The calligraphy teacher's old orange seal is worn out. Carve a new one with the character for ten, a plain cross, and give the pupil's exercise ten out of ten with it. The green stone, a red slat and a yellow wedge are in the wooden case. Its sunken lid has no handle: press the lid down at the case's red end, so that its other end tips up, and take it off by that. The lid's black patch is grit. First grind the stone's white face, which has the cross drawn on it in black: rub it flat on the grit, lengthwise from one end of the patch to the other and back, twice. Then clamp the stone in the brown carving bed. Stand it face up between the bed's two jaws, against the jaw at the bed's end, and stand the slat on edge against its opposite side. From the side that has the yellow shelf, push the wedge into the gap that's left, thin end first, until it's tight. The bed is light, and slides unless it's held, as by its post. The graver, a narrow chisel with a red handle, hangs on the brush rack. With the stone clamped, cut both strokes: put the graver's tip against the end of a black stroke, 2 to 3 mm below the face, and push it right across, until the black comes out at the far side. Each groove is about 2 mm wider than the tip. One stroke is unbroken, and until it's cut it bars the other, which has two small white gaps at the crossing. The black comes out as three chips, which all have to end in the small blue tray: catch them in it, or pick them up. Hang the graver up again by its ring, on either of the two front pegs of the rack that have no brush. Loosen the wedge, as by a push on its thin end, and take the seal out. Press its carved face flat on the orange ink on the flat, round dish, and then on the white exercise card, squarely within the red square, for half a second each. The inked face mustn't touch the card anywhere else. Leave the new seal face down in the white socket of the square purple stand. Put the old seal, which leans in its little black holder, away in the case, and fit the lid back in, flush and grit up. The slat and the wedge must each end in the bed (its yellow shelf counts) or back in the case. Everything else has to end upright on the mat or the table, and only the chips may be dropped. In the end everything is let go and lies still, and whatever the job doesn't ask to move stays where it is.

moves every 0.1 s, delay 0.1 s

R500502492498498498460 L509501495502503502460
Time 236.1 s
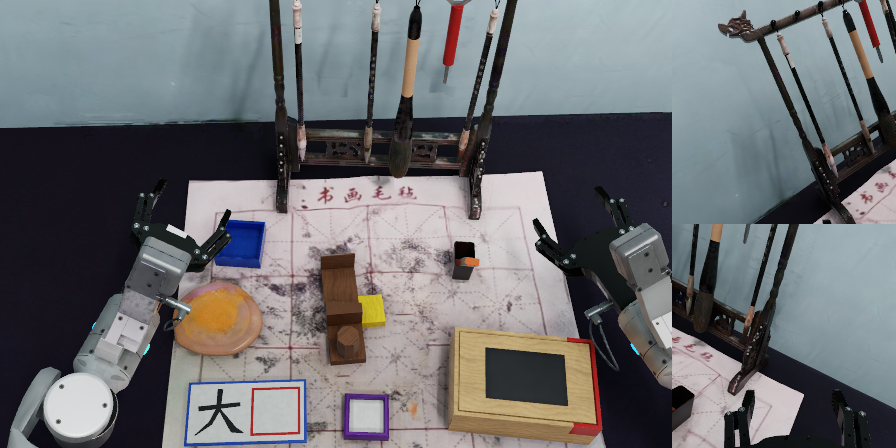C556 R566680375466510594588467535073e615654238 L457673374530503595589534471073e420656233

R499503484495495496460 L518502490504506504460
R500505476493493495460 L526505484505508506470
R500504472492492494460 L530506482505509507489
R500505475492493494471 L527506484505509506500
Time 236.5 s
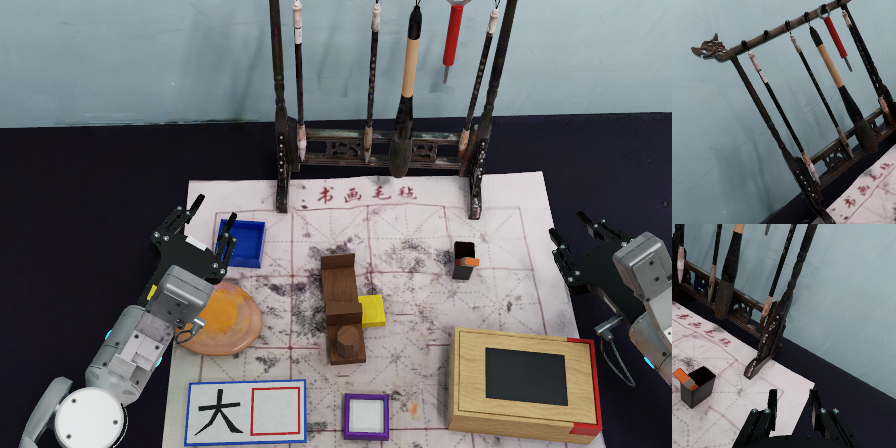C556 R565682367459522589582466546012e620650235 L467674369540499592583544465031e420656232

R501504475493493493489 L527505484506509506500
R500505473492492493500 L529506483506510508500
R500504478493493494500 L524505485505508506500
R501503478492492493500 L524504486505509506500
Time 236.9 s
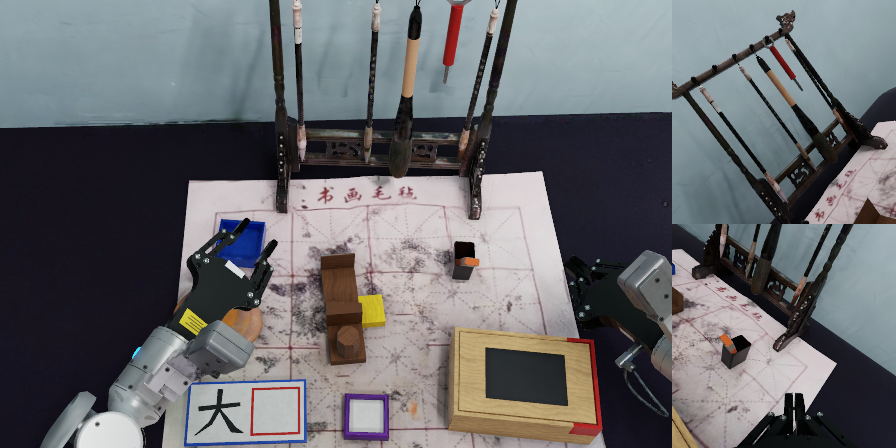C556 R564683357453535581573465558000e628643231 L478675362552495585573554459031e420656232

R500504475490491492500 L528504484507511508500
R501501482494494494500 L522504488505508506500
R500502482493493494500 L521504488505508506500
R499505476490490493500 L528503484508511508500
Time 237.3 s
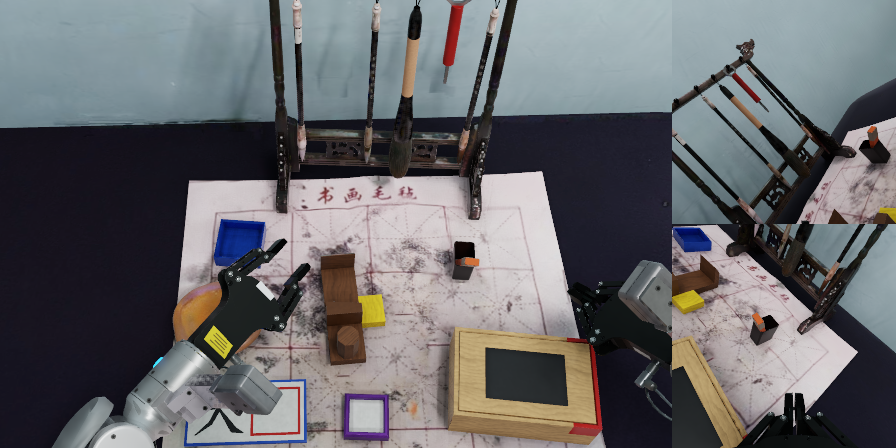C556 R564685349449547571564466569000e633638231 L487677357562494578563563455031e420656233

R500500485494493495500 L520502489505508505500
R501501486494493494500 L519502490505508505500
R499504479490490492500 L526503485508512509500
R500501480489489491500 L530504483509514510500
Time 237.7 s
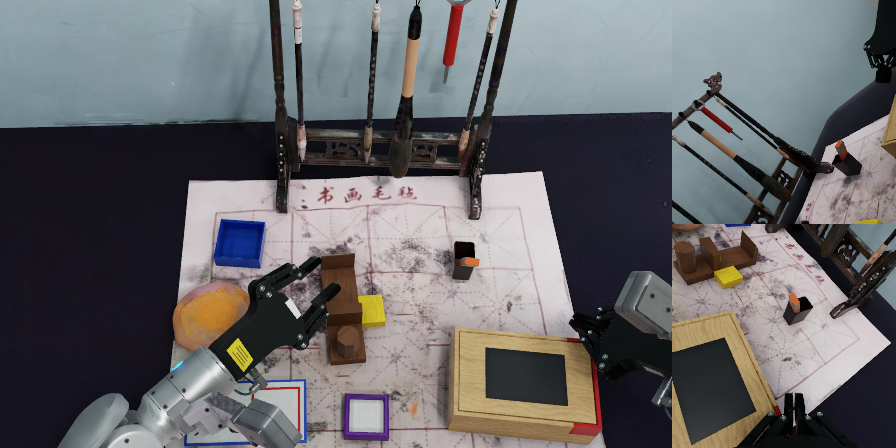C556 R564688339445563555550472582000e637631233 L499678350575494565546575454031e421656236

R500500482490489491500 L528502485509513509500
R500500485490489491500 L527502487508513509500
R500500486489489490500 L526502487509513509500
R501499490490489490500 L524502487509513509500
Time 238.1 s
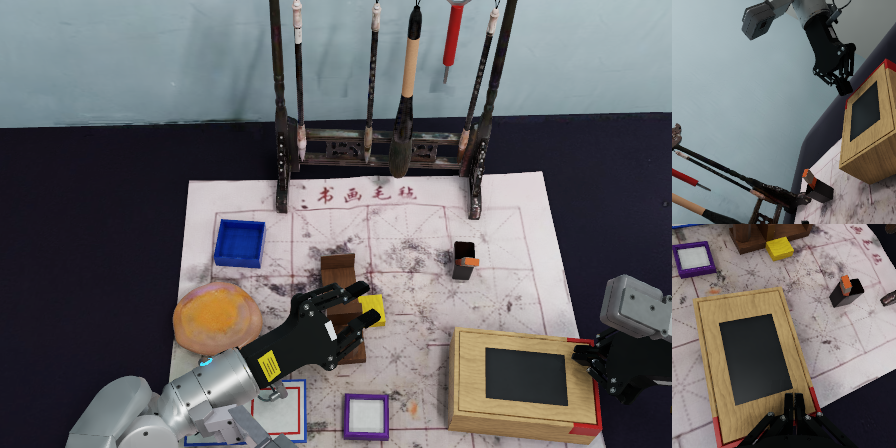C556 R564689330448578533532482593000e638628240 L510679343587498549526587457031e422655242

R499498492490489492500 L522502488509513509500
R499499494490490492500 L521502489509514510500
R498499496490489491500 L520501490509514509500
R497498498492491493500 L518500491509513509500
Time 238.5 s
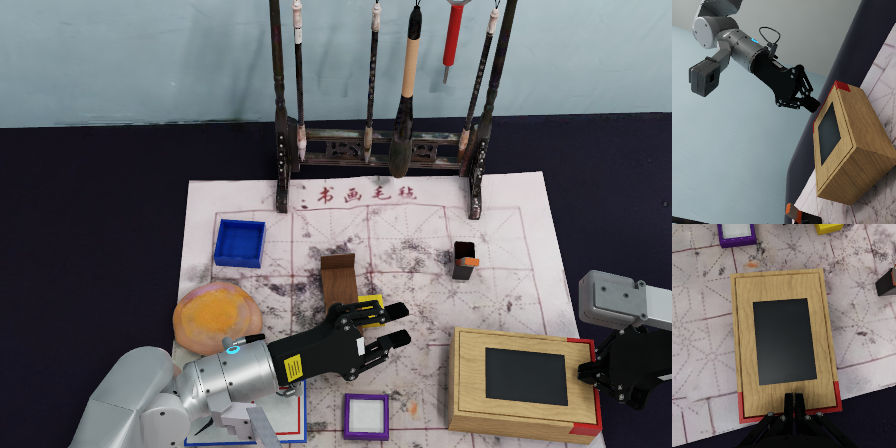C556 R564690325455589510515496599000e636626249 L519681337595505530505594466031e424653249

R497497501495494496500 L517500492509513509500
R499498501498497498500e499489512 L515501493509513510500
R499499502e503488507 L513500494508512509500
R503499502 L508499497505508505500e500488518
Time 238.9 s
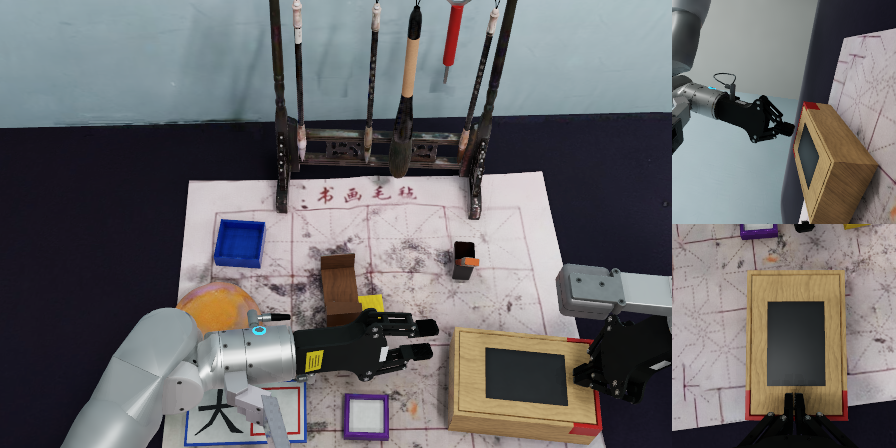C556 R563689326458590504509500600000e633625255 L525682333598516513487597479031e426650256

L507500498505508505500e499486518
L505503497506509507500
L506500498506508506500
Re503490503 L507500497506509506500
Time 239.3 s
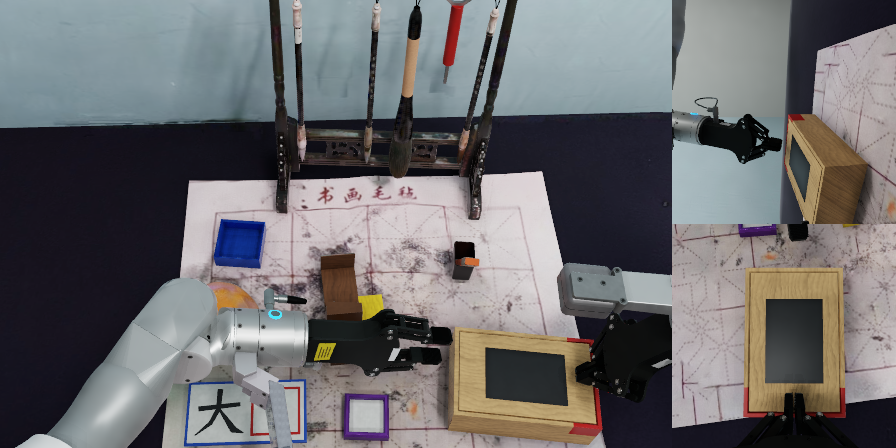C556 R564689326458591504509500600000e634623256 L527682332597523503478597488031e427645263

Re503489504 L507500496507511507500e503482521
R502499501 L506498498506508506500e500481520
L503500499505507506500
L501501499505507505500
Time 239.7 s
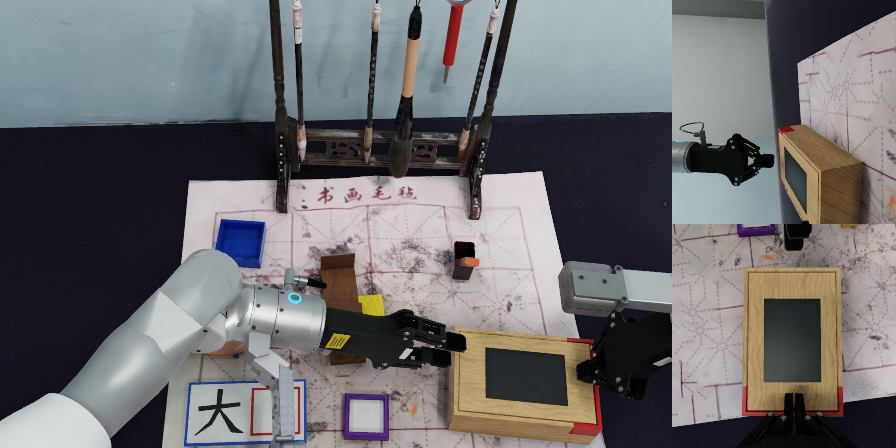C556 R564689326458591505509499600000e635621257 L530683330595531493469595500031e428641269

L502500501503504503500
Le499494504
Le497495502
hold
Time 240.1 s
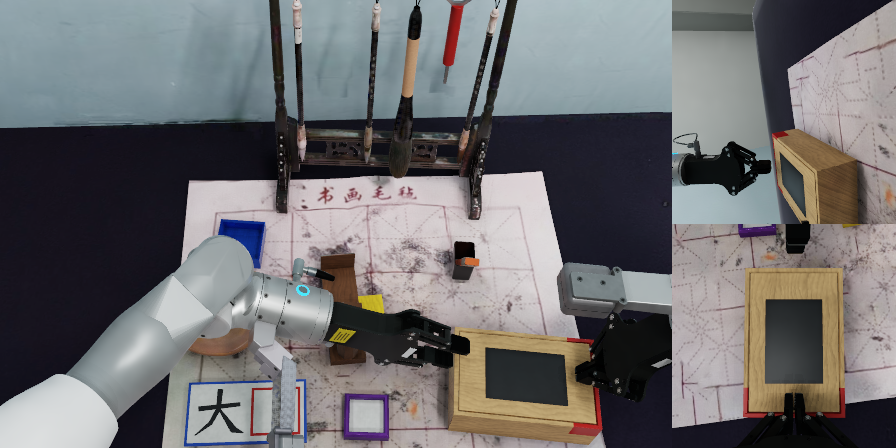C556 R564689326458591504509500600000e635621257 L531683330594534490466594503031e429638271

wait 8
R500502500
R500504501
R500509501
R499513500 Le495491504
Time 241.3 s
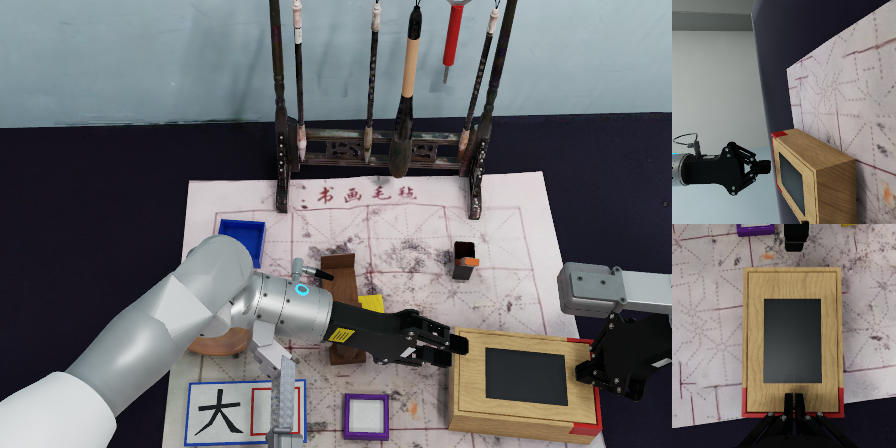C556 R564690326458590505509499600000e635621257 L530683330594534491466594503031e429637272

R500513499 Le494489506
R500511499e500497503 L498502499
R500507499e501495503 L503500499
R501503500 L506501498
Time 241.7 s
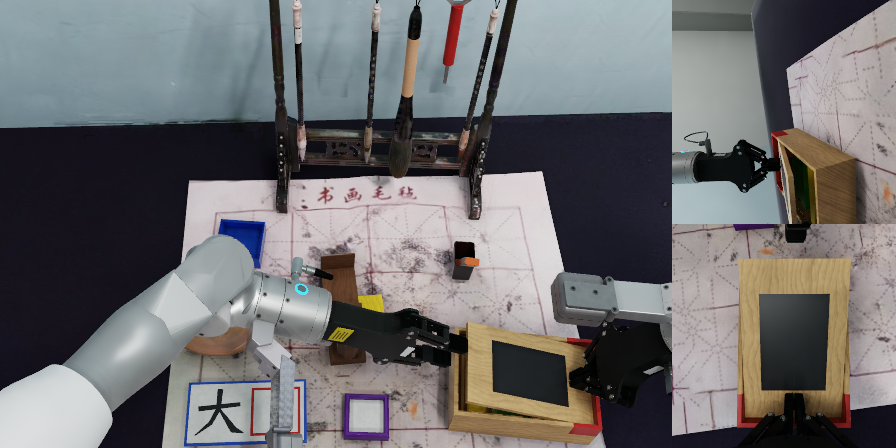C556 R563695326458590504509500600000e634621257 L530683330593534491466594503031e429635273

L515503498e505493508
L522505497e509493510
L520506496
L515505498
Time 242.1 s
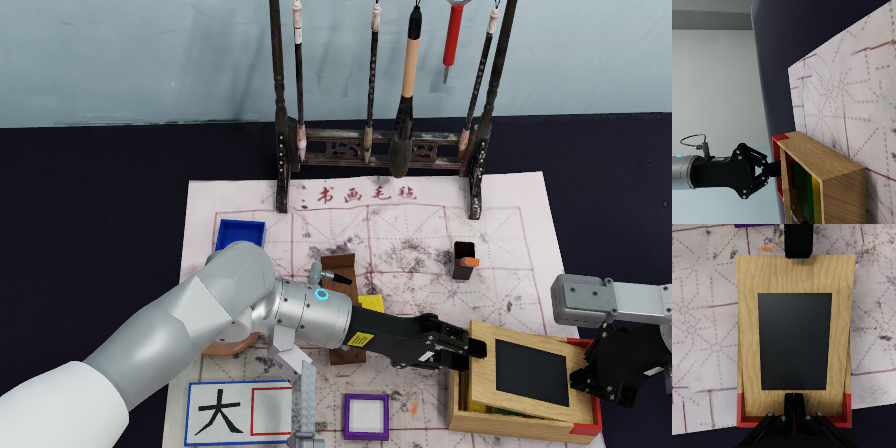C556 R564695326458591504509500600000e634621258 L537684329594534491466594503031e431635275

L508503500
L504503499
L501503499499499500470
Re501495502 L501502499499500500470e499492505
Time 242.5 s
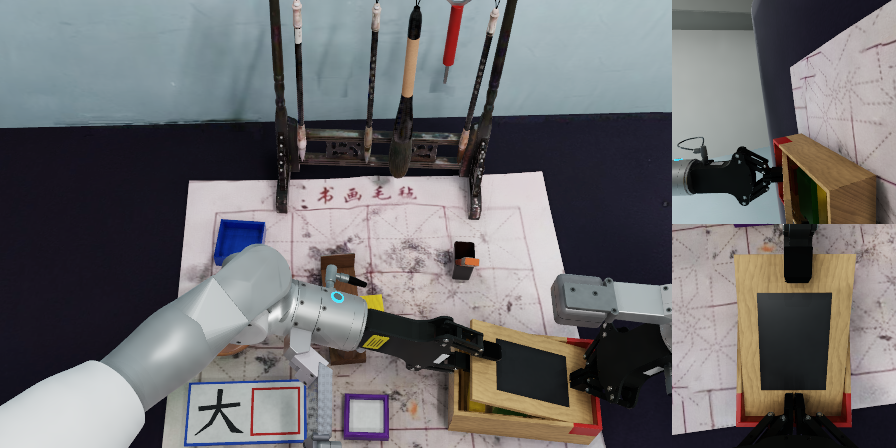C556 R564695326458591504509500600000e634620258 L539685329594534491466594503018e433635276

Re501495502 L500501499500500500482e499492505
L500499501500500500495
L500499500500500500495
L500499500500500500495
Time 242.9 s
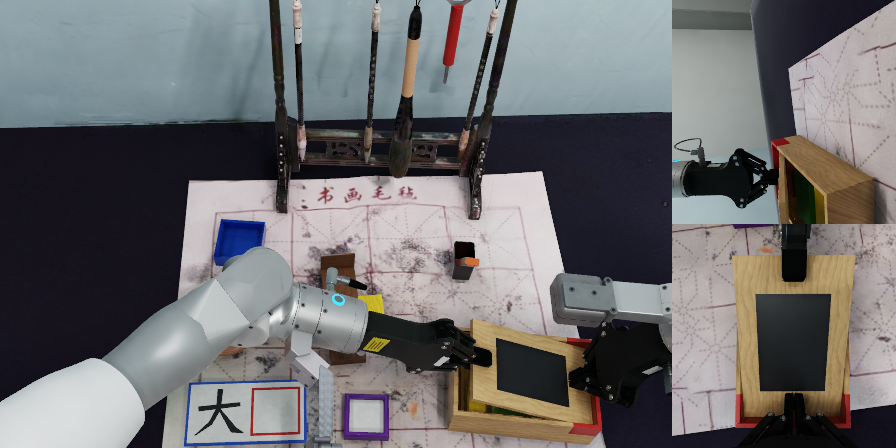C556 R563695326458590505509499600000e635619258 L539686329593534491466594503006e432634276

R501489499 L500492500
R501478499 L498485501
R497469502501500503540 L488480501500499500495
R494467503501500507540 L479479502500498500495
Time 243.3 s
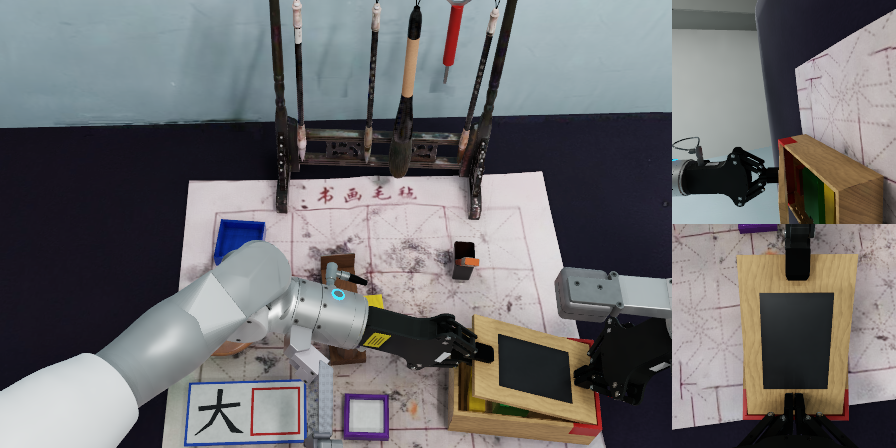C556 R563690326457590504509500600005e635618258 L539682329594534491466594502006e430632276

R495479502501500507540 L469487502501496500495
R497492502501500506521 L465495502501496501495e471487489
R496498500501501505509 L462500501500495501495e473487488
R499499500500501503500 L476501501500497501495
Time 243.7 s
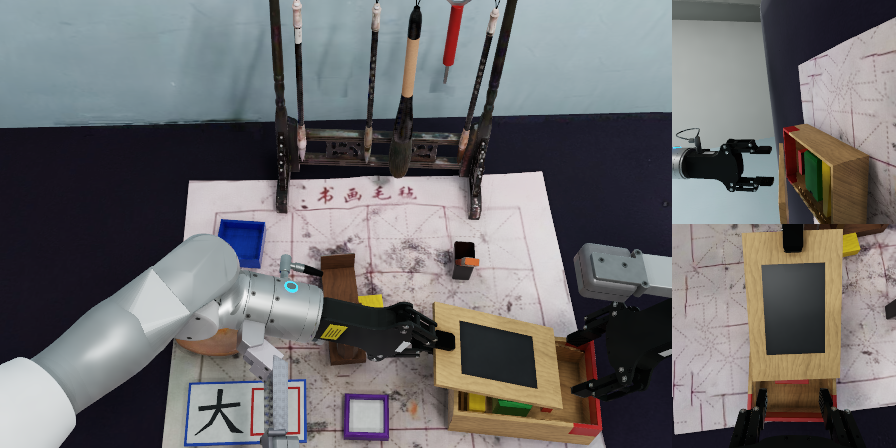C556 R561682327448585506509499600050e637616256 L525676330594534497466594501006e419628272

Re502494501 L475501500500497500495
Re501493502 L469499500500497500495
R501499502 L461502502499495501495
R500499502 L475501501500496500495
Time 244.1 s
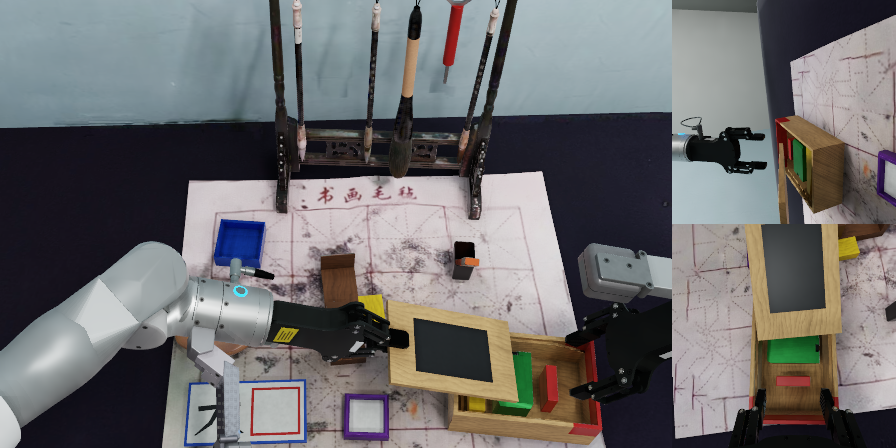C556 R561682326447585505509500600051e637615256 L513676330594534501466594499006e412625267

L475501500500497500495
L469500500500496500495e484488489
L461500502500495501495e482486487
L474501500499497501495
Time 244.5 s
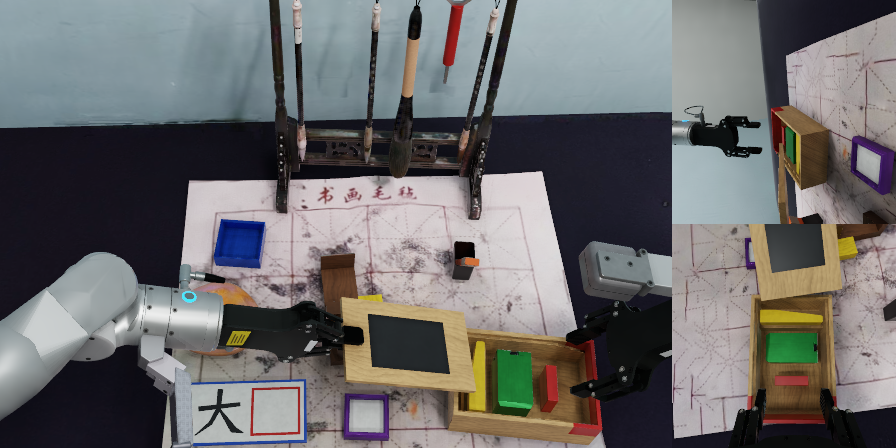C556 R561682326447585505509500600051e637615256 L501676331594533506467594498006e406623263

L474501501500497501495
L468500500500496500495
L461502501499495501495
L474502501499497501495
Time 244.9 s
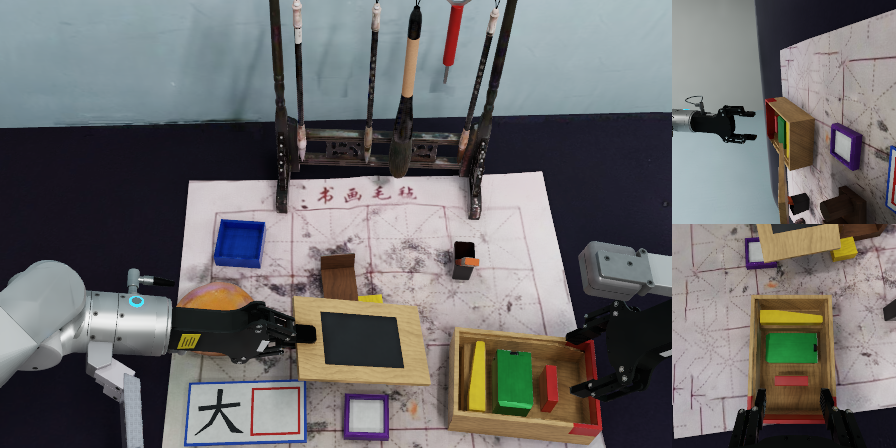C556 R561682326447585505509500600051e637615256 L491675331594534510467594496006e402620259

L474501502500496500495
Re501494501 L468500501500496500495
Re501494501 L460502501500495501495
R503500501 L474501502500496501495
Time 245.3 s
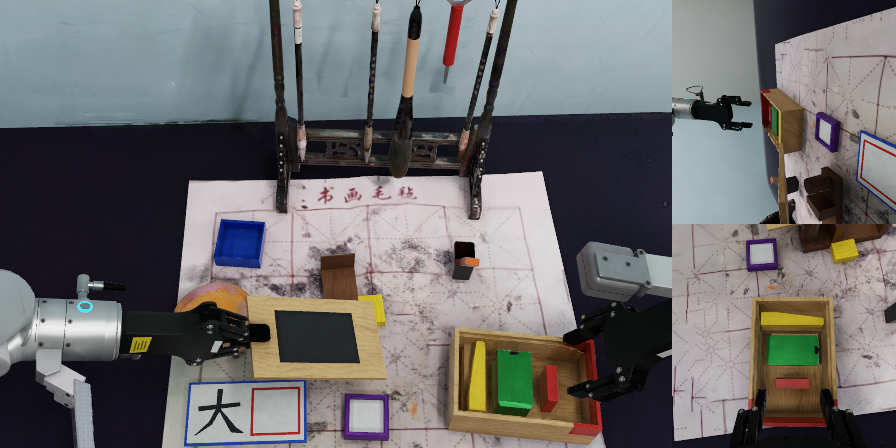C556 R560682326447585505509500600051e637614256 L479675331593534514467594494006e398618254

R501500500 L474501501500496501495e494490495
L468500501500496500495e494489494
L459502502500495501495
L473501501499496501495
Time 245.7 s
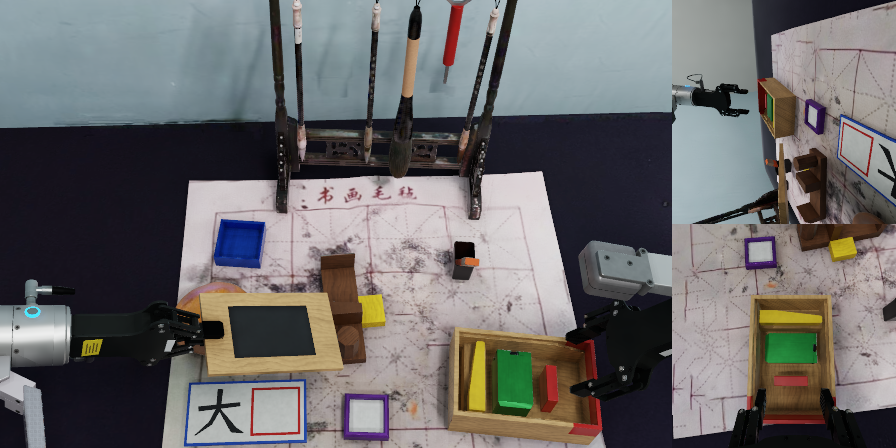C556 R561682326447585505509500600051e638614256 L465675332592534520467594493006e395615251

L474501501499496501495
L468499501500496500495
L463500502500495501495
L475501501500497501495
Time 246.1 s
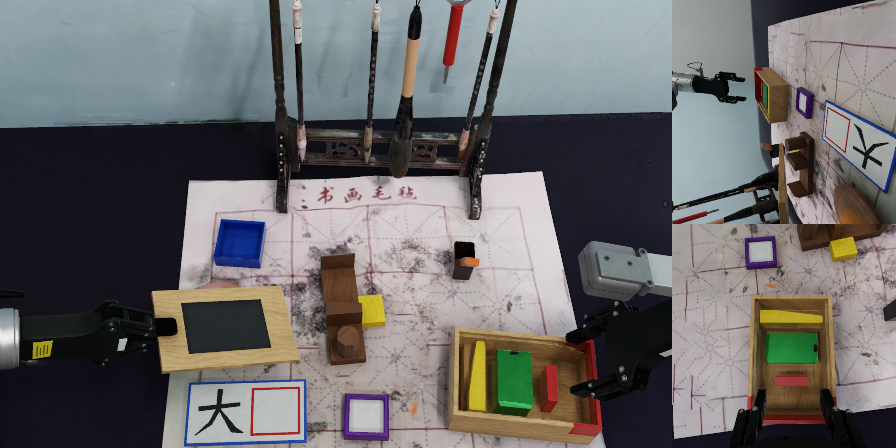C556 R561682326447585505509500600051e638613256 L454674333591534525467594491006e394613248

L483494500500498500495
L487488500
L487486502500498500495e496487497
L491488502e497487499
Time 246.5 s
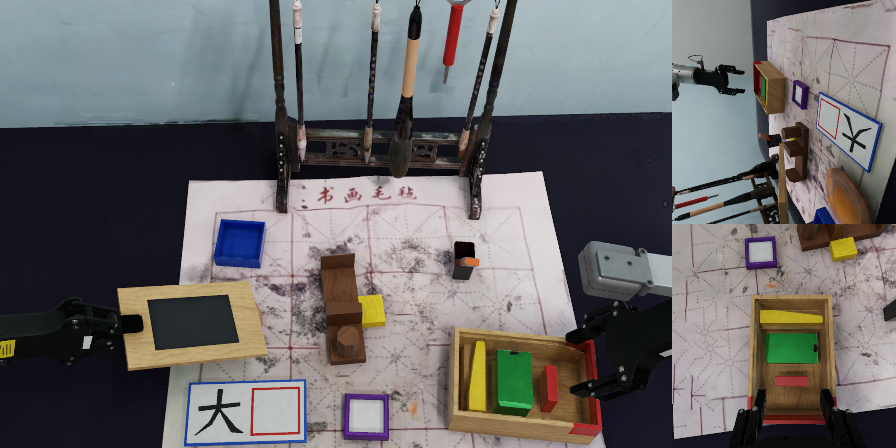C556 R561682326447585505509500600051e638613256 L448670333590534527468594490006e393611247

L493494500
L497493500
L499493500
L499493500
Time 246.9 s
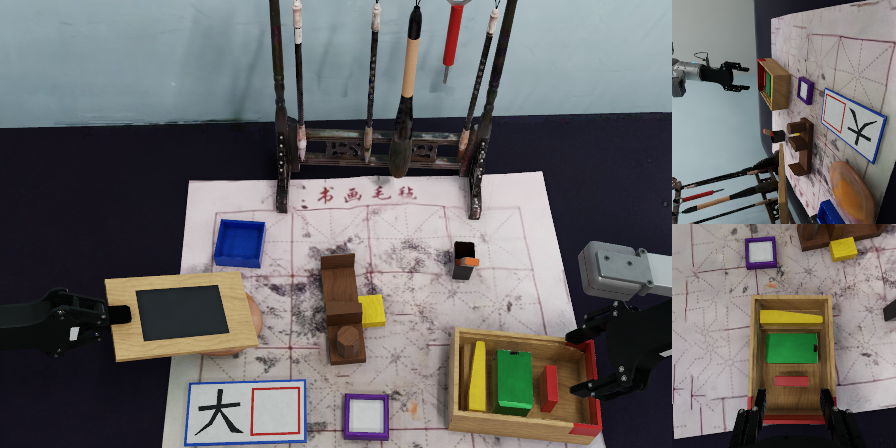C556 R561682326447585505509500600051e638613256 L447668333590534527467594490006e392608246

Re501495501 L499493500
Re501494501 L499492500
L499493500
L498497501e499492500
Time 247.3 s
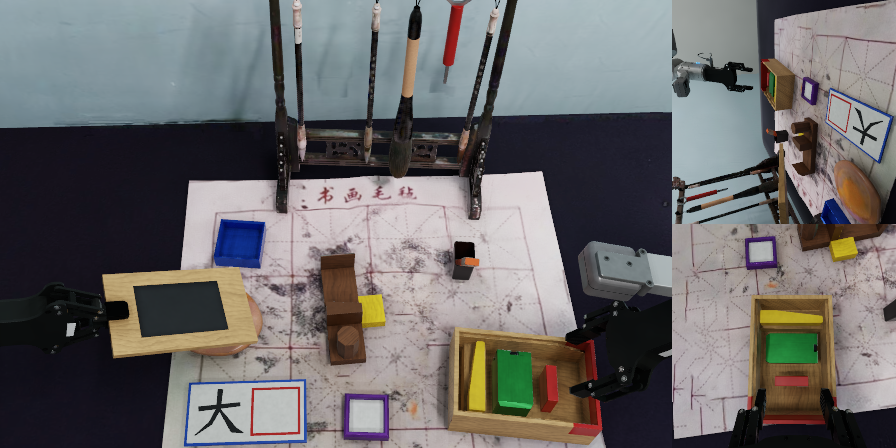C556 R561682326447585505509500600051e638612257 L447665333590534527467594490006e391607246

Le499493501
hold
hold
hold
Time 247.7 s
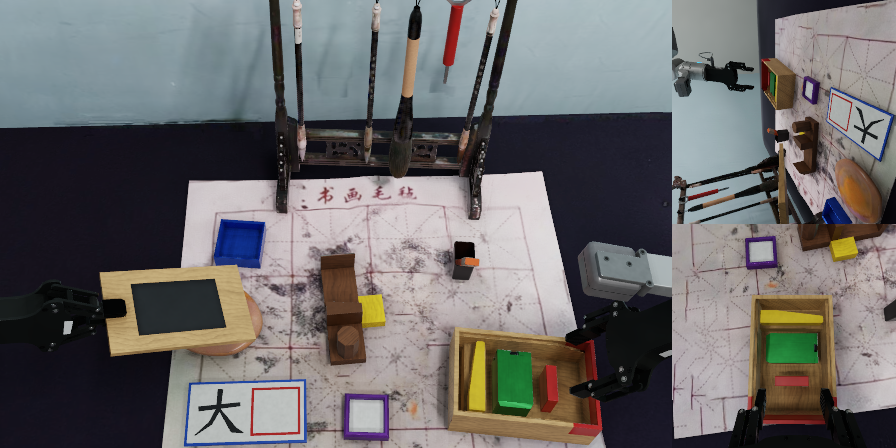C556 R561682326447585505509500600051e638612257 L447665333590534527467594490006e391606246

hold
hold
hold
hold
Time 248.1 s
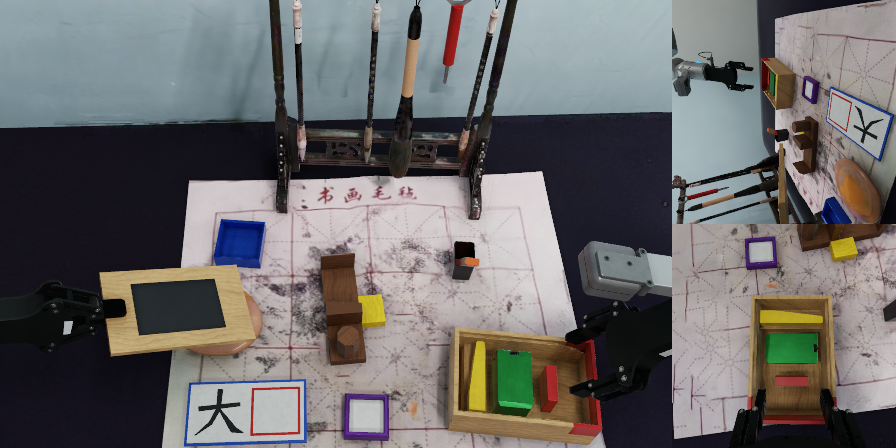C556 R561682326447585505509500600051e638612257 L446665333590534527467594490006e391606246

hold
R499506500
R497513500
R494523499500501500500
R491530499
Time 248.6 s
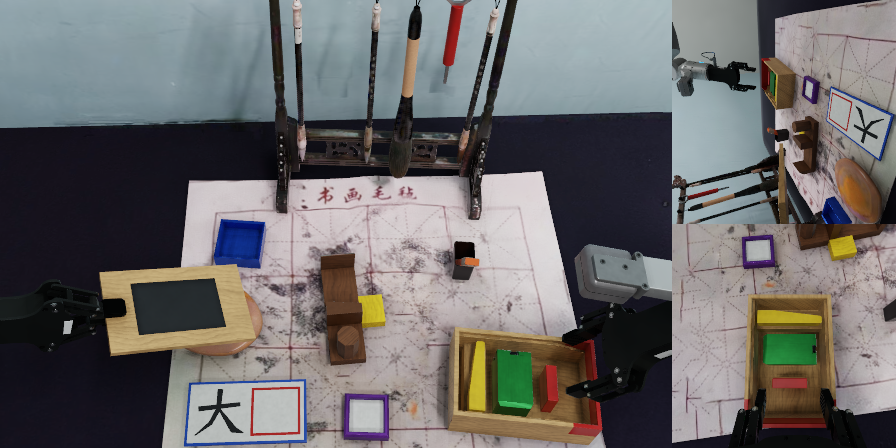C556 R560685327447585506510499599051e637613257 L446665333590534527467594490006e391606246

R492529497
R493524497
R496515499
R498508499
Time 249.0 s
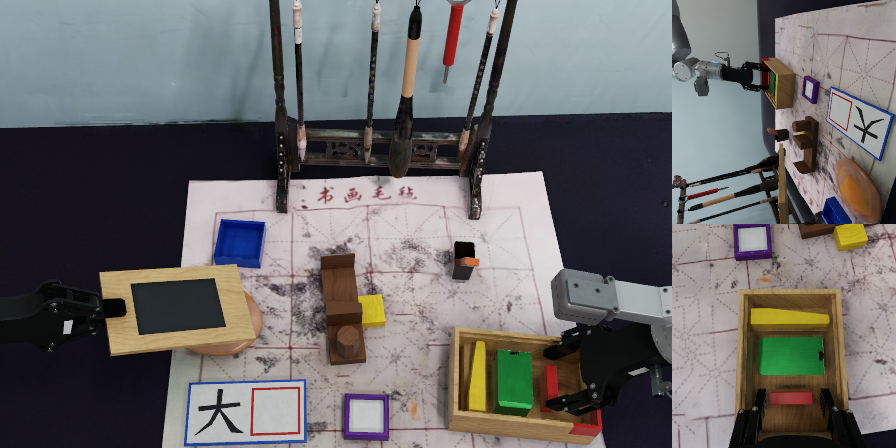C556 R557695327447585506510499599051e635617259 L446665333590534527467594490006e391606246

R499503499500500500460
R499502499500500500460
R500502499500500500460
R500502499500500500460
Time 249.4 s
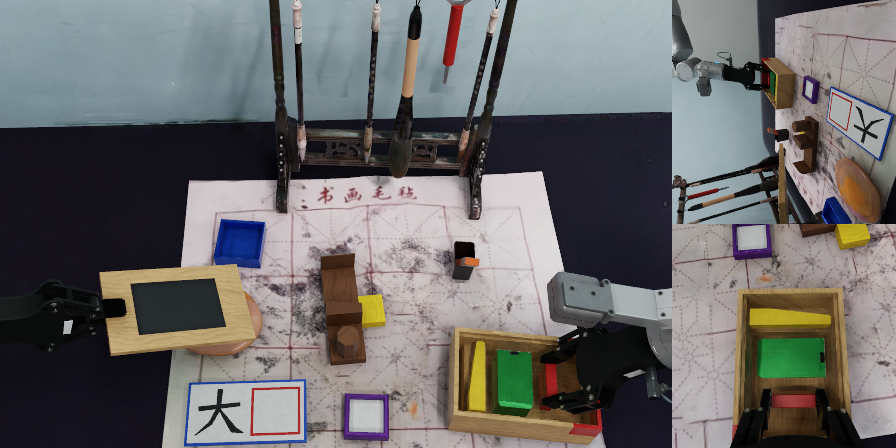C556 R557696327447585507511499599041e635617259 L446665333590534527467594490006e391606246

R500502498499500499460
R500492499
R500481499
R495468504501502501490
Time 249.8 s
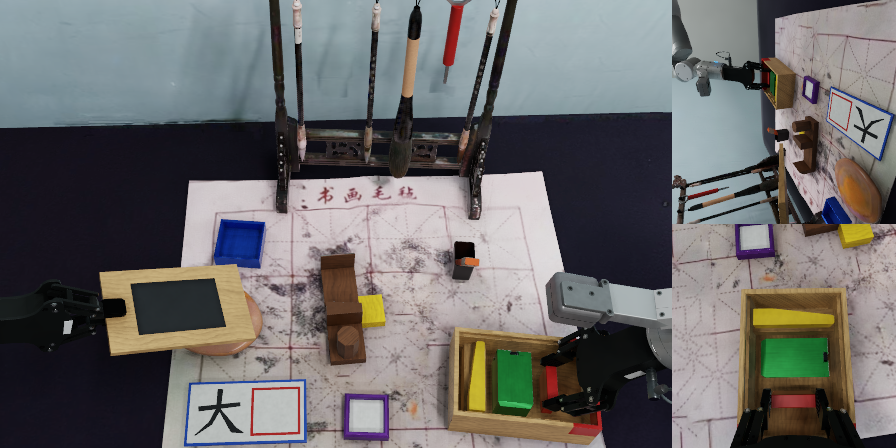C556 R557694326448585505511500599041e635617259 L446665333590534527467594490006e391606246

R489461508501504501490
R479471513502508501490
R470482516502511501490
R473490509500507501490
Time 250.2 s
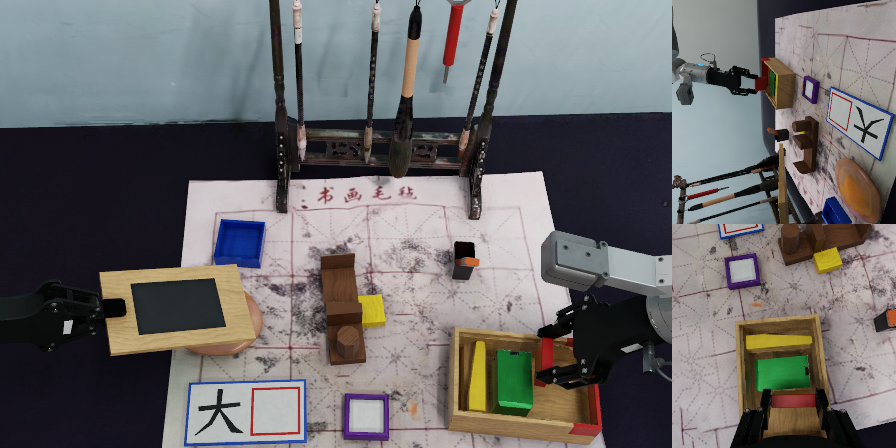C556 R552683330449585512521499598041e635615260 L446665333590534527467594490006e391606246

R472495510500507501490
R469499515501512501490
R466500513500511501490
R466500511500512501490
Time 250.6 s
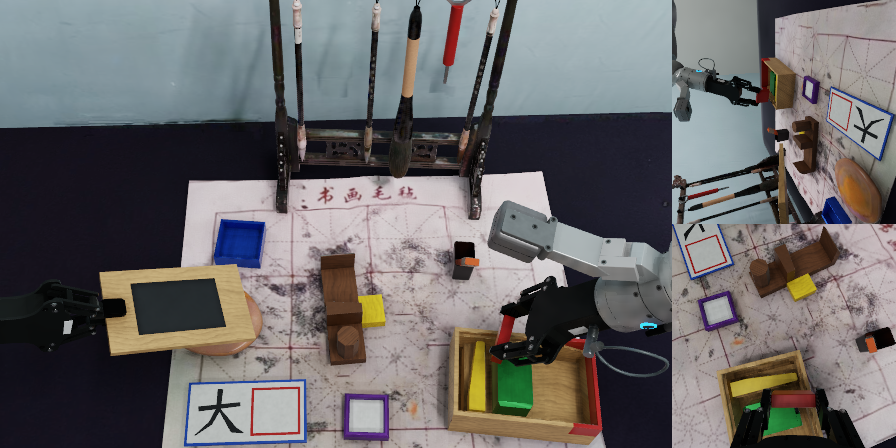C556 R540682336452585521537499593041e627622266 L446665333590534527467594490006e391606246

R464499514501514502490
R469500508500510502490
R468500509499511502490
R467500514500516502490
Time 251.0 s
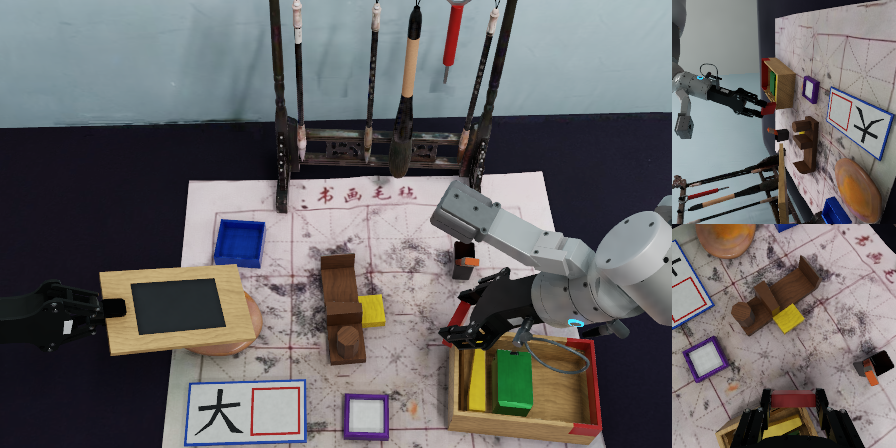C556 R530683342456585530553497585041e618631269 L446665333590534527467594490006e391606246

R471499507500510503490
R471501505499511503490e476508509
R473501514500517501490
R467499513500519500490
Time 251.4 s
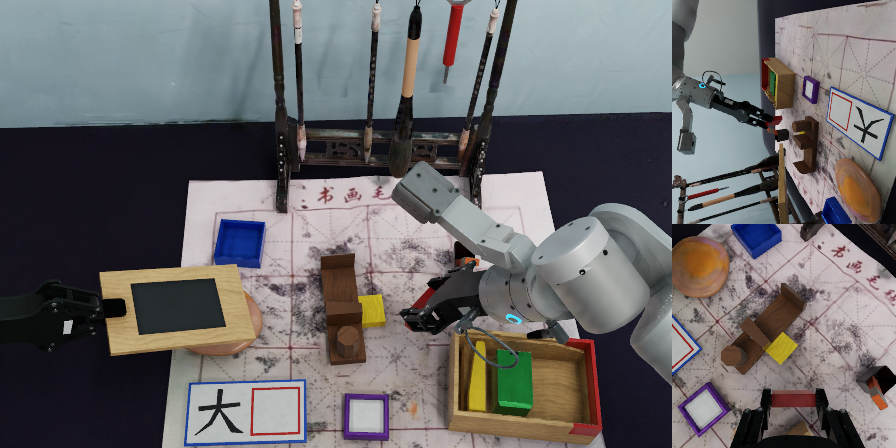C556 R519684348464584541572497570041e603641271 L446665333590534527467594490006e391606246

R465499509499519502490
R468500508499518502490
R471501505499516503490e461508501
R479500502499510503490e484496507
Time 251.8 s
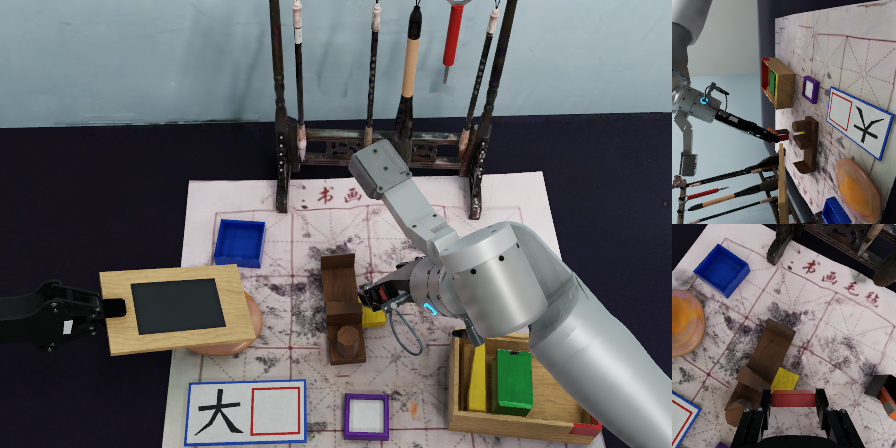C556 R508684352475584549588499547041e585647272 L446665333590534527467594490006e391606246

R489499505500509500490
R490498507501512500490
R485498503500510501490
R490500500499506501490e497491510
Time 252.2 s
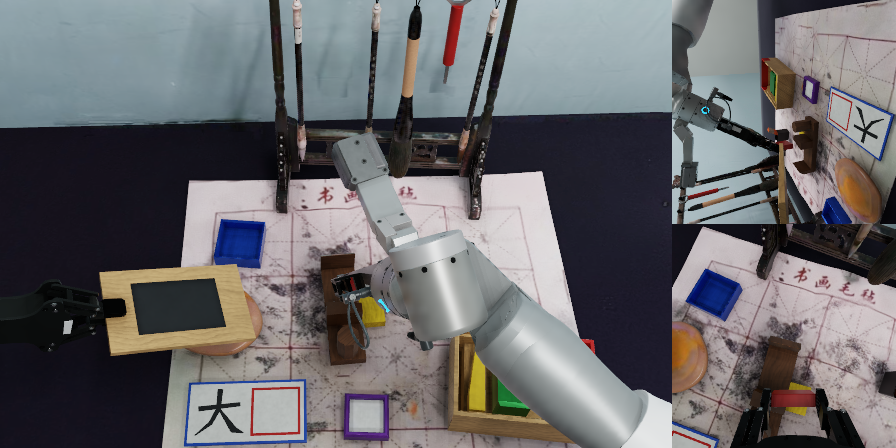C556 R504684354483583553594498534041e578647273 L446665333590534527467594490006e391606246

R493499501500507501490e501488512
R499497507502509499490
R493499504500510500490
R491499503500508501490
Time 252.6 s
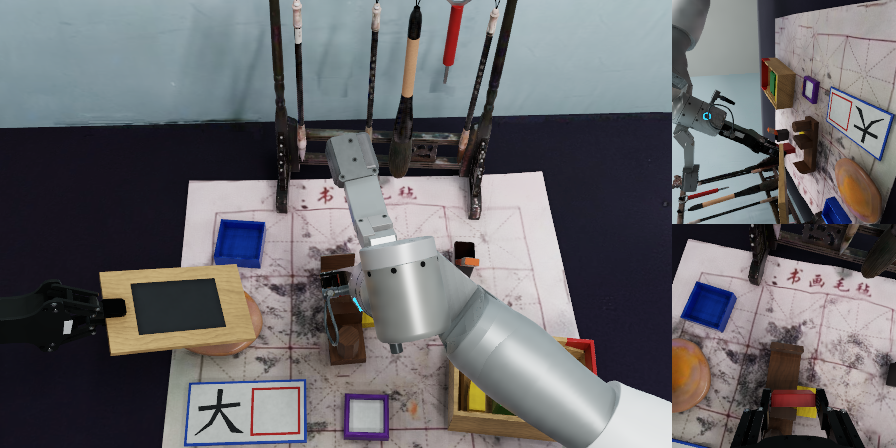C556 R502685355490583554598498521041e575645275 L446665333590534527467594490006e391606246

R492497503501507501490e490493506
R496497504501509500490e492491508
R497497503500505500490
R497497501
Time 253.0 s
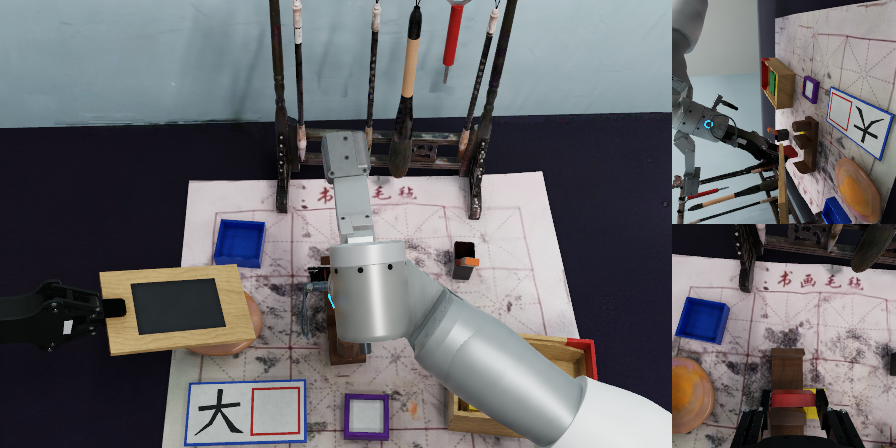C556 R500685356494583555599499511041e571643277 L446665333590534527467594490006e391606246

R499498501
R499498501
R499498501
R499498501
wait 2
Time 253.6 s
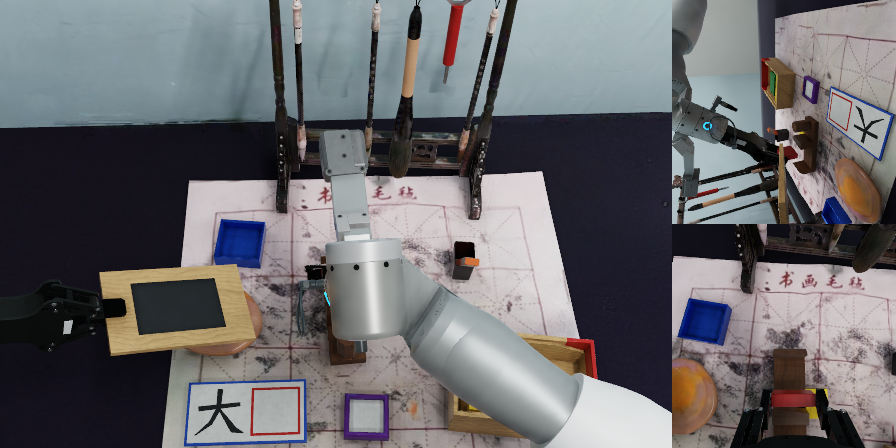C556 R500684356494583555599500511041e570643277 L446665333590534527467594490006e391606246

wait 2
R500503500
R500506499500500499490
R501515499
R501522499499501499490e503496504
R502522498e505495505
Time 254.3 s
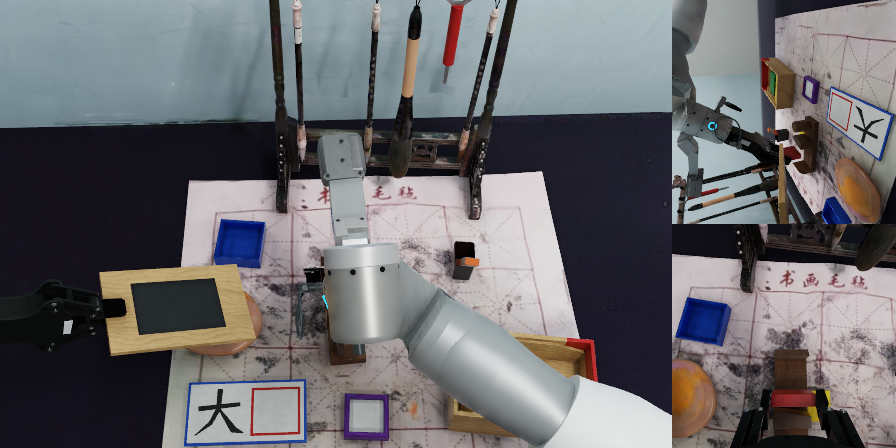C556 R499690355495584554599500510041e570643277 L446665333590534527467594490006e391606246

R504515502
R502509501
R502505500
R501502500500500500514
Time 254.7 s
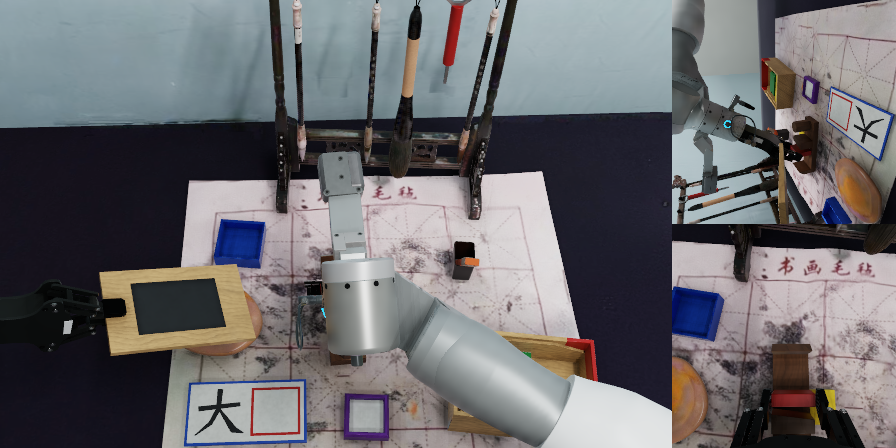C556 R500693356495584554599499510041e571642278 L446665333590534527467594490006e391606246

R501502500500500500513e503496503
R502502500500500499511e503496503
R502500501
hold
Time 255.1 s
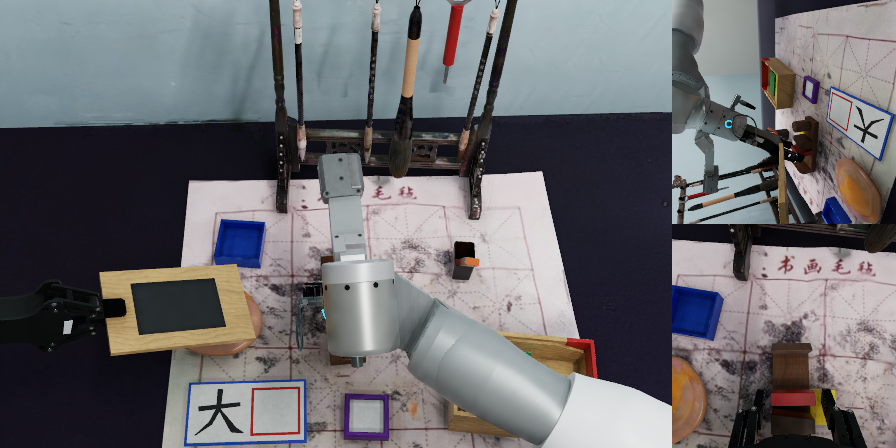C556 R500694356496584554599498510053e572641279 L446665333590534527467594490006e391606246

hold
hold
R500493497
R501484495
R508479488500501501468
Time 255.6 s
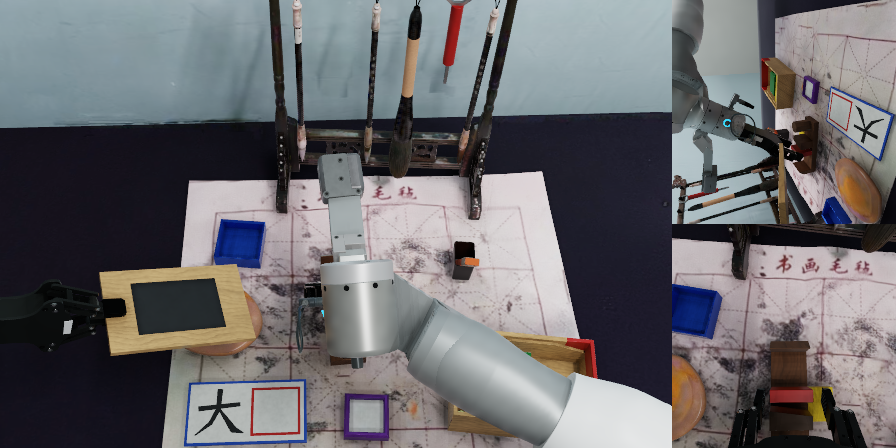C556 R500691355496584554599498510053e575638281 L446665333590534527467594490006e391606246

R517479481500503501468
R525490478500504500480e547442536
R539493486502503496500e541449525
R535499483501503498500
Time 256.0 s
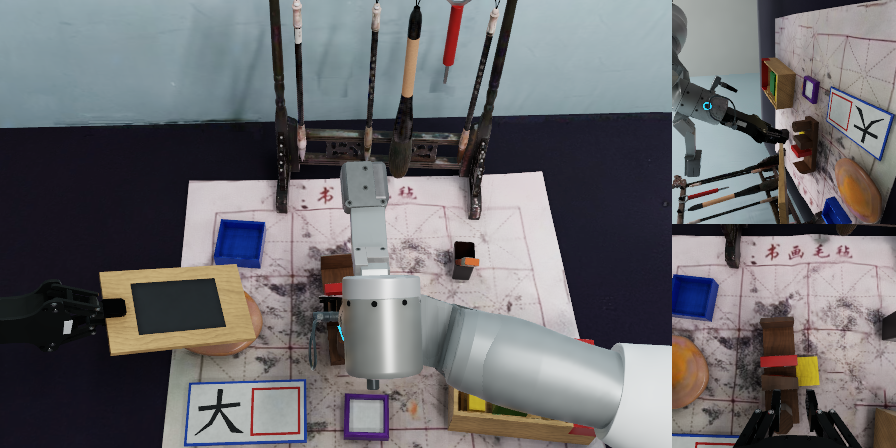C556 R506687346497585553600500505022e584628287 L446665333590534527467594490006e391606246

R522499488
R522501485499502499500e518478505
R526502479499504500500e520473505
R530500479500504499500
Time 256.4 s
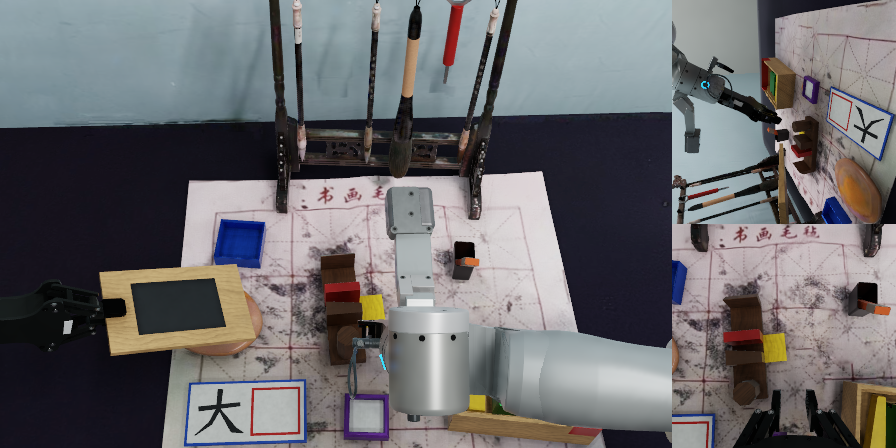C556 R517687338500585553600500500022e595618289 L446665333590534527467594490006e391606246

R521501485
R521502484499503499500
R524502481499504500500e516481499
R523501483
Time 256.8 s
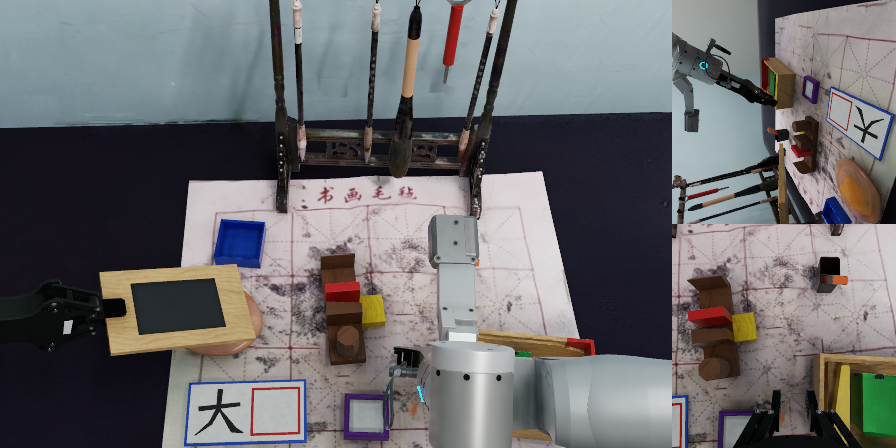C556 R526688330503586551600500495022e602612289 L446665333590534527467594490006e391606246

R519500487499502499500
R514501490
R511500492500502500500
R511501492e504486501
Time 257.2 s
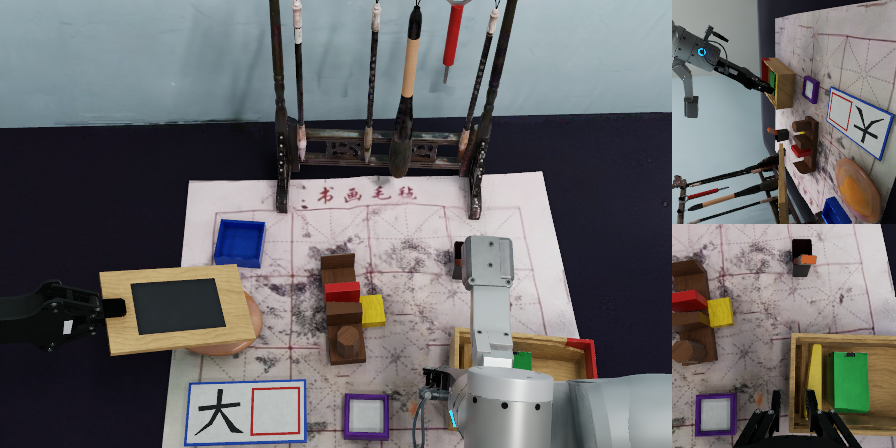C556 R532688325504586551600500492022e606608288 L446665333590534527467594490006e391606246

R509500494e503484502
R508499496500501499500
R507500495
R507501494
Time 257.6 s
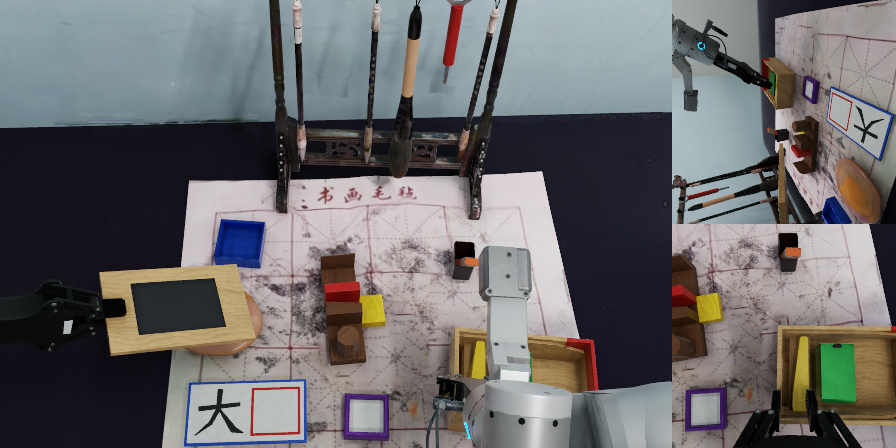C556 R534688323505586551600499491022e607605288 L446665333590534527467594490006e391606246

R507501495499501500500e502489501
R505501497e499487502
R502499500
hold
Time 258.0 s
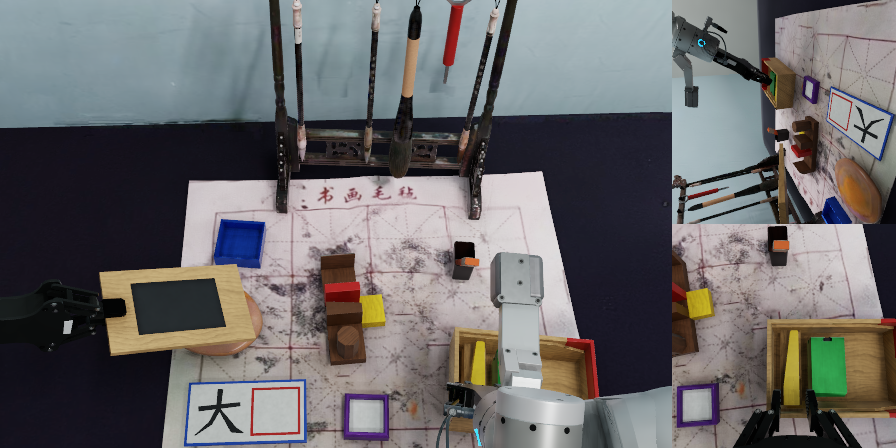C556 R537688322506586550599499490022e608602288 L446665333590534527467594490006e391606246

hold
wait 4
R500502501
R500505502
R500511503
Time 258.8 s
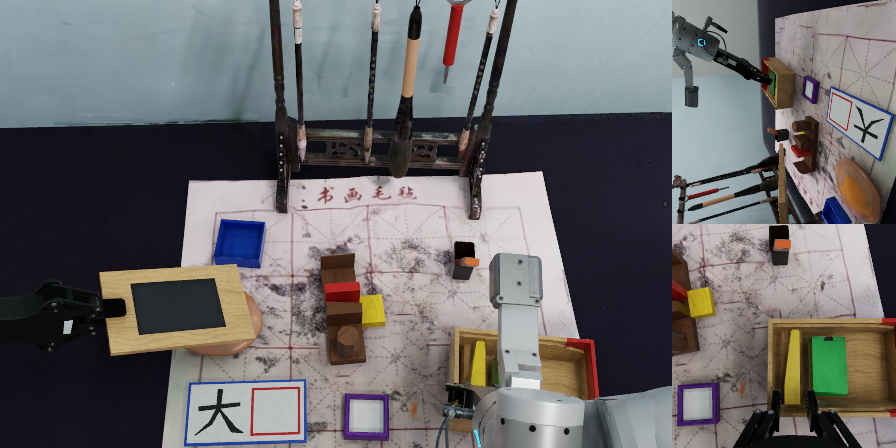C556 R536689322505586550600500490022e608602288 L446665333590534527467594490006e391606246

R500516504
R501515504
R502512503e495500502
R501508502e496497502
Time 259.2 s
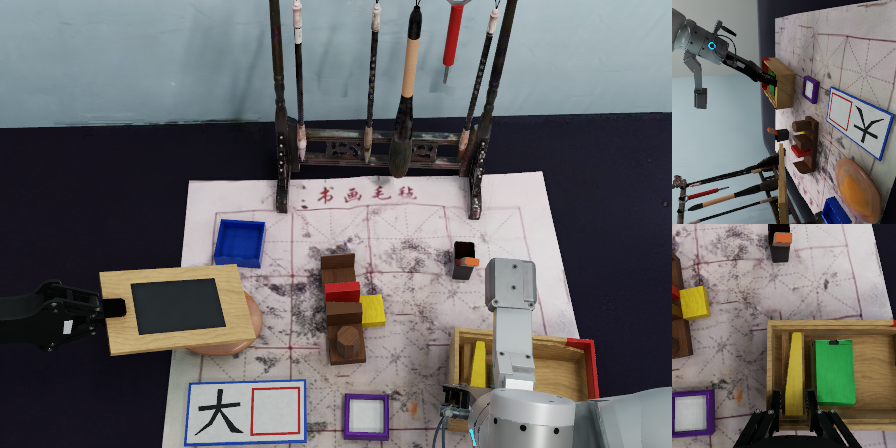C556 R536694323505587550600500490022e607604289 L446665333590534527467594490006e391606246

R501503502
R500501501500500500478
R501500501500500500478
R501500501500500500484
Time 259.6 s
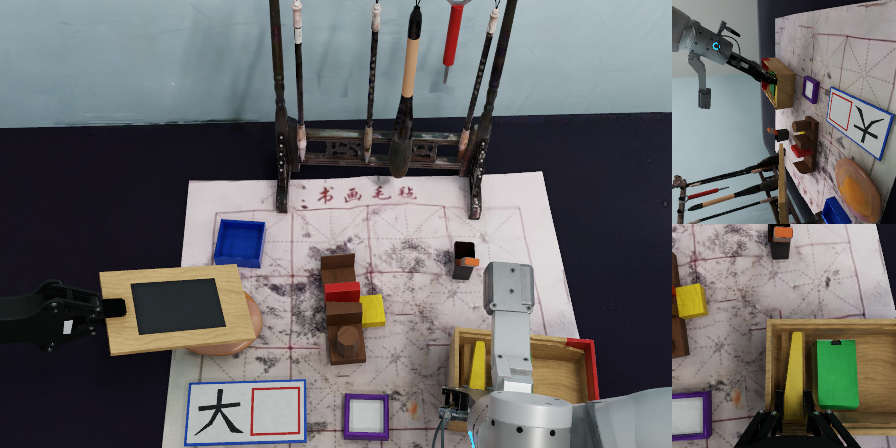C556 R536695324505587550600500491016e606603289 L446665333590534527467594490006e391606246

R501500501500500500484
R501500500500501500484
R501492500
R501484500
R498474503501497500490
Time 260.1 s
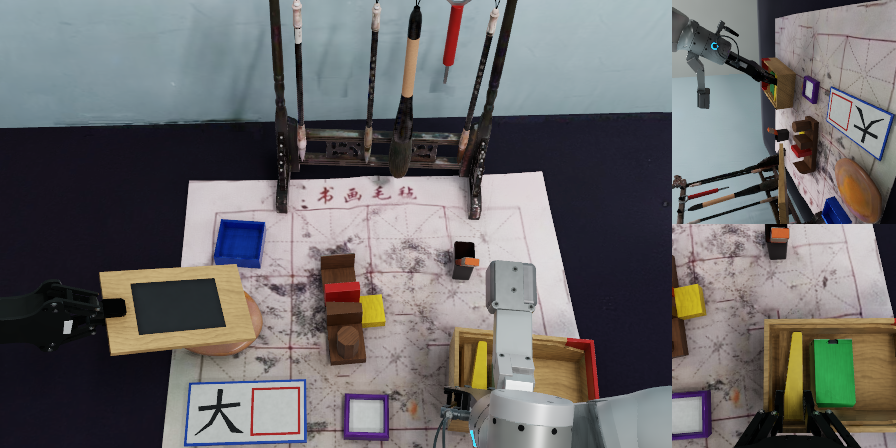C556 R537692323506587549599499490016e607601289 L446665333590534527467594490006e391606246

R498470505501494500490
R497476509501489501490
R495484512501485501490
R497488513501484500490
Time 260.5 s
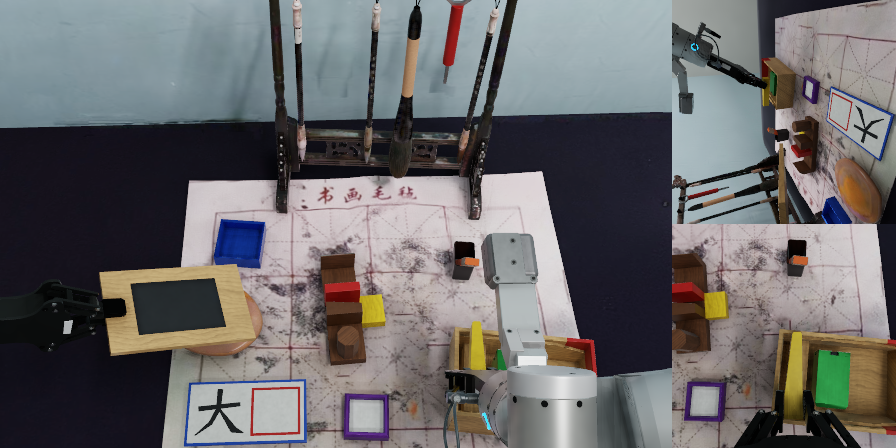C556 R535684325499587550600500503016e610596287 L446665333590534527467594490006e391606246

R497490514501483500490
R498491515501482500490
R498491515501482500490
R498491515501483500490e514499491
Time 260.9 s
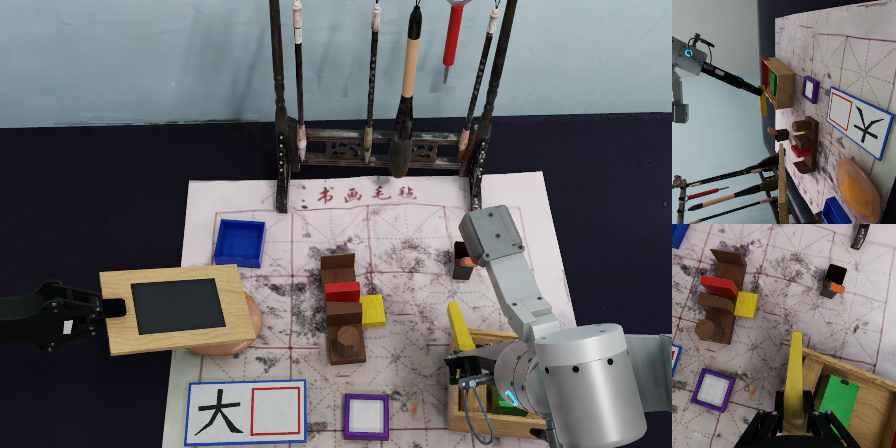C556 R533681329485587547595500531016e616592284 L446665333590534527467594490006e391606246

R498491515501483500490e512501492
R497495515500483501490
R497497516500483500490
R497500517501483500490
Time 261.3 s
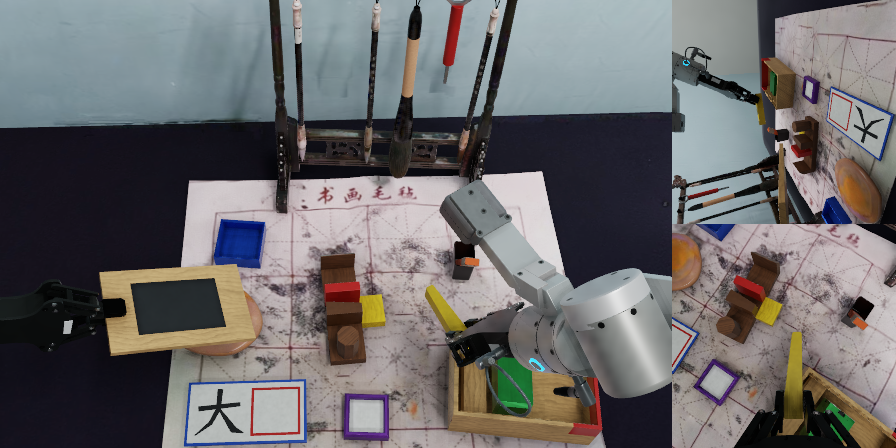C556 R531678334472587541583500556016e619590282 L446665333590534527467594490006e391606246

R496503517501483500490
R496508517501483499490
R495510518501482500490
R495513517500482500490
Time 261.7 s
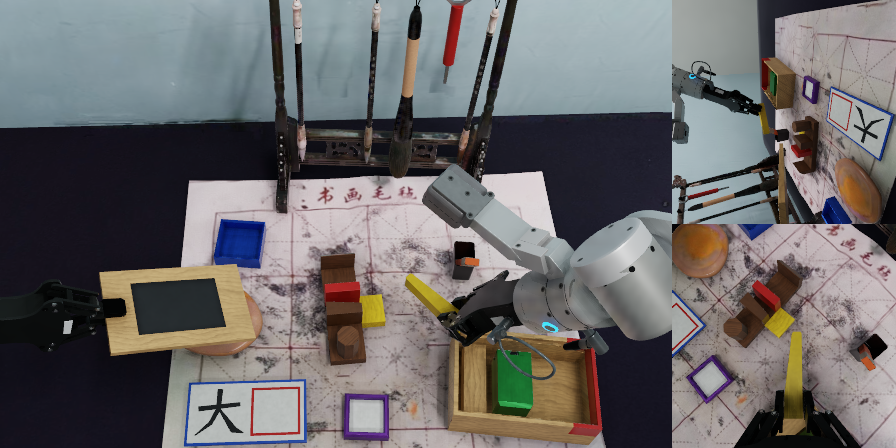C556 R528681342460586531562500578016e617589283 L446665333590534527467594490006e391606246

R495515517500482499490
R494518515500482499490
R495519514501482499490e480511512
R498513508501490499490e489510506
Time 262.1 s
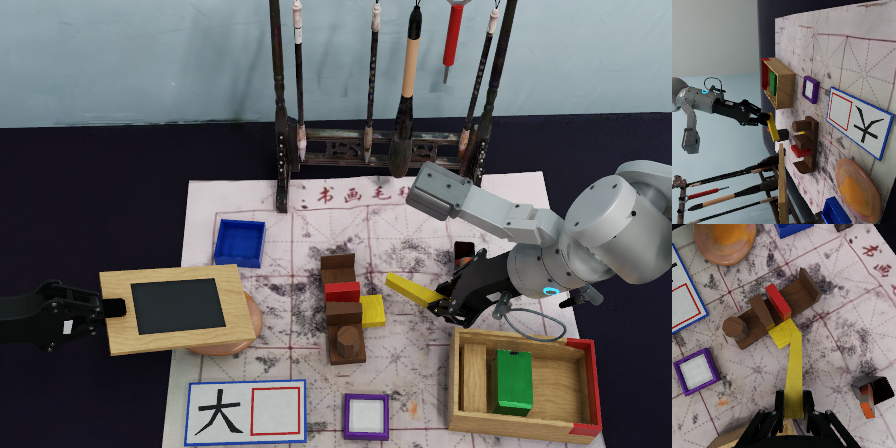C556 R526687348453586520538499592016e610590287 L446665333590534527467594490006e391606246

R496512506500491500490
R494511507500486501490
R498511507500489499490
R498510505500490499490
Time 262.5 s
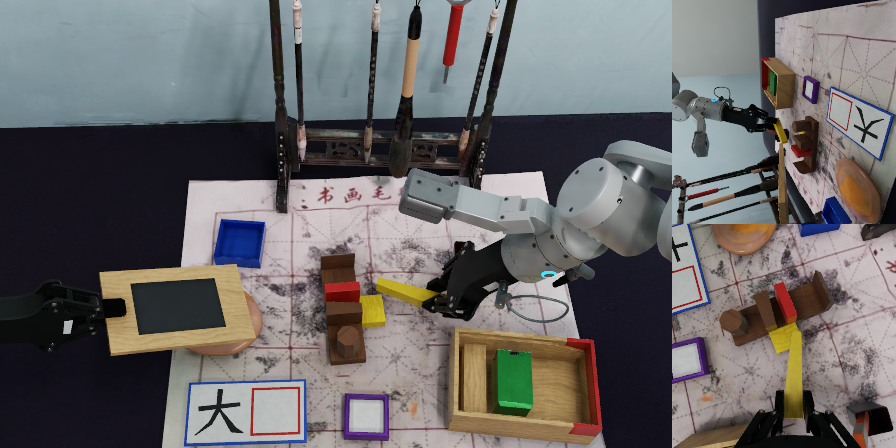C556 R525691351451586513525500597016e604593290 L446665333590534527467594490006e391606246

R497508504500488500490
R498509505500489499490
R498507503500493499490
R498507502500491500490
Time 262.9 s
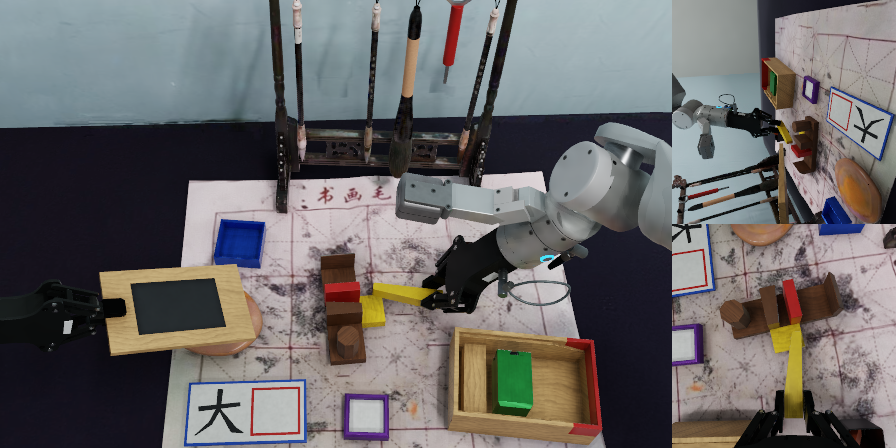C556 R524693352450586506511500599016e598595292 L446665333590534527467594490006e391606246

R498507502500487500490
R499507503500489499490
R498506502500490499490
R499505501500491500490
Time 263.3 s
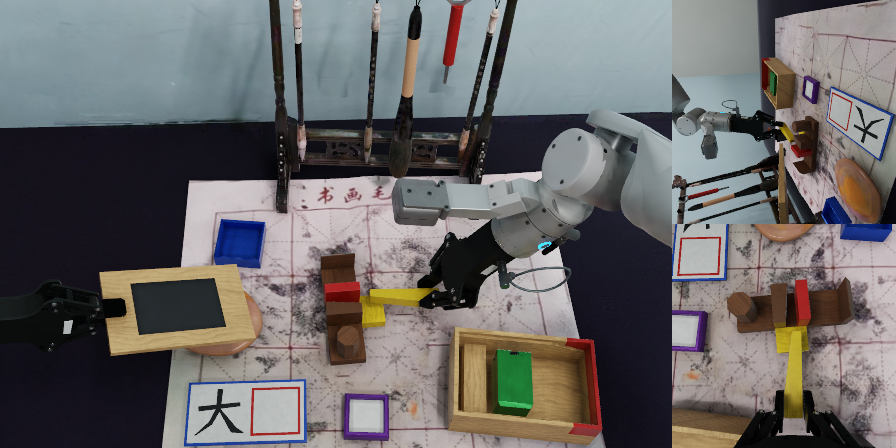C556 R524695354449586497493500600016e592599294 L446665333590534527467594490006e391606246

R499504500500495500490
R500503499
hold
hold
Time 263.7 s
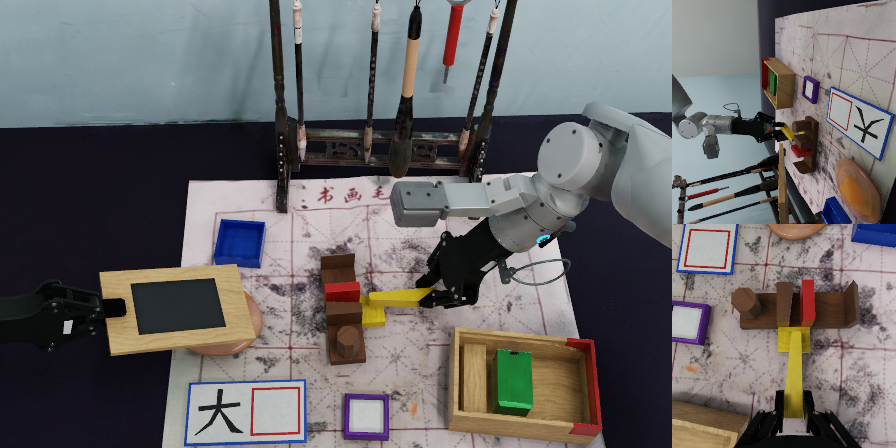C556 R524695354449586495489500599016e589601295 L446665333590534527467594490006e391606246

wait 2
R498505499
R496508499
R489508498
R484506499499500499490
R482503499
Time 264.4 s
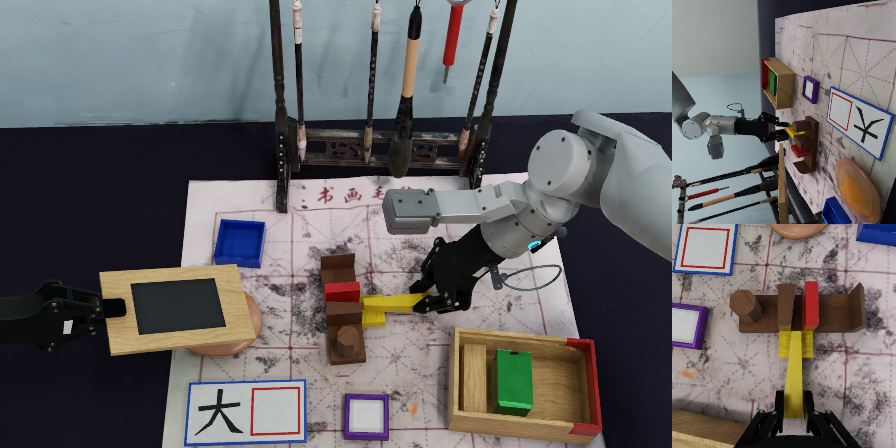C556 R521698353450587494489501599016e586602295 L446665333590534527467594490006e391606246

R481501499
R487501499
R491501499
R496501499500501501514
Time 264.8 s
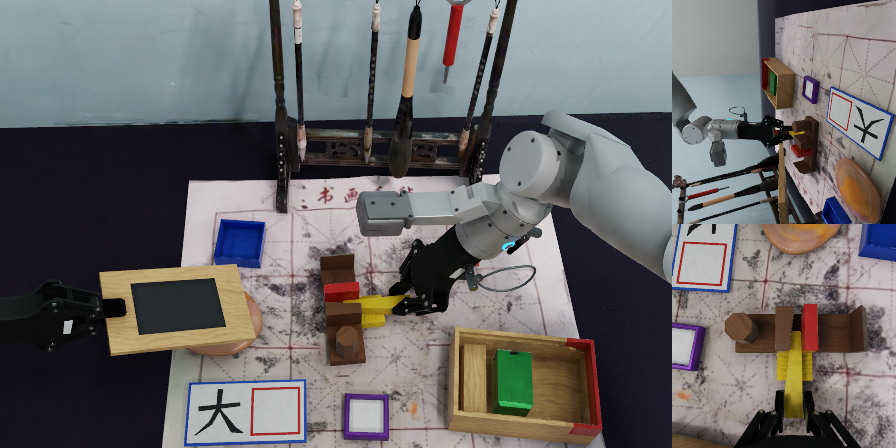C556 R516699353450587494489501599017e582604295 L446665333590534527467594490006e391606246

R498501499500501501514
R500500500500501500512
R499499501
hold
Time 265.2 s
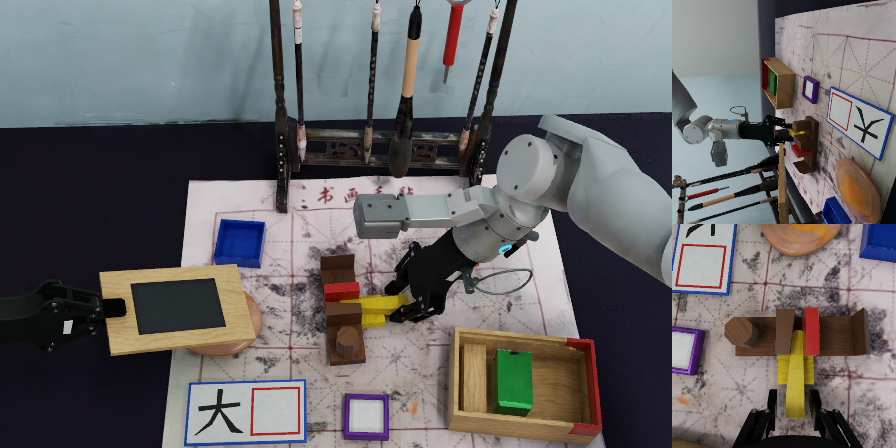C556 R515699353450587494489501599029e582603295 L446665333590534527467594490006e391606246

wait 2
R502493501
R504486501
R509476503502500501500
R513471503503501502500
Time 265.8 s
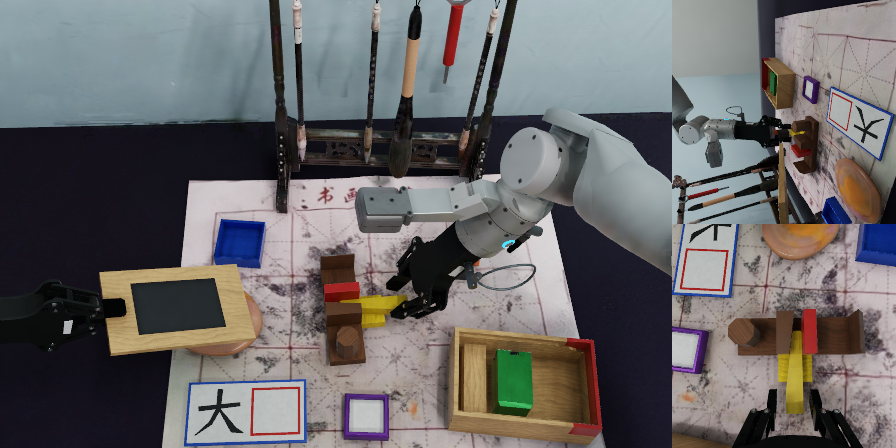C556 R516694353450586495489500599030e587600295 L446665333590534527467594490006e391606246

R521475506508503504500
R525482507511504506500e549488488
R529488505512505506500e551495484
R528491506513506507500
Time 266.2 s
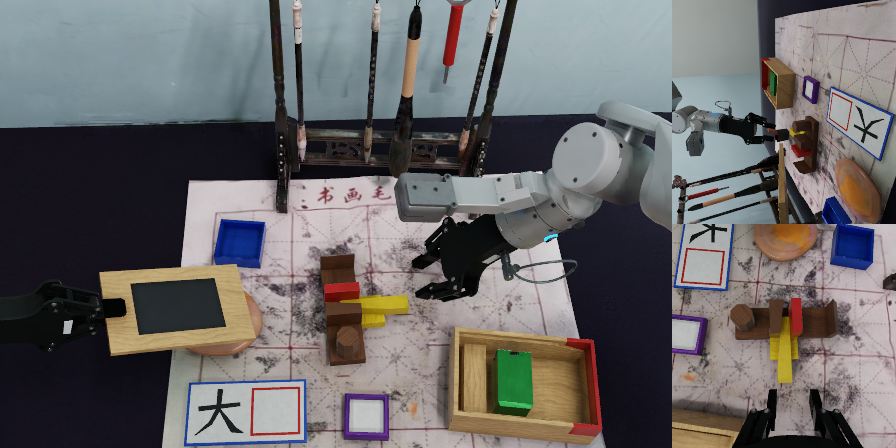C556 R525686356444582510496485599030e602594291 L446665333590534527467594490006e391606246

R528494504513505507500
R528497504512505506500
R520500501507503504500
R515502501506503503500
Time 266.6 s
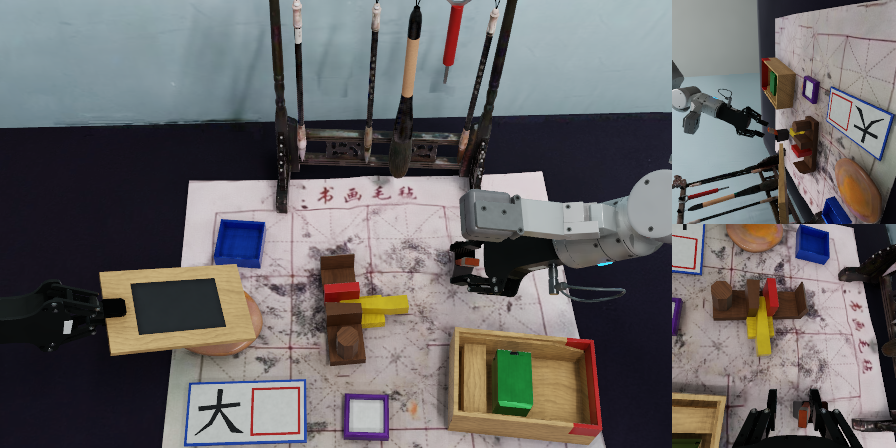C556 R534684358438574527504468595030e616594284 L446665333590534527467594490006e391606246

R514504501507503503500
R515506499505502503500
R512505500504502502500
R510504500503502501500
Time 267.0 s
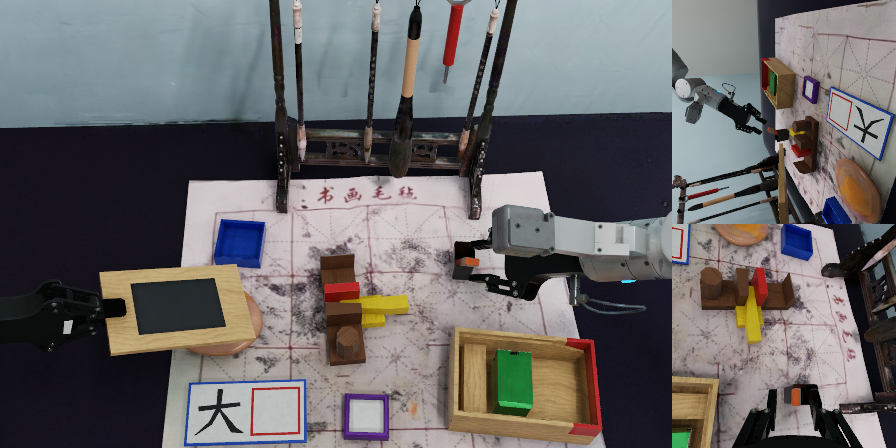C556 R538684359436568535508461591030e621595281 L446665333590534527467594490006e391606246

R505503498
R505504499502500501500
R506503500503500502500
R509505499503501501500
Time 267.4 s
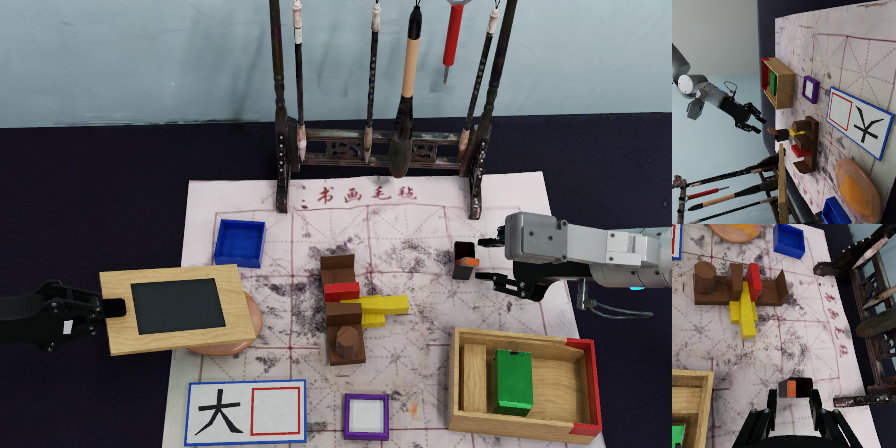C556 R541684360435565539511457589030e623596279 L446665333590534527467594490006e391606246

R508504499503501501500
R504504498
R502504498
R501503499
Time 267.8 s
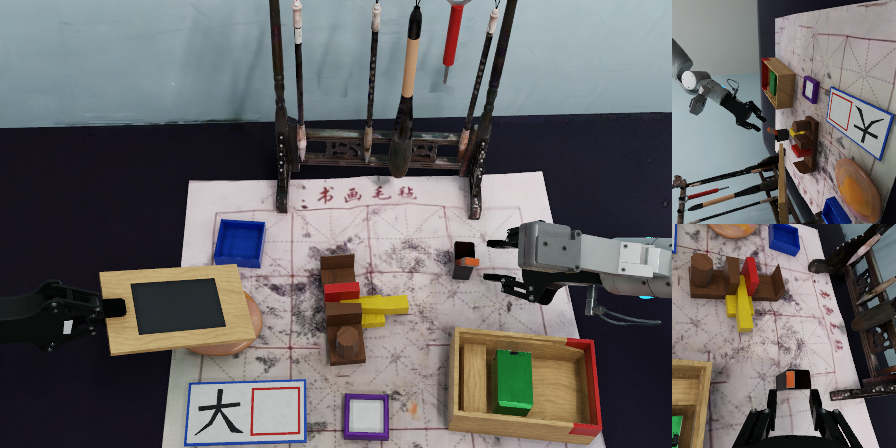C556 R543685360435563542512454588030e624597278 L446665333590534527467594490006e391606246

R501502499
R501502499
R500502499
R500502499
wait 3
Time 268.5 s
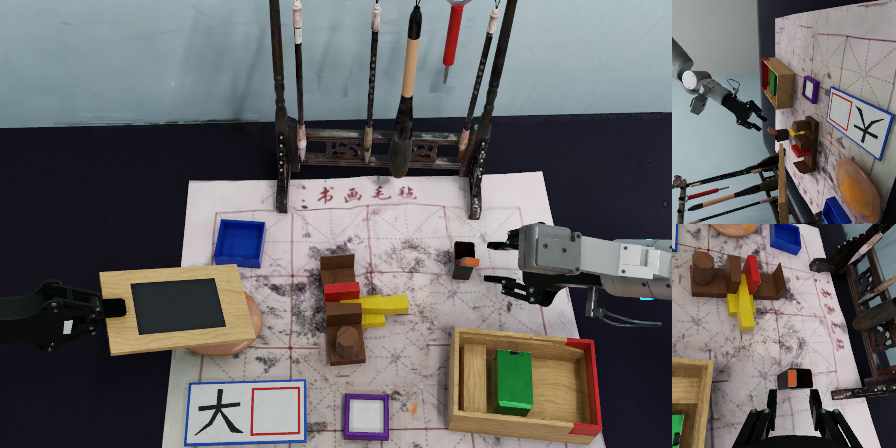C556 R543685359435563542512454588030e624597278 L446665333590534527467594490006e391606246

hold
R498502501
R495505502
R489510506
R485513509
R485512508
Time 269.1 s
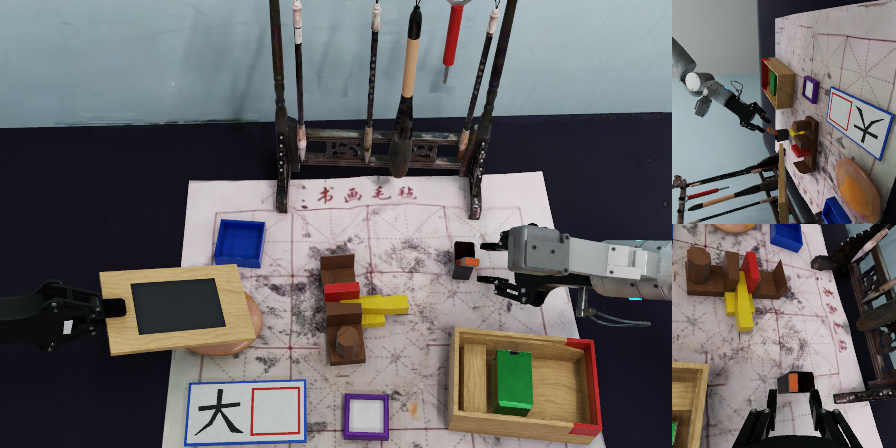C556 R540689362435564542512454588030e621599280 L446665333590534527467594490006e391606246

R487509506
R492505504
R496501502
R498500501500501500470
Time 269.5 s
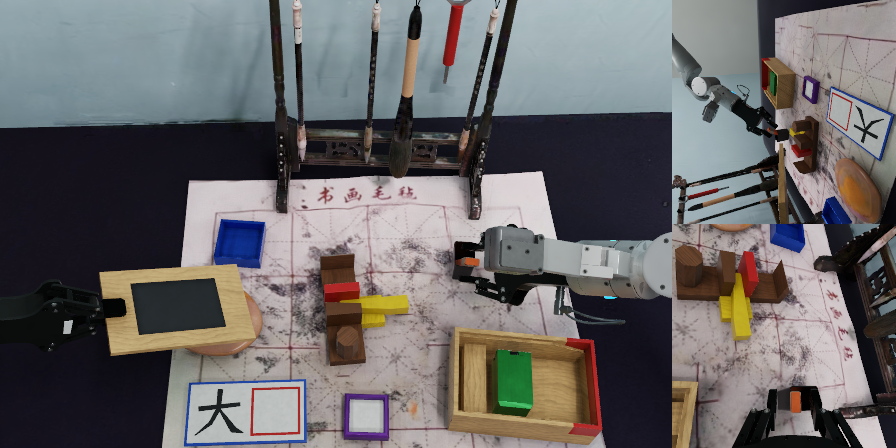C556 R537692363435564541511454588030e617601283 L446665333590534527467594490006e391606246

R498499501500501500470
R498498500500500500483
R499498500500500500490
R499498500500500500490
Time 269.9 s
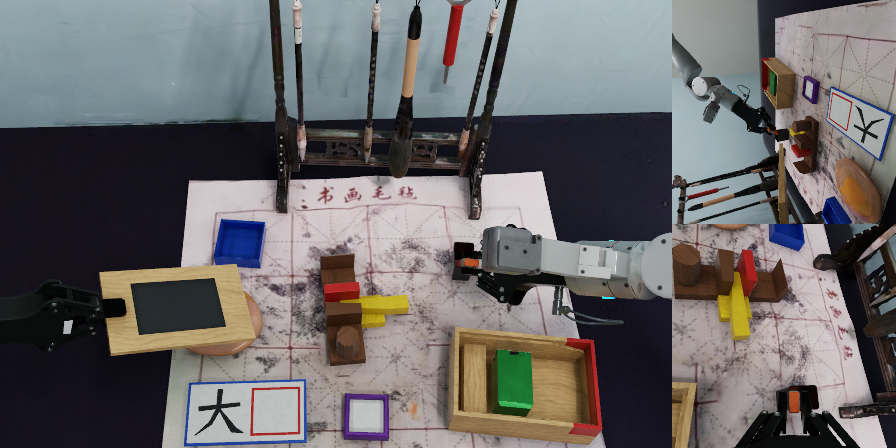C556 R537692363436564542512454588011e617601283 L446665333590534527467594490006e391606246

R499498500500500500490
R500490499
R500482496
R502471494
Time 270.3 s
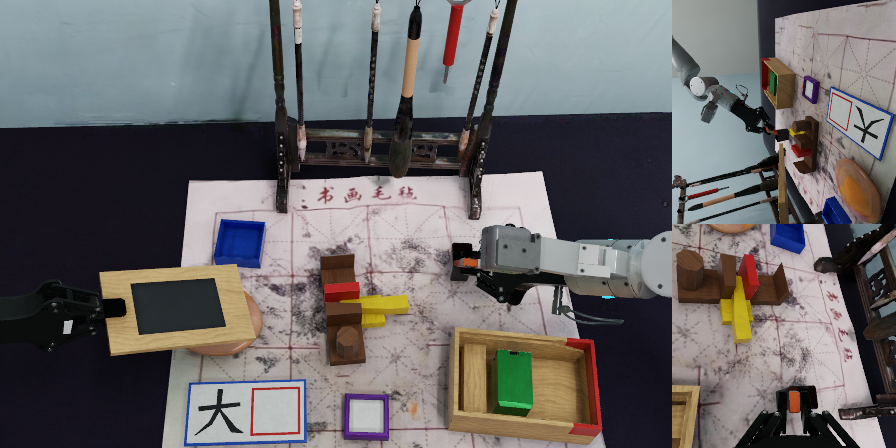C556 R536689362436564541511455588011e619599282 L446665333590534527467594490006e391606246

R503464491501499499490
R505470490503495495490
R507480489504492492490
R510491487504490489490e507488493
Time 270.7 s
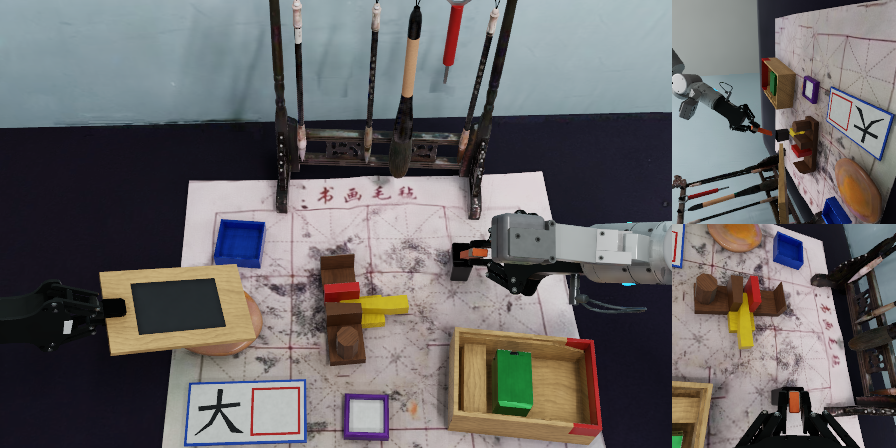C556 R538678358437567539503452588011e623592279 L446665333590534527467594490006e391606246

R510495487505489487490
R509496487506489486490
R509497486506488486490
R510497485505488486490
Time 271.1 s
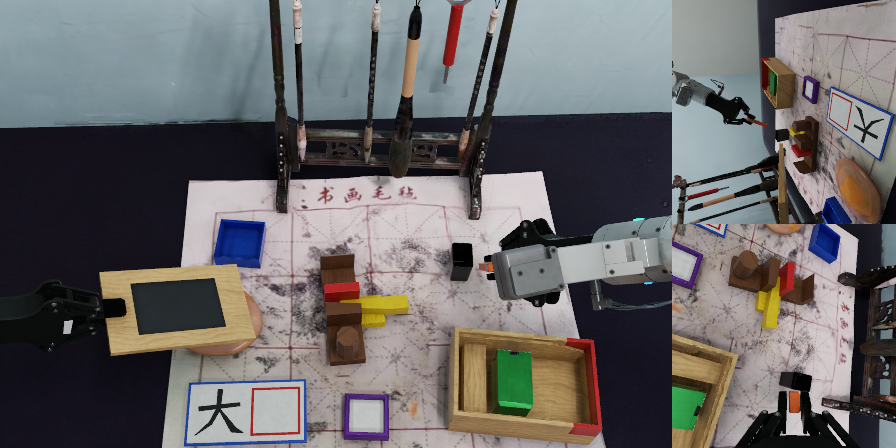C556 R541677352445577534477447582011e625586277 L446665333590534527467594490006e391606246

R510497486505489486490
R510497486505488487490
R510498485505488486490e505495494
R510500483506488486490e506498494
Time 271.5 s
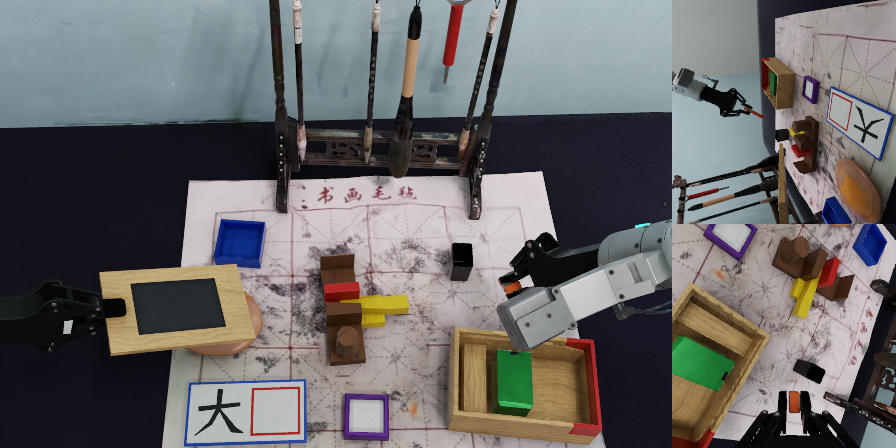C556 R546677346455584531456449574011e625582276 L446665333590534527467594490006e391606246

R509500482505488488490
R512502481505488487490
R512502482506489486490
R512504480505489486490e505500495
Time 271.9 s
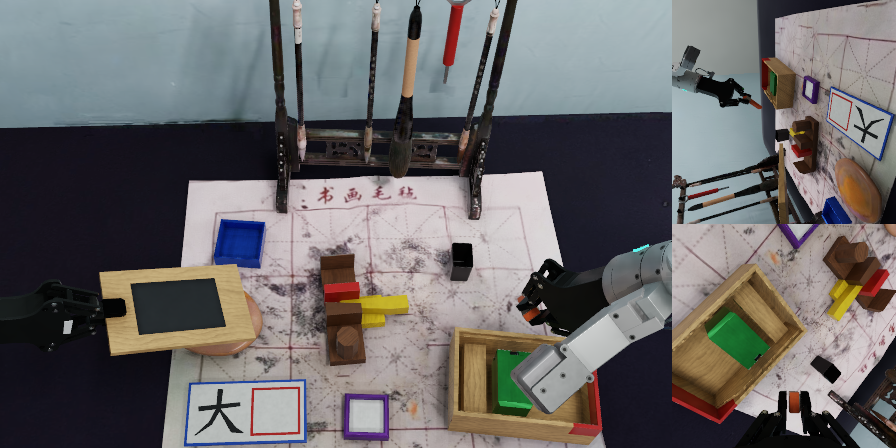C556 R551678338469590532432456559011e626579274 L446665333590534527467594490006e391606246

R511505480505488486490e506504495
R510506481505488487490
R510506481504488487490
R506503489502493493490
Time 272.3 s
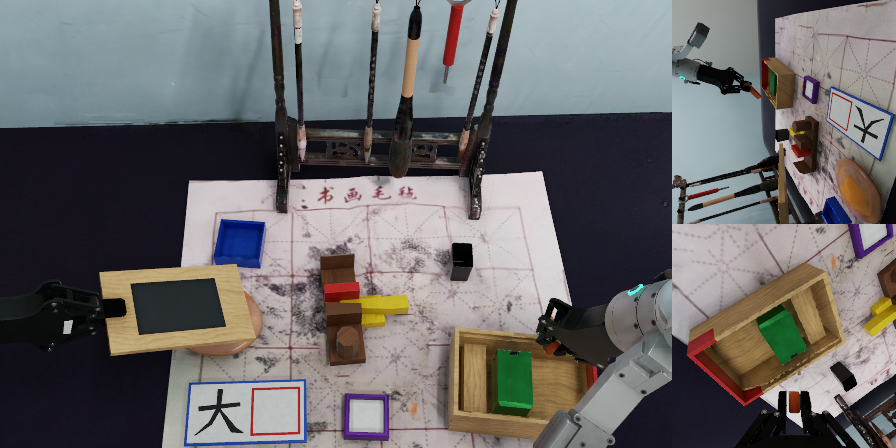C556 R555680330482593533415468542011e627579272 L446665333590534527467594490006e391606246

R505503491503493493490e503508499
R507504491504491490490e503510500
R503505489502494493490
R503503492503494493490
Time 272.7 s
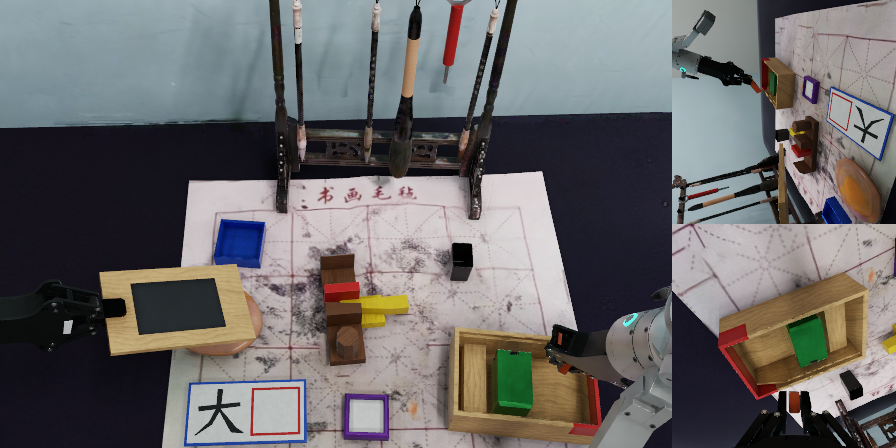C556 R557681327489593536409476533011e627580273 L446665333590534527467594490006e391606246

R504503492503492491490
R504503493503492491490e498505503
R502501496502495495490e502509501
R501503494502494494490
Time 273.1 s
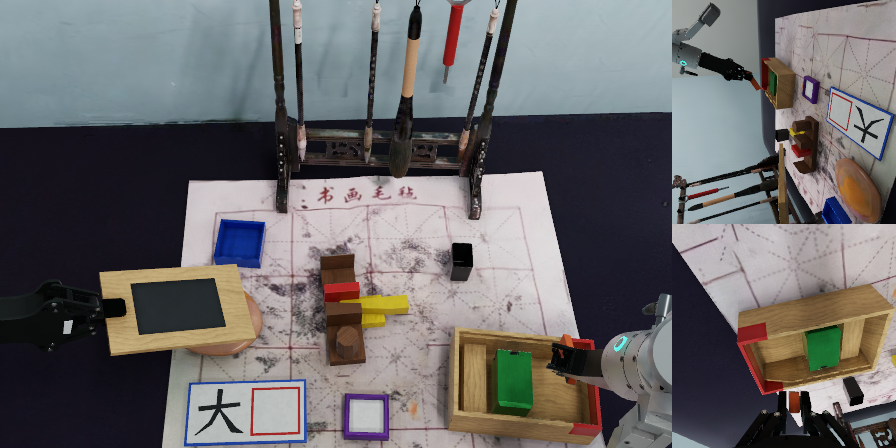C556 R559681325495592539404485524011e626580274 L446665333590534527467594490006e391606246

R503503495504491489490
R502503494503493491490
R500501497502494494490e498506503
R501500498502494494490e499507503
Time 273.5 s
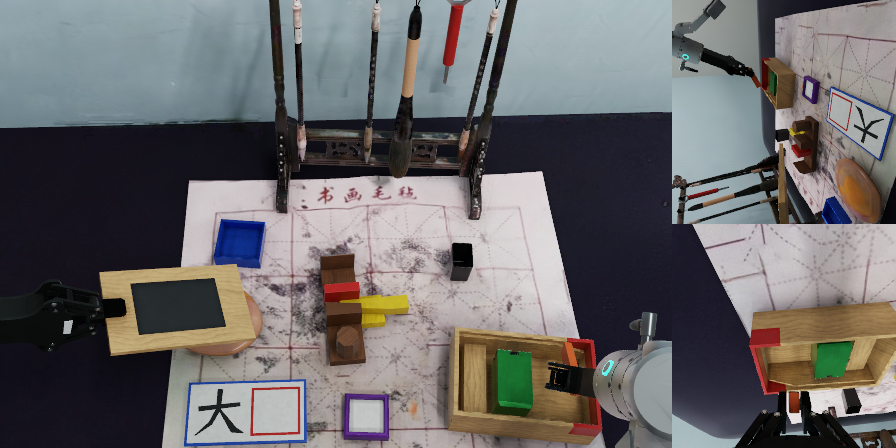C556 R560682323503590543401497512011e624581276 L446665333590534527467594490006e391606246

R500502497501497497490
R499501498
hold
hold
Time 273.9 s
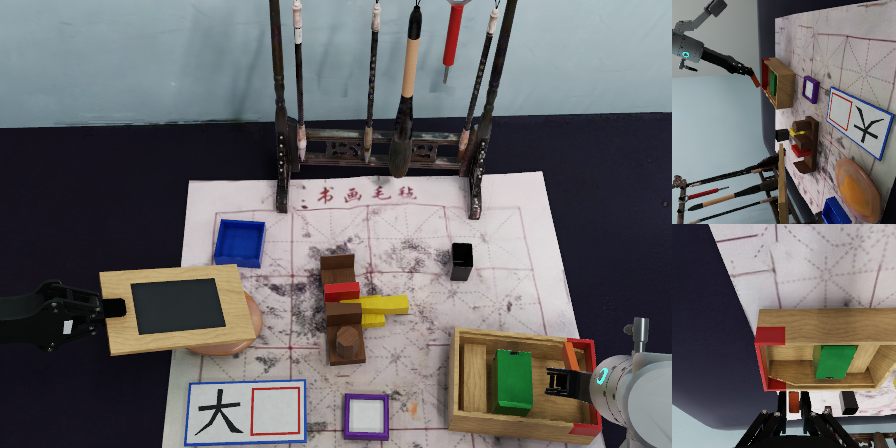C556 R560682322504590544400500510011e624582277 L446665333590534527467594490006e391606246

R500506500
R500511501
R501521500
R501529500
R501529499e498523505
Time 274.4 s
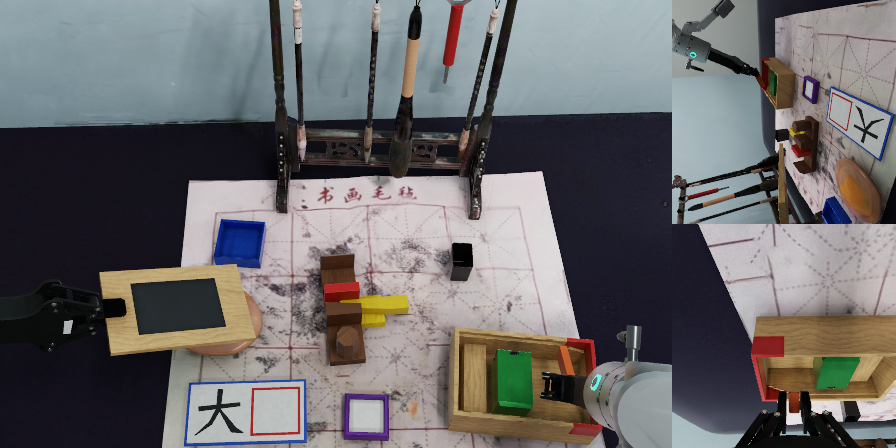C556 R560688323504590544400499510011e623585278 L446665333590534527467594490006e391606246

R501525499e500523503
R501516498
R500507499
R499502500500500500514
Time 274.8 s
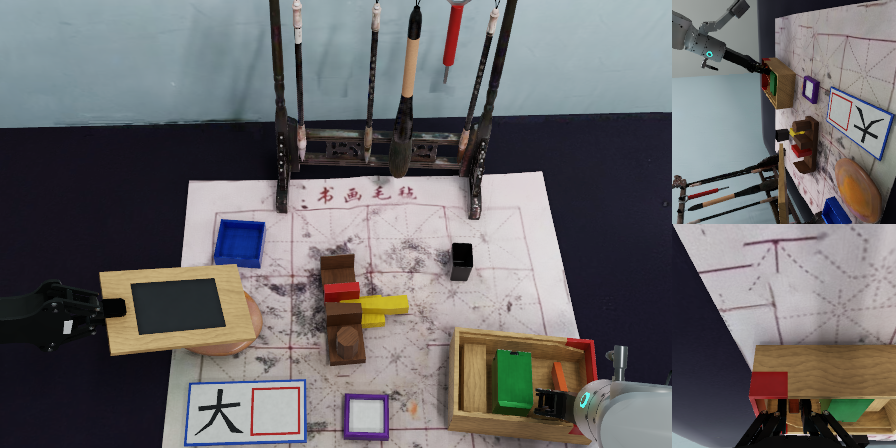C556 R560696323505590543400500510011e622591280 L446665333590534527467594490006e391606246

R499500501500500500513
R500500501500500500511
hold
hold
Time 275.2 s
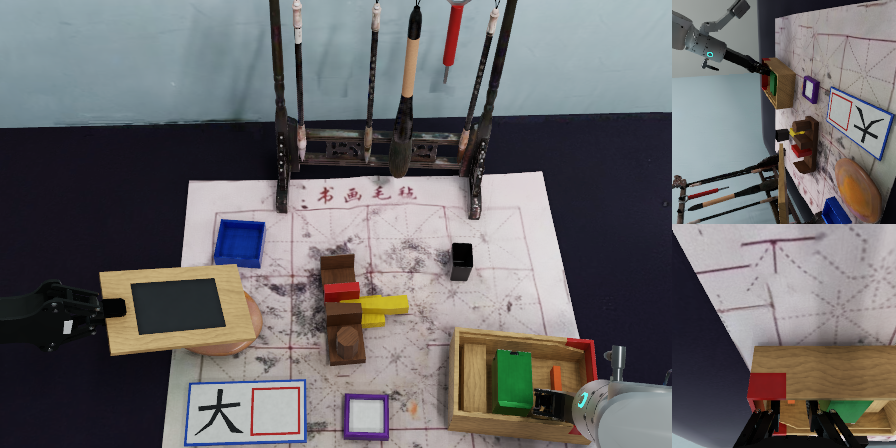C556 R560696323504590544400500510023e622591280 L446665333590534527467594490006e391606246

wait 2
R500494500
R500488500
R496479501
R492475502e503492497
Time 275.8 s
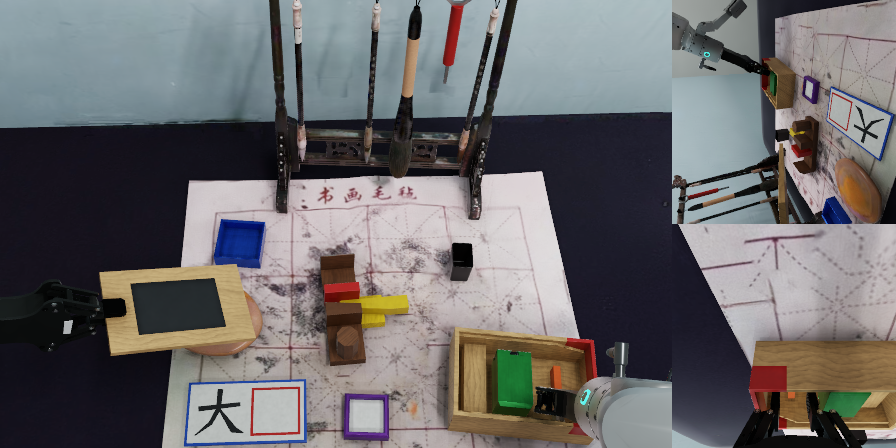C556 R560693322505590543400501510024e622590280 L446665333590534527467594490006e391606246

R485483503500500501526e495496504
R482493502500500501526
R483498502500499500516
R486500501
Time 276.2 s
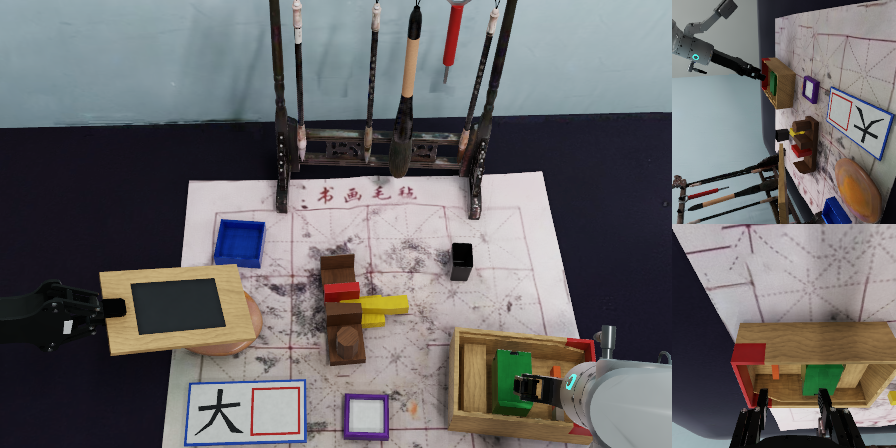C556 R554688323504590543400500510049e619588281 L446665333590534527467594490006e391606246

R490500501
R492500500e488493507
R492501500e488492507
R493500502
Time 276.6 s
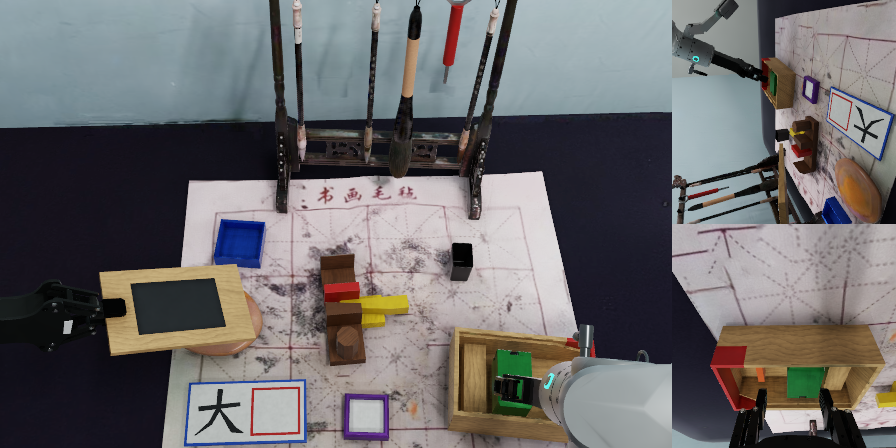C556 R550688323504591542400500510049e616588284 L446665333590534527467594490006e391606246

R493500502
R493501501499501500500
R495501500
R498500500e495495502
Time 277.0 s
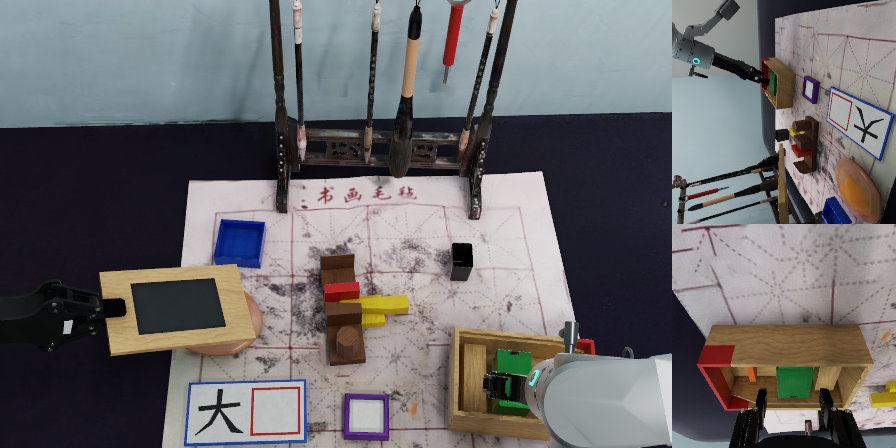C556 R547689324504591542400500510049e613587286 L446665333590534527467594490006e391606246

Re496494501
hold
hold
hold
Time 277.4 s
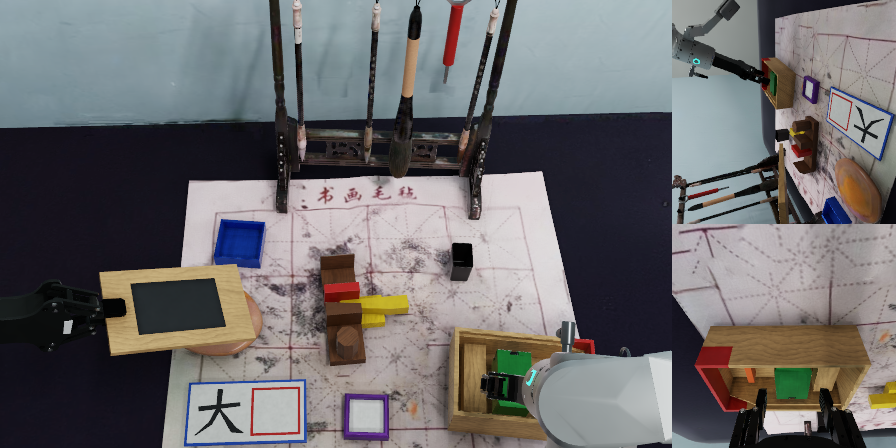C556 R547689324504591541401500510049e611586286 L446665333590534527467594490006e391606246

hold
R500504502
R500508502
R500516503
R500522504
R501516502
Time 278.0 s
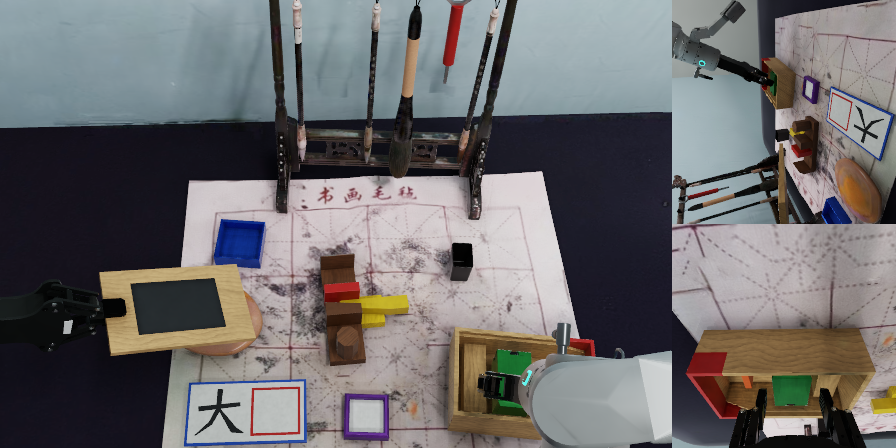C556 R547694325504591542401500510049e610588287 L446665333590534527467594490006e391606246

R501508500
R500503500500499500460
R500502500500499500460 Le500494501
R500501500500500500463 Le500494501
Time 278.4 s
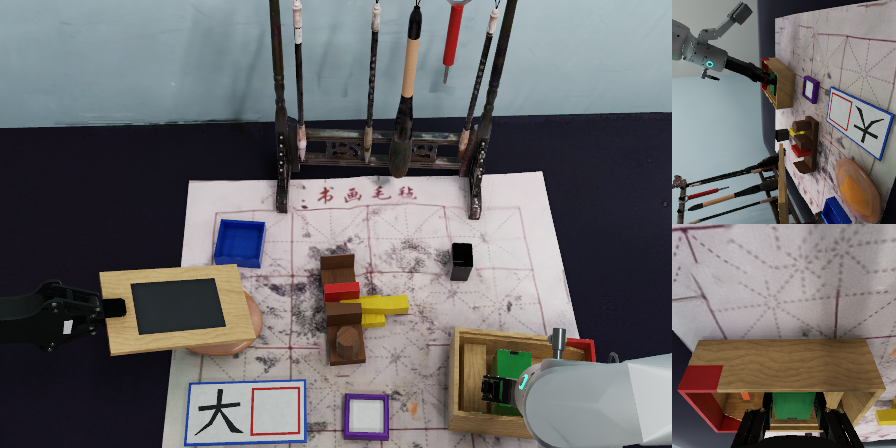C556 R547695326504591542400500510038e609589288 L446665333590534527467594489006e391606246

R500501500500500500463
R500501500500500500463
R500492499
R500483499
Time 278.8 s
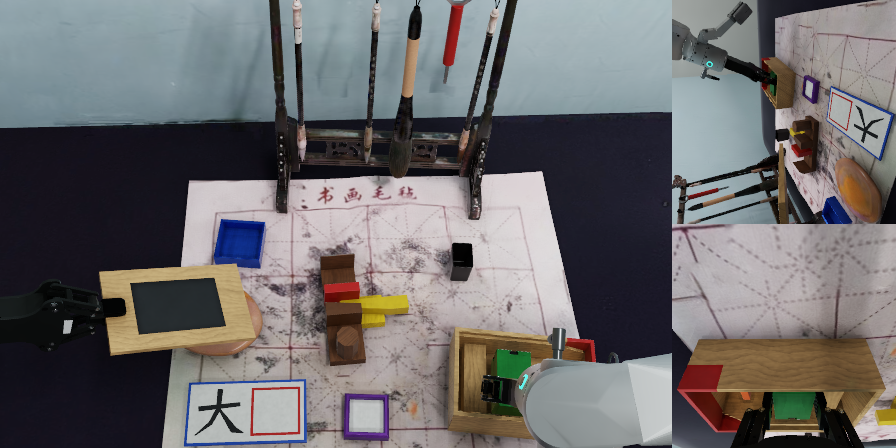C556 R548695325504591541400500510038e610588287 L446665333590535527467594490006e391605247

R501470502500501501490
R502462504500503502490
R502472505501503501490
R504479505499506503490
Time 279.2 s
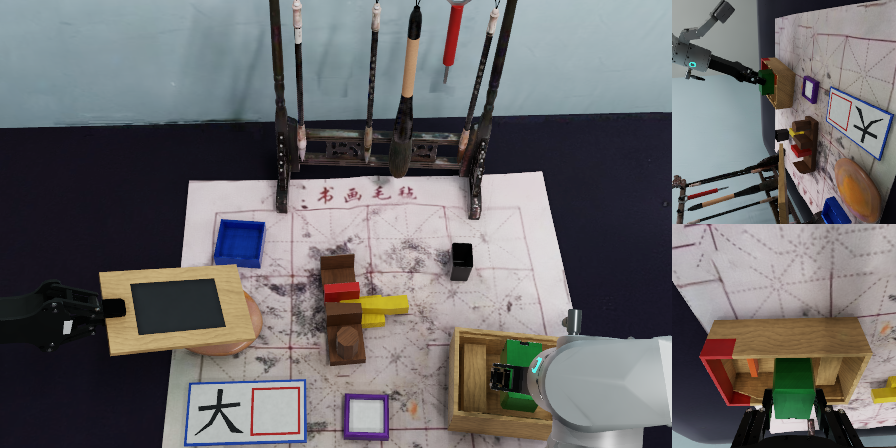C556 R548686325504591540401499512038e613584285 L446665333590534527467594490006e391605247

R509480503497510505490
R513480506497514506490 Le500493502
R514485506495516507490e514490488 Le500492502
R514487507495516508490e513491489
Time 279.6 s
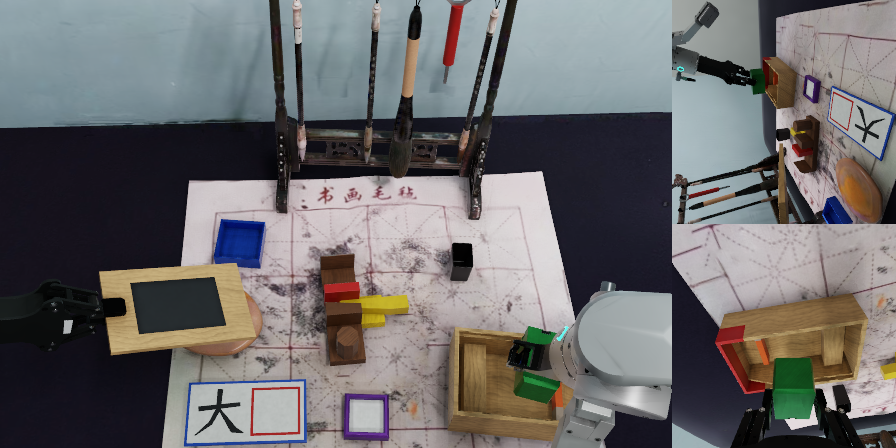C556 R553679325503595532405493530038e619582281 L446665333590535527467594489006e391604247

R514486509496516507490
R514488506495517507490
R513488506495517507490
R512489506495517508490 L511501499500501500495
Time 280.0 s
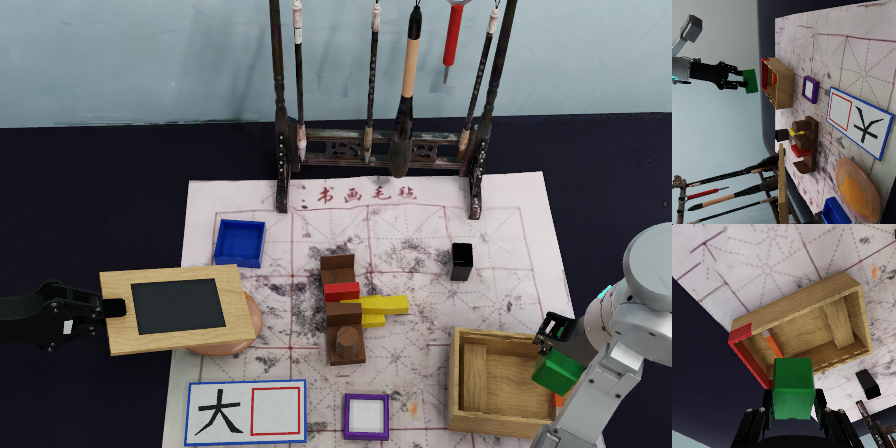C556 R558676326501597525414488550038e623581277 L446665333590535527467594489006e392603248

R511489506496517508490 L522502500501502500495
R510491504496514506490e507495492 L532504498501504500495
R508493503496512505490e504494494 L535504498501505500495e505497513
R507492505497511504490 L537505497500506500495e507497515
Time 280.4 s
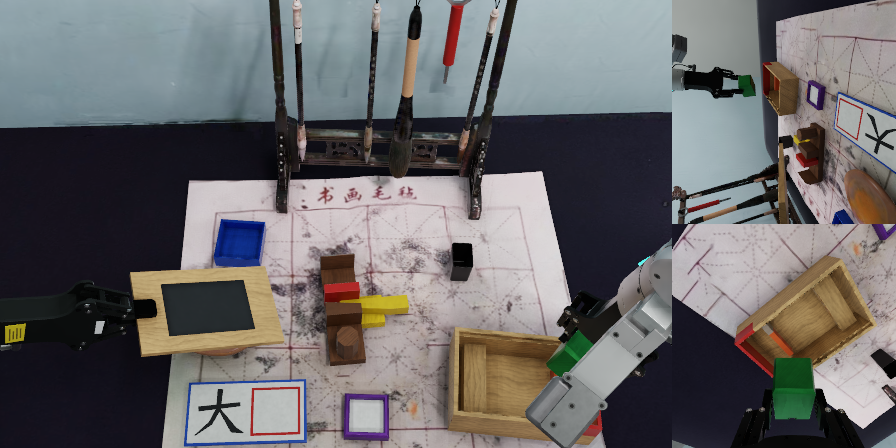C556 R562673327496598518429484568038e627581273 L456666333591534525467594492006e392603249

R505495504499506503490 L522503498500504501495
R504495503499506503490 L523503499501503500495
R504494502497509505490 L529505500501504500495
R505493503496511505490 L538505497500506500495
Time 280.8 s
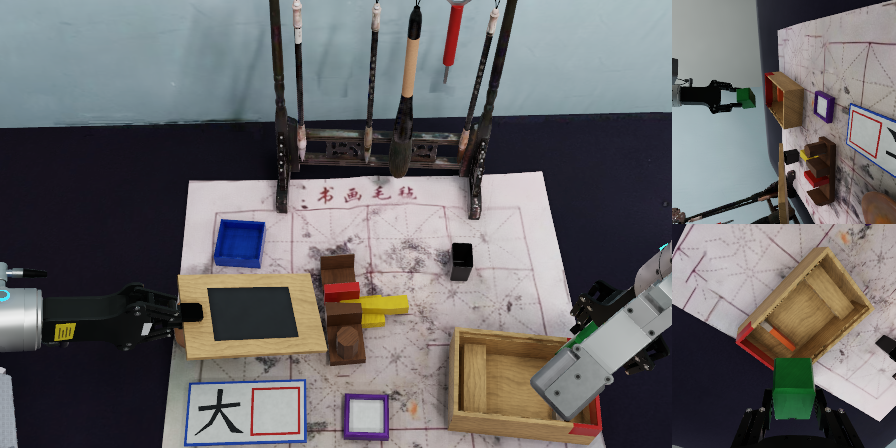C556 R564671328492599515439483578038e629581272 L469667332592534519467594495006e395603254

R504496502498507503490e501495497 L523504498500503500495
R503496502498507503490e501494497 L522503498500503500495
R504494502497509504490 L529505499501504501495
R505494503497511505490 L538504498501506500495
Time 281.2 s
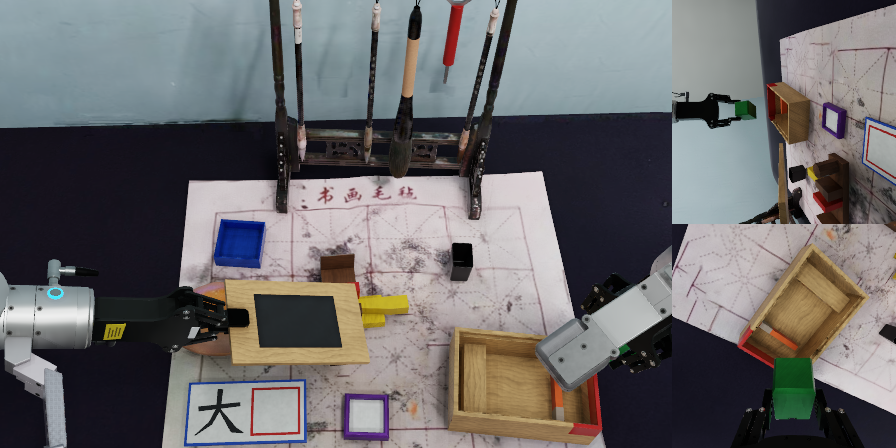C556 R565671328489599511449484584038e630580270 L478669332593534515466594497006e397604258

R503495502498507503490 L523503499500504500495
R502496502498506503490 L522504499500503500495
R502496501497509504490 L529505500501503500495
R504495502496511505490 L537505498501505500495
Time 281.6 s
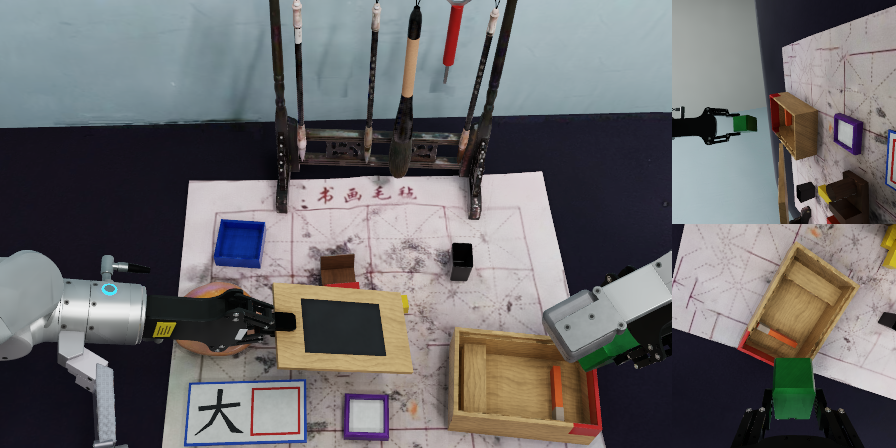C556 R567670328484598509462486591038e631581269 L492670331594534509466594501006e402606264

R502496501498506503490 L523503498500504500495
R502496501498507503490 L522503499501503500495
R502496501497509505490e503497496 L528505501501504500495
R503496502497510505490e503497495 L537505499501505500495
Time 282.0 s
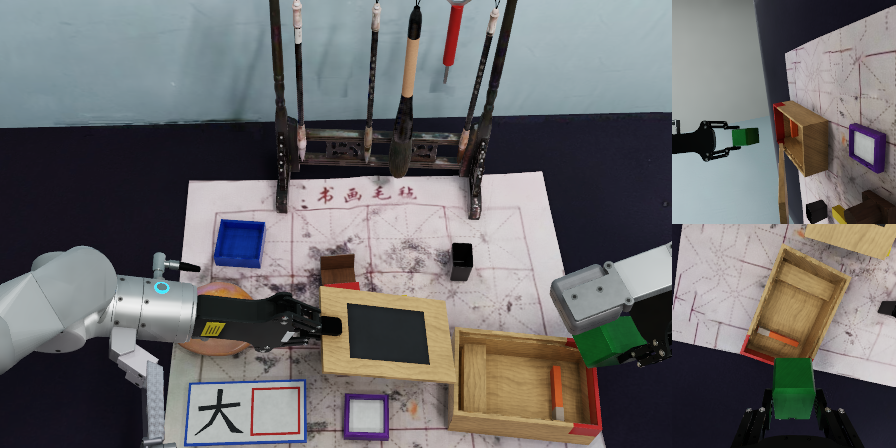C556 R568669328480598507472488595038e632582268 L501671331594534505466594503006e406607269

R503496503498506503490 L522503500
R502496502498507503490 L522503499500503501495
R502496501497510504490 L529505500500504501495
R502496501497510505490 L537504498501506500495
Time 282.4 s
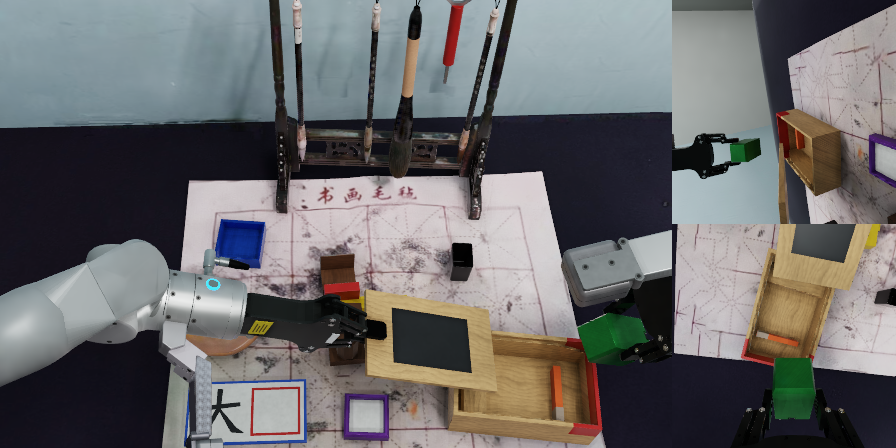C556 R569668329476597505486491599038e633582266 L515673330594534499466594506006e413609275

R501496502498506504490 L522504500501503500495
R500497501498506503490 L520504500501503500495
R500497501497508504490 L523505501501503501495
R500497501498507504490 L526503499501503500495
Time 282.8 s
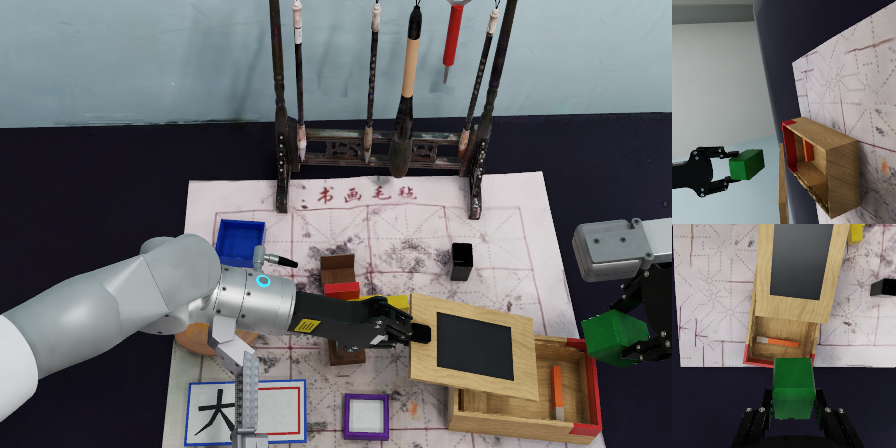C556 R569668329472596504495494600038e634583265 L524674330594534495467594508006e419611279

R501497502499506503490 L520503500500502500495e514508506
R500497501498505503490 L515504500500502501495
R499497500499503502490 L508502500
R500498500500502501490 L506502500501501500495
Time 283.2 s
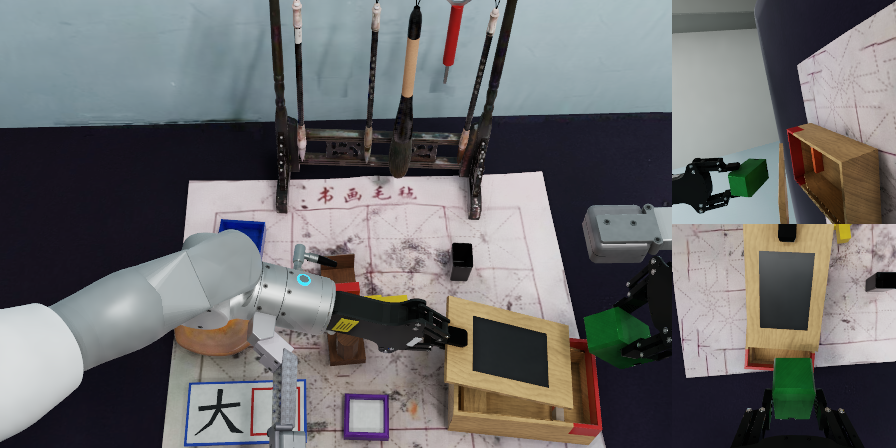C556 R570667329469595504504497600038e635584264 L532675329594534492467594510006e425614282

R499498500499502502490 L507503501
R498497500499502502490 L508502500500502500495
R499497501499502501490 L507501500
R499497501499503501490 L507501501
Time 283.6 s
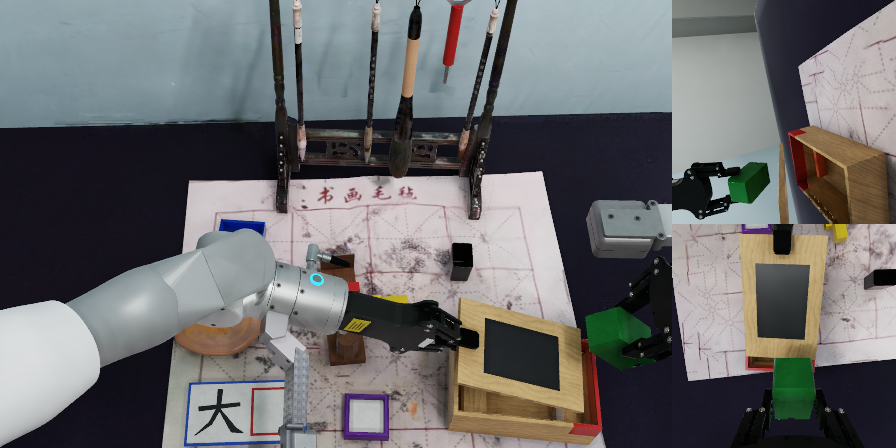C556 R570667329468595504506498600038e636584263 L535675329594533491468594511006e427614283

R499497501500503502490 L507502501
R498497500 L505502501501501501495
R499498499 L502502501
R498498500
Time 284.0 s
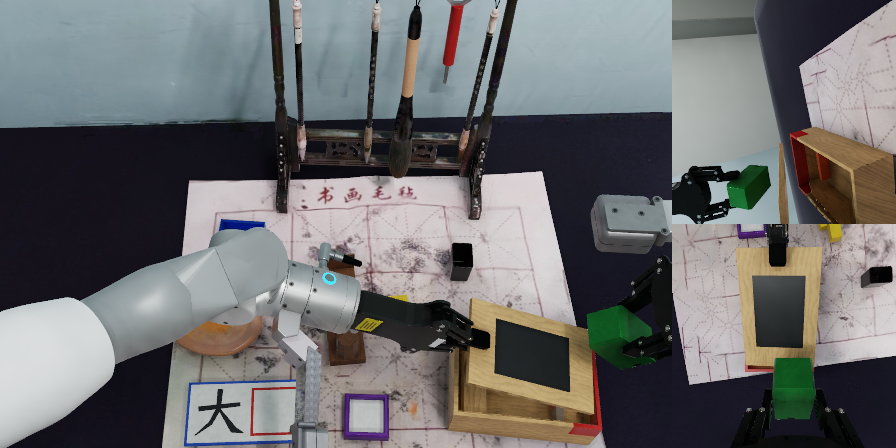C556 R570667329467594504509499600038e636584263 L537676329594534490467594512006e429615284

R498498500
R498497500
R499498500
hold
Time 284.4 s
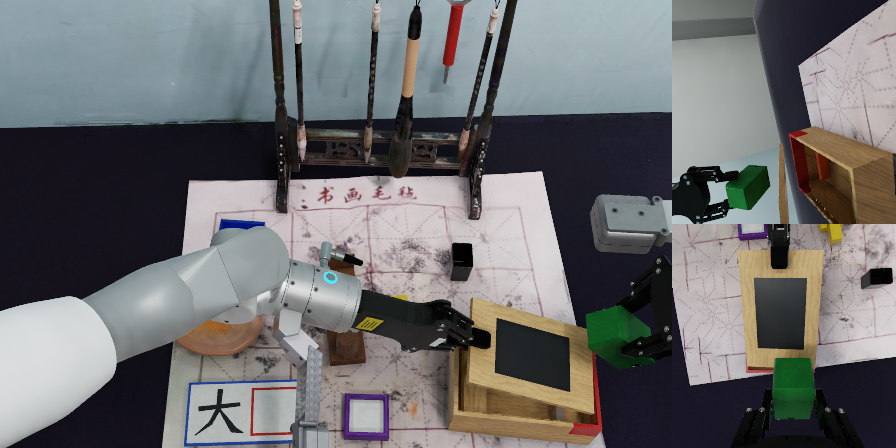C556 R570667329466594505510499600038e637585262 L537676330593534490467594512006e430615284

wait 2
R498500502501504501490 L502504499
R496501503502507503490 L504508499502501500495
R494503503505511505490 L505512498
R494505503507515506490 L505514498502500499495
R494505502507516506490 L503511497
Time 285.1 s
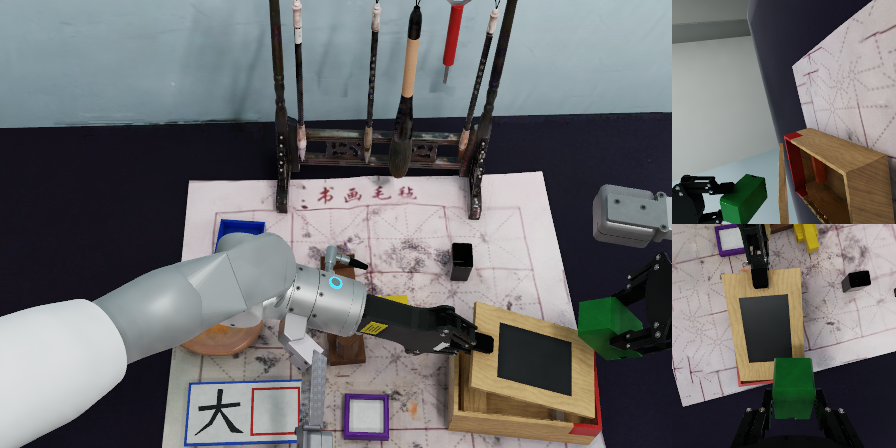C556 R568667331463591515523493597038e639587259 L539679329593534490467593515006e431616285

R495504502506516506490 L501507495
R495504501506516507490 L500503497
R496504501507516507490 L499503498499500500495
R497504499506516506490 L498506499496499501495
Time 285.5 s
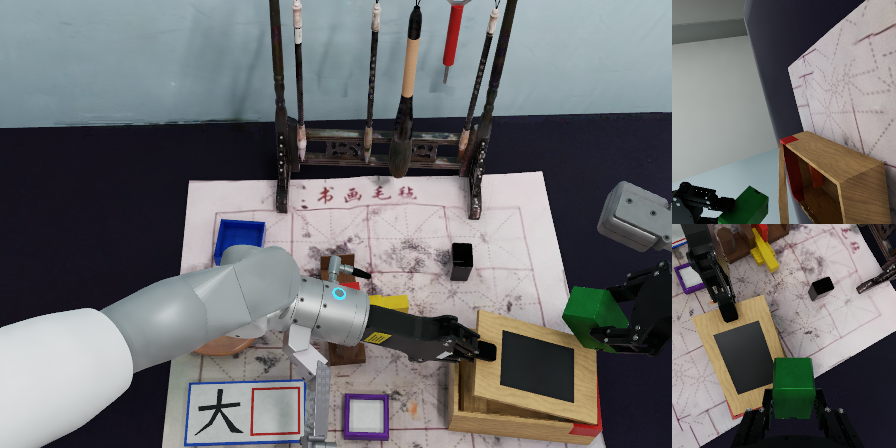C556 R565668334460584537550486586038e643592252 L539681328594533490468594515006e432618284

R496504499506516506490 L499508499493498501495
R496503500507516507490 L500509499493498501495
R497503499506515507490 L500510499494498501495
R499503498503509503490 L500507499496499501495
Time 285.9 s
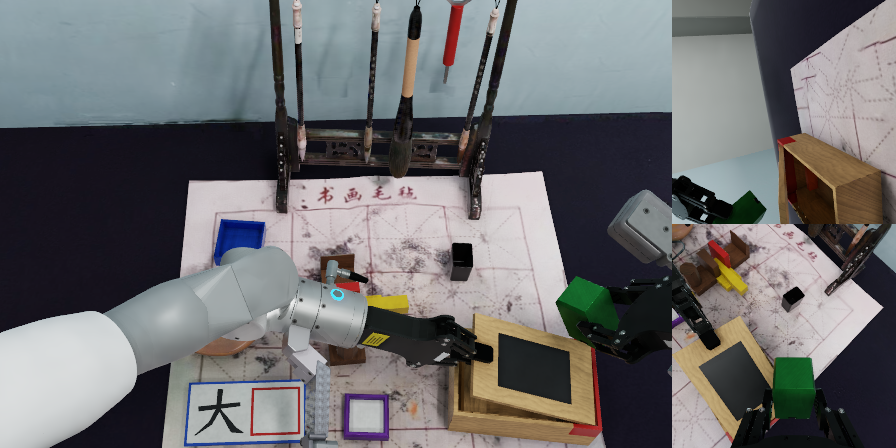C556 R564668335464575555570483569038e645594247 L539683329594534490467594506006e433619284

R499503498502506502490 L500505500498499501495
R499501500504507503490 L500505500498499500495
R499502498502504502490 L500503500
R500503497
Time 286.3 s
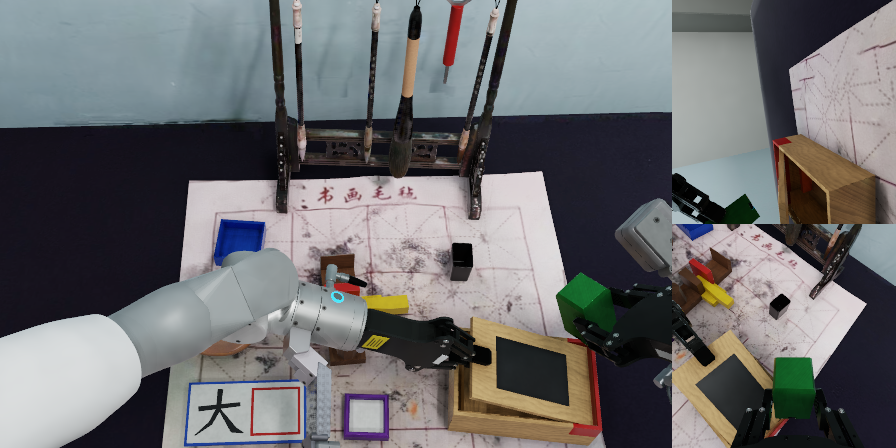C556 R564668335466572560576483563038e645595246 L539685329593534490466594504006e434620284

hold
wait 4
R498501498501503501490 L501501500
R496502497503506502490
R491503493505510504490 L501501499
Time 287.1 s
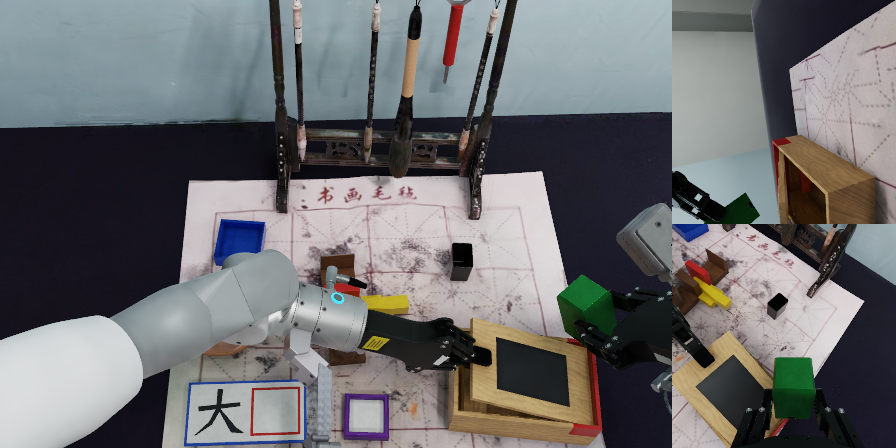C556 R563669335468570564579483558038e645596246 L539685329594534490466594503006e434620284

R488505490506514506490
R485507487505514506490 L500501500500500500519
R485508486505514506490 L500501500500500500519
R484506487506514506490 L498501500500500500515
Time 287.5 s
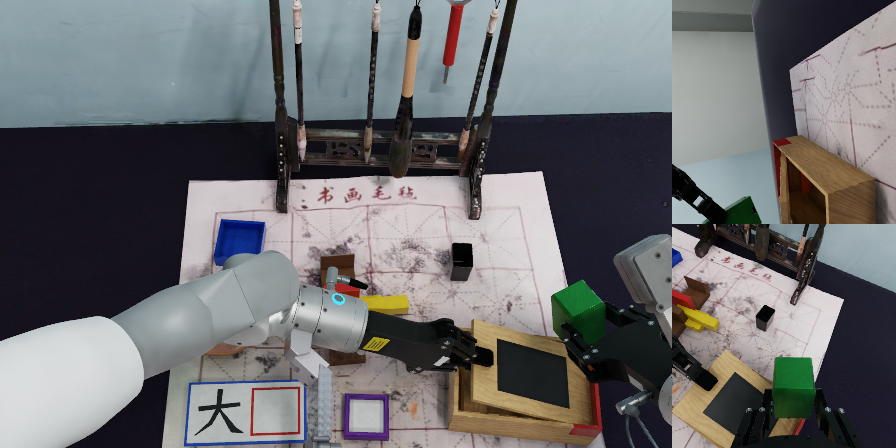C556 R560669332480560577592485536038e642600251 L539685329594534490466594503021e434620284

R484507487505513506490 L496501501
R483507488506513507490 L491502502
R483506488506513506490 L486504503
R482508487505513506490 L484503503
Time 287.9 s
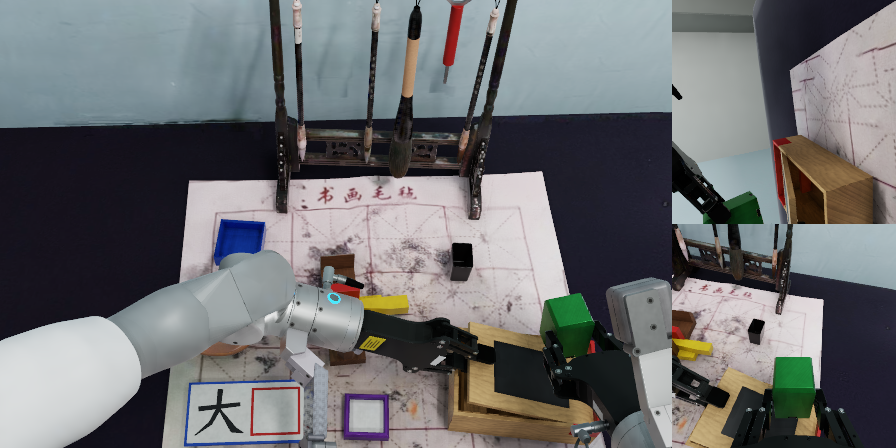C556 R557670329492552585598490515038e637609259 L538685329594533490467594503024e434620284

R482506489506513506490e478608446 L484502502
R487510489504511506490 L481497502
R501514490503515505490e472598415 L480492502
R510519490501516504490e470575425 L482491503
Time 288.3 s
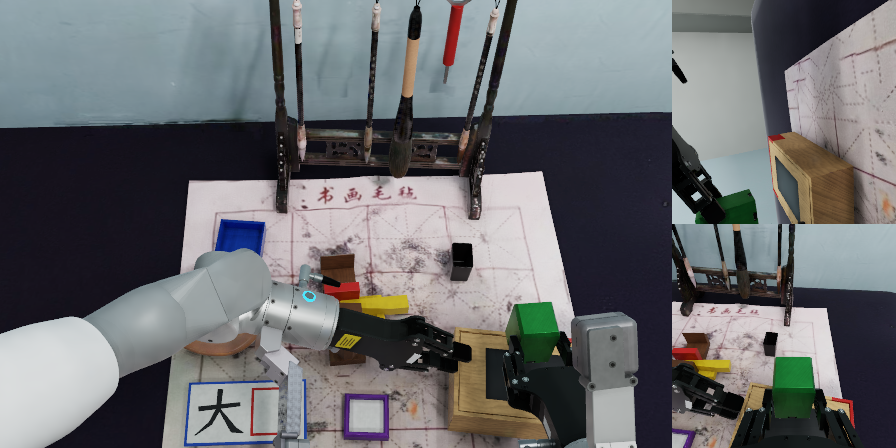C556 R548669327497542591600496505038e629632254 L531685329594533490467594503024e430619283

R510519489498512503490e477546446 L489495502
R503519491497505502490 L491496501
R498510498501502501490 L491496500
R499508499e490512482 L491496501
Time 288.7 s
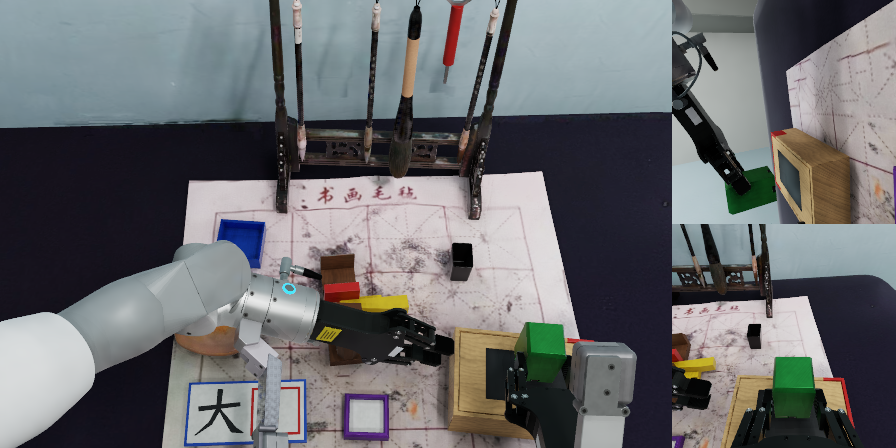C556 R550676325508542590600499492038e621650236 L526682330594533490467594503024e427617282

R498508498500501501490e489513478 L492497501
R500507498 L494498501
R499505499 L496499501
R499504501e492508484
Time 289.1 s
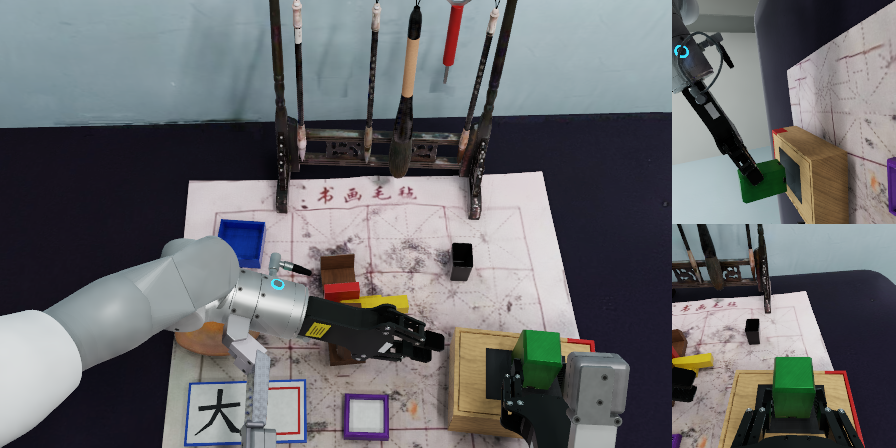C556 R550679324508542590600500491038e618653230 L524681330594533490467594503024e425616282

R499506500e490509479
R501506498
Le501495502
Le501495502
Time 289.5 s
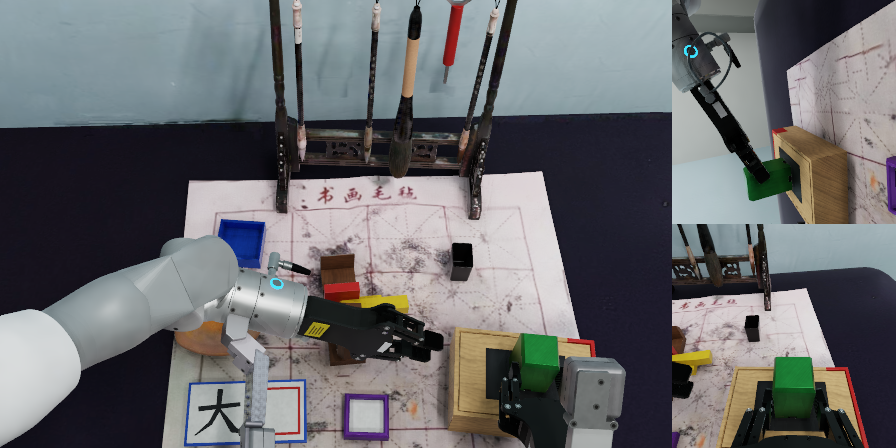C556 R550681324508542590600500491038e616655226 L524681330594533490467594503024e425616282

hold
hold
hold
hold
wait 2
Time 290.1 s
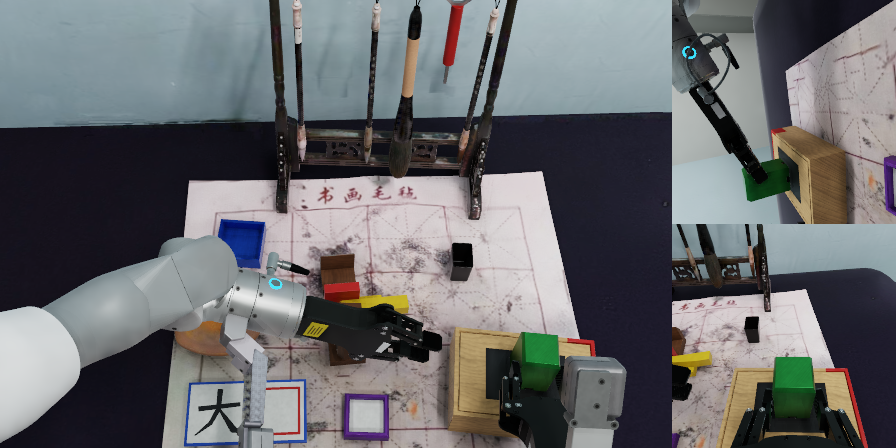C556 R550681324508542590600500491038e616655226 L524681330594534490466594503024e426615282

hold
hold
R499503499501500500508 L492496499500498497535
R499506498 L483492499499497494535
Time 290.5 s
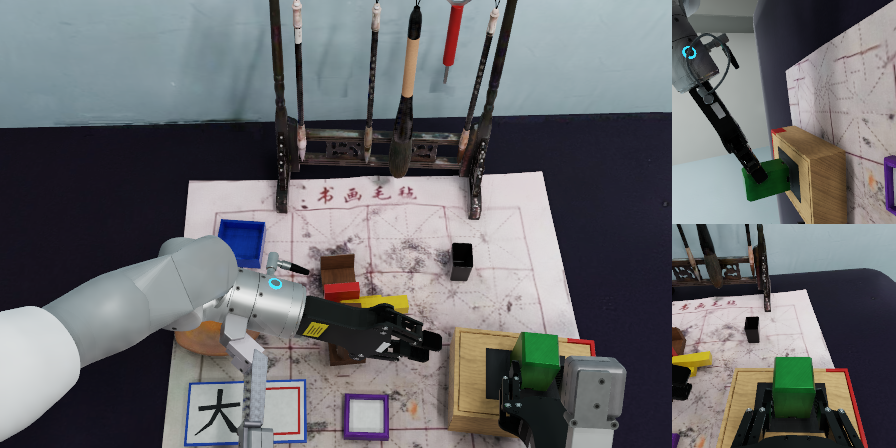C556 R550680325508542591600500491038e615655226 L524680330594533490467595503030e425615282

R492507498e486509487 L471490499499495492522
R486503500e477514486 L467487498499494490505
R486503500 L471490498498495491500
R489502500 L471490498498494490500
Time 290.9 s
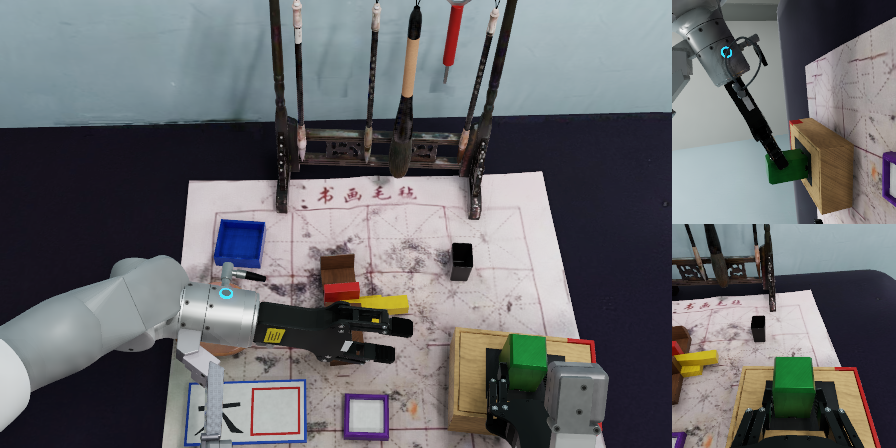C556 R546682325508541591600500491038e609658222 L512675330598519497481598499057e417616276

R490502500e482508490 L468488498499493488500
R492502500e482508486 L474494499499495492500
R497503499 L476493499498494490500
R500502499 L471487499498493486500
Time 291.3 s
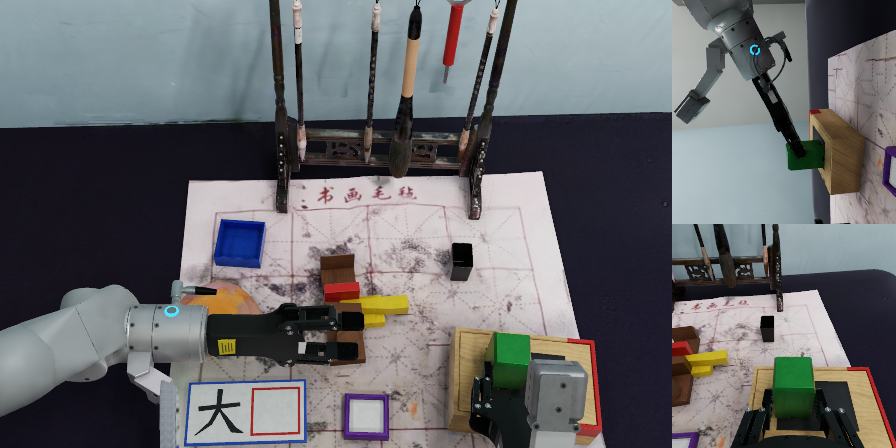C556 R543682325508541591600500491038e605660219 L502668329600501505499600497057e411618271

R508502499 L473494498498493490500
R515502498e504497482 L482497499499495493500
R524502497e509494478 L492497499499498496500
R527503495 L496502500e498507494
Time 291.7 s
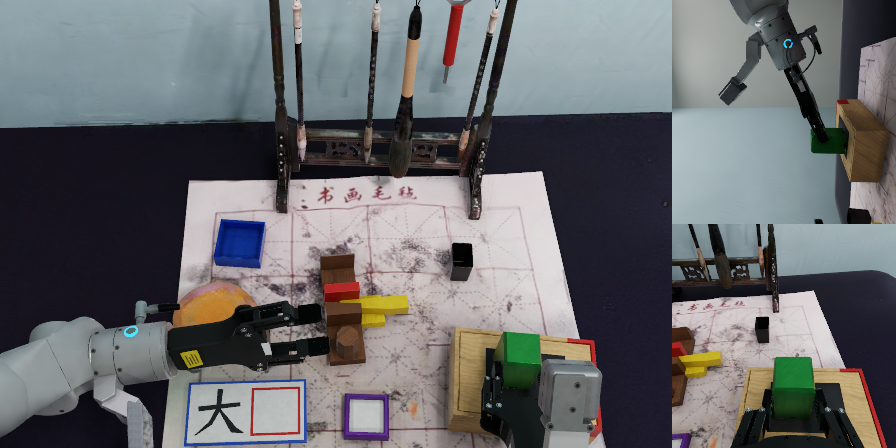C556 R547681325508541591600500491038e606659216 L495666329599490511510599495057e409620267

R526503496 L498501501e498507494
R522503497 L498501501
R513503498 L498501500
R505503498 L498502500
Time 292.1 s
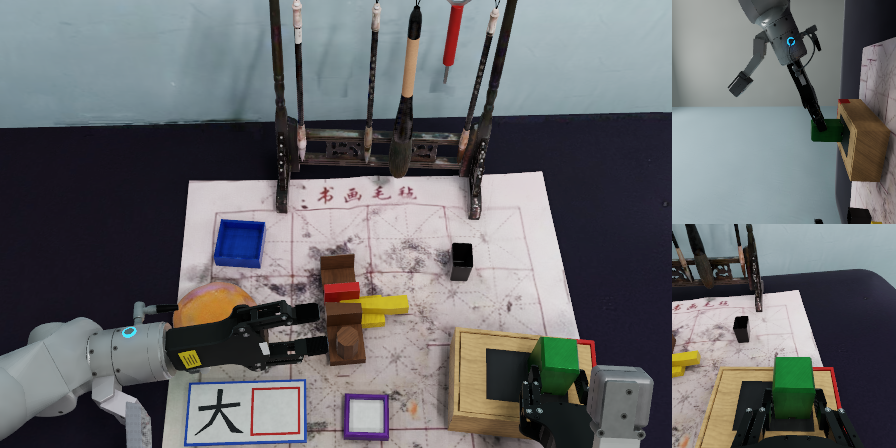C556 R556682324508541591600500491038e611656211 L494666329599490511511599494057e408622266

R493503499e489505497
R485503500e481510498
R476503501
R472503502 Le499506495
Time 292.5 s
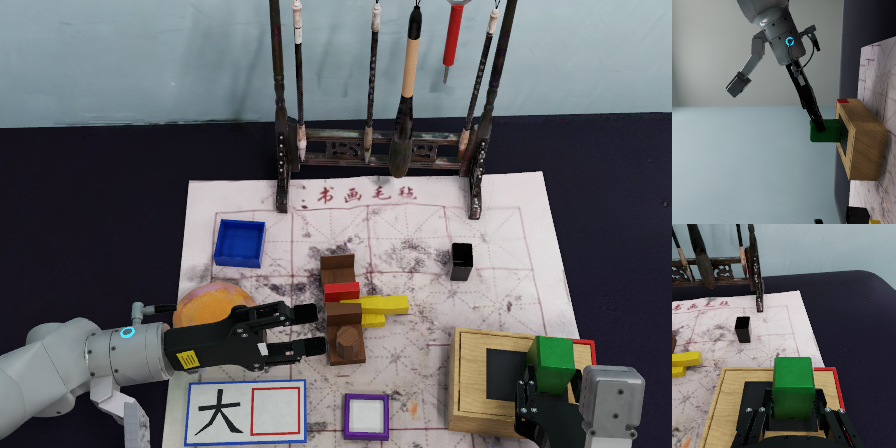C556 R552681324509540591600499490038e607658211 L494666329599490512510599495057e408622265

R473503501 Le499506495
R476503501
R485504500e483506497
R493504499e489503493
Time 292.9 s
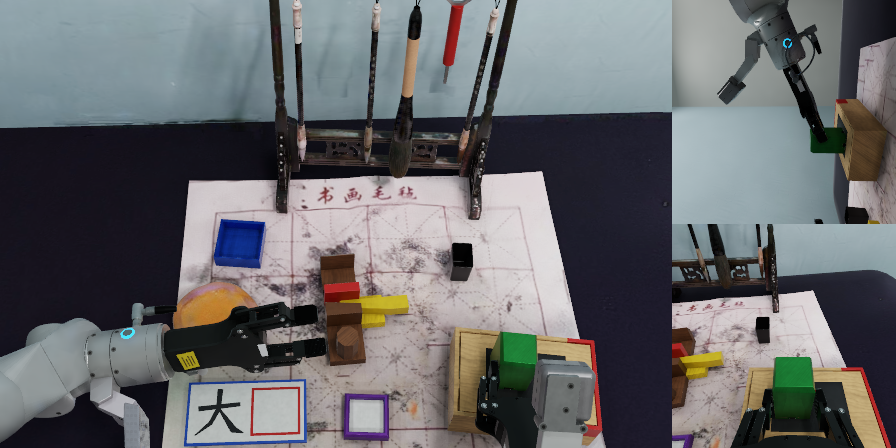C556 R544681325509540591600500491038e601661213 L494667329599491512510599494057e408623265

R508504498
R516504497
R524504496
R527504496
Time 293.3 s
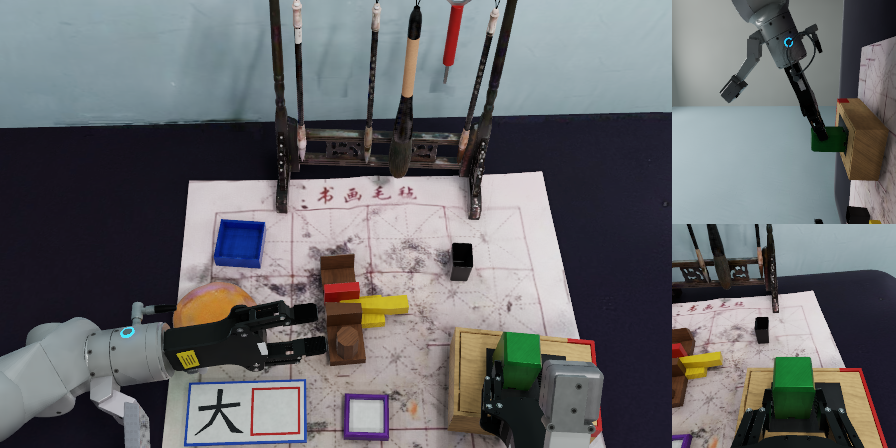C556 R548681324508541591600501491038e602660210 L494666329599490512510599495057e408623265

R526504496
R523504496
R513504497 Le499505496
R505504498 Le499505496
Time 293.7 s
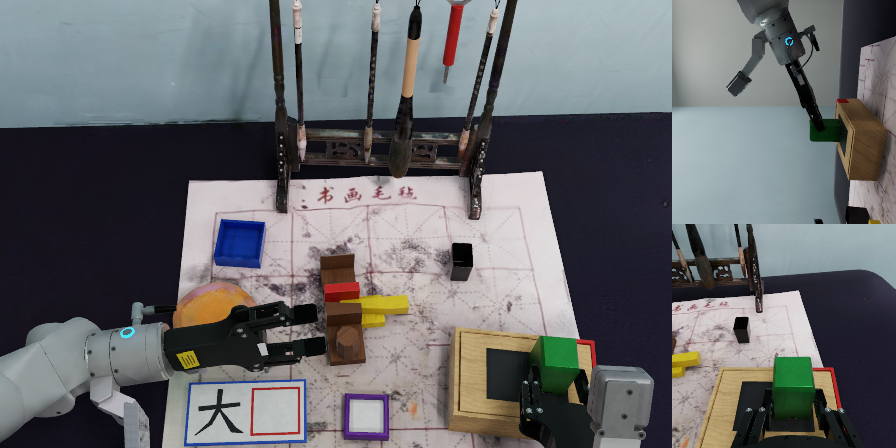C556 R556681324508540591600500491038e608657208 L494667329599491511510599494057e408624264

R493504499
R485504500
R478504501
R479504501
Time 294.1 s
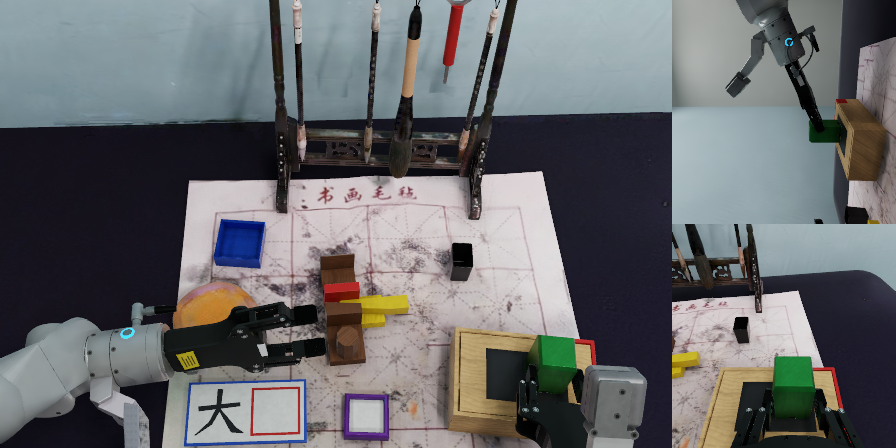C556 R552682324509540591599500490038e606658208 L494667329599491512510599495057e408624264

R482504500
R486504500
R487504499
R489504499e488504499
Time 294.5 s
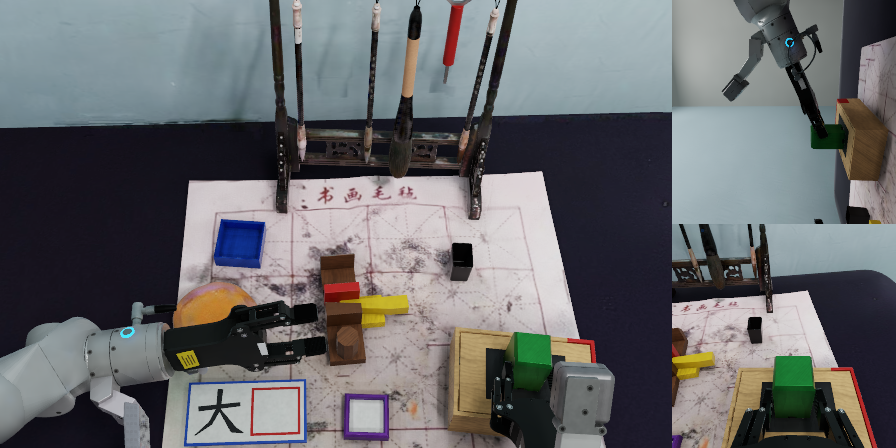C556 R547682325509540591599500490038e601661210 L494666329599490512510599495057e408625264

R489504499e488504498
R490504499
R490504499
R492504499
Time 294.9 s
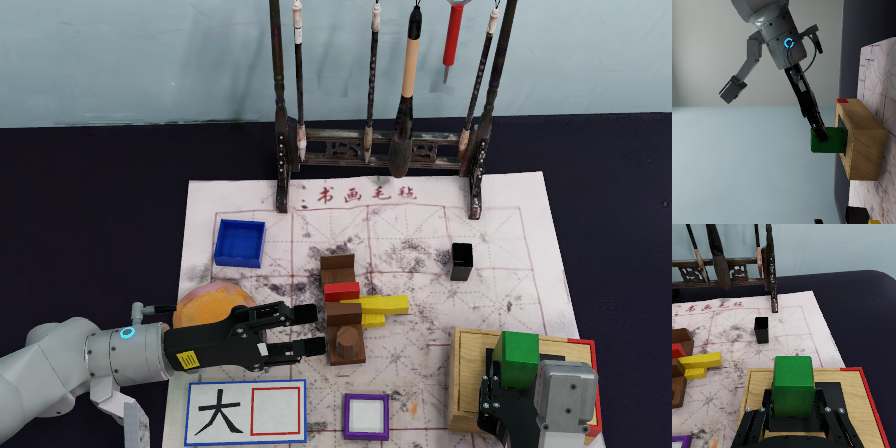C556 R544682325509540591599500490038e598662210 L494666329599490512510599495057e408625264

R495504499
R496504498
R496504498
R497503499
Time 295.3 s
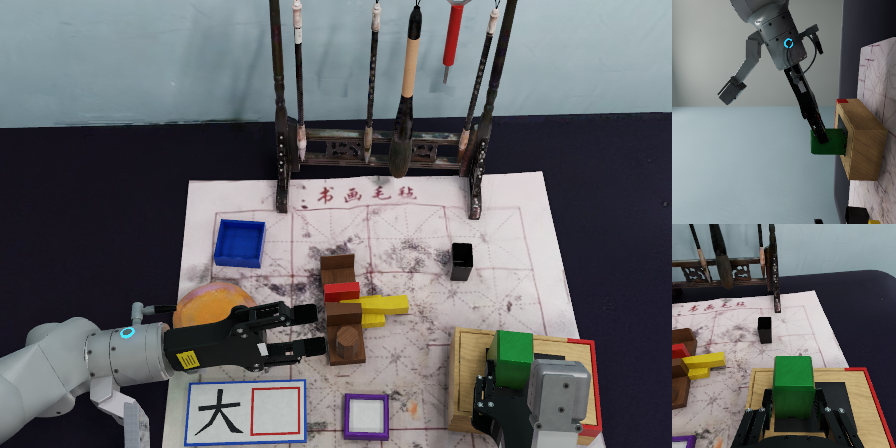C556 R544682325509540591600500490038e598662210 L494666329599490512510599495057e408625264

R498503499
R498503498
R498503498
R498503499
R499503499
R499503499
R499503499
R499503499
R499503499
R499503499
R499497499499497500490
R499491499499494500490
R498482501500491502490
R499474504501490504490
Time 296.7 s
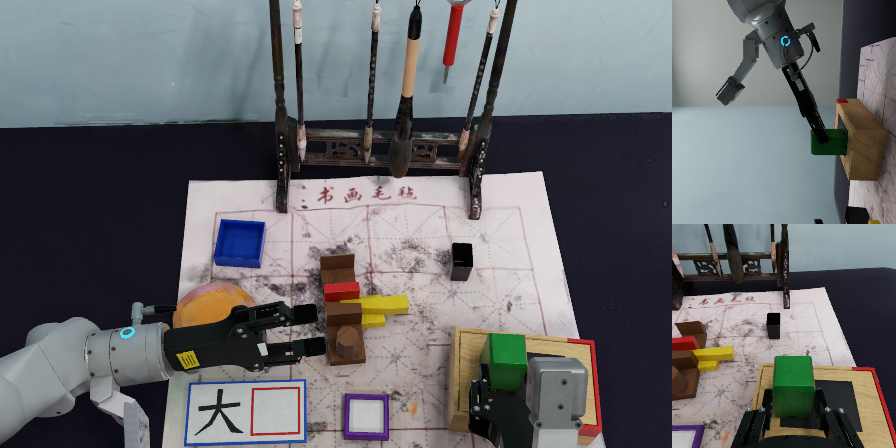C556 R541681324502543590600501498038e600661211 L494666329599490512510599495057e408625264

R496474508499492508490
R492479509496494511490
R488481510495494514490
R487482511494495516490
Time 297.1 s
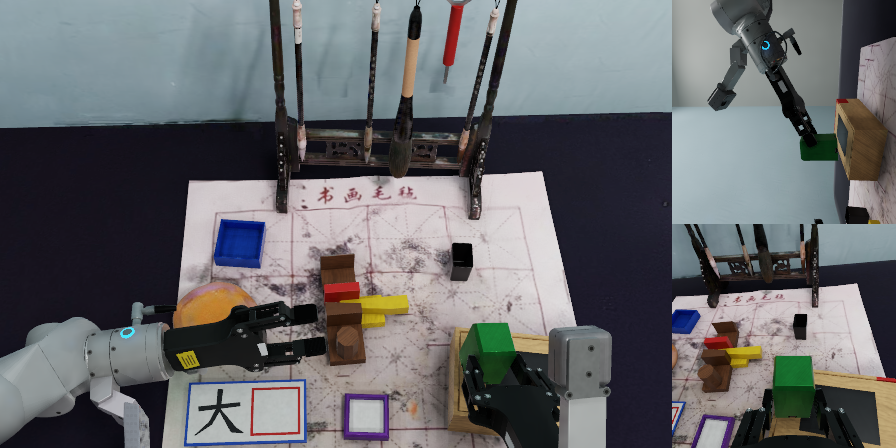C556 R537676325484549586598514511038e603660212 L494666329599490512510599495057e408625264

R488483512494496516490
R488483512494496516490
R489485511494495516490
R490486511494495516490
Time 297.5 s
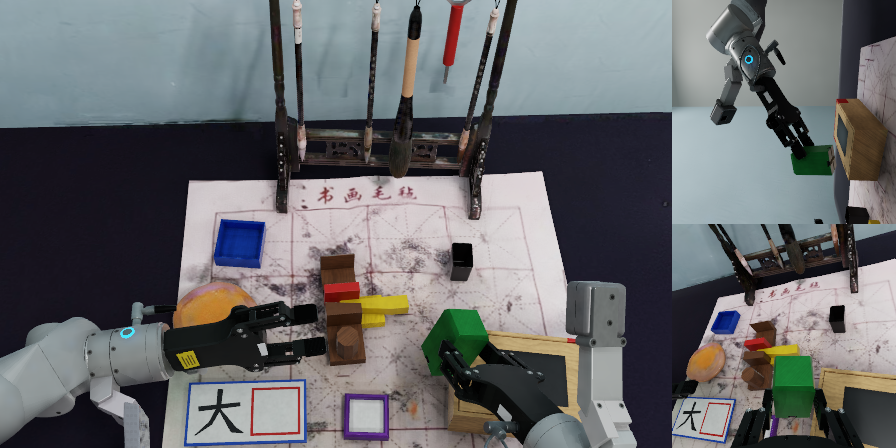C556 R529673327463553576591539516038e600662215 L494666329599490512510599495057e408625264

R492488511493496515490
R492488511493496515490
R492488510493495516490
R493488510493495516490
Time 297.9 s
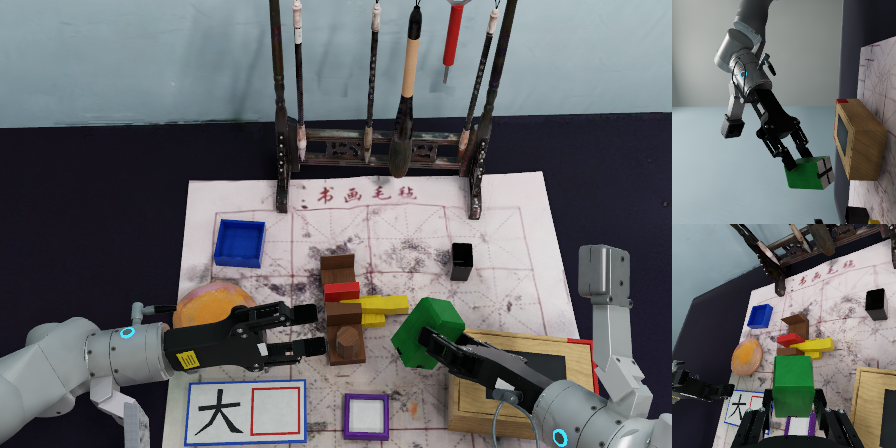C556 R523670329444552565577561518038e596664219 L494666329599490512510599495057e408625264

R494489510493496515490
R494490509493496515490
R494491508492495516490e506498517
R495491508492495516490e512496519
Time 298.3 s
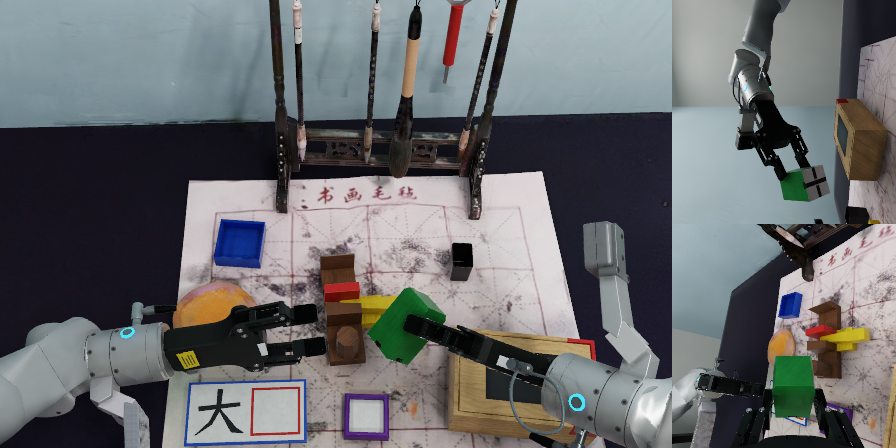C556 R519668330427544552559580514038e593664224 L494666329599490512510599495057e408625264

R498493509493495514490
R497494507493495514490
R500494507496498508490
R500494506496497509490e516493513
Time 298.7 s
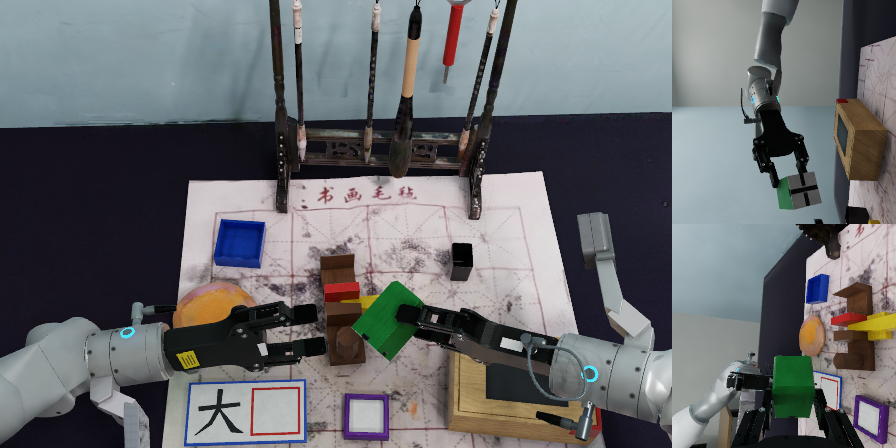C556 R516667332415533541539592507038e597663231 L494666329599490512510599495057e408625264

R497492505494495514490e519491517
R500498506492495513490
R499496504492494514490
R499495504494495512490e510493516
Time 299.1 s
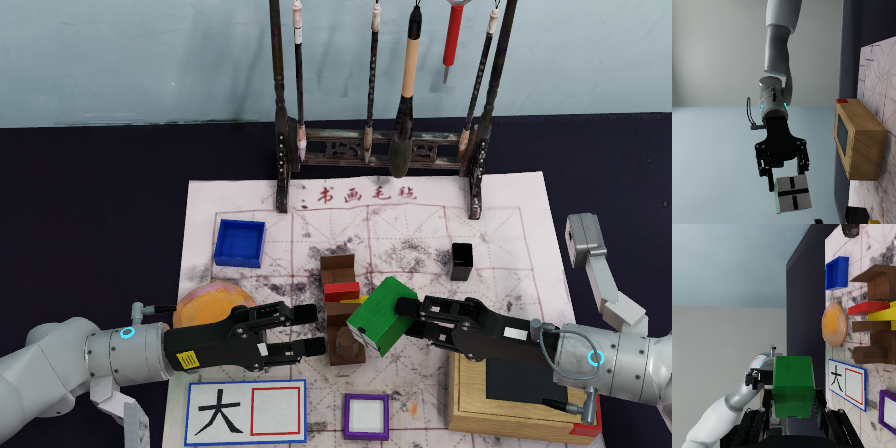C556 R515665332406518529518598499038e601661236 L494666329599490512510599495057e408625264

R499495505496497509490e514491515
R502498504498499503490
R502497503
R501496503
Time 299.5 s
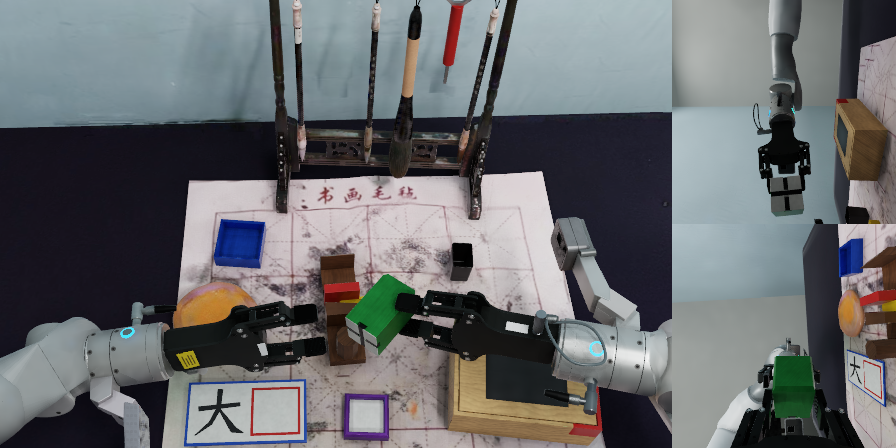C556 R514665332404511526510599494038e603659240 L494666329599490512510599495057e408625264

R501495502
R501495502
R501496502
R501497502
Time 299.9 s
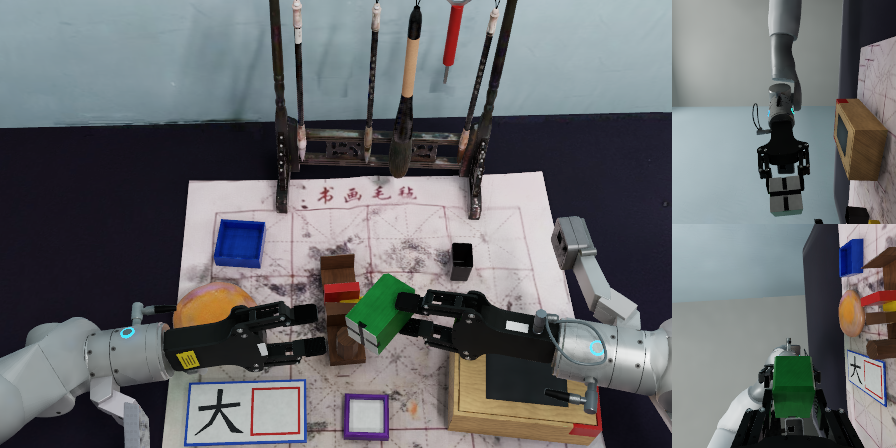C556 R514665332404511526510599494038e603659240 L494666329599490512510599495057e408625264

R501498502
R500498501
hold
hold
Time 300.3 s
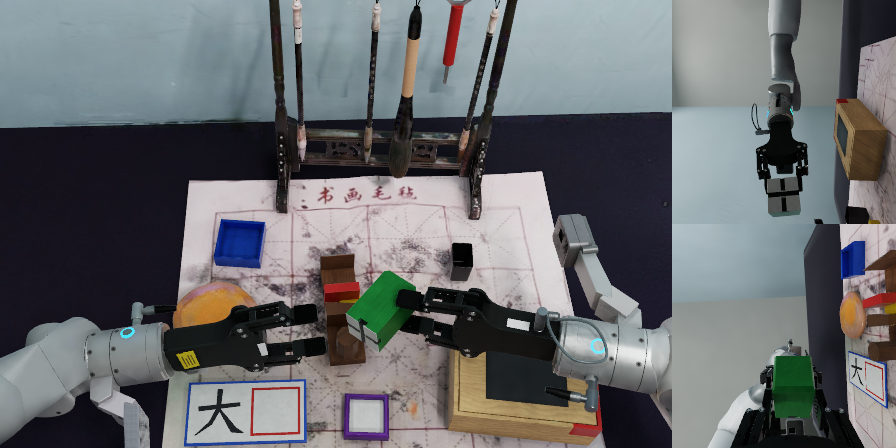C556 R514664333404511526510599495038e603659240 L494666329599490512510599495057e408625264

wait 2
L506499501
L511498502
L522495503
Re514492505 L531494504500501500500
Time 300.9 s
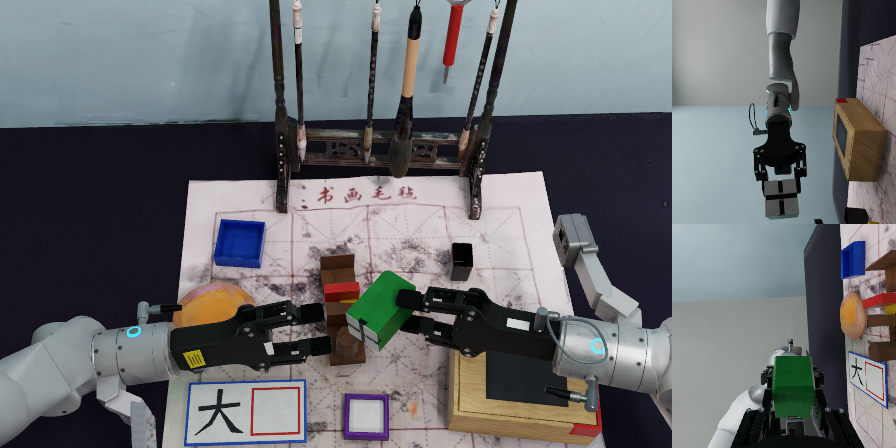C556 R514664333404511526510599495038e604659240 L497667330599491512509599494057e408625264

Re517491506 L530494503
R501502498 L525494502
L515496501
L508496500
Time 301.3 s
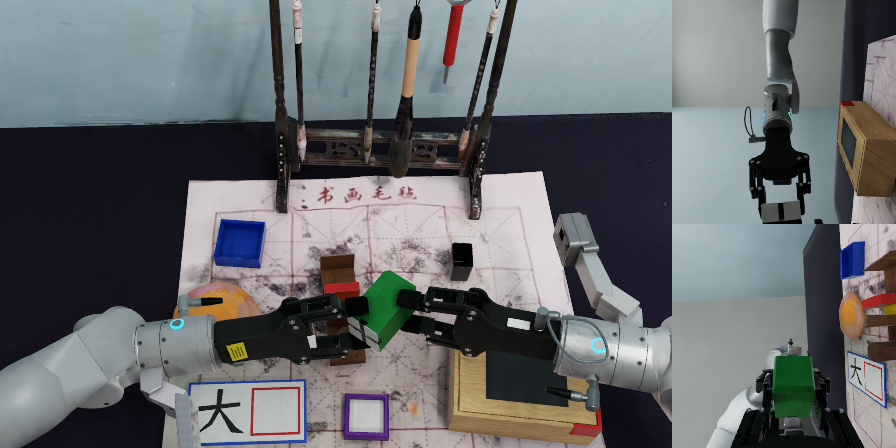C556 R514664333404512526511599495038e607657241 L507666331599492511509599494057e411626266

Re511493504 L503498501500500499495
Re510493504 L502498501500501499495
L501498501500500499495
L501498500500500500495
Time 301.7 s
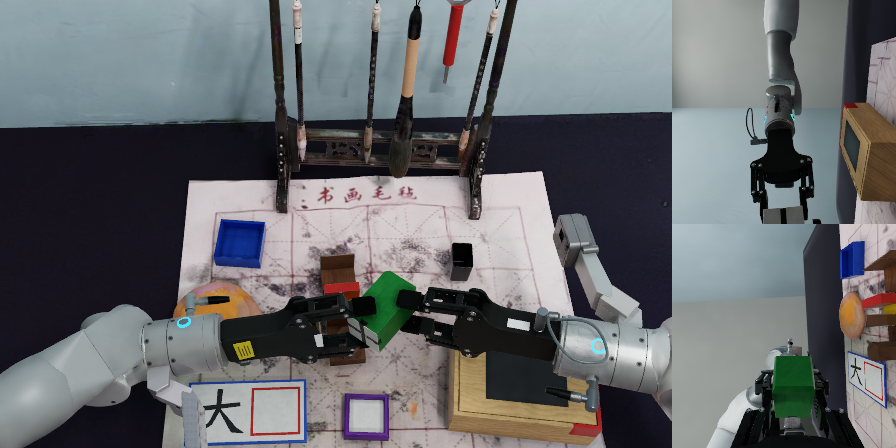C556 R514664333404512526511599495038e609656242 L508665331599491511510599494053e412626267

L501498500500500500495
L500499501500500500495
L500499501500500500495
L500499500500500500495
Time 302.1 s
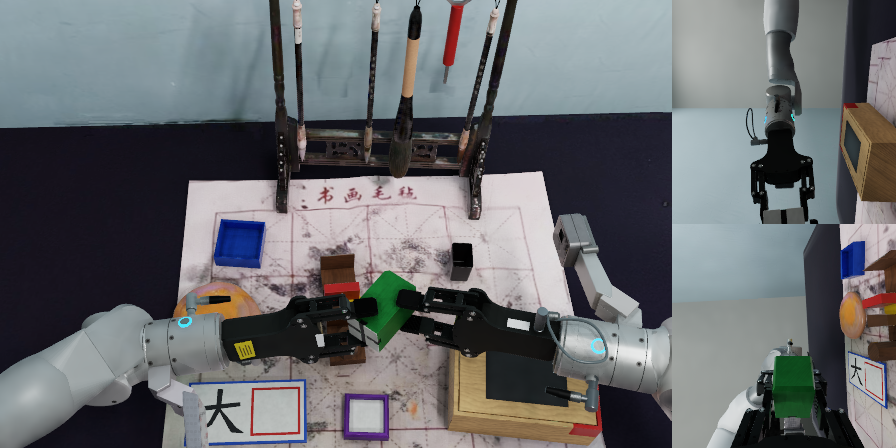C556 R514664333404511526510599495038e609656242 L508665331599491511509599494047e412626267

L500500500500500500495
L500500500500500500495
L500500500500500500495
L500500500500500500495
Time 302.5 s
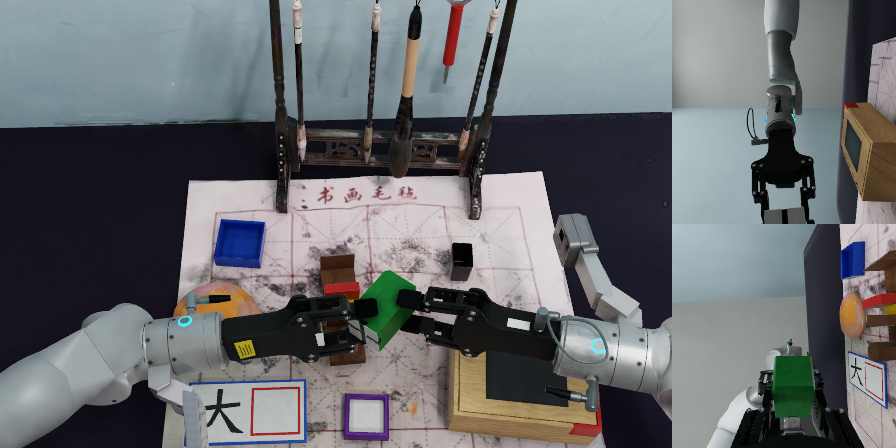C556 R514664333404511527510599495038e609656242 L508665331599491511510599494041e412626267

L500500500500500500495
L500500500500500500495
L500500500500500500495
L500500500500500500495
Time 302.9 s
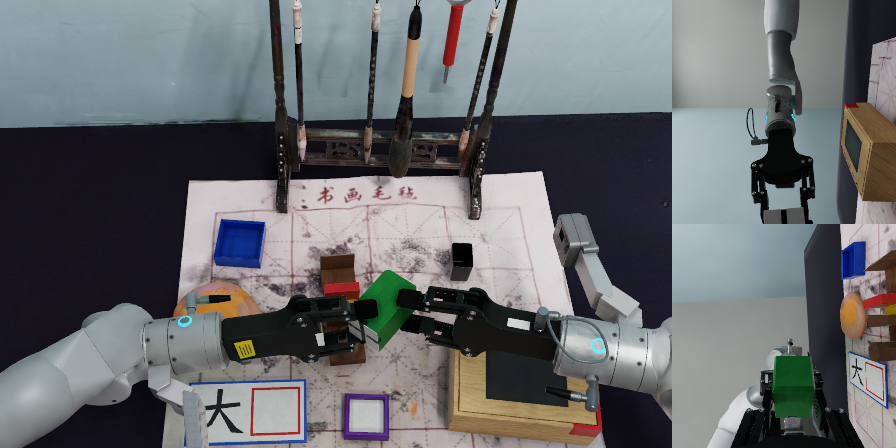C556 R514664333404511527510599495038e609656242 L508665331599491511510599494038e412626267

R500500500500500500521 L500500500500500500508
R500500500500500500521
R500501500500500500515
hold
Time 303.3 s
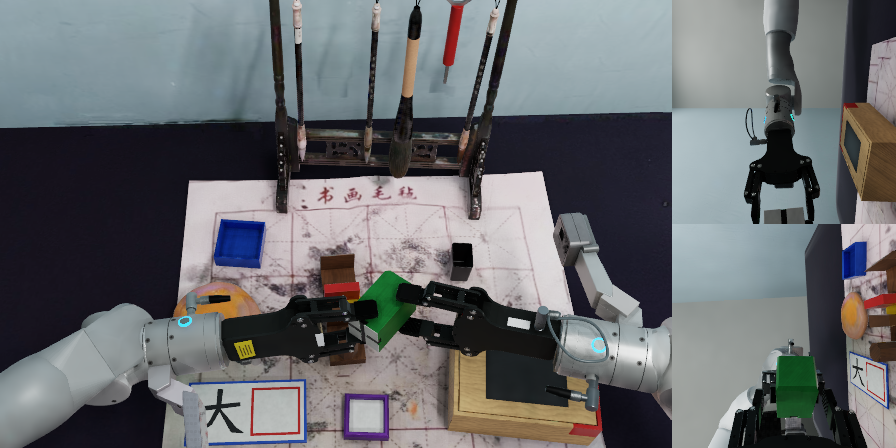C556 R514664333404511527510599495056e609656242 L508665331599491511509599494038e412626267

hold
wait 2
R508500498
R516499495
R525500496502499499500 L500500502497497500500
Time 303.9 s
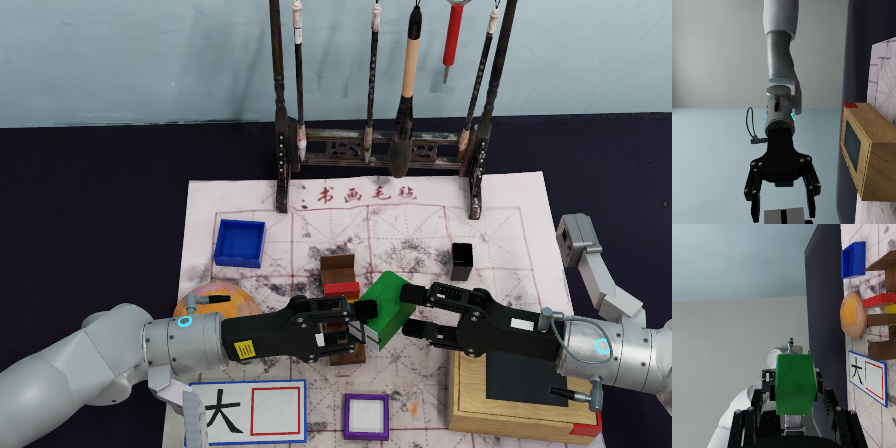C556 R516664333404511526510599495058e611655242 L508665331599491511509599494038e411626267

R528502496504497498500e524484501 L500501504494494500500
R520510505508495495500e516485514 L499502505490491499500
R510518510511492492500 L498502507487488499500
R502516514513490493460 L498503507486487500500
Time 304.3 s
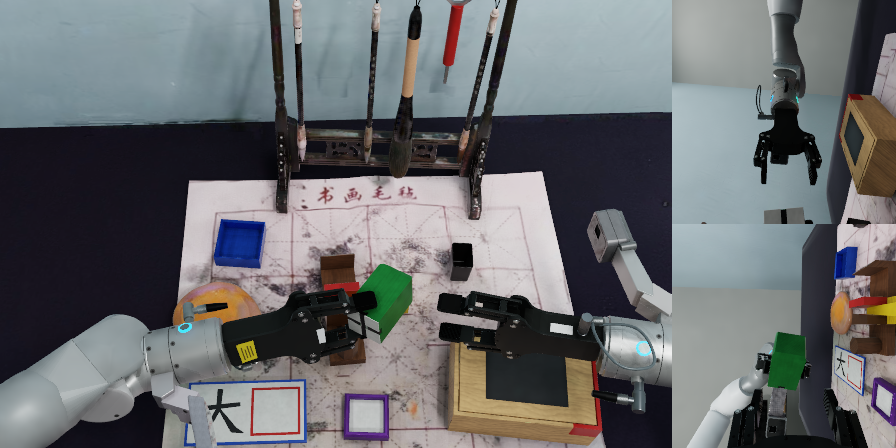C556 R525666332403513521515599505058e617650244 L508666334597493523511598483038e409625264

R499514516514490494460e498483536 L498503506486488500500
R498513516514490494460e502478538 L499503505486488500500
R501517515514490491474 L499503506486488500500
R501515515514490492488 L499503505486488499500
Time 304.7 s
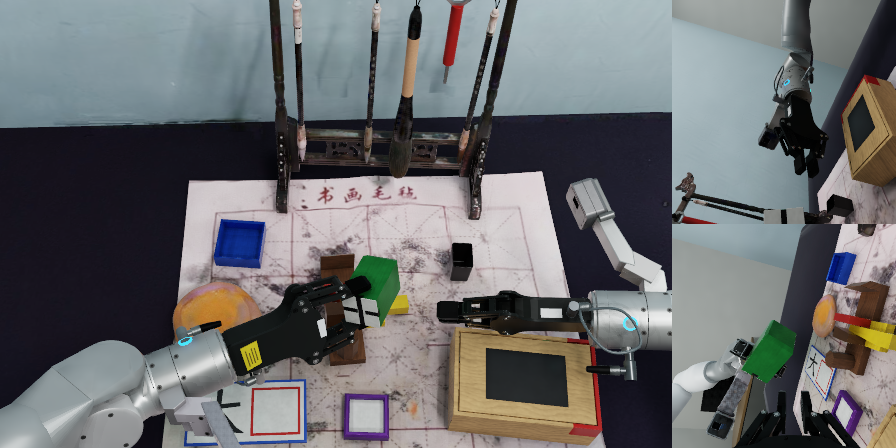C556 R525674338403521509523593530000e614644259 L506667339589501545517592464038e403623259

R499513514514490493500 L499503505486488500500
R499513513514490492500 L500503505486488500500
R498512512514489492500 L500500507486488499500
R498511512514489493500 L500500507486488499500
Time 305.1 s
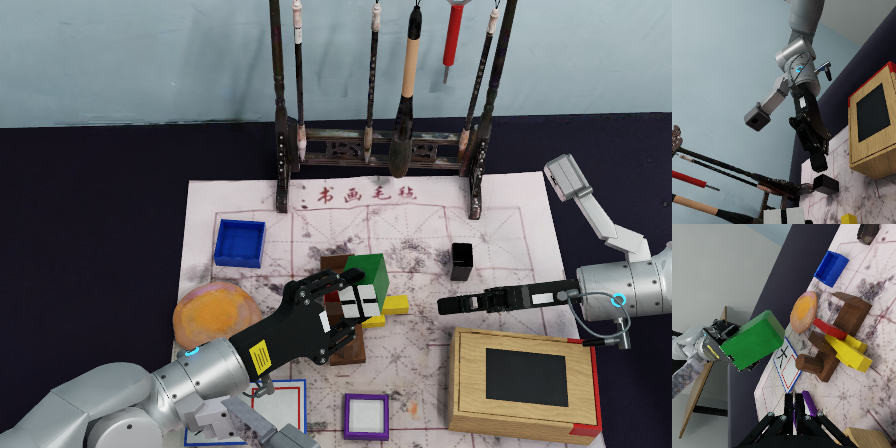C556 R525681343405531499526581552000e610638270 L505670342579513560525582449038e401622256

R498510512514490493500 L500500507487487500500
R498510511514490493500 L500499507488487499500
R498510510514489493500 L501499507488488498500
R498509509514490493500 L500501509488488497500
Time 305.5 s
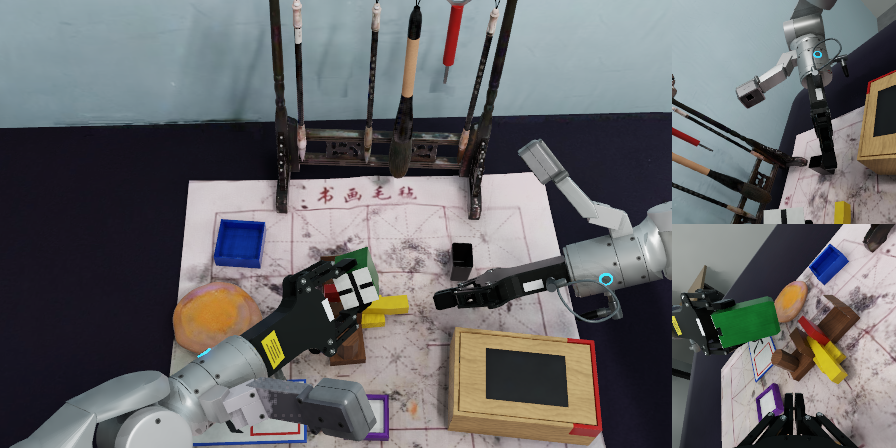C556 R525686347409542492524565572000e603632279 L503671347565526571537571440038e401622256

R498508509514490493500 L502501509489487496500
R499508508513489493500e484485515 L501501509490486495500e508513503
R498507508513490493500e485485514 L503501509490487494500e510515503
R499506507514490492500 L501502510490486493500
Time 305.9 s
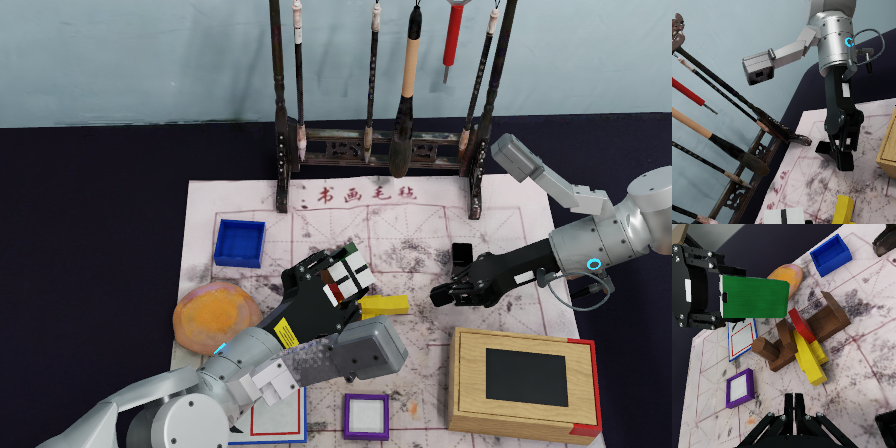C556 R525690350416552489518547586000e596627285 L502673351551535578554557439038e404625258

R499507506514489492500 L501502510491486493500
R499506506514489493500 L502502510492486493500
R498505505514490493500 L501502510493485493500
R500505505514490493500 L501502510493485492500
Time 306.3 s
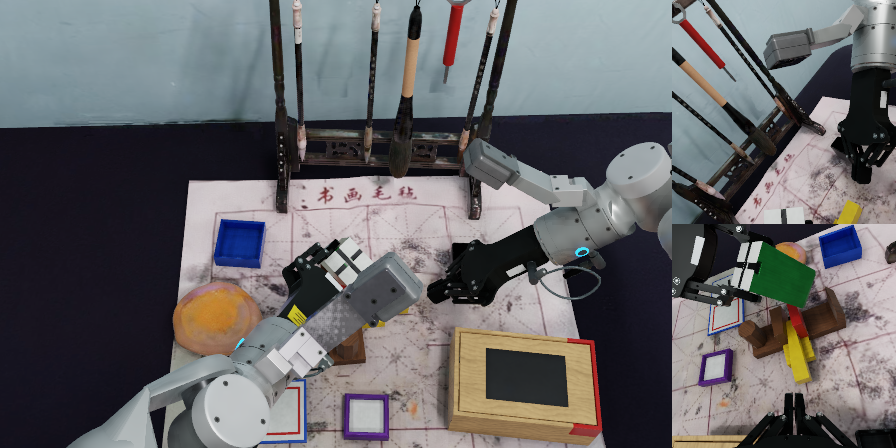C556 R525693353424564489508527596000e593624287 L501675355536542583572544447038e409632260

R500504504514489493500 L501503509492485492500
R500504505514490493500 L501503508492485492500
R499502503514490493500 L502502508492485492500
R501502502511492494500 L501502507492484492500
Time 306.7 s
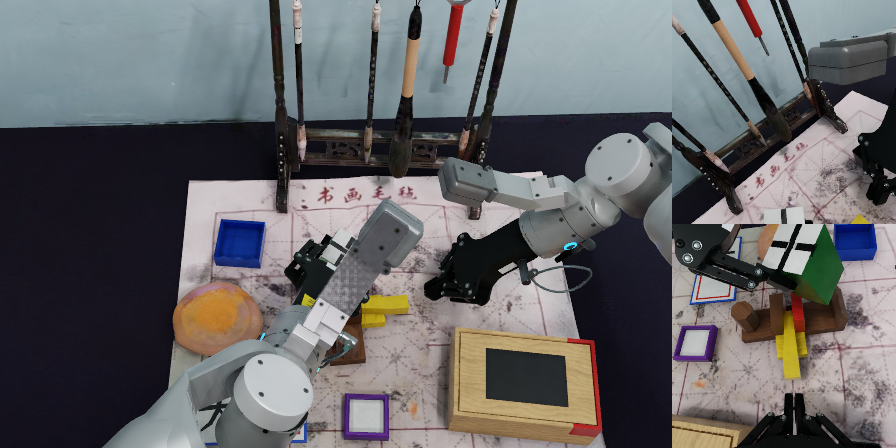C556 R525695354432573491497509600000e594621288 L500677358523548584586531459038e416638262

R501500501508493496500e506490502 L501501507492484492500
R501500501504497498500e504491503 L502501507492485492500
R502500501 L501501507493485492500
L501501505492484492500e532518501
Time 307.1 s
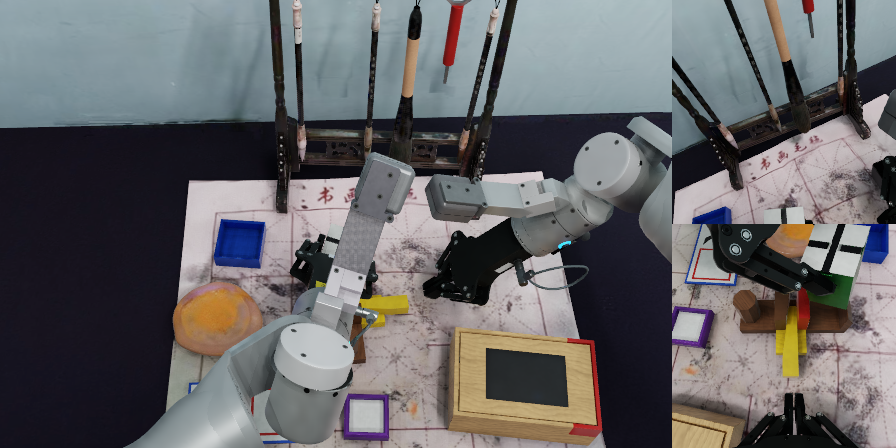C556 R525695355436577494489500599000e595619289 L499678361509557582596517477038e427644264

L502501504492484492500e534517501
L503501503492484491500
L502501503492484492500
L502500503494488493500
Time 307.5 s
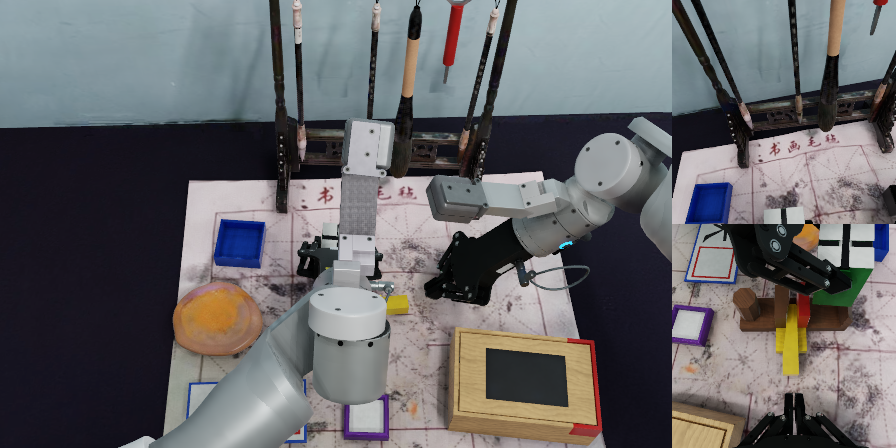C556 R525695355436577494490500599000e596619289 L498680362496566575600506500038e439650265

L503499502495492495500
L501498501498495498500e513504499
L502497502e508504498
hold
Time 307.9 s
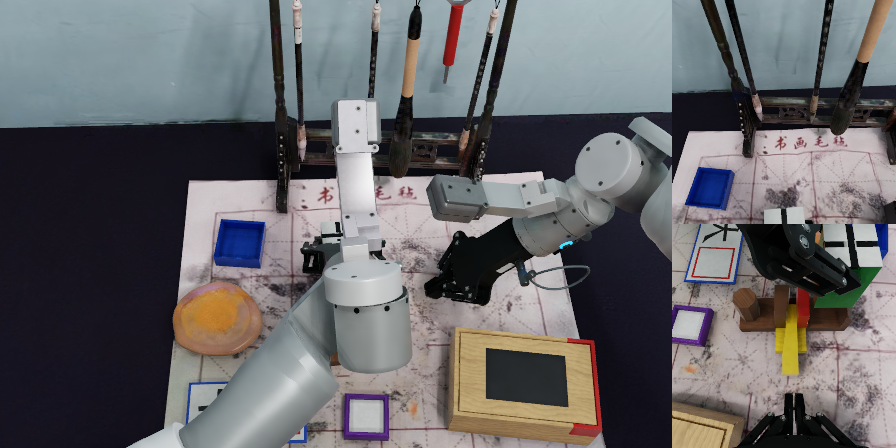C556 R525695355436577494490500599000e596619289 L498679363492571570599501511038e446651266

hold
hold
L502499500
hold
hold
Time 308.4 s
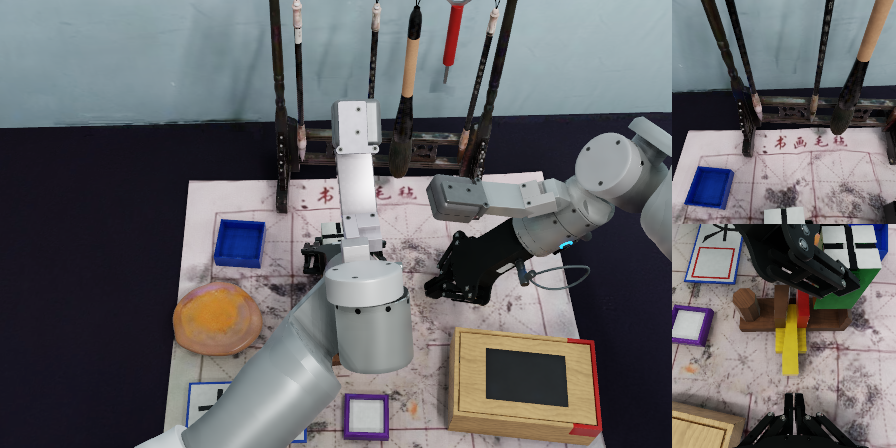C556 R525695355436577494490500599000e596619289 L499680363492571570599501511038e446651266

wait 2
L500503500
L500506500500500499500
L499513499
L498517499
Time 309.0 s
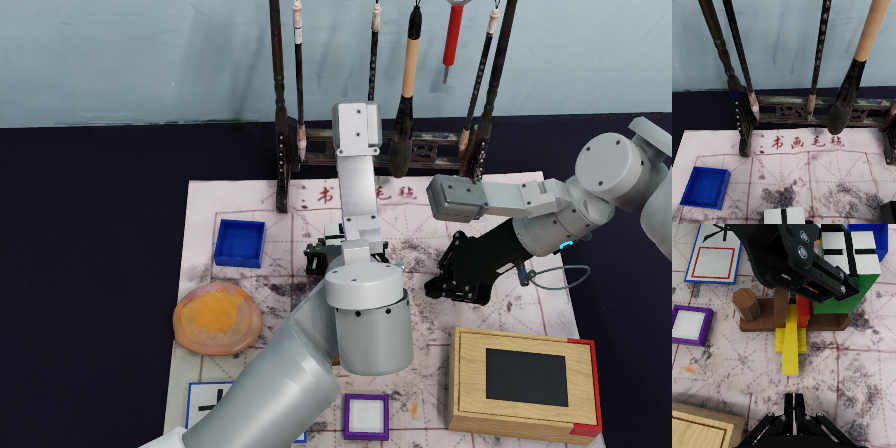C556 R525695355436577494490500599000e596619289 L499681363493570571599499511038e446652265

L498519499
L498518499
L498515499e502507491
L498513499e504507491
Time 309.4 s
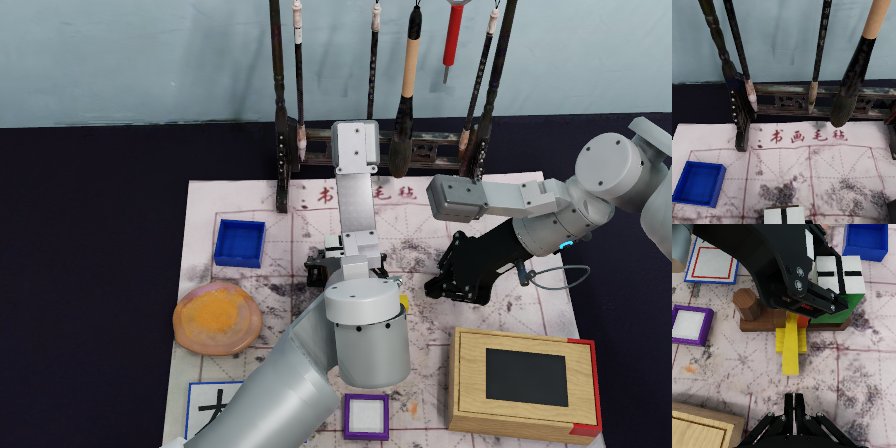C556 R525695355436577494490500599000e596619289 L499688363493570571599500510038e446653264

L500509499
L499505499
Re501494502 L499502500501500500514
Re501494502 L499501500501500500513
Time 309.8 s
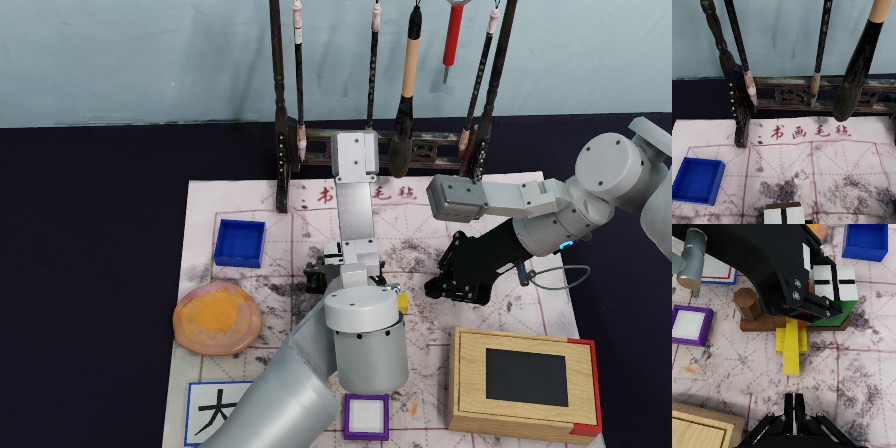C556 R525695355435576494490500600000e596618289 L499689363493570571599499510042e447654262

L499503499499500500508
L499503499
L499503499
hold
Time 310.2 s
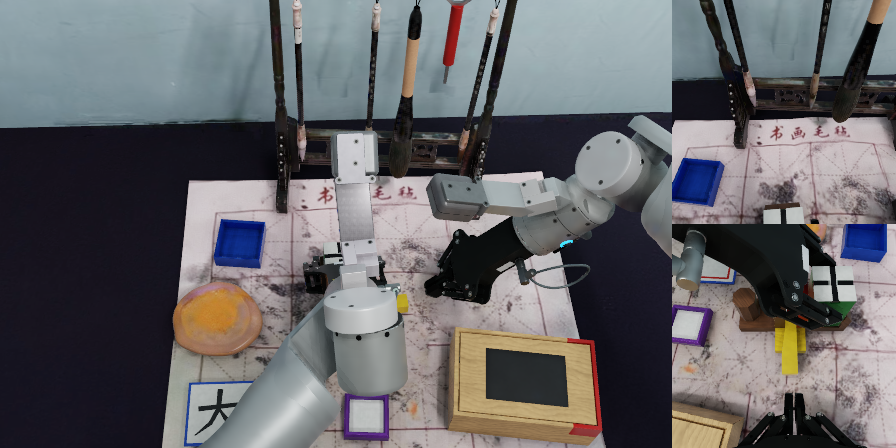C556 R525695355436577494490499599000e596617289 L499690363493570571599499510050e447654262

L500501492
L501500485
L503498476501503500500
L503496470501505500500e491514474
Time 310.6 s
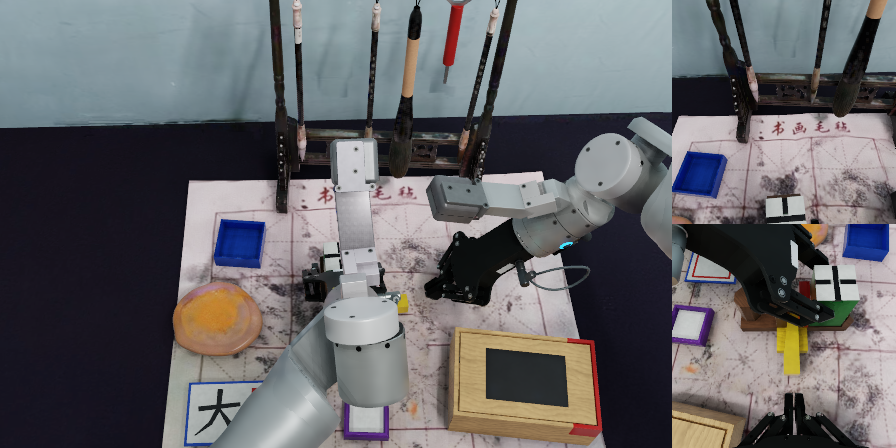C556 R525695355436577494490500599000e596617289 L499689358494570571600499509050e444656258

L501492474503510499500e483511473
L500489480504513498500
L495490484505515499500
L496491486506516499500
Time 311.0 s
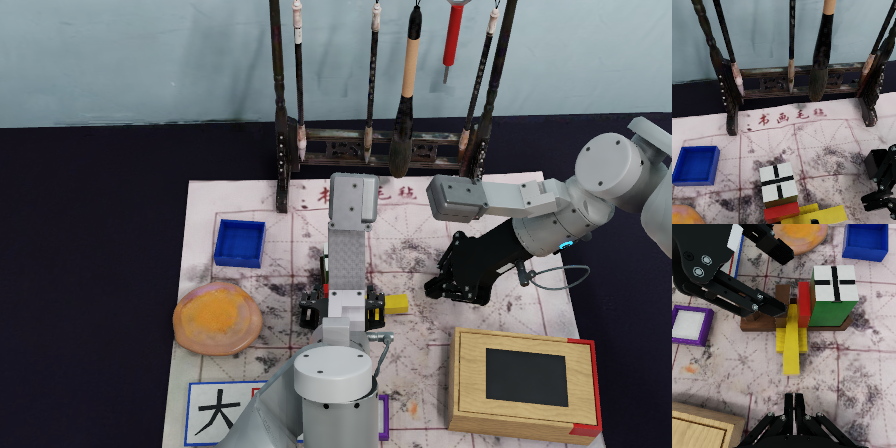C556 R525695355436577494490500599000e596617289 L500684349509566575600497491050e434657250

L495496485505517500500
L496499485505517499500
L495504486506516499495
L495508485505516500495
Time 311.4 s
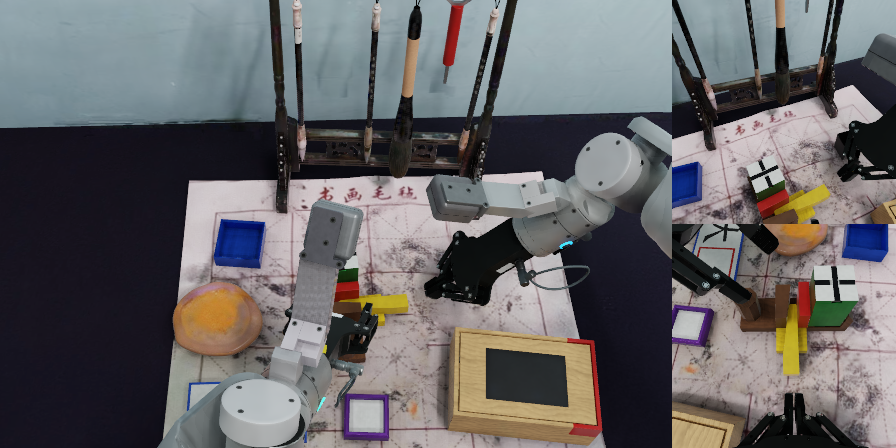C556 R525695355436577494490500599000e596617290 L499683344529558576594496467049e418651245

Re500494502 L495513484504517500495
Re500494502 L495514485505516500495
R500506500 L495519487505515500495
R497512500 L497522489504514500495
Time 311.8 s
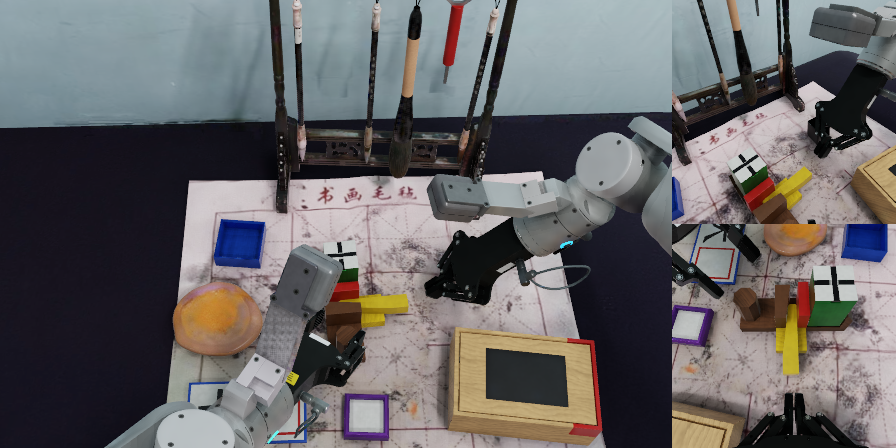C556 R525695355436577494490499599000e595616290 L499686339546552572585498447043e408644240

R497510498 L496516494501507501500
R498509498 L500512501500503501500
R498509499 L506508505
R497509498 L506508506
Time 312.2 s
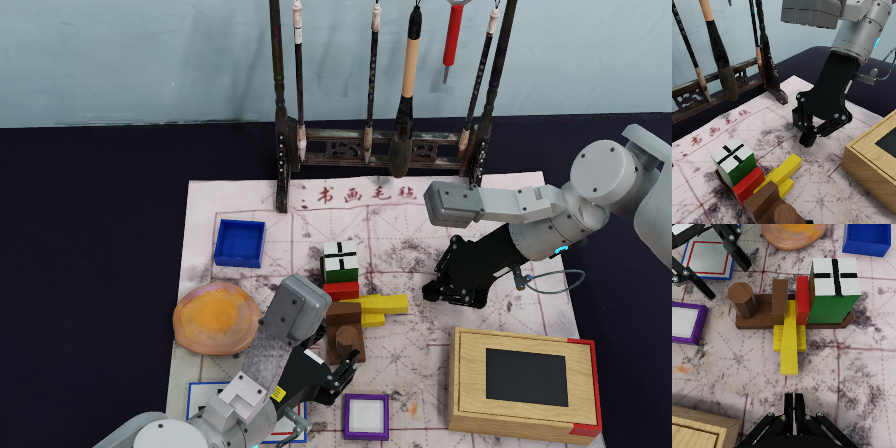C556 R525699355436577494490499599000e593618290 L499692338553550568579500438039e405641239

R498507498 L506506505500502499500
R499506499 L505504504
R499504499 L504504504
R499502499 L505504504
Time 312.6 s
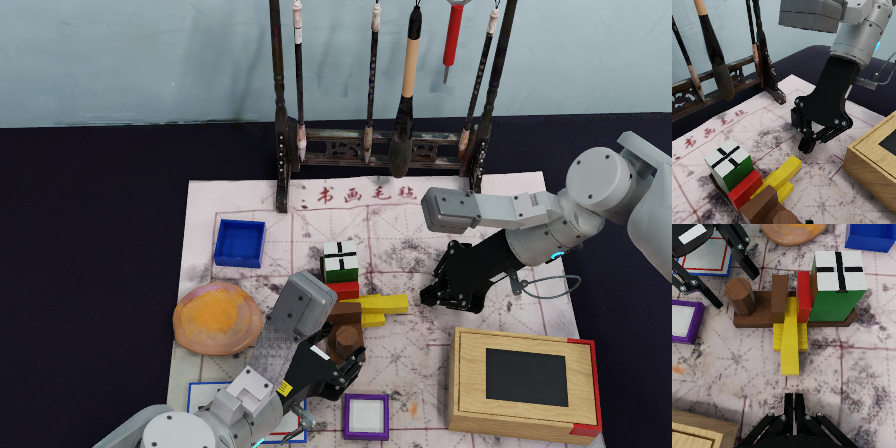C556 R524701355436577494490499599000e591619290 L501694340555550567578499437039e407643241

L505504505
L505503505
R499501498 L504501502501500500495
L502501500500500500495
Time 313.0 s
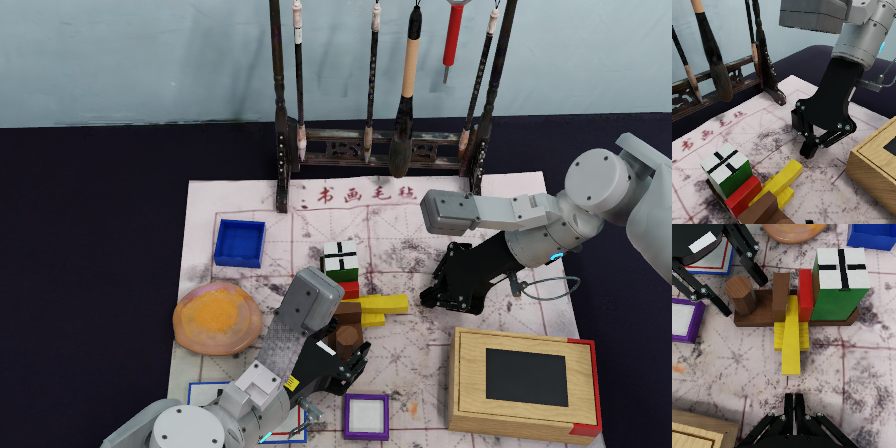C556 R524702355436577494490500599000e591619290 L502696342555550568578500437038e409644243

L501501499500500500495
L501501499500500500495
L501501499500500500495
L501501499500500500495
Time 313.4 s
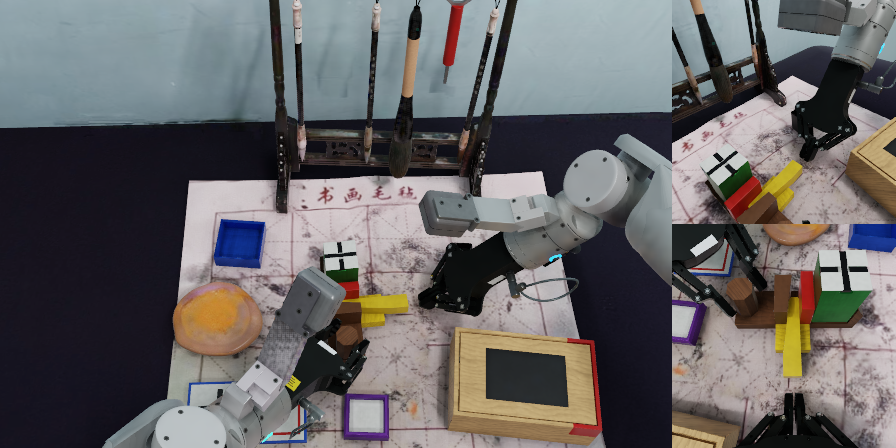C556 R524701354436577494490500599000e591619290 L502696342554550568578500437031e409644243

L501501500500500500495
L500500500500500500495
L500500500500500500495
L500500500500500500495
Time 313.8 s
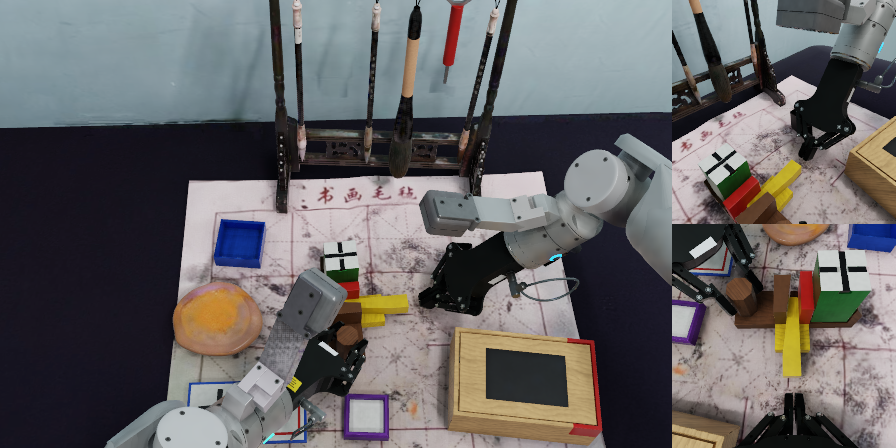C556 R524701355436577494490499599000e591619290 L503696341554550568578500437025e409644243

L500500500500500500495
L500500500500500500495
L500500500500500500495
L500500500500500500508
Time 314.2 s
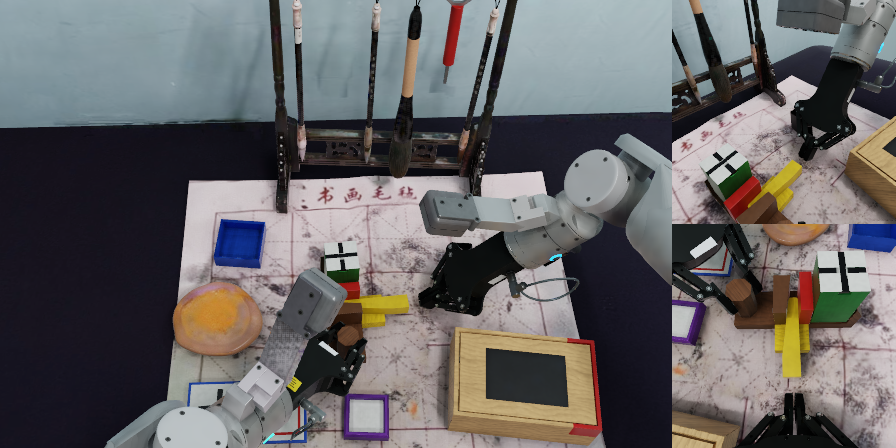C556 R524701354436577494490499599000e591619290 L503696341554550568578500437024e409644243

hold
hold
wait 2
R495500500
R490500499
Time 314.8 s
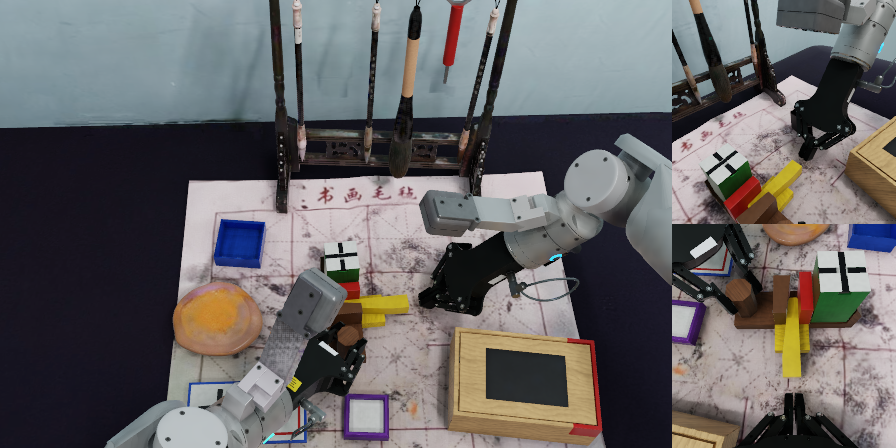C556 R524701355436577494490499599000e591619290 L503696341554550568578500437024e409644243

R483500498
R482499498
R483499498
R487500499
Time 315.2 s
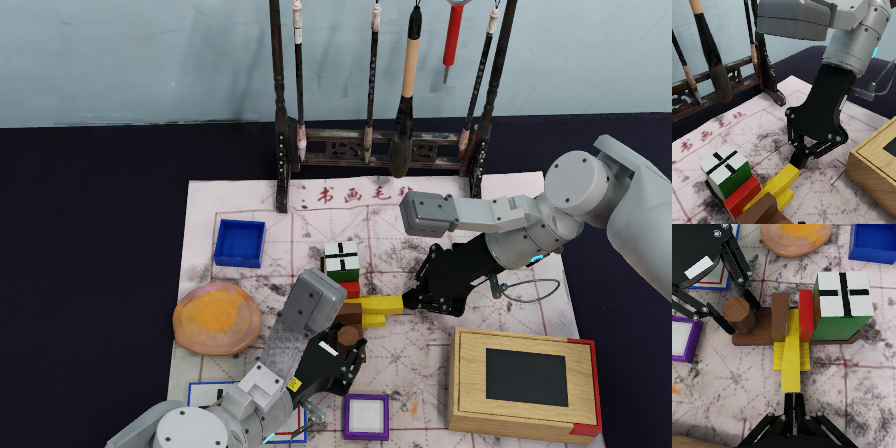C556 R518701354436577494490500599000e589619290 L503696341554550568578500437024e409644243

R489500499501499500500
R491500498
R492500498
R493500498
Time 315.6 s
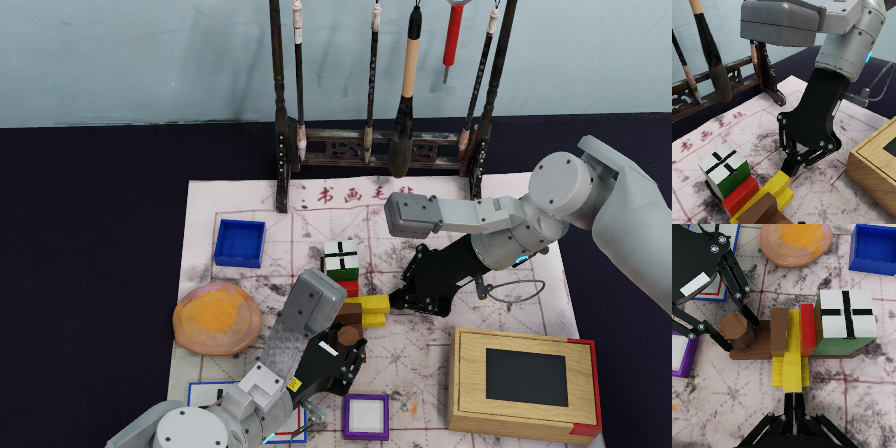C556 R514701354436577494489499599000e587619291 L503696341554550568578500437024e409644243

R493500499
R491500498
R492499498
R493499497
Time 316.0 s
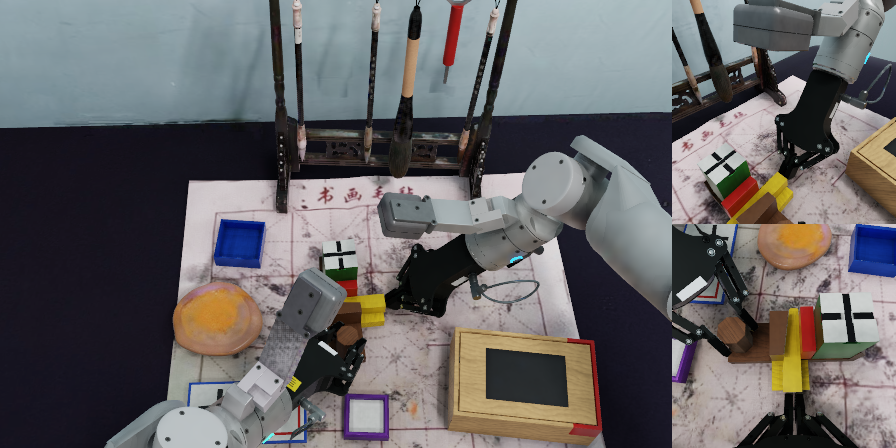C556 R514701354437577495490499599000e586619291 L502696342554550568578500438024e409644243

R494499497
R494499497
R494499497
R494499497
R494499497
R494499497
R494499497
R494499497
R494499497
R494499497
R494499497
R494499497
R493499497
R493499497
R493499497
R493499497
R493499496
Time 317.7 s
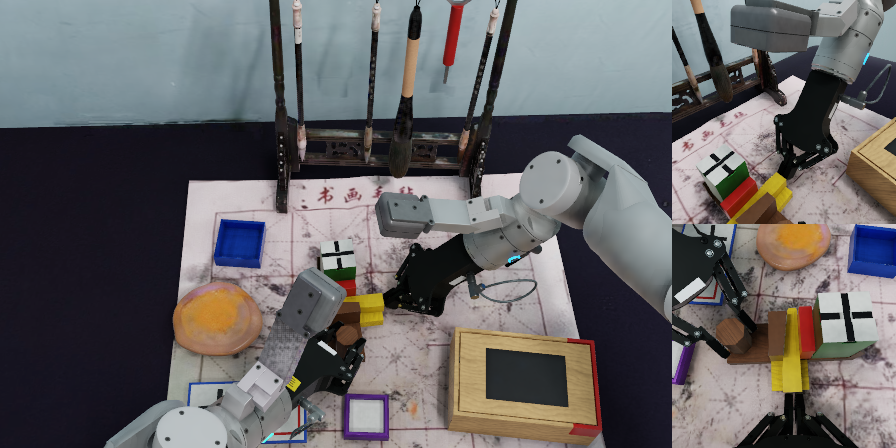C556 R513702355437577495490498600000e586619291 L502696342554550568578500438025e409644243

R502496498 L500500499500501500514
R510494499 L500500499500501500514
R520487506500502501523 L499500501500500501510
R528482513501506501523 L497499502
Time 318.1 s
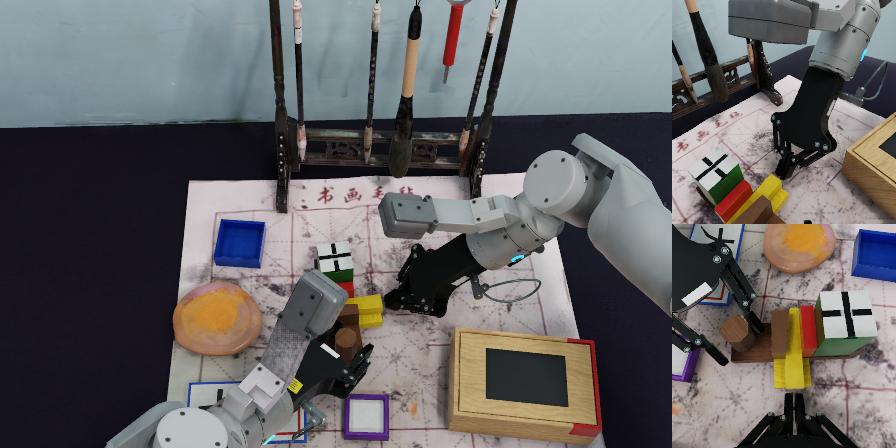C556 R515700354436577494489499599003e588618291 L503696341555550567577499436037e409644243

R520474518502513502517 L495493499
R511470521503517503500 L494487496
R505479512502509502500 L495490497
R505480512502511502500 L490487499499500501495
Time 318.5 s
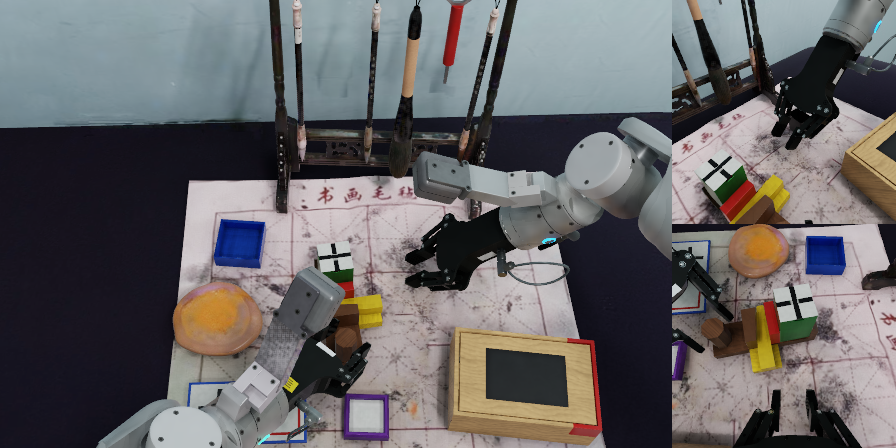C556 R521689361434575508507496600022e601614288 L502692340555550567577500436038e407642242

R504474517503517502500 L483481501498500502495
R505471517504516503500 L477481514498501503495
R504475515503515503500 L475489524496503504500
R504482511502512502500 L476494525497502505500
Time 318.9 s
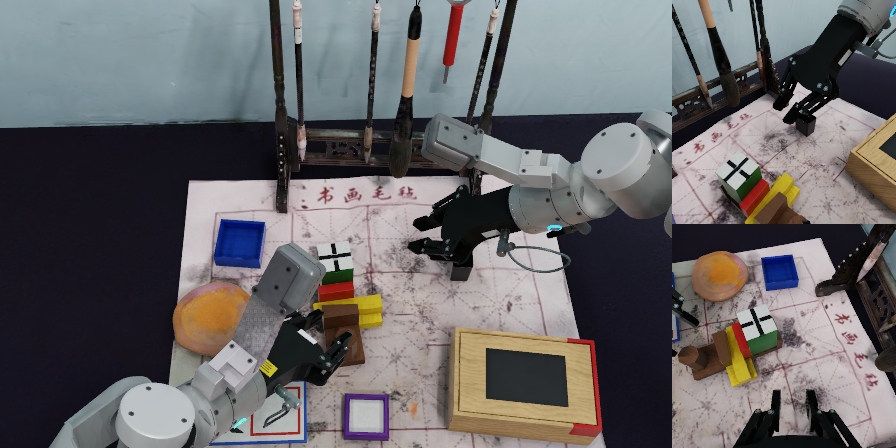C556 R521679368436572527530492595022e608613286 L495688343555556562575499434033e404638244

R503484509502511502500 L476495527497501505500
R503484510502513502500 L476498527495502505500
R502484510502512503500 L476498529496502504500
R502485509502511503500 L477499529496502505500
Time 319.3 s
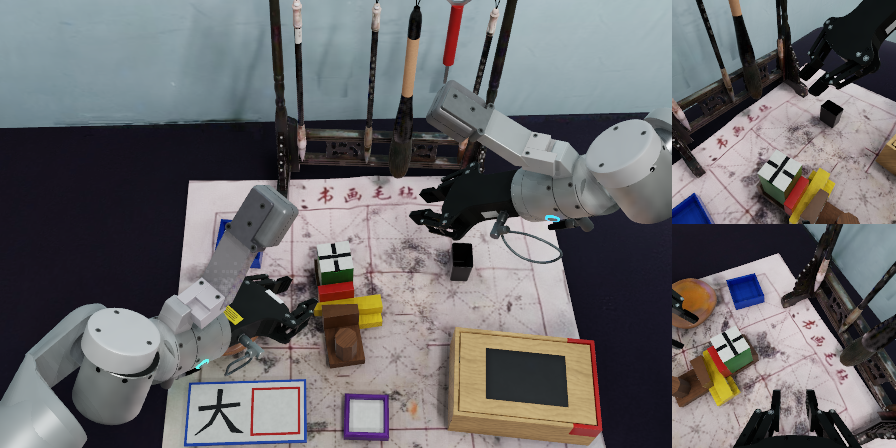C556 R522672372439569540546490588022e612613284 L486687353553562557573500432033e404634250

R504485510502513502500 L475502528495502506500
R503485509502512502500 L476501528496502505500
R502486508502511502500 L476503528496502504500
R502487508501513502500 L476505529496502505500
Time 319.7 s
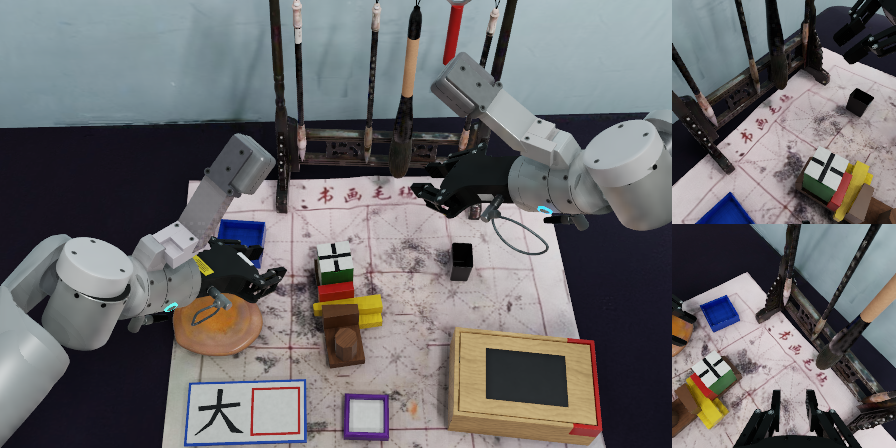C556 R523666376445566551560489579022e613615283 L477688362551569551570500429033e407630258

R501487508501512503500 L476505528496502505500
R499488507502511503500 L477506528495502505500
R501489507502512502500 L475507529495502505500
R500489506502512502500 L476507528496502505500
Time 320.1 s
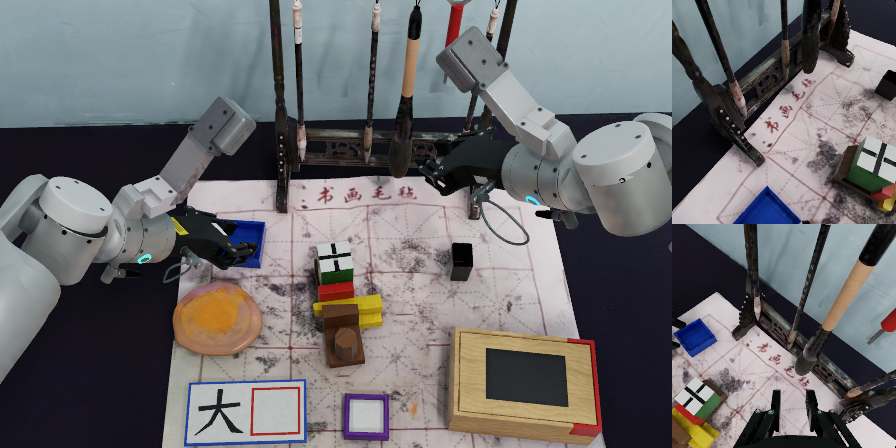C556 R524660380454563563574488566022e612618282 L468692373548576544567500426033e413626268

R500487507502515503500e487519499 L478506525496502505500
R499486508502517504500e482522499 L482506521496501504500
R497487507502517504500 L490502513
R498487507503517504500 L496500505
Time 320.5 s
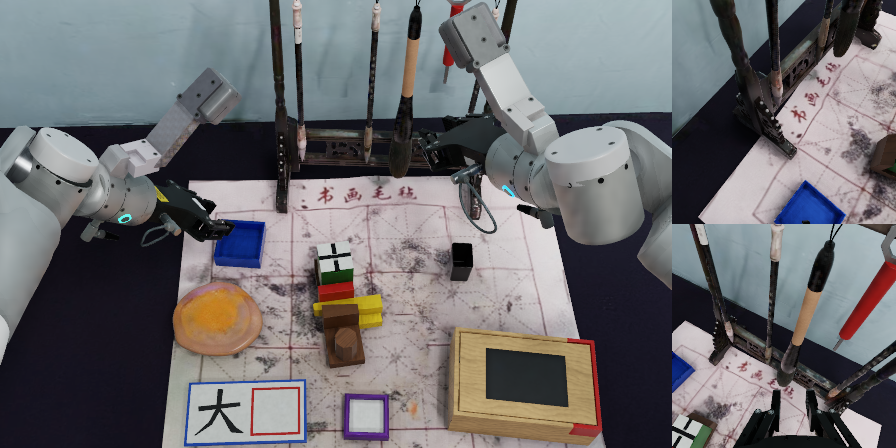C556 R525654384468558575588489546022e606624282 L461695382545581538565500424033e422622278

R497488506503518504500
R497490506502518504500
R496491505502517504500
R498492505503516504500
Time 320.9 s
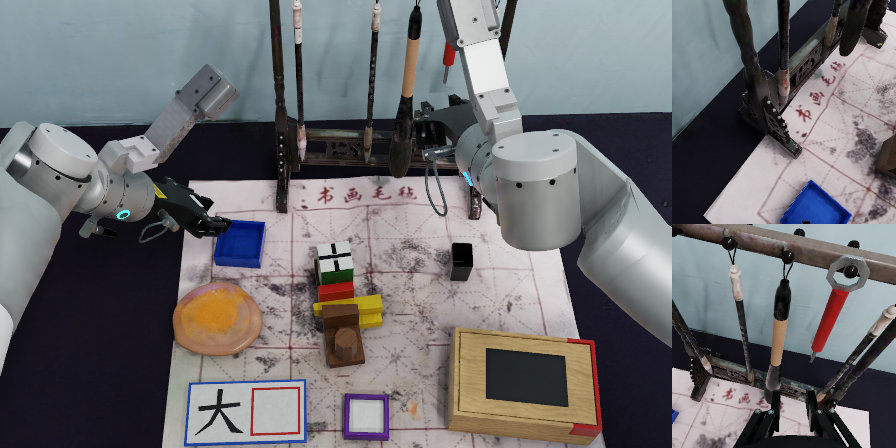C556 R526647388490552585598492516022e595630283 L460695382545581538566500424033e423621279

R497497502501510502500
R499499502501510502500
R502496504502513502500
R499497503502511502500
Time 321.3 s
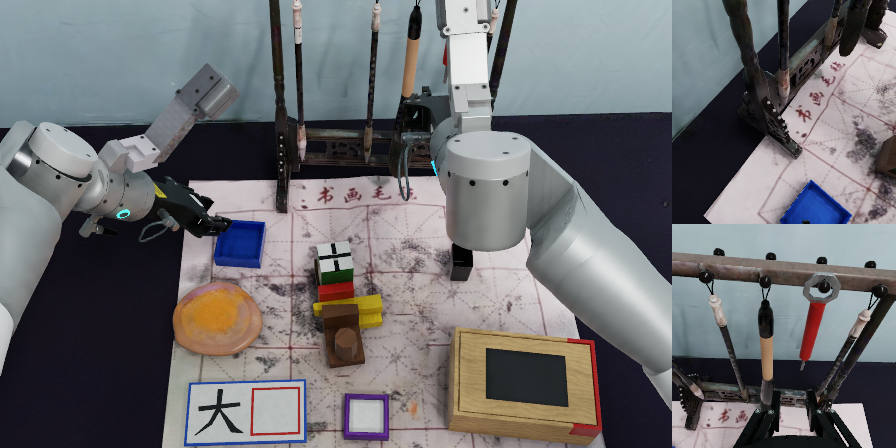C556 R526645389504550587600495499022e585632284 L460695382545581538565500424033e423621279

R499497503502513503500e470505499
R502496504503518503500e464503499
R497500501501514503500
R496500501501510502500
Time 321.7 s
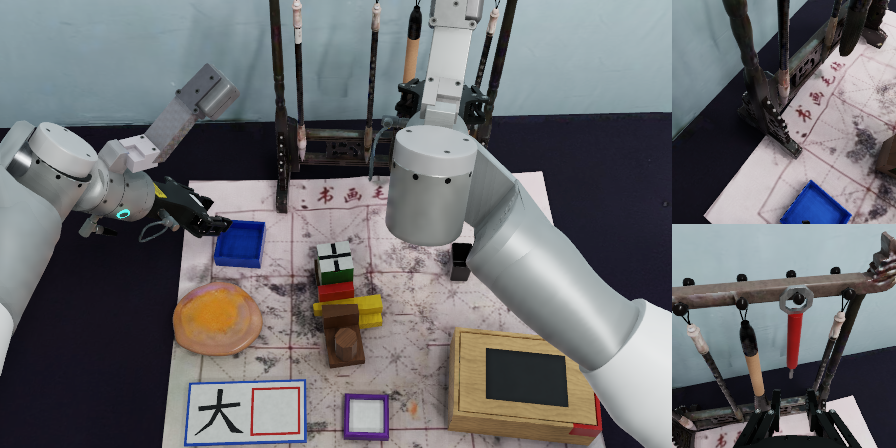C556 R526644390519547586598498480022e576633285 L460695382545581538565500424033e423621279

R500497502501506501500
hold
R502500501
R503501501
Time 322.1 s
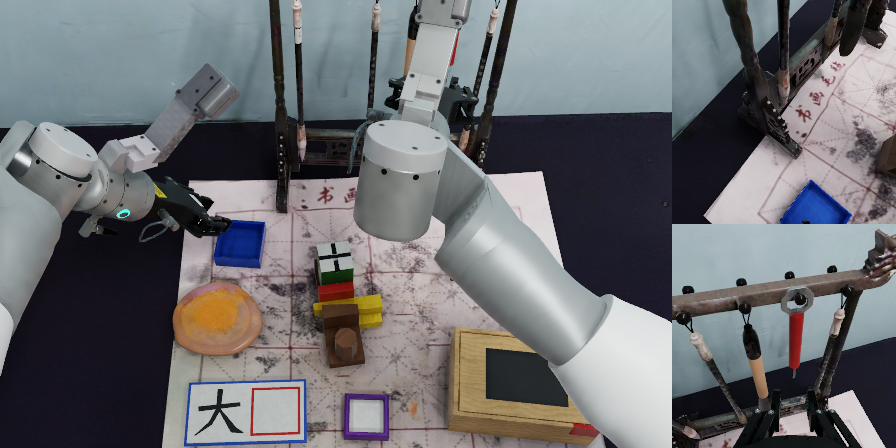C556 R525643390524547585596500473022e570632285 L460695382545581538565500424033e423621279

R502501501
hold
hold
hold
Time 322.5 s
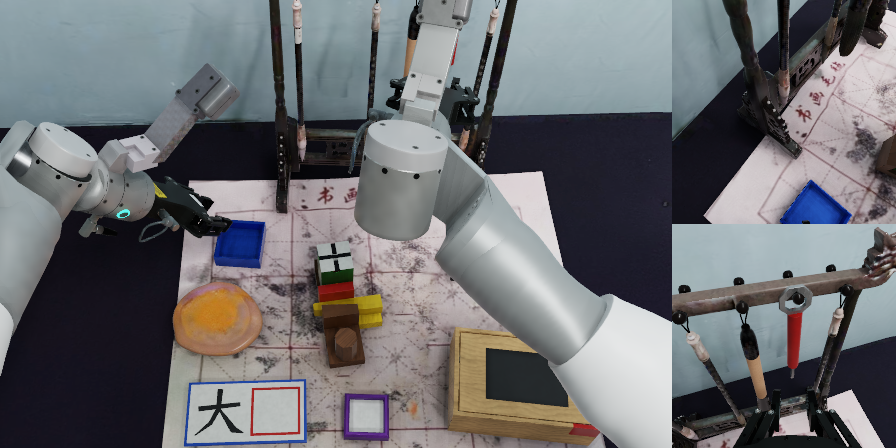C556 R526643390524547585596500473022e570632285 L460695382545581538565500424033e424621279

hold
R502499504 L500503501
R503499509500501500500 L501505501
R505499518500502500500 L503512502
R505498524 L505519503
R506497522 L505520502
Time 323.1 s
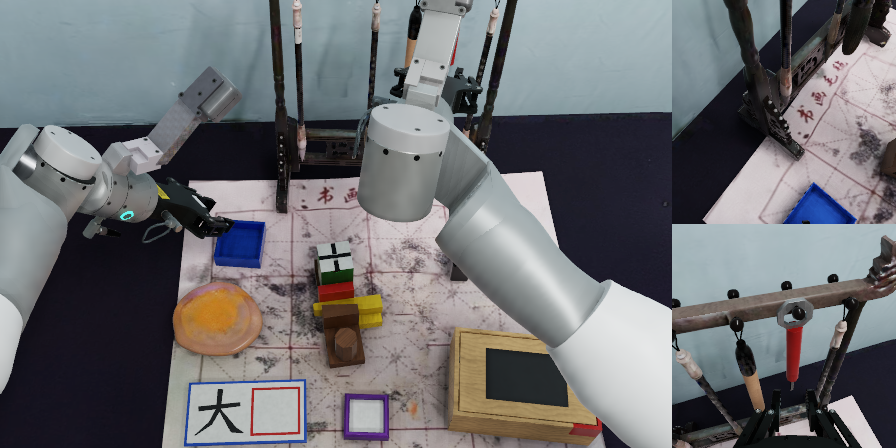C556 R527644397525547585596500472022e569629287 L461699384545581539565500424033e426622280

R506498519 L504516502
R503499511 L502510501
R501499505 L501505500
R499499502500501500477 L500502499500500500495
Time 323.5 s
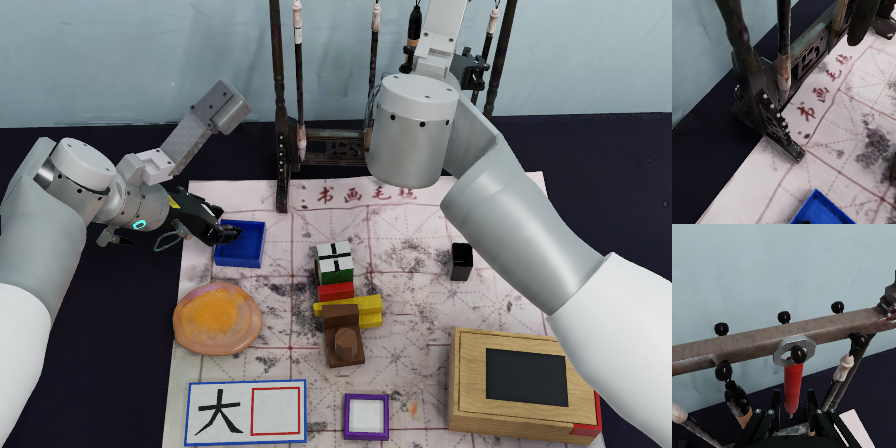C556 R529643402525547585596500471022e567625288 L462703384544581538566500424033e431624282

R499499500500501500477 L500501499500500500495
R499499499500500500489 L499501500500500500495
R499499500500500500489 L498501500500500500495
R500500500500500500489 L500501500500500500495
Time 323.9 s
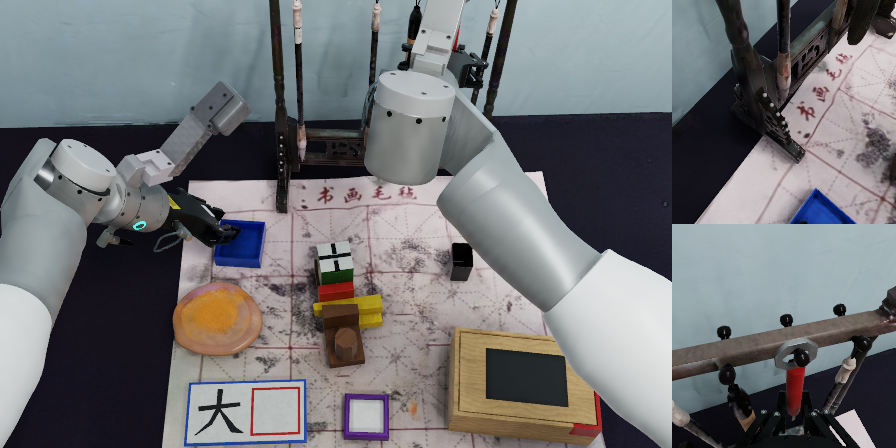C556 R529643402526547584596499471012e567625289 L462703384545581538565500424026e431624282

L500501500500500500495
L500501500500500500495
L500500500500500500495
L500500500500500500495
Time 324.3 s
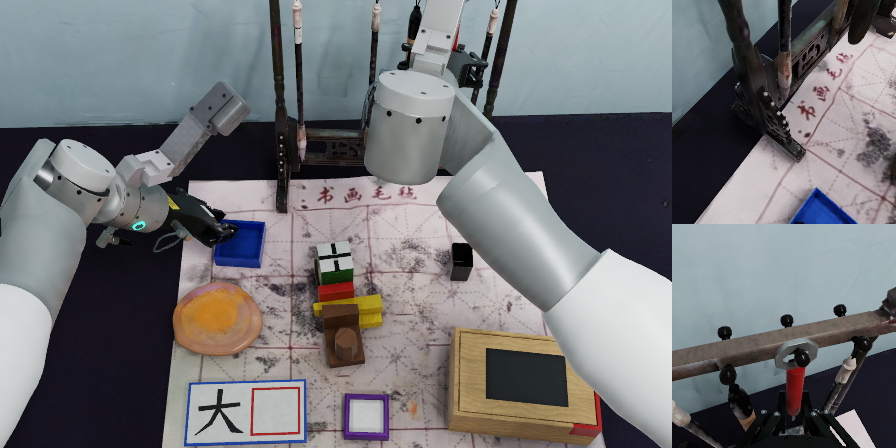C556 R529643402526547584596499471012e567625289 L462703384545581538565500424020e431624282

L500500500500500500495
L500500500500500500495
L500500500500500500495
L500500500500500500495
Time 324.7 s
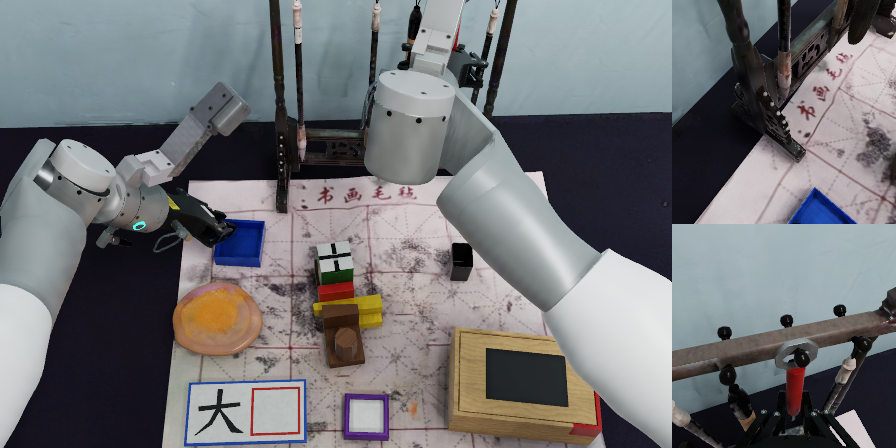C556 R529643402526547584596499471012e567625289 L462703384545581538565500424015e431624282

L500500500500500500495
L500500500500500500495
R500499500 L500492500500500500508
R500497499 L500484500
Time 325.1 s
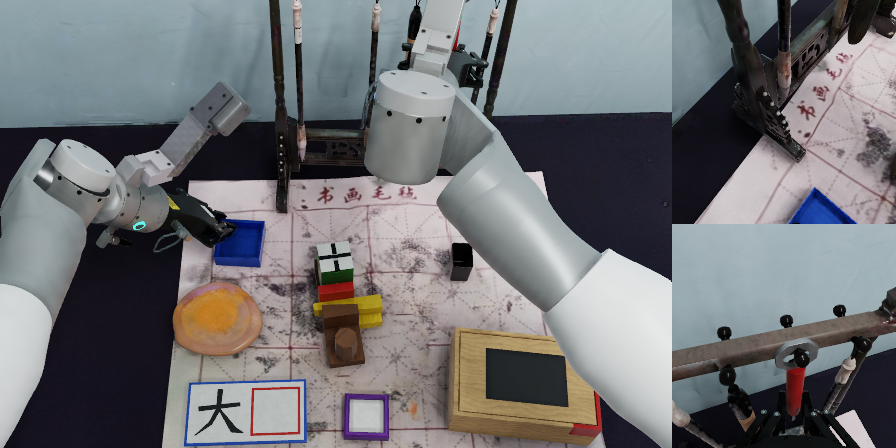C556 R529643402526547584596499471012e567625289 L463703384544581538565499424015e429623281

R499495496 L504473495501498500500
R499494494e507497502 L508467489501495500500
R498498488e511502500 L516475479501493499500
R499498484501498499490 L520485473501490499500
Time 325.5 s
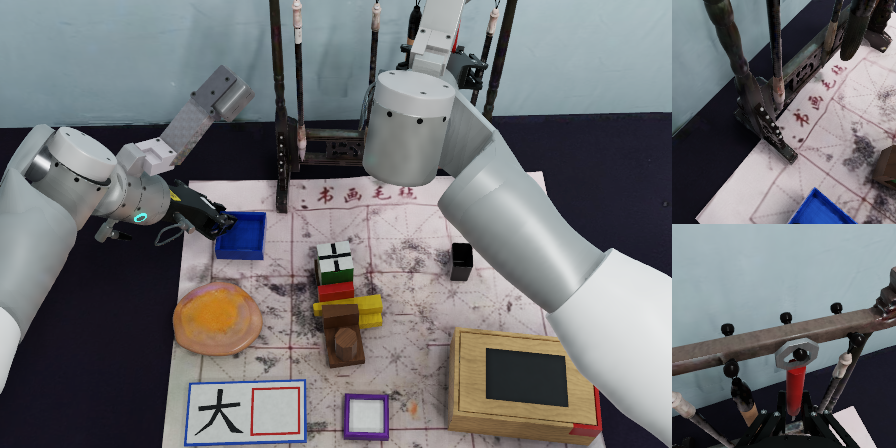C556 R529641400526547584596500470012e569625289 L464694381541582541570500429015e421623276

R496502482 L522491469500490499500
R494510480500493500490 L524493474500492499500
R489514478500488500490 L525495479500493499500
R489520479499484500490 L520498489500497499500
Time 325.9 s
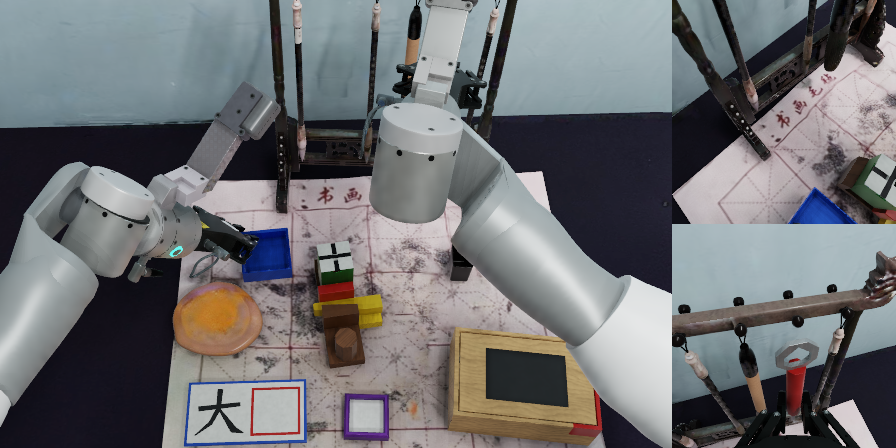C556 R526642392520546587598500478012e575630286 L472690370534582547580501440015e415629268

R488522480499482500490 L516500497
R490523481500482499490 L506499501
R489523481500482499490 L502499501
R490522481500482499490 L500498501
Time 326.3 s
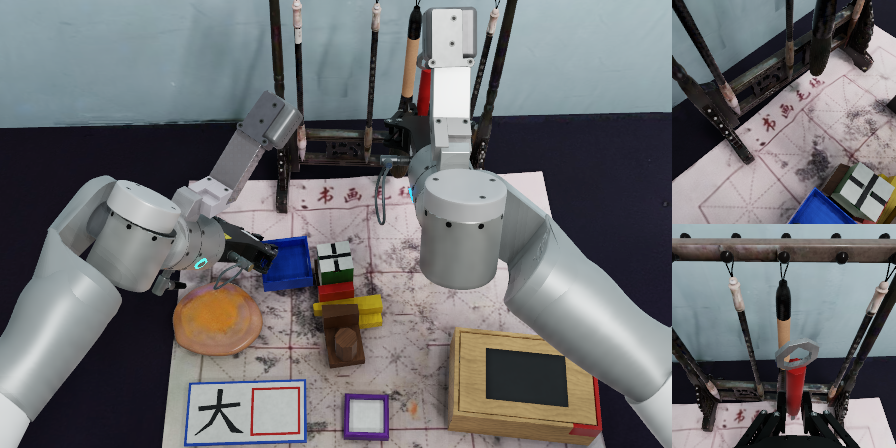C556 R520650384496546589600500504012e588635282 L477691368534582547580500440015e416632267

R490521481500482499490e528507486 L500498501
R490522481500483499490e526505487 L500498501
R489522481499483500490 Le497493502
R490521481500482499490 Le496492503
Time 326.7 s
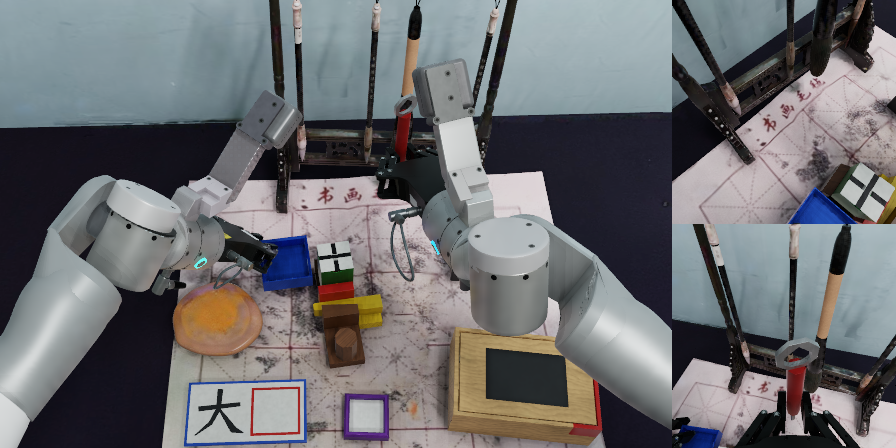C556 R513659375469546583594500535012e600637276 L478690368535581547580499441015e416632267

R491521482501482499490 L497499501
R490522482500483499490
R491520483500484499490
R495513490500490499490
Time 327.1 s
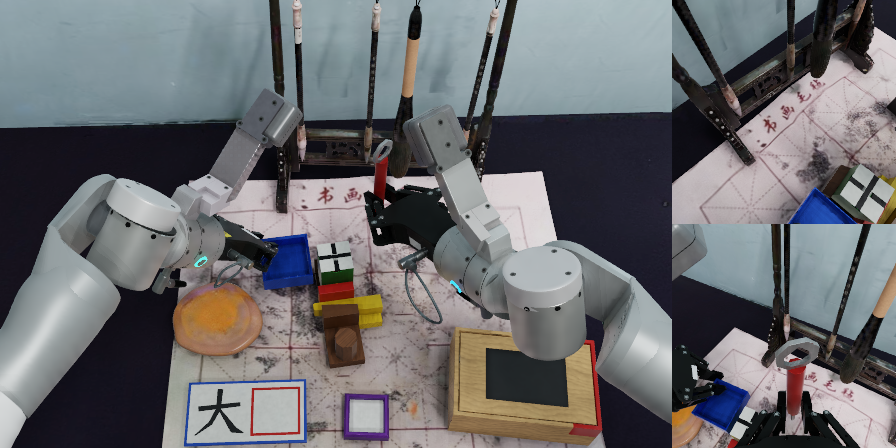C556 R507667367448546572581500558012e608635274 L477690369534581547580500441015e415630268

R499511495500494499490
R495511494500493500490
R496513495500494500490 Le497493503
R498509497500496500490 Le497492503
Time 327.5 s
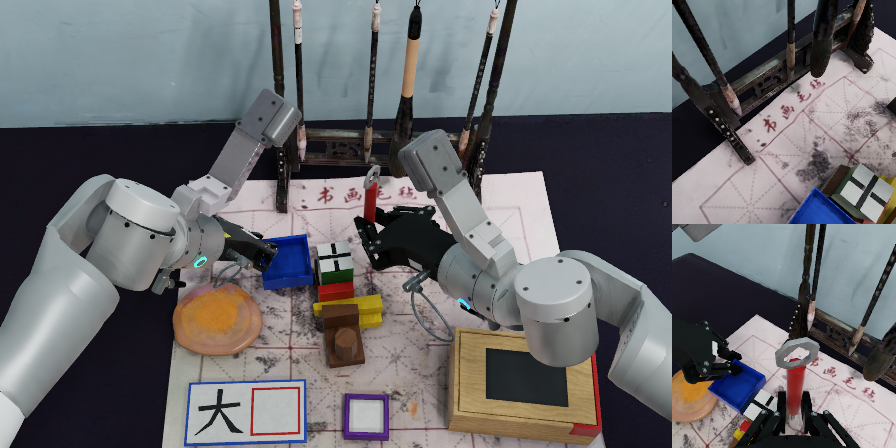C556 R505671364442546567575500566012e610634273 L477690368535581547580499441015e415630268

R498507498
R498507500
R496507500
R495508498
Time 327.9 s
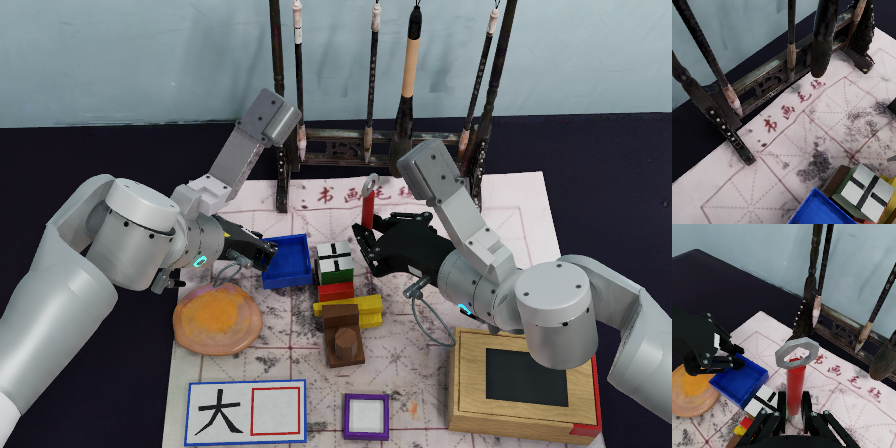C556 R505673364441546566575500566012e610635273 L477690369534581547580500441015e414628268

R494505498
R493503498
R496501499
R498501499 Le498495502
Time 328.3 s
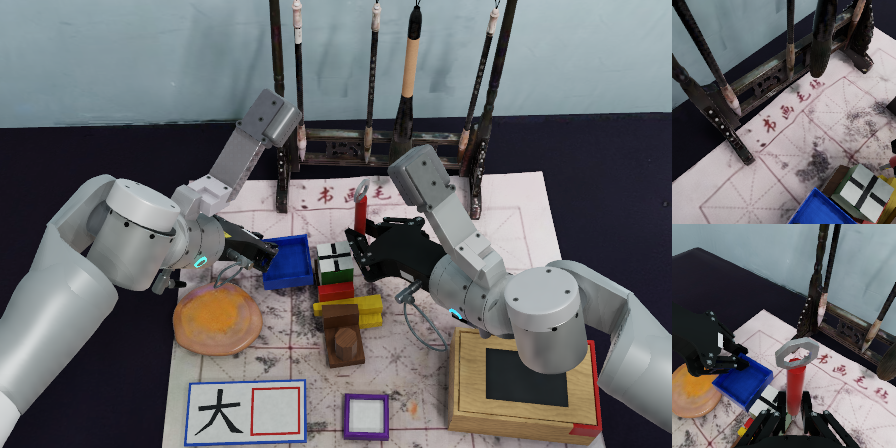C556 R503675364441546566574500567012e608635274 L477690368534581547580500441015e414628268

Le498495502
hold
hold
hold
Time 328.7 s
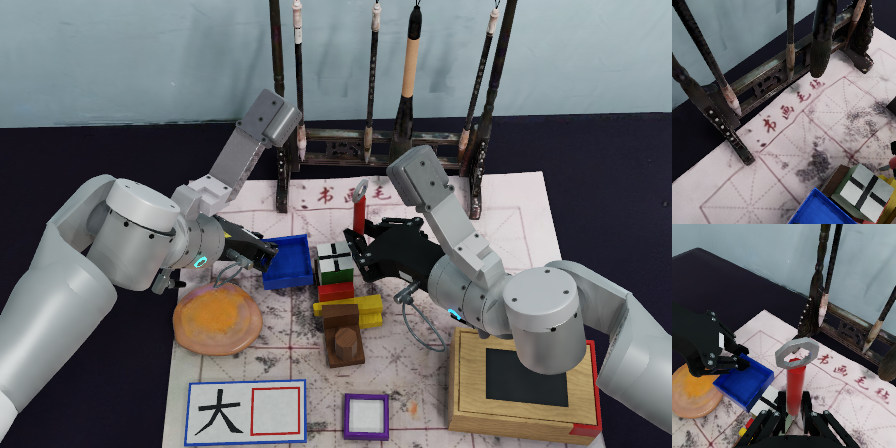C556 R503675364441546566574500567012e608635274 L477690368534581547580500440015e414627269

hold
hold
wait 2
L502501501
L503501501
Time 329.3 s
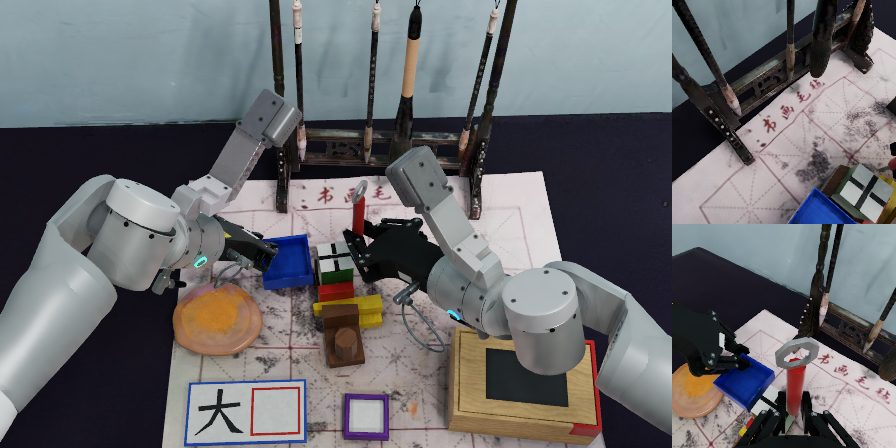C556 R503675364441546566574500567012e608636274 L477690369534581547580500441015e414627269

L506500501
L507500501
R499500501500502500490 L505500501
R498500501500505500490 L503500500
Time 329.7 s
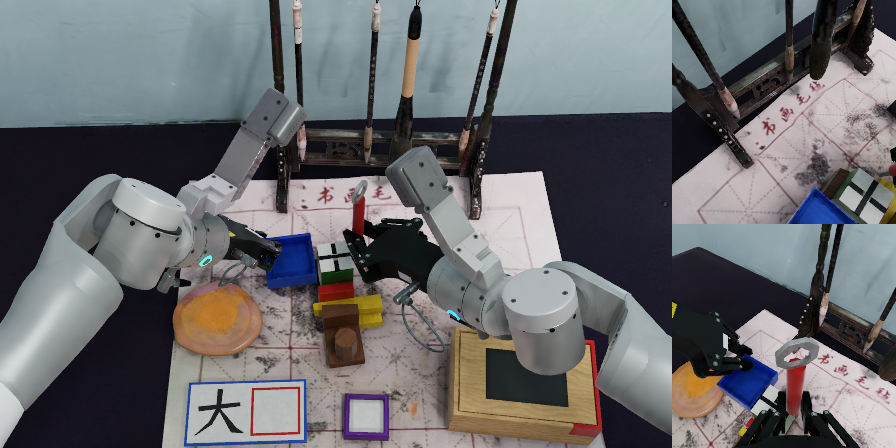C556 R503675364441546567575500566012e608636274 L478690369534581547581500441015e415627269

R494500499499503500490 L502500500
R492499498 L503500499
R493498499 L503500499e498495502
R492498499 L502500499e498494502
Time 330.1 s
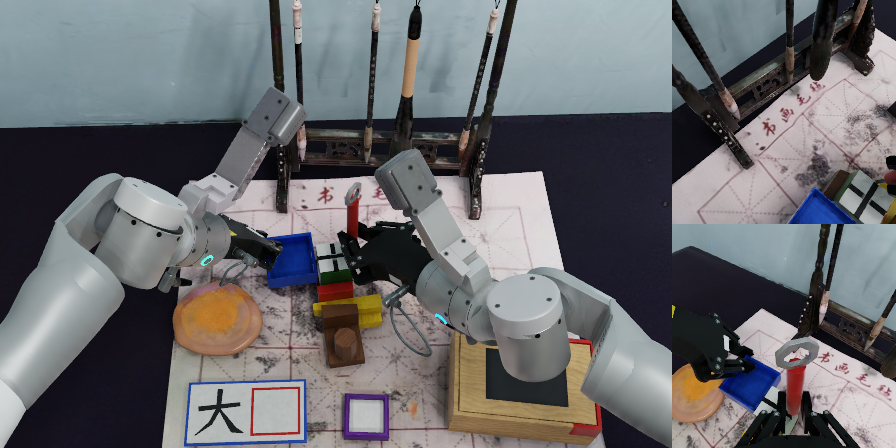C556 R501676364444547568577500564012e605637274 L479691369534581547581500441015e415627269

R483498498
R474498496
R469498492 L504500499
R468499489 L508499498
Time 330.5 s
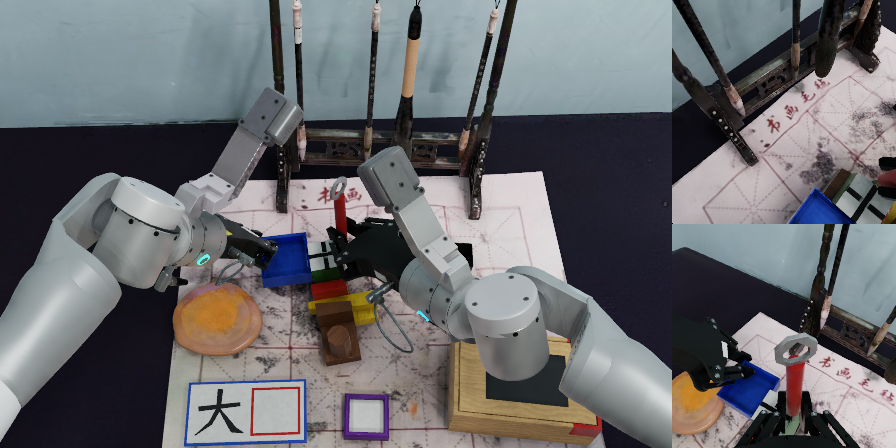C556 R496675365446547570579498561013e601638276 L475691370532582548581502442016e414626270

R470501488499497502490 L511499497500502497500
R476496487499497502490 L514499497500502497500
R480493487499497501490 L516498496500503497500
R483491488498497502490 L517497496500503497500
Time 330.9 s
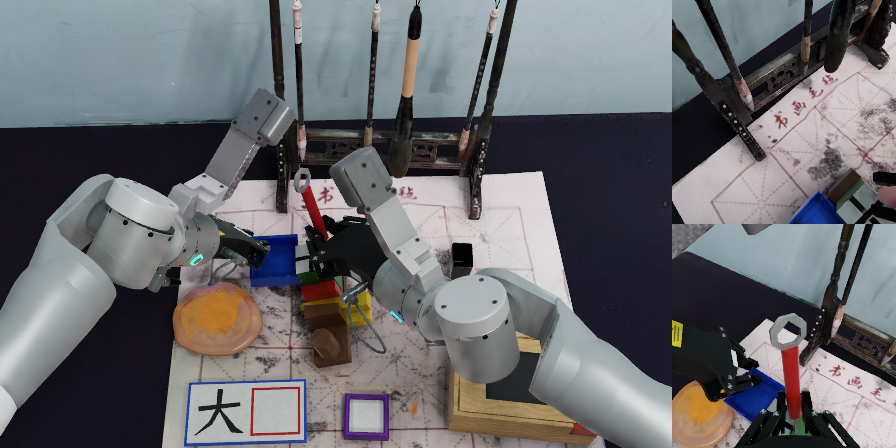C556 R491675364447547570579498561013e597639277 L474692370531582548582503443017e414626269

R485489490499497502490 L517495497500503496508
R489489494 L516494499500502496500
R495490499 L504498501
R497491500 L497502500500499501508e497493502
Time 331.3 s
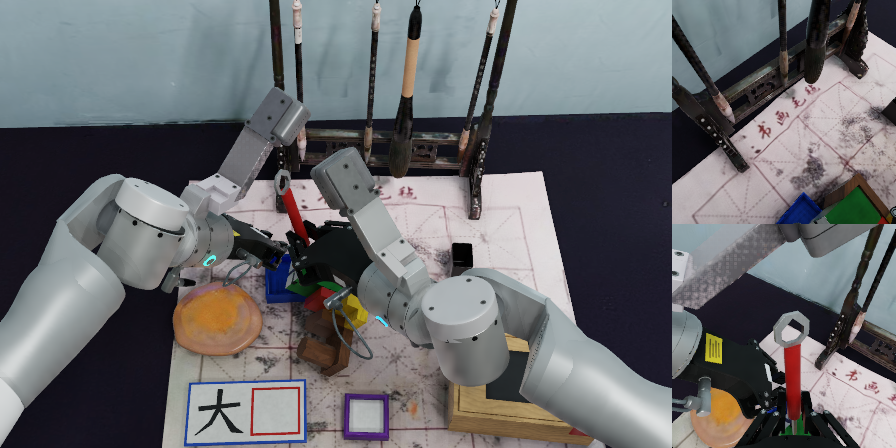C556 R487672361444547568577500564013e595639277 L479690369536581547580500440015e415626270

R498491501 L498502499e497493502
R499494501 L496501500
R500496501 L498500501500500500508
R500497501
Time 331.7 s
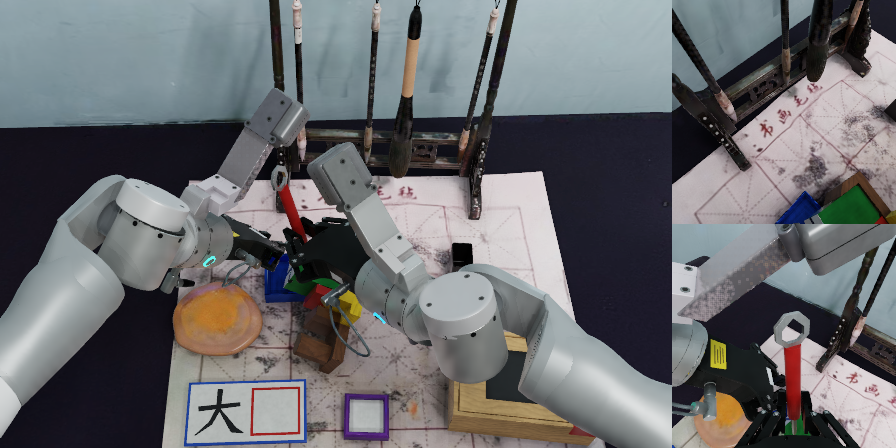C556 R486670361444547568577500564013e595638278 L479690369535581547580500440014e414624270

R500497501
R500498501 L500500499500500500508
hold
hold
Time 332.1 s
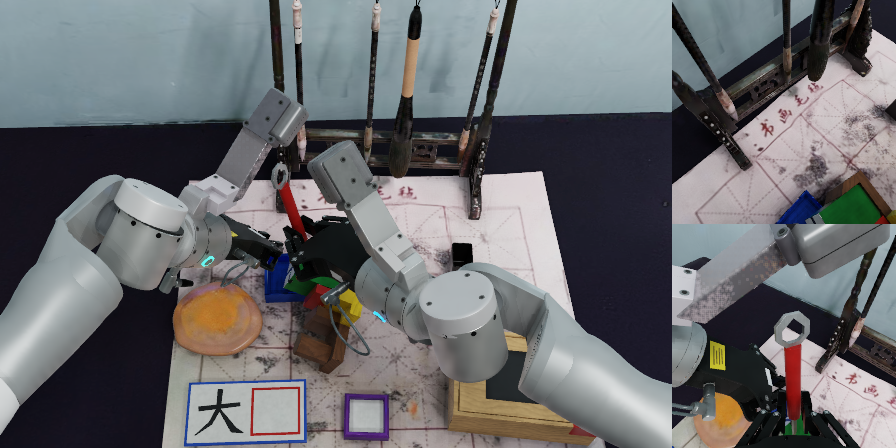C556 R486670361444546568577500564013e595638278 L479690369535581547580500440012e414624270

L501500500500500500508
hold
R509499501501497502490 L499495499
R519498503502493504490 L498490497500500500508
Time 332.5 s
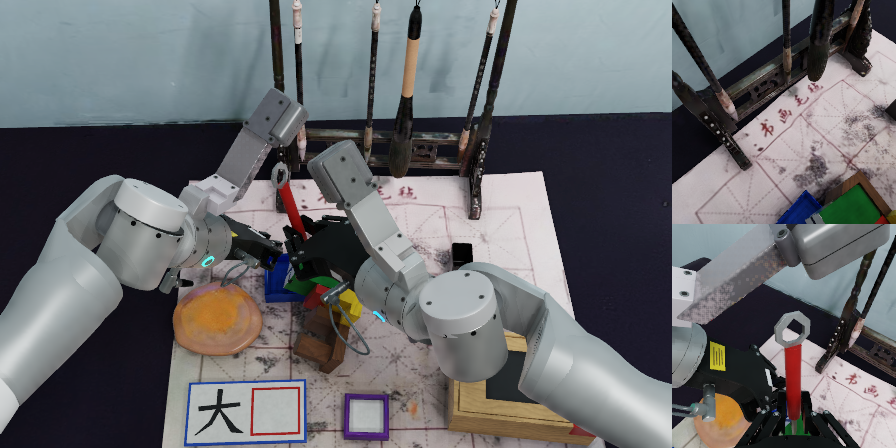C556 R486669361441545567575501566013e598637277 L479690369535581547580500440011e413624270

R534499507505490506490 L498486491500498496530
R539499507506487507490 L500484486499495492530
R531504506504493503490 L499492489499496494520
R528504507504493504490 L502495484499495491500
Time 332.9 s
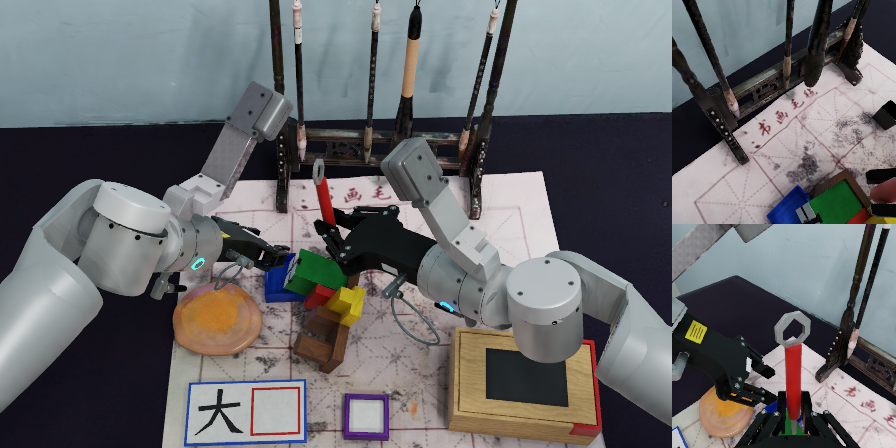C556 R496667362428535560565503576013e608634274 L478685365538579548582494444038e410624266

R524499501505486508490 L504494477499493486500
R531506506506486507490 L503494473498492485500
R525505505506486508490 L503495472498491485500
R516505504504489506490 L504496473498491484500
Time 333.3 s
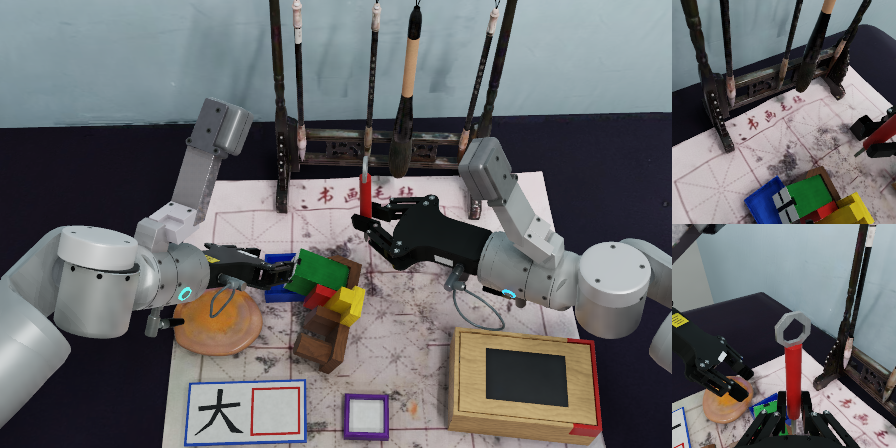C556 R506666363412519544545503589012e612633273 L481681355549570552585474454039e403627255

R509504504503492504490 L503499472497491484500
R502500502502496503490 L502503474498491485500
R501501502 L503505475498491485500
L504509476497492484500
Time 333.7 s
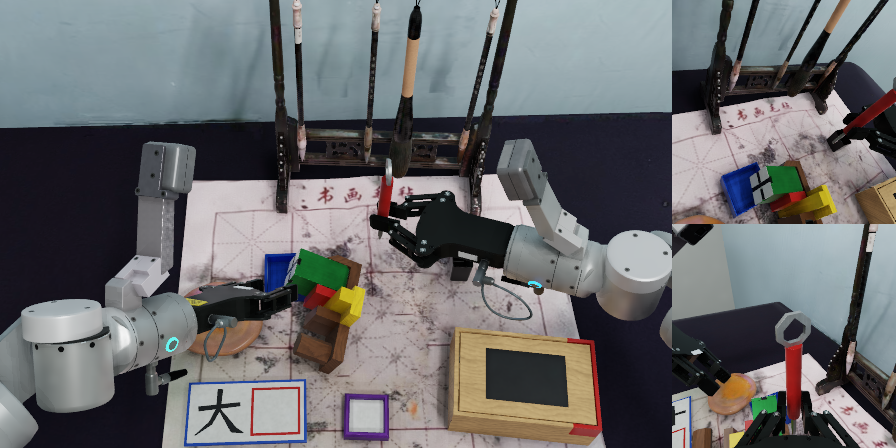C556 R508667364409514538539502592012e610633274 L482680347556560557583455465039e398628245

L505511478497492484500
L504515480497491485500
L504516481497491484500
L504517484497492484500
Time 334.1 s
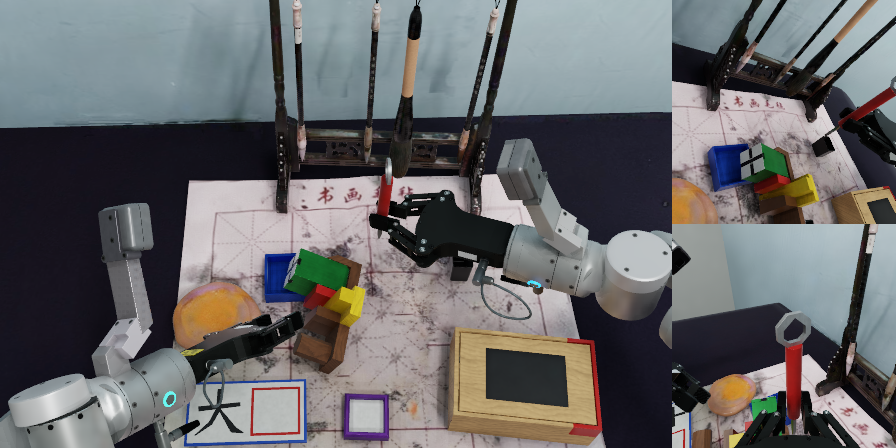C556 R508667364409514538539502592012e610633274 L484684338562546563571433479039e396630236

L503517487498493487500
L502513492498495491500
L503511494498495491500
L502509496499495490500
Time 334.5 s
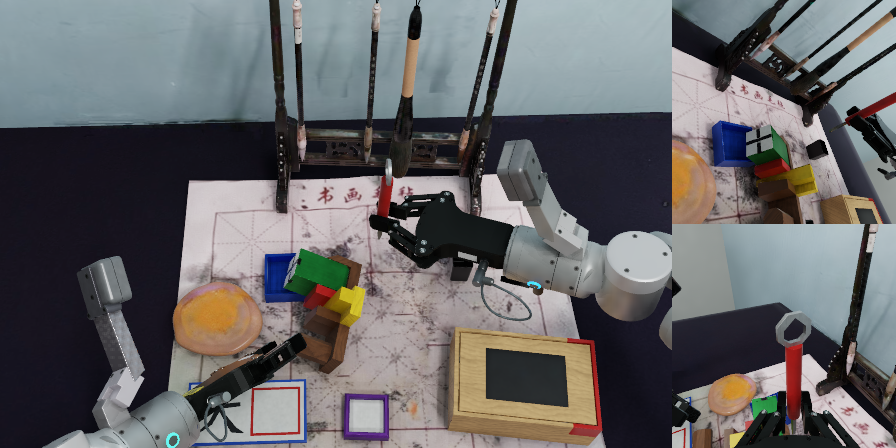C556 R508667364409514538539502592012e610633274 L485689335563538568562423485039e397632232

L502510494498495491500
L501508496498496494500
L502506497499496492500
L501505498499494488500
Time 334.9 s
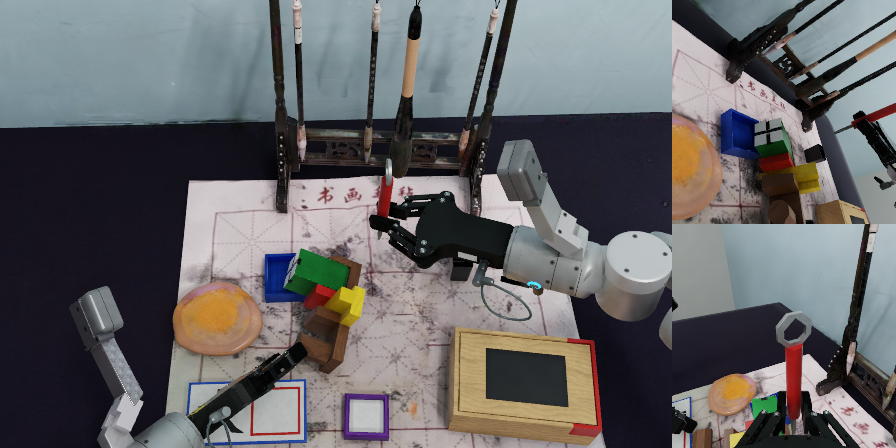C556 R508667364409514538539502592012e610633274 L485692334563532571553416491039e398635229

L501507497498494490500
L501506497498495492500
L501503499499496492500
L501502499500498495500
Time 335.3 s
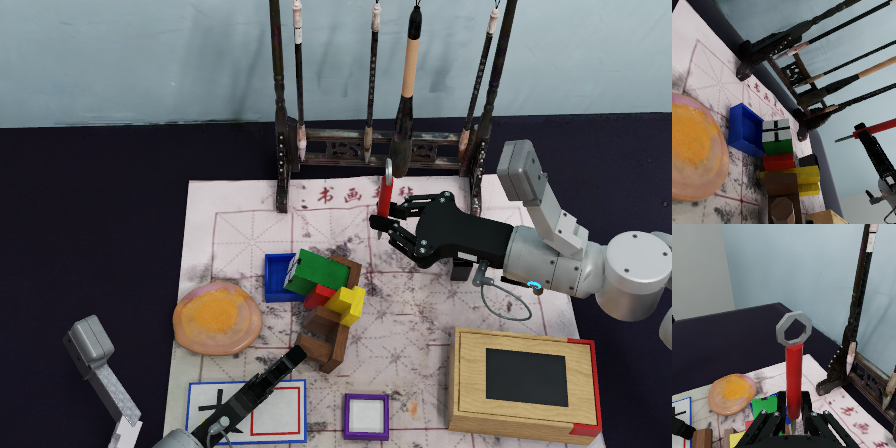C556 R508667364409514538539502592012e610633274 L486693333561524576540409497039e400639227

hold
hold
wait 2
L501501503
L503502506
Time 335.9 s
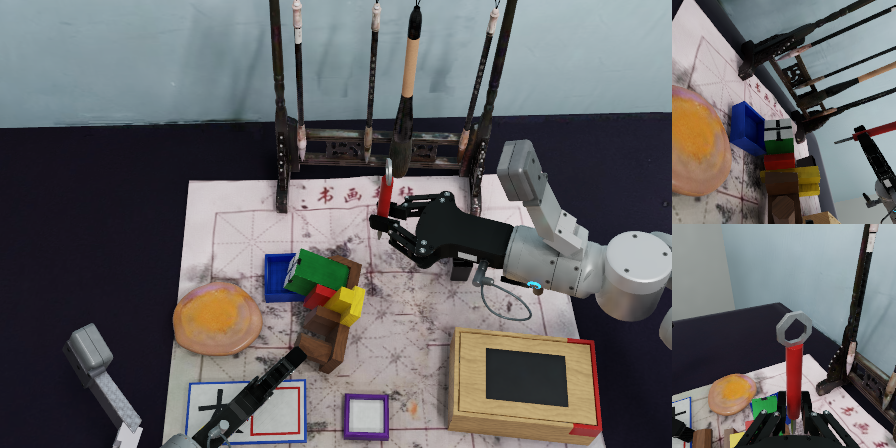C556 R508667364409514538539502592012e610633274 L486694333561523576539408497040e401640227

L507502511
L511504514
L511504513
L509503510
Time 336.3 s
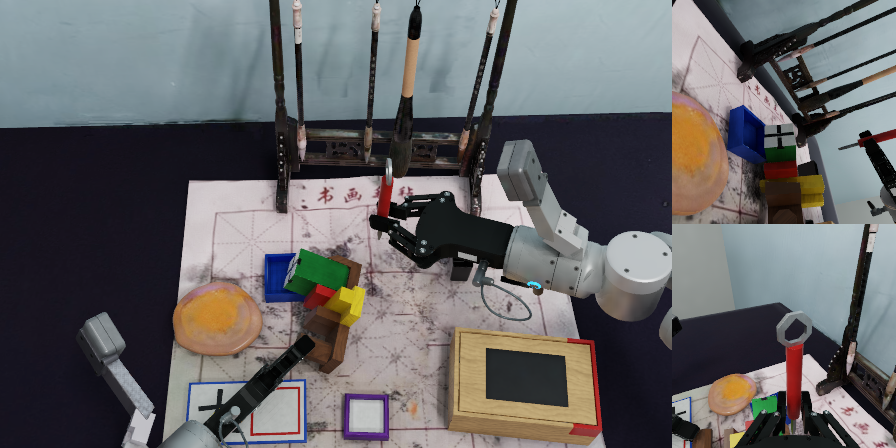C556 R508667364409514538539502592012e610633274 L489695338561523576539408497040e404643230

L505502506
L503501503
L502501501499500501495
L501501500499500501495
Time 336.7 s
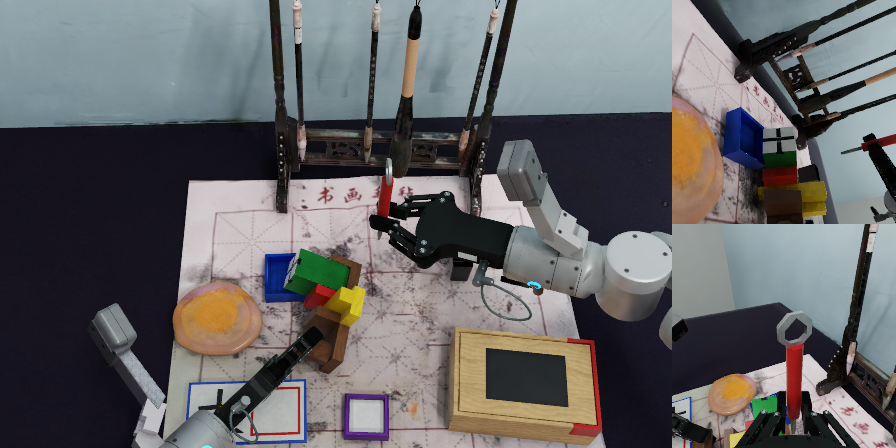C556 R508667364409514538539502592012e610633274 L490696340560523576539408497039e406645231

L502499499500500500495
L501500499500500500495
L501500499500500500495
L501501499500500500495
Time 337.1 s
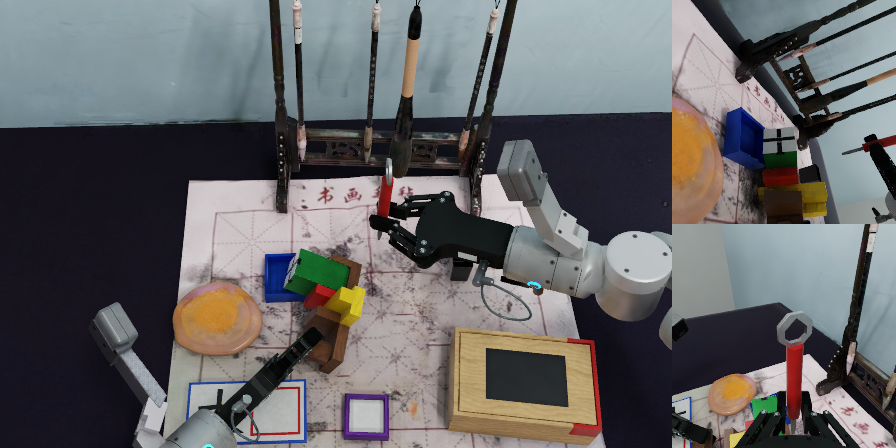C556 R508667364409514538539502592012e610633274 L490696340560523576539408497032e406645231

L501501499500500500495
L500500500500500500495
L500500500500500500495
L500500500500500500495
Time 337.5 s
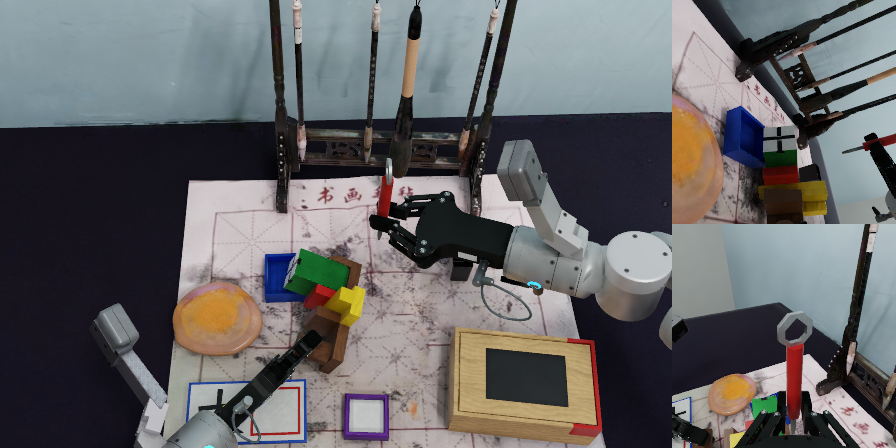C556 R508667364409514538539502592012e610633274 L491696340560524576539408497026e406645231

L500500500500500500495
L500500500500500500495
L500500500500500500495
L500500500500500500495
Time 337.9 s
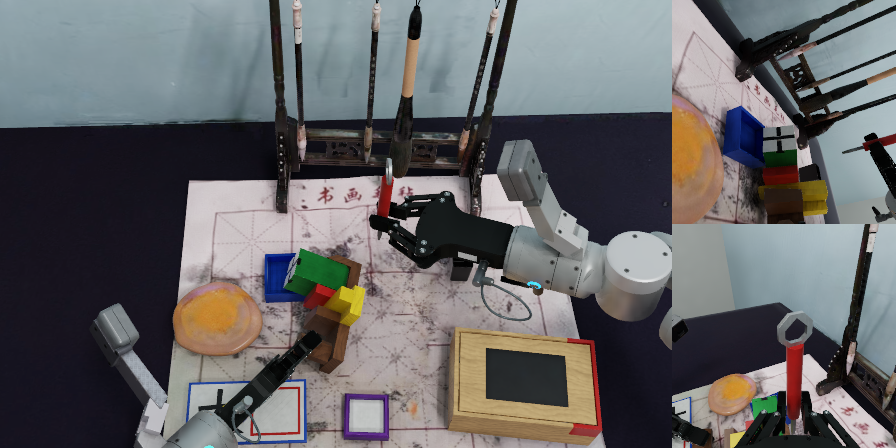C556 R508667364409514538539502592012e610633274 L491696340560524576539408497024e406645231

L500499500500500502508
L501499500500500504500
L503497500501499508500
L504496500502498512500
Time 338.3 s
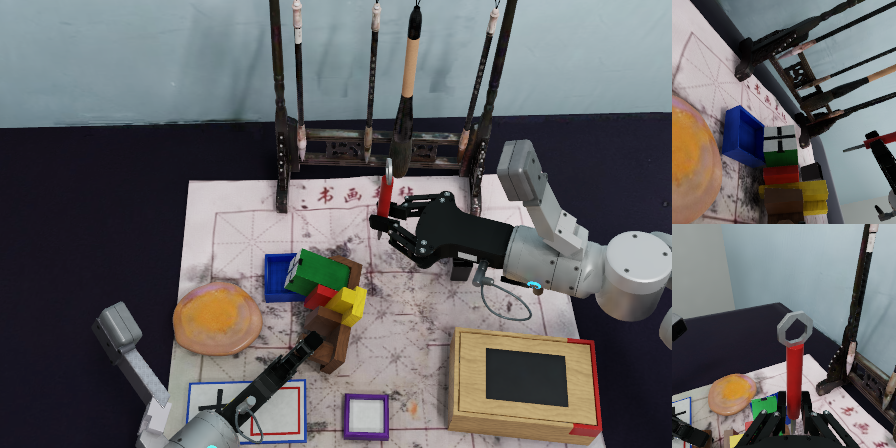C556 R508667364409514538539502592012e610633274 L491696339558527577545411497024e406644232

L505494500502498514500
L505493500501498515500
L506493500501497516500
L506494500502497517500
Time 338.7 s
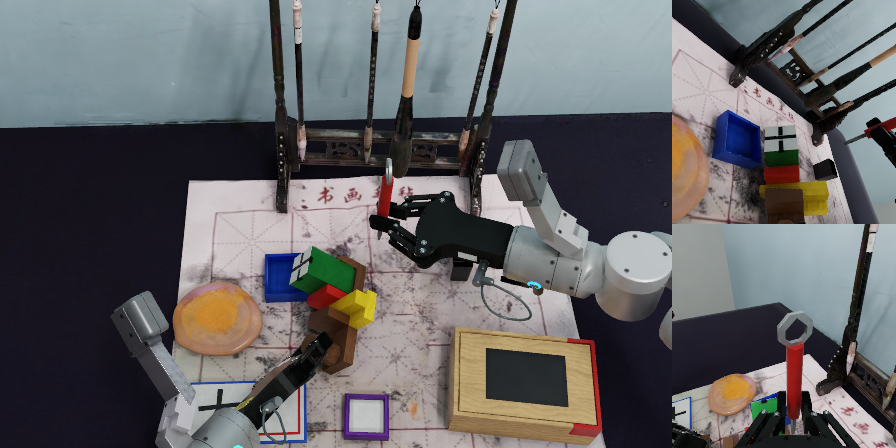C556 R508667364409514538539502592012e610633274 L493695339548538579564424498024e406644234

L508495500502498516500
L508495501502498516500
L508495501502498516500
L508496501502498516500
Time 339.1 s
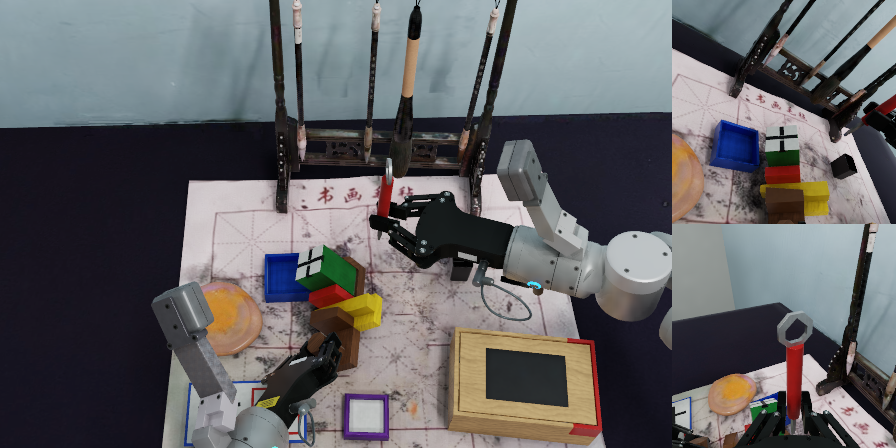C556 R508667364409514538539502592012e610633274 L495694339534546582582442499025e410646239

L507497502502497517500
L506498502502497517500
L505498503502498515500
L504499503502498515500
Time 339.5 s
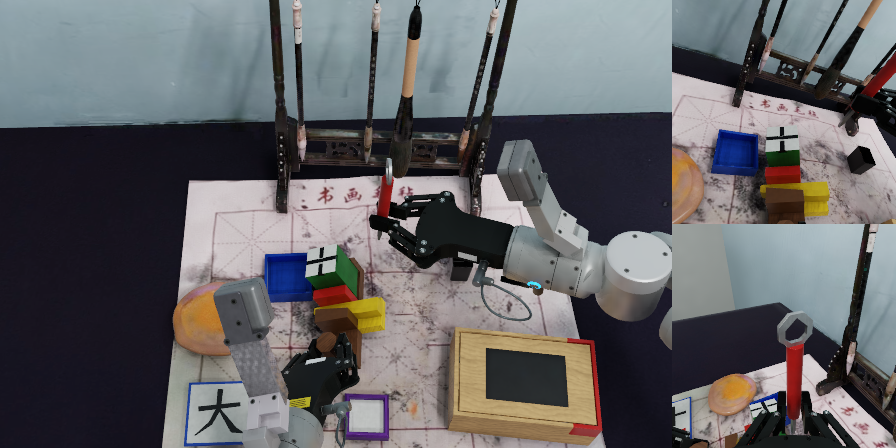C556 R508667364409514538539502592012e610633274 L497694339519551584593464501025e416650244

L502500504502498515500e519510509
L502501503502498514500e519510507
L500501503501497512500
L500501503501498511500
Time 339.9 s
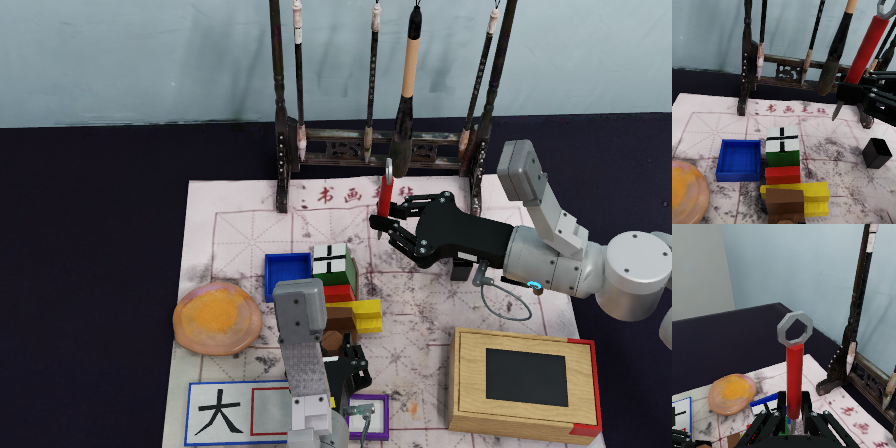C556 R508667364409514538539502592012e610634274 L497695340506552585599484503025e423653248

R496505499500499499490 L499502504501498509500
R493510499500499498490 L498502503501498508500
R491513498 L498501502501499506500e510507496
R492512498500499498490 L498501501501499504500e508508492
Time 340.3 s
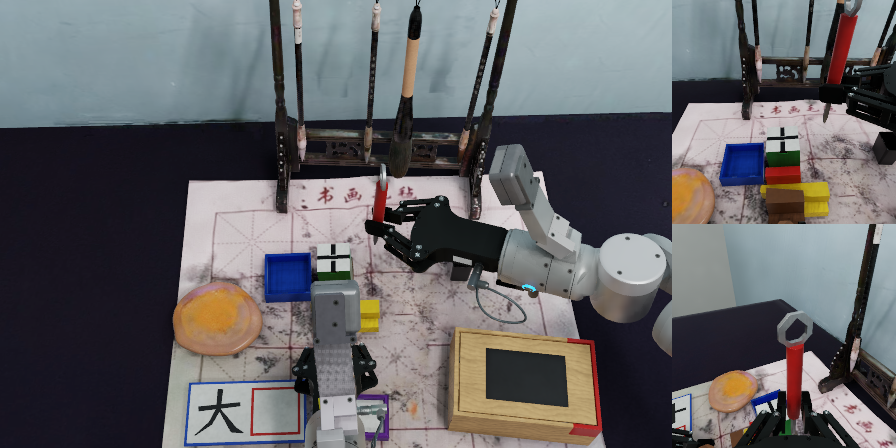C556 R506670364409515538538501592012e608634275 L497696341499551586600496504025e427654250

R493512498 L498502501500499502500
R495509499 L498502501500499502500
R494506499 L497502501
R493505499 L497502500500499502500e505506493
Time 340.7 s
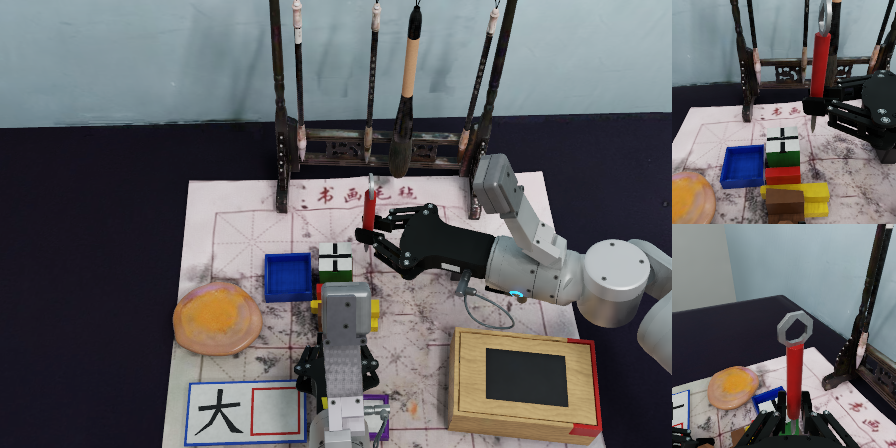C556 R504673363409516537538501593012e606635275 L498696341497550587600498505025e429656248

R493504499 L497501500e506507491
R494503499 L497502500
R494502499 L498502500
R496501499 L498501500
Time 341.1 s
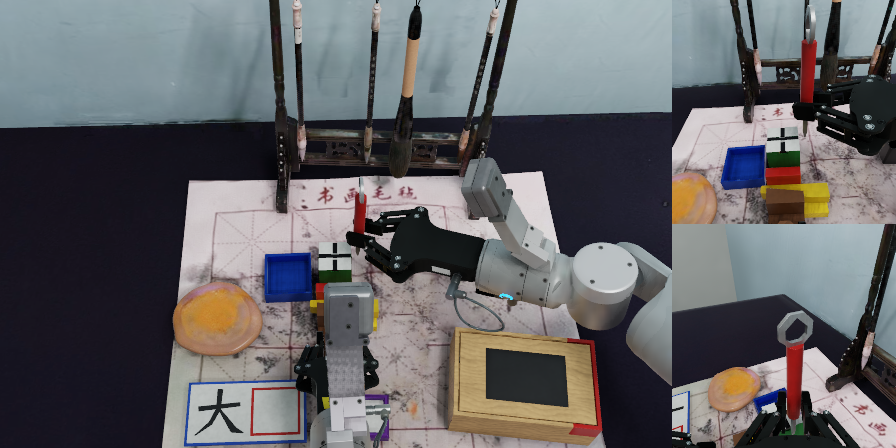C556 R501674363408516537538501593012e604636276 L497696341496550587600499505025e430657247

R499502499 L498501500e504504494
R500502500 L498501500e504504494
hold
hold
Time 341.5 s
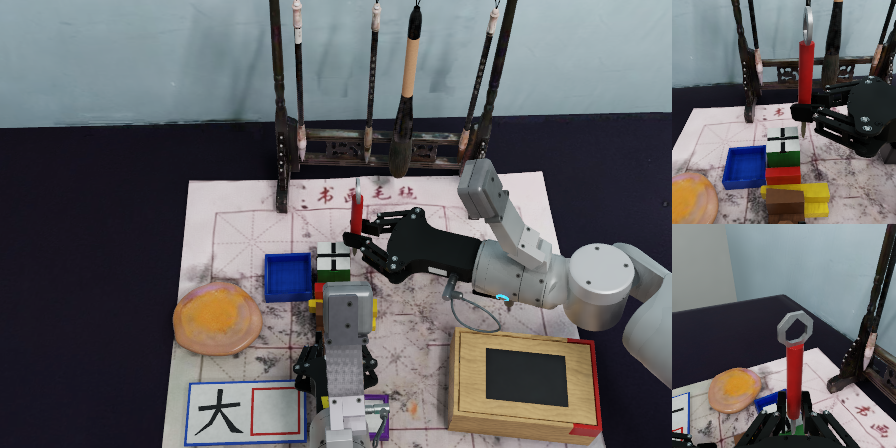C556 R501674363408516537538501593012e604636276 L497696341496550587600499505025e431658246

hold
hold
hold
hold
hold
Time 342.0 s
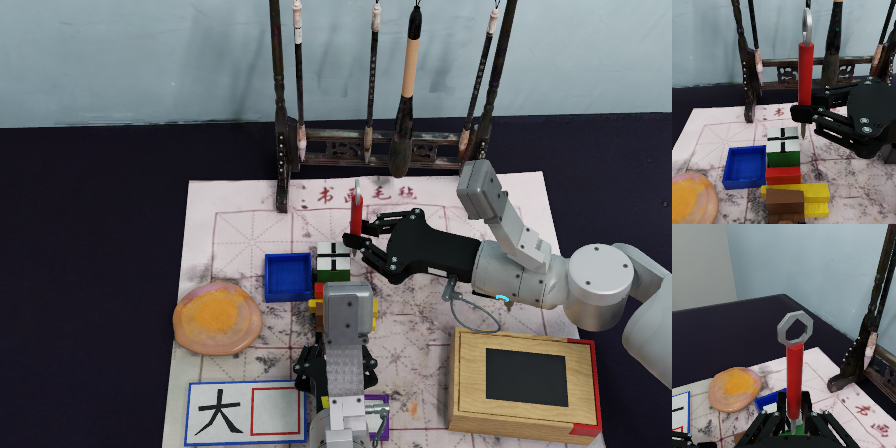C556 R501674363408516537538501593012e604636275 L497696341496550587600499505025e431658245

R499500500501504499490
R497500501501507499490
R496501497500503500490
R497502498
R497501499
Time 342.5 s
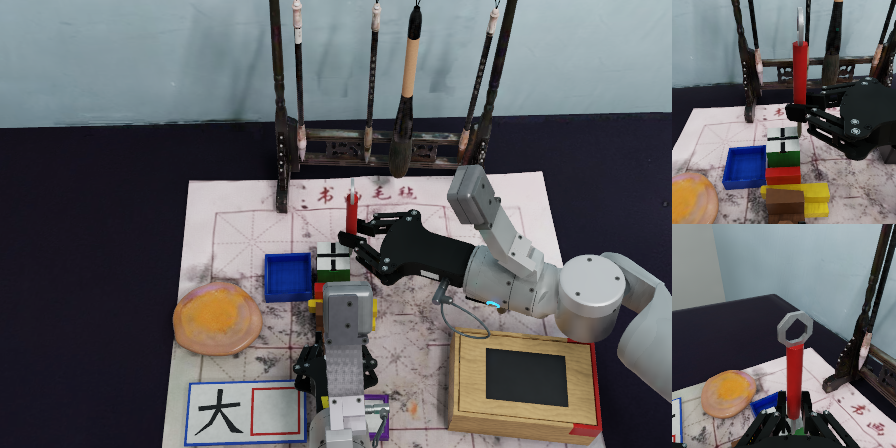C556 R500674363411517542543500590012e605637275 L497696341496550587600499505025e431658245

R495500499
R496500499
R498500498
hold
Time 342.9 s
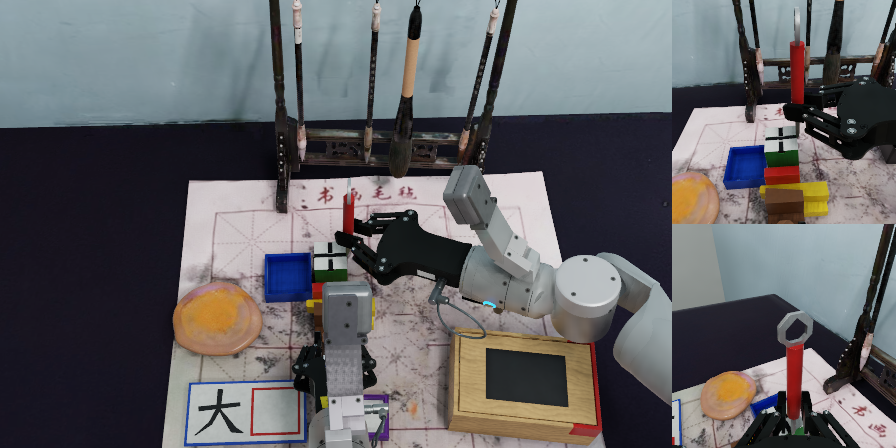C556 R499674363411517543543500590012e604637275 L497696341496550587600499505024e431658245

hold
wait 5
R498501500
R496501500500498499490
R494501500
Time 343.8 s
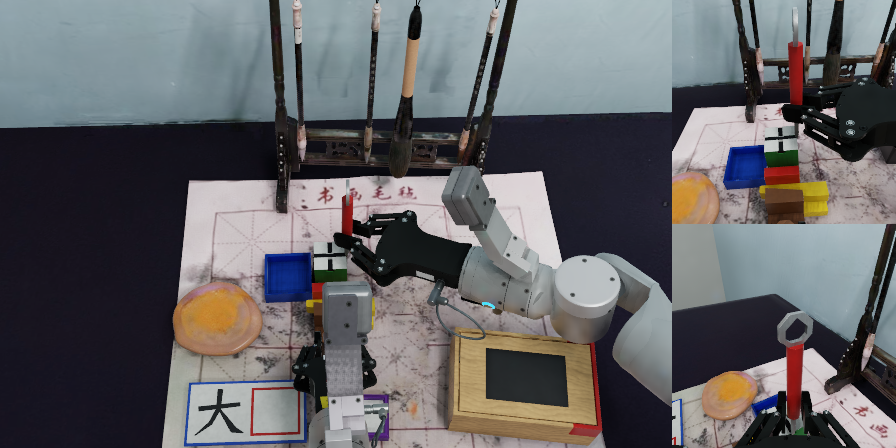C556 R498675363411517542542500591012e604637275 L497696341496550587600499505024e431658245

R493499501
R496499501
R499499501
hold
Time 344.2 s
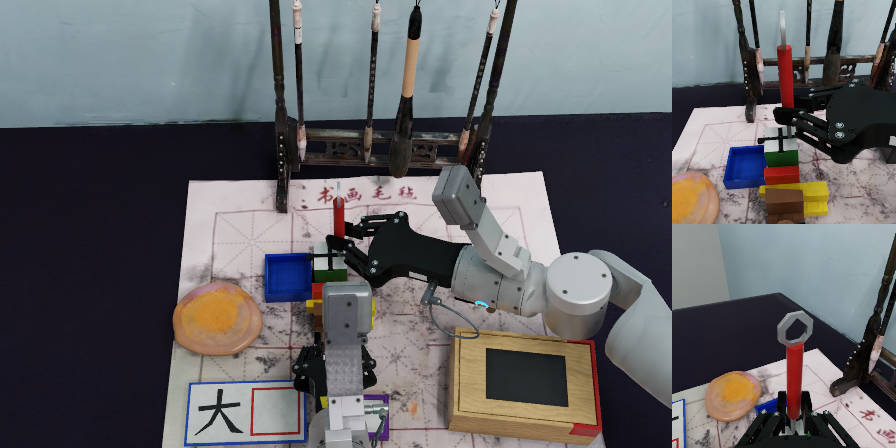C556 R497675363410518540541500591012e603637276 L497696341496550587600499505024e431658245

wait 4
R497500502
R494500502
R493500501
R493499501
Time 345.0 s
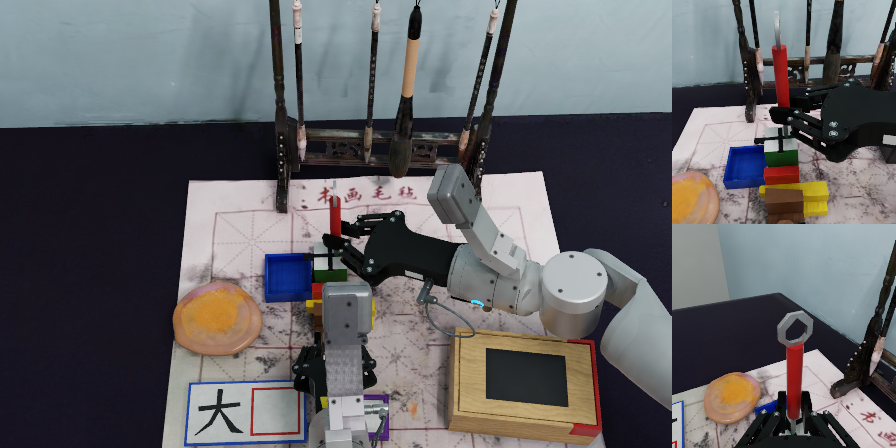C556 R495675363410518540541500591012e602637276 L497696341496550587600499505024e431658245

R493499501
R493499501
R496500500
R498500499
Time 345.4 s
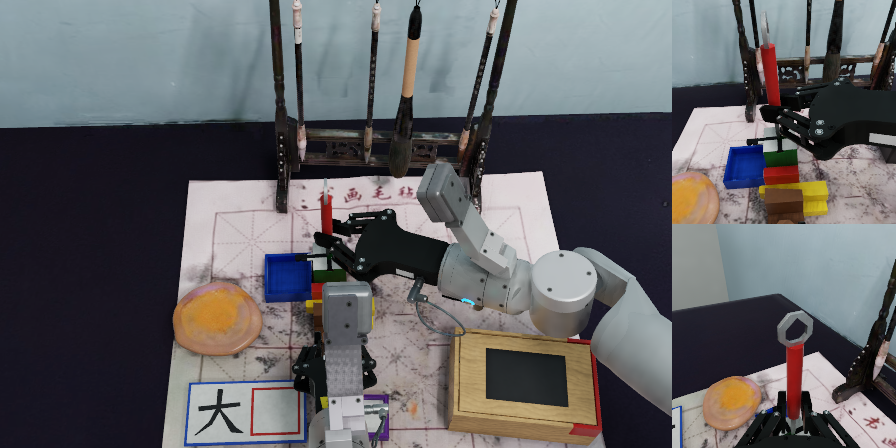C556 R493675363410518541541500591012e600637277 L497696341496550587600499505024e431658245

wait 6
R501500499
R503500499
R503500500
R503501500
R500501500
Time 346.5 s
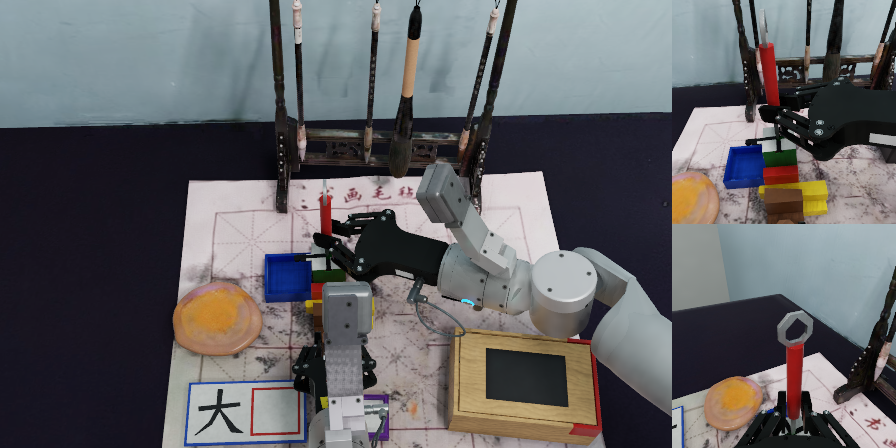C556 R493674363410517541541499591012e600637277 L497696341496550587600499505024e431658245

R498501500
R497501500
R496501500
R497501500
hold
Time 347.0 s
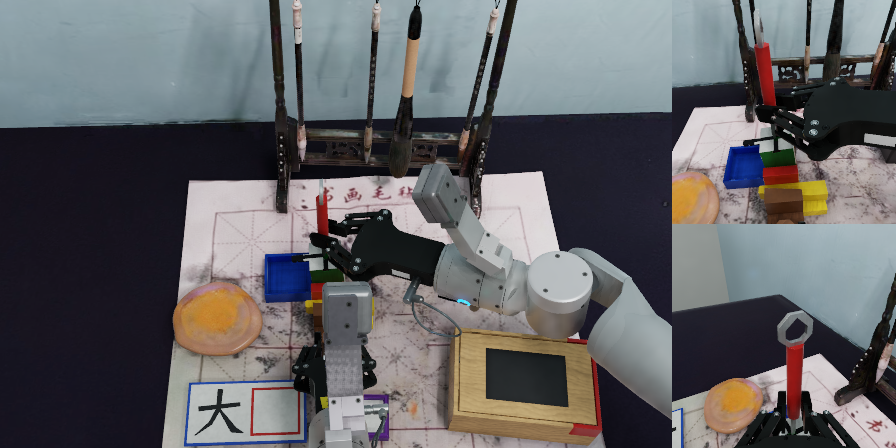C556 R492674363410517541541500591012e600637277 L497696341496550587600499505024e431658245

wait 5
R501501500
R502501501
R503501501
R504501501
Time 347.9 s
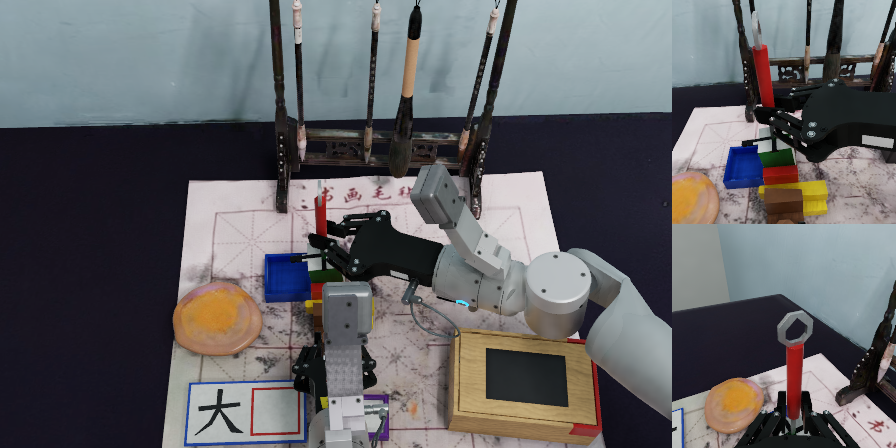C556 R492675363410517540541500591012e599637277 L497696341496550587600499505024e431658245

R505501502
R506501502
R507501502
R507501502
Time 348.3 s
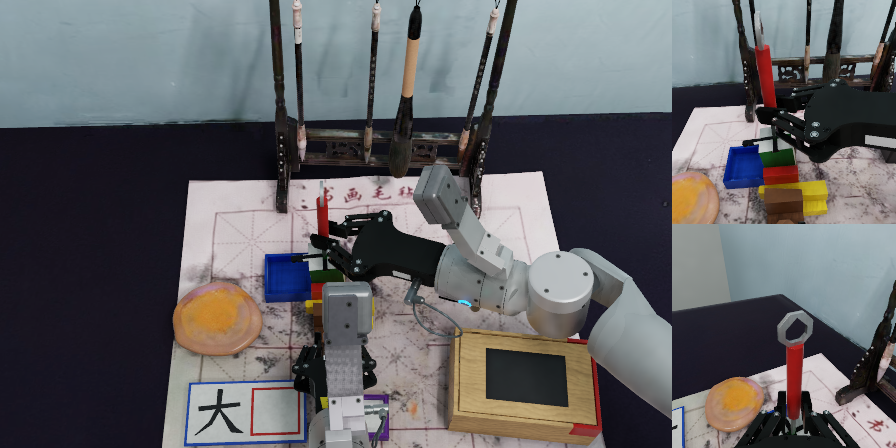C556 R492675363410517540541499591012e600637277 L497696341496550587600499505024e431658245

R505501502
R504501502
R503501502
R503501502
R503501502
R503501501
R502501501
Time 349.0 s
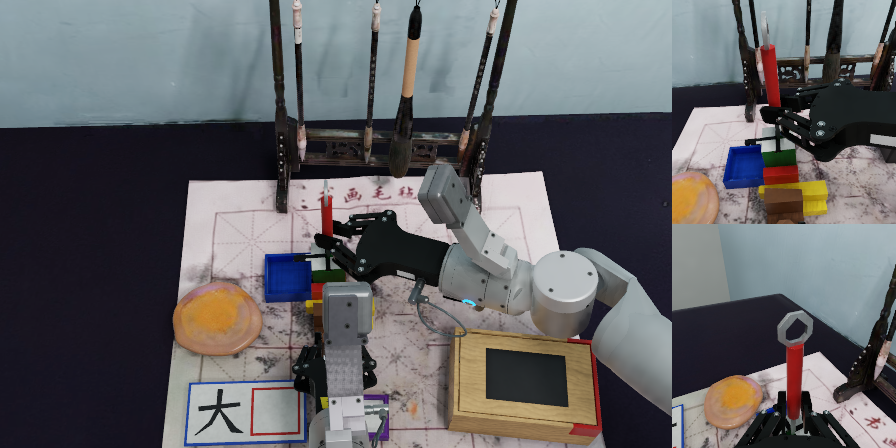C556 R493675363410517540541499591012e600637277 L497696341496550587600499505024e431658245

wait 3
R500500500
R499500499
R498500499
R498499498
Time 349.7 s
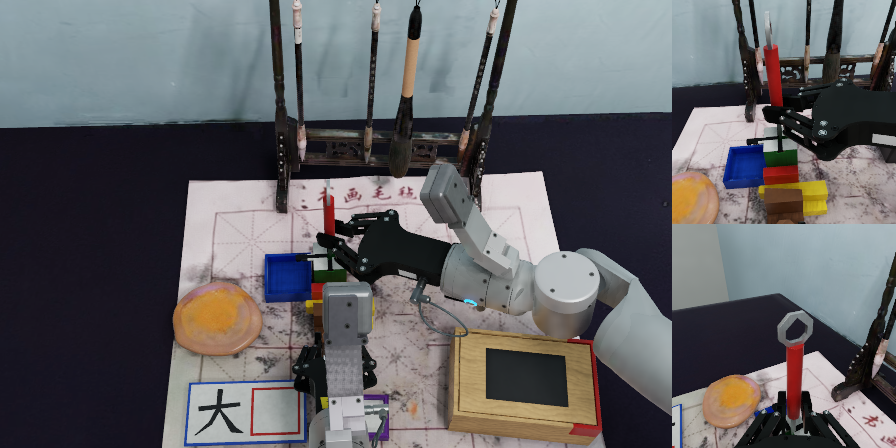C556 R494675363410517541541500591012e600637277 L497696341496550587600499505024e431658245

R498499498
R499500498
R499500498
R498499498
R498499498
R499500499
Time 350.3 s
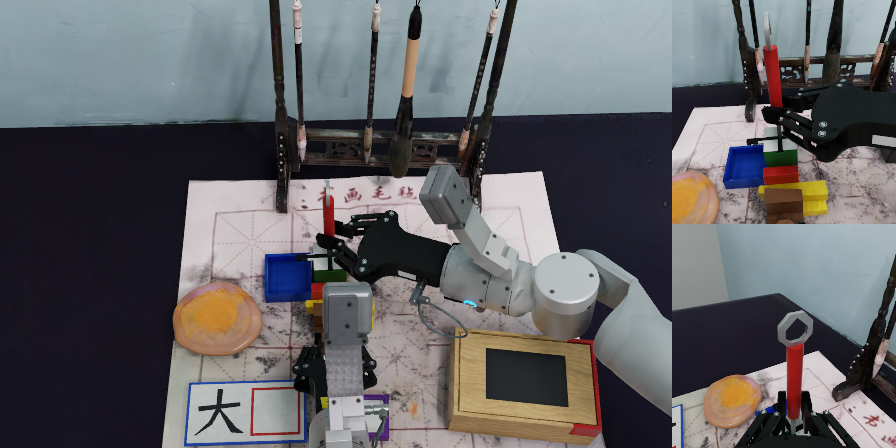C556 R494675363410518541541500591012e601637276 L497696341496550587600499505024e431658245

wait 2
R500499499
hold
R499500499
R498500500
R496500500
R495499500
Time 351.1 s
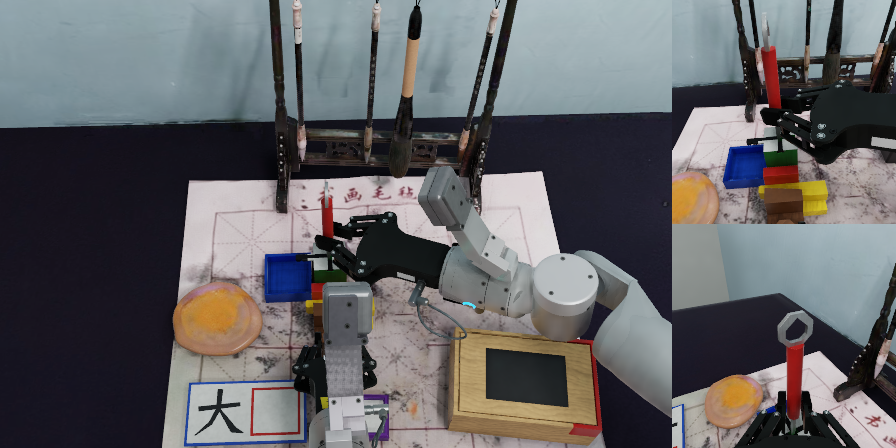C556 R493675363410517541541500591012e601637276 L497696341496550587600499505024e431658245

R496499499
R498500499
hold
hold
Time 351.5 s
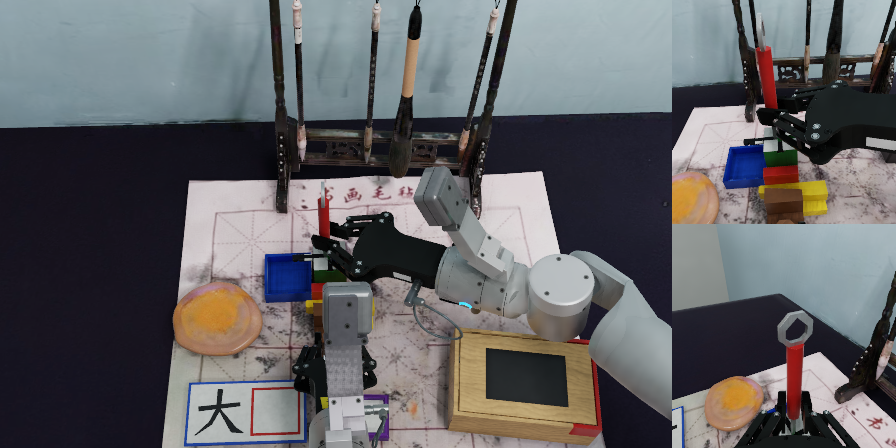C556 R492675363410517541541500591012e600637277 L497696341496550587600499505024e431658245

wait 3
R490499499
R484499499
R483500498
R489499500
R490490501
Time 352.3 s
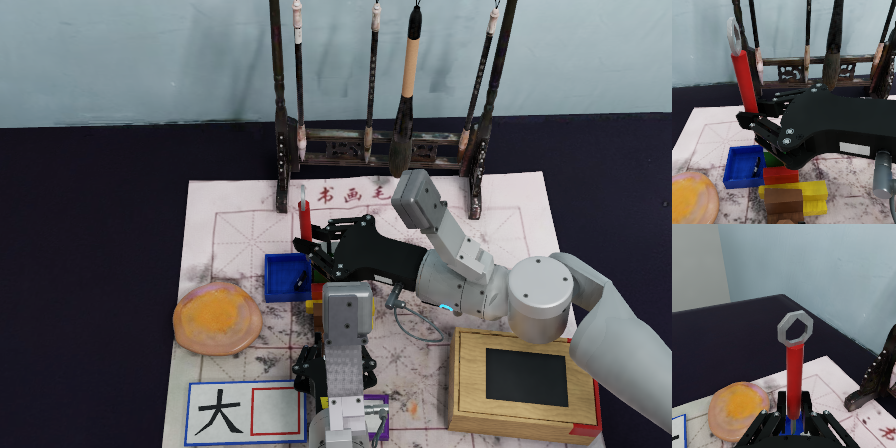C556 R487675362410518540541500591012e597638277 L497696341496550587600499505024e431658245

R489483502
R492485501
R497492501
R501497502
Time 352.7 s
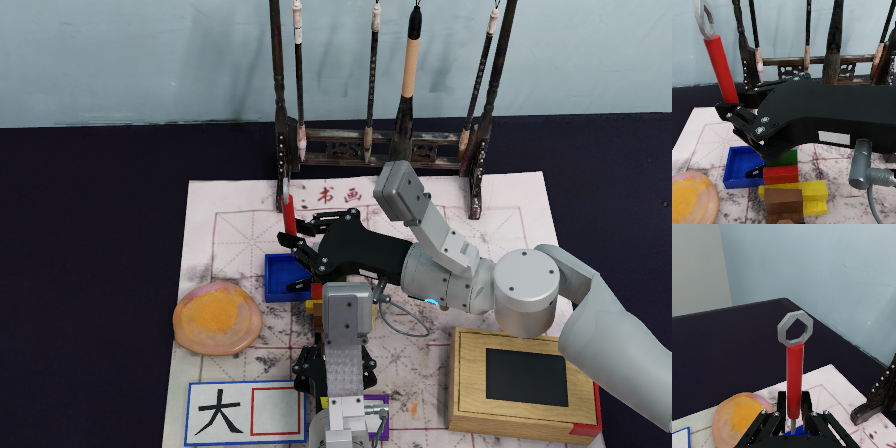C556 R483672361410518540541499591012e596637278 L497696341496550587600499505024e431658245

R501497502
R501497502
R501497502
R501498502
R501499502
hold
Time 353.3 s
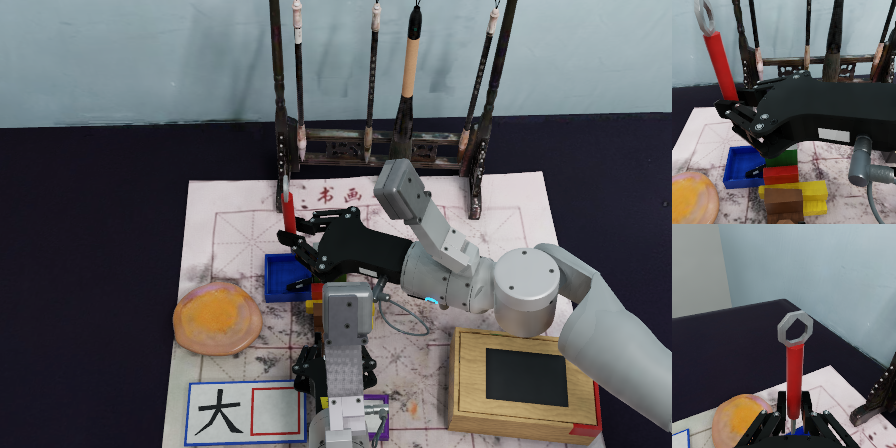C556 R483671362410518541541500591012e596637278 L497696341496550587600499505024e431658245

hold
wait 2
R513497499 L503500500
R525494498501499501490 L505500500
R533494499500498500490 L507500500
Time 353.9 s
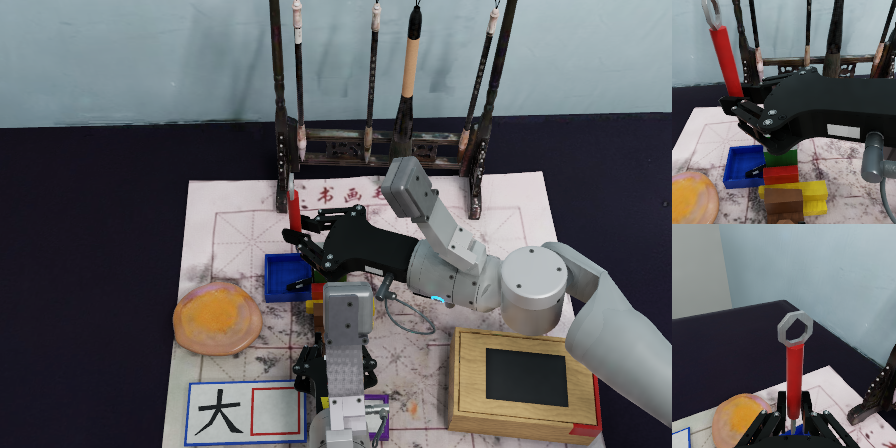C556 R488669362410516540540499591012e599636278 L497696341495550587600499506024e432659245

R533496498 L509500500e512507494
R520497500 L507500500500501501515e510507493
R507500500 L503501499500500500515
R499501498 L500500500500499500510
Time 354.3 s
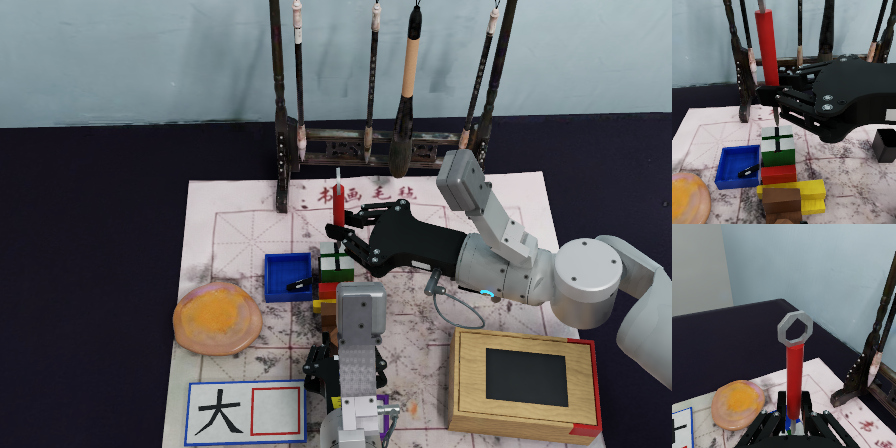C556 R496668362410517539540499592012e606634276 L499696341496550587600500505037e434660244

R499501498
R500501498
R500501498
hold
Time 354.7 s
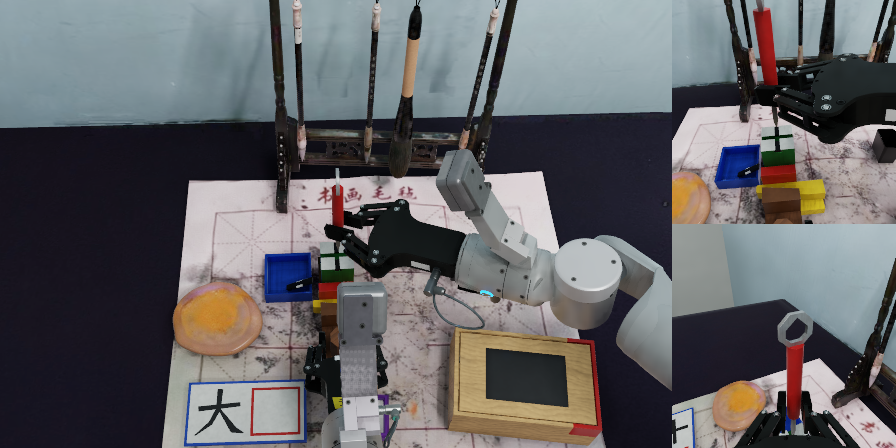C556 R496668361409517539539499592012e606634276 L500696341495550586600500506038e435660244

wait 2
L500494497
L500487493
L499480492499503500495
L496477493498505500495e493501489
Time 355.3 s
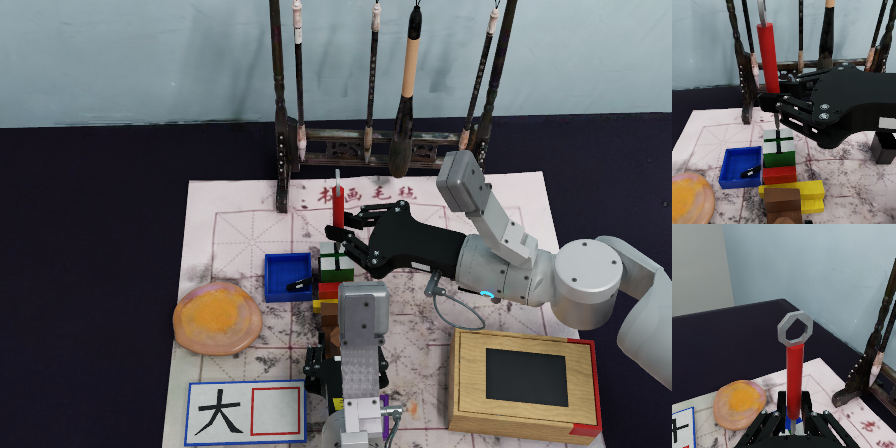C556 R496668361409517539539500592012e606634276 L500693339495550586600500505037e434660243

L489482506496508501495e486496493
L485491515493512501500
L478494525493514503500
L476494529494514503500
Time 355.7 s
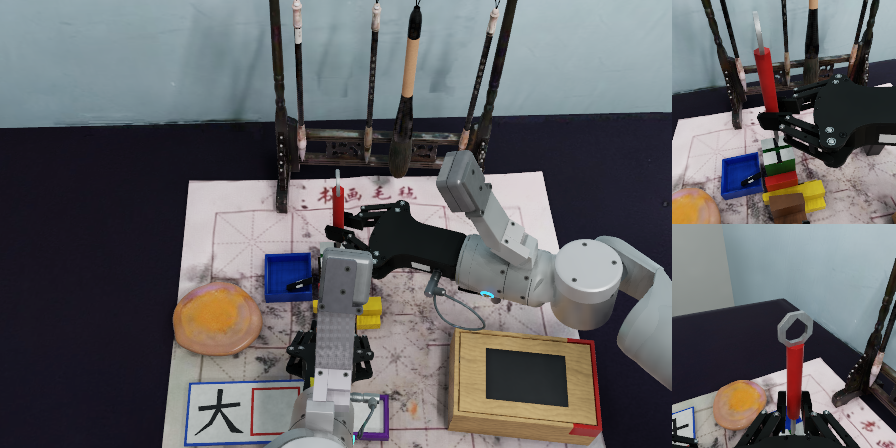C556 R496668361409517539539500592012e606634276 L496689342508558581599502489033e427657243

L474497531494514503500
L473500532493514504500
L480499521497507503500
L481499521497507502500
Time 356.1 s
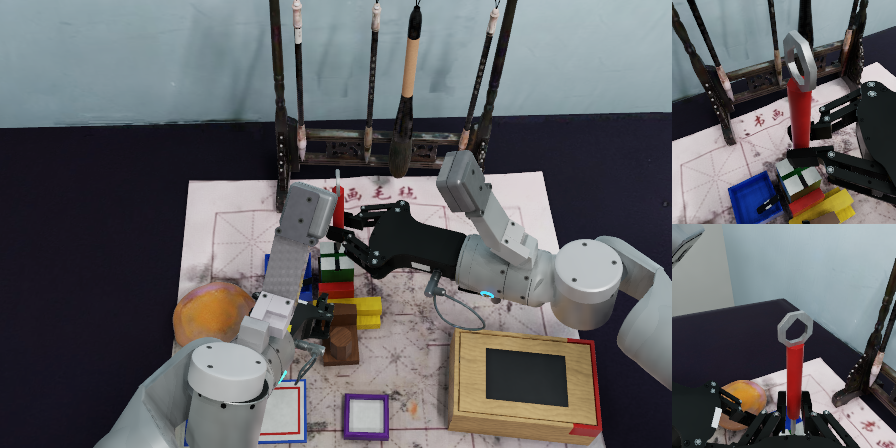C556 R496668361409517539539500592012e606634276 L487688354520566572595504469033e416646251

L484506522493513502500
L480502521496507503500
L484501517497507503500
L489506514495510502500
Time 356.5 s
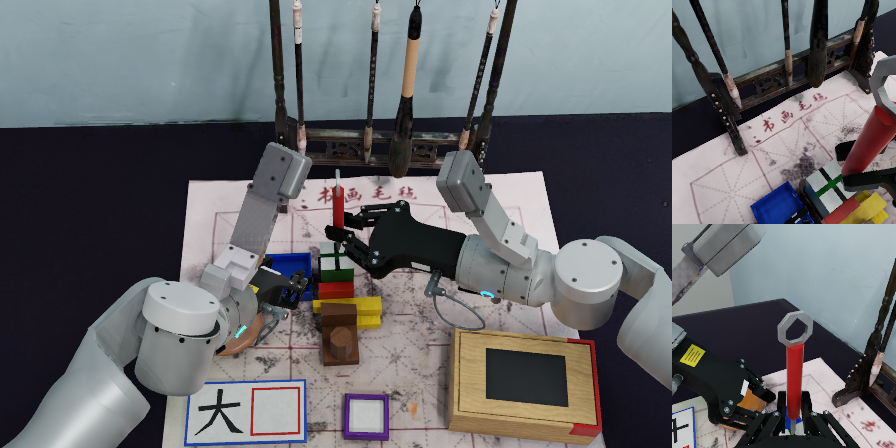C556 R496668361409517539539500592012e606634276 L483691360530572562589503454033e413639257

L482504518496508502500
L489501512497505502500
L491502509497504502500
L495503508497506501500
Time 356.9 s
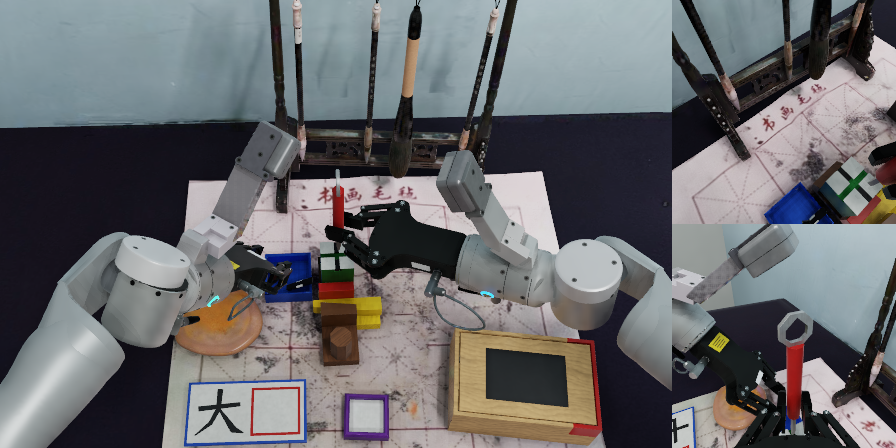C556 R496668361409517539539500592012e606634276 L479692365534576555584502445033e412634262

L493502508497506501500
L495501507498505501500
L495501507498505501500
L497502504498504501500
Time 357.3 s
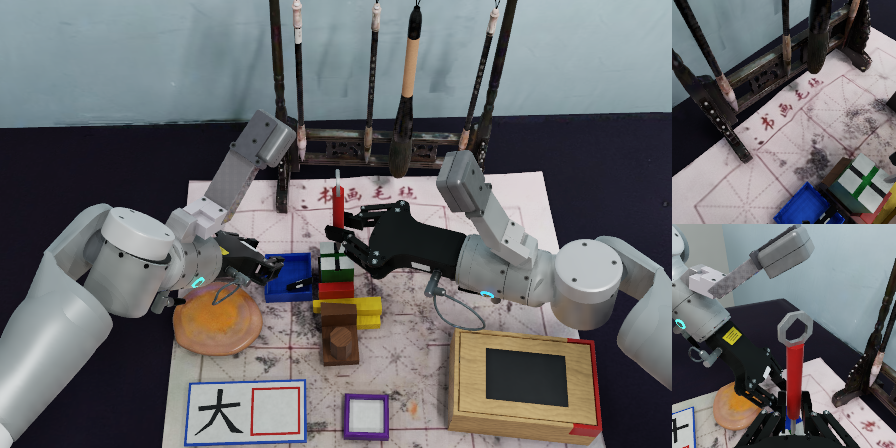C556 R496668361409517539539500592012e606634276 L477694367538579549579500439033e413630266

L496501505498504502500
L498502505497507501500
L498500505498504501500
L497499503
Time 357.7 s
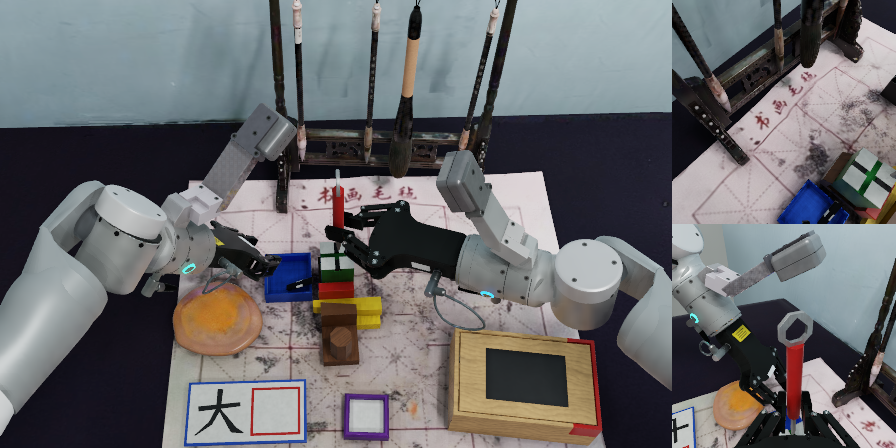C556 R496668361409517539539500592012e606634276 L475695369539581544575500434033e414627269

hold
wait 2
L501502500
L502504501
L504512503
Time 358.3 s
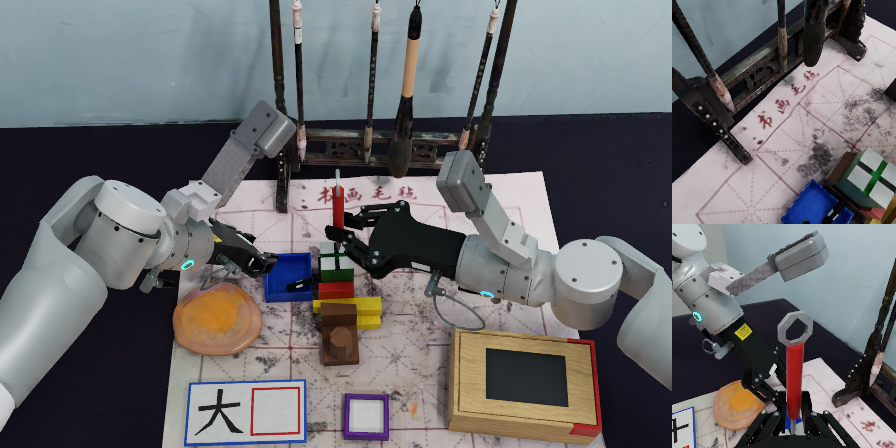C556 R496668361409517539539500592012e606634276 L475695369539581544575500434033e415627269

L505519504
L504520502
L504516502
L502509501
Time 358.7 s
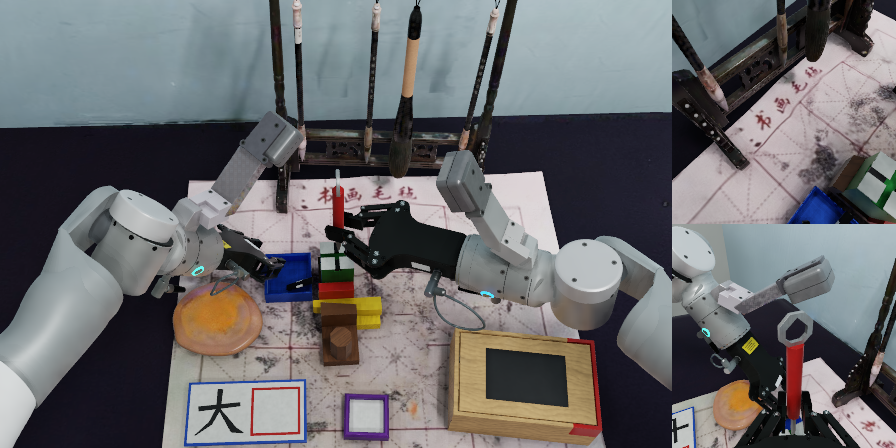C556 R496668361409517539539500592012e606634276 L477701371539581544575500434033e418629271

L502505499
L501502500500501499495
L501502499500501499495
L500501499500500500495
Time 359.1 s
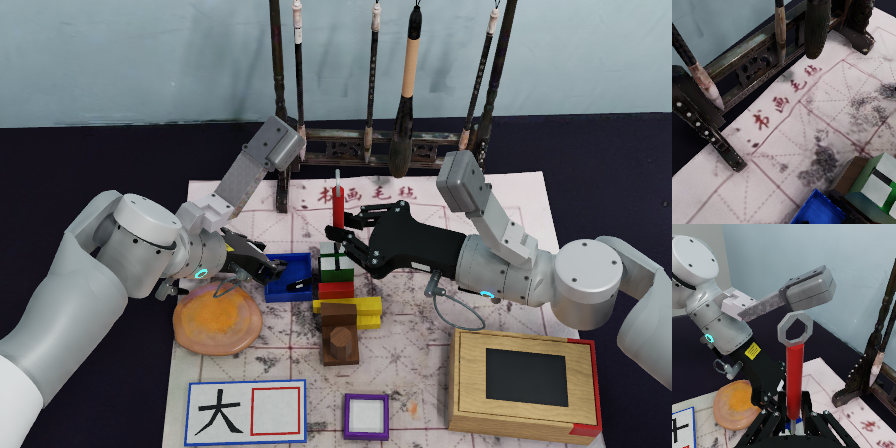C556 R496668361409517539539500592012e606634276 L477703371540581544575500433029e419629271

L500500500500500500495
L500500500500500500495
L499500500500500500495
L500500500500500500495
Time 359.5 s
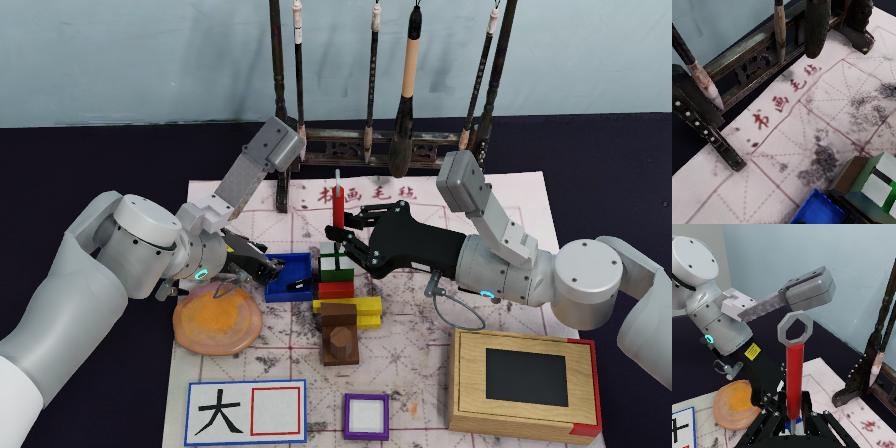C556 R496668361409517539539500592012e606634276 L477703371539581544575500433024e419629271

L500500500500500500495
L500500500500500500495
L500500500500500500495
L500500500500500500495
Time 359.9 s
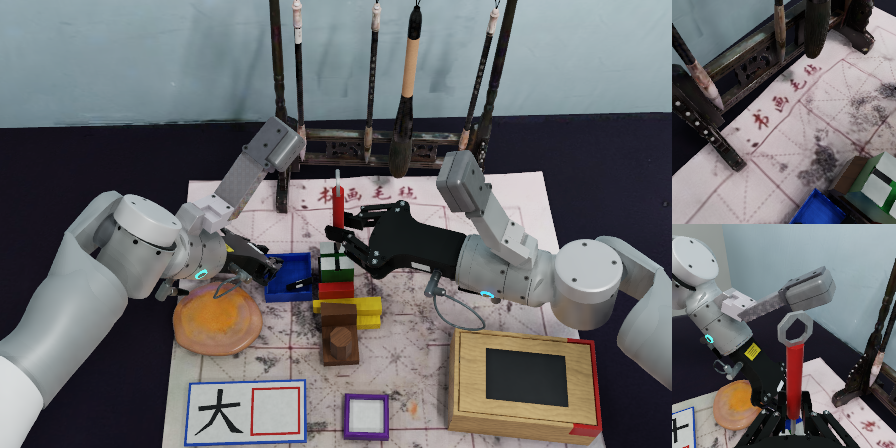C556 R496668361409517539539500592012e606634276 L477703371539581544575500433017e419629271

L500500500500500500495
L500500500500500500495
L500500500500500500495
L500500500500500500495
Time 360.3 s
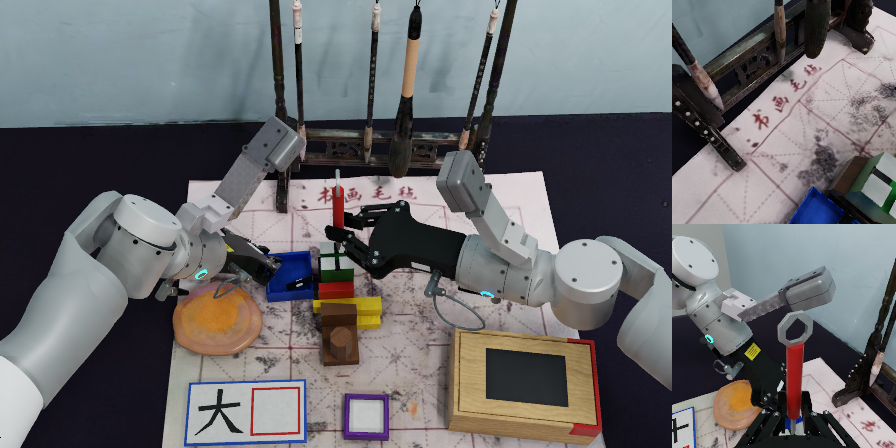C556 R496668361409517539539500592012e606634276 L477703371539581544575500433015e418629271

L500500500500500500508
L496497498500500497500
L493494497501500493500
L491493502502499488500
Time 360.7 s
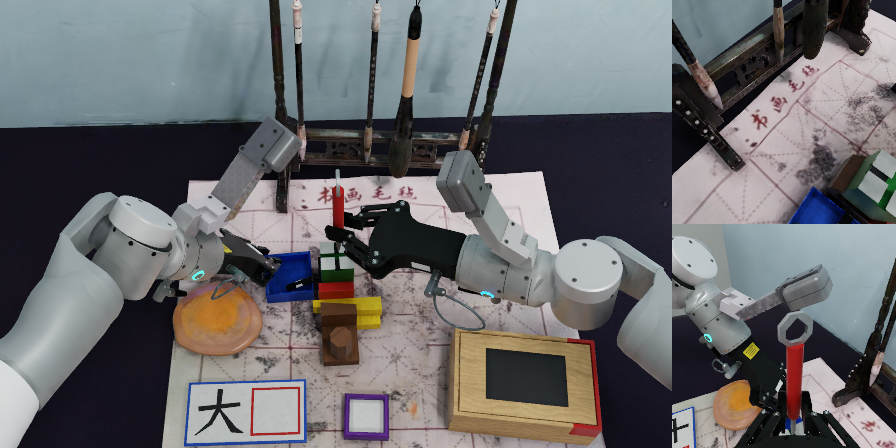C556 R496668361409517539539500592012e606634276 L477702371542580544574498433015e418629270

L492494505502499483500
L493497510501499481500
L494499514500498481500
L498498516501498481500
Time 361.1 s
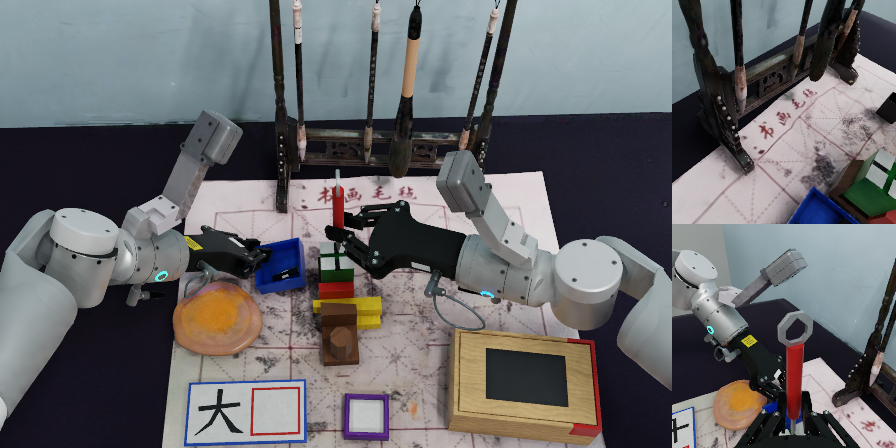C556 R496668361409517539539500592012e606634276 L475699373560566545571481433015e417631269

L499498515501499481500
L501500519501499487500
L504499525500499494500
L514496523500500506500
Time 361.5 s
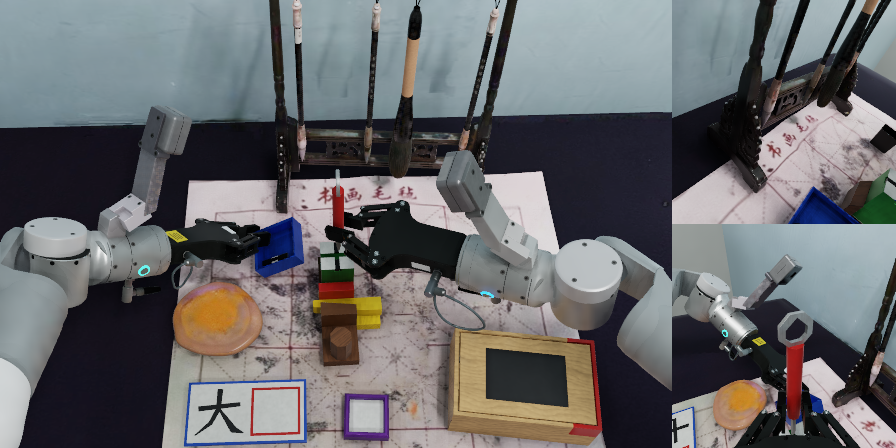C556 R496668361409517539539500592012e606634276 L476699381574550546565465433015e427632275

L518498520499499516500
L522497509499501518500
L524496501500501518500
L516497498501501510500
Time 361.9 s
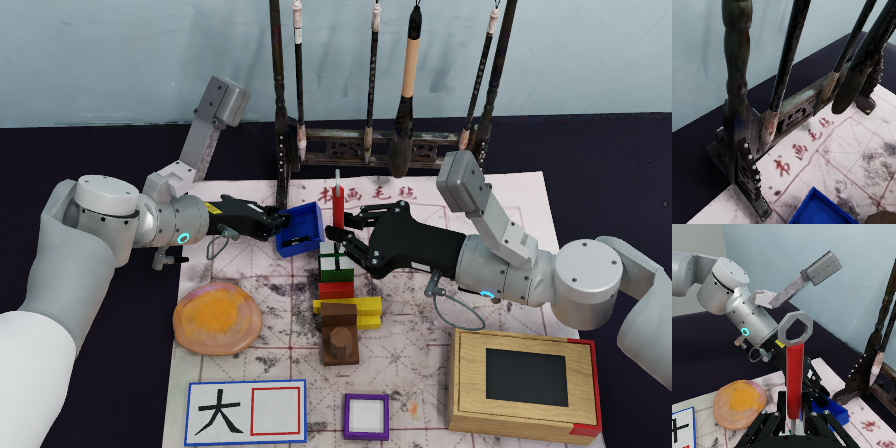C556 R496668361409517539539500592012e606634276 L483700386557568546574482435015e432629279

L513498498500501509500
L508501500499500512500
L515497499500501510500
L511497500500501506500
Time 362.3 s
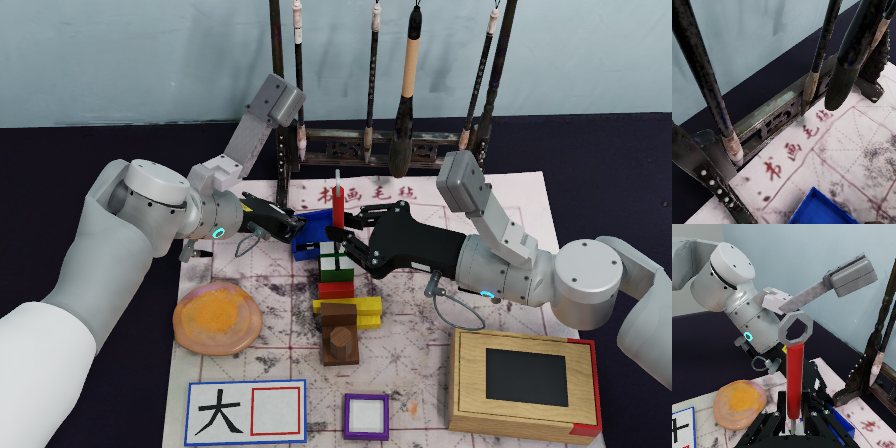C556 R496668361409517539539500592012e606634276 L487700385547576545575492434015e432628280

L507501499500501505500
L505503499500500505500
L507504497500500505500
L507504497500501505500
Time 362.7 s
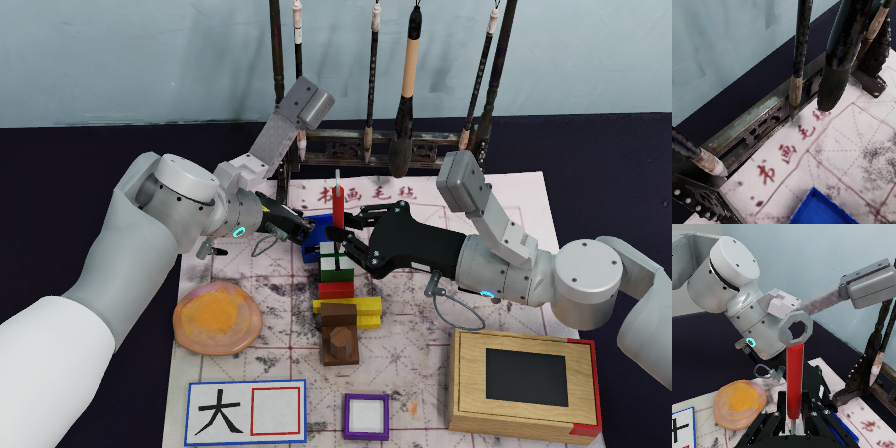C556 R496668361409517539539500592012e606634276 L488701384541579545575498434015e434628281

L505504498
L502503499
hold
hold
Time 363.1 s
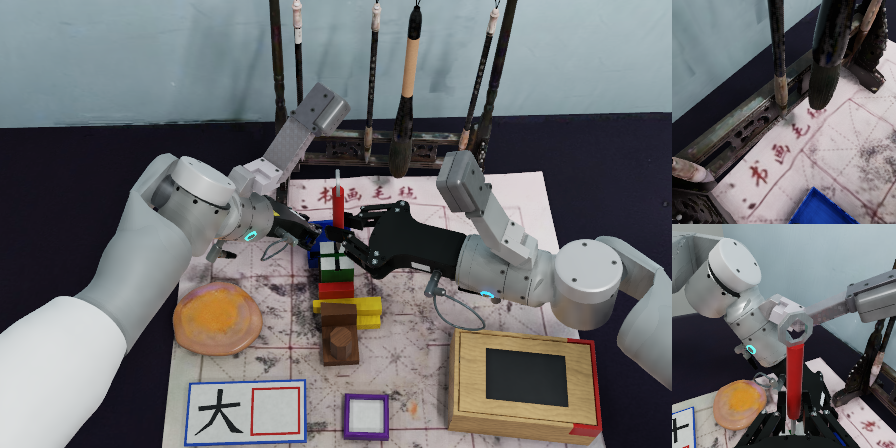C556 R496668361409517539539500592012e606634276 L490702383540580544575499434015e435628281

hold
hold
R500502494 L500501500500500500516
R500504487501499500490 L500501500500500500516
R500510483 L498492498500500500511
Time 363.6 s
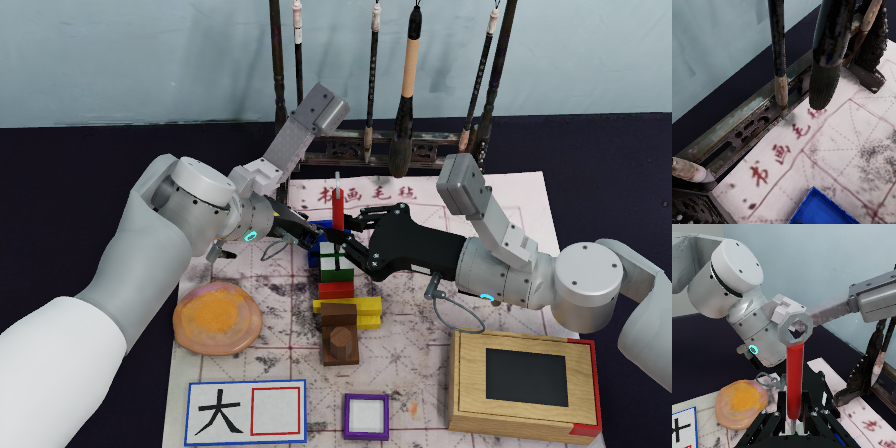C556 R496669358409517538539499592012e607635275 L490703384540580545575499434028e433628281

R501515482500499500490 L497483496
R501515491 L492477488503499497500
R500513502 L490475479506499495500
R499507505 L491487482503500496500
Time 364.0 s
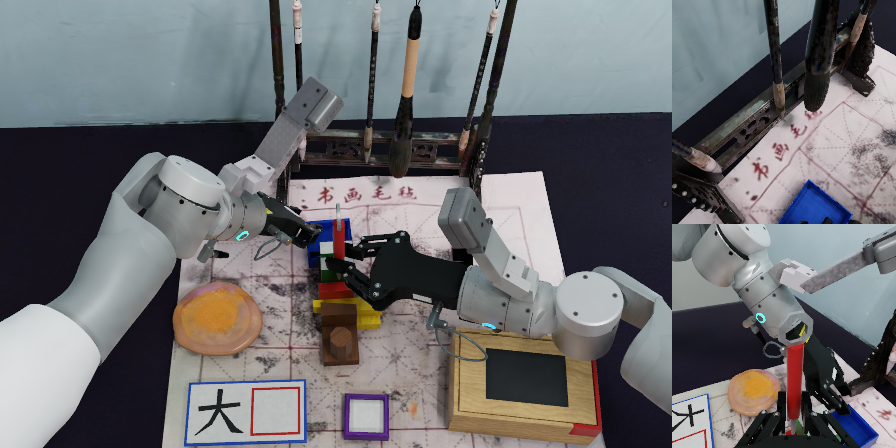C556 R497674355409517538538499592012e608637273 L487695379542577548575500434029e426628276

R498503502 L495494478505501495500
R499500503 L495495470508500492500
R499500503 L491500465507500492500
R499498503 L496500464507500493509
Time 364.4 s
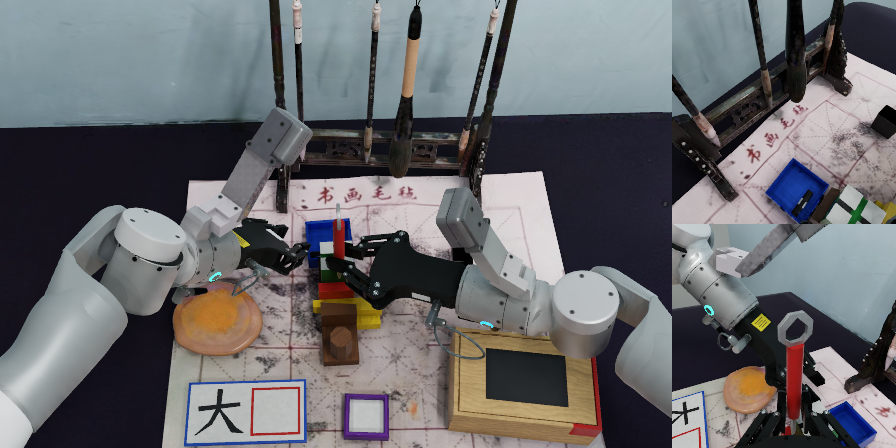C556 R497675356409517537538500593012e606637273 L484693368548568555575500434029e413631264

R499497502 L501498463507500494509
R499498501 L503500465505501494506
R499498501 L507500467504500495500
R499498501 L510499467505500496500
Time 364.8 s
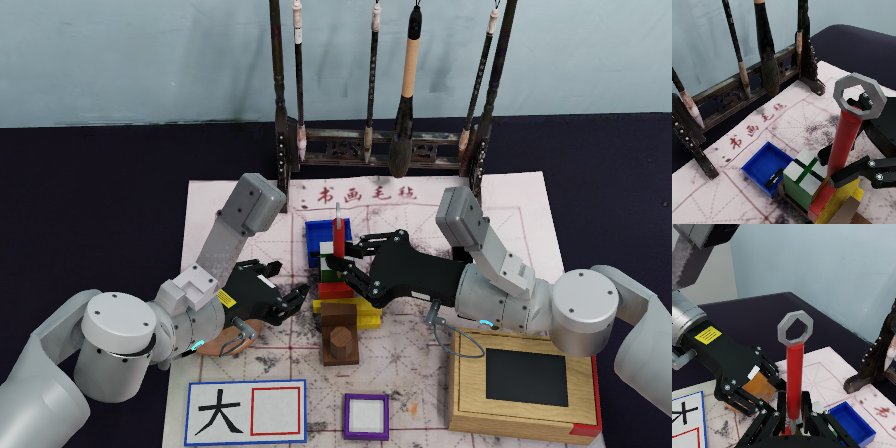C556 R496675356409517537538499593012e606637274 L485692355553559561575501434038e404633251

R499498501 L513499466504501495500
L515500468503500497500
L518501471502500498500
L519500474501501497500
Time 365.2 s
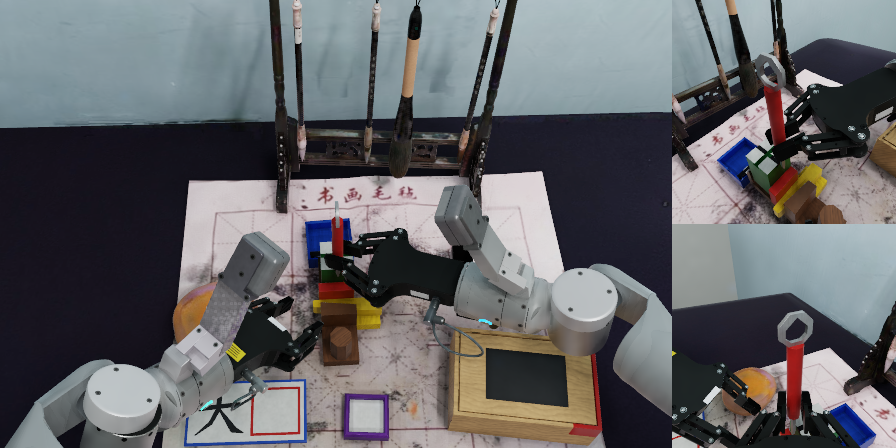C556 R496675356409517537538499593012e606637274 L491691343556552564575500434038e401634244

L512501482e500506489
L512504492501500499500e505510495
L513505500
L513505501
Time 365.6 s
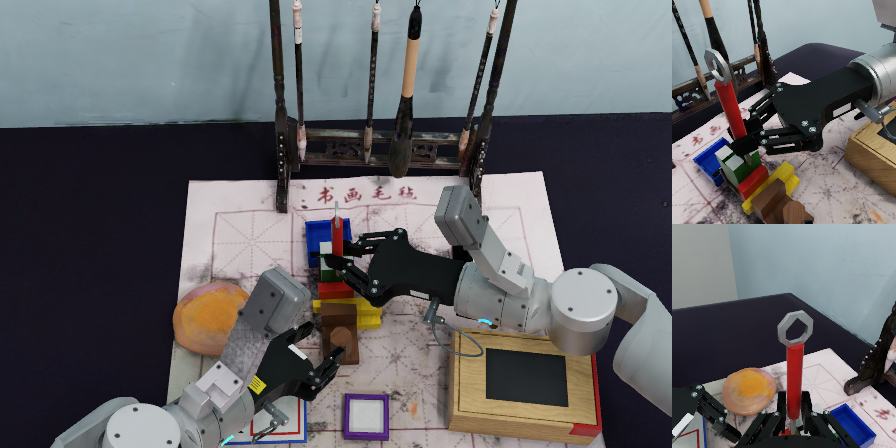C556 R496675356409517537538499593012e606637274 L496692338557551565575500434038e402636241

L510505501
L506503501
L504502503
L503503505
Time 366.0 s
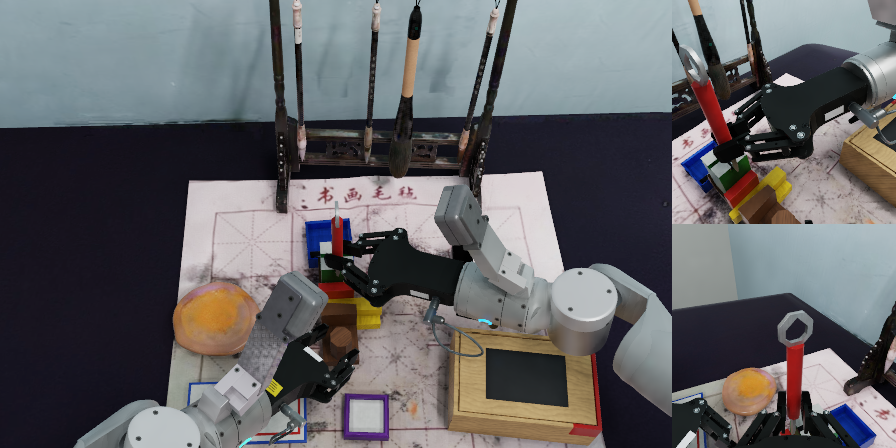C556 R496675356409517537538499593012e606637274 L499694339557551565575500434038e405639243

L505503505
L505503505
L505501505
L503500503501500500495
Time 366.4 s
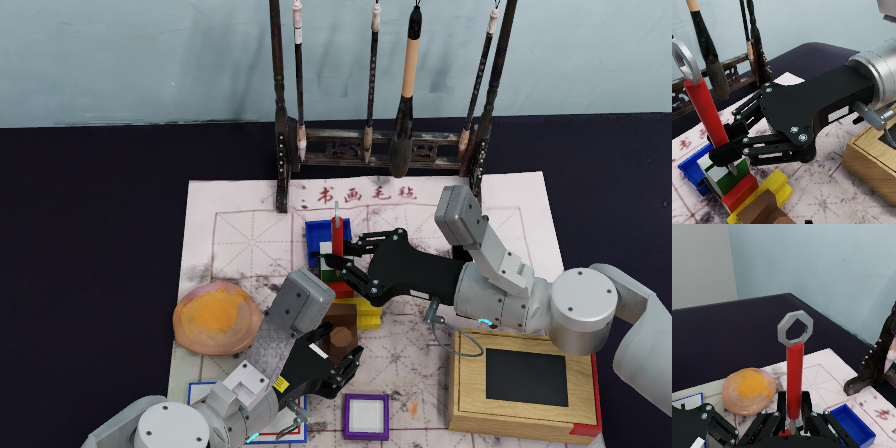C556 R496675356409517537538499593012e606637274 L500696341557551565575500434038e406640244

L501499501501501500495
L500500500500500500495
L500500501500500500495
L500500501500500499495
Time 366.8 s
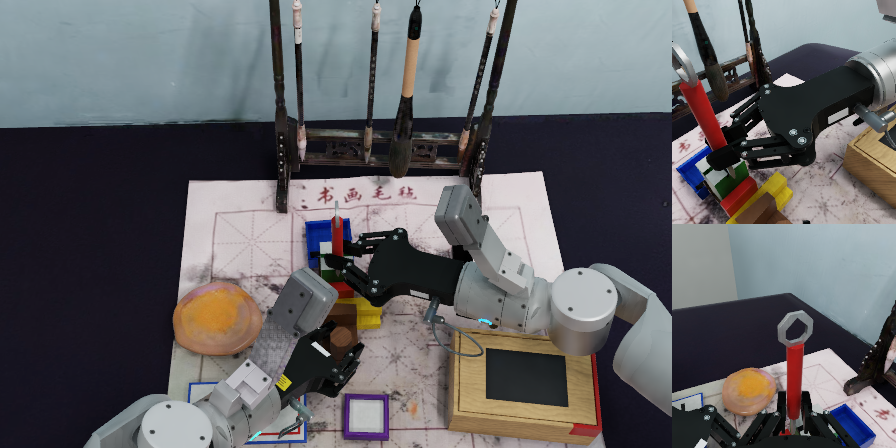C556 R496675356409517537538499593012e606637274 L501696341557550565575500434032e407641244

L501499500500500499495
L500499500500500500495
L500500500500500500495
L500500500500500500495
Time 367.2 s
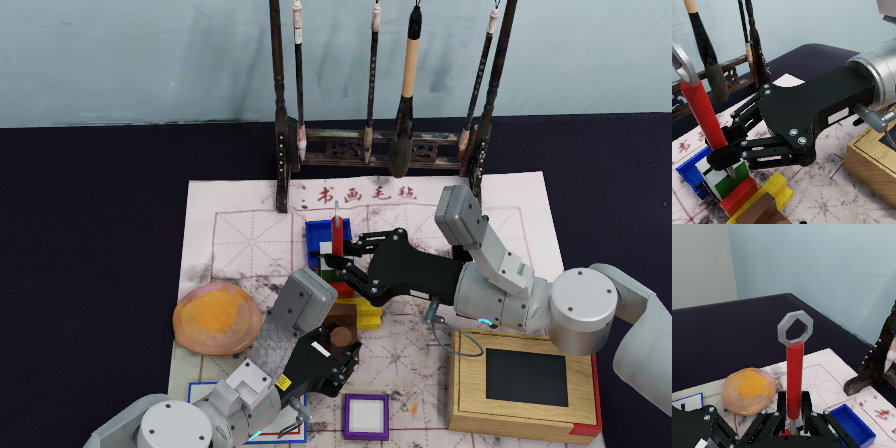C556 R496675356409517537538499593012e606637274 L501696341557550565575500434026e407641244

L500500500500500500495
L500500500500500500495
L500500500500500500495
L500500500500500500495
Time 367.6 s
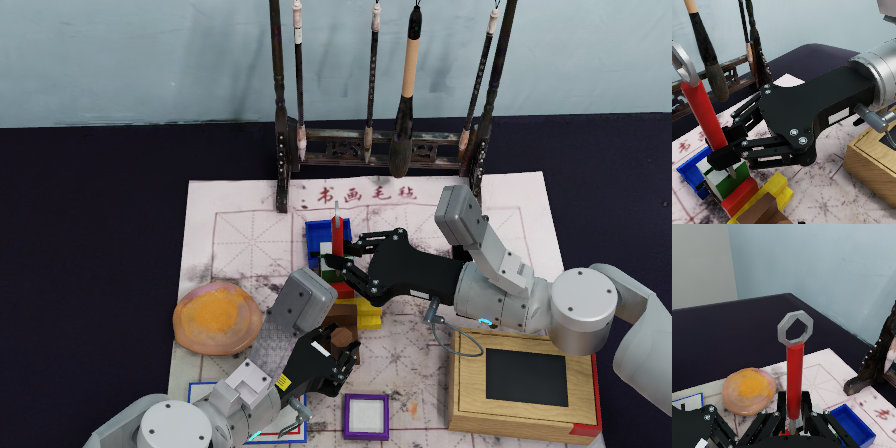C556 R496675356409517537538499593012e606637274 L501696341557550565575500434024e407641244

L500500500500500500508
hold
hold
hold
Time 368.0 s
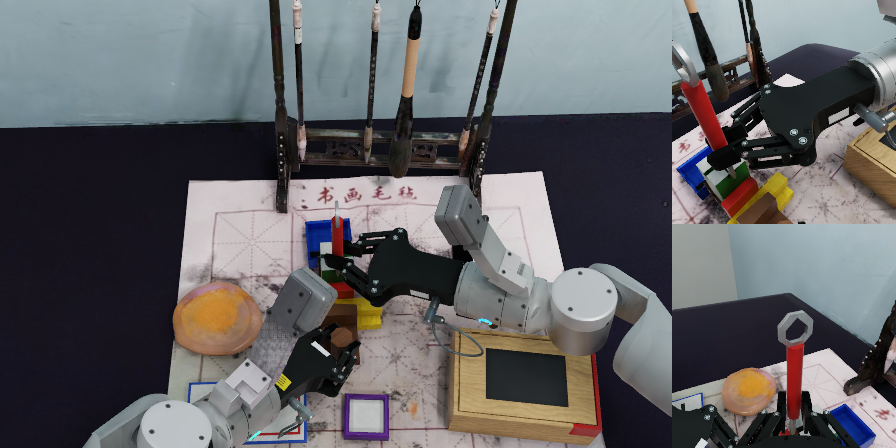C556 R496675356409517537538499593012e606637274 L501696341557550565575500434024e407641244

R501500502
R501500504
R500500505
R499499504
R500499507
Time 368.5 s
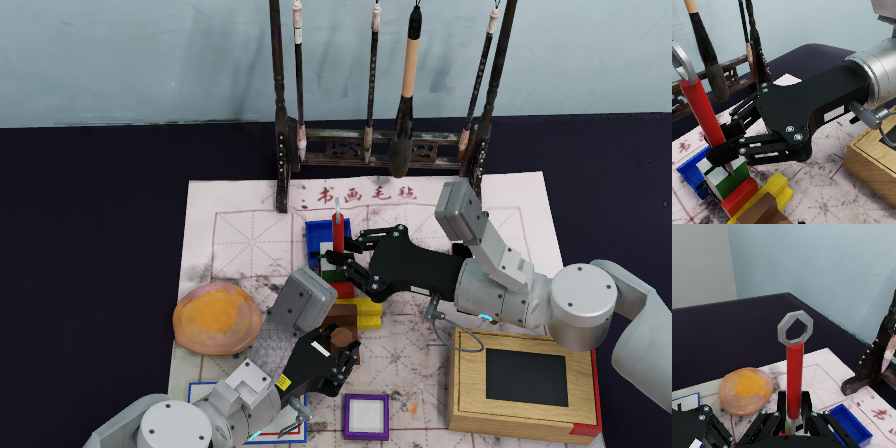C556 R496675358409517538538499592012e605637275 L501696341557550565575500434024e407641244

R500500508
R500500506
R499500505
R499500506
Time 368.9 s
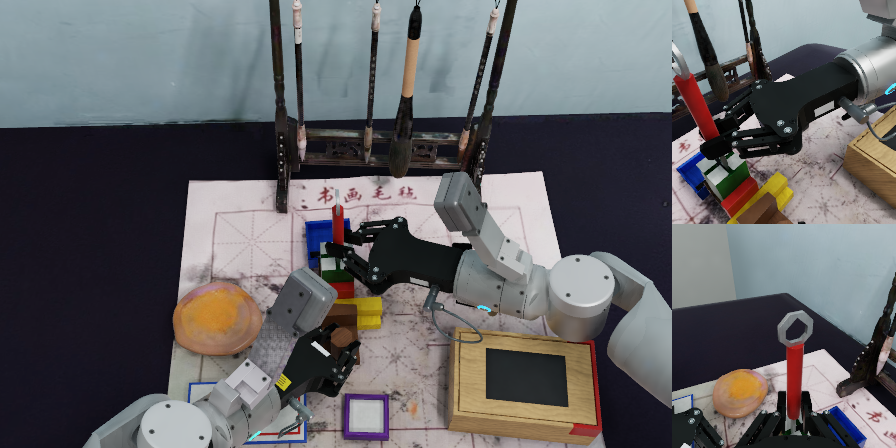C556 R496675360409517537538499593012e603637276 L501696341557550565575500434024e407641244

R500500506
R500500506
R499500507
R499500505
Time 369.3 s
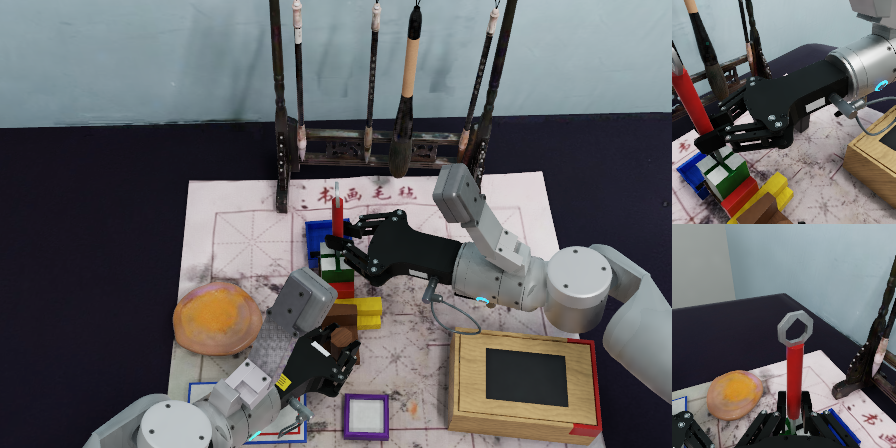C556 R496675363409517537538499593012e601636277 L501696341557550565575500434024e407641244

R500500502
hold
hold
hold
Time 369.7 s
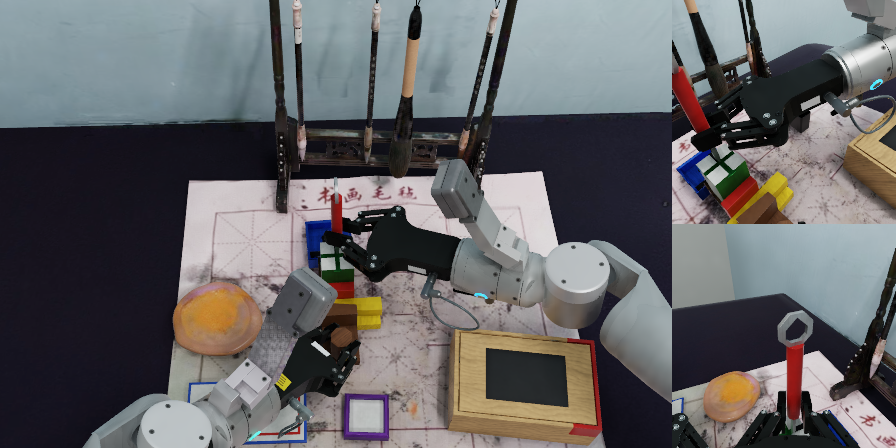C556 R496675364409517538538499593012e600636277 L501696341557550565575500434024e407641244

hold
hold
R500500503
R499500506
R499500509
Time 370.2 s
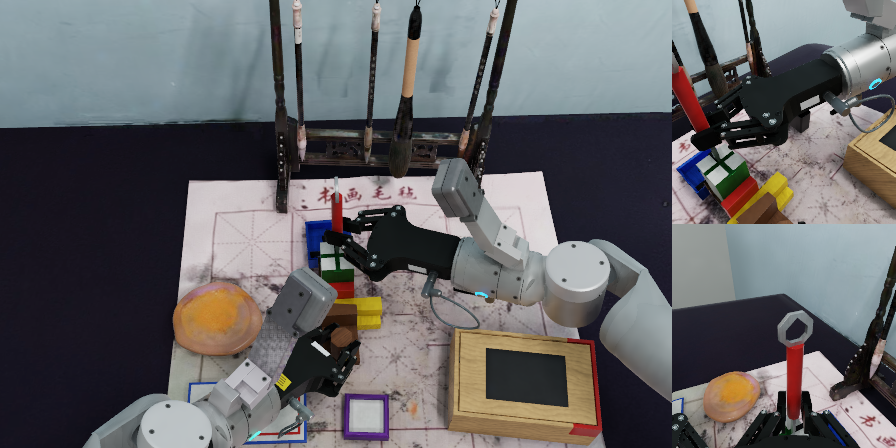C556 R496675365409517537538499593012e599636278 L501696341557550565575500434024e407641244

R499500509
R499500509
R499500508
R499496506500504500490 L500500500500500500515
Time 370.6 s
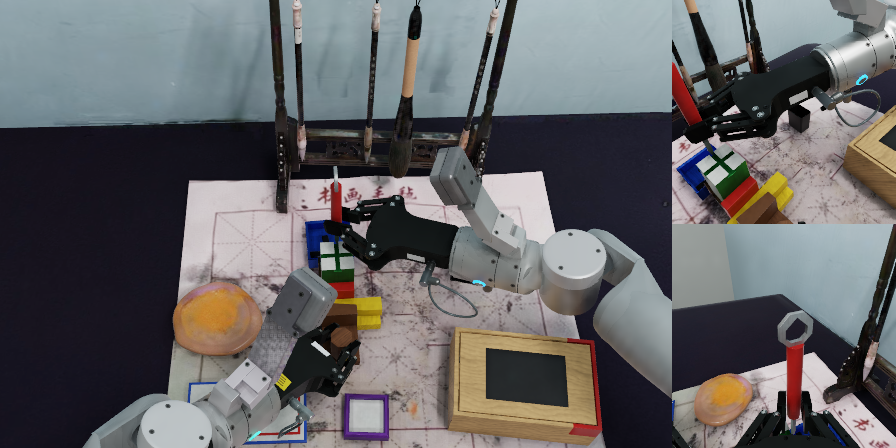C556 R496675368409517537538499593012e597636279 L501696341557550565575500434024e407641244

R499490503500507501490 L500500500500500500515
R503485503500511501490 L500500500500500500510
R509483507499515500490
R515479510499516499490 L496496495
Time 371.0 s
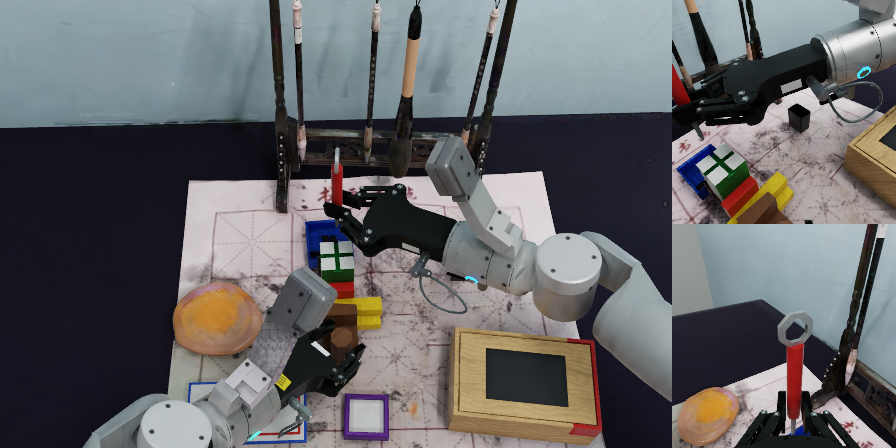C556 R496670371415516550551500586012e600636278 L501696341557550565575500434038e406640244

R521478514500516500490 L492492491
R515486509500510500490 L492495493
R515488509499510500490 L485494499
R520483514499515500490 L477491502499500501500
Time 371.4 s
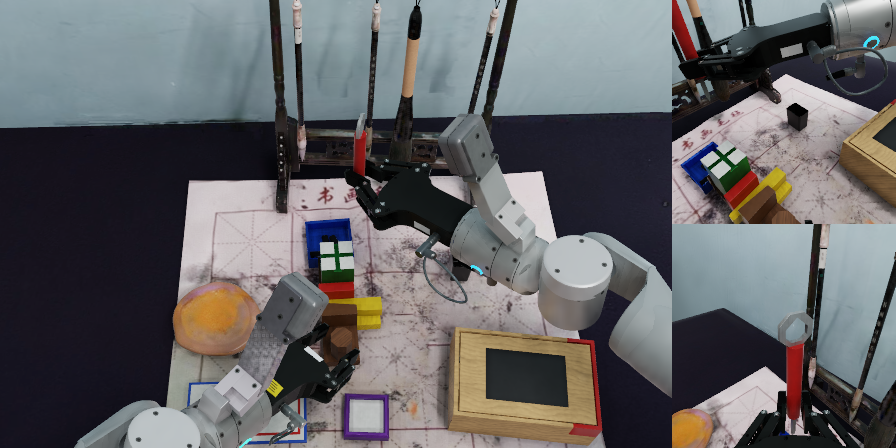C556 R504662377428518567568500573012e606635275 L498693338558550564575500434038e404638243

R520481513500516500490 L474493516498499502500
R515485510500513499490 L478496527497499503500
R512489508499511500490 L480498531498499503500
R512488509499512500490 L484498533497499503500
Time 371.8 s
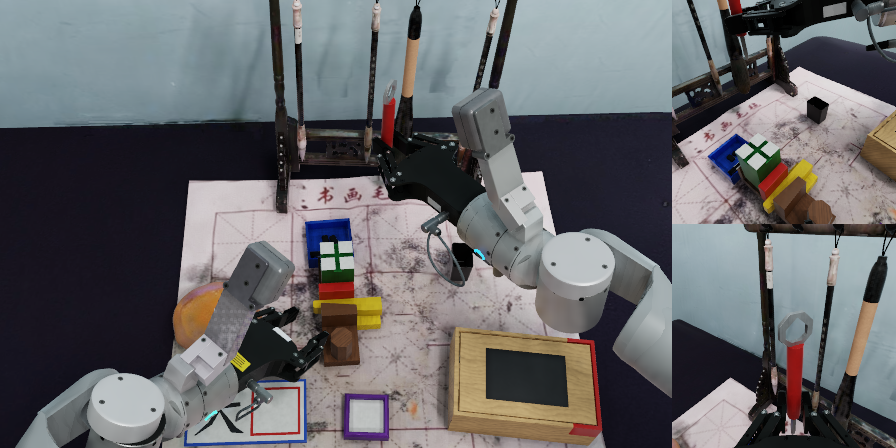C556 R511656382443518580581499558012e608635274 L489692345556554563575499434038e402635244

R512489508499513500490 L486500535495499504500
R508489506500511500490e492507499 L490497533496499504500
R508491506500511500490 L494497534496499505495
R509490507499512500490 L498499536494500506495
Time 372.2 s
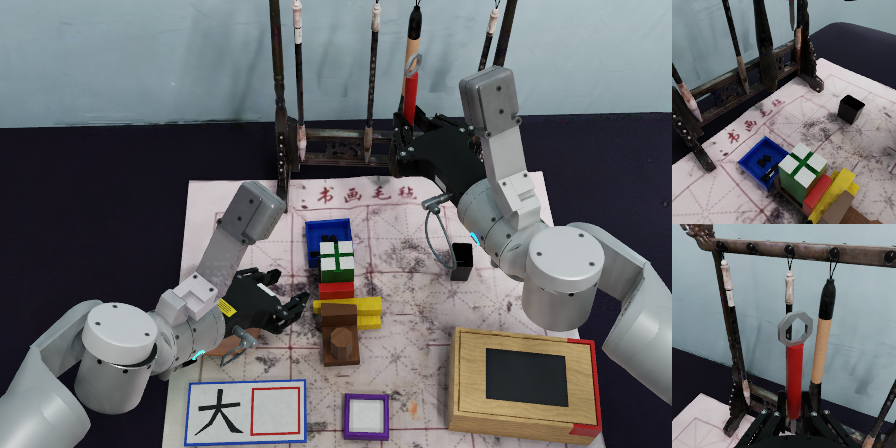C556 R517651386459519589591499542012e606636274 L484693357551562559576499435037e406634253

R507491505499510500490 L499498533494500505495
R506490505500511500490 L503498534494499506500
R507491506500512500490 L505501534493499507500
R504491505500510500490 L509499531493499506500
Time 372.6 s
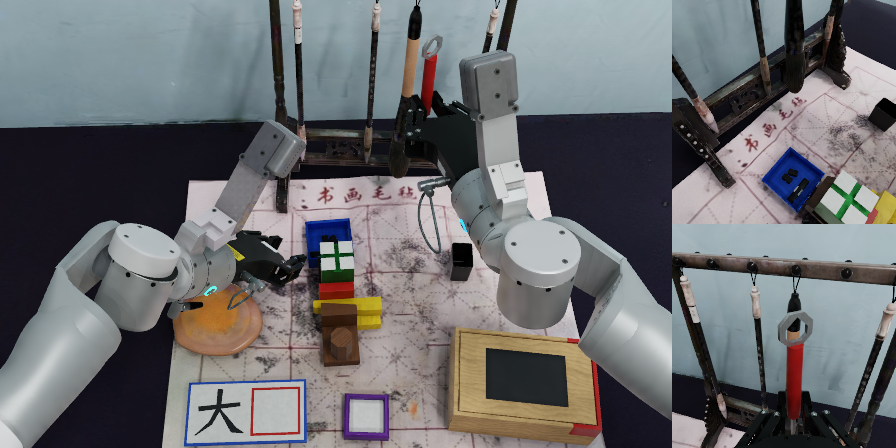C556 R522647389477520595597499524012e601638276 L485694372544573551576499435033e416632267

R502495503500506500490 L504498521496499504500
R503494503500508500490 L504499516497500504500
R507494505500511500490 L503502515495500505500
R503492504500509500490 L506500516496500504500
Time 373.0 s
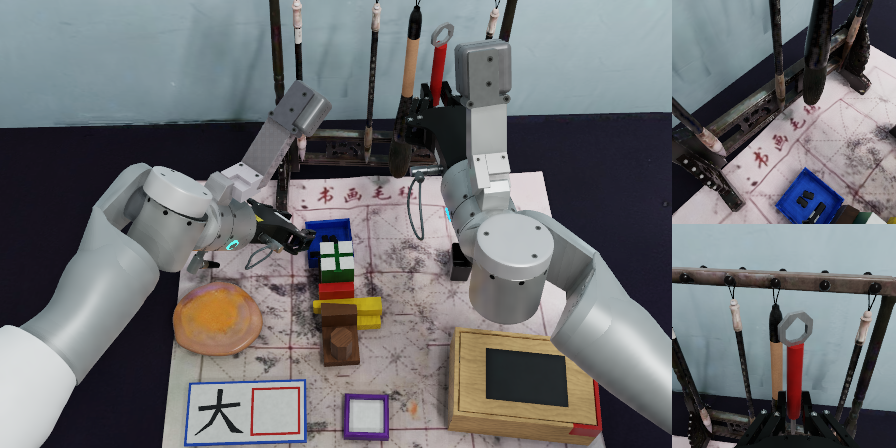C556 R524645391488520597599499512012e596639277 L486694378540579547577499436033e425629275

R501495503500506500490 L503498511
R503494503500508500490 L500500504
R505495504500511499490
R502494504500511499490
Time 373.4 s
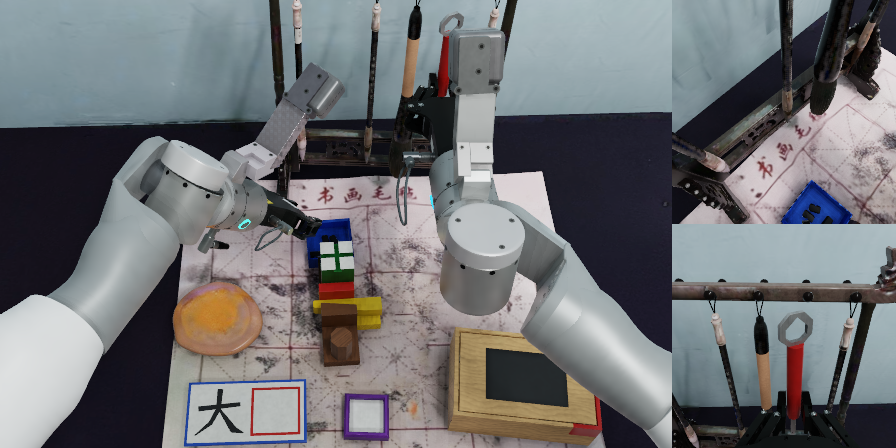C556 R527643393503521598600499497012e589639279 L488694382538581545577500436033e430627280

R500496502500506500490
R501495502500508500490
R506495503500514500490
R499495502500510500490e471501501
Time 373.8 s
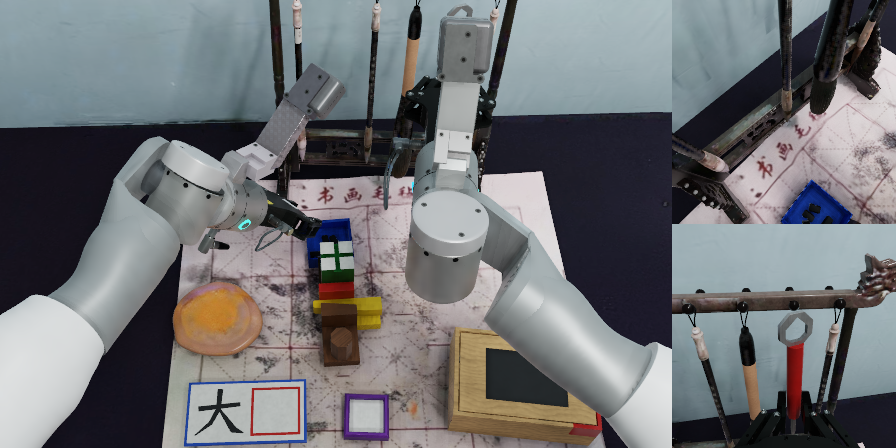C556 R529642394518521596598499481012e581638280 L488694382538581545577500436033e430627280

R497496501500507500490e476501500
R501500500499508500490
R500500500499505500490
R498497500
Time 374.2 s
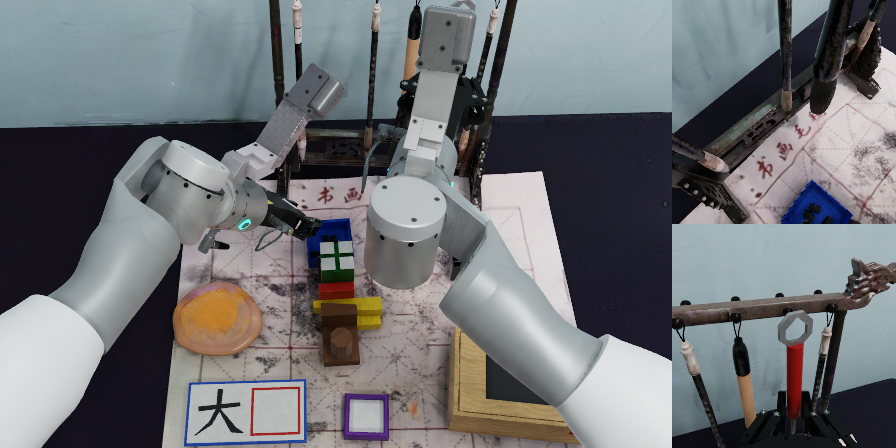C556 R529641394527522594596498473012e573638281 L488694382538581545577500436033e430627280

hold
hold
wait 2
R501500504 L501502501
R501500507 L501504501
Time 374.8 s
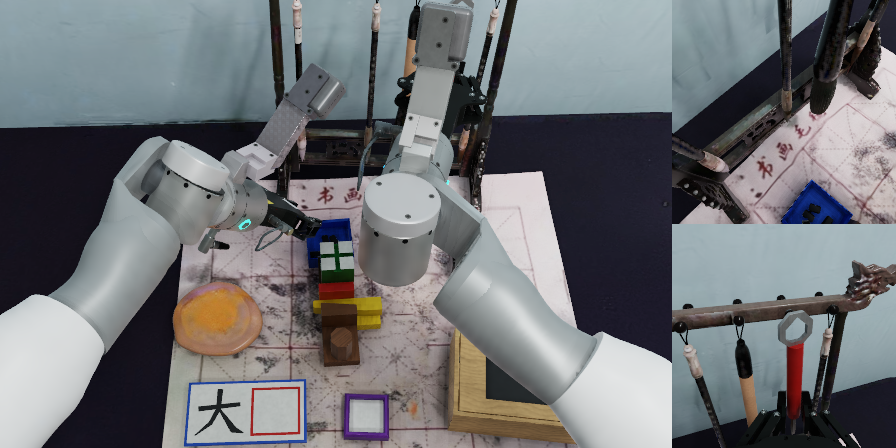C556 R529641395528522594596499472012e572637282 L488695382538581545577500436033e431627280

R501499512 L503512502
R501499516 L504519504
R501501514 L504520502
R500503510 L502516502
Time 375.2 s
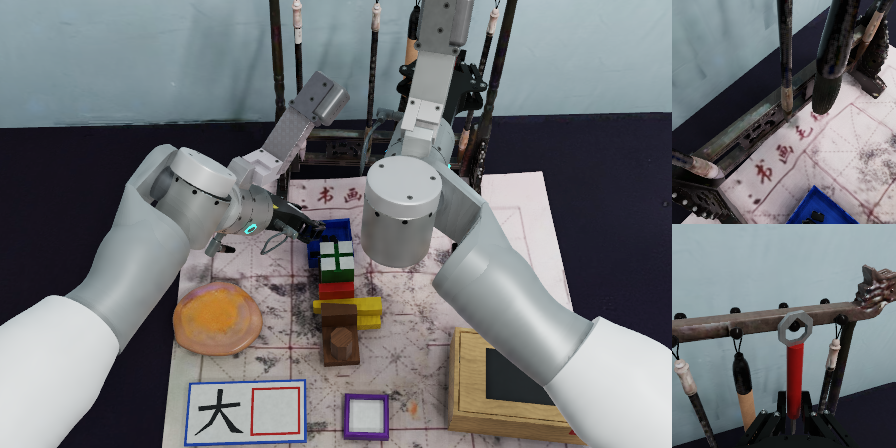C556 R529641400528522594596499472012e570635283 L489700383538581545577500436033e434628281

R499504505 L501510501
R500504502 L501506500
R500503501 L500502499499499500495
R500503500 L500501499499499500495
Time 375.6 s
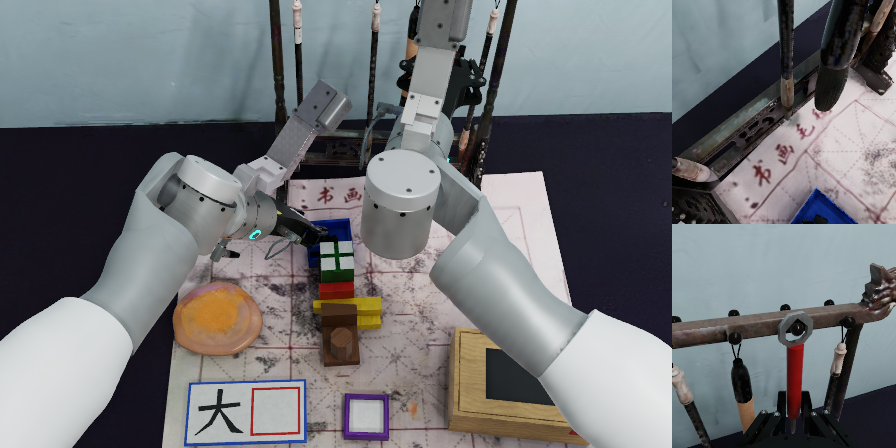C556 R529642401528521594596499472012e569634283 L489702384537581545577500436032e436628281

R500503500 L500500500500500500495
R499503500 L500500500500500500495
R499502500 L500501500500500500495
R500502500 L500501500500500500495
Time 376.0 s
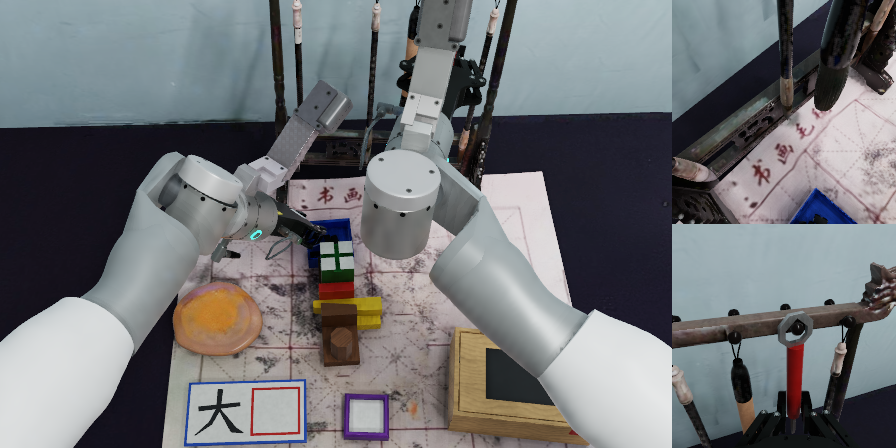C556 R529642401528521594596499472012e569634283 L490702384537581545577500436024e436628281

R500502500 L500500500500500500495
L500500500500500500495
L500500500500500500495
L500500500500500500495
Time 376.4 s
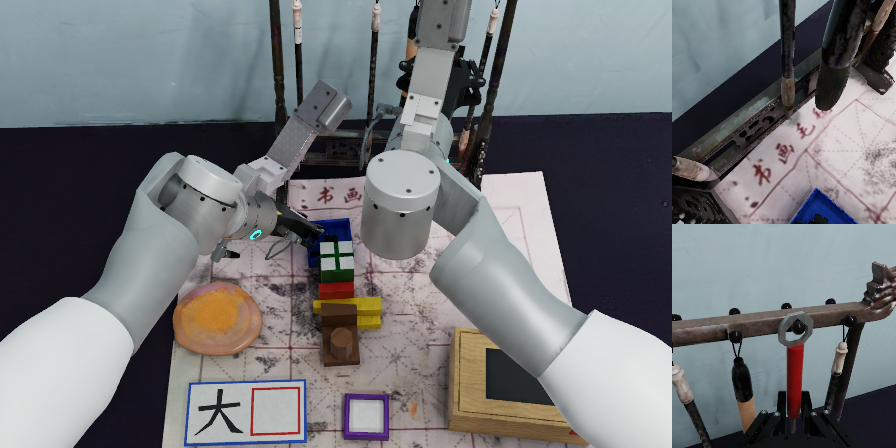C556 R529642401528522594596499472012e569634283 L489702384537581545577500436019e436628281

L500500500500500500495
L500500500500500500495
L500500500500500500495
L500500500500500500495
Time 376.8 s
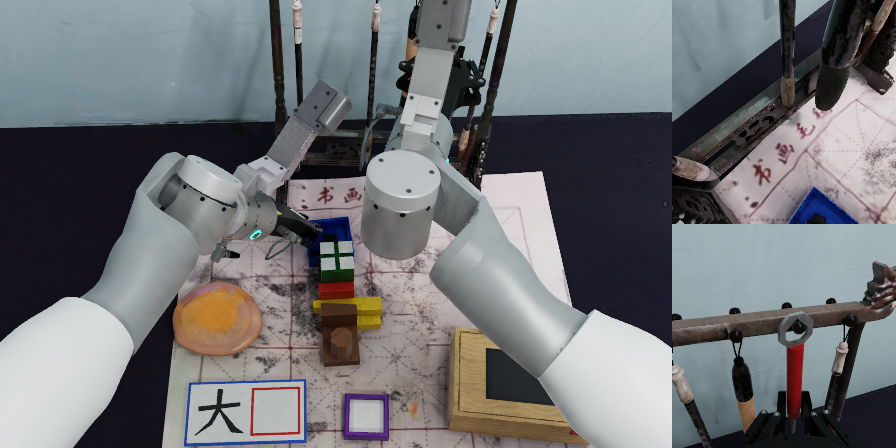C556 R529642401527522594596499472012e569634283 L489702384537581545577500436015e436628281

L500500500500500500495
L500496501500500500508
L500492502
L498480504
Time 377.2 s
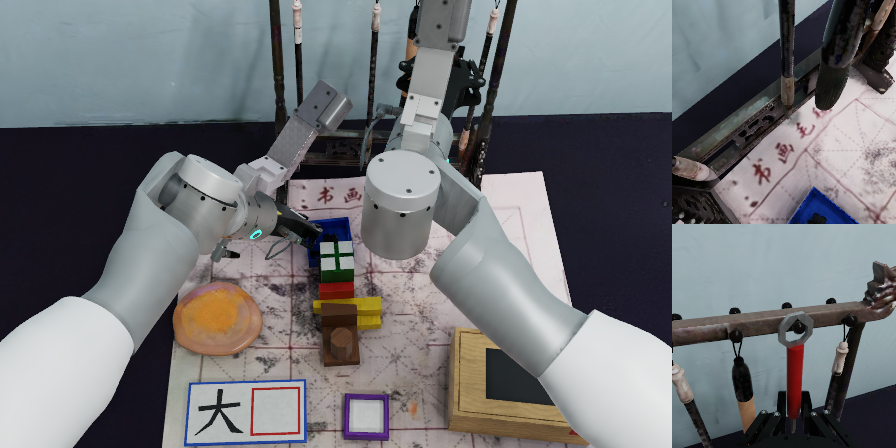C556 R529642401527522594596499472012e569634283 L489702384537581545577500436015e436628281

L497471505
L494463505
L492461503501502499500
L493471503
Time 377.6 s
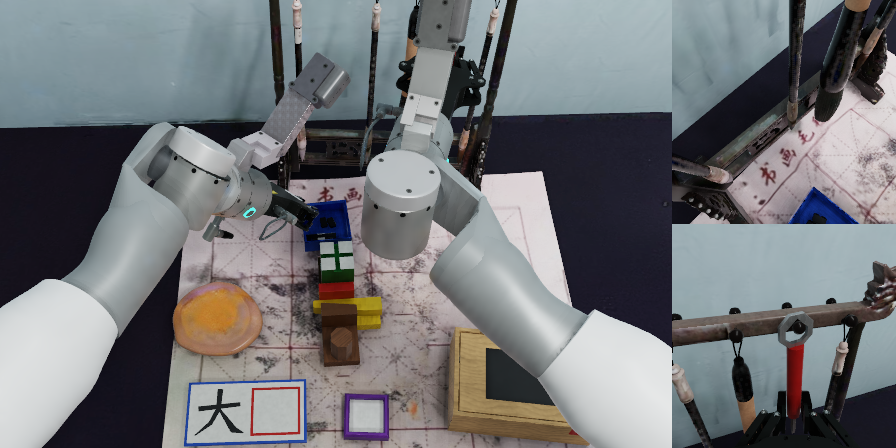C556 R529642401527522594596499472012e569634283 L488692384537582544577499436015e433624282

L487476503501502500500
L483477500500503500500
L472479502501503501500
L468486501501504501500
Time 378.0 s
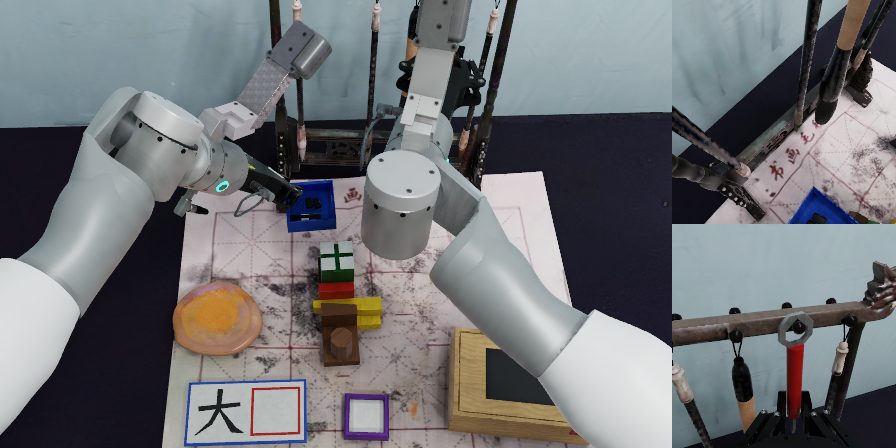C556 R529642401527522594596499472012e569634283 L483682384540581542574499433015e428619282

Re503496503 L465498501500505501500
Re503496503 L464505501500505501500
L468515501500504501500
L472521501501503500500
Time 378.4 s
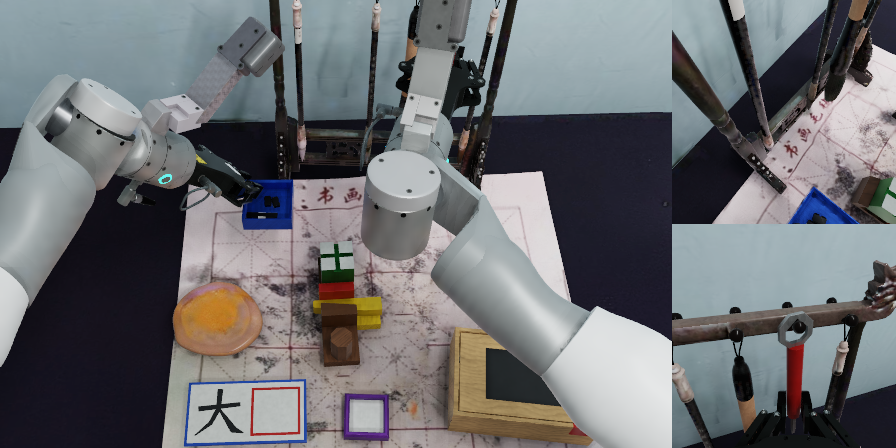C556 R529642401527522594596499472012e570633284 L471682384543581539568499427015e423616281

L484515500
L491517498
L495518500500501500500
L494521499
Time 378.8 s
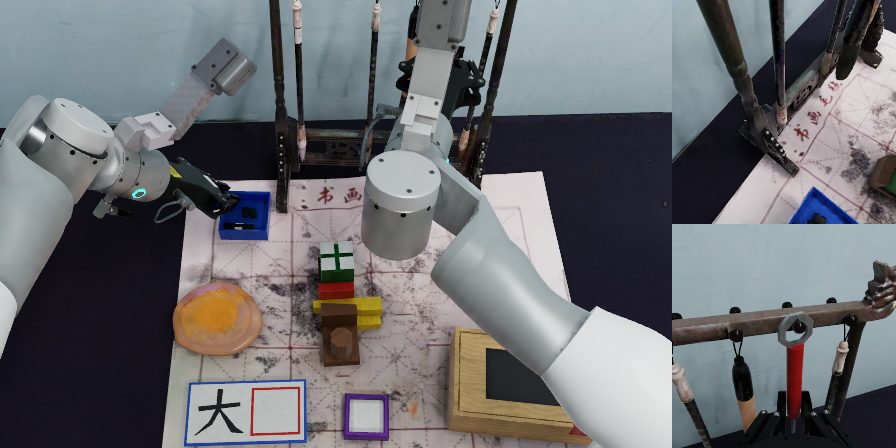C556 R529642401527522594596499472012e570633284 L464690384544581539566500425015e424617280

L495517499
L496512499
L498510500
L499508500500501500500
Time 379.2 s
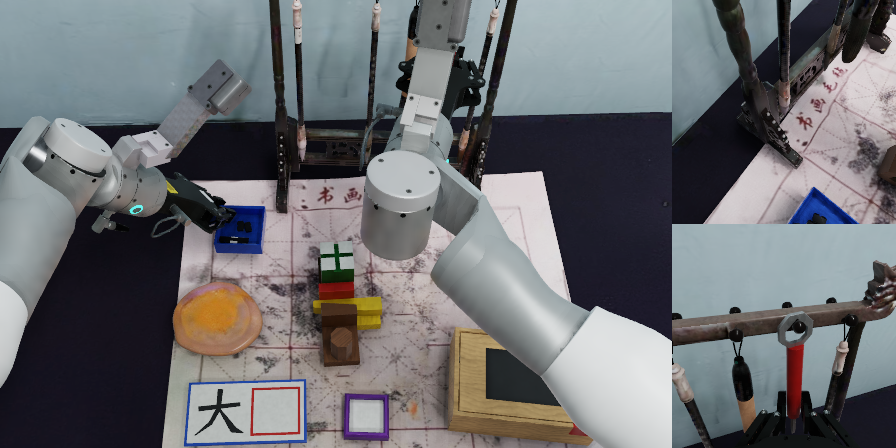C556 R529642401527522594596499472012e570633284 L463696384544581539566500425015e426620281

L499508500
L498508500
L499508500
L499507499
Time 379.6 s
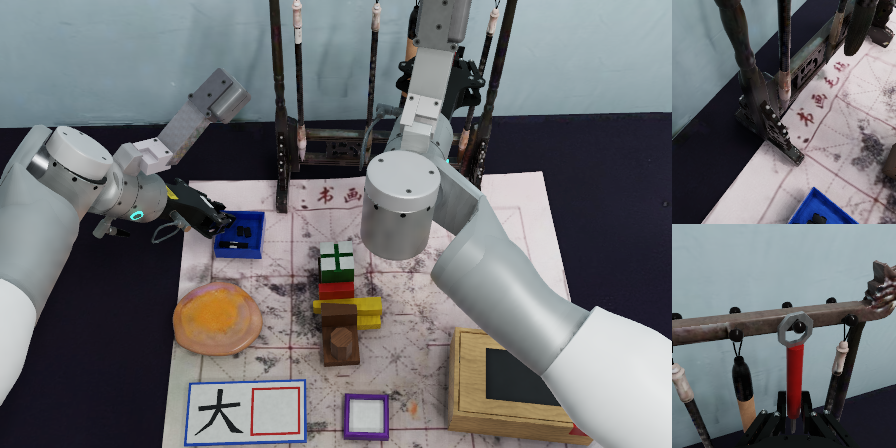C556 R529642401527522594596499472012e570633284 L462698384544581538566500425015e428620281

L499504499
hold
hold
hold
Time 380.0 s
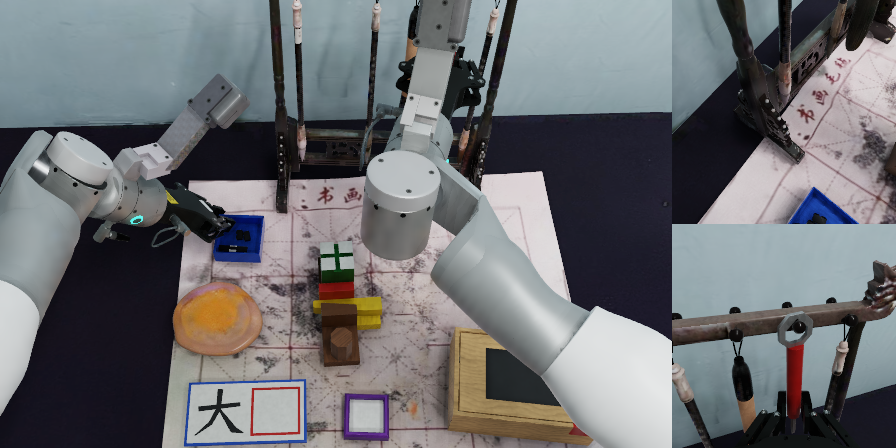C556 R529642401527522594596499472012e570633284 L462700384544581538566500425015e429621282

hold
R500500500501500500514 L501501501500502501500
R500500500501500500511 L501502501500503502500
R500500500500500500509 L501504501
R498498500 L500507501
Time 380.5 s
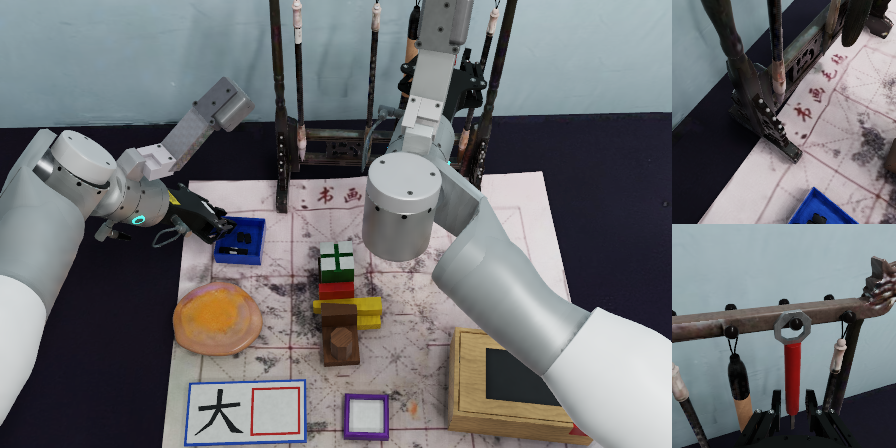C556 R530643401528522594596498472022e570634284 L463701384544582537564501423015e430621282

R496497492 L499506500
R494498485 L499504500
R491504476500497499515 L499501500500501500516
R490509469499496499515 L500500500500501500516
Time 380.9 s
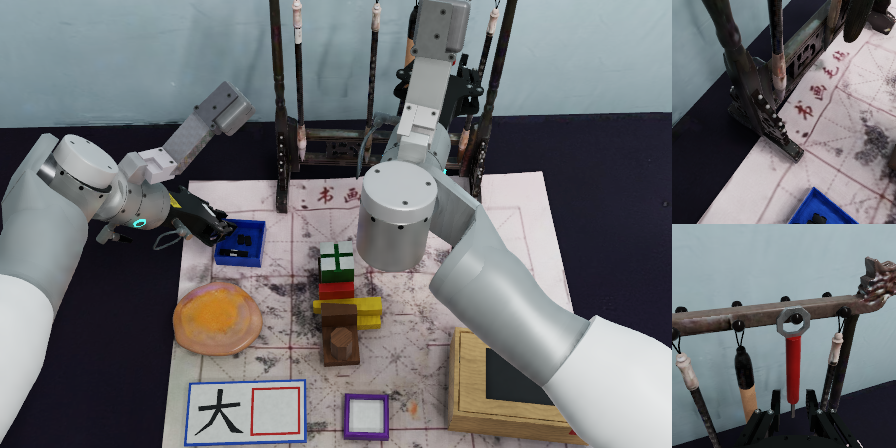C556 R527643396527522594596498473028e572636282 L462703384544582537563501422019e432622283

R492509476499496500509 L500500500500500500511
R492514478498493499500 L499495499
R492520475496490498500 L497490498
R491523474496489499500 L495487499
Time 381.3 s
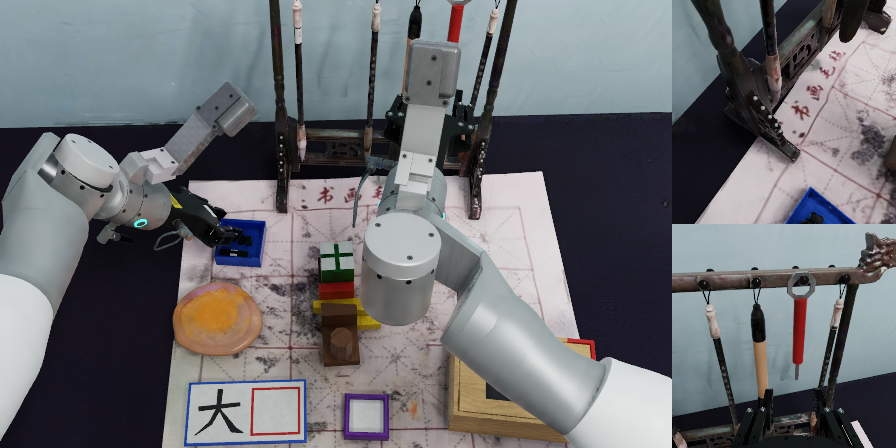C556 R524647387519524595598497481037e577641278 L463702384544582536563501422030e431621282

R491522475496489499500e518519480 L499484497501502499500
R491524474495488498500e517519478 L502481493501504499500
R493523475496490500500 L502482492501504499500
R494522476496489499500 L509488490501507497500
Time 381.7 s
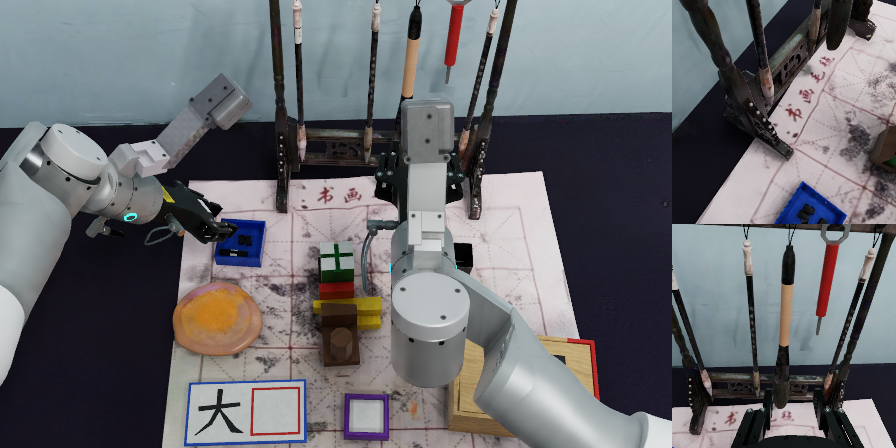C556 R519656376504530595600495498037e585648271 L462696381546582535560501420030e425619280

R491523474495487498500 L516493486501511496500
R493520478496489499500 L514496487501511497500
R493520477496489499500 L514499485501511497500
R492523474495487498500e521503486 L517501483501513497500
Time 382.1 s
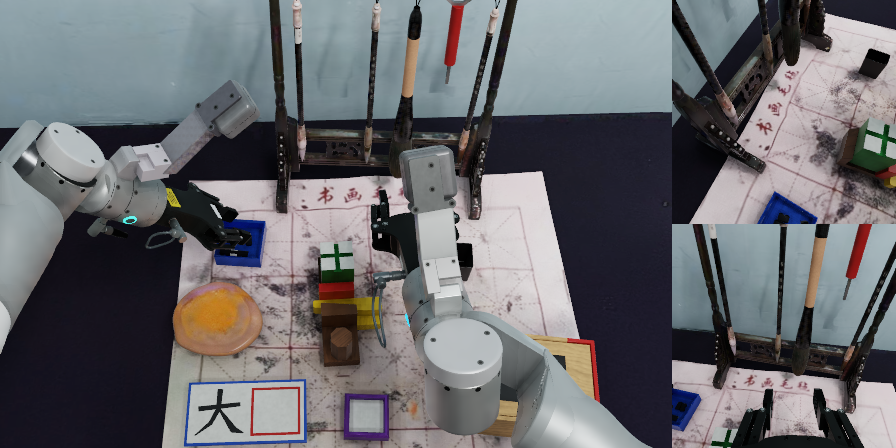C556 R515665366486536592598494517037e595650266 L469693376556578529546500411030e422619279

R494519479496489498500e517503488 L514502485500511498500
R495518480496489499500 L515504485500511497523
R492520477496486499500 L520505482501514496523
R495518482496490498500 L515506486501510498514
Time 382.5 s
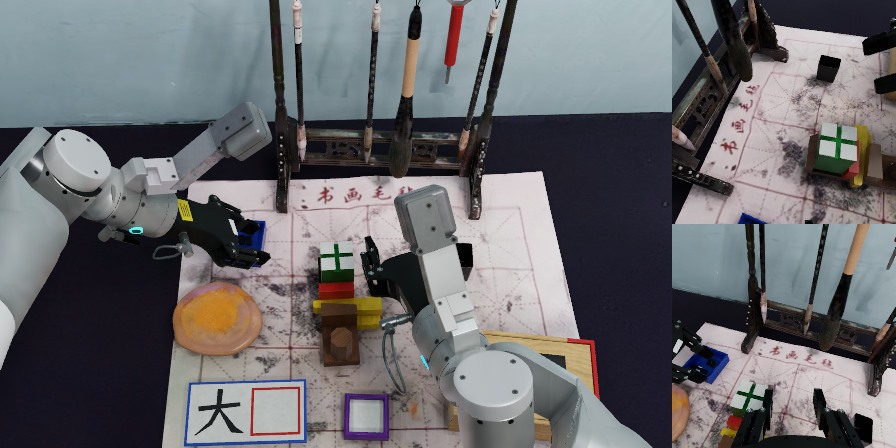C556 R511673356470542585593494536037e602649262 L477694368564575518529499404050e423620279

R496518481496490498500 L516508485501511497500
R490519475495485499500 L521509480501515496500
R496515483496490498500 L514509486500510498500
R498514486497491498500 L509507492500506499500
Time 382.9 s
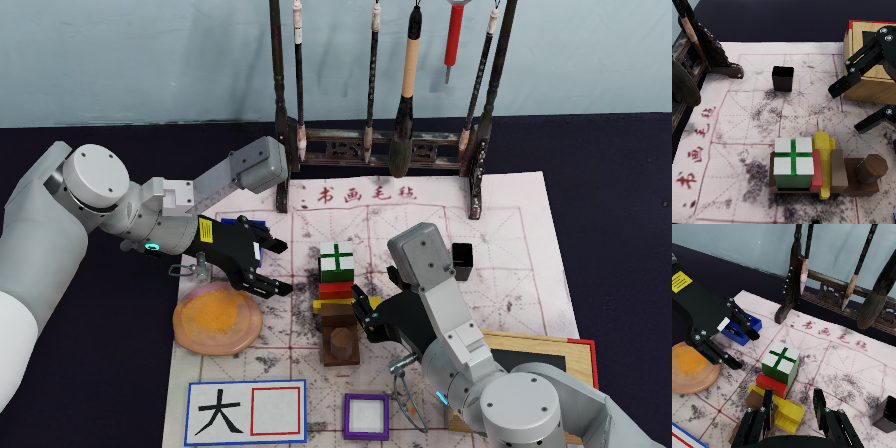C556 R509681348458549577586494550037e609647261 L484696362569572508513499401052e427622280

R492513483496487499500 L507506492500506498500
R496512486497490498500 L508505492500505498500
R498509490498492499500 L503503497
R496509489497491499500
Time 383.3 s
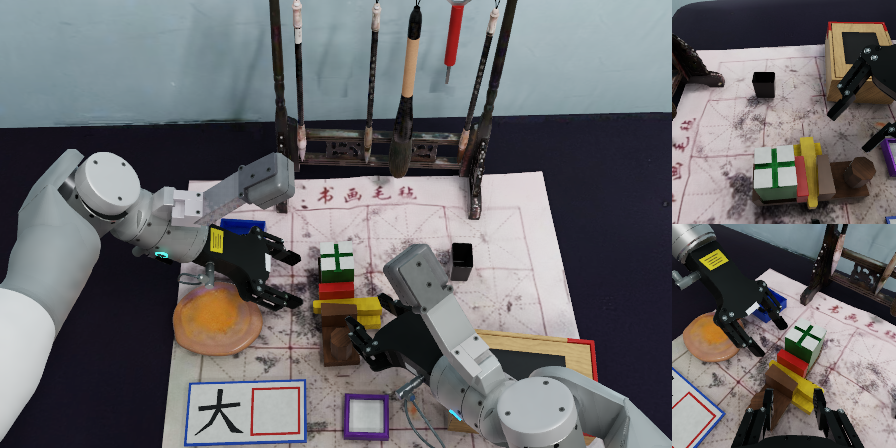C556 R505686341447553566577497564037e612645261 L486698360571571505507500400052e429623281

R498508492498493499500
R499506494499494499500
R499505495499495499500
R500502498
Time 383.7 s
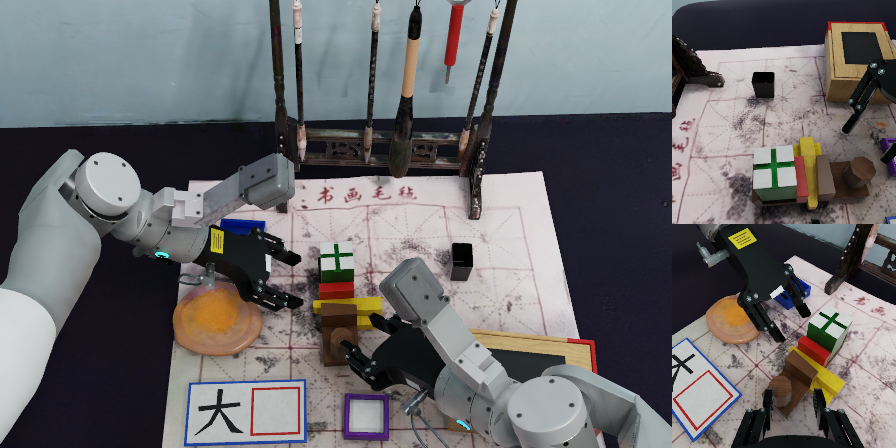C556 R505689338442555560571498571037e614643261 L486698360571570505507500400052e429623281

R499502497500497499500
R498504496499496499500 Le500494502
R499504496499496499500 Le499494502
R499504496499496500500 L497501501
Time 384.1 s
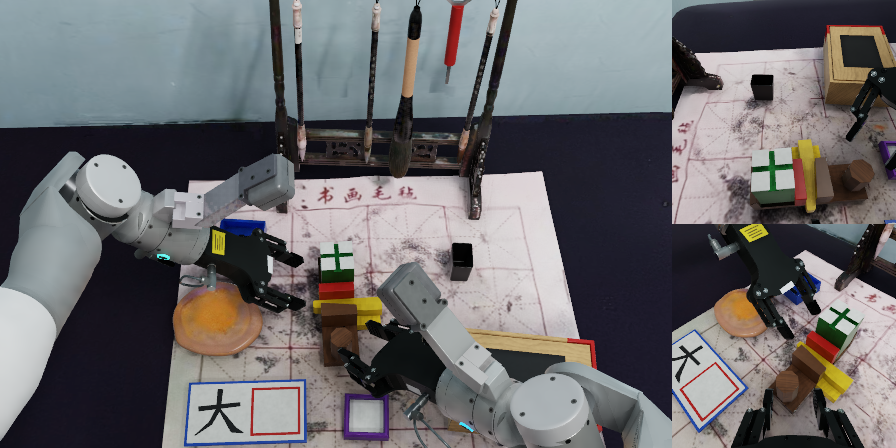C556 R504690336440557556568499573037e615642262 L487698359571570504507499400052e429622281

R500502498
hold
hold
hold
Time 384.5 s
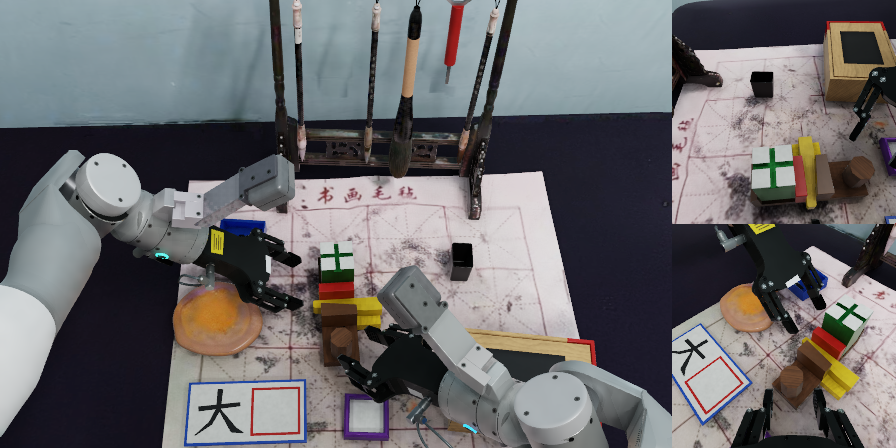C556 R504691335438557554566500575037e615642262 L486698360571571504507499400052e429622282

hold
hold
hold
hold
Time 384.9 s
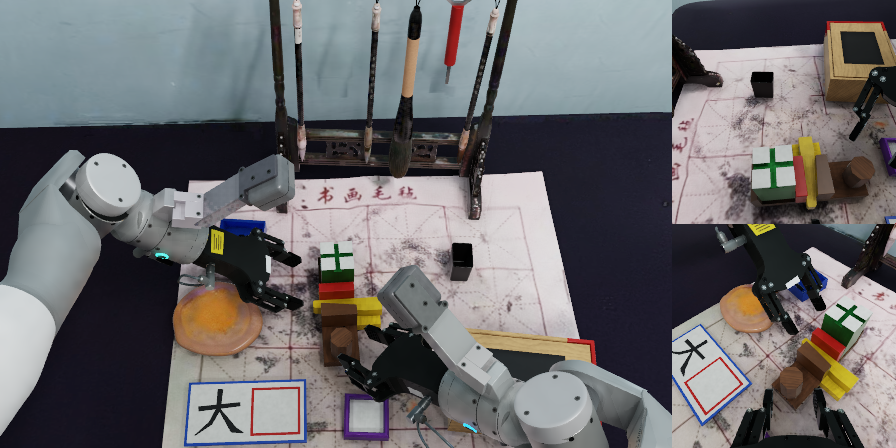C556 R504691336438557554566500575037e615642262 L486698360571570504507499400052e429622282

R496503503 L502502500
R493506505 L503504500
R487510508 L505506499
R483513512 L505507498
R487509508 L503505498
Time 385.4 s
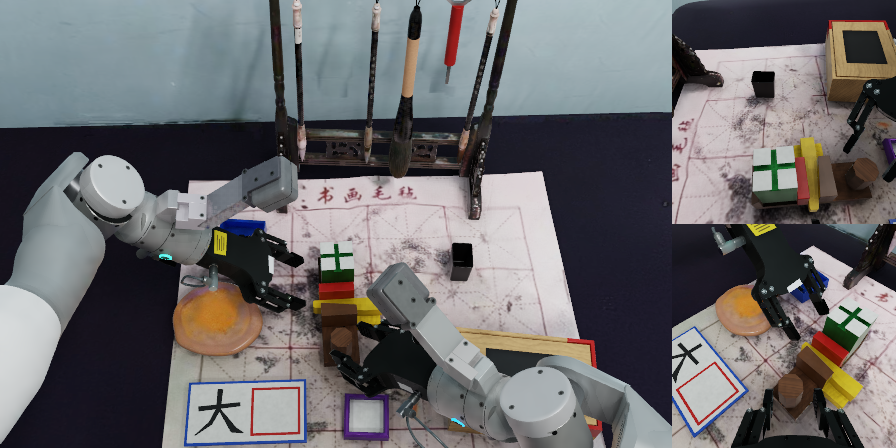C556 R500695339439557554566499575037e612643264 L487700360571570505507500400052e430622282

R493504503 L501502499
R497501501500500500463
R499500500500500500463
R499500500500500500476 L501501499
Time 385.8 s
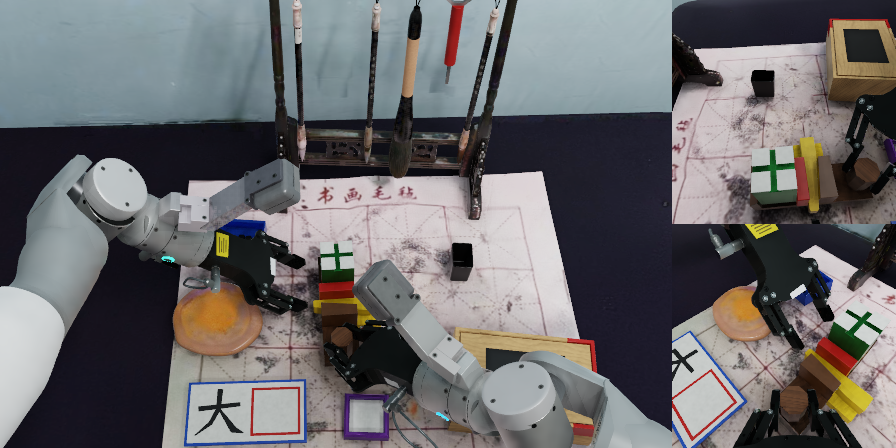C556 R498696340438557554566499575024e609644265 L487700360571570505507500400052e431622282

R499500500500500500477 L501501499
R499500500500500500477
L502501499
L503501499
L506500500
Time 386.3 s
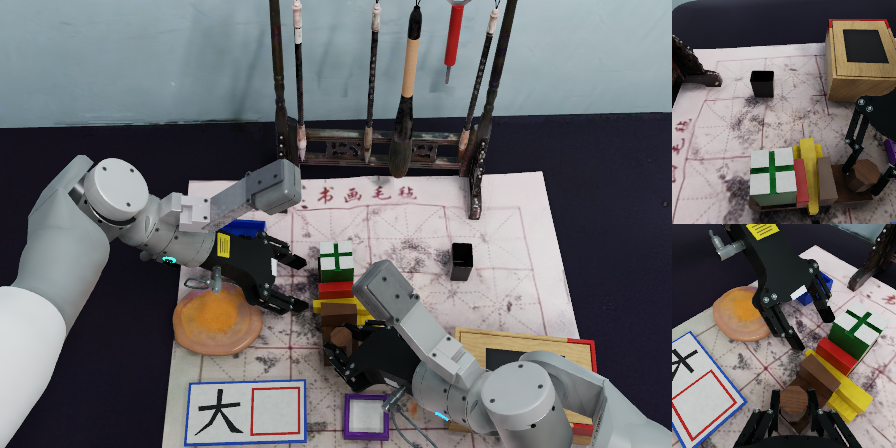C556 R498696340438557554566499575024e609644265 L488700360571570504507500400052e431623282

L508500501
L507500501
L506500500
L502500500
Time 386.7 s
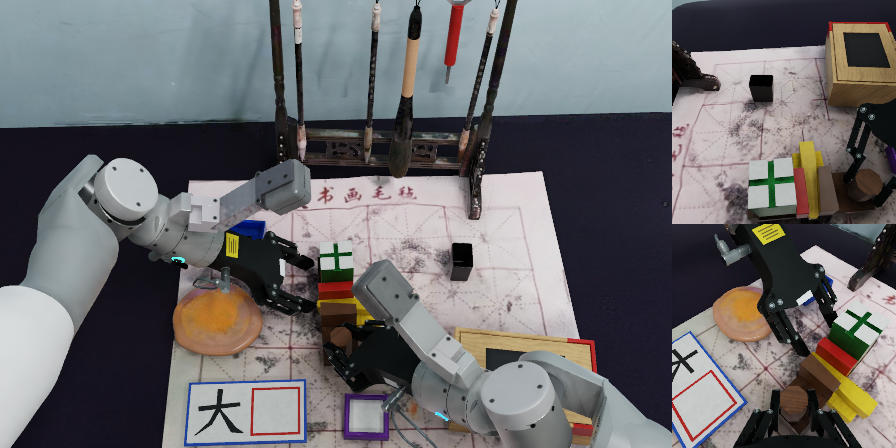C556 R498696340438557554566499575024e609644265 L490700360571570504507499400052e432623282

hold
L496495501
L493490500
L496481502e487485500
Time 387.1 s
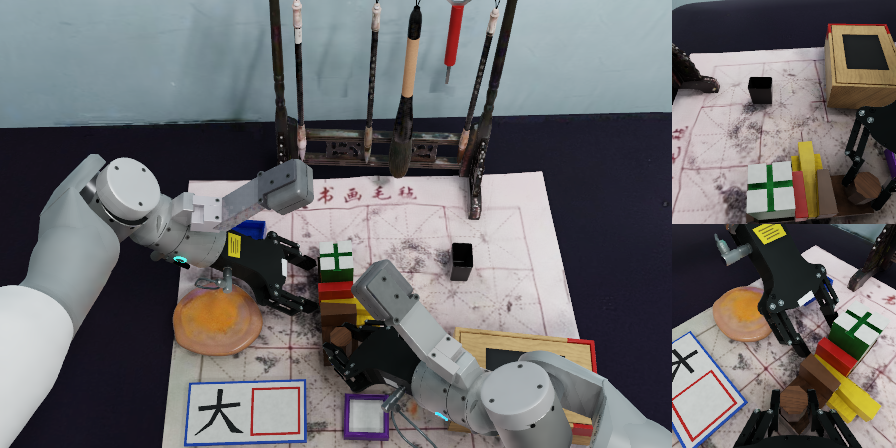C556 R498696340438557554566499575024e609644265 L490699360571570504506499400052e431622282

L501477504501500501500e488483501
L502479504
L502482503
L501490503
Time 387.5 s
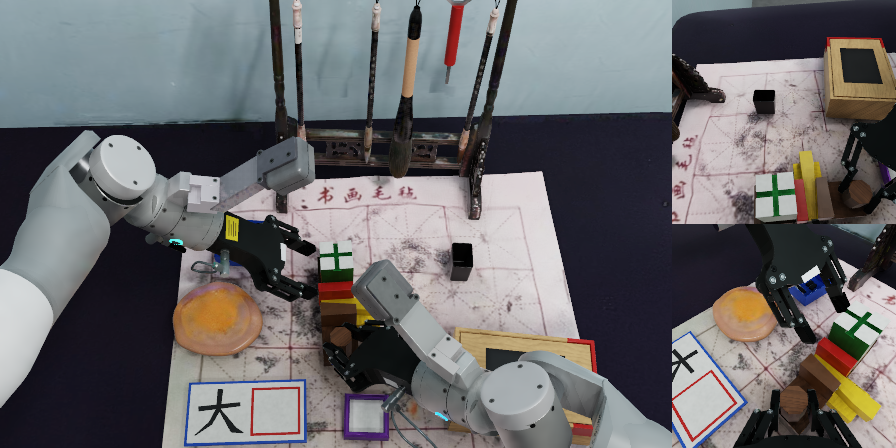C556 R498696340438557554566499575024e609644265 L491691360570571504506500400052e427617283

L502492503
L503492502501499500500
L504490503
L503491503
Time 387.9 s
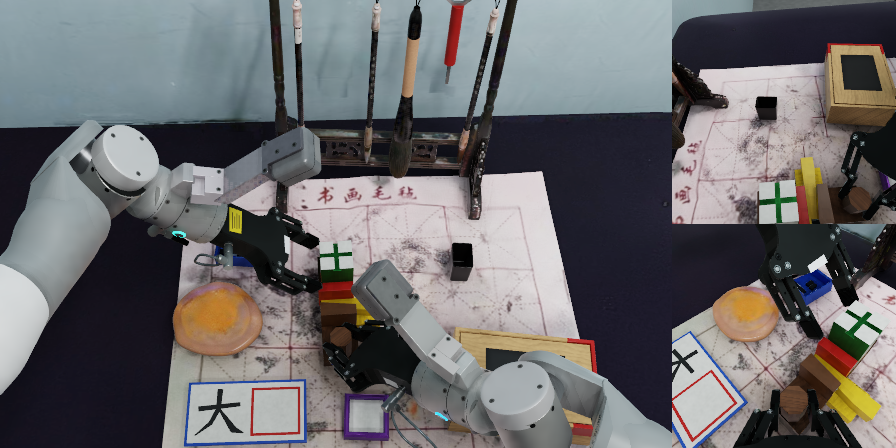C556 R498696340438557554566499575024e609644265 L492688361570571505507500400052e426615283

L503491503
L503491503
L503492503501500500500
L501495503
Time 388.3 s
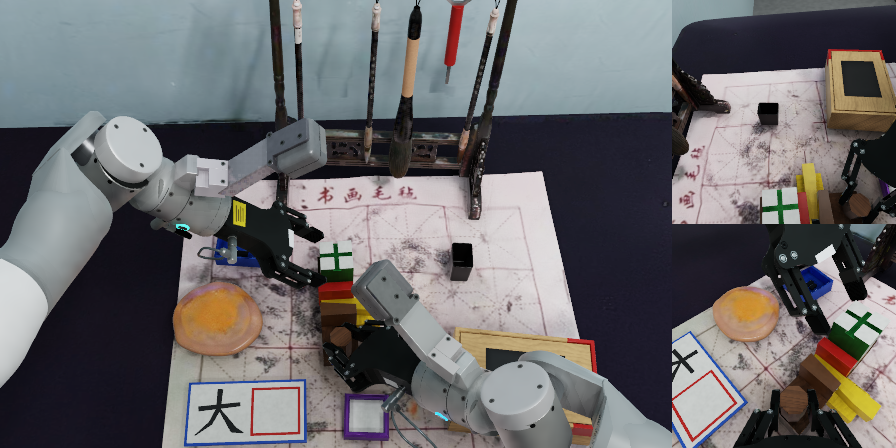C556 R498696340438557554566499575024e609644265 L493686361570571505507501400052e426614283

L500497502
L500498502
L500498501
hold
L499499502
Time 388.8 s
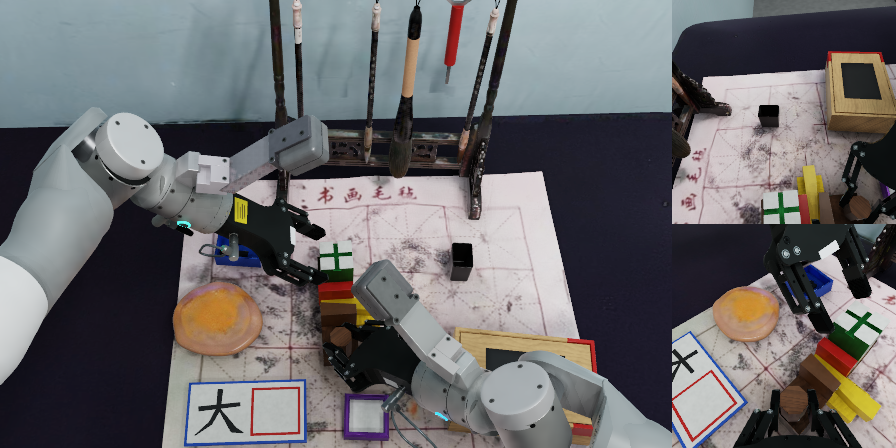C556 R498696340438557554566499575024e609644265 L494685361570571505506501400052e426614283

L499499502
hold
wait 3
L503503501501500499500
L505506501
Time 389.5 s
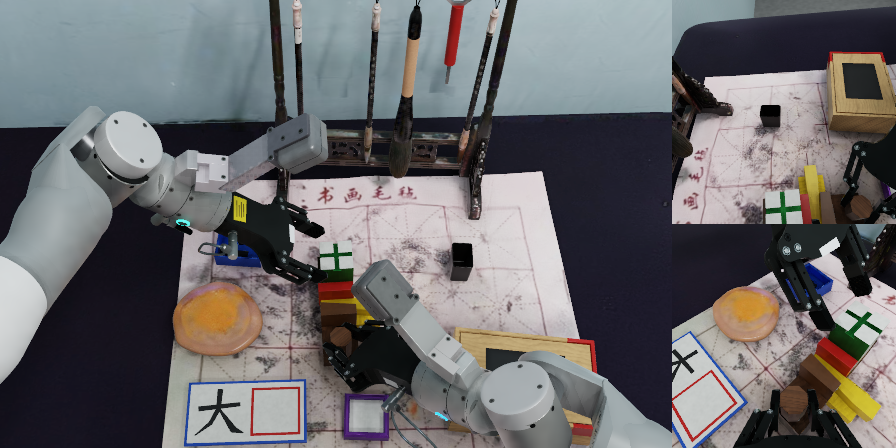C556 R498696340438557554566499575024e609644265 L494685362570571506507502400052e427614283

L511513500
L515517501
L511513499
L505507499
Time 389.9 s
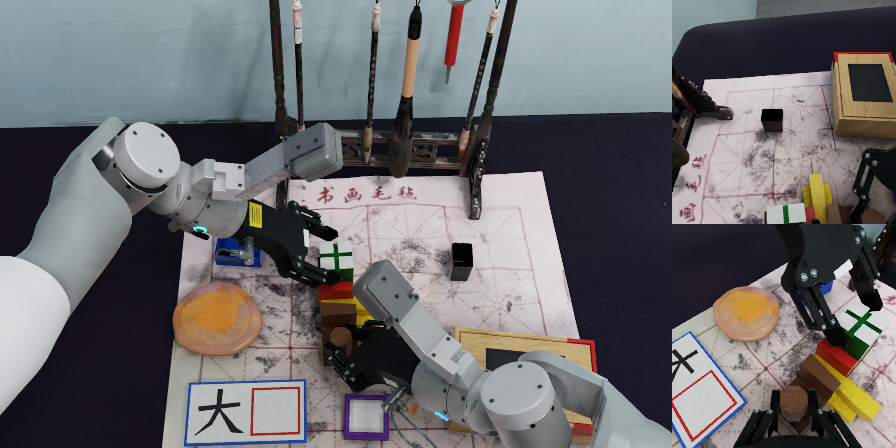C556 R498696340438557554566499575024e609644265 L499689362571570506507502400052e430616284

L500503500500500500495
L500503499500500500495
L500503499500500500495
L500502499500500500495
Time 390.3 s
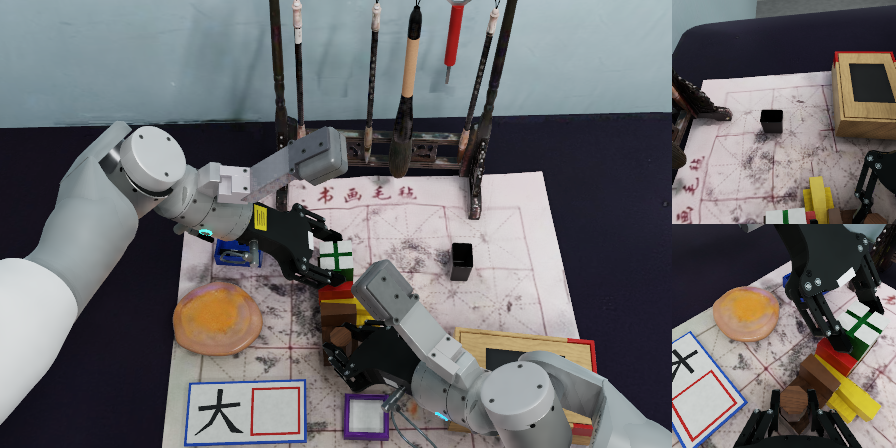C556 R498696340438557554566499575024e609644265 L499689363571570507507503400048e431617284

L500502499500500500495
L500501499500500500495
L499501499500500500495
L499501500500500500495
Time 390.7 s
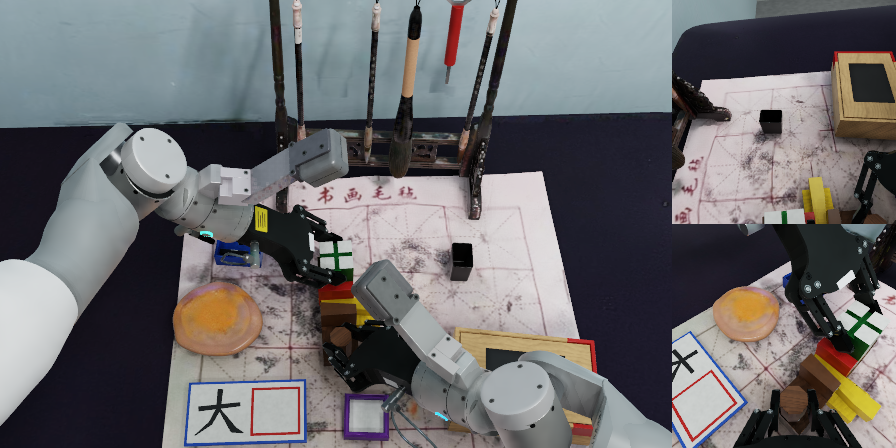C556 R498696340438557554566499575024e609644265 L499690363571570507507503400041e430617284

L500501500500500501495
L500500500500500501495
L500500500500500500495
L500500500500500500495
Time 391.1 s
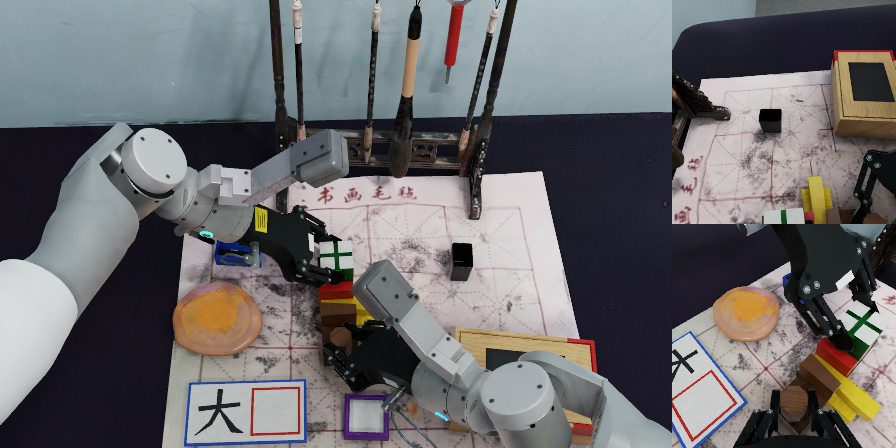C556 R498696340438557554566499575024e609644265 L499690362571570507507503400039e430617284

L500495500500500500508
L500490500
R500500500500500500517 L500478501
R500500500500500500517 L501468502
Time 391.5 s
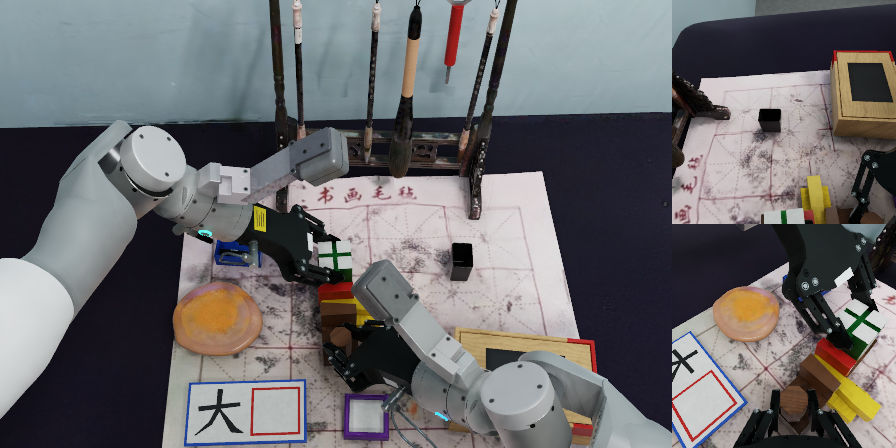C556 R498696340438557554566499575025e609644265 L498687362570571506507502400038e428615283

R500500500500500500514 L503465498503501498500
L504466494506502497500
R506495495 L505477487512504496500
R511490491 L507485483517506494500
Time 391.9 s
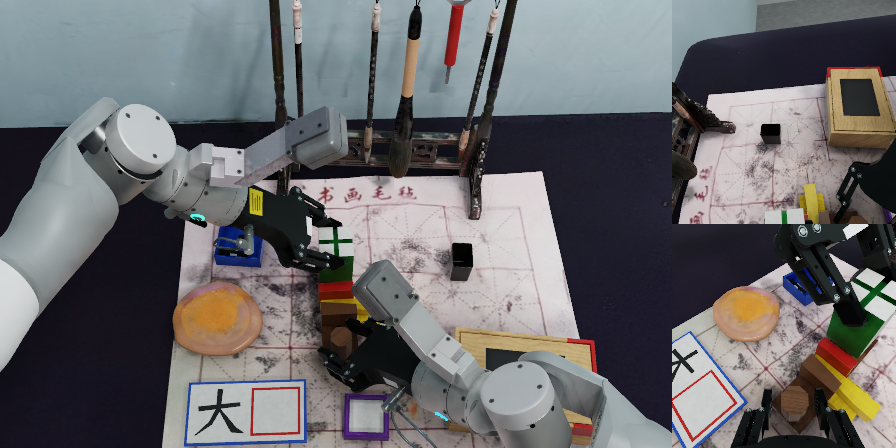C556 R498695339438557554566499576039e610643264 L499676360572568512505512401038e420612280

R519484489497500501518 L507491477517507494500
R524480487495500503518 L507492477516506494500
R524478494491500507511 L507491479517506494500
R522480498486499510500 L507492480517506494500
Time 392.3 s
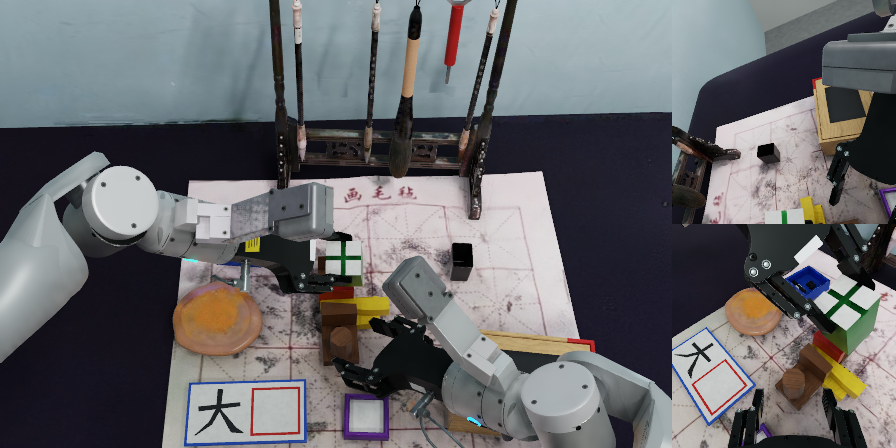C556 R505688334434558548564510576057e618639261 L501674352578558521498537407038e410613271

R521479504486499511500 L506493481517506494500
R520479506486500511500 L506494481517506495500
R519482506485500510500 L505494482516506495500
R518482505485499510500 L505493483516506494500
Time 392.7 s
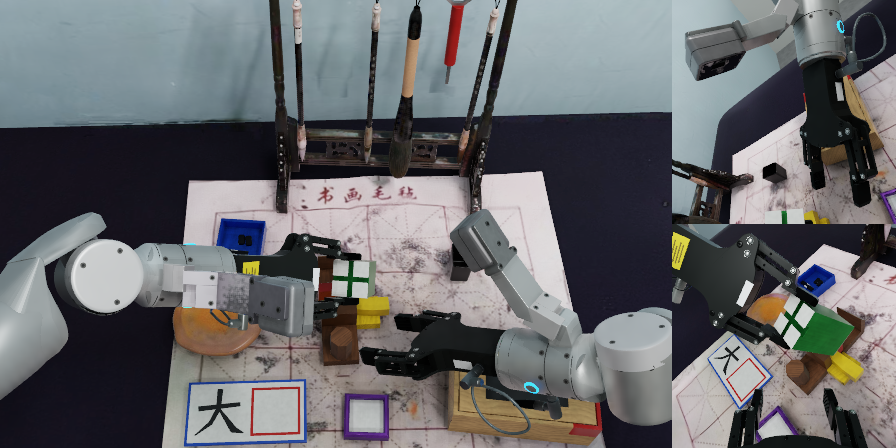C556 R512679333423555533558537572057e624635260 L504671345585546527493560420038e404615264

R517483505486500511500 L504494485517506494500
R516484506486500511500 L505495485516506495500
R515486504485499511500 L505495486516506495500
R514486505485500511500 L504495487517506494500
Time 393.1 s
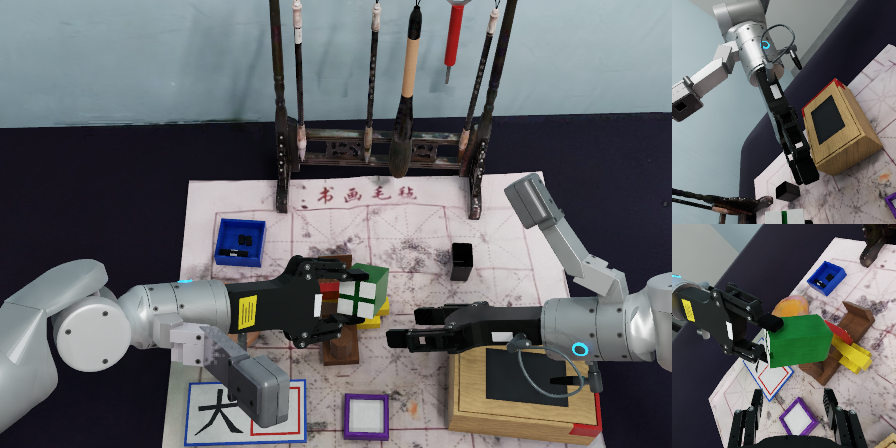C556 R517673333414547519548562562057e626632260 L505670339590532529492579439038e402618260

R512488505485500510500 L503495489517505494500
R511488504485499511500 L502495491516505494500
R509488504485499512500 L502494491516505494500
R508491504485500511500 L503495493516505495500
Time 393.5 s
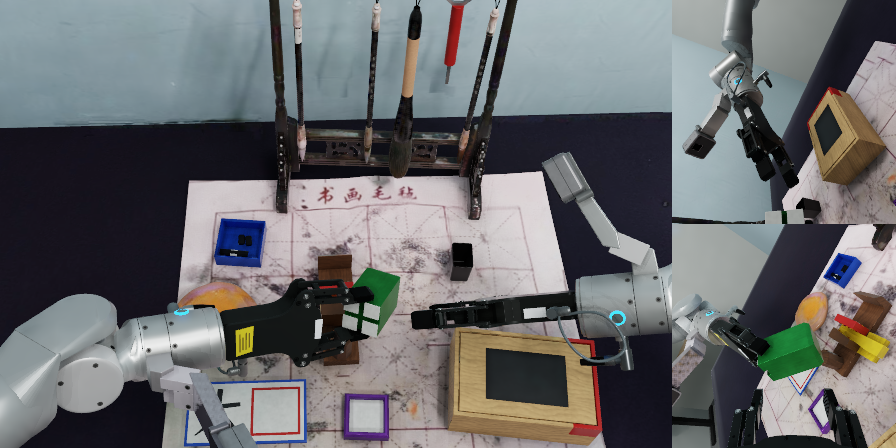C556 R521668334407535508535581547057e625632262 L506668334594518528494592461038e402621258

R504495503492500506500 L503495496510503496500
R503495503492499506500 L503495498510503496500
R504493501488499509500 L503494496514505495500
R504496503491500507500 L502495497509503496500
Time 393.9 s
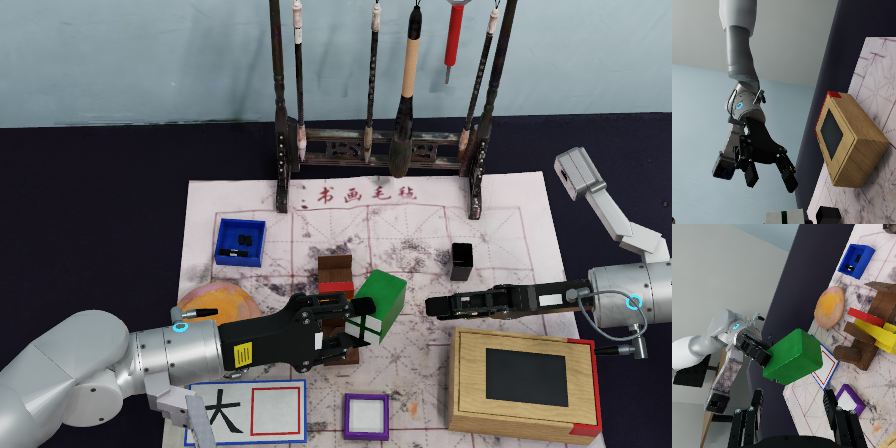C556 R523665334404526503526590535057e623632263 L507668332597509524497597477038e403624258

R503497501490499507500 L502495499510503496500
R503495501486499510500 L502494497516505495500
R502497502488500509500e494496510 L503495497517505494500
R501499502491499506500e497493510 L502496498517505494500
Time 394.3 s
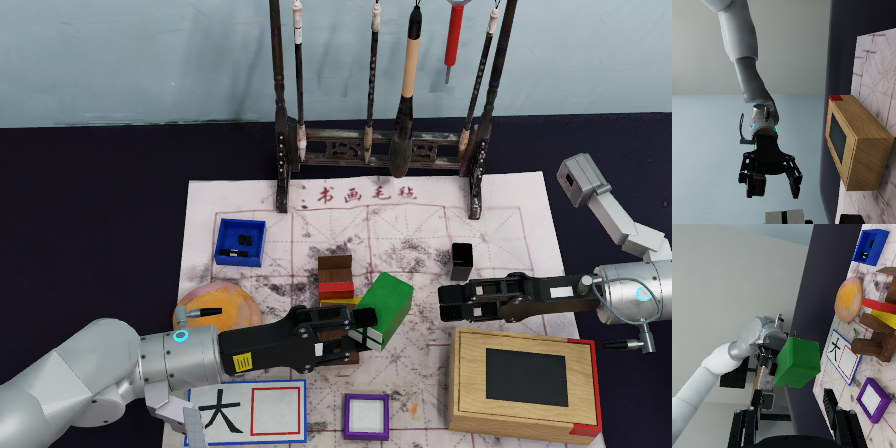C556 R524663334401514498513597520057e620633265 L507667329598499518501600496038e406628259

R502500501496499502500 L502495501513504495500
R501499502 L501496502509502496500e510509504
L501496502505501498500e505507500
L501496503
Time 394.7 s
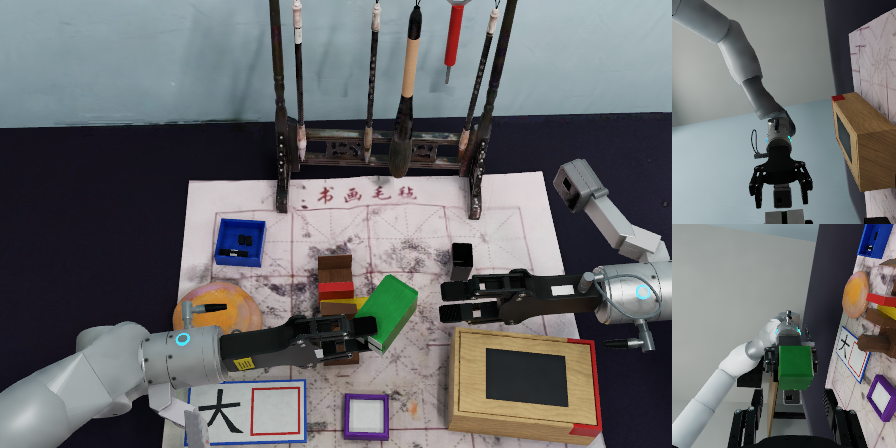C556 R525663334401510496509599514057e620632268 L508667328599492512507599512038e410631261

L501495503
L501496502
L501497501
L501497501
L501498501
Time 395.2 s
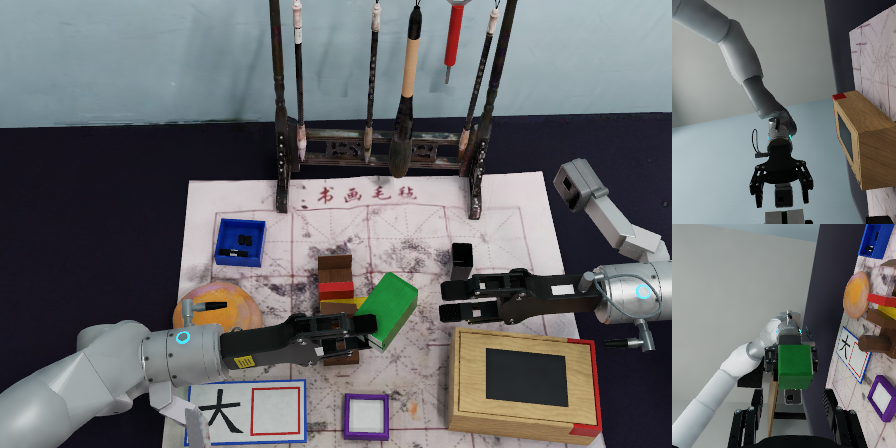C556 R525663334401510496509599514057e620632268 L508666329599491512507599513038e411632261

hold
hold
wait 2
R501501503499499501500
R502501507499497502500
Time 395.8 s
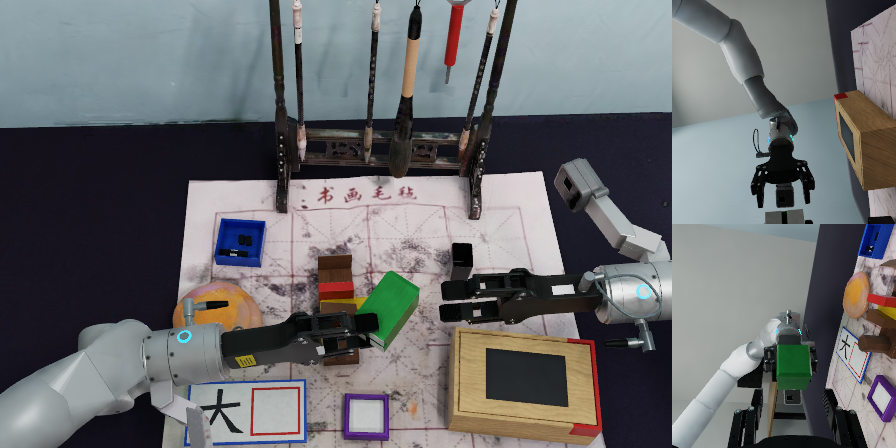C556 R525663335401509496509599514057e619632268 L508666329599491512508599513038e411632261

R487502505
R472502502
R467501497e488500509
R468502496e489499509
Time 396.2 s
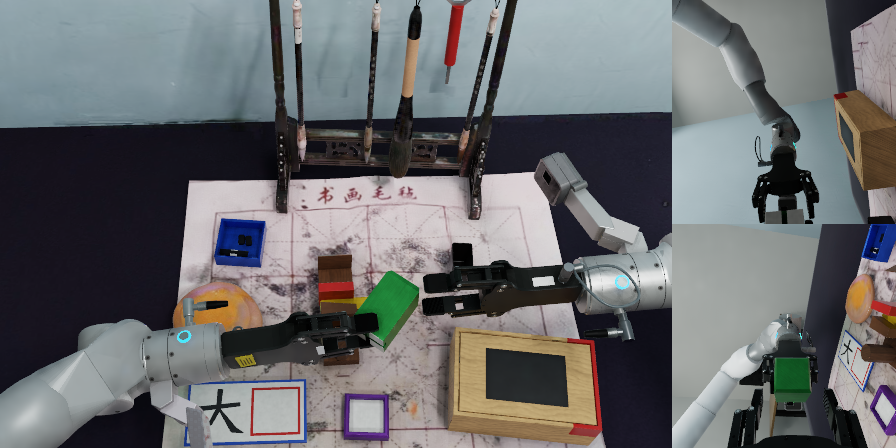C556 R517664337400508495507599514057e614632272 L508666329599491512508599513038e411632261

R480503496
R490500497
R497500500500500501460
R498500499500500501460
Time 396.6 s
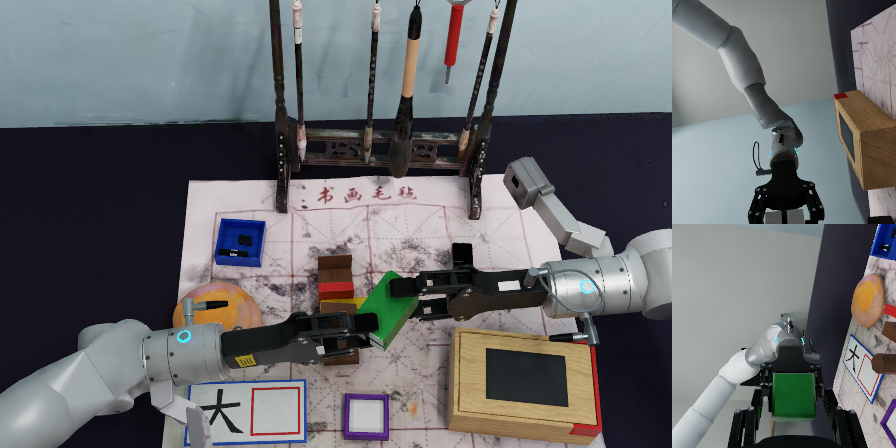C556 R512664336400508494507599514051e612632273 L508666329599491512508599513038e411632261

R499501499500499500460
R499501499500499500462
R499501499500500500462
R499501499500500500462
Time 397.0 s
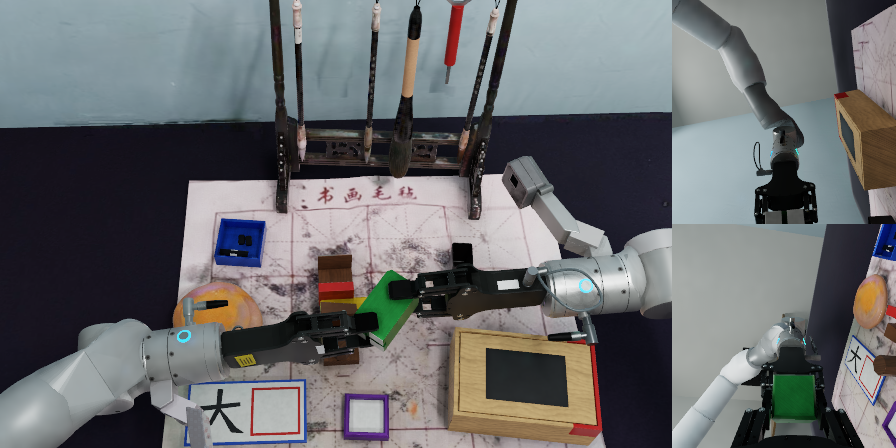C556 R512664336400508494507599514038e612632274 L508666329599491512508599513038e411632261

L500500499500500500520
L500500499500500500520
L499501500500500500513
R501498501 L499502500
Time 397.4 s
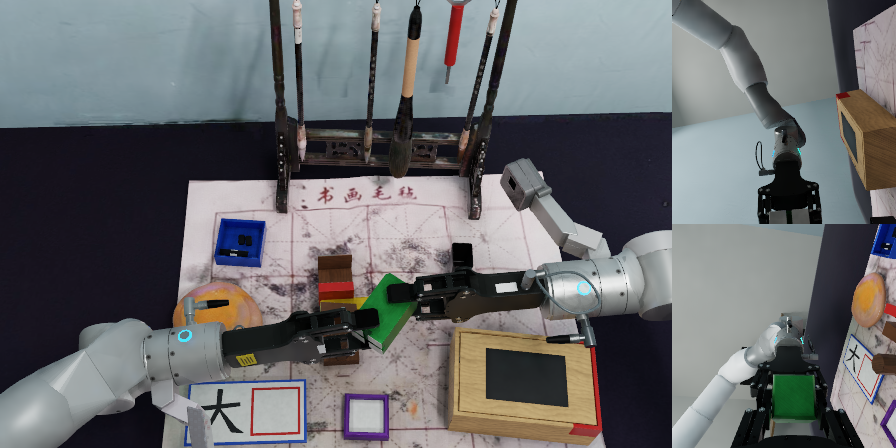C556 R512665336401508494507599514038e612633273 L508665329599490512509599513057e411632261

R501498501 L499502499
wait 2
L488503498
L476504497
R493503502502500498490e498493507 L466505497
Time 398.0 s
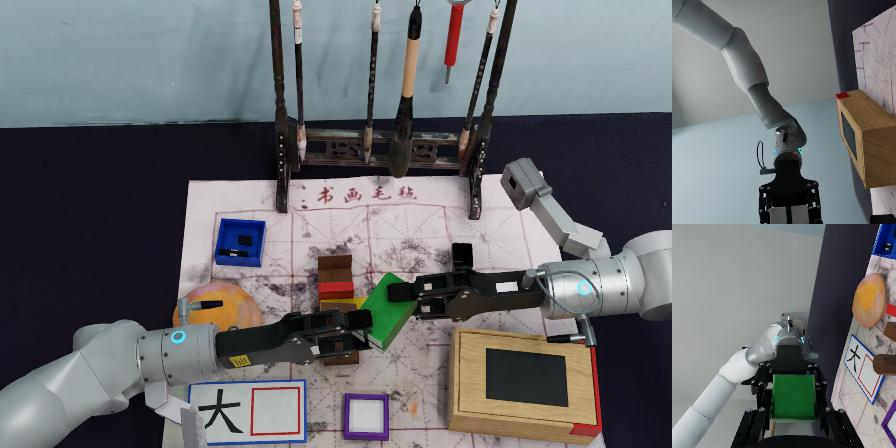C556 R512664336400508494507599514038e612632274 L505665328599490511509599514057e410632261

R485506504505499496490e493493510 L464505496
R485506503506499496490 L470505497
R477507505508499495490 L473501499495498501500
R470513506511499492490 L472498500491496501500
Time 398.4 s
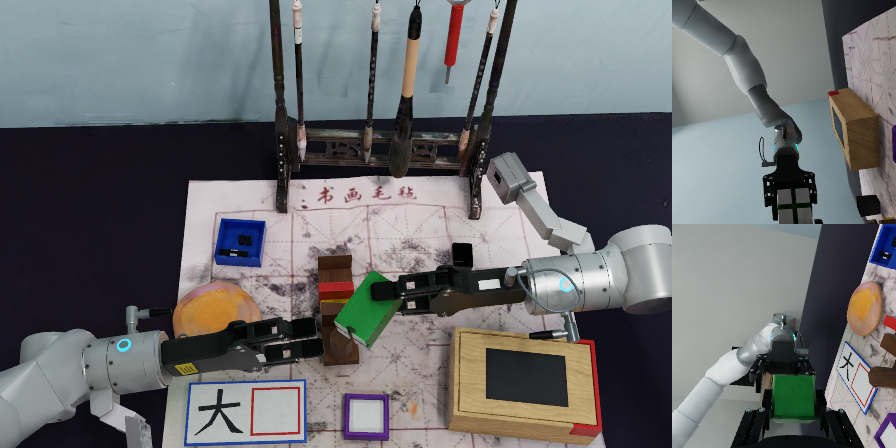C556 R507667337401513495511597520038e609631276 L492667327599490512508599512057e406629258

R470509505511498494490 L474497501492496501500
R470510506512498493490 L474495500489496501500
R468512508513498492490 L472493501486494501500
R473507504510498494490 L476494501490495501500
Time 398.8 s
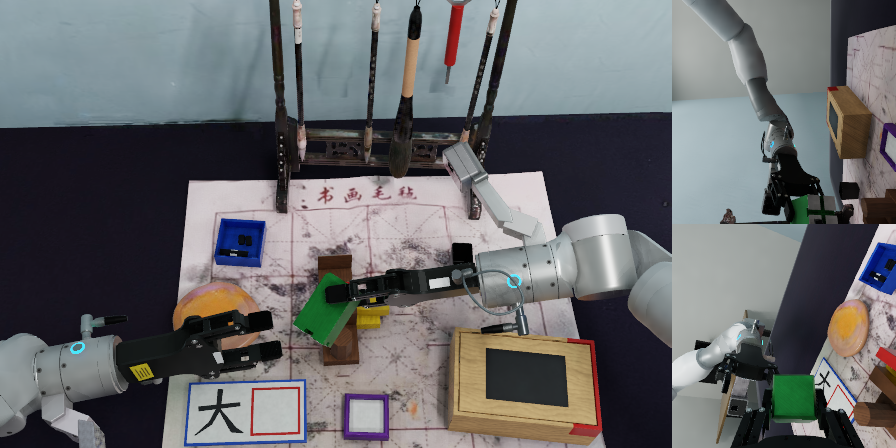C556 R494673341403526496523590538038e601631281 L480666328598496521506600494057e400624252

R473508505511499493490 L476494501489496501500
R470512508515499491490 L472493502485494501500
R477506503510498495490 L479495501490496501500
R478506503510498494490 L480496499490496501500
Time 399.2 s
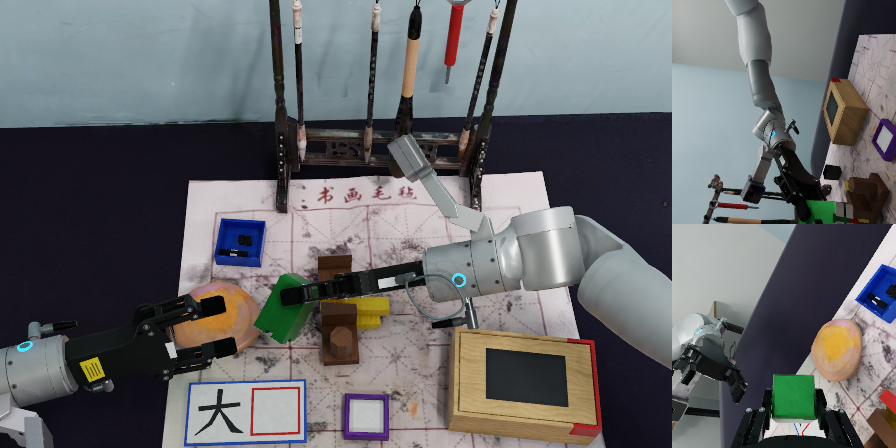C556 R484676343406535499530580552038e594630284 L470663329596501528505597478057e394618246

R475512508515499490490 L475494501484494501500
R469509506517498490490 L468494501482493502500
R470508505517497490490 L471493500483493502500
R473508505517498490490 L473494500483493502500
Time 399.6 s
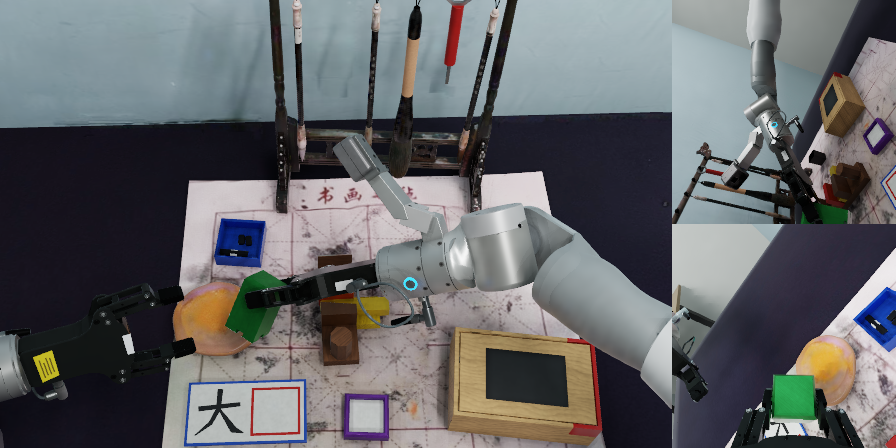C556 R474682347413548507540561568038e587628286 L459662330593511536507589455057e391611241

R475507505517498490490 L474493500483494502500
R478506504516497490490 L475494501483494502500
R479505504517498490490 L476494501483493502500
R482504504517498490490 L478494501483493502500
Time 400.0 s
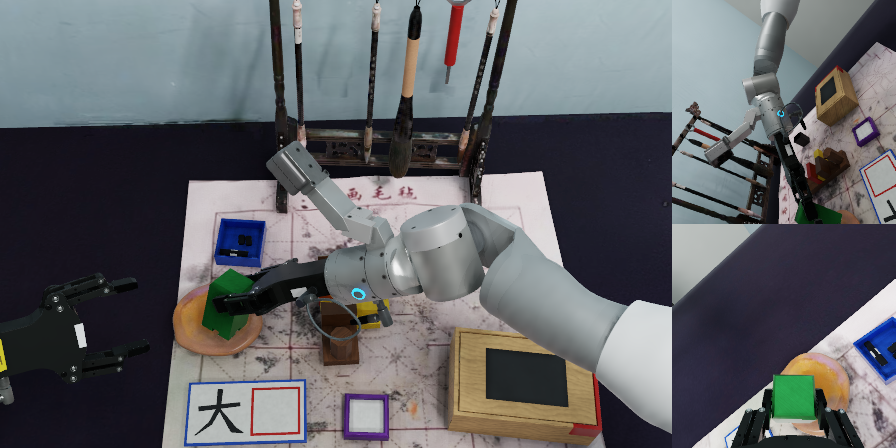C556 R467685349420557517545540580038e580627288 L450660330589522540510576436057e388604236

R483504501517498490490 L479493501484493501500
R485502503517498490490 L481493501484493501500
R487501501517497490490 L482495501483493502500
R490499501514498492490 L484494502483493501500
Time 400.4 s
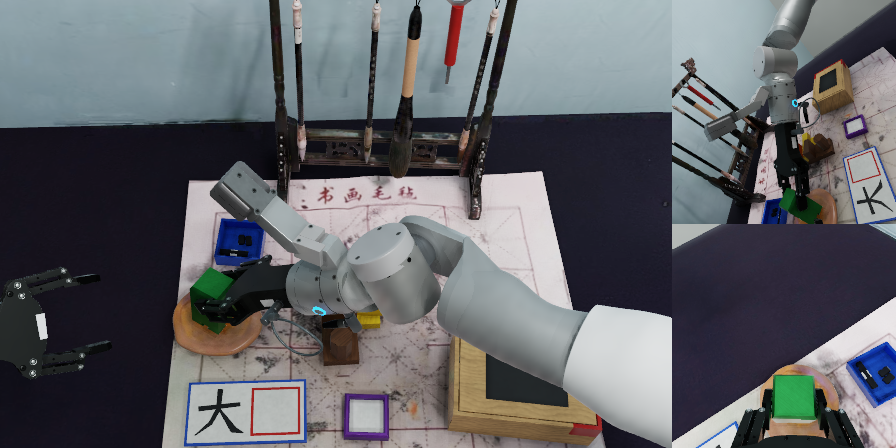C556 R462688351430564531548510587038e575625289 L440659330583538541516554417057e387600231

R493499500510498494490 L485492502484493501500
R496499501506499497490 L486493502484493501500
R498498501e499504498 L488493502485493501500
R499498501 L493495502491496501500
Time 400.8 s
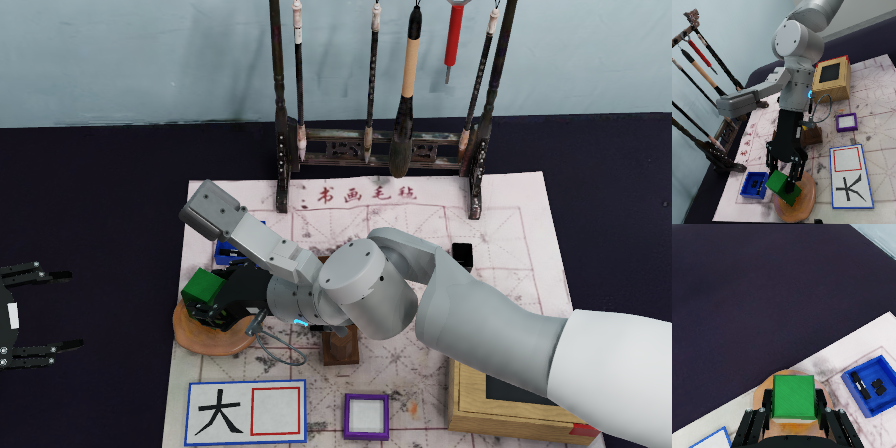C556 R460688351433565536547499588038e573624289 L434658330578550538525532408057e386599229

L495495502492496501500
L494497501488495501500
L495495502490496500500
L495495503488495500500
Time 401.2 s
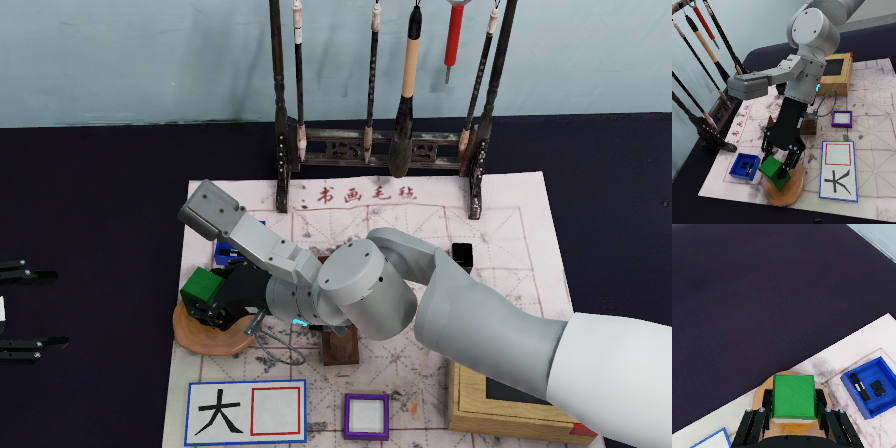C556 R460688351432564536547500588038e573625289 L432658330575557535530519406057e387598229

L494496502484493501500
L496495503488495501500
L498496502491497500500
L499498502495498500500
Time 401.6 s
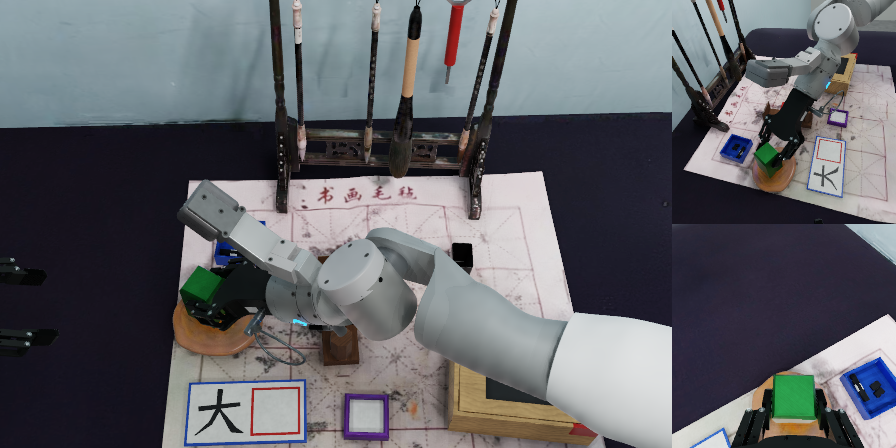C556 R460688351432564536547499588038e573625289 L430657330571564529536502407057e387598231

L501497502
L501498501
L501498501
L500498502
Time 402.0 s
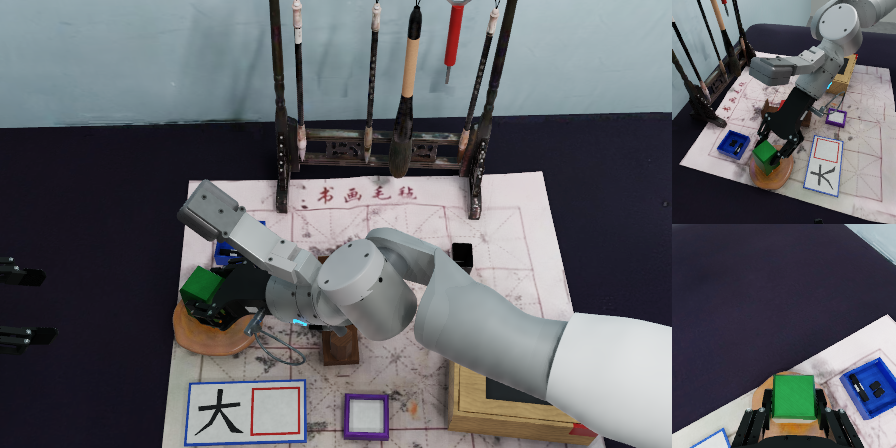C556 R460688351432564536547499588038e573625289 L430657331571564528537499407057e387598232

L500499502
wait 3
R501502499
R503504499499499500490
R503507499
R503509501
R502509500
R500507499
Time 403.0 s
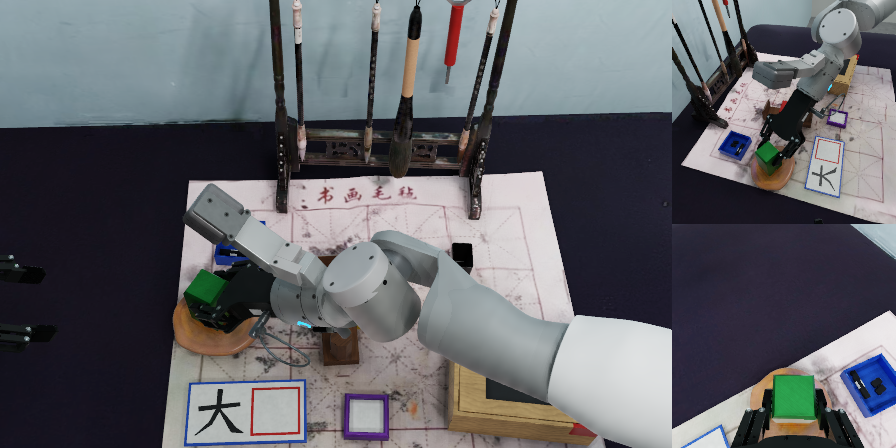C556 R461690351432564535546500589038e573626289 L430657331571564528537500407057e387598232

R499504499
R499504499
R500503499
R500503498
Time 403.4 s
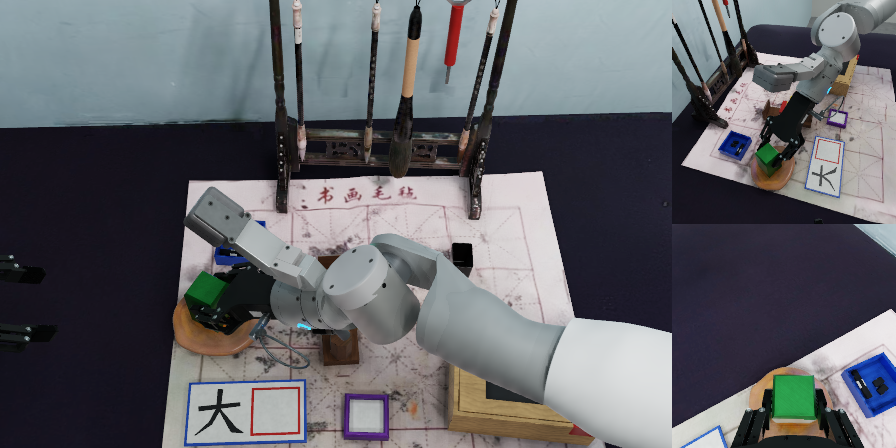C556 R460691351432564536546500589038e573626288 L430657331571564528537500407057e387598232

R501503498
R501503498
R501503498
R501503499
R501502499
R501502499
R501502499
R501502499
R501502499
R501502499
R501502499
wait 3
R501502499
R501503499
R501503499
R501503499
R501503499
R501503499
R501503499
R501503499
R501503499
R501503499
R501503499
R501503499
R501503499
R501503499
R501503499
R501503499
R501503499
R501503499
R501503499
R501498499
R500492499
R505486494500498500490
R508480490500495501490
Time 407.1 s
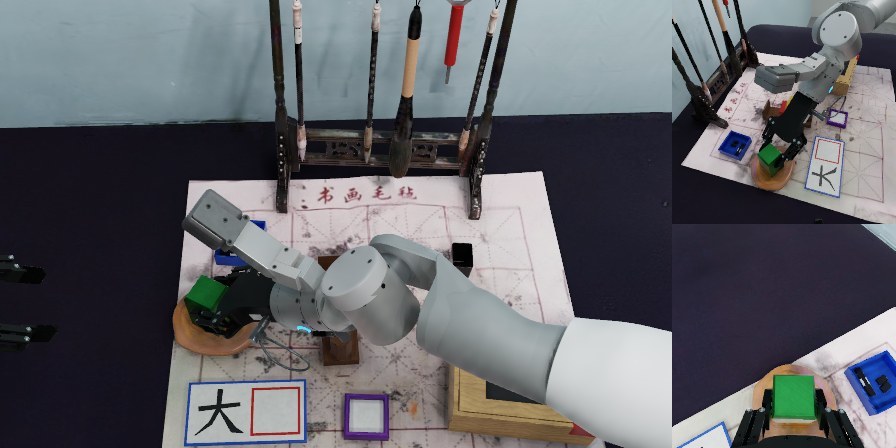C556 R461691349432566533544500590038e575625289 L430657331571564528537500407057e387598232

R514484484501491501490
R518492478501488501490
R518497480501489501490
R518496481502489502490
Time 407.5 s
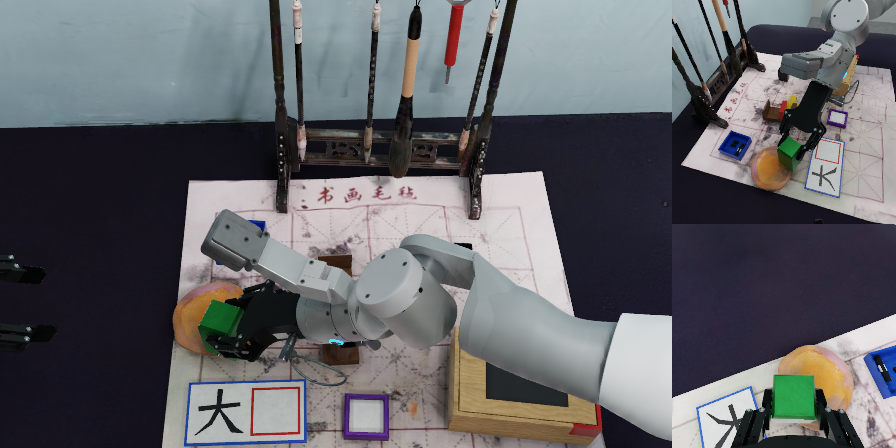C556 R467689340428566523531501595038e584623289 L430657331571564528537500407057e387598232

R518496478502487502490
R517497481501489501490
R514496487501491501490
R510495488501491501490
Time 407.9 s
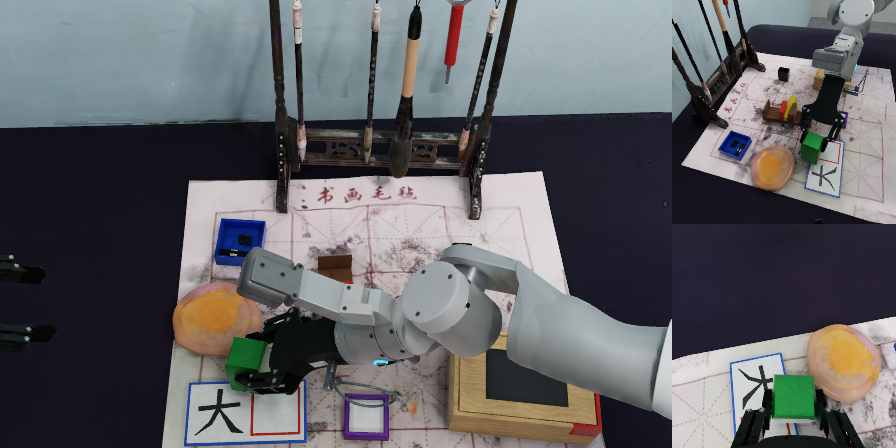C556 R475690329425565509513501599038e593621289 L430657331571564528537500407057e387598232

R509495491501493501490
R506494494501494501490
R504494495501495501490
R501493499502497502490e504502498
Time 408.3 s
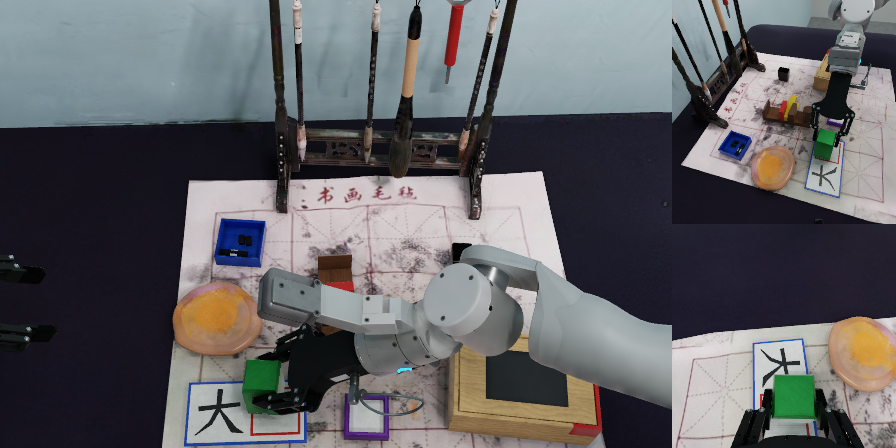C556 R479691324425566501503502600038e596619288 L430657331571564528537500407057e387598232

R501494499502497502490e504502498
R501494497501497502490
R501495497501497501490
R501495497501496501490
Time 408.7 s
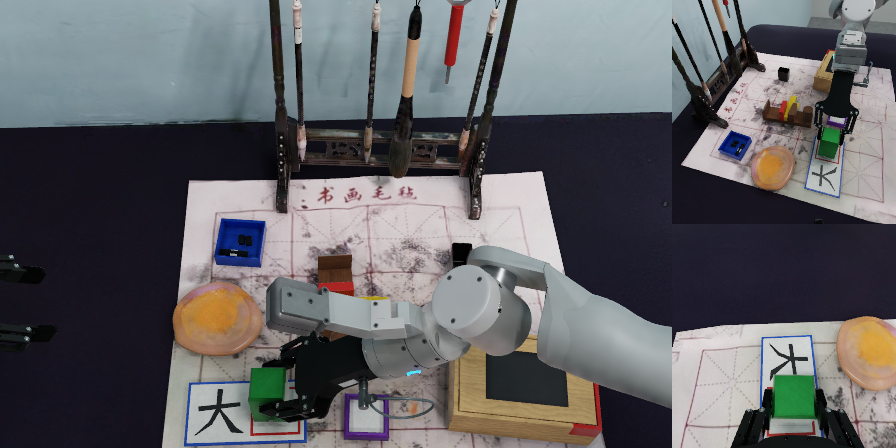C556 R480691322424566498499501600038e597620288 L430657331571564528537500407057e387598232

R501493498501496502490
R500493502
R499494505
R497494504
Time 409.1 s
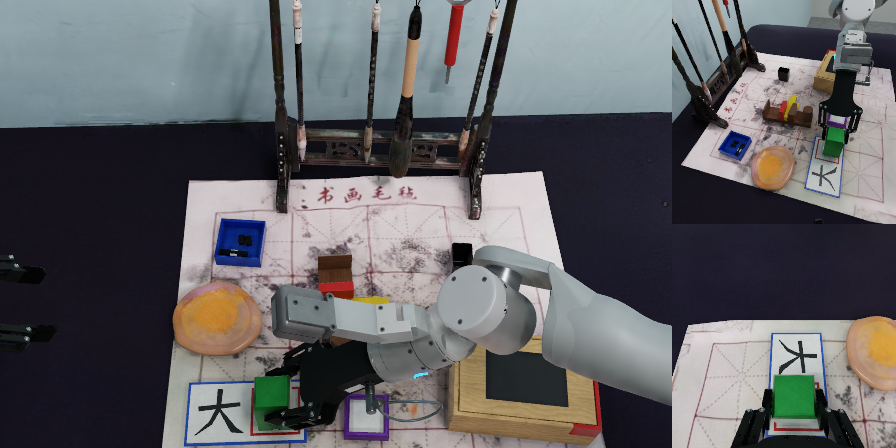C556 R481691320424565495495501600038e598619288 L430657331571564528537500407057e387598232

R497494504
R497494504
R497493504
R498494503
R498496502
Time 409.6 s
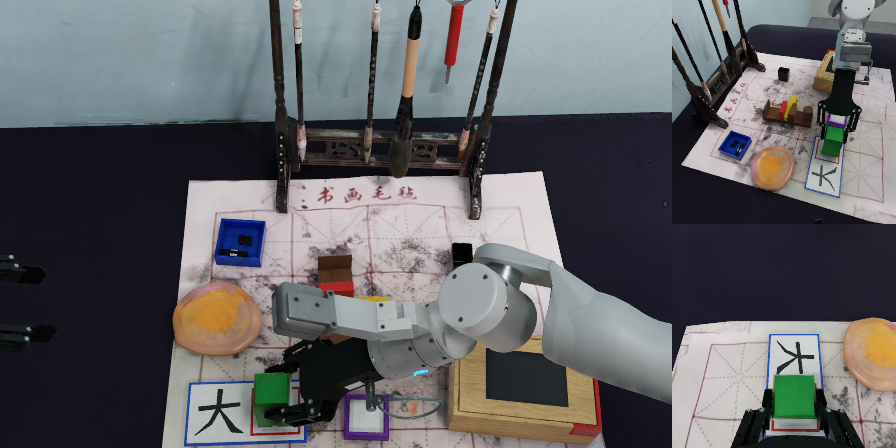C556 R481690321424565496495500600038e598619288 L430657331571564528537500407057e387598232

R499498501
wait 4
R501504500
R502507500
R503507499
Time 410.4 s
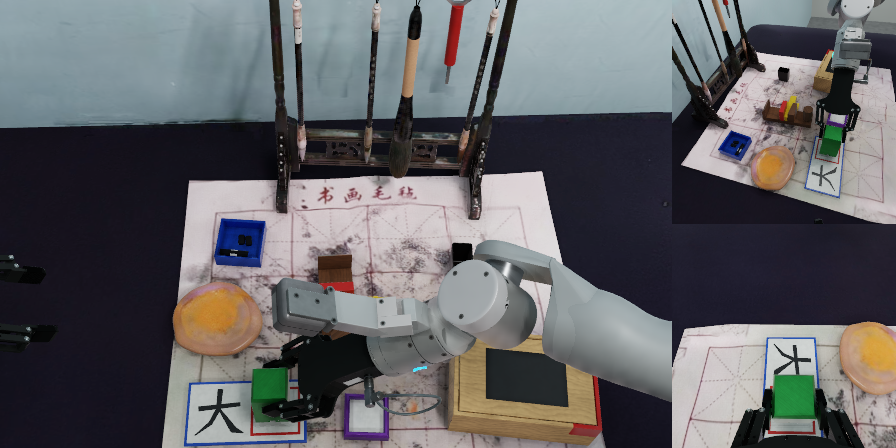C556 R481690322423564497495499600038e598619288 L430657331571564528537500407057e387598232

R502508497
R501509498
R502511498
R501509498
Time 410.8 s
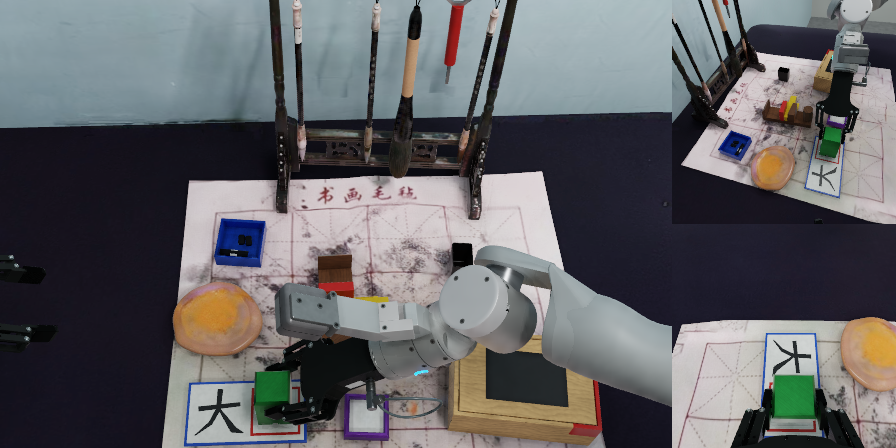C556 R481692322423564497495500600038e597620288 L430657331571564528537500407057e387598232

R501507498
R501505498
R501505498
R501505498
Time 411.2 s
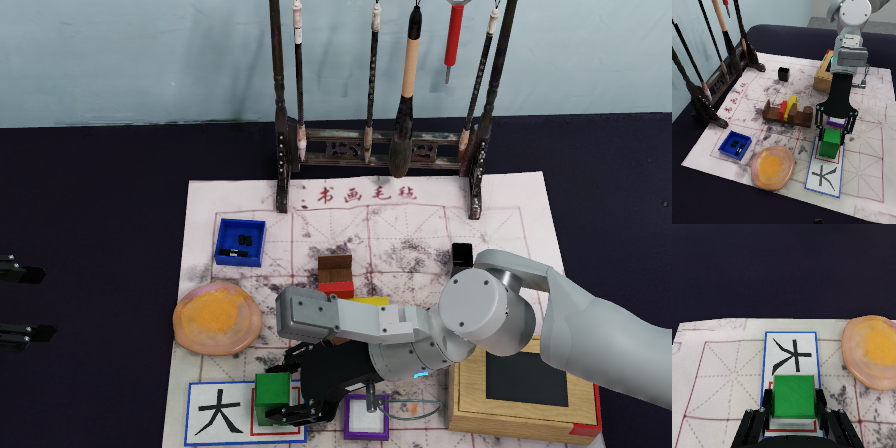C556 R481693322423564497495500600038e597620288 L430657331571564528537500407057e387598232

R502505498
R502505498
R502505498
R502505498
R502504498
R502504498
R502504498
R502504498
R502504498
R502504498
R502504498
R502504498
R502504498
R501498498
R501491499
R511484499500501499490
R520478501
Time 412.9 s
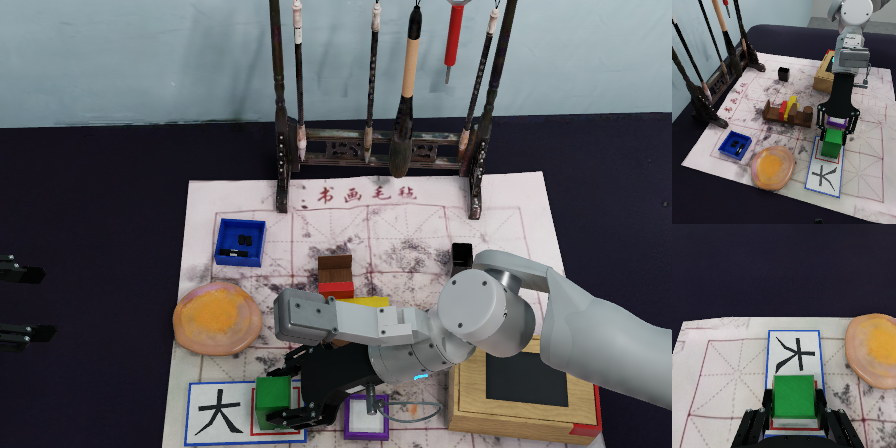C556 R482692321424565496495500600038e599620287 L430657331571564528537500407057e387598232

R528481503501503502490
R533488503501503502490
R532492502500503501490
R526493502
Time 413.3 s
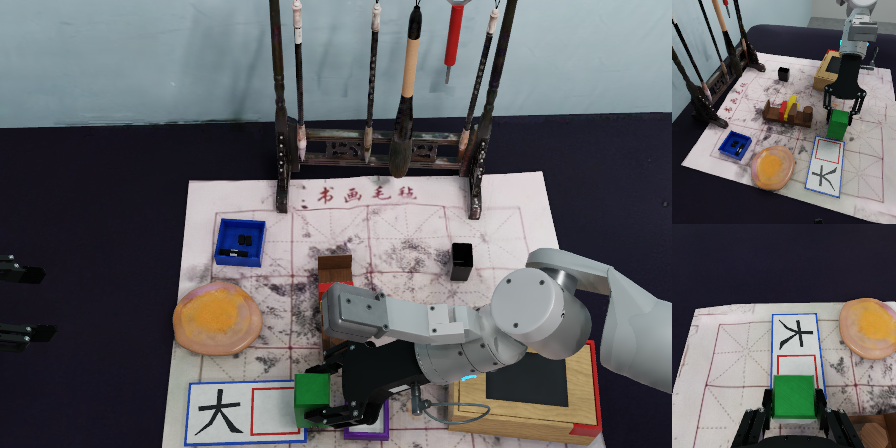C556 R495688320424565499499500600038e610616284 L430657331571564528537500407057e387598232

R520494501501502501490
R516495502
R514496501
R511496501
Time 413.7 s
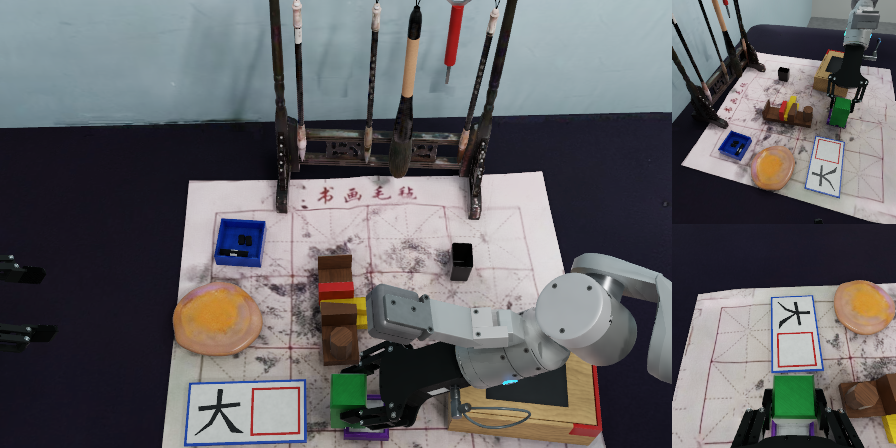C556 R503688320424565500500500600038e616615280 L430657331571564528537500407057e387598232

R508496501
R506495501501501501490e507502494
R506495501e507503494
R504495501
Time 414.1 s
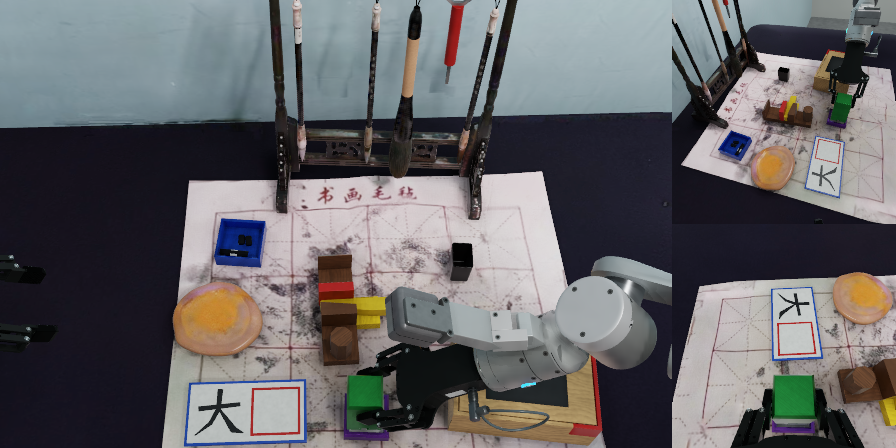C556 R506688319424565501501500600038e619615278 L430657331571564528537500407057e387598232

R501498502
R498500502
R498499502
R498497501
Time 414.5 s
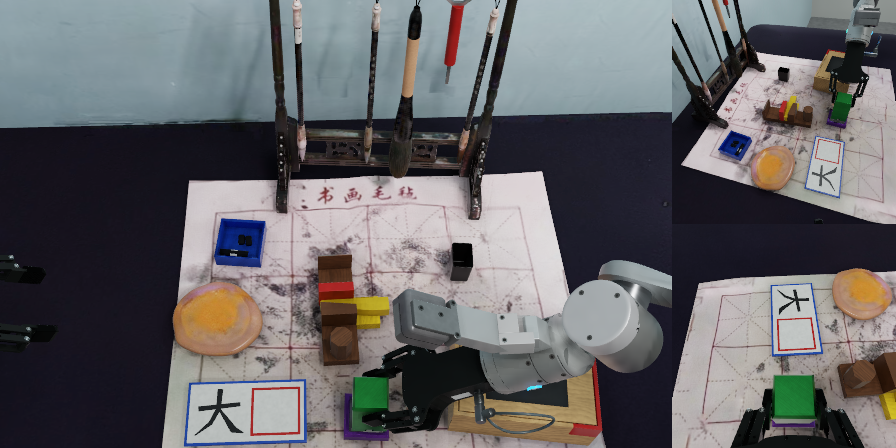C556 R507689319424565501501500600038e620616277 L430657331571564528537500407057e387598232

R498496502
R498496502
R498496502
R498497501
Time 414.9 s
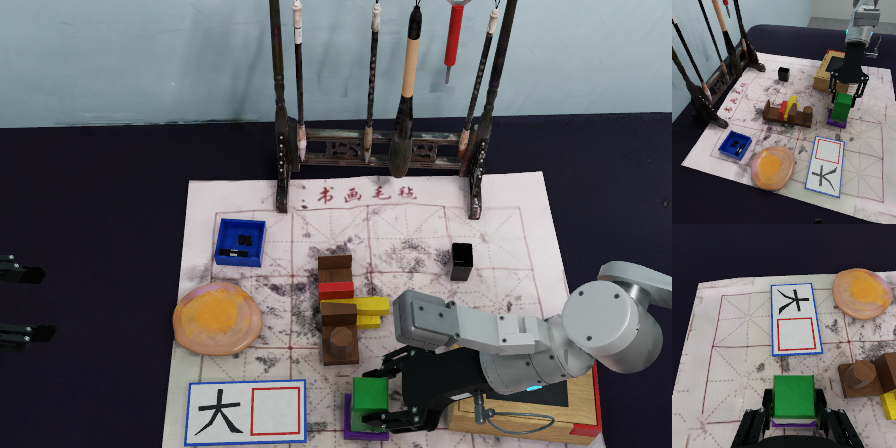C556 R507689319424565501501500600038e619616277 L430657331571564528537500407057e387598232

R499497501
R499497501
R499498501
hold
hold
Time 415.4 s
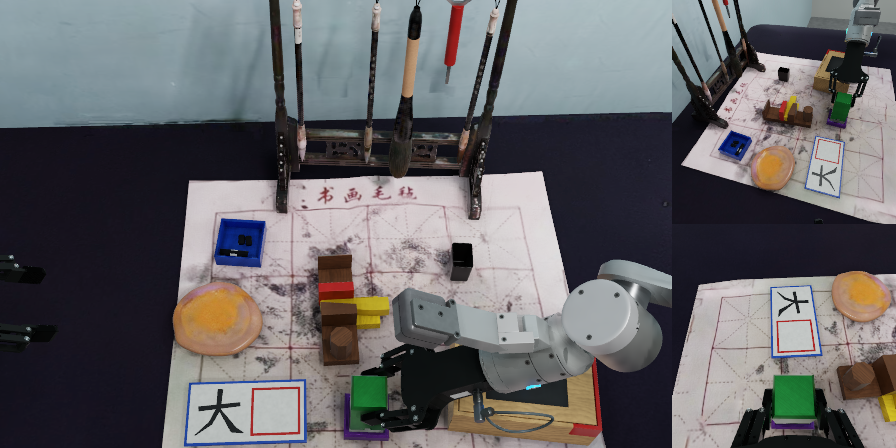C556 R506689320423564501501499600038e619616277 L430657331571564528537500407057e387598232

hold
R500501501
R500503501
R501506500
R501509499
R501510498
R501507498
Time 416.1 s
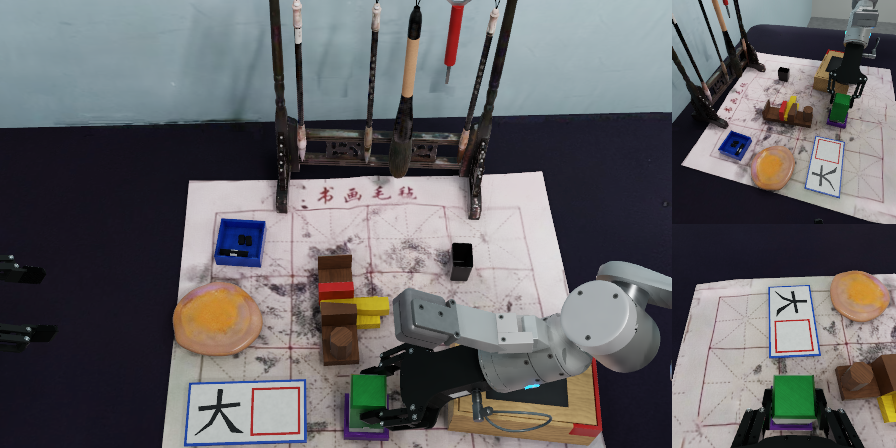C556 R506690320423564502501499600038e619616278 L430657331571564528537500407057e387598232

R500505499
R501504499
R501504499
R502504499
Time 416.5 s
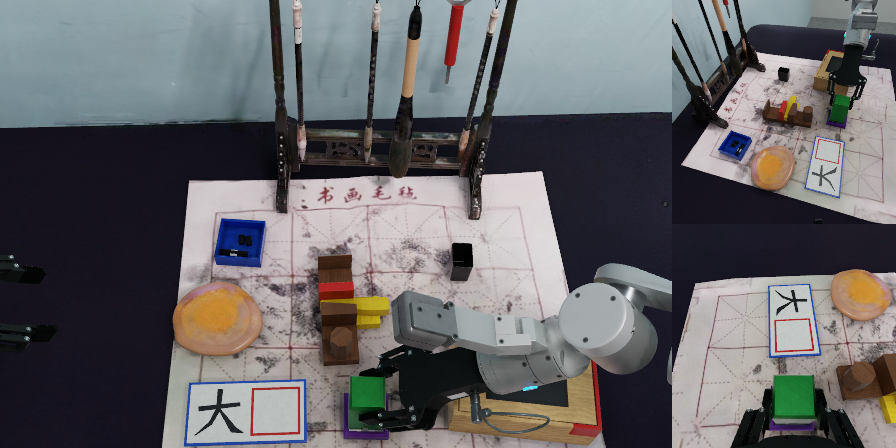C556 R506691320423564502501499600038e619617278 L430657331571564528537500407057e387598232

R502504498
R501504499
R501503499
R501503499
R502503499
R502503499
R501503499
R501503499
R502503499
R502503499
R501503499
R501501499
R501499499500500501490
R500498499500499502490
R499494501
R499495502
R499496502
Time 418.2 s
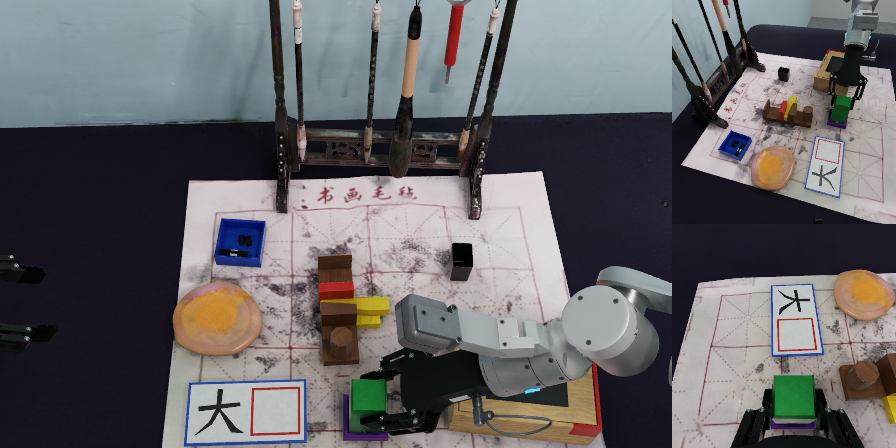C556 R506691319422563501500499600038e619617277 L430657331571564528537500407057e387598232

R498496502
R498496502
R498497502
R498498502
R498500501
R499503501
R499503500
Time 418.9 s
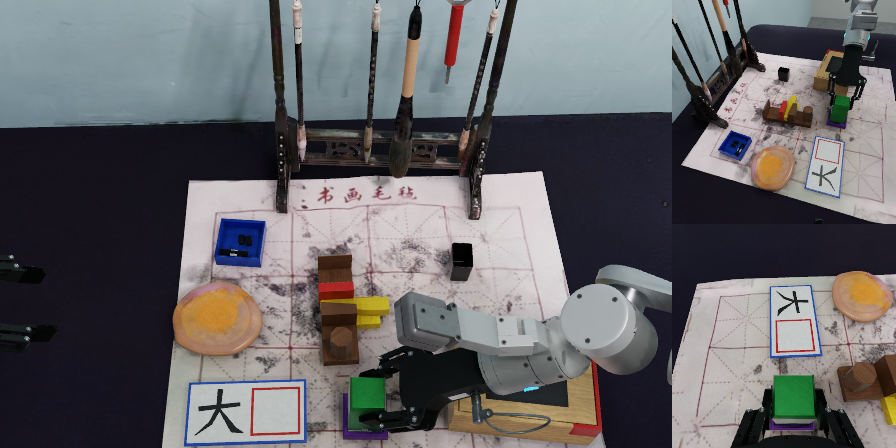C556 R506691320422563501501499600038e619617278 L430657331571564528537500407057e387598232

R500503499
R500502499
hold
hold
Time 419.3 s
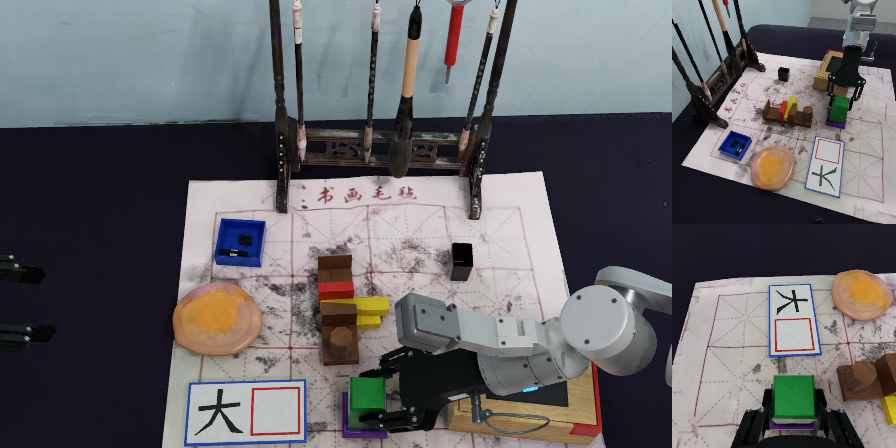C556 R506692320422562501501499600038e618617278 L430657331571564528537500407057e387598232

hold
R499500499499500500514
R500500499499500500513
R500500500500500500511
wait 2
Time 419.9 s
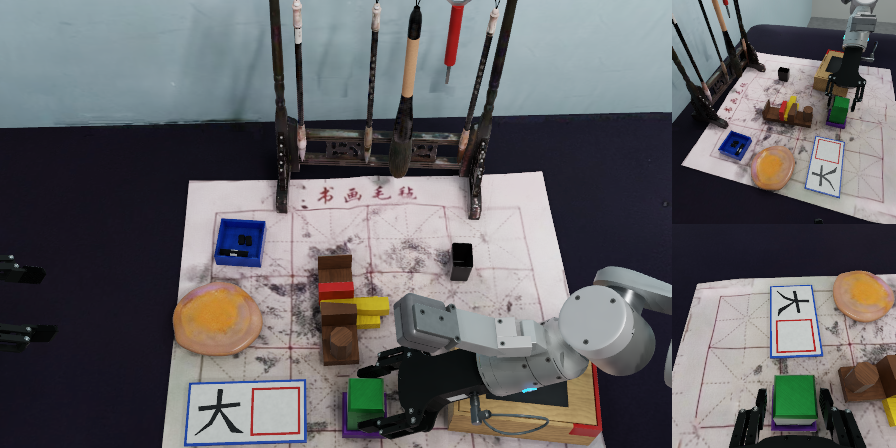C556 R506692320422562501500499600050e619617277 L430657331571564528537500407057e387598232

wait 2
R507495500
R514489500
R519475502
R520464502
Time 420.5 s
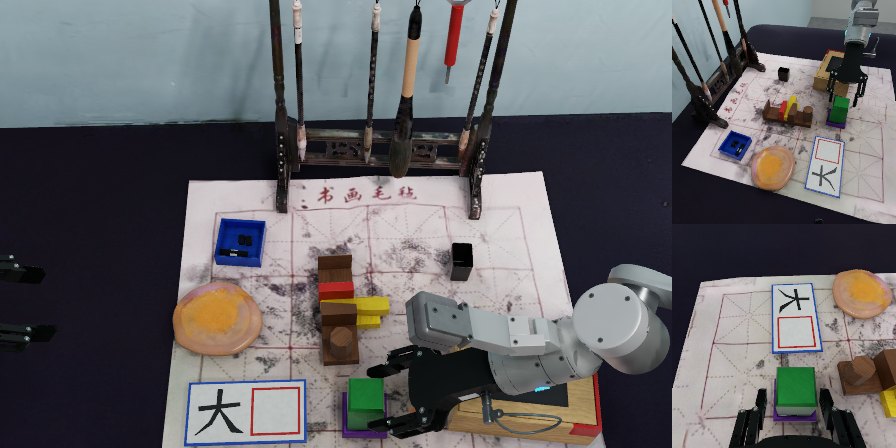C556 R510687319422563500500500600050e622615276 L430657331571564528537500407057e387598232

R512463503
R506469502
R502482500
R501493501
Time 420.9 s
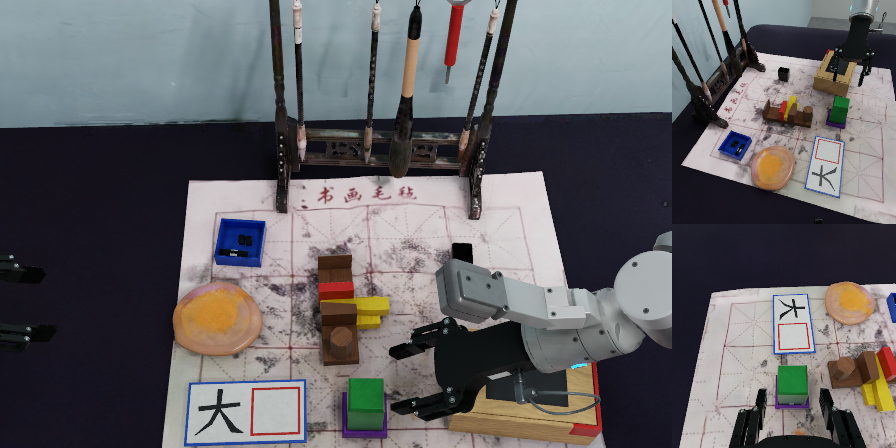C556 R514676320422562501500499600050e626610273 L430657331571564528537500407057e387598232

hold
hold
hold
hold
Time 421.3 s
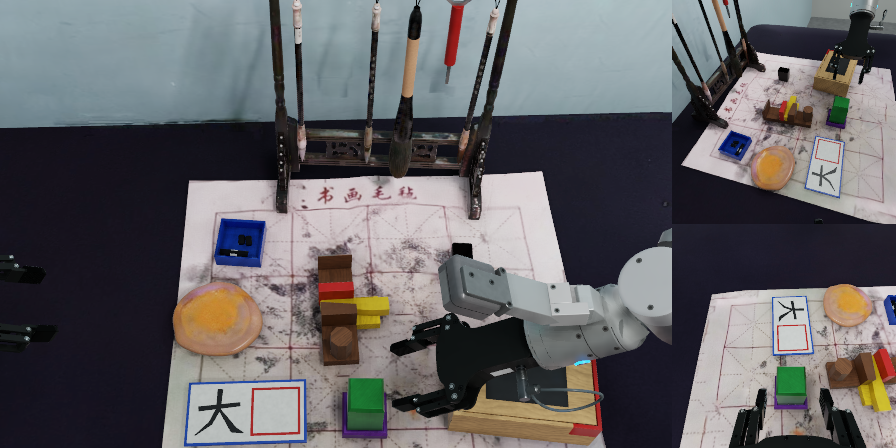C556 R514675320422562501500499600050e627609273 L430657331571564528537500407057e387598232

hold
hold
hold
hold
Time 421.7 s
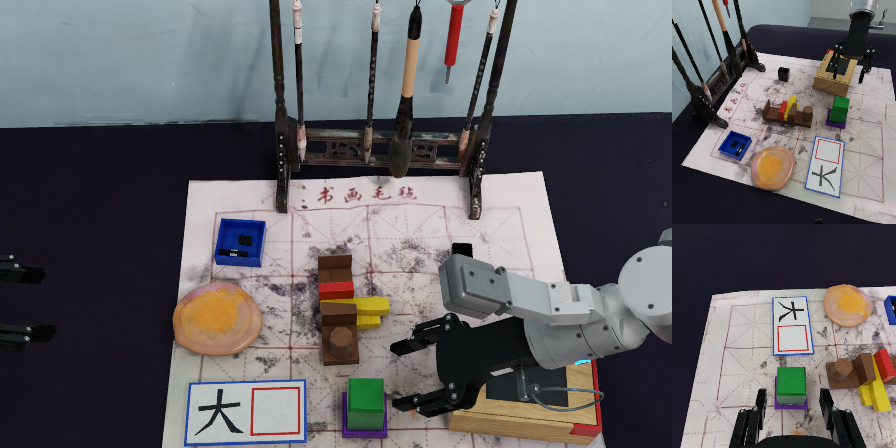C556 R514675320422562501500499600050e627609273 L430657331571564528537500407057e387598232

hold
hold
hold
hold
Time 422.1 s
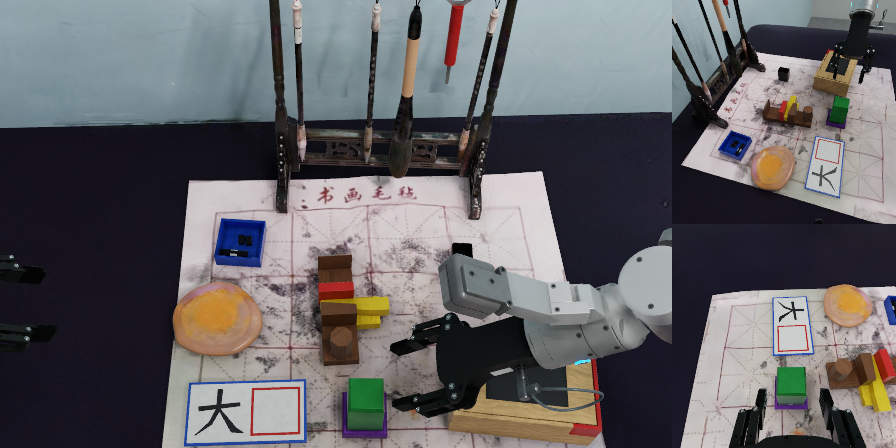C556 R514675320422562501500499600050e627609273 L430657331571564528537500407057e387598232

done
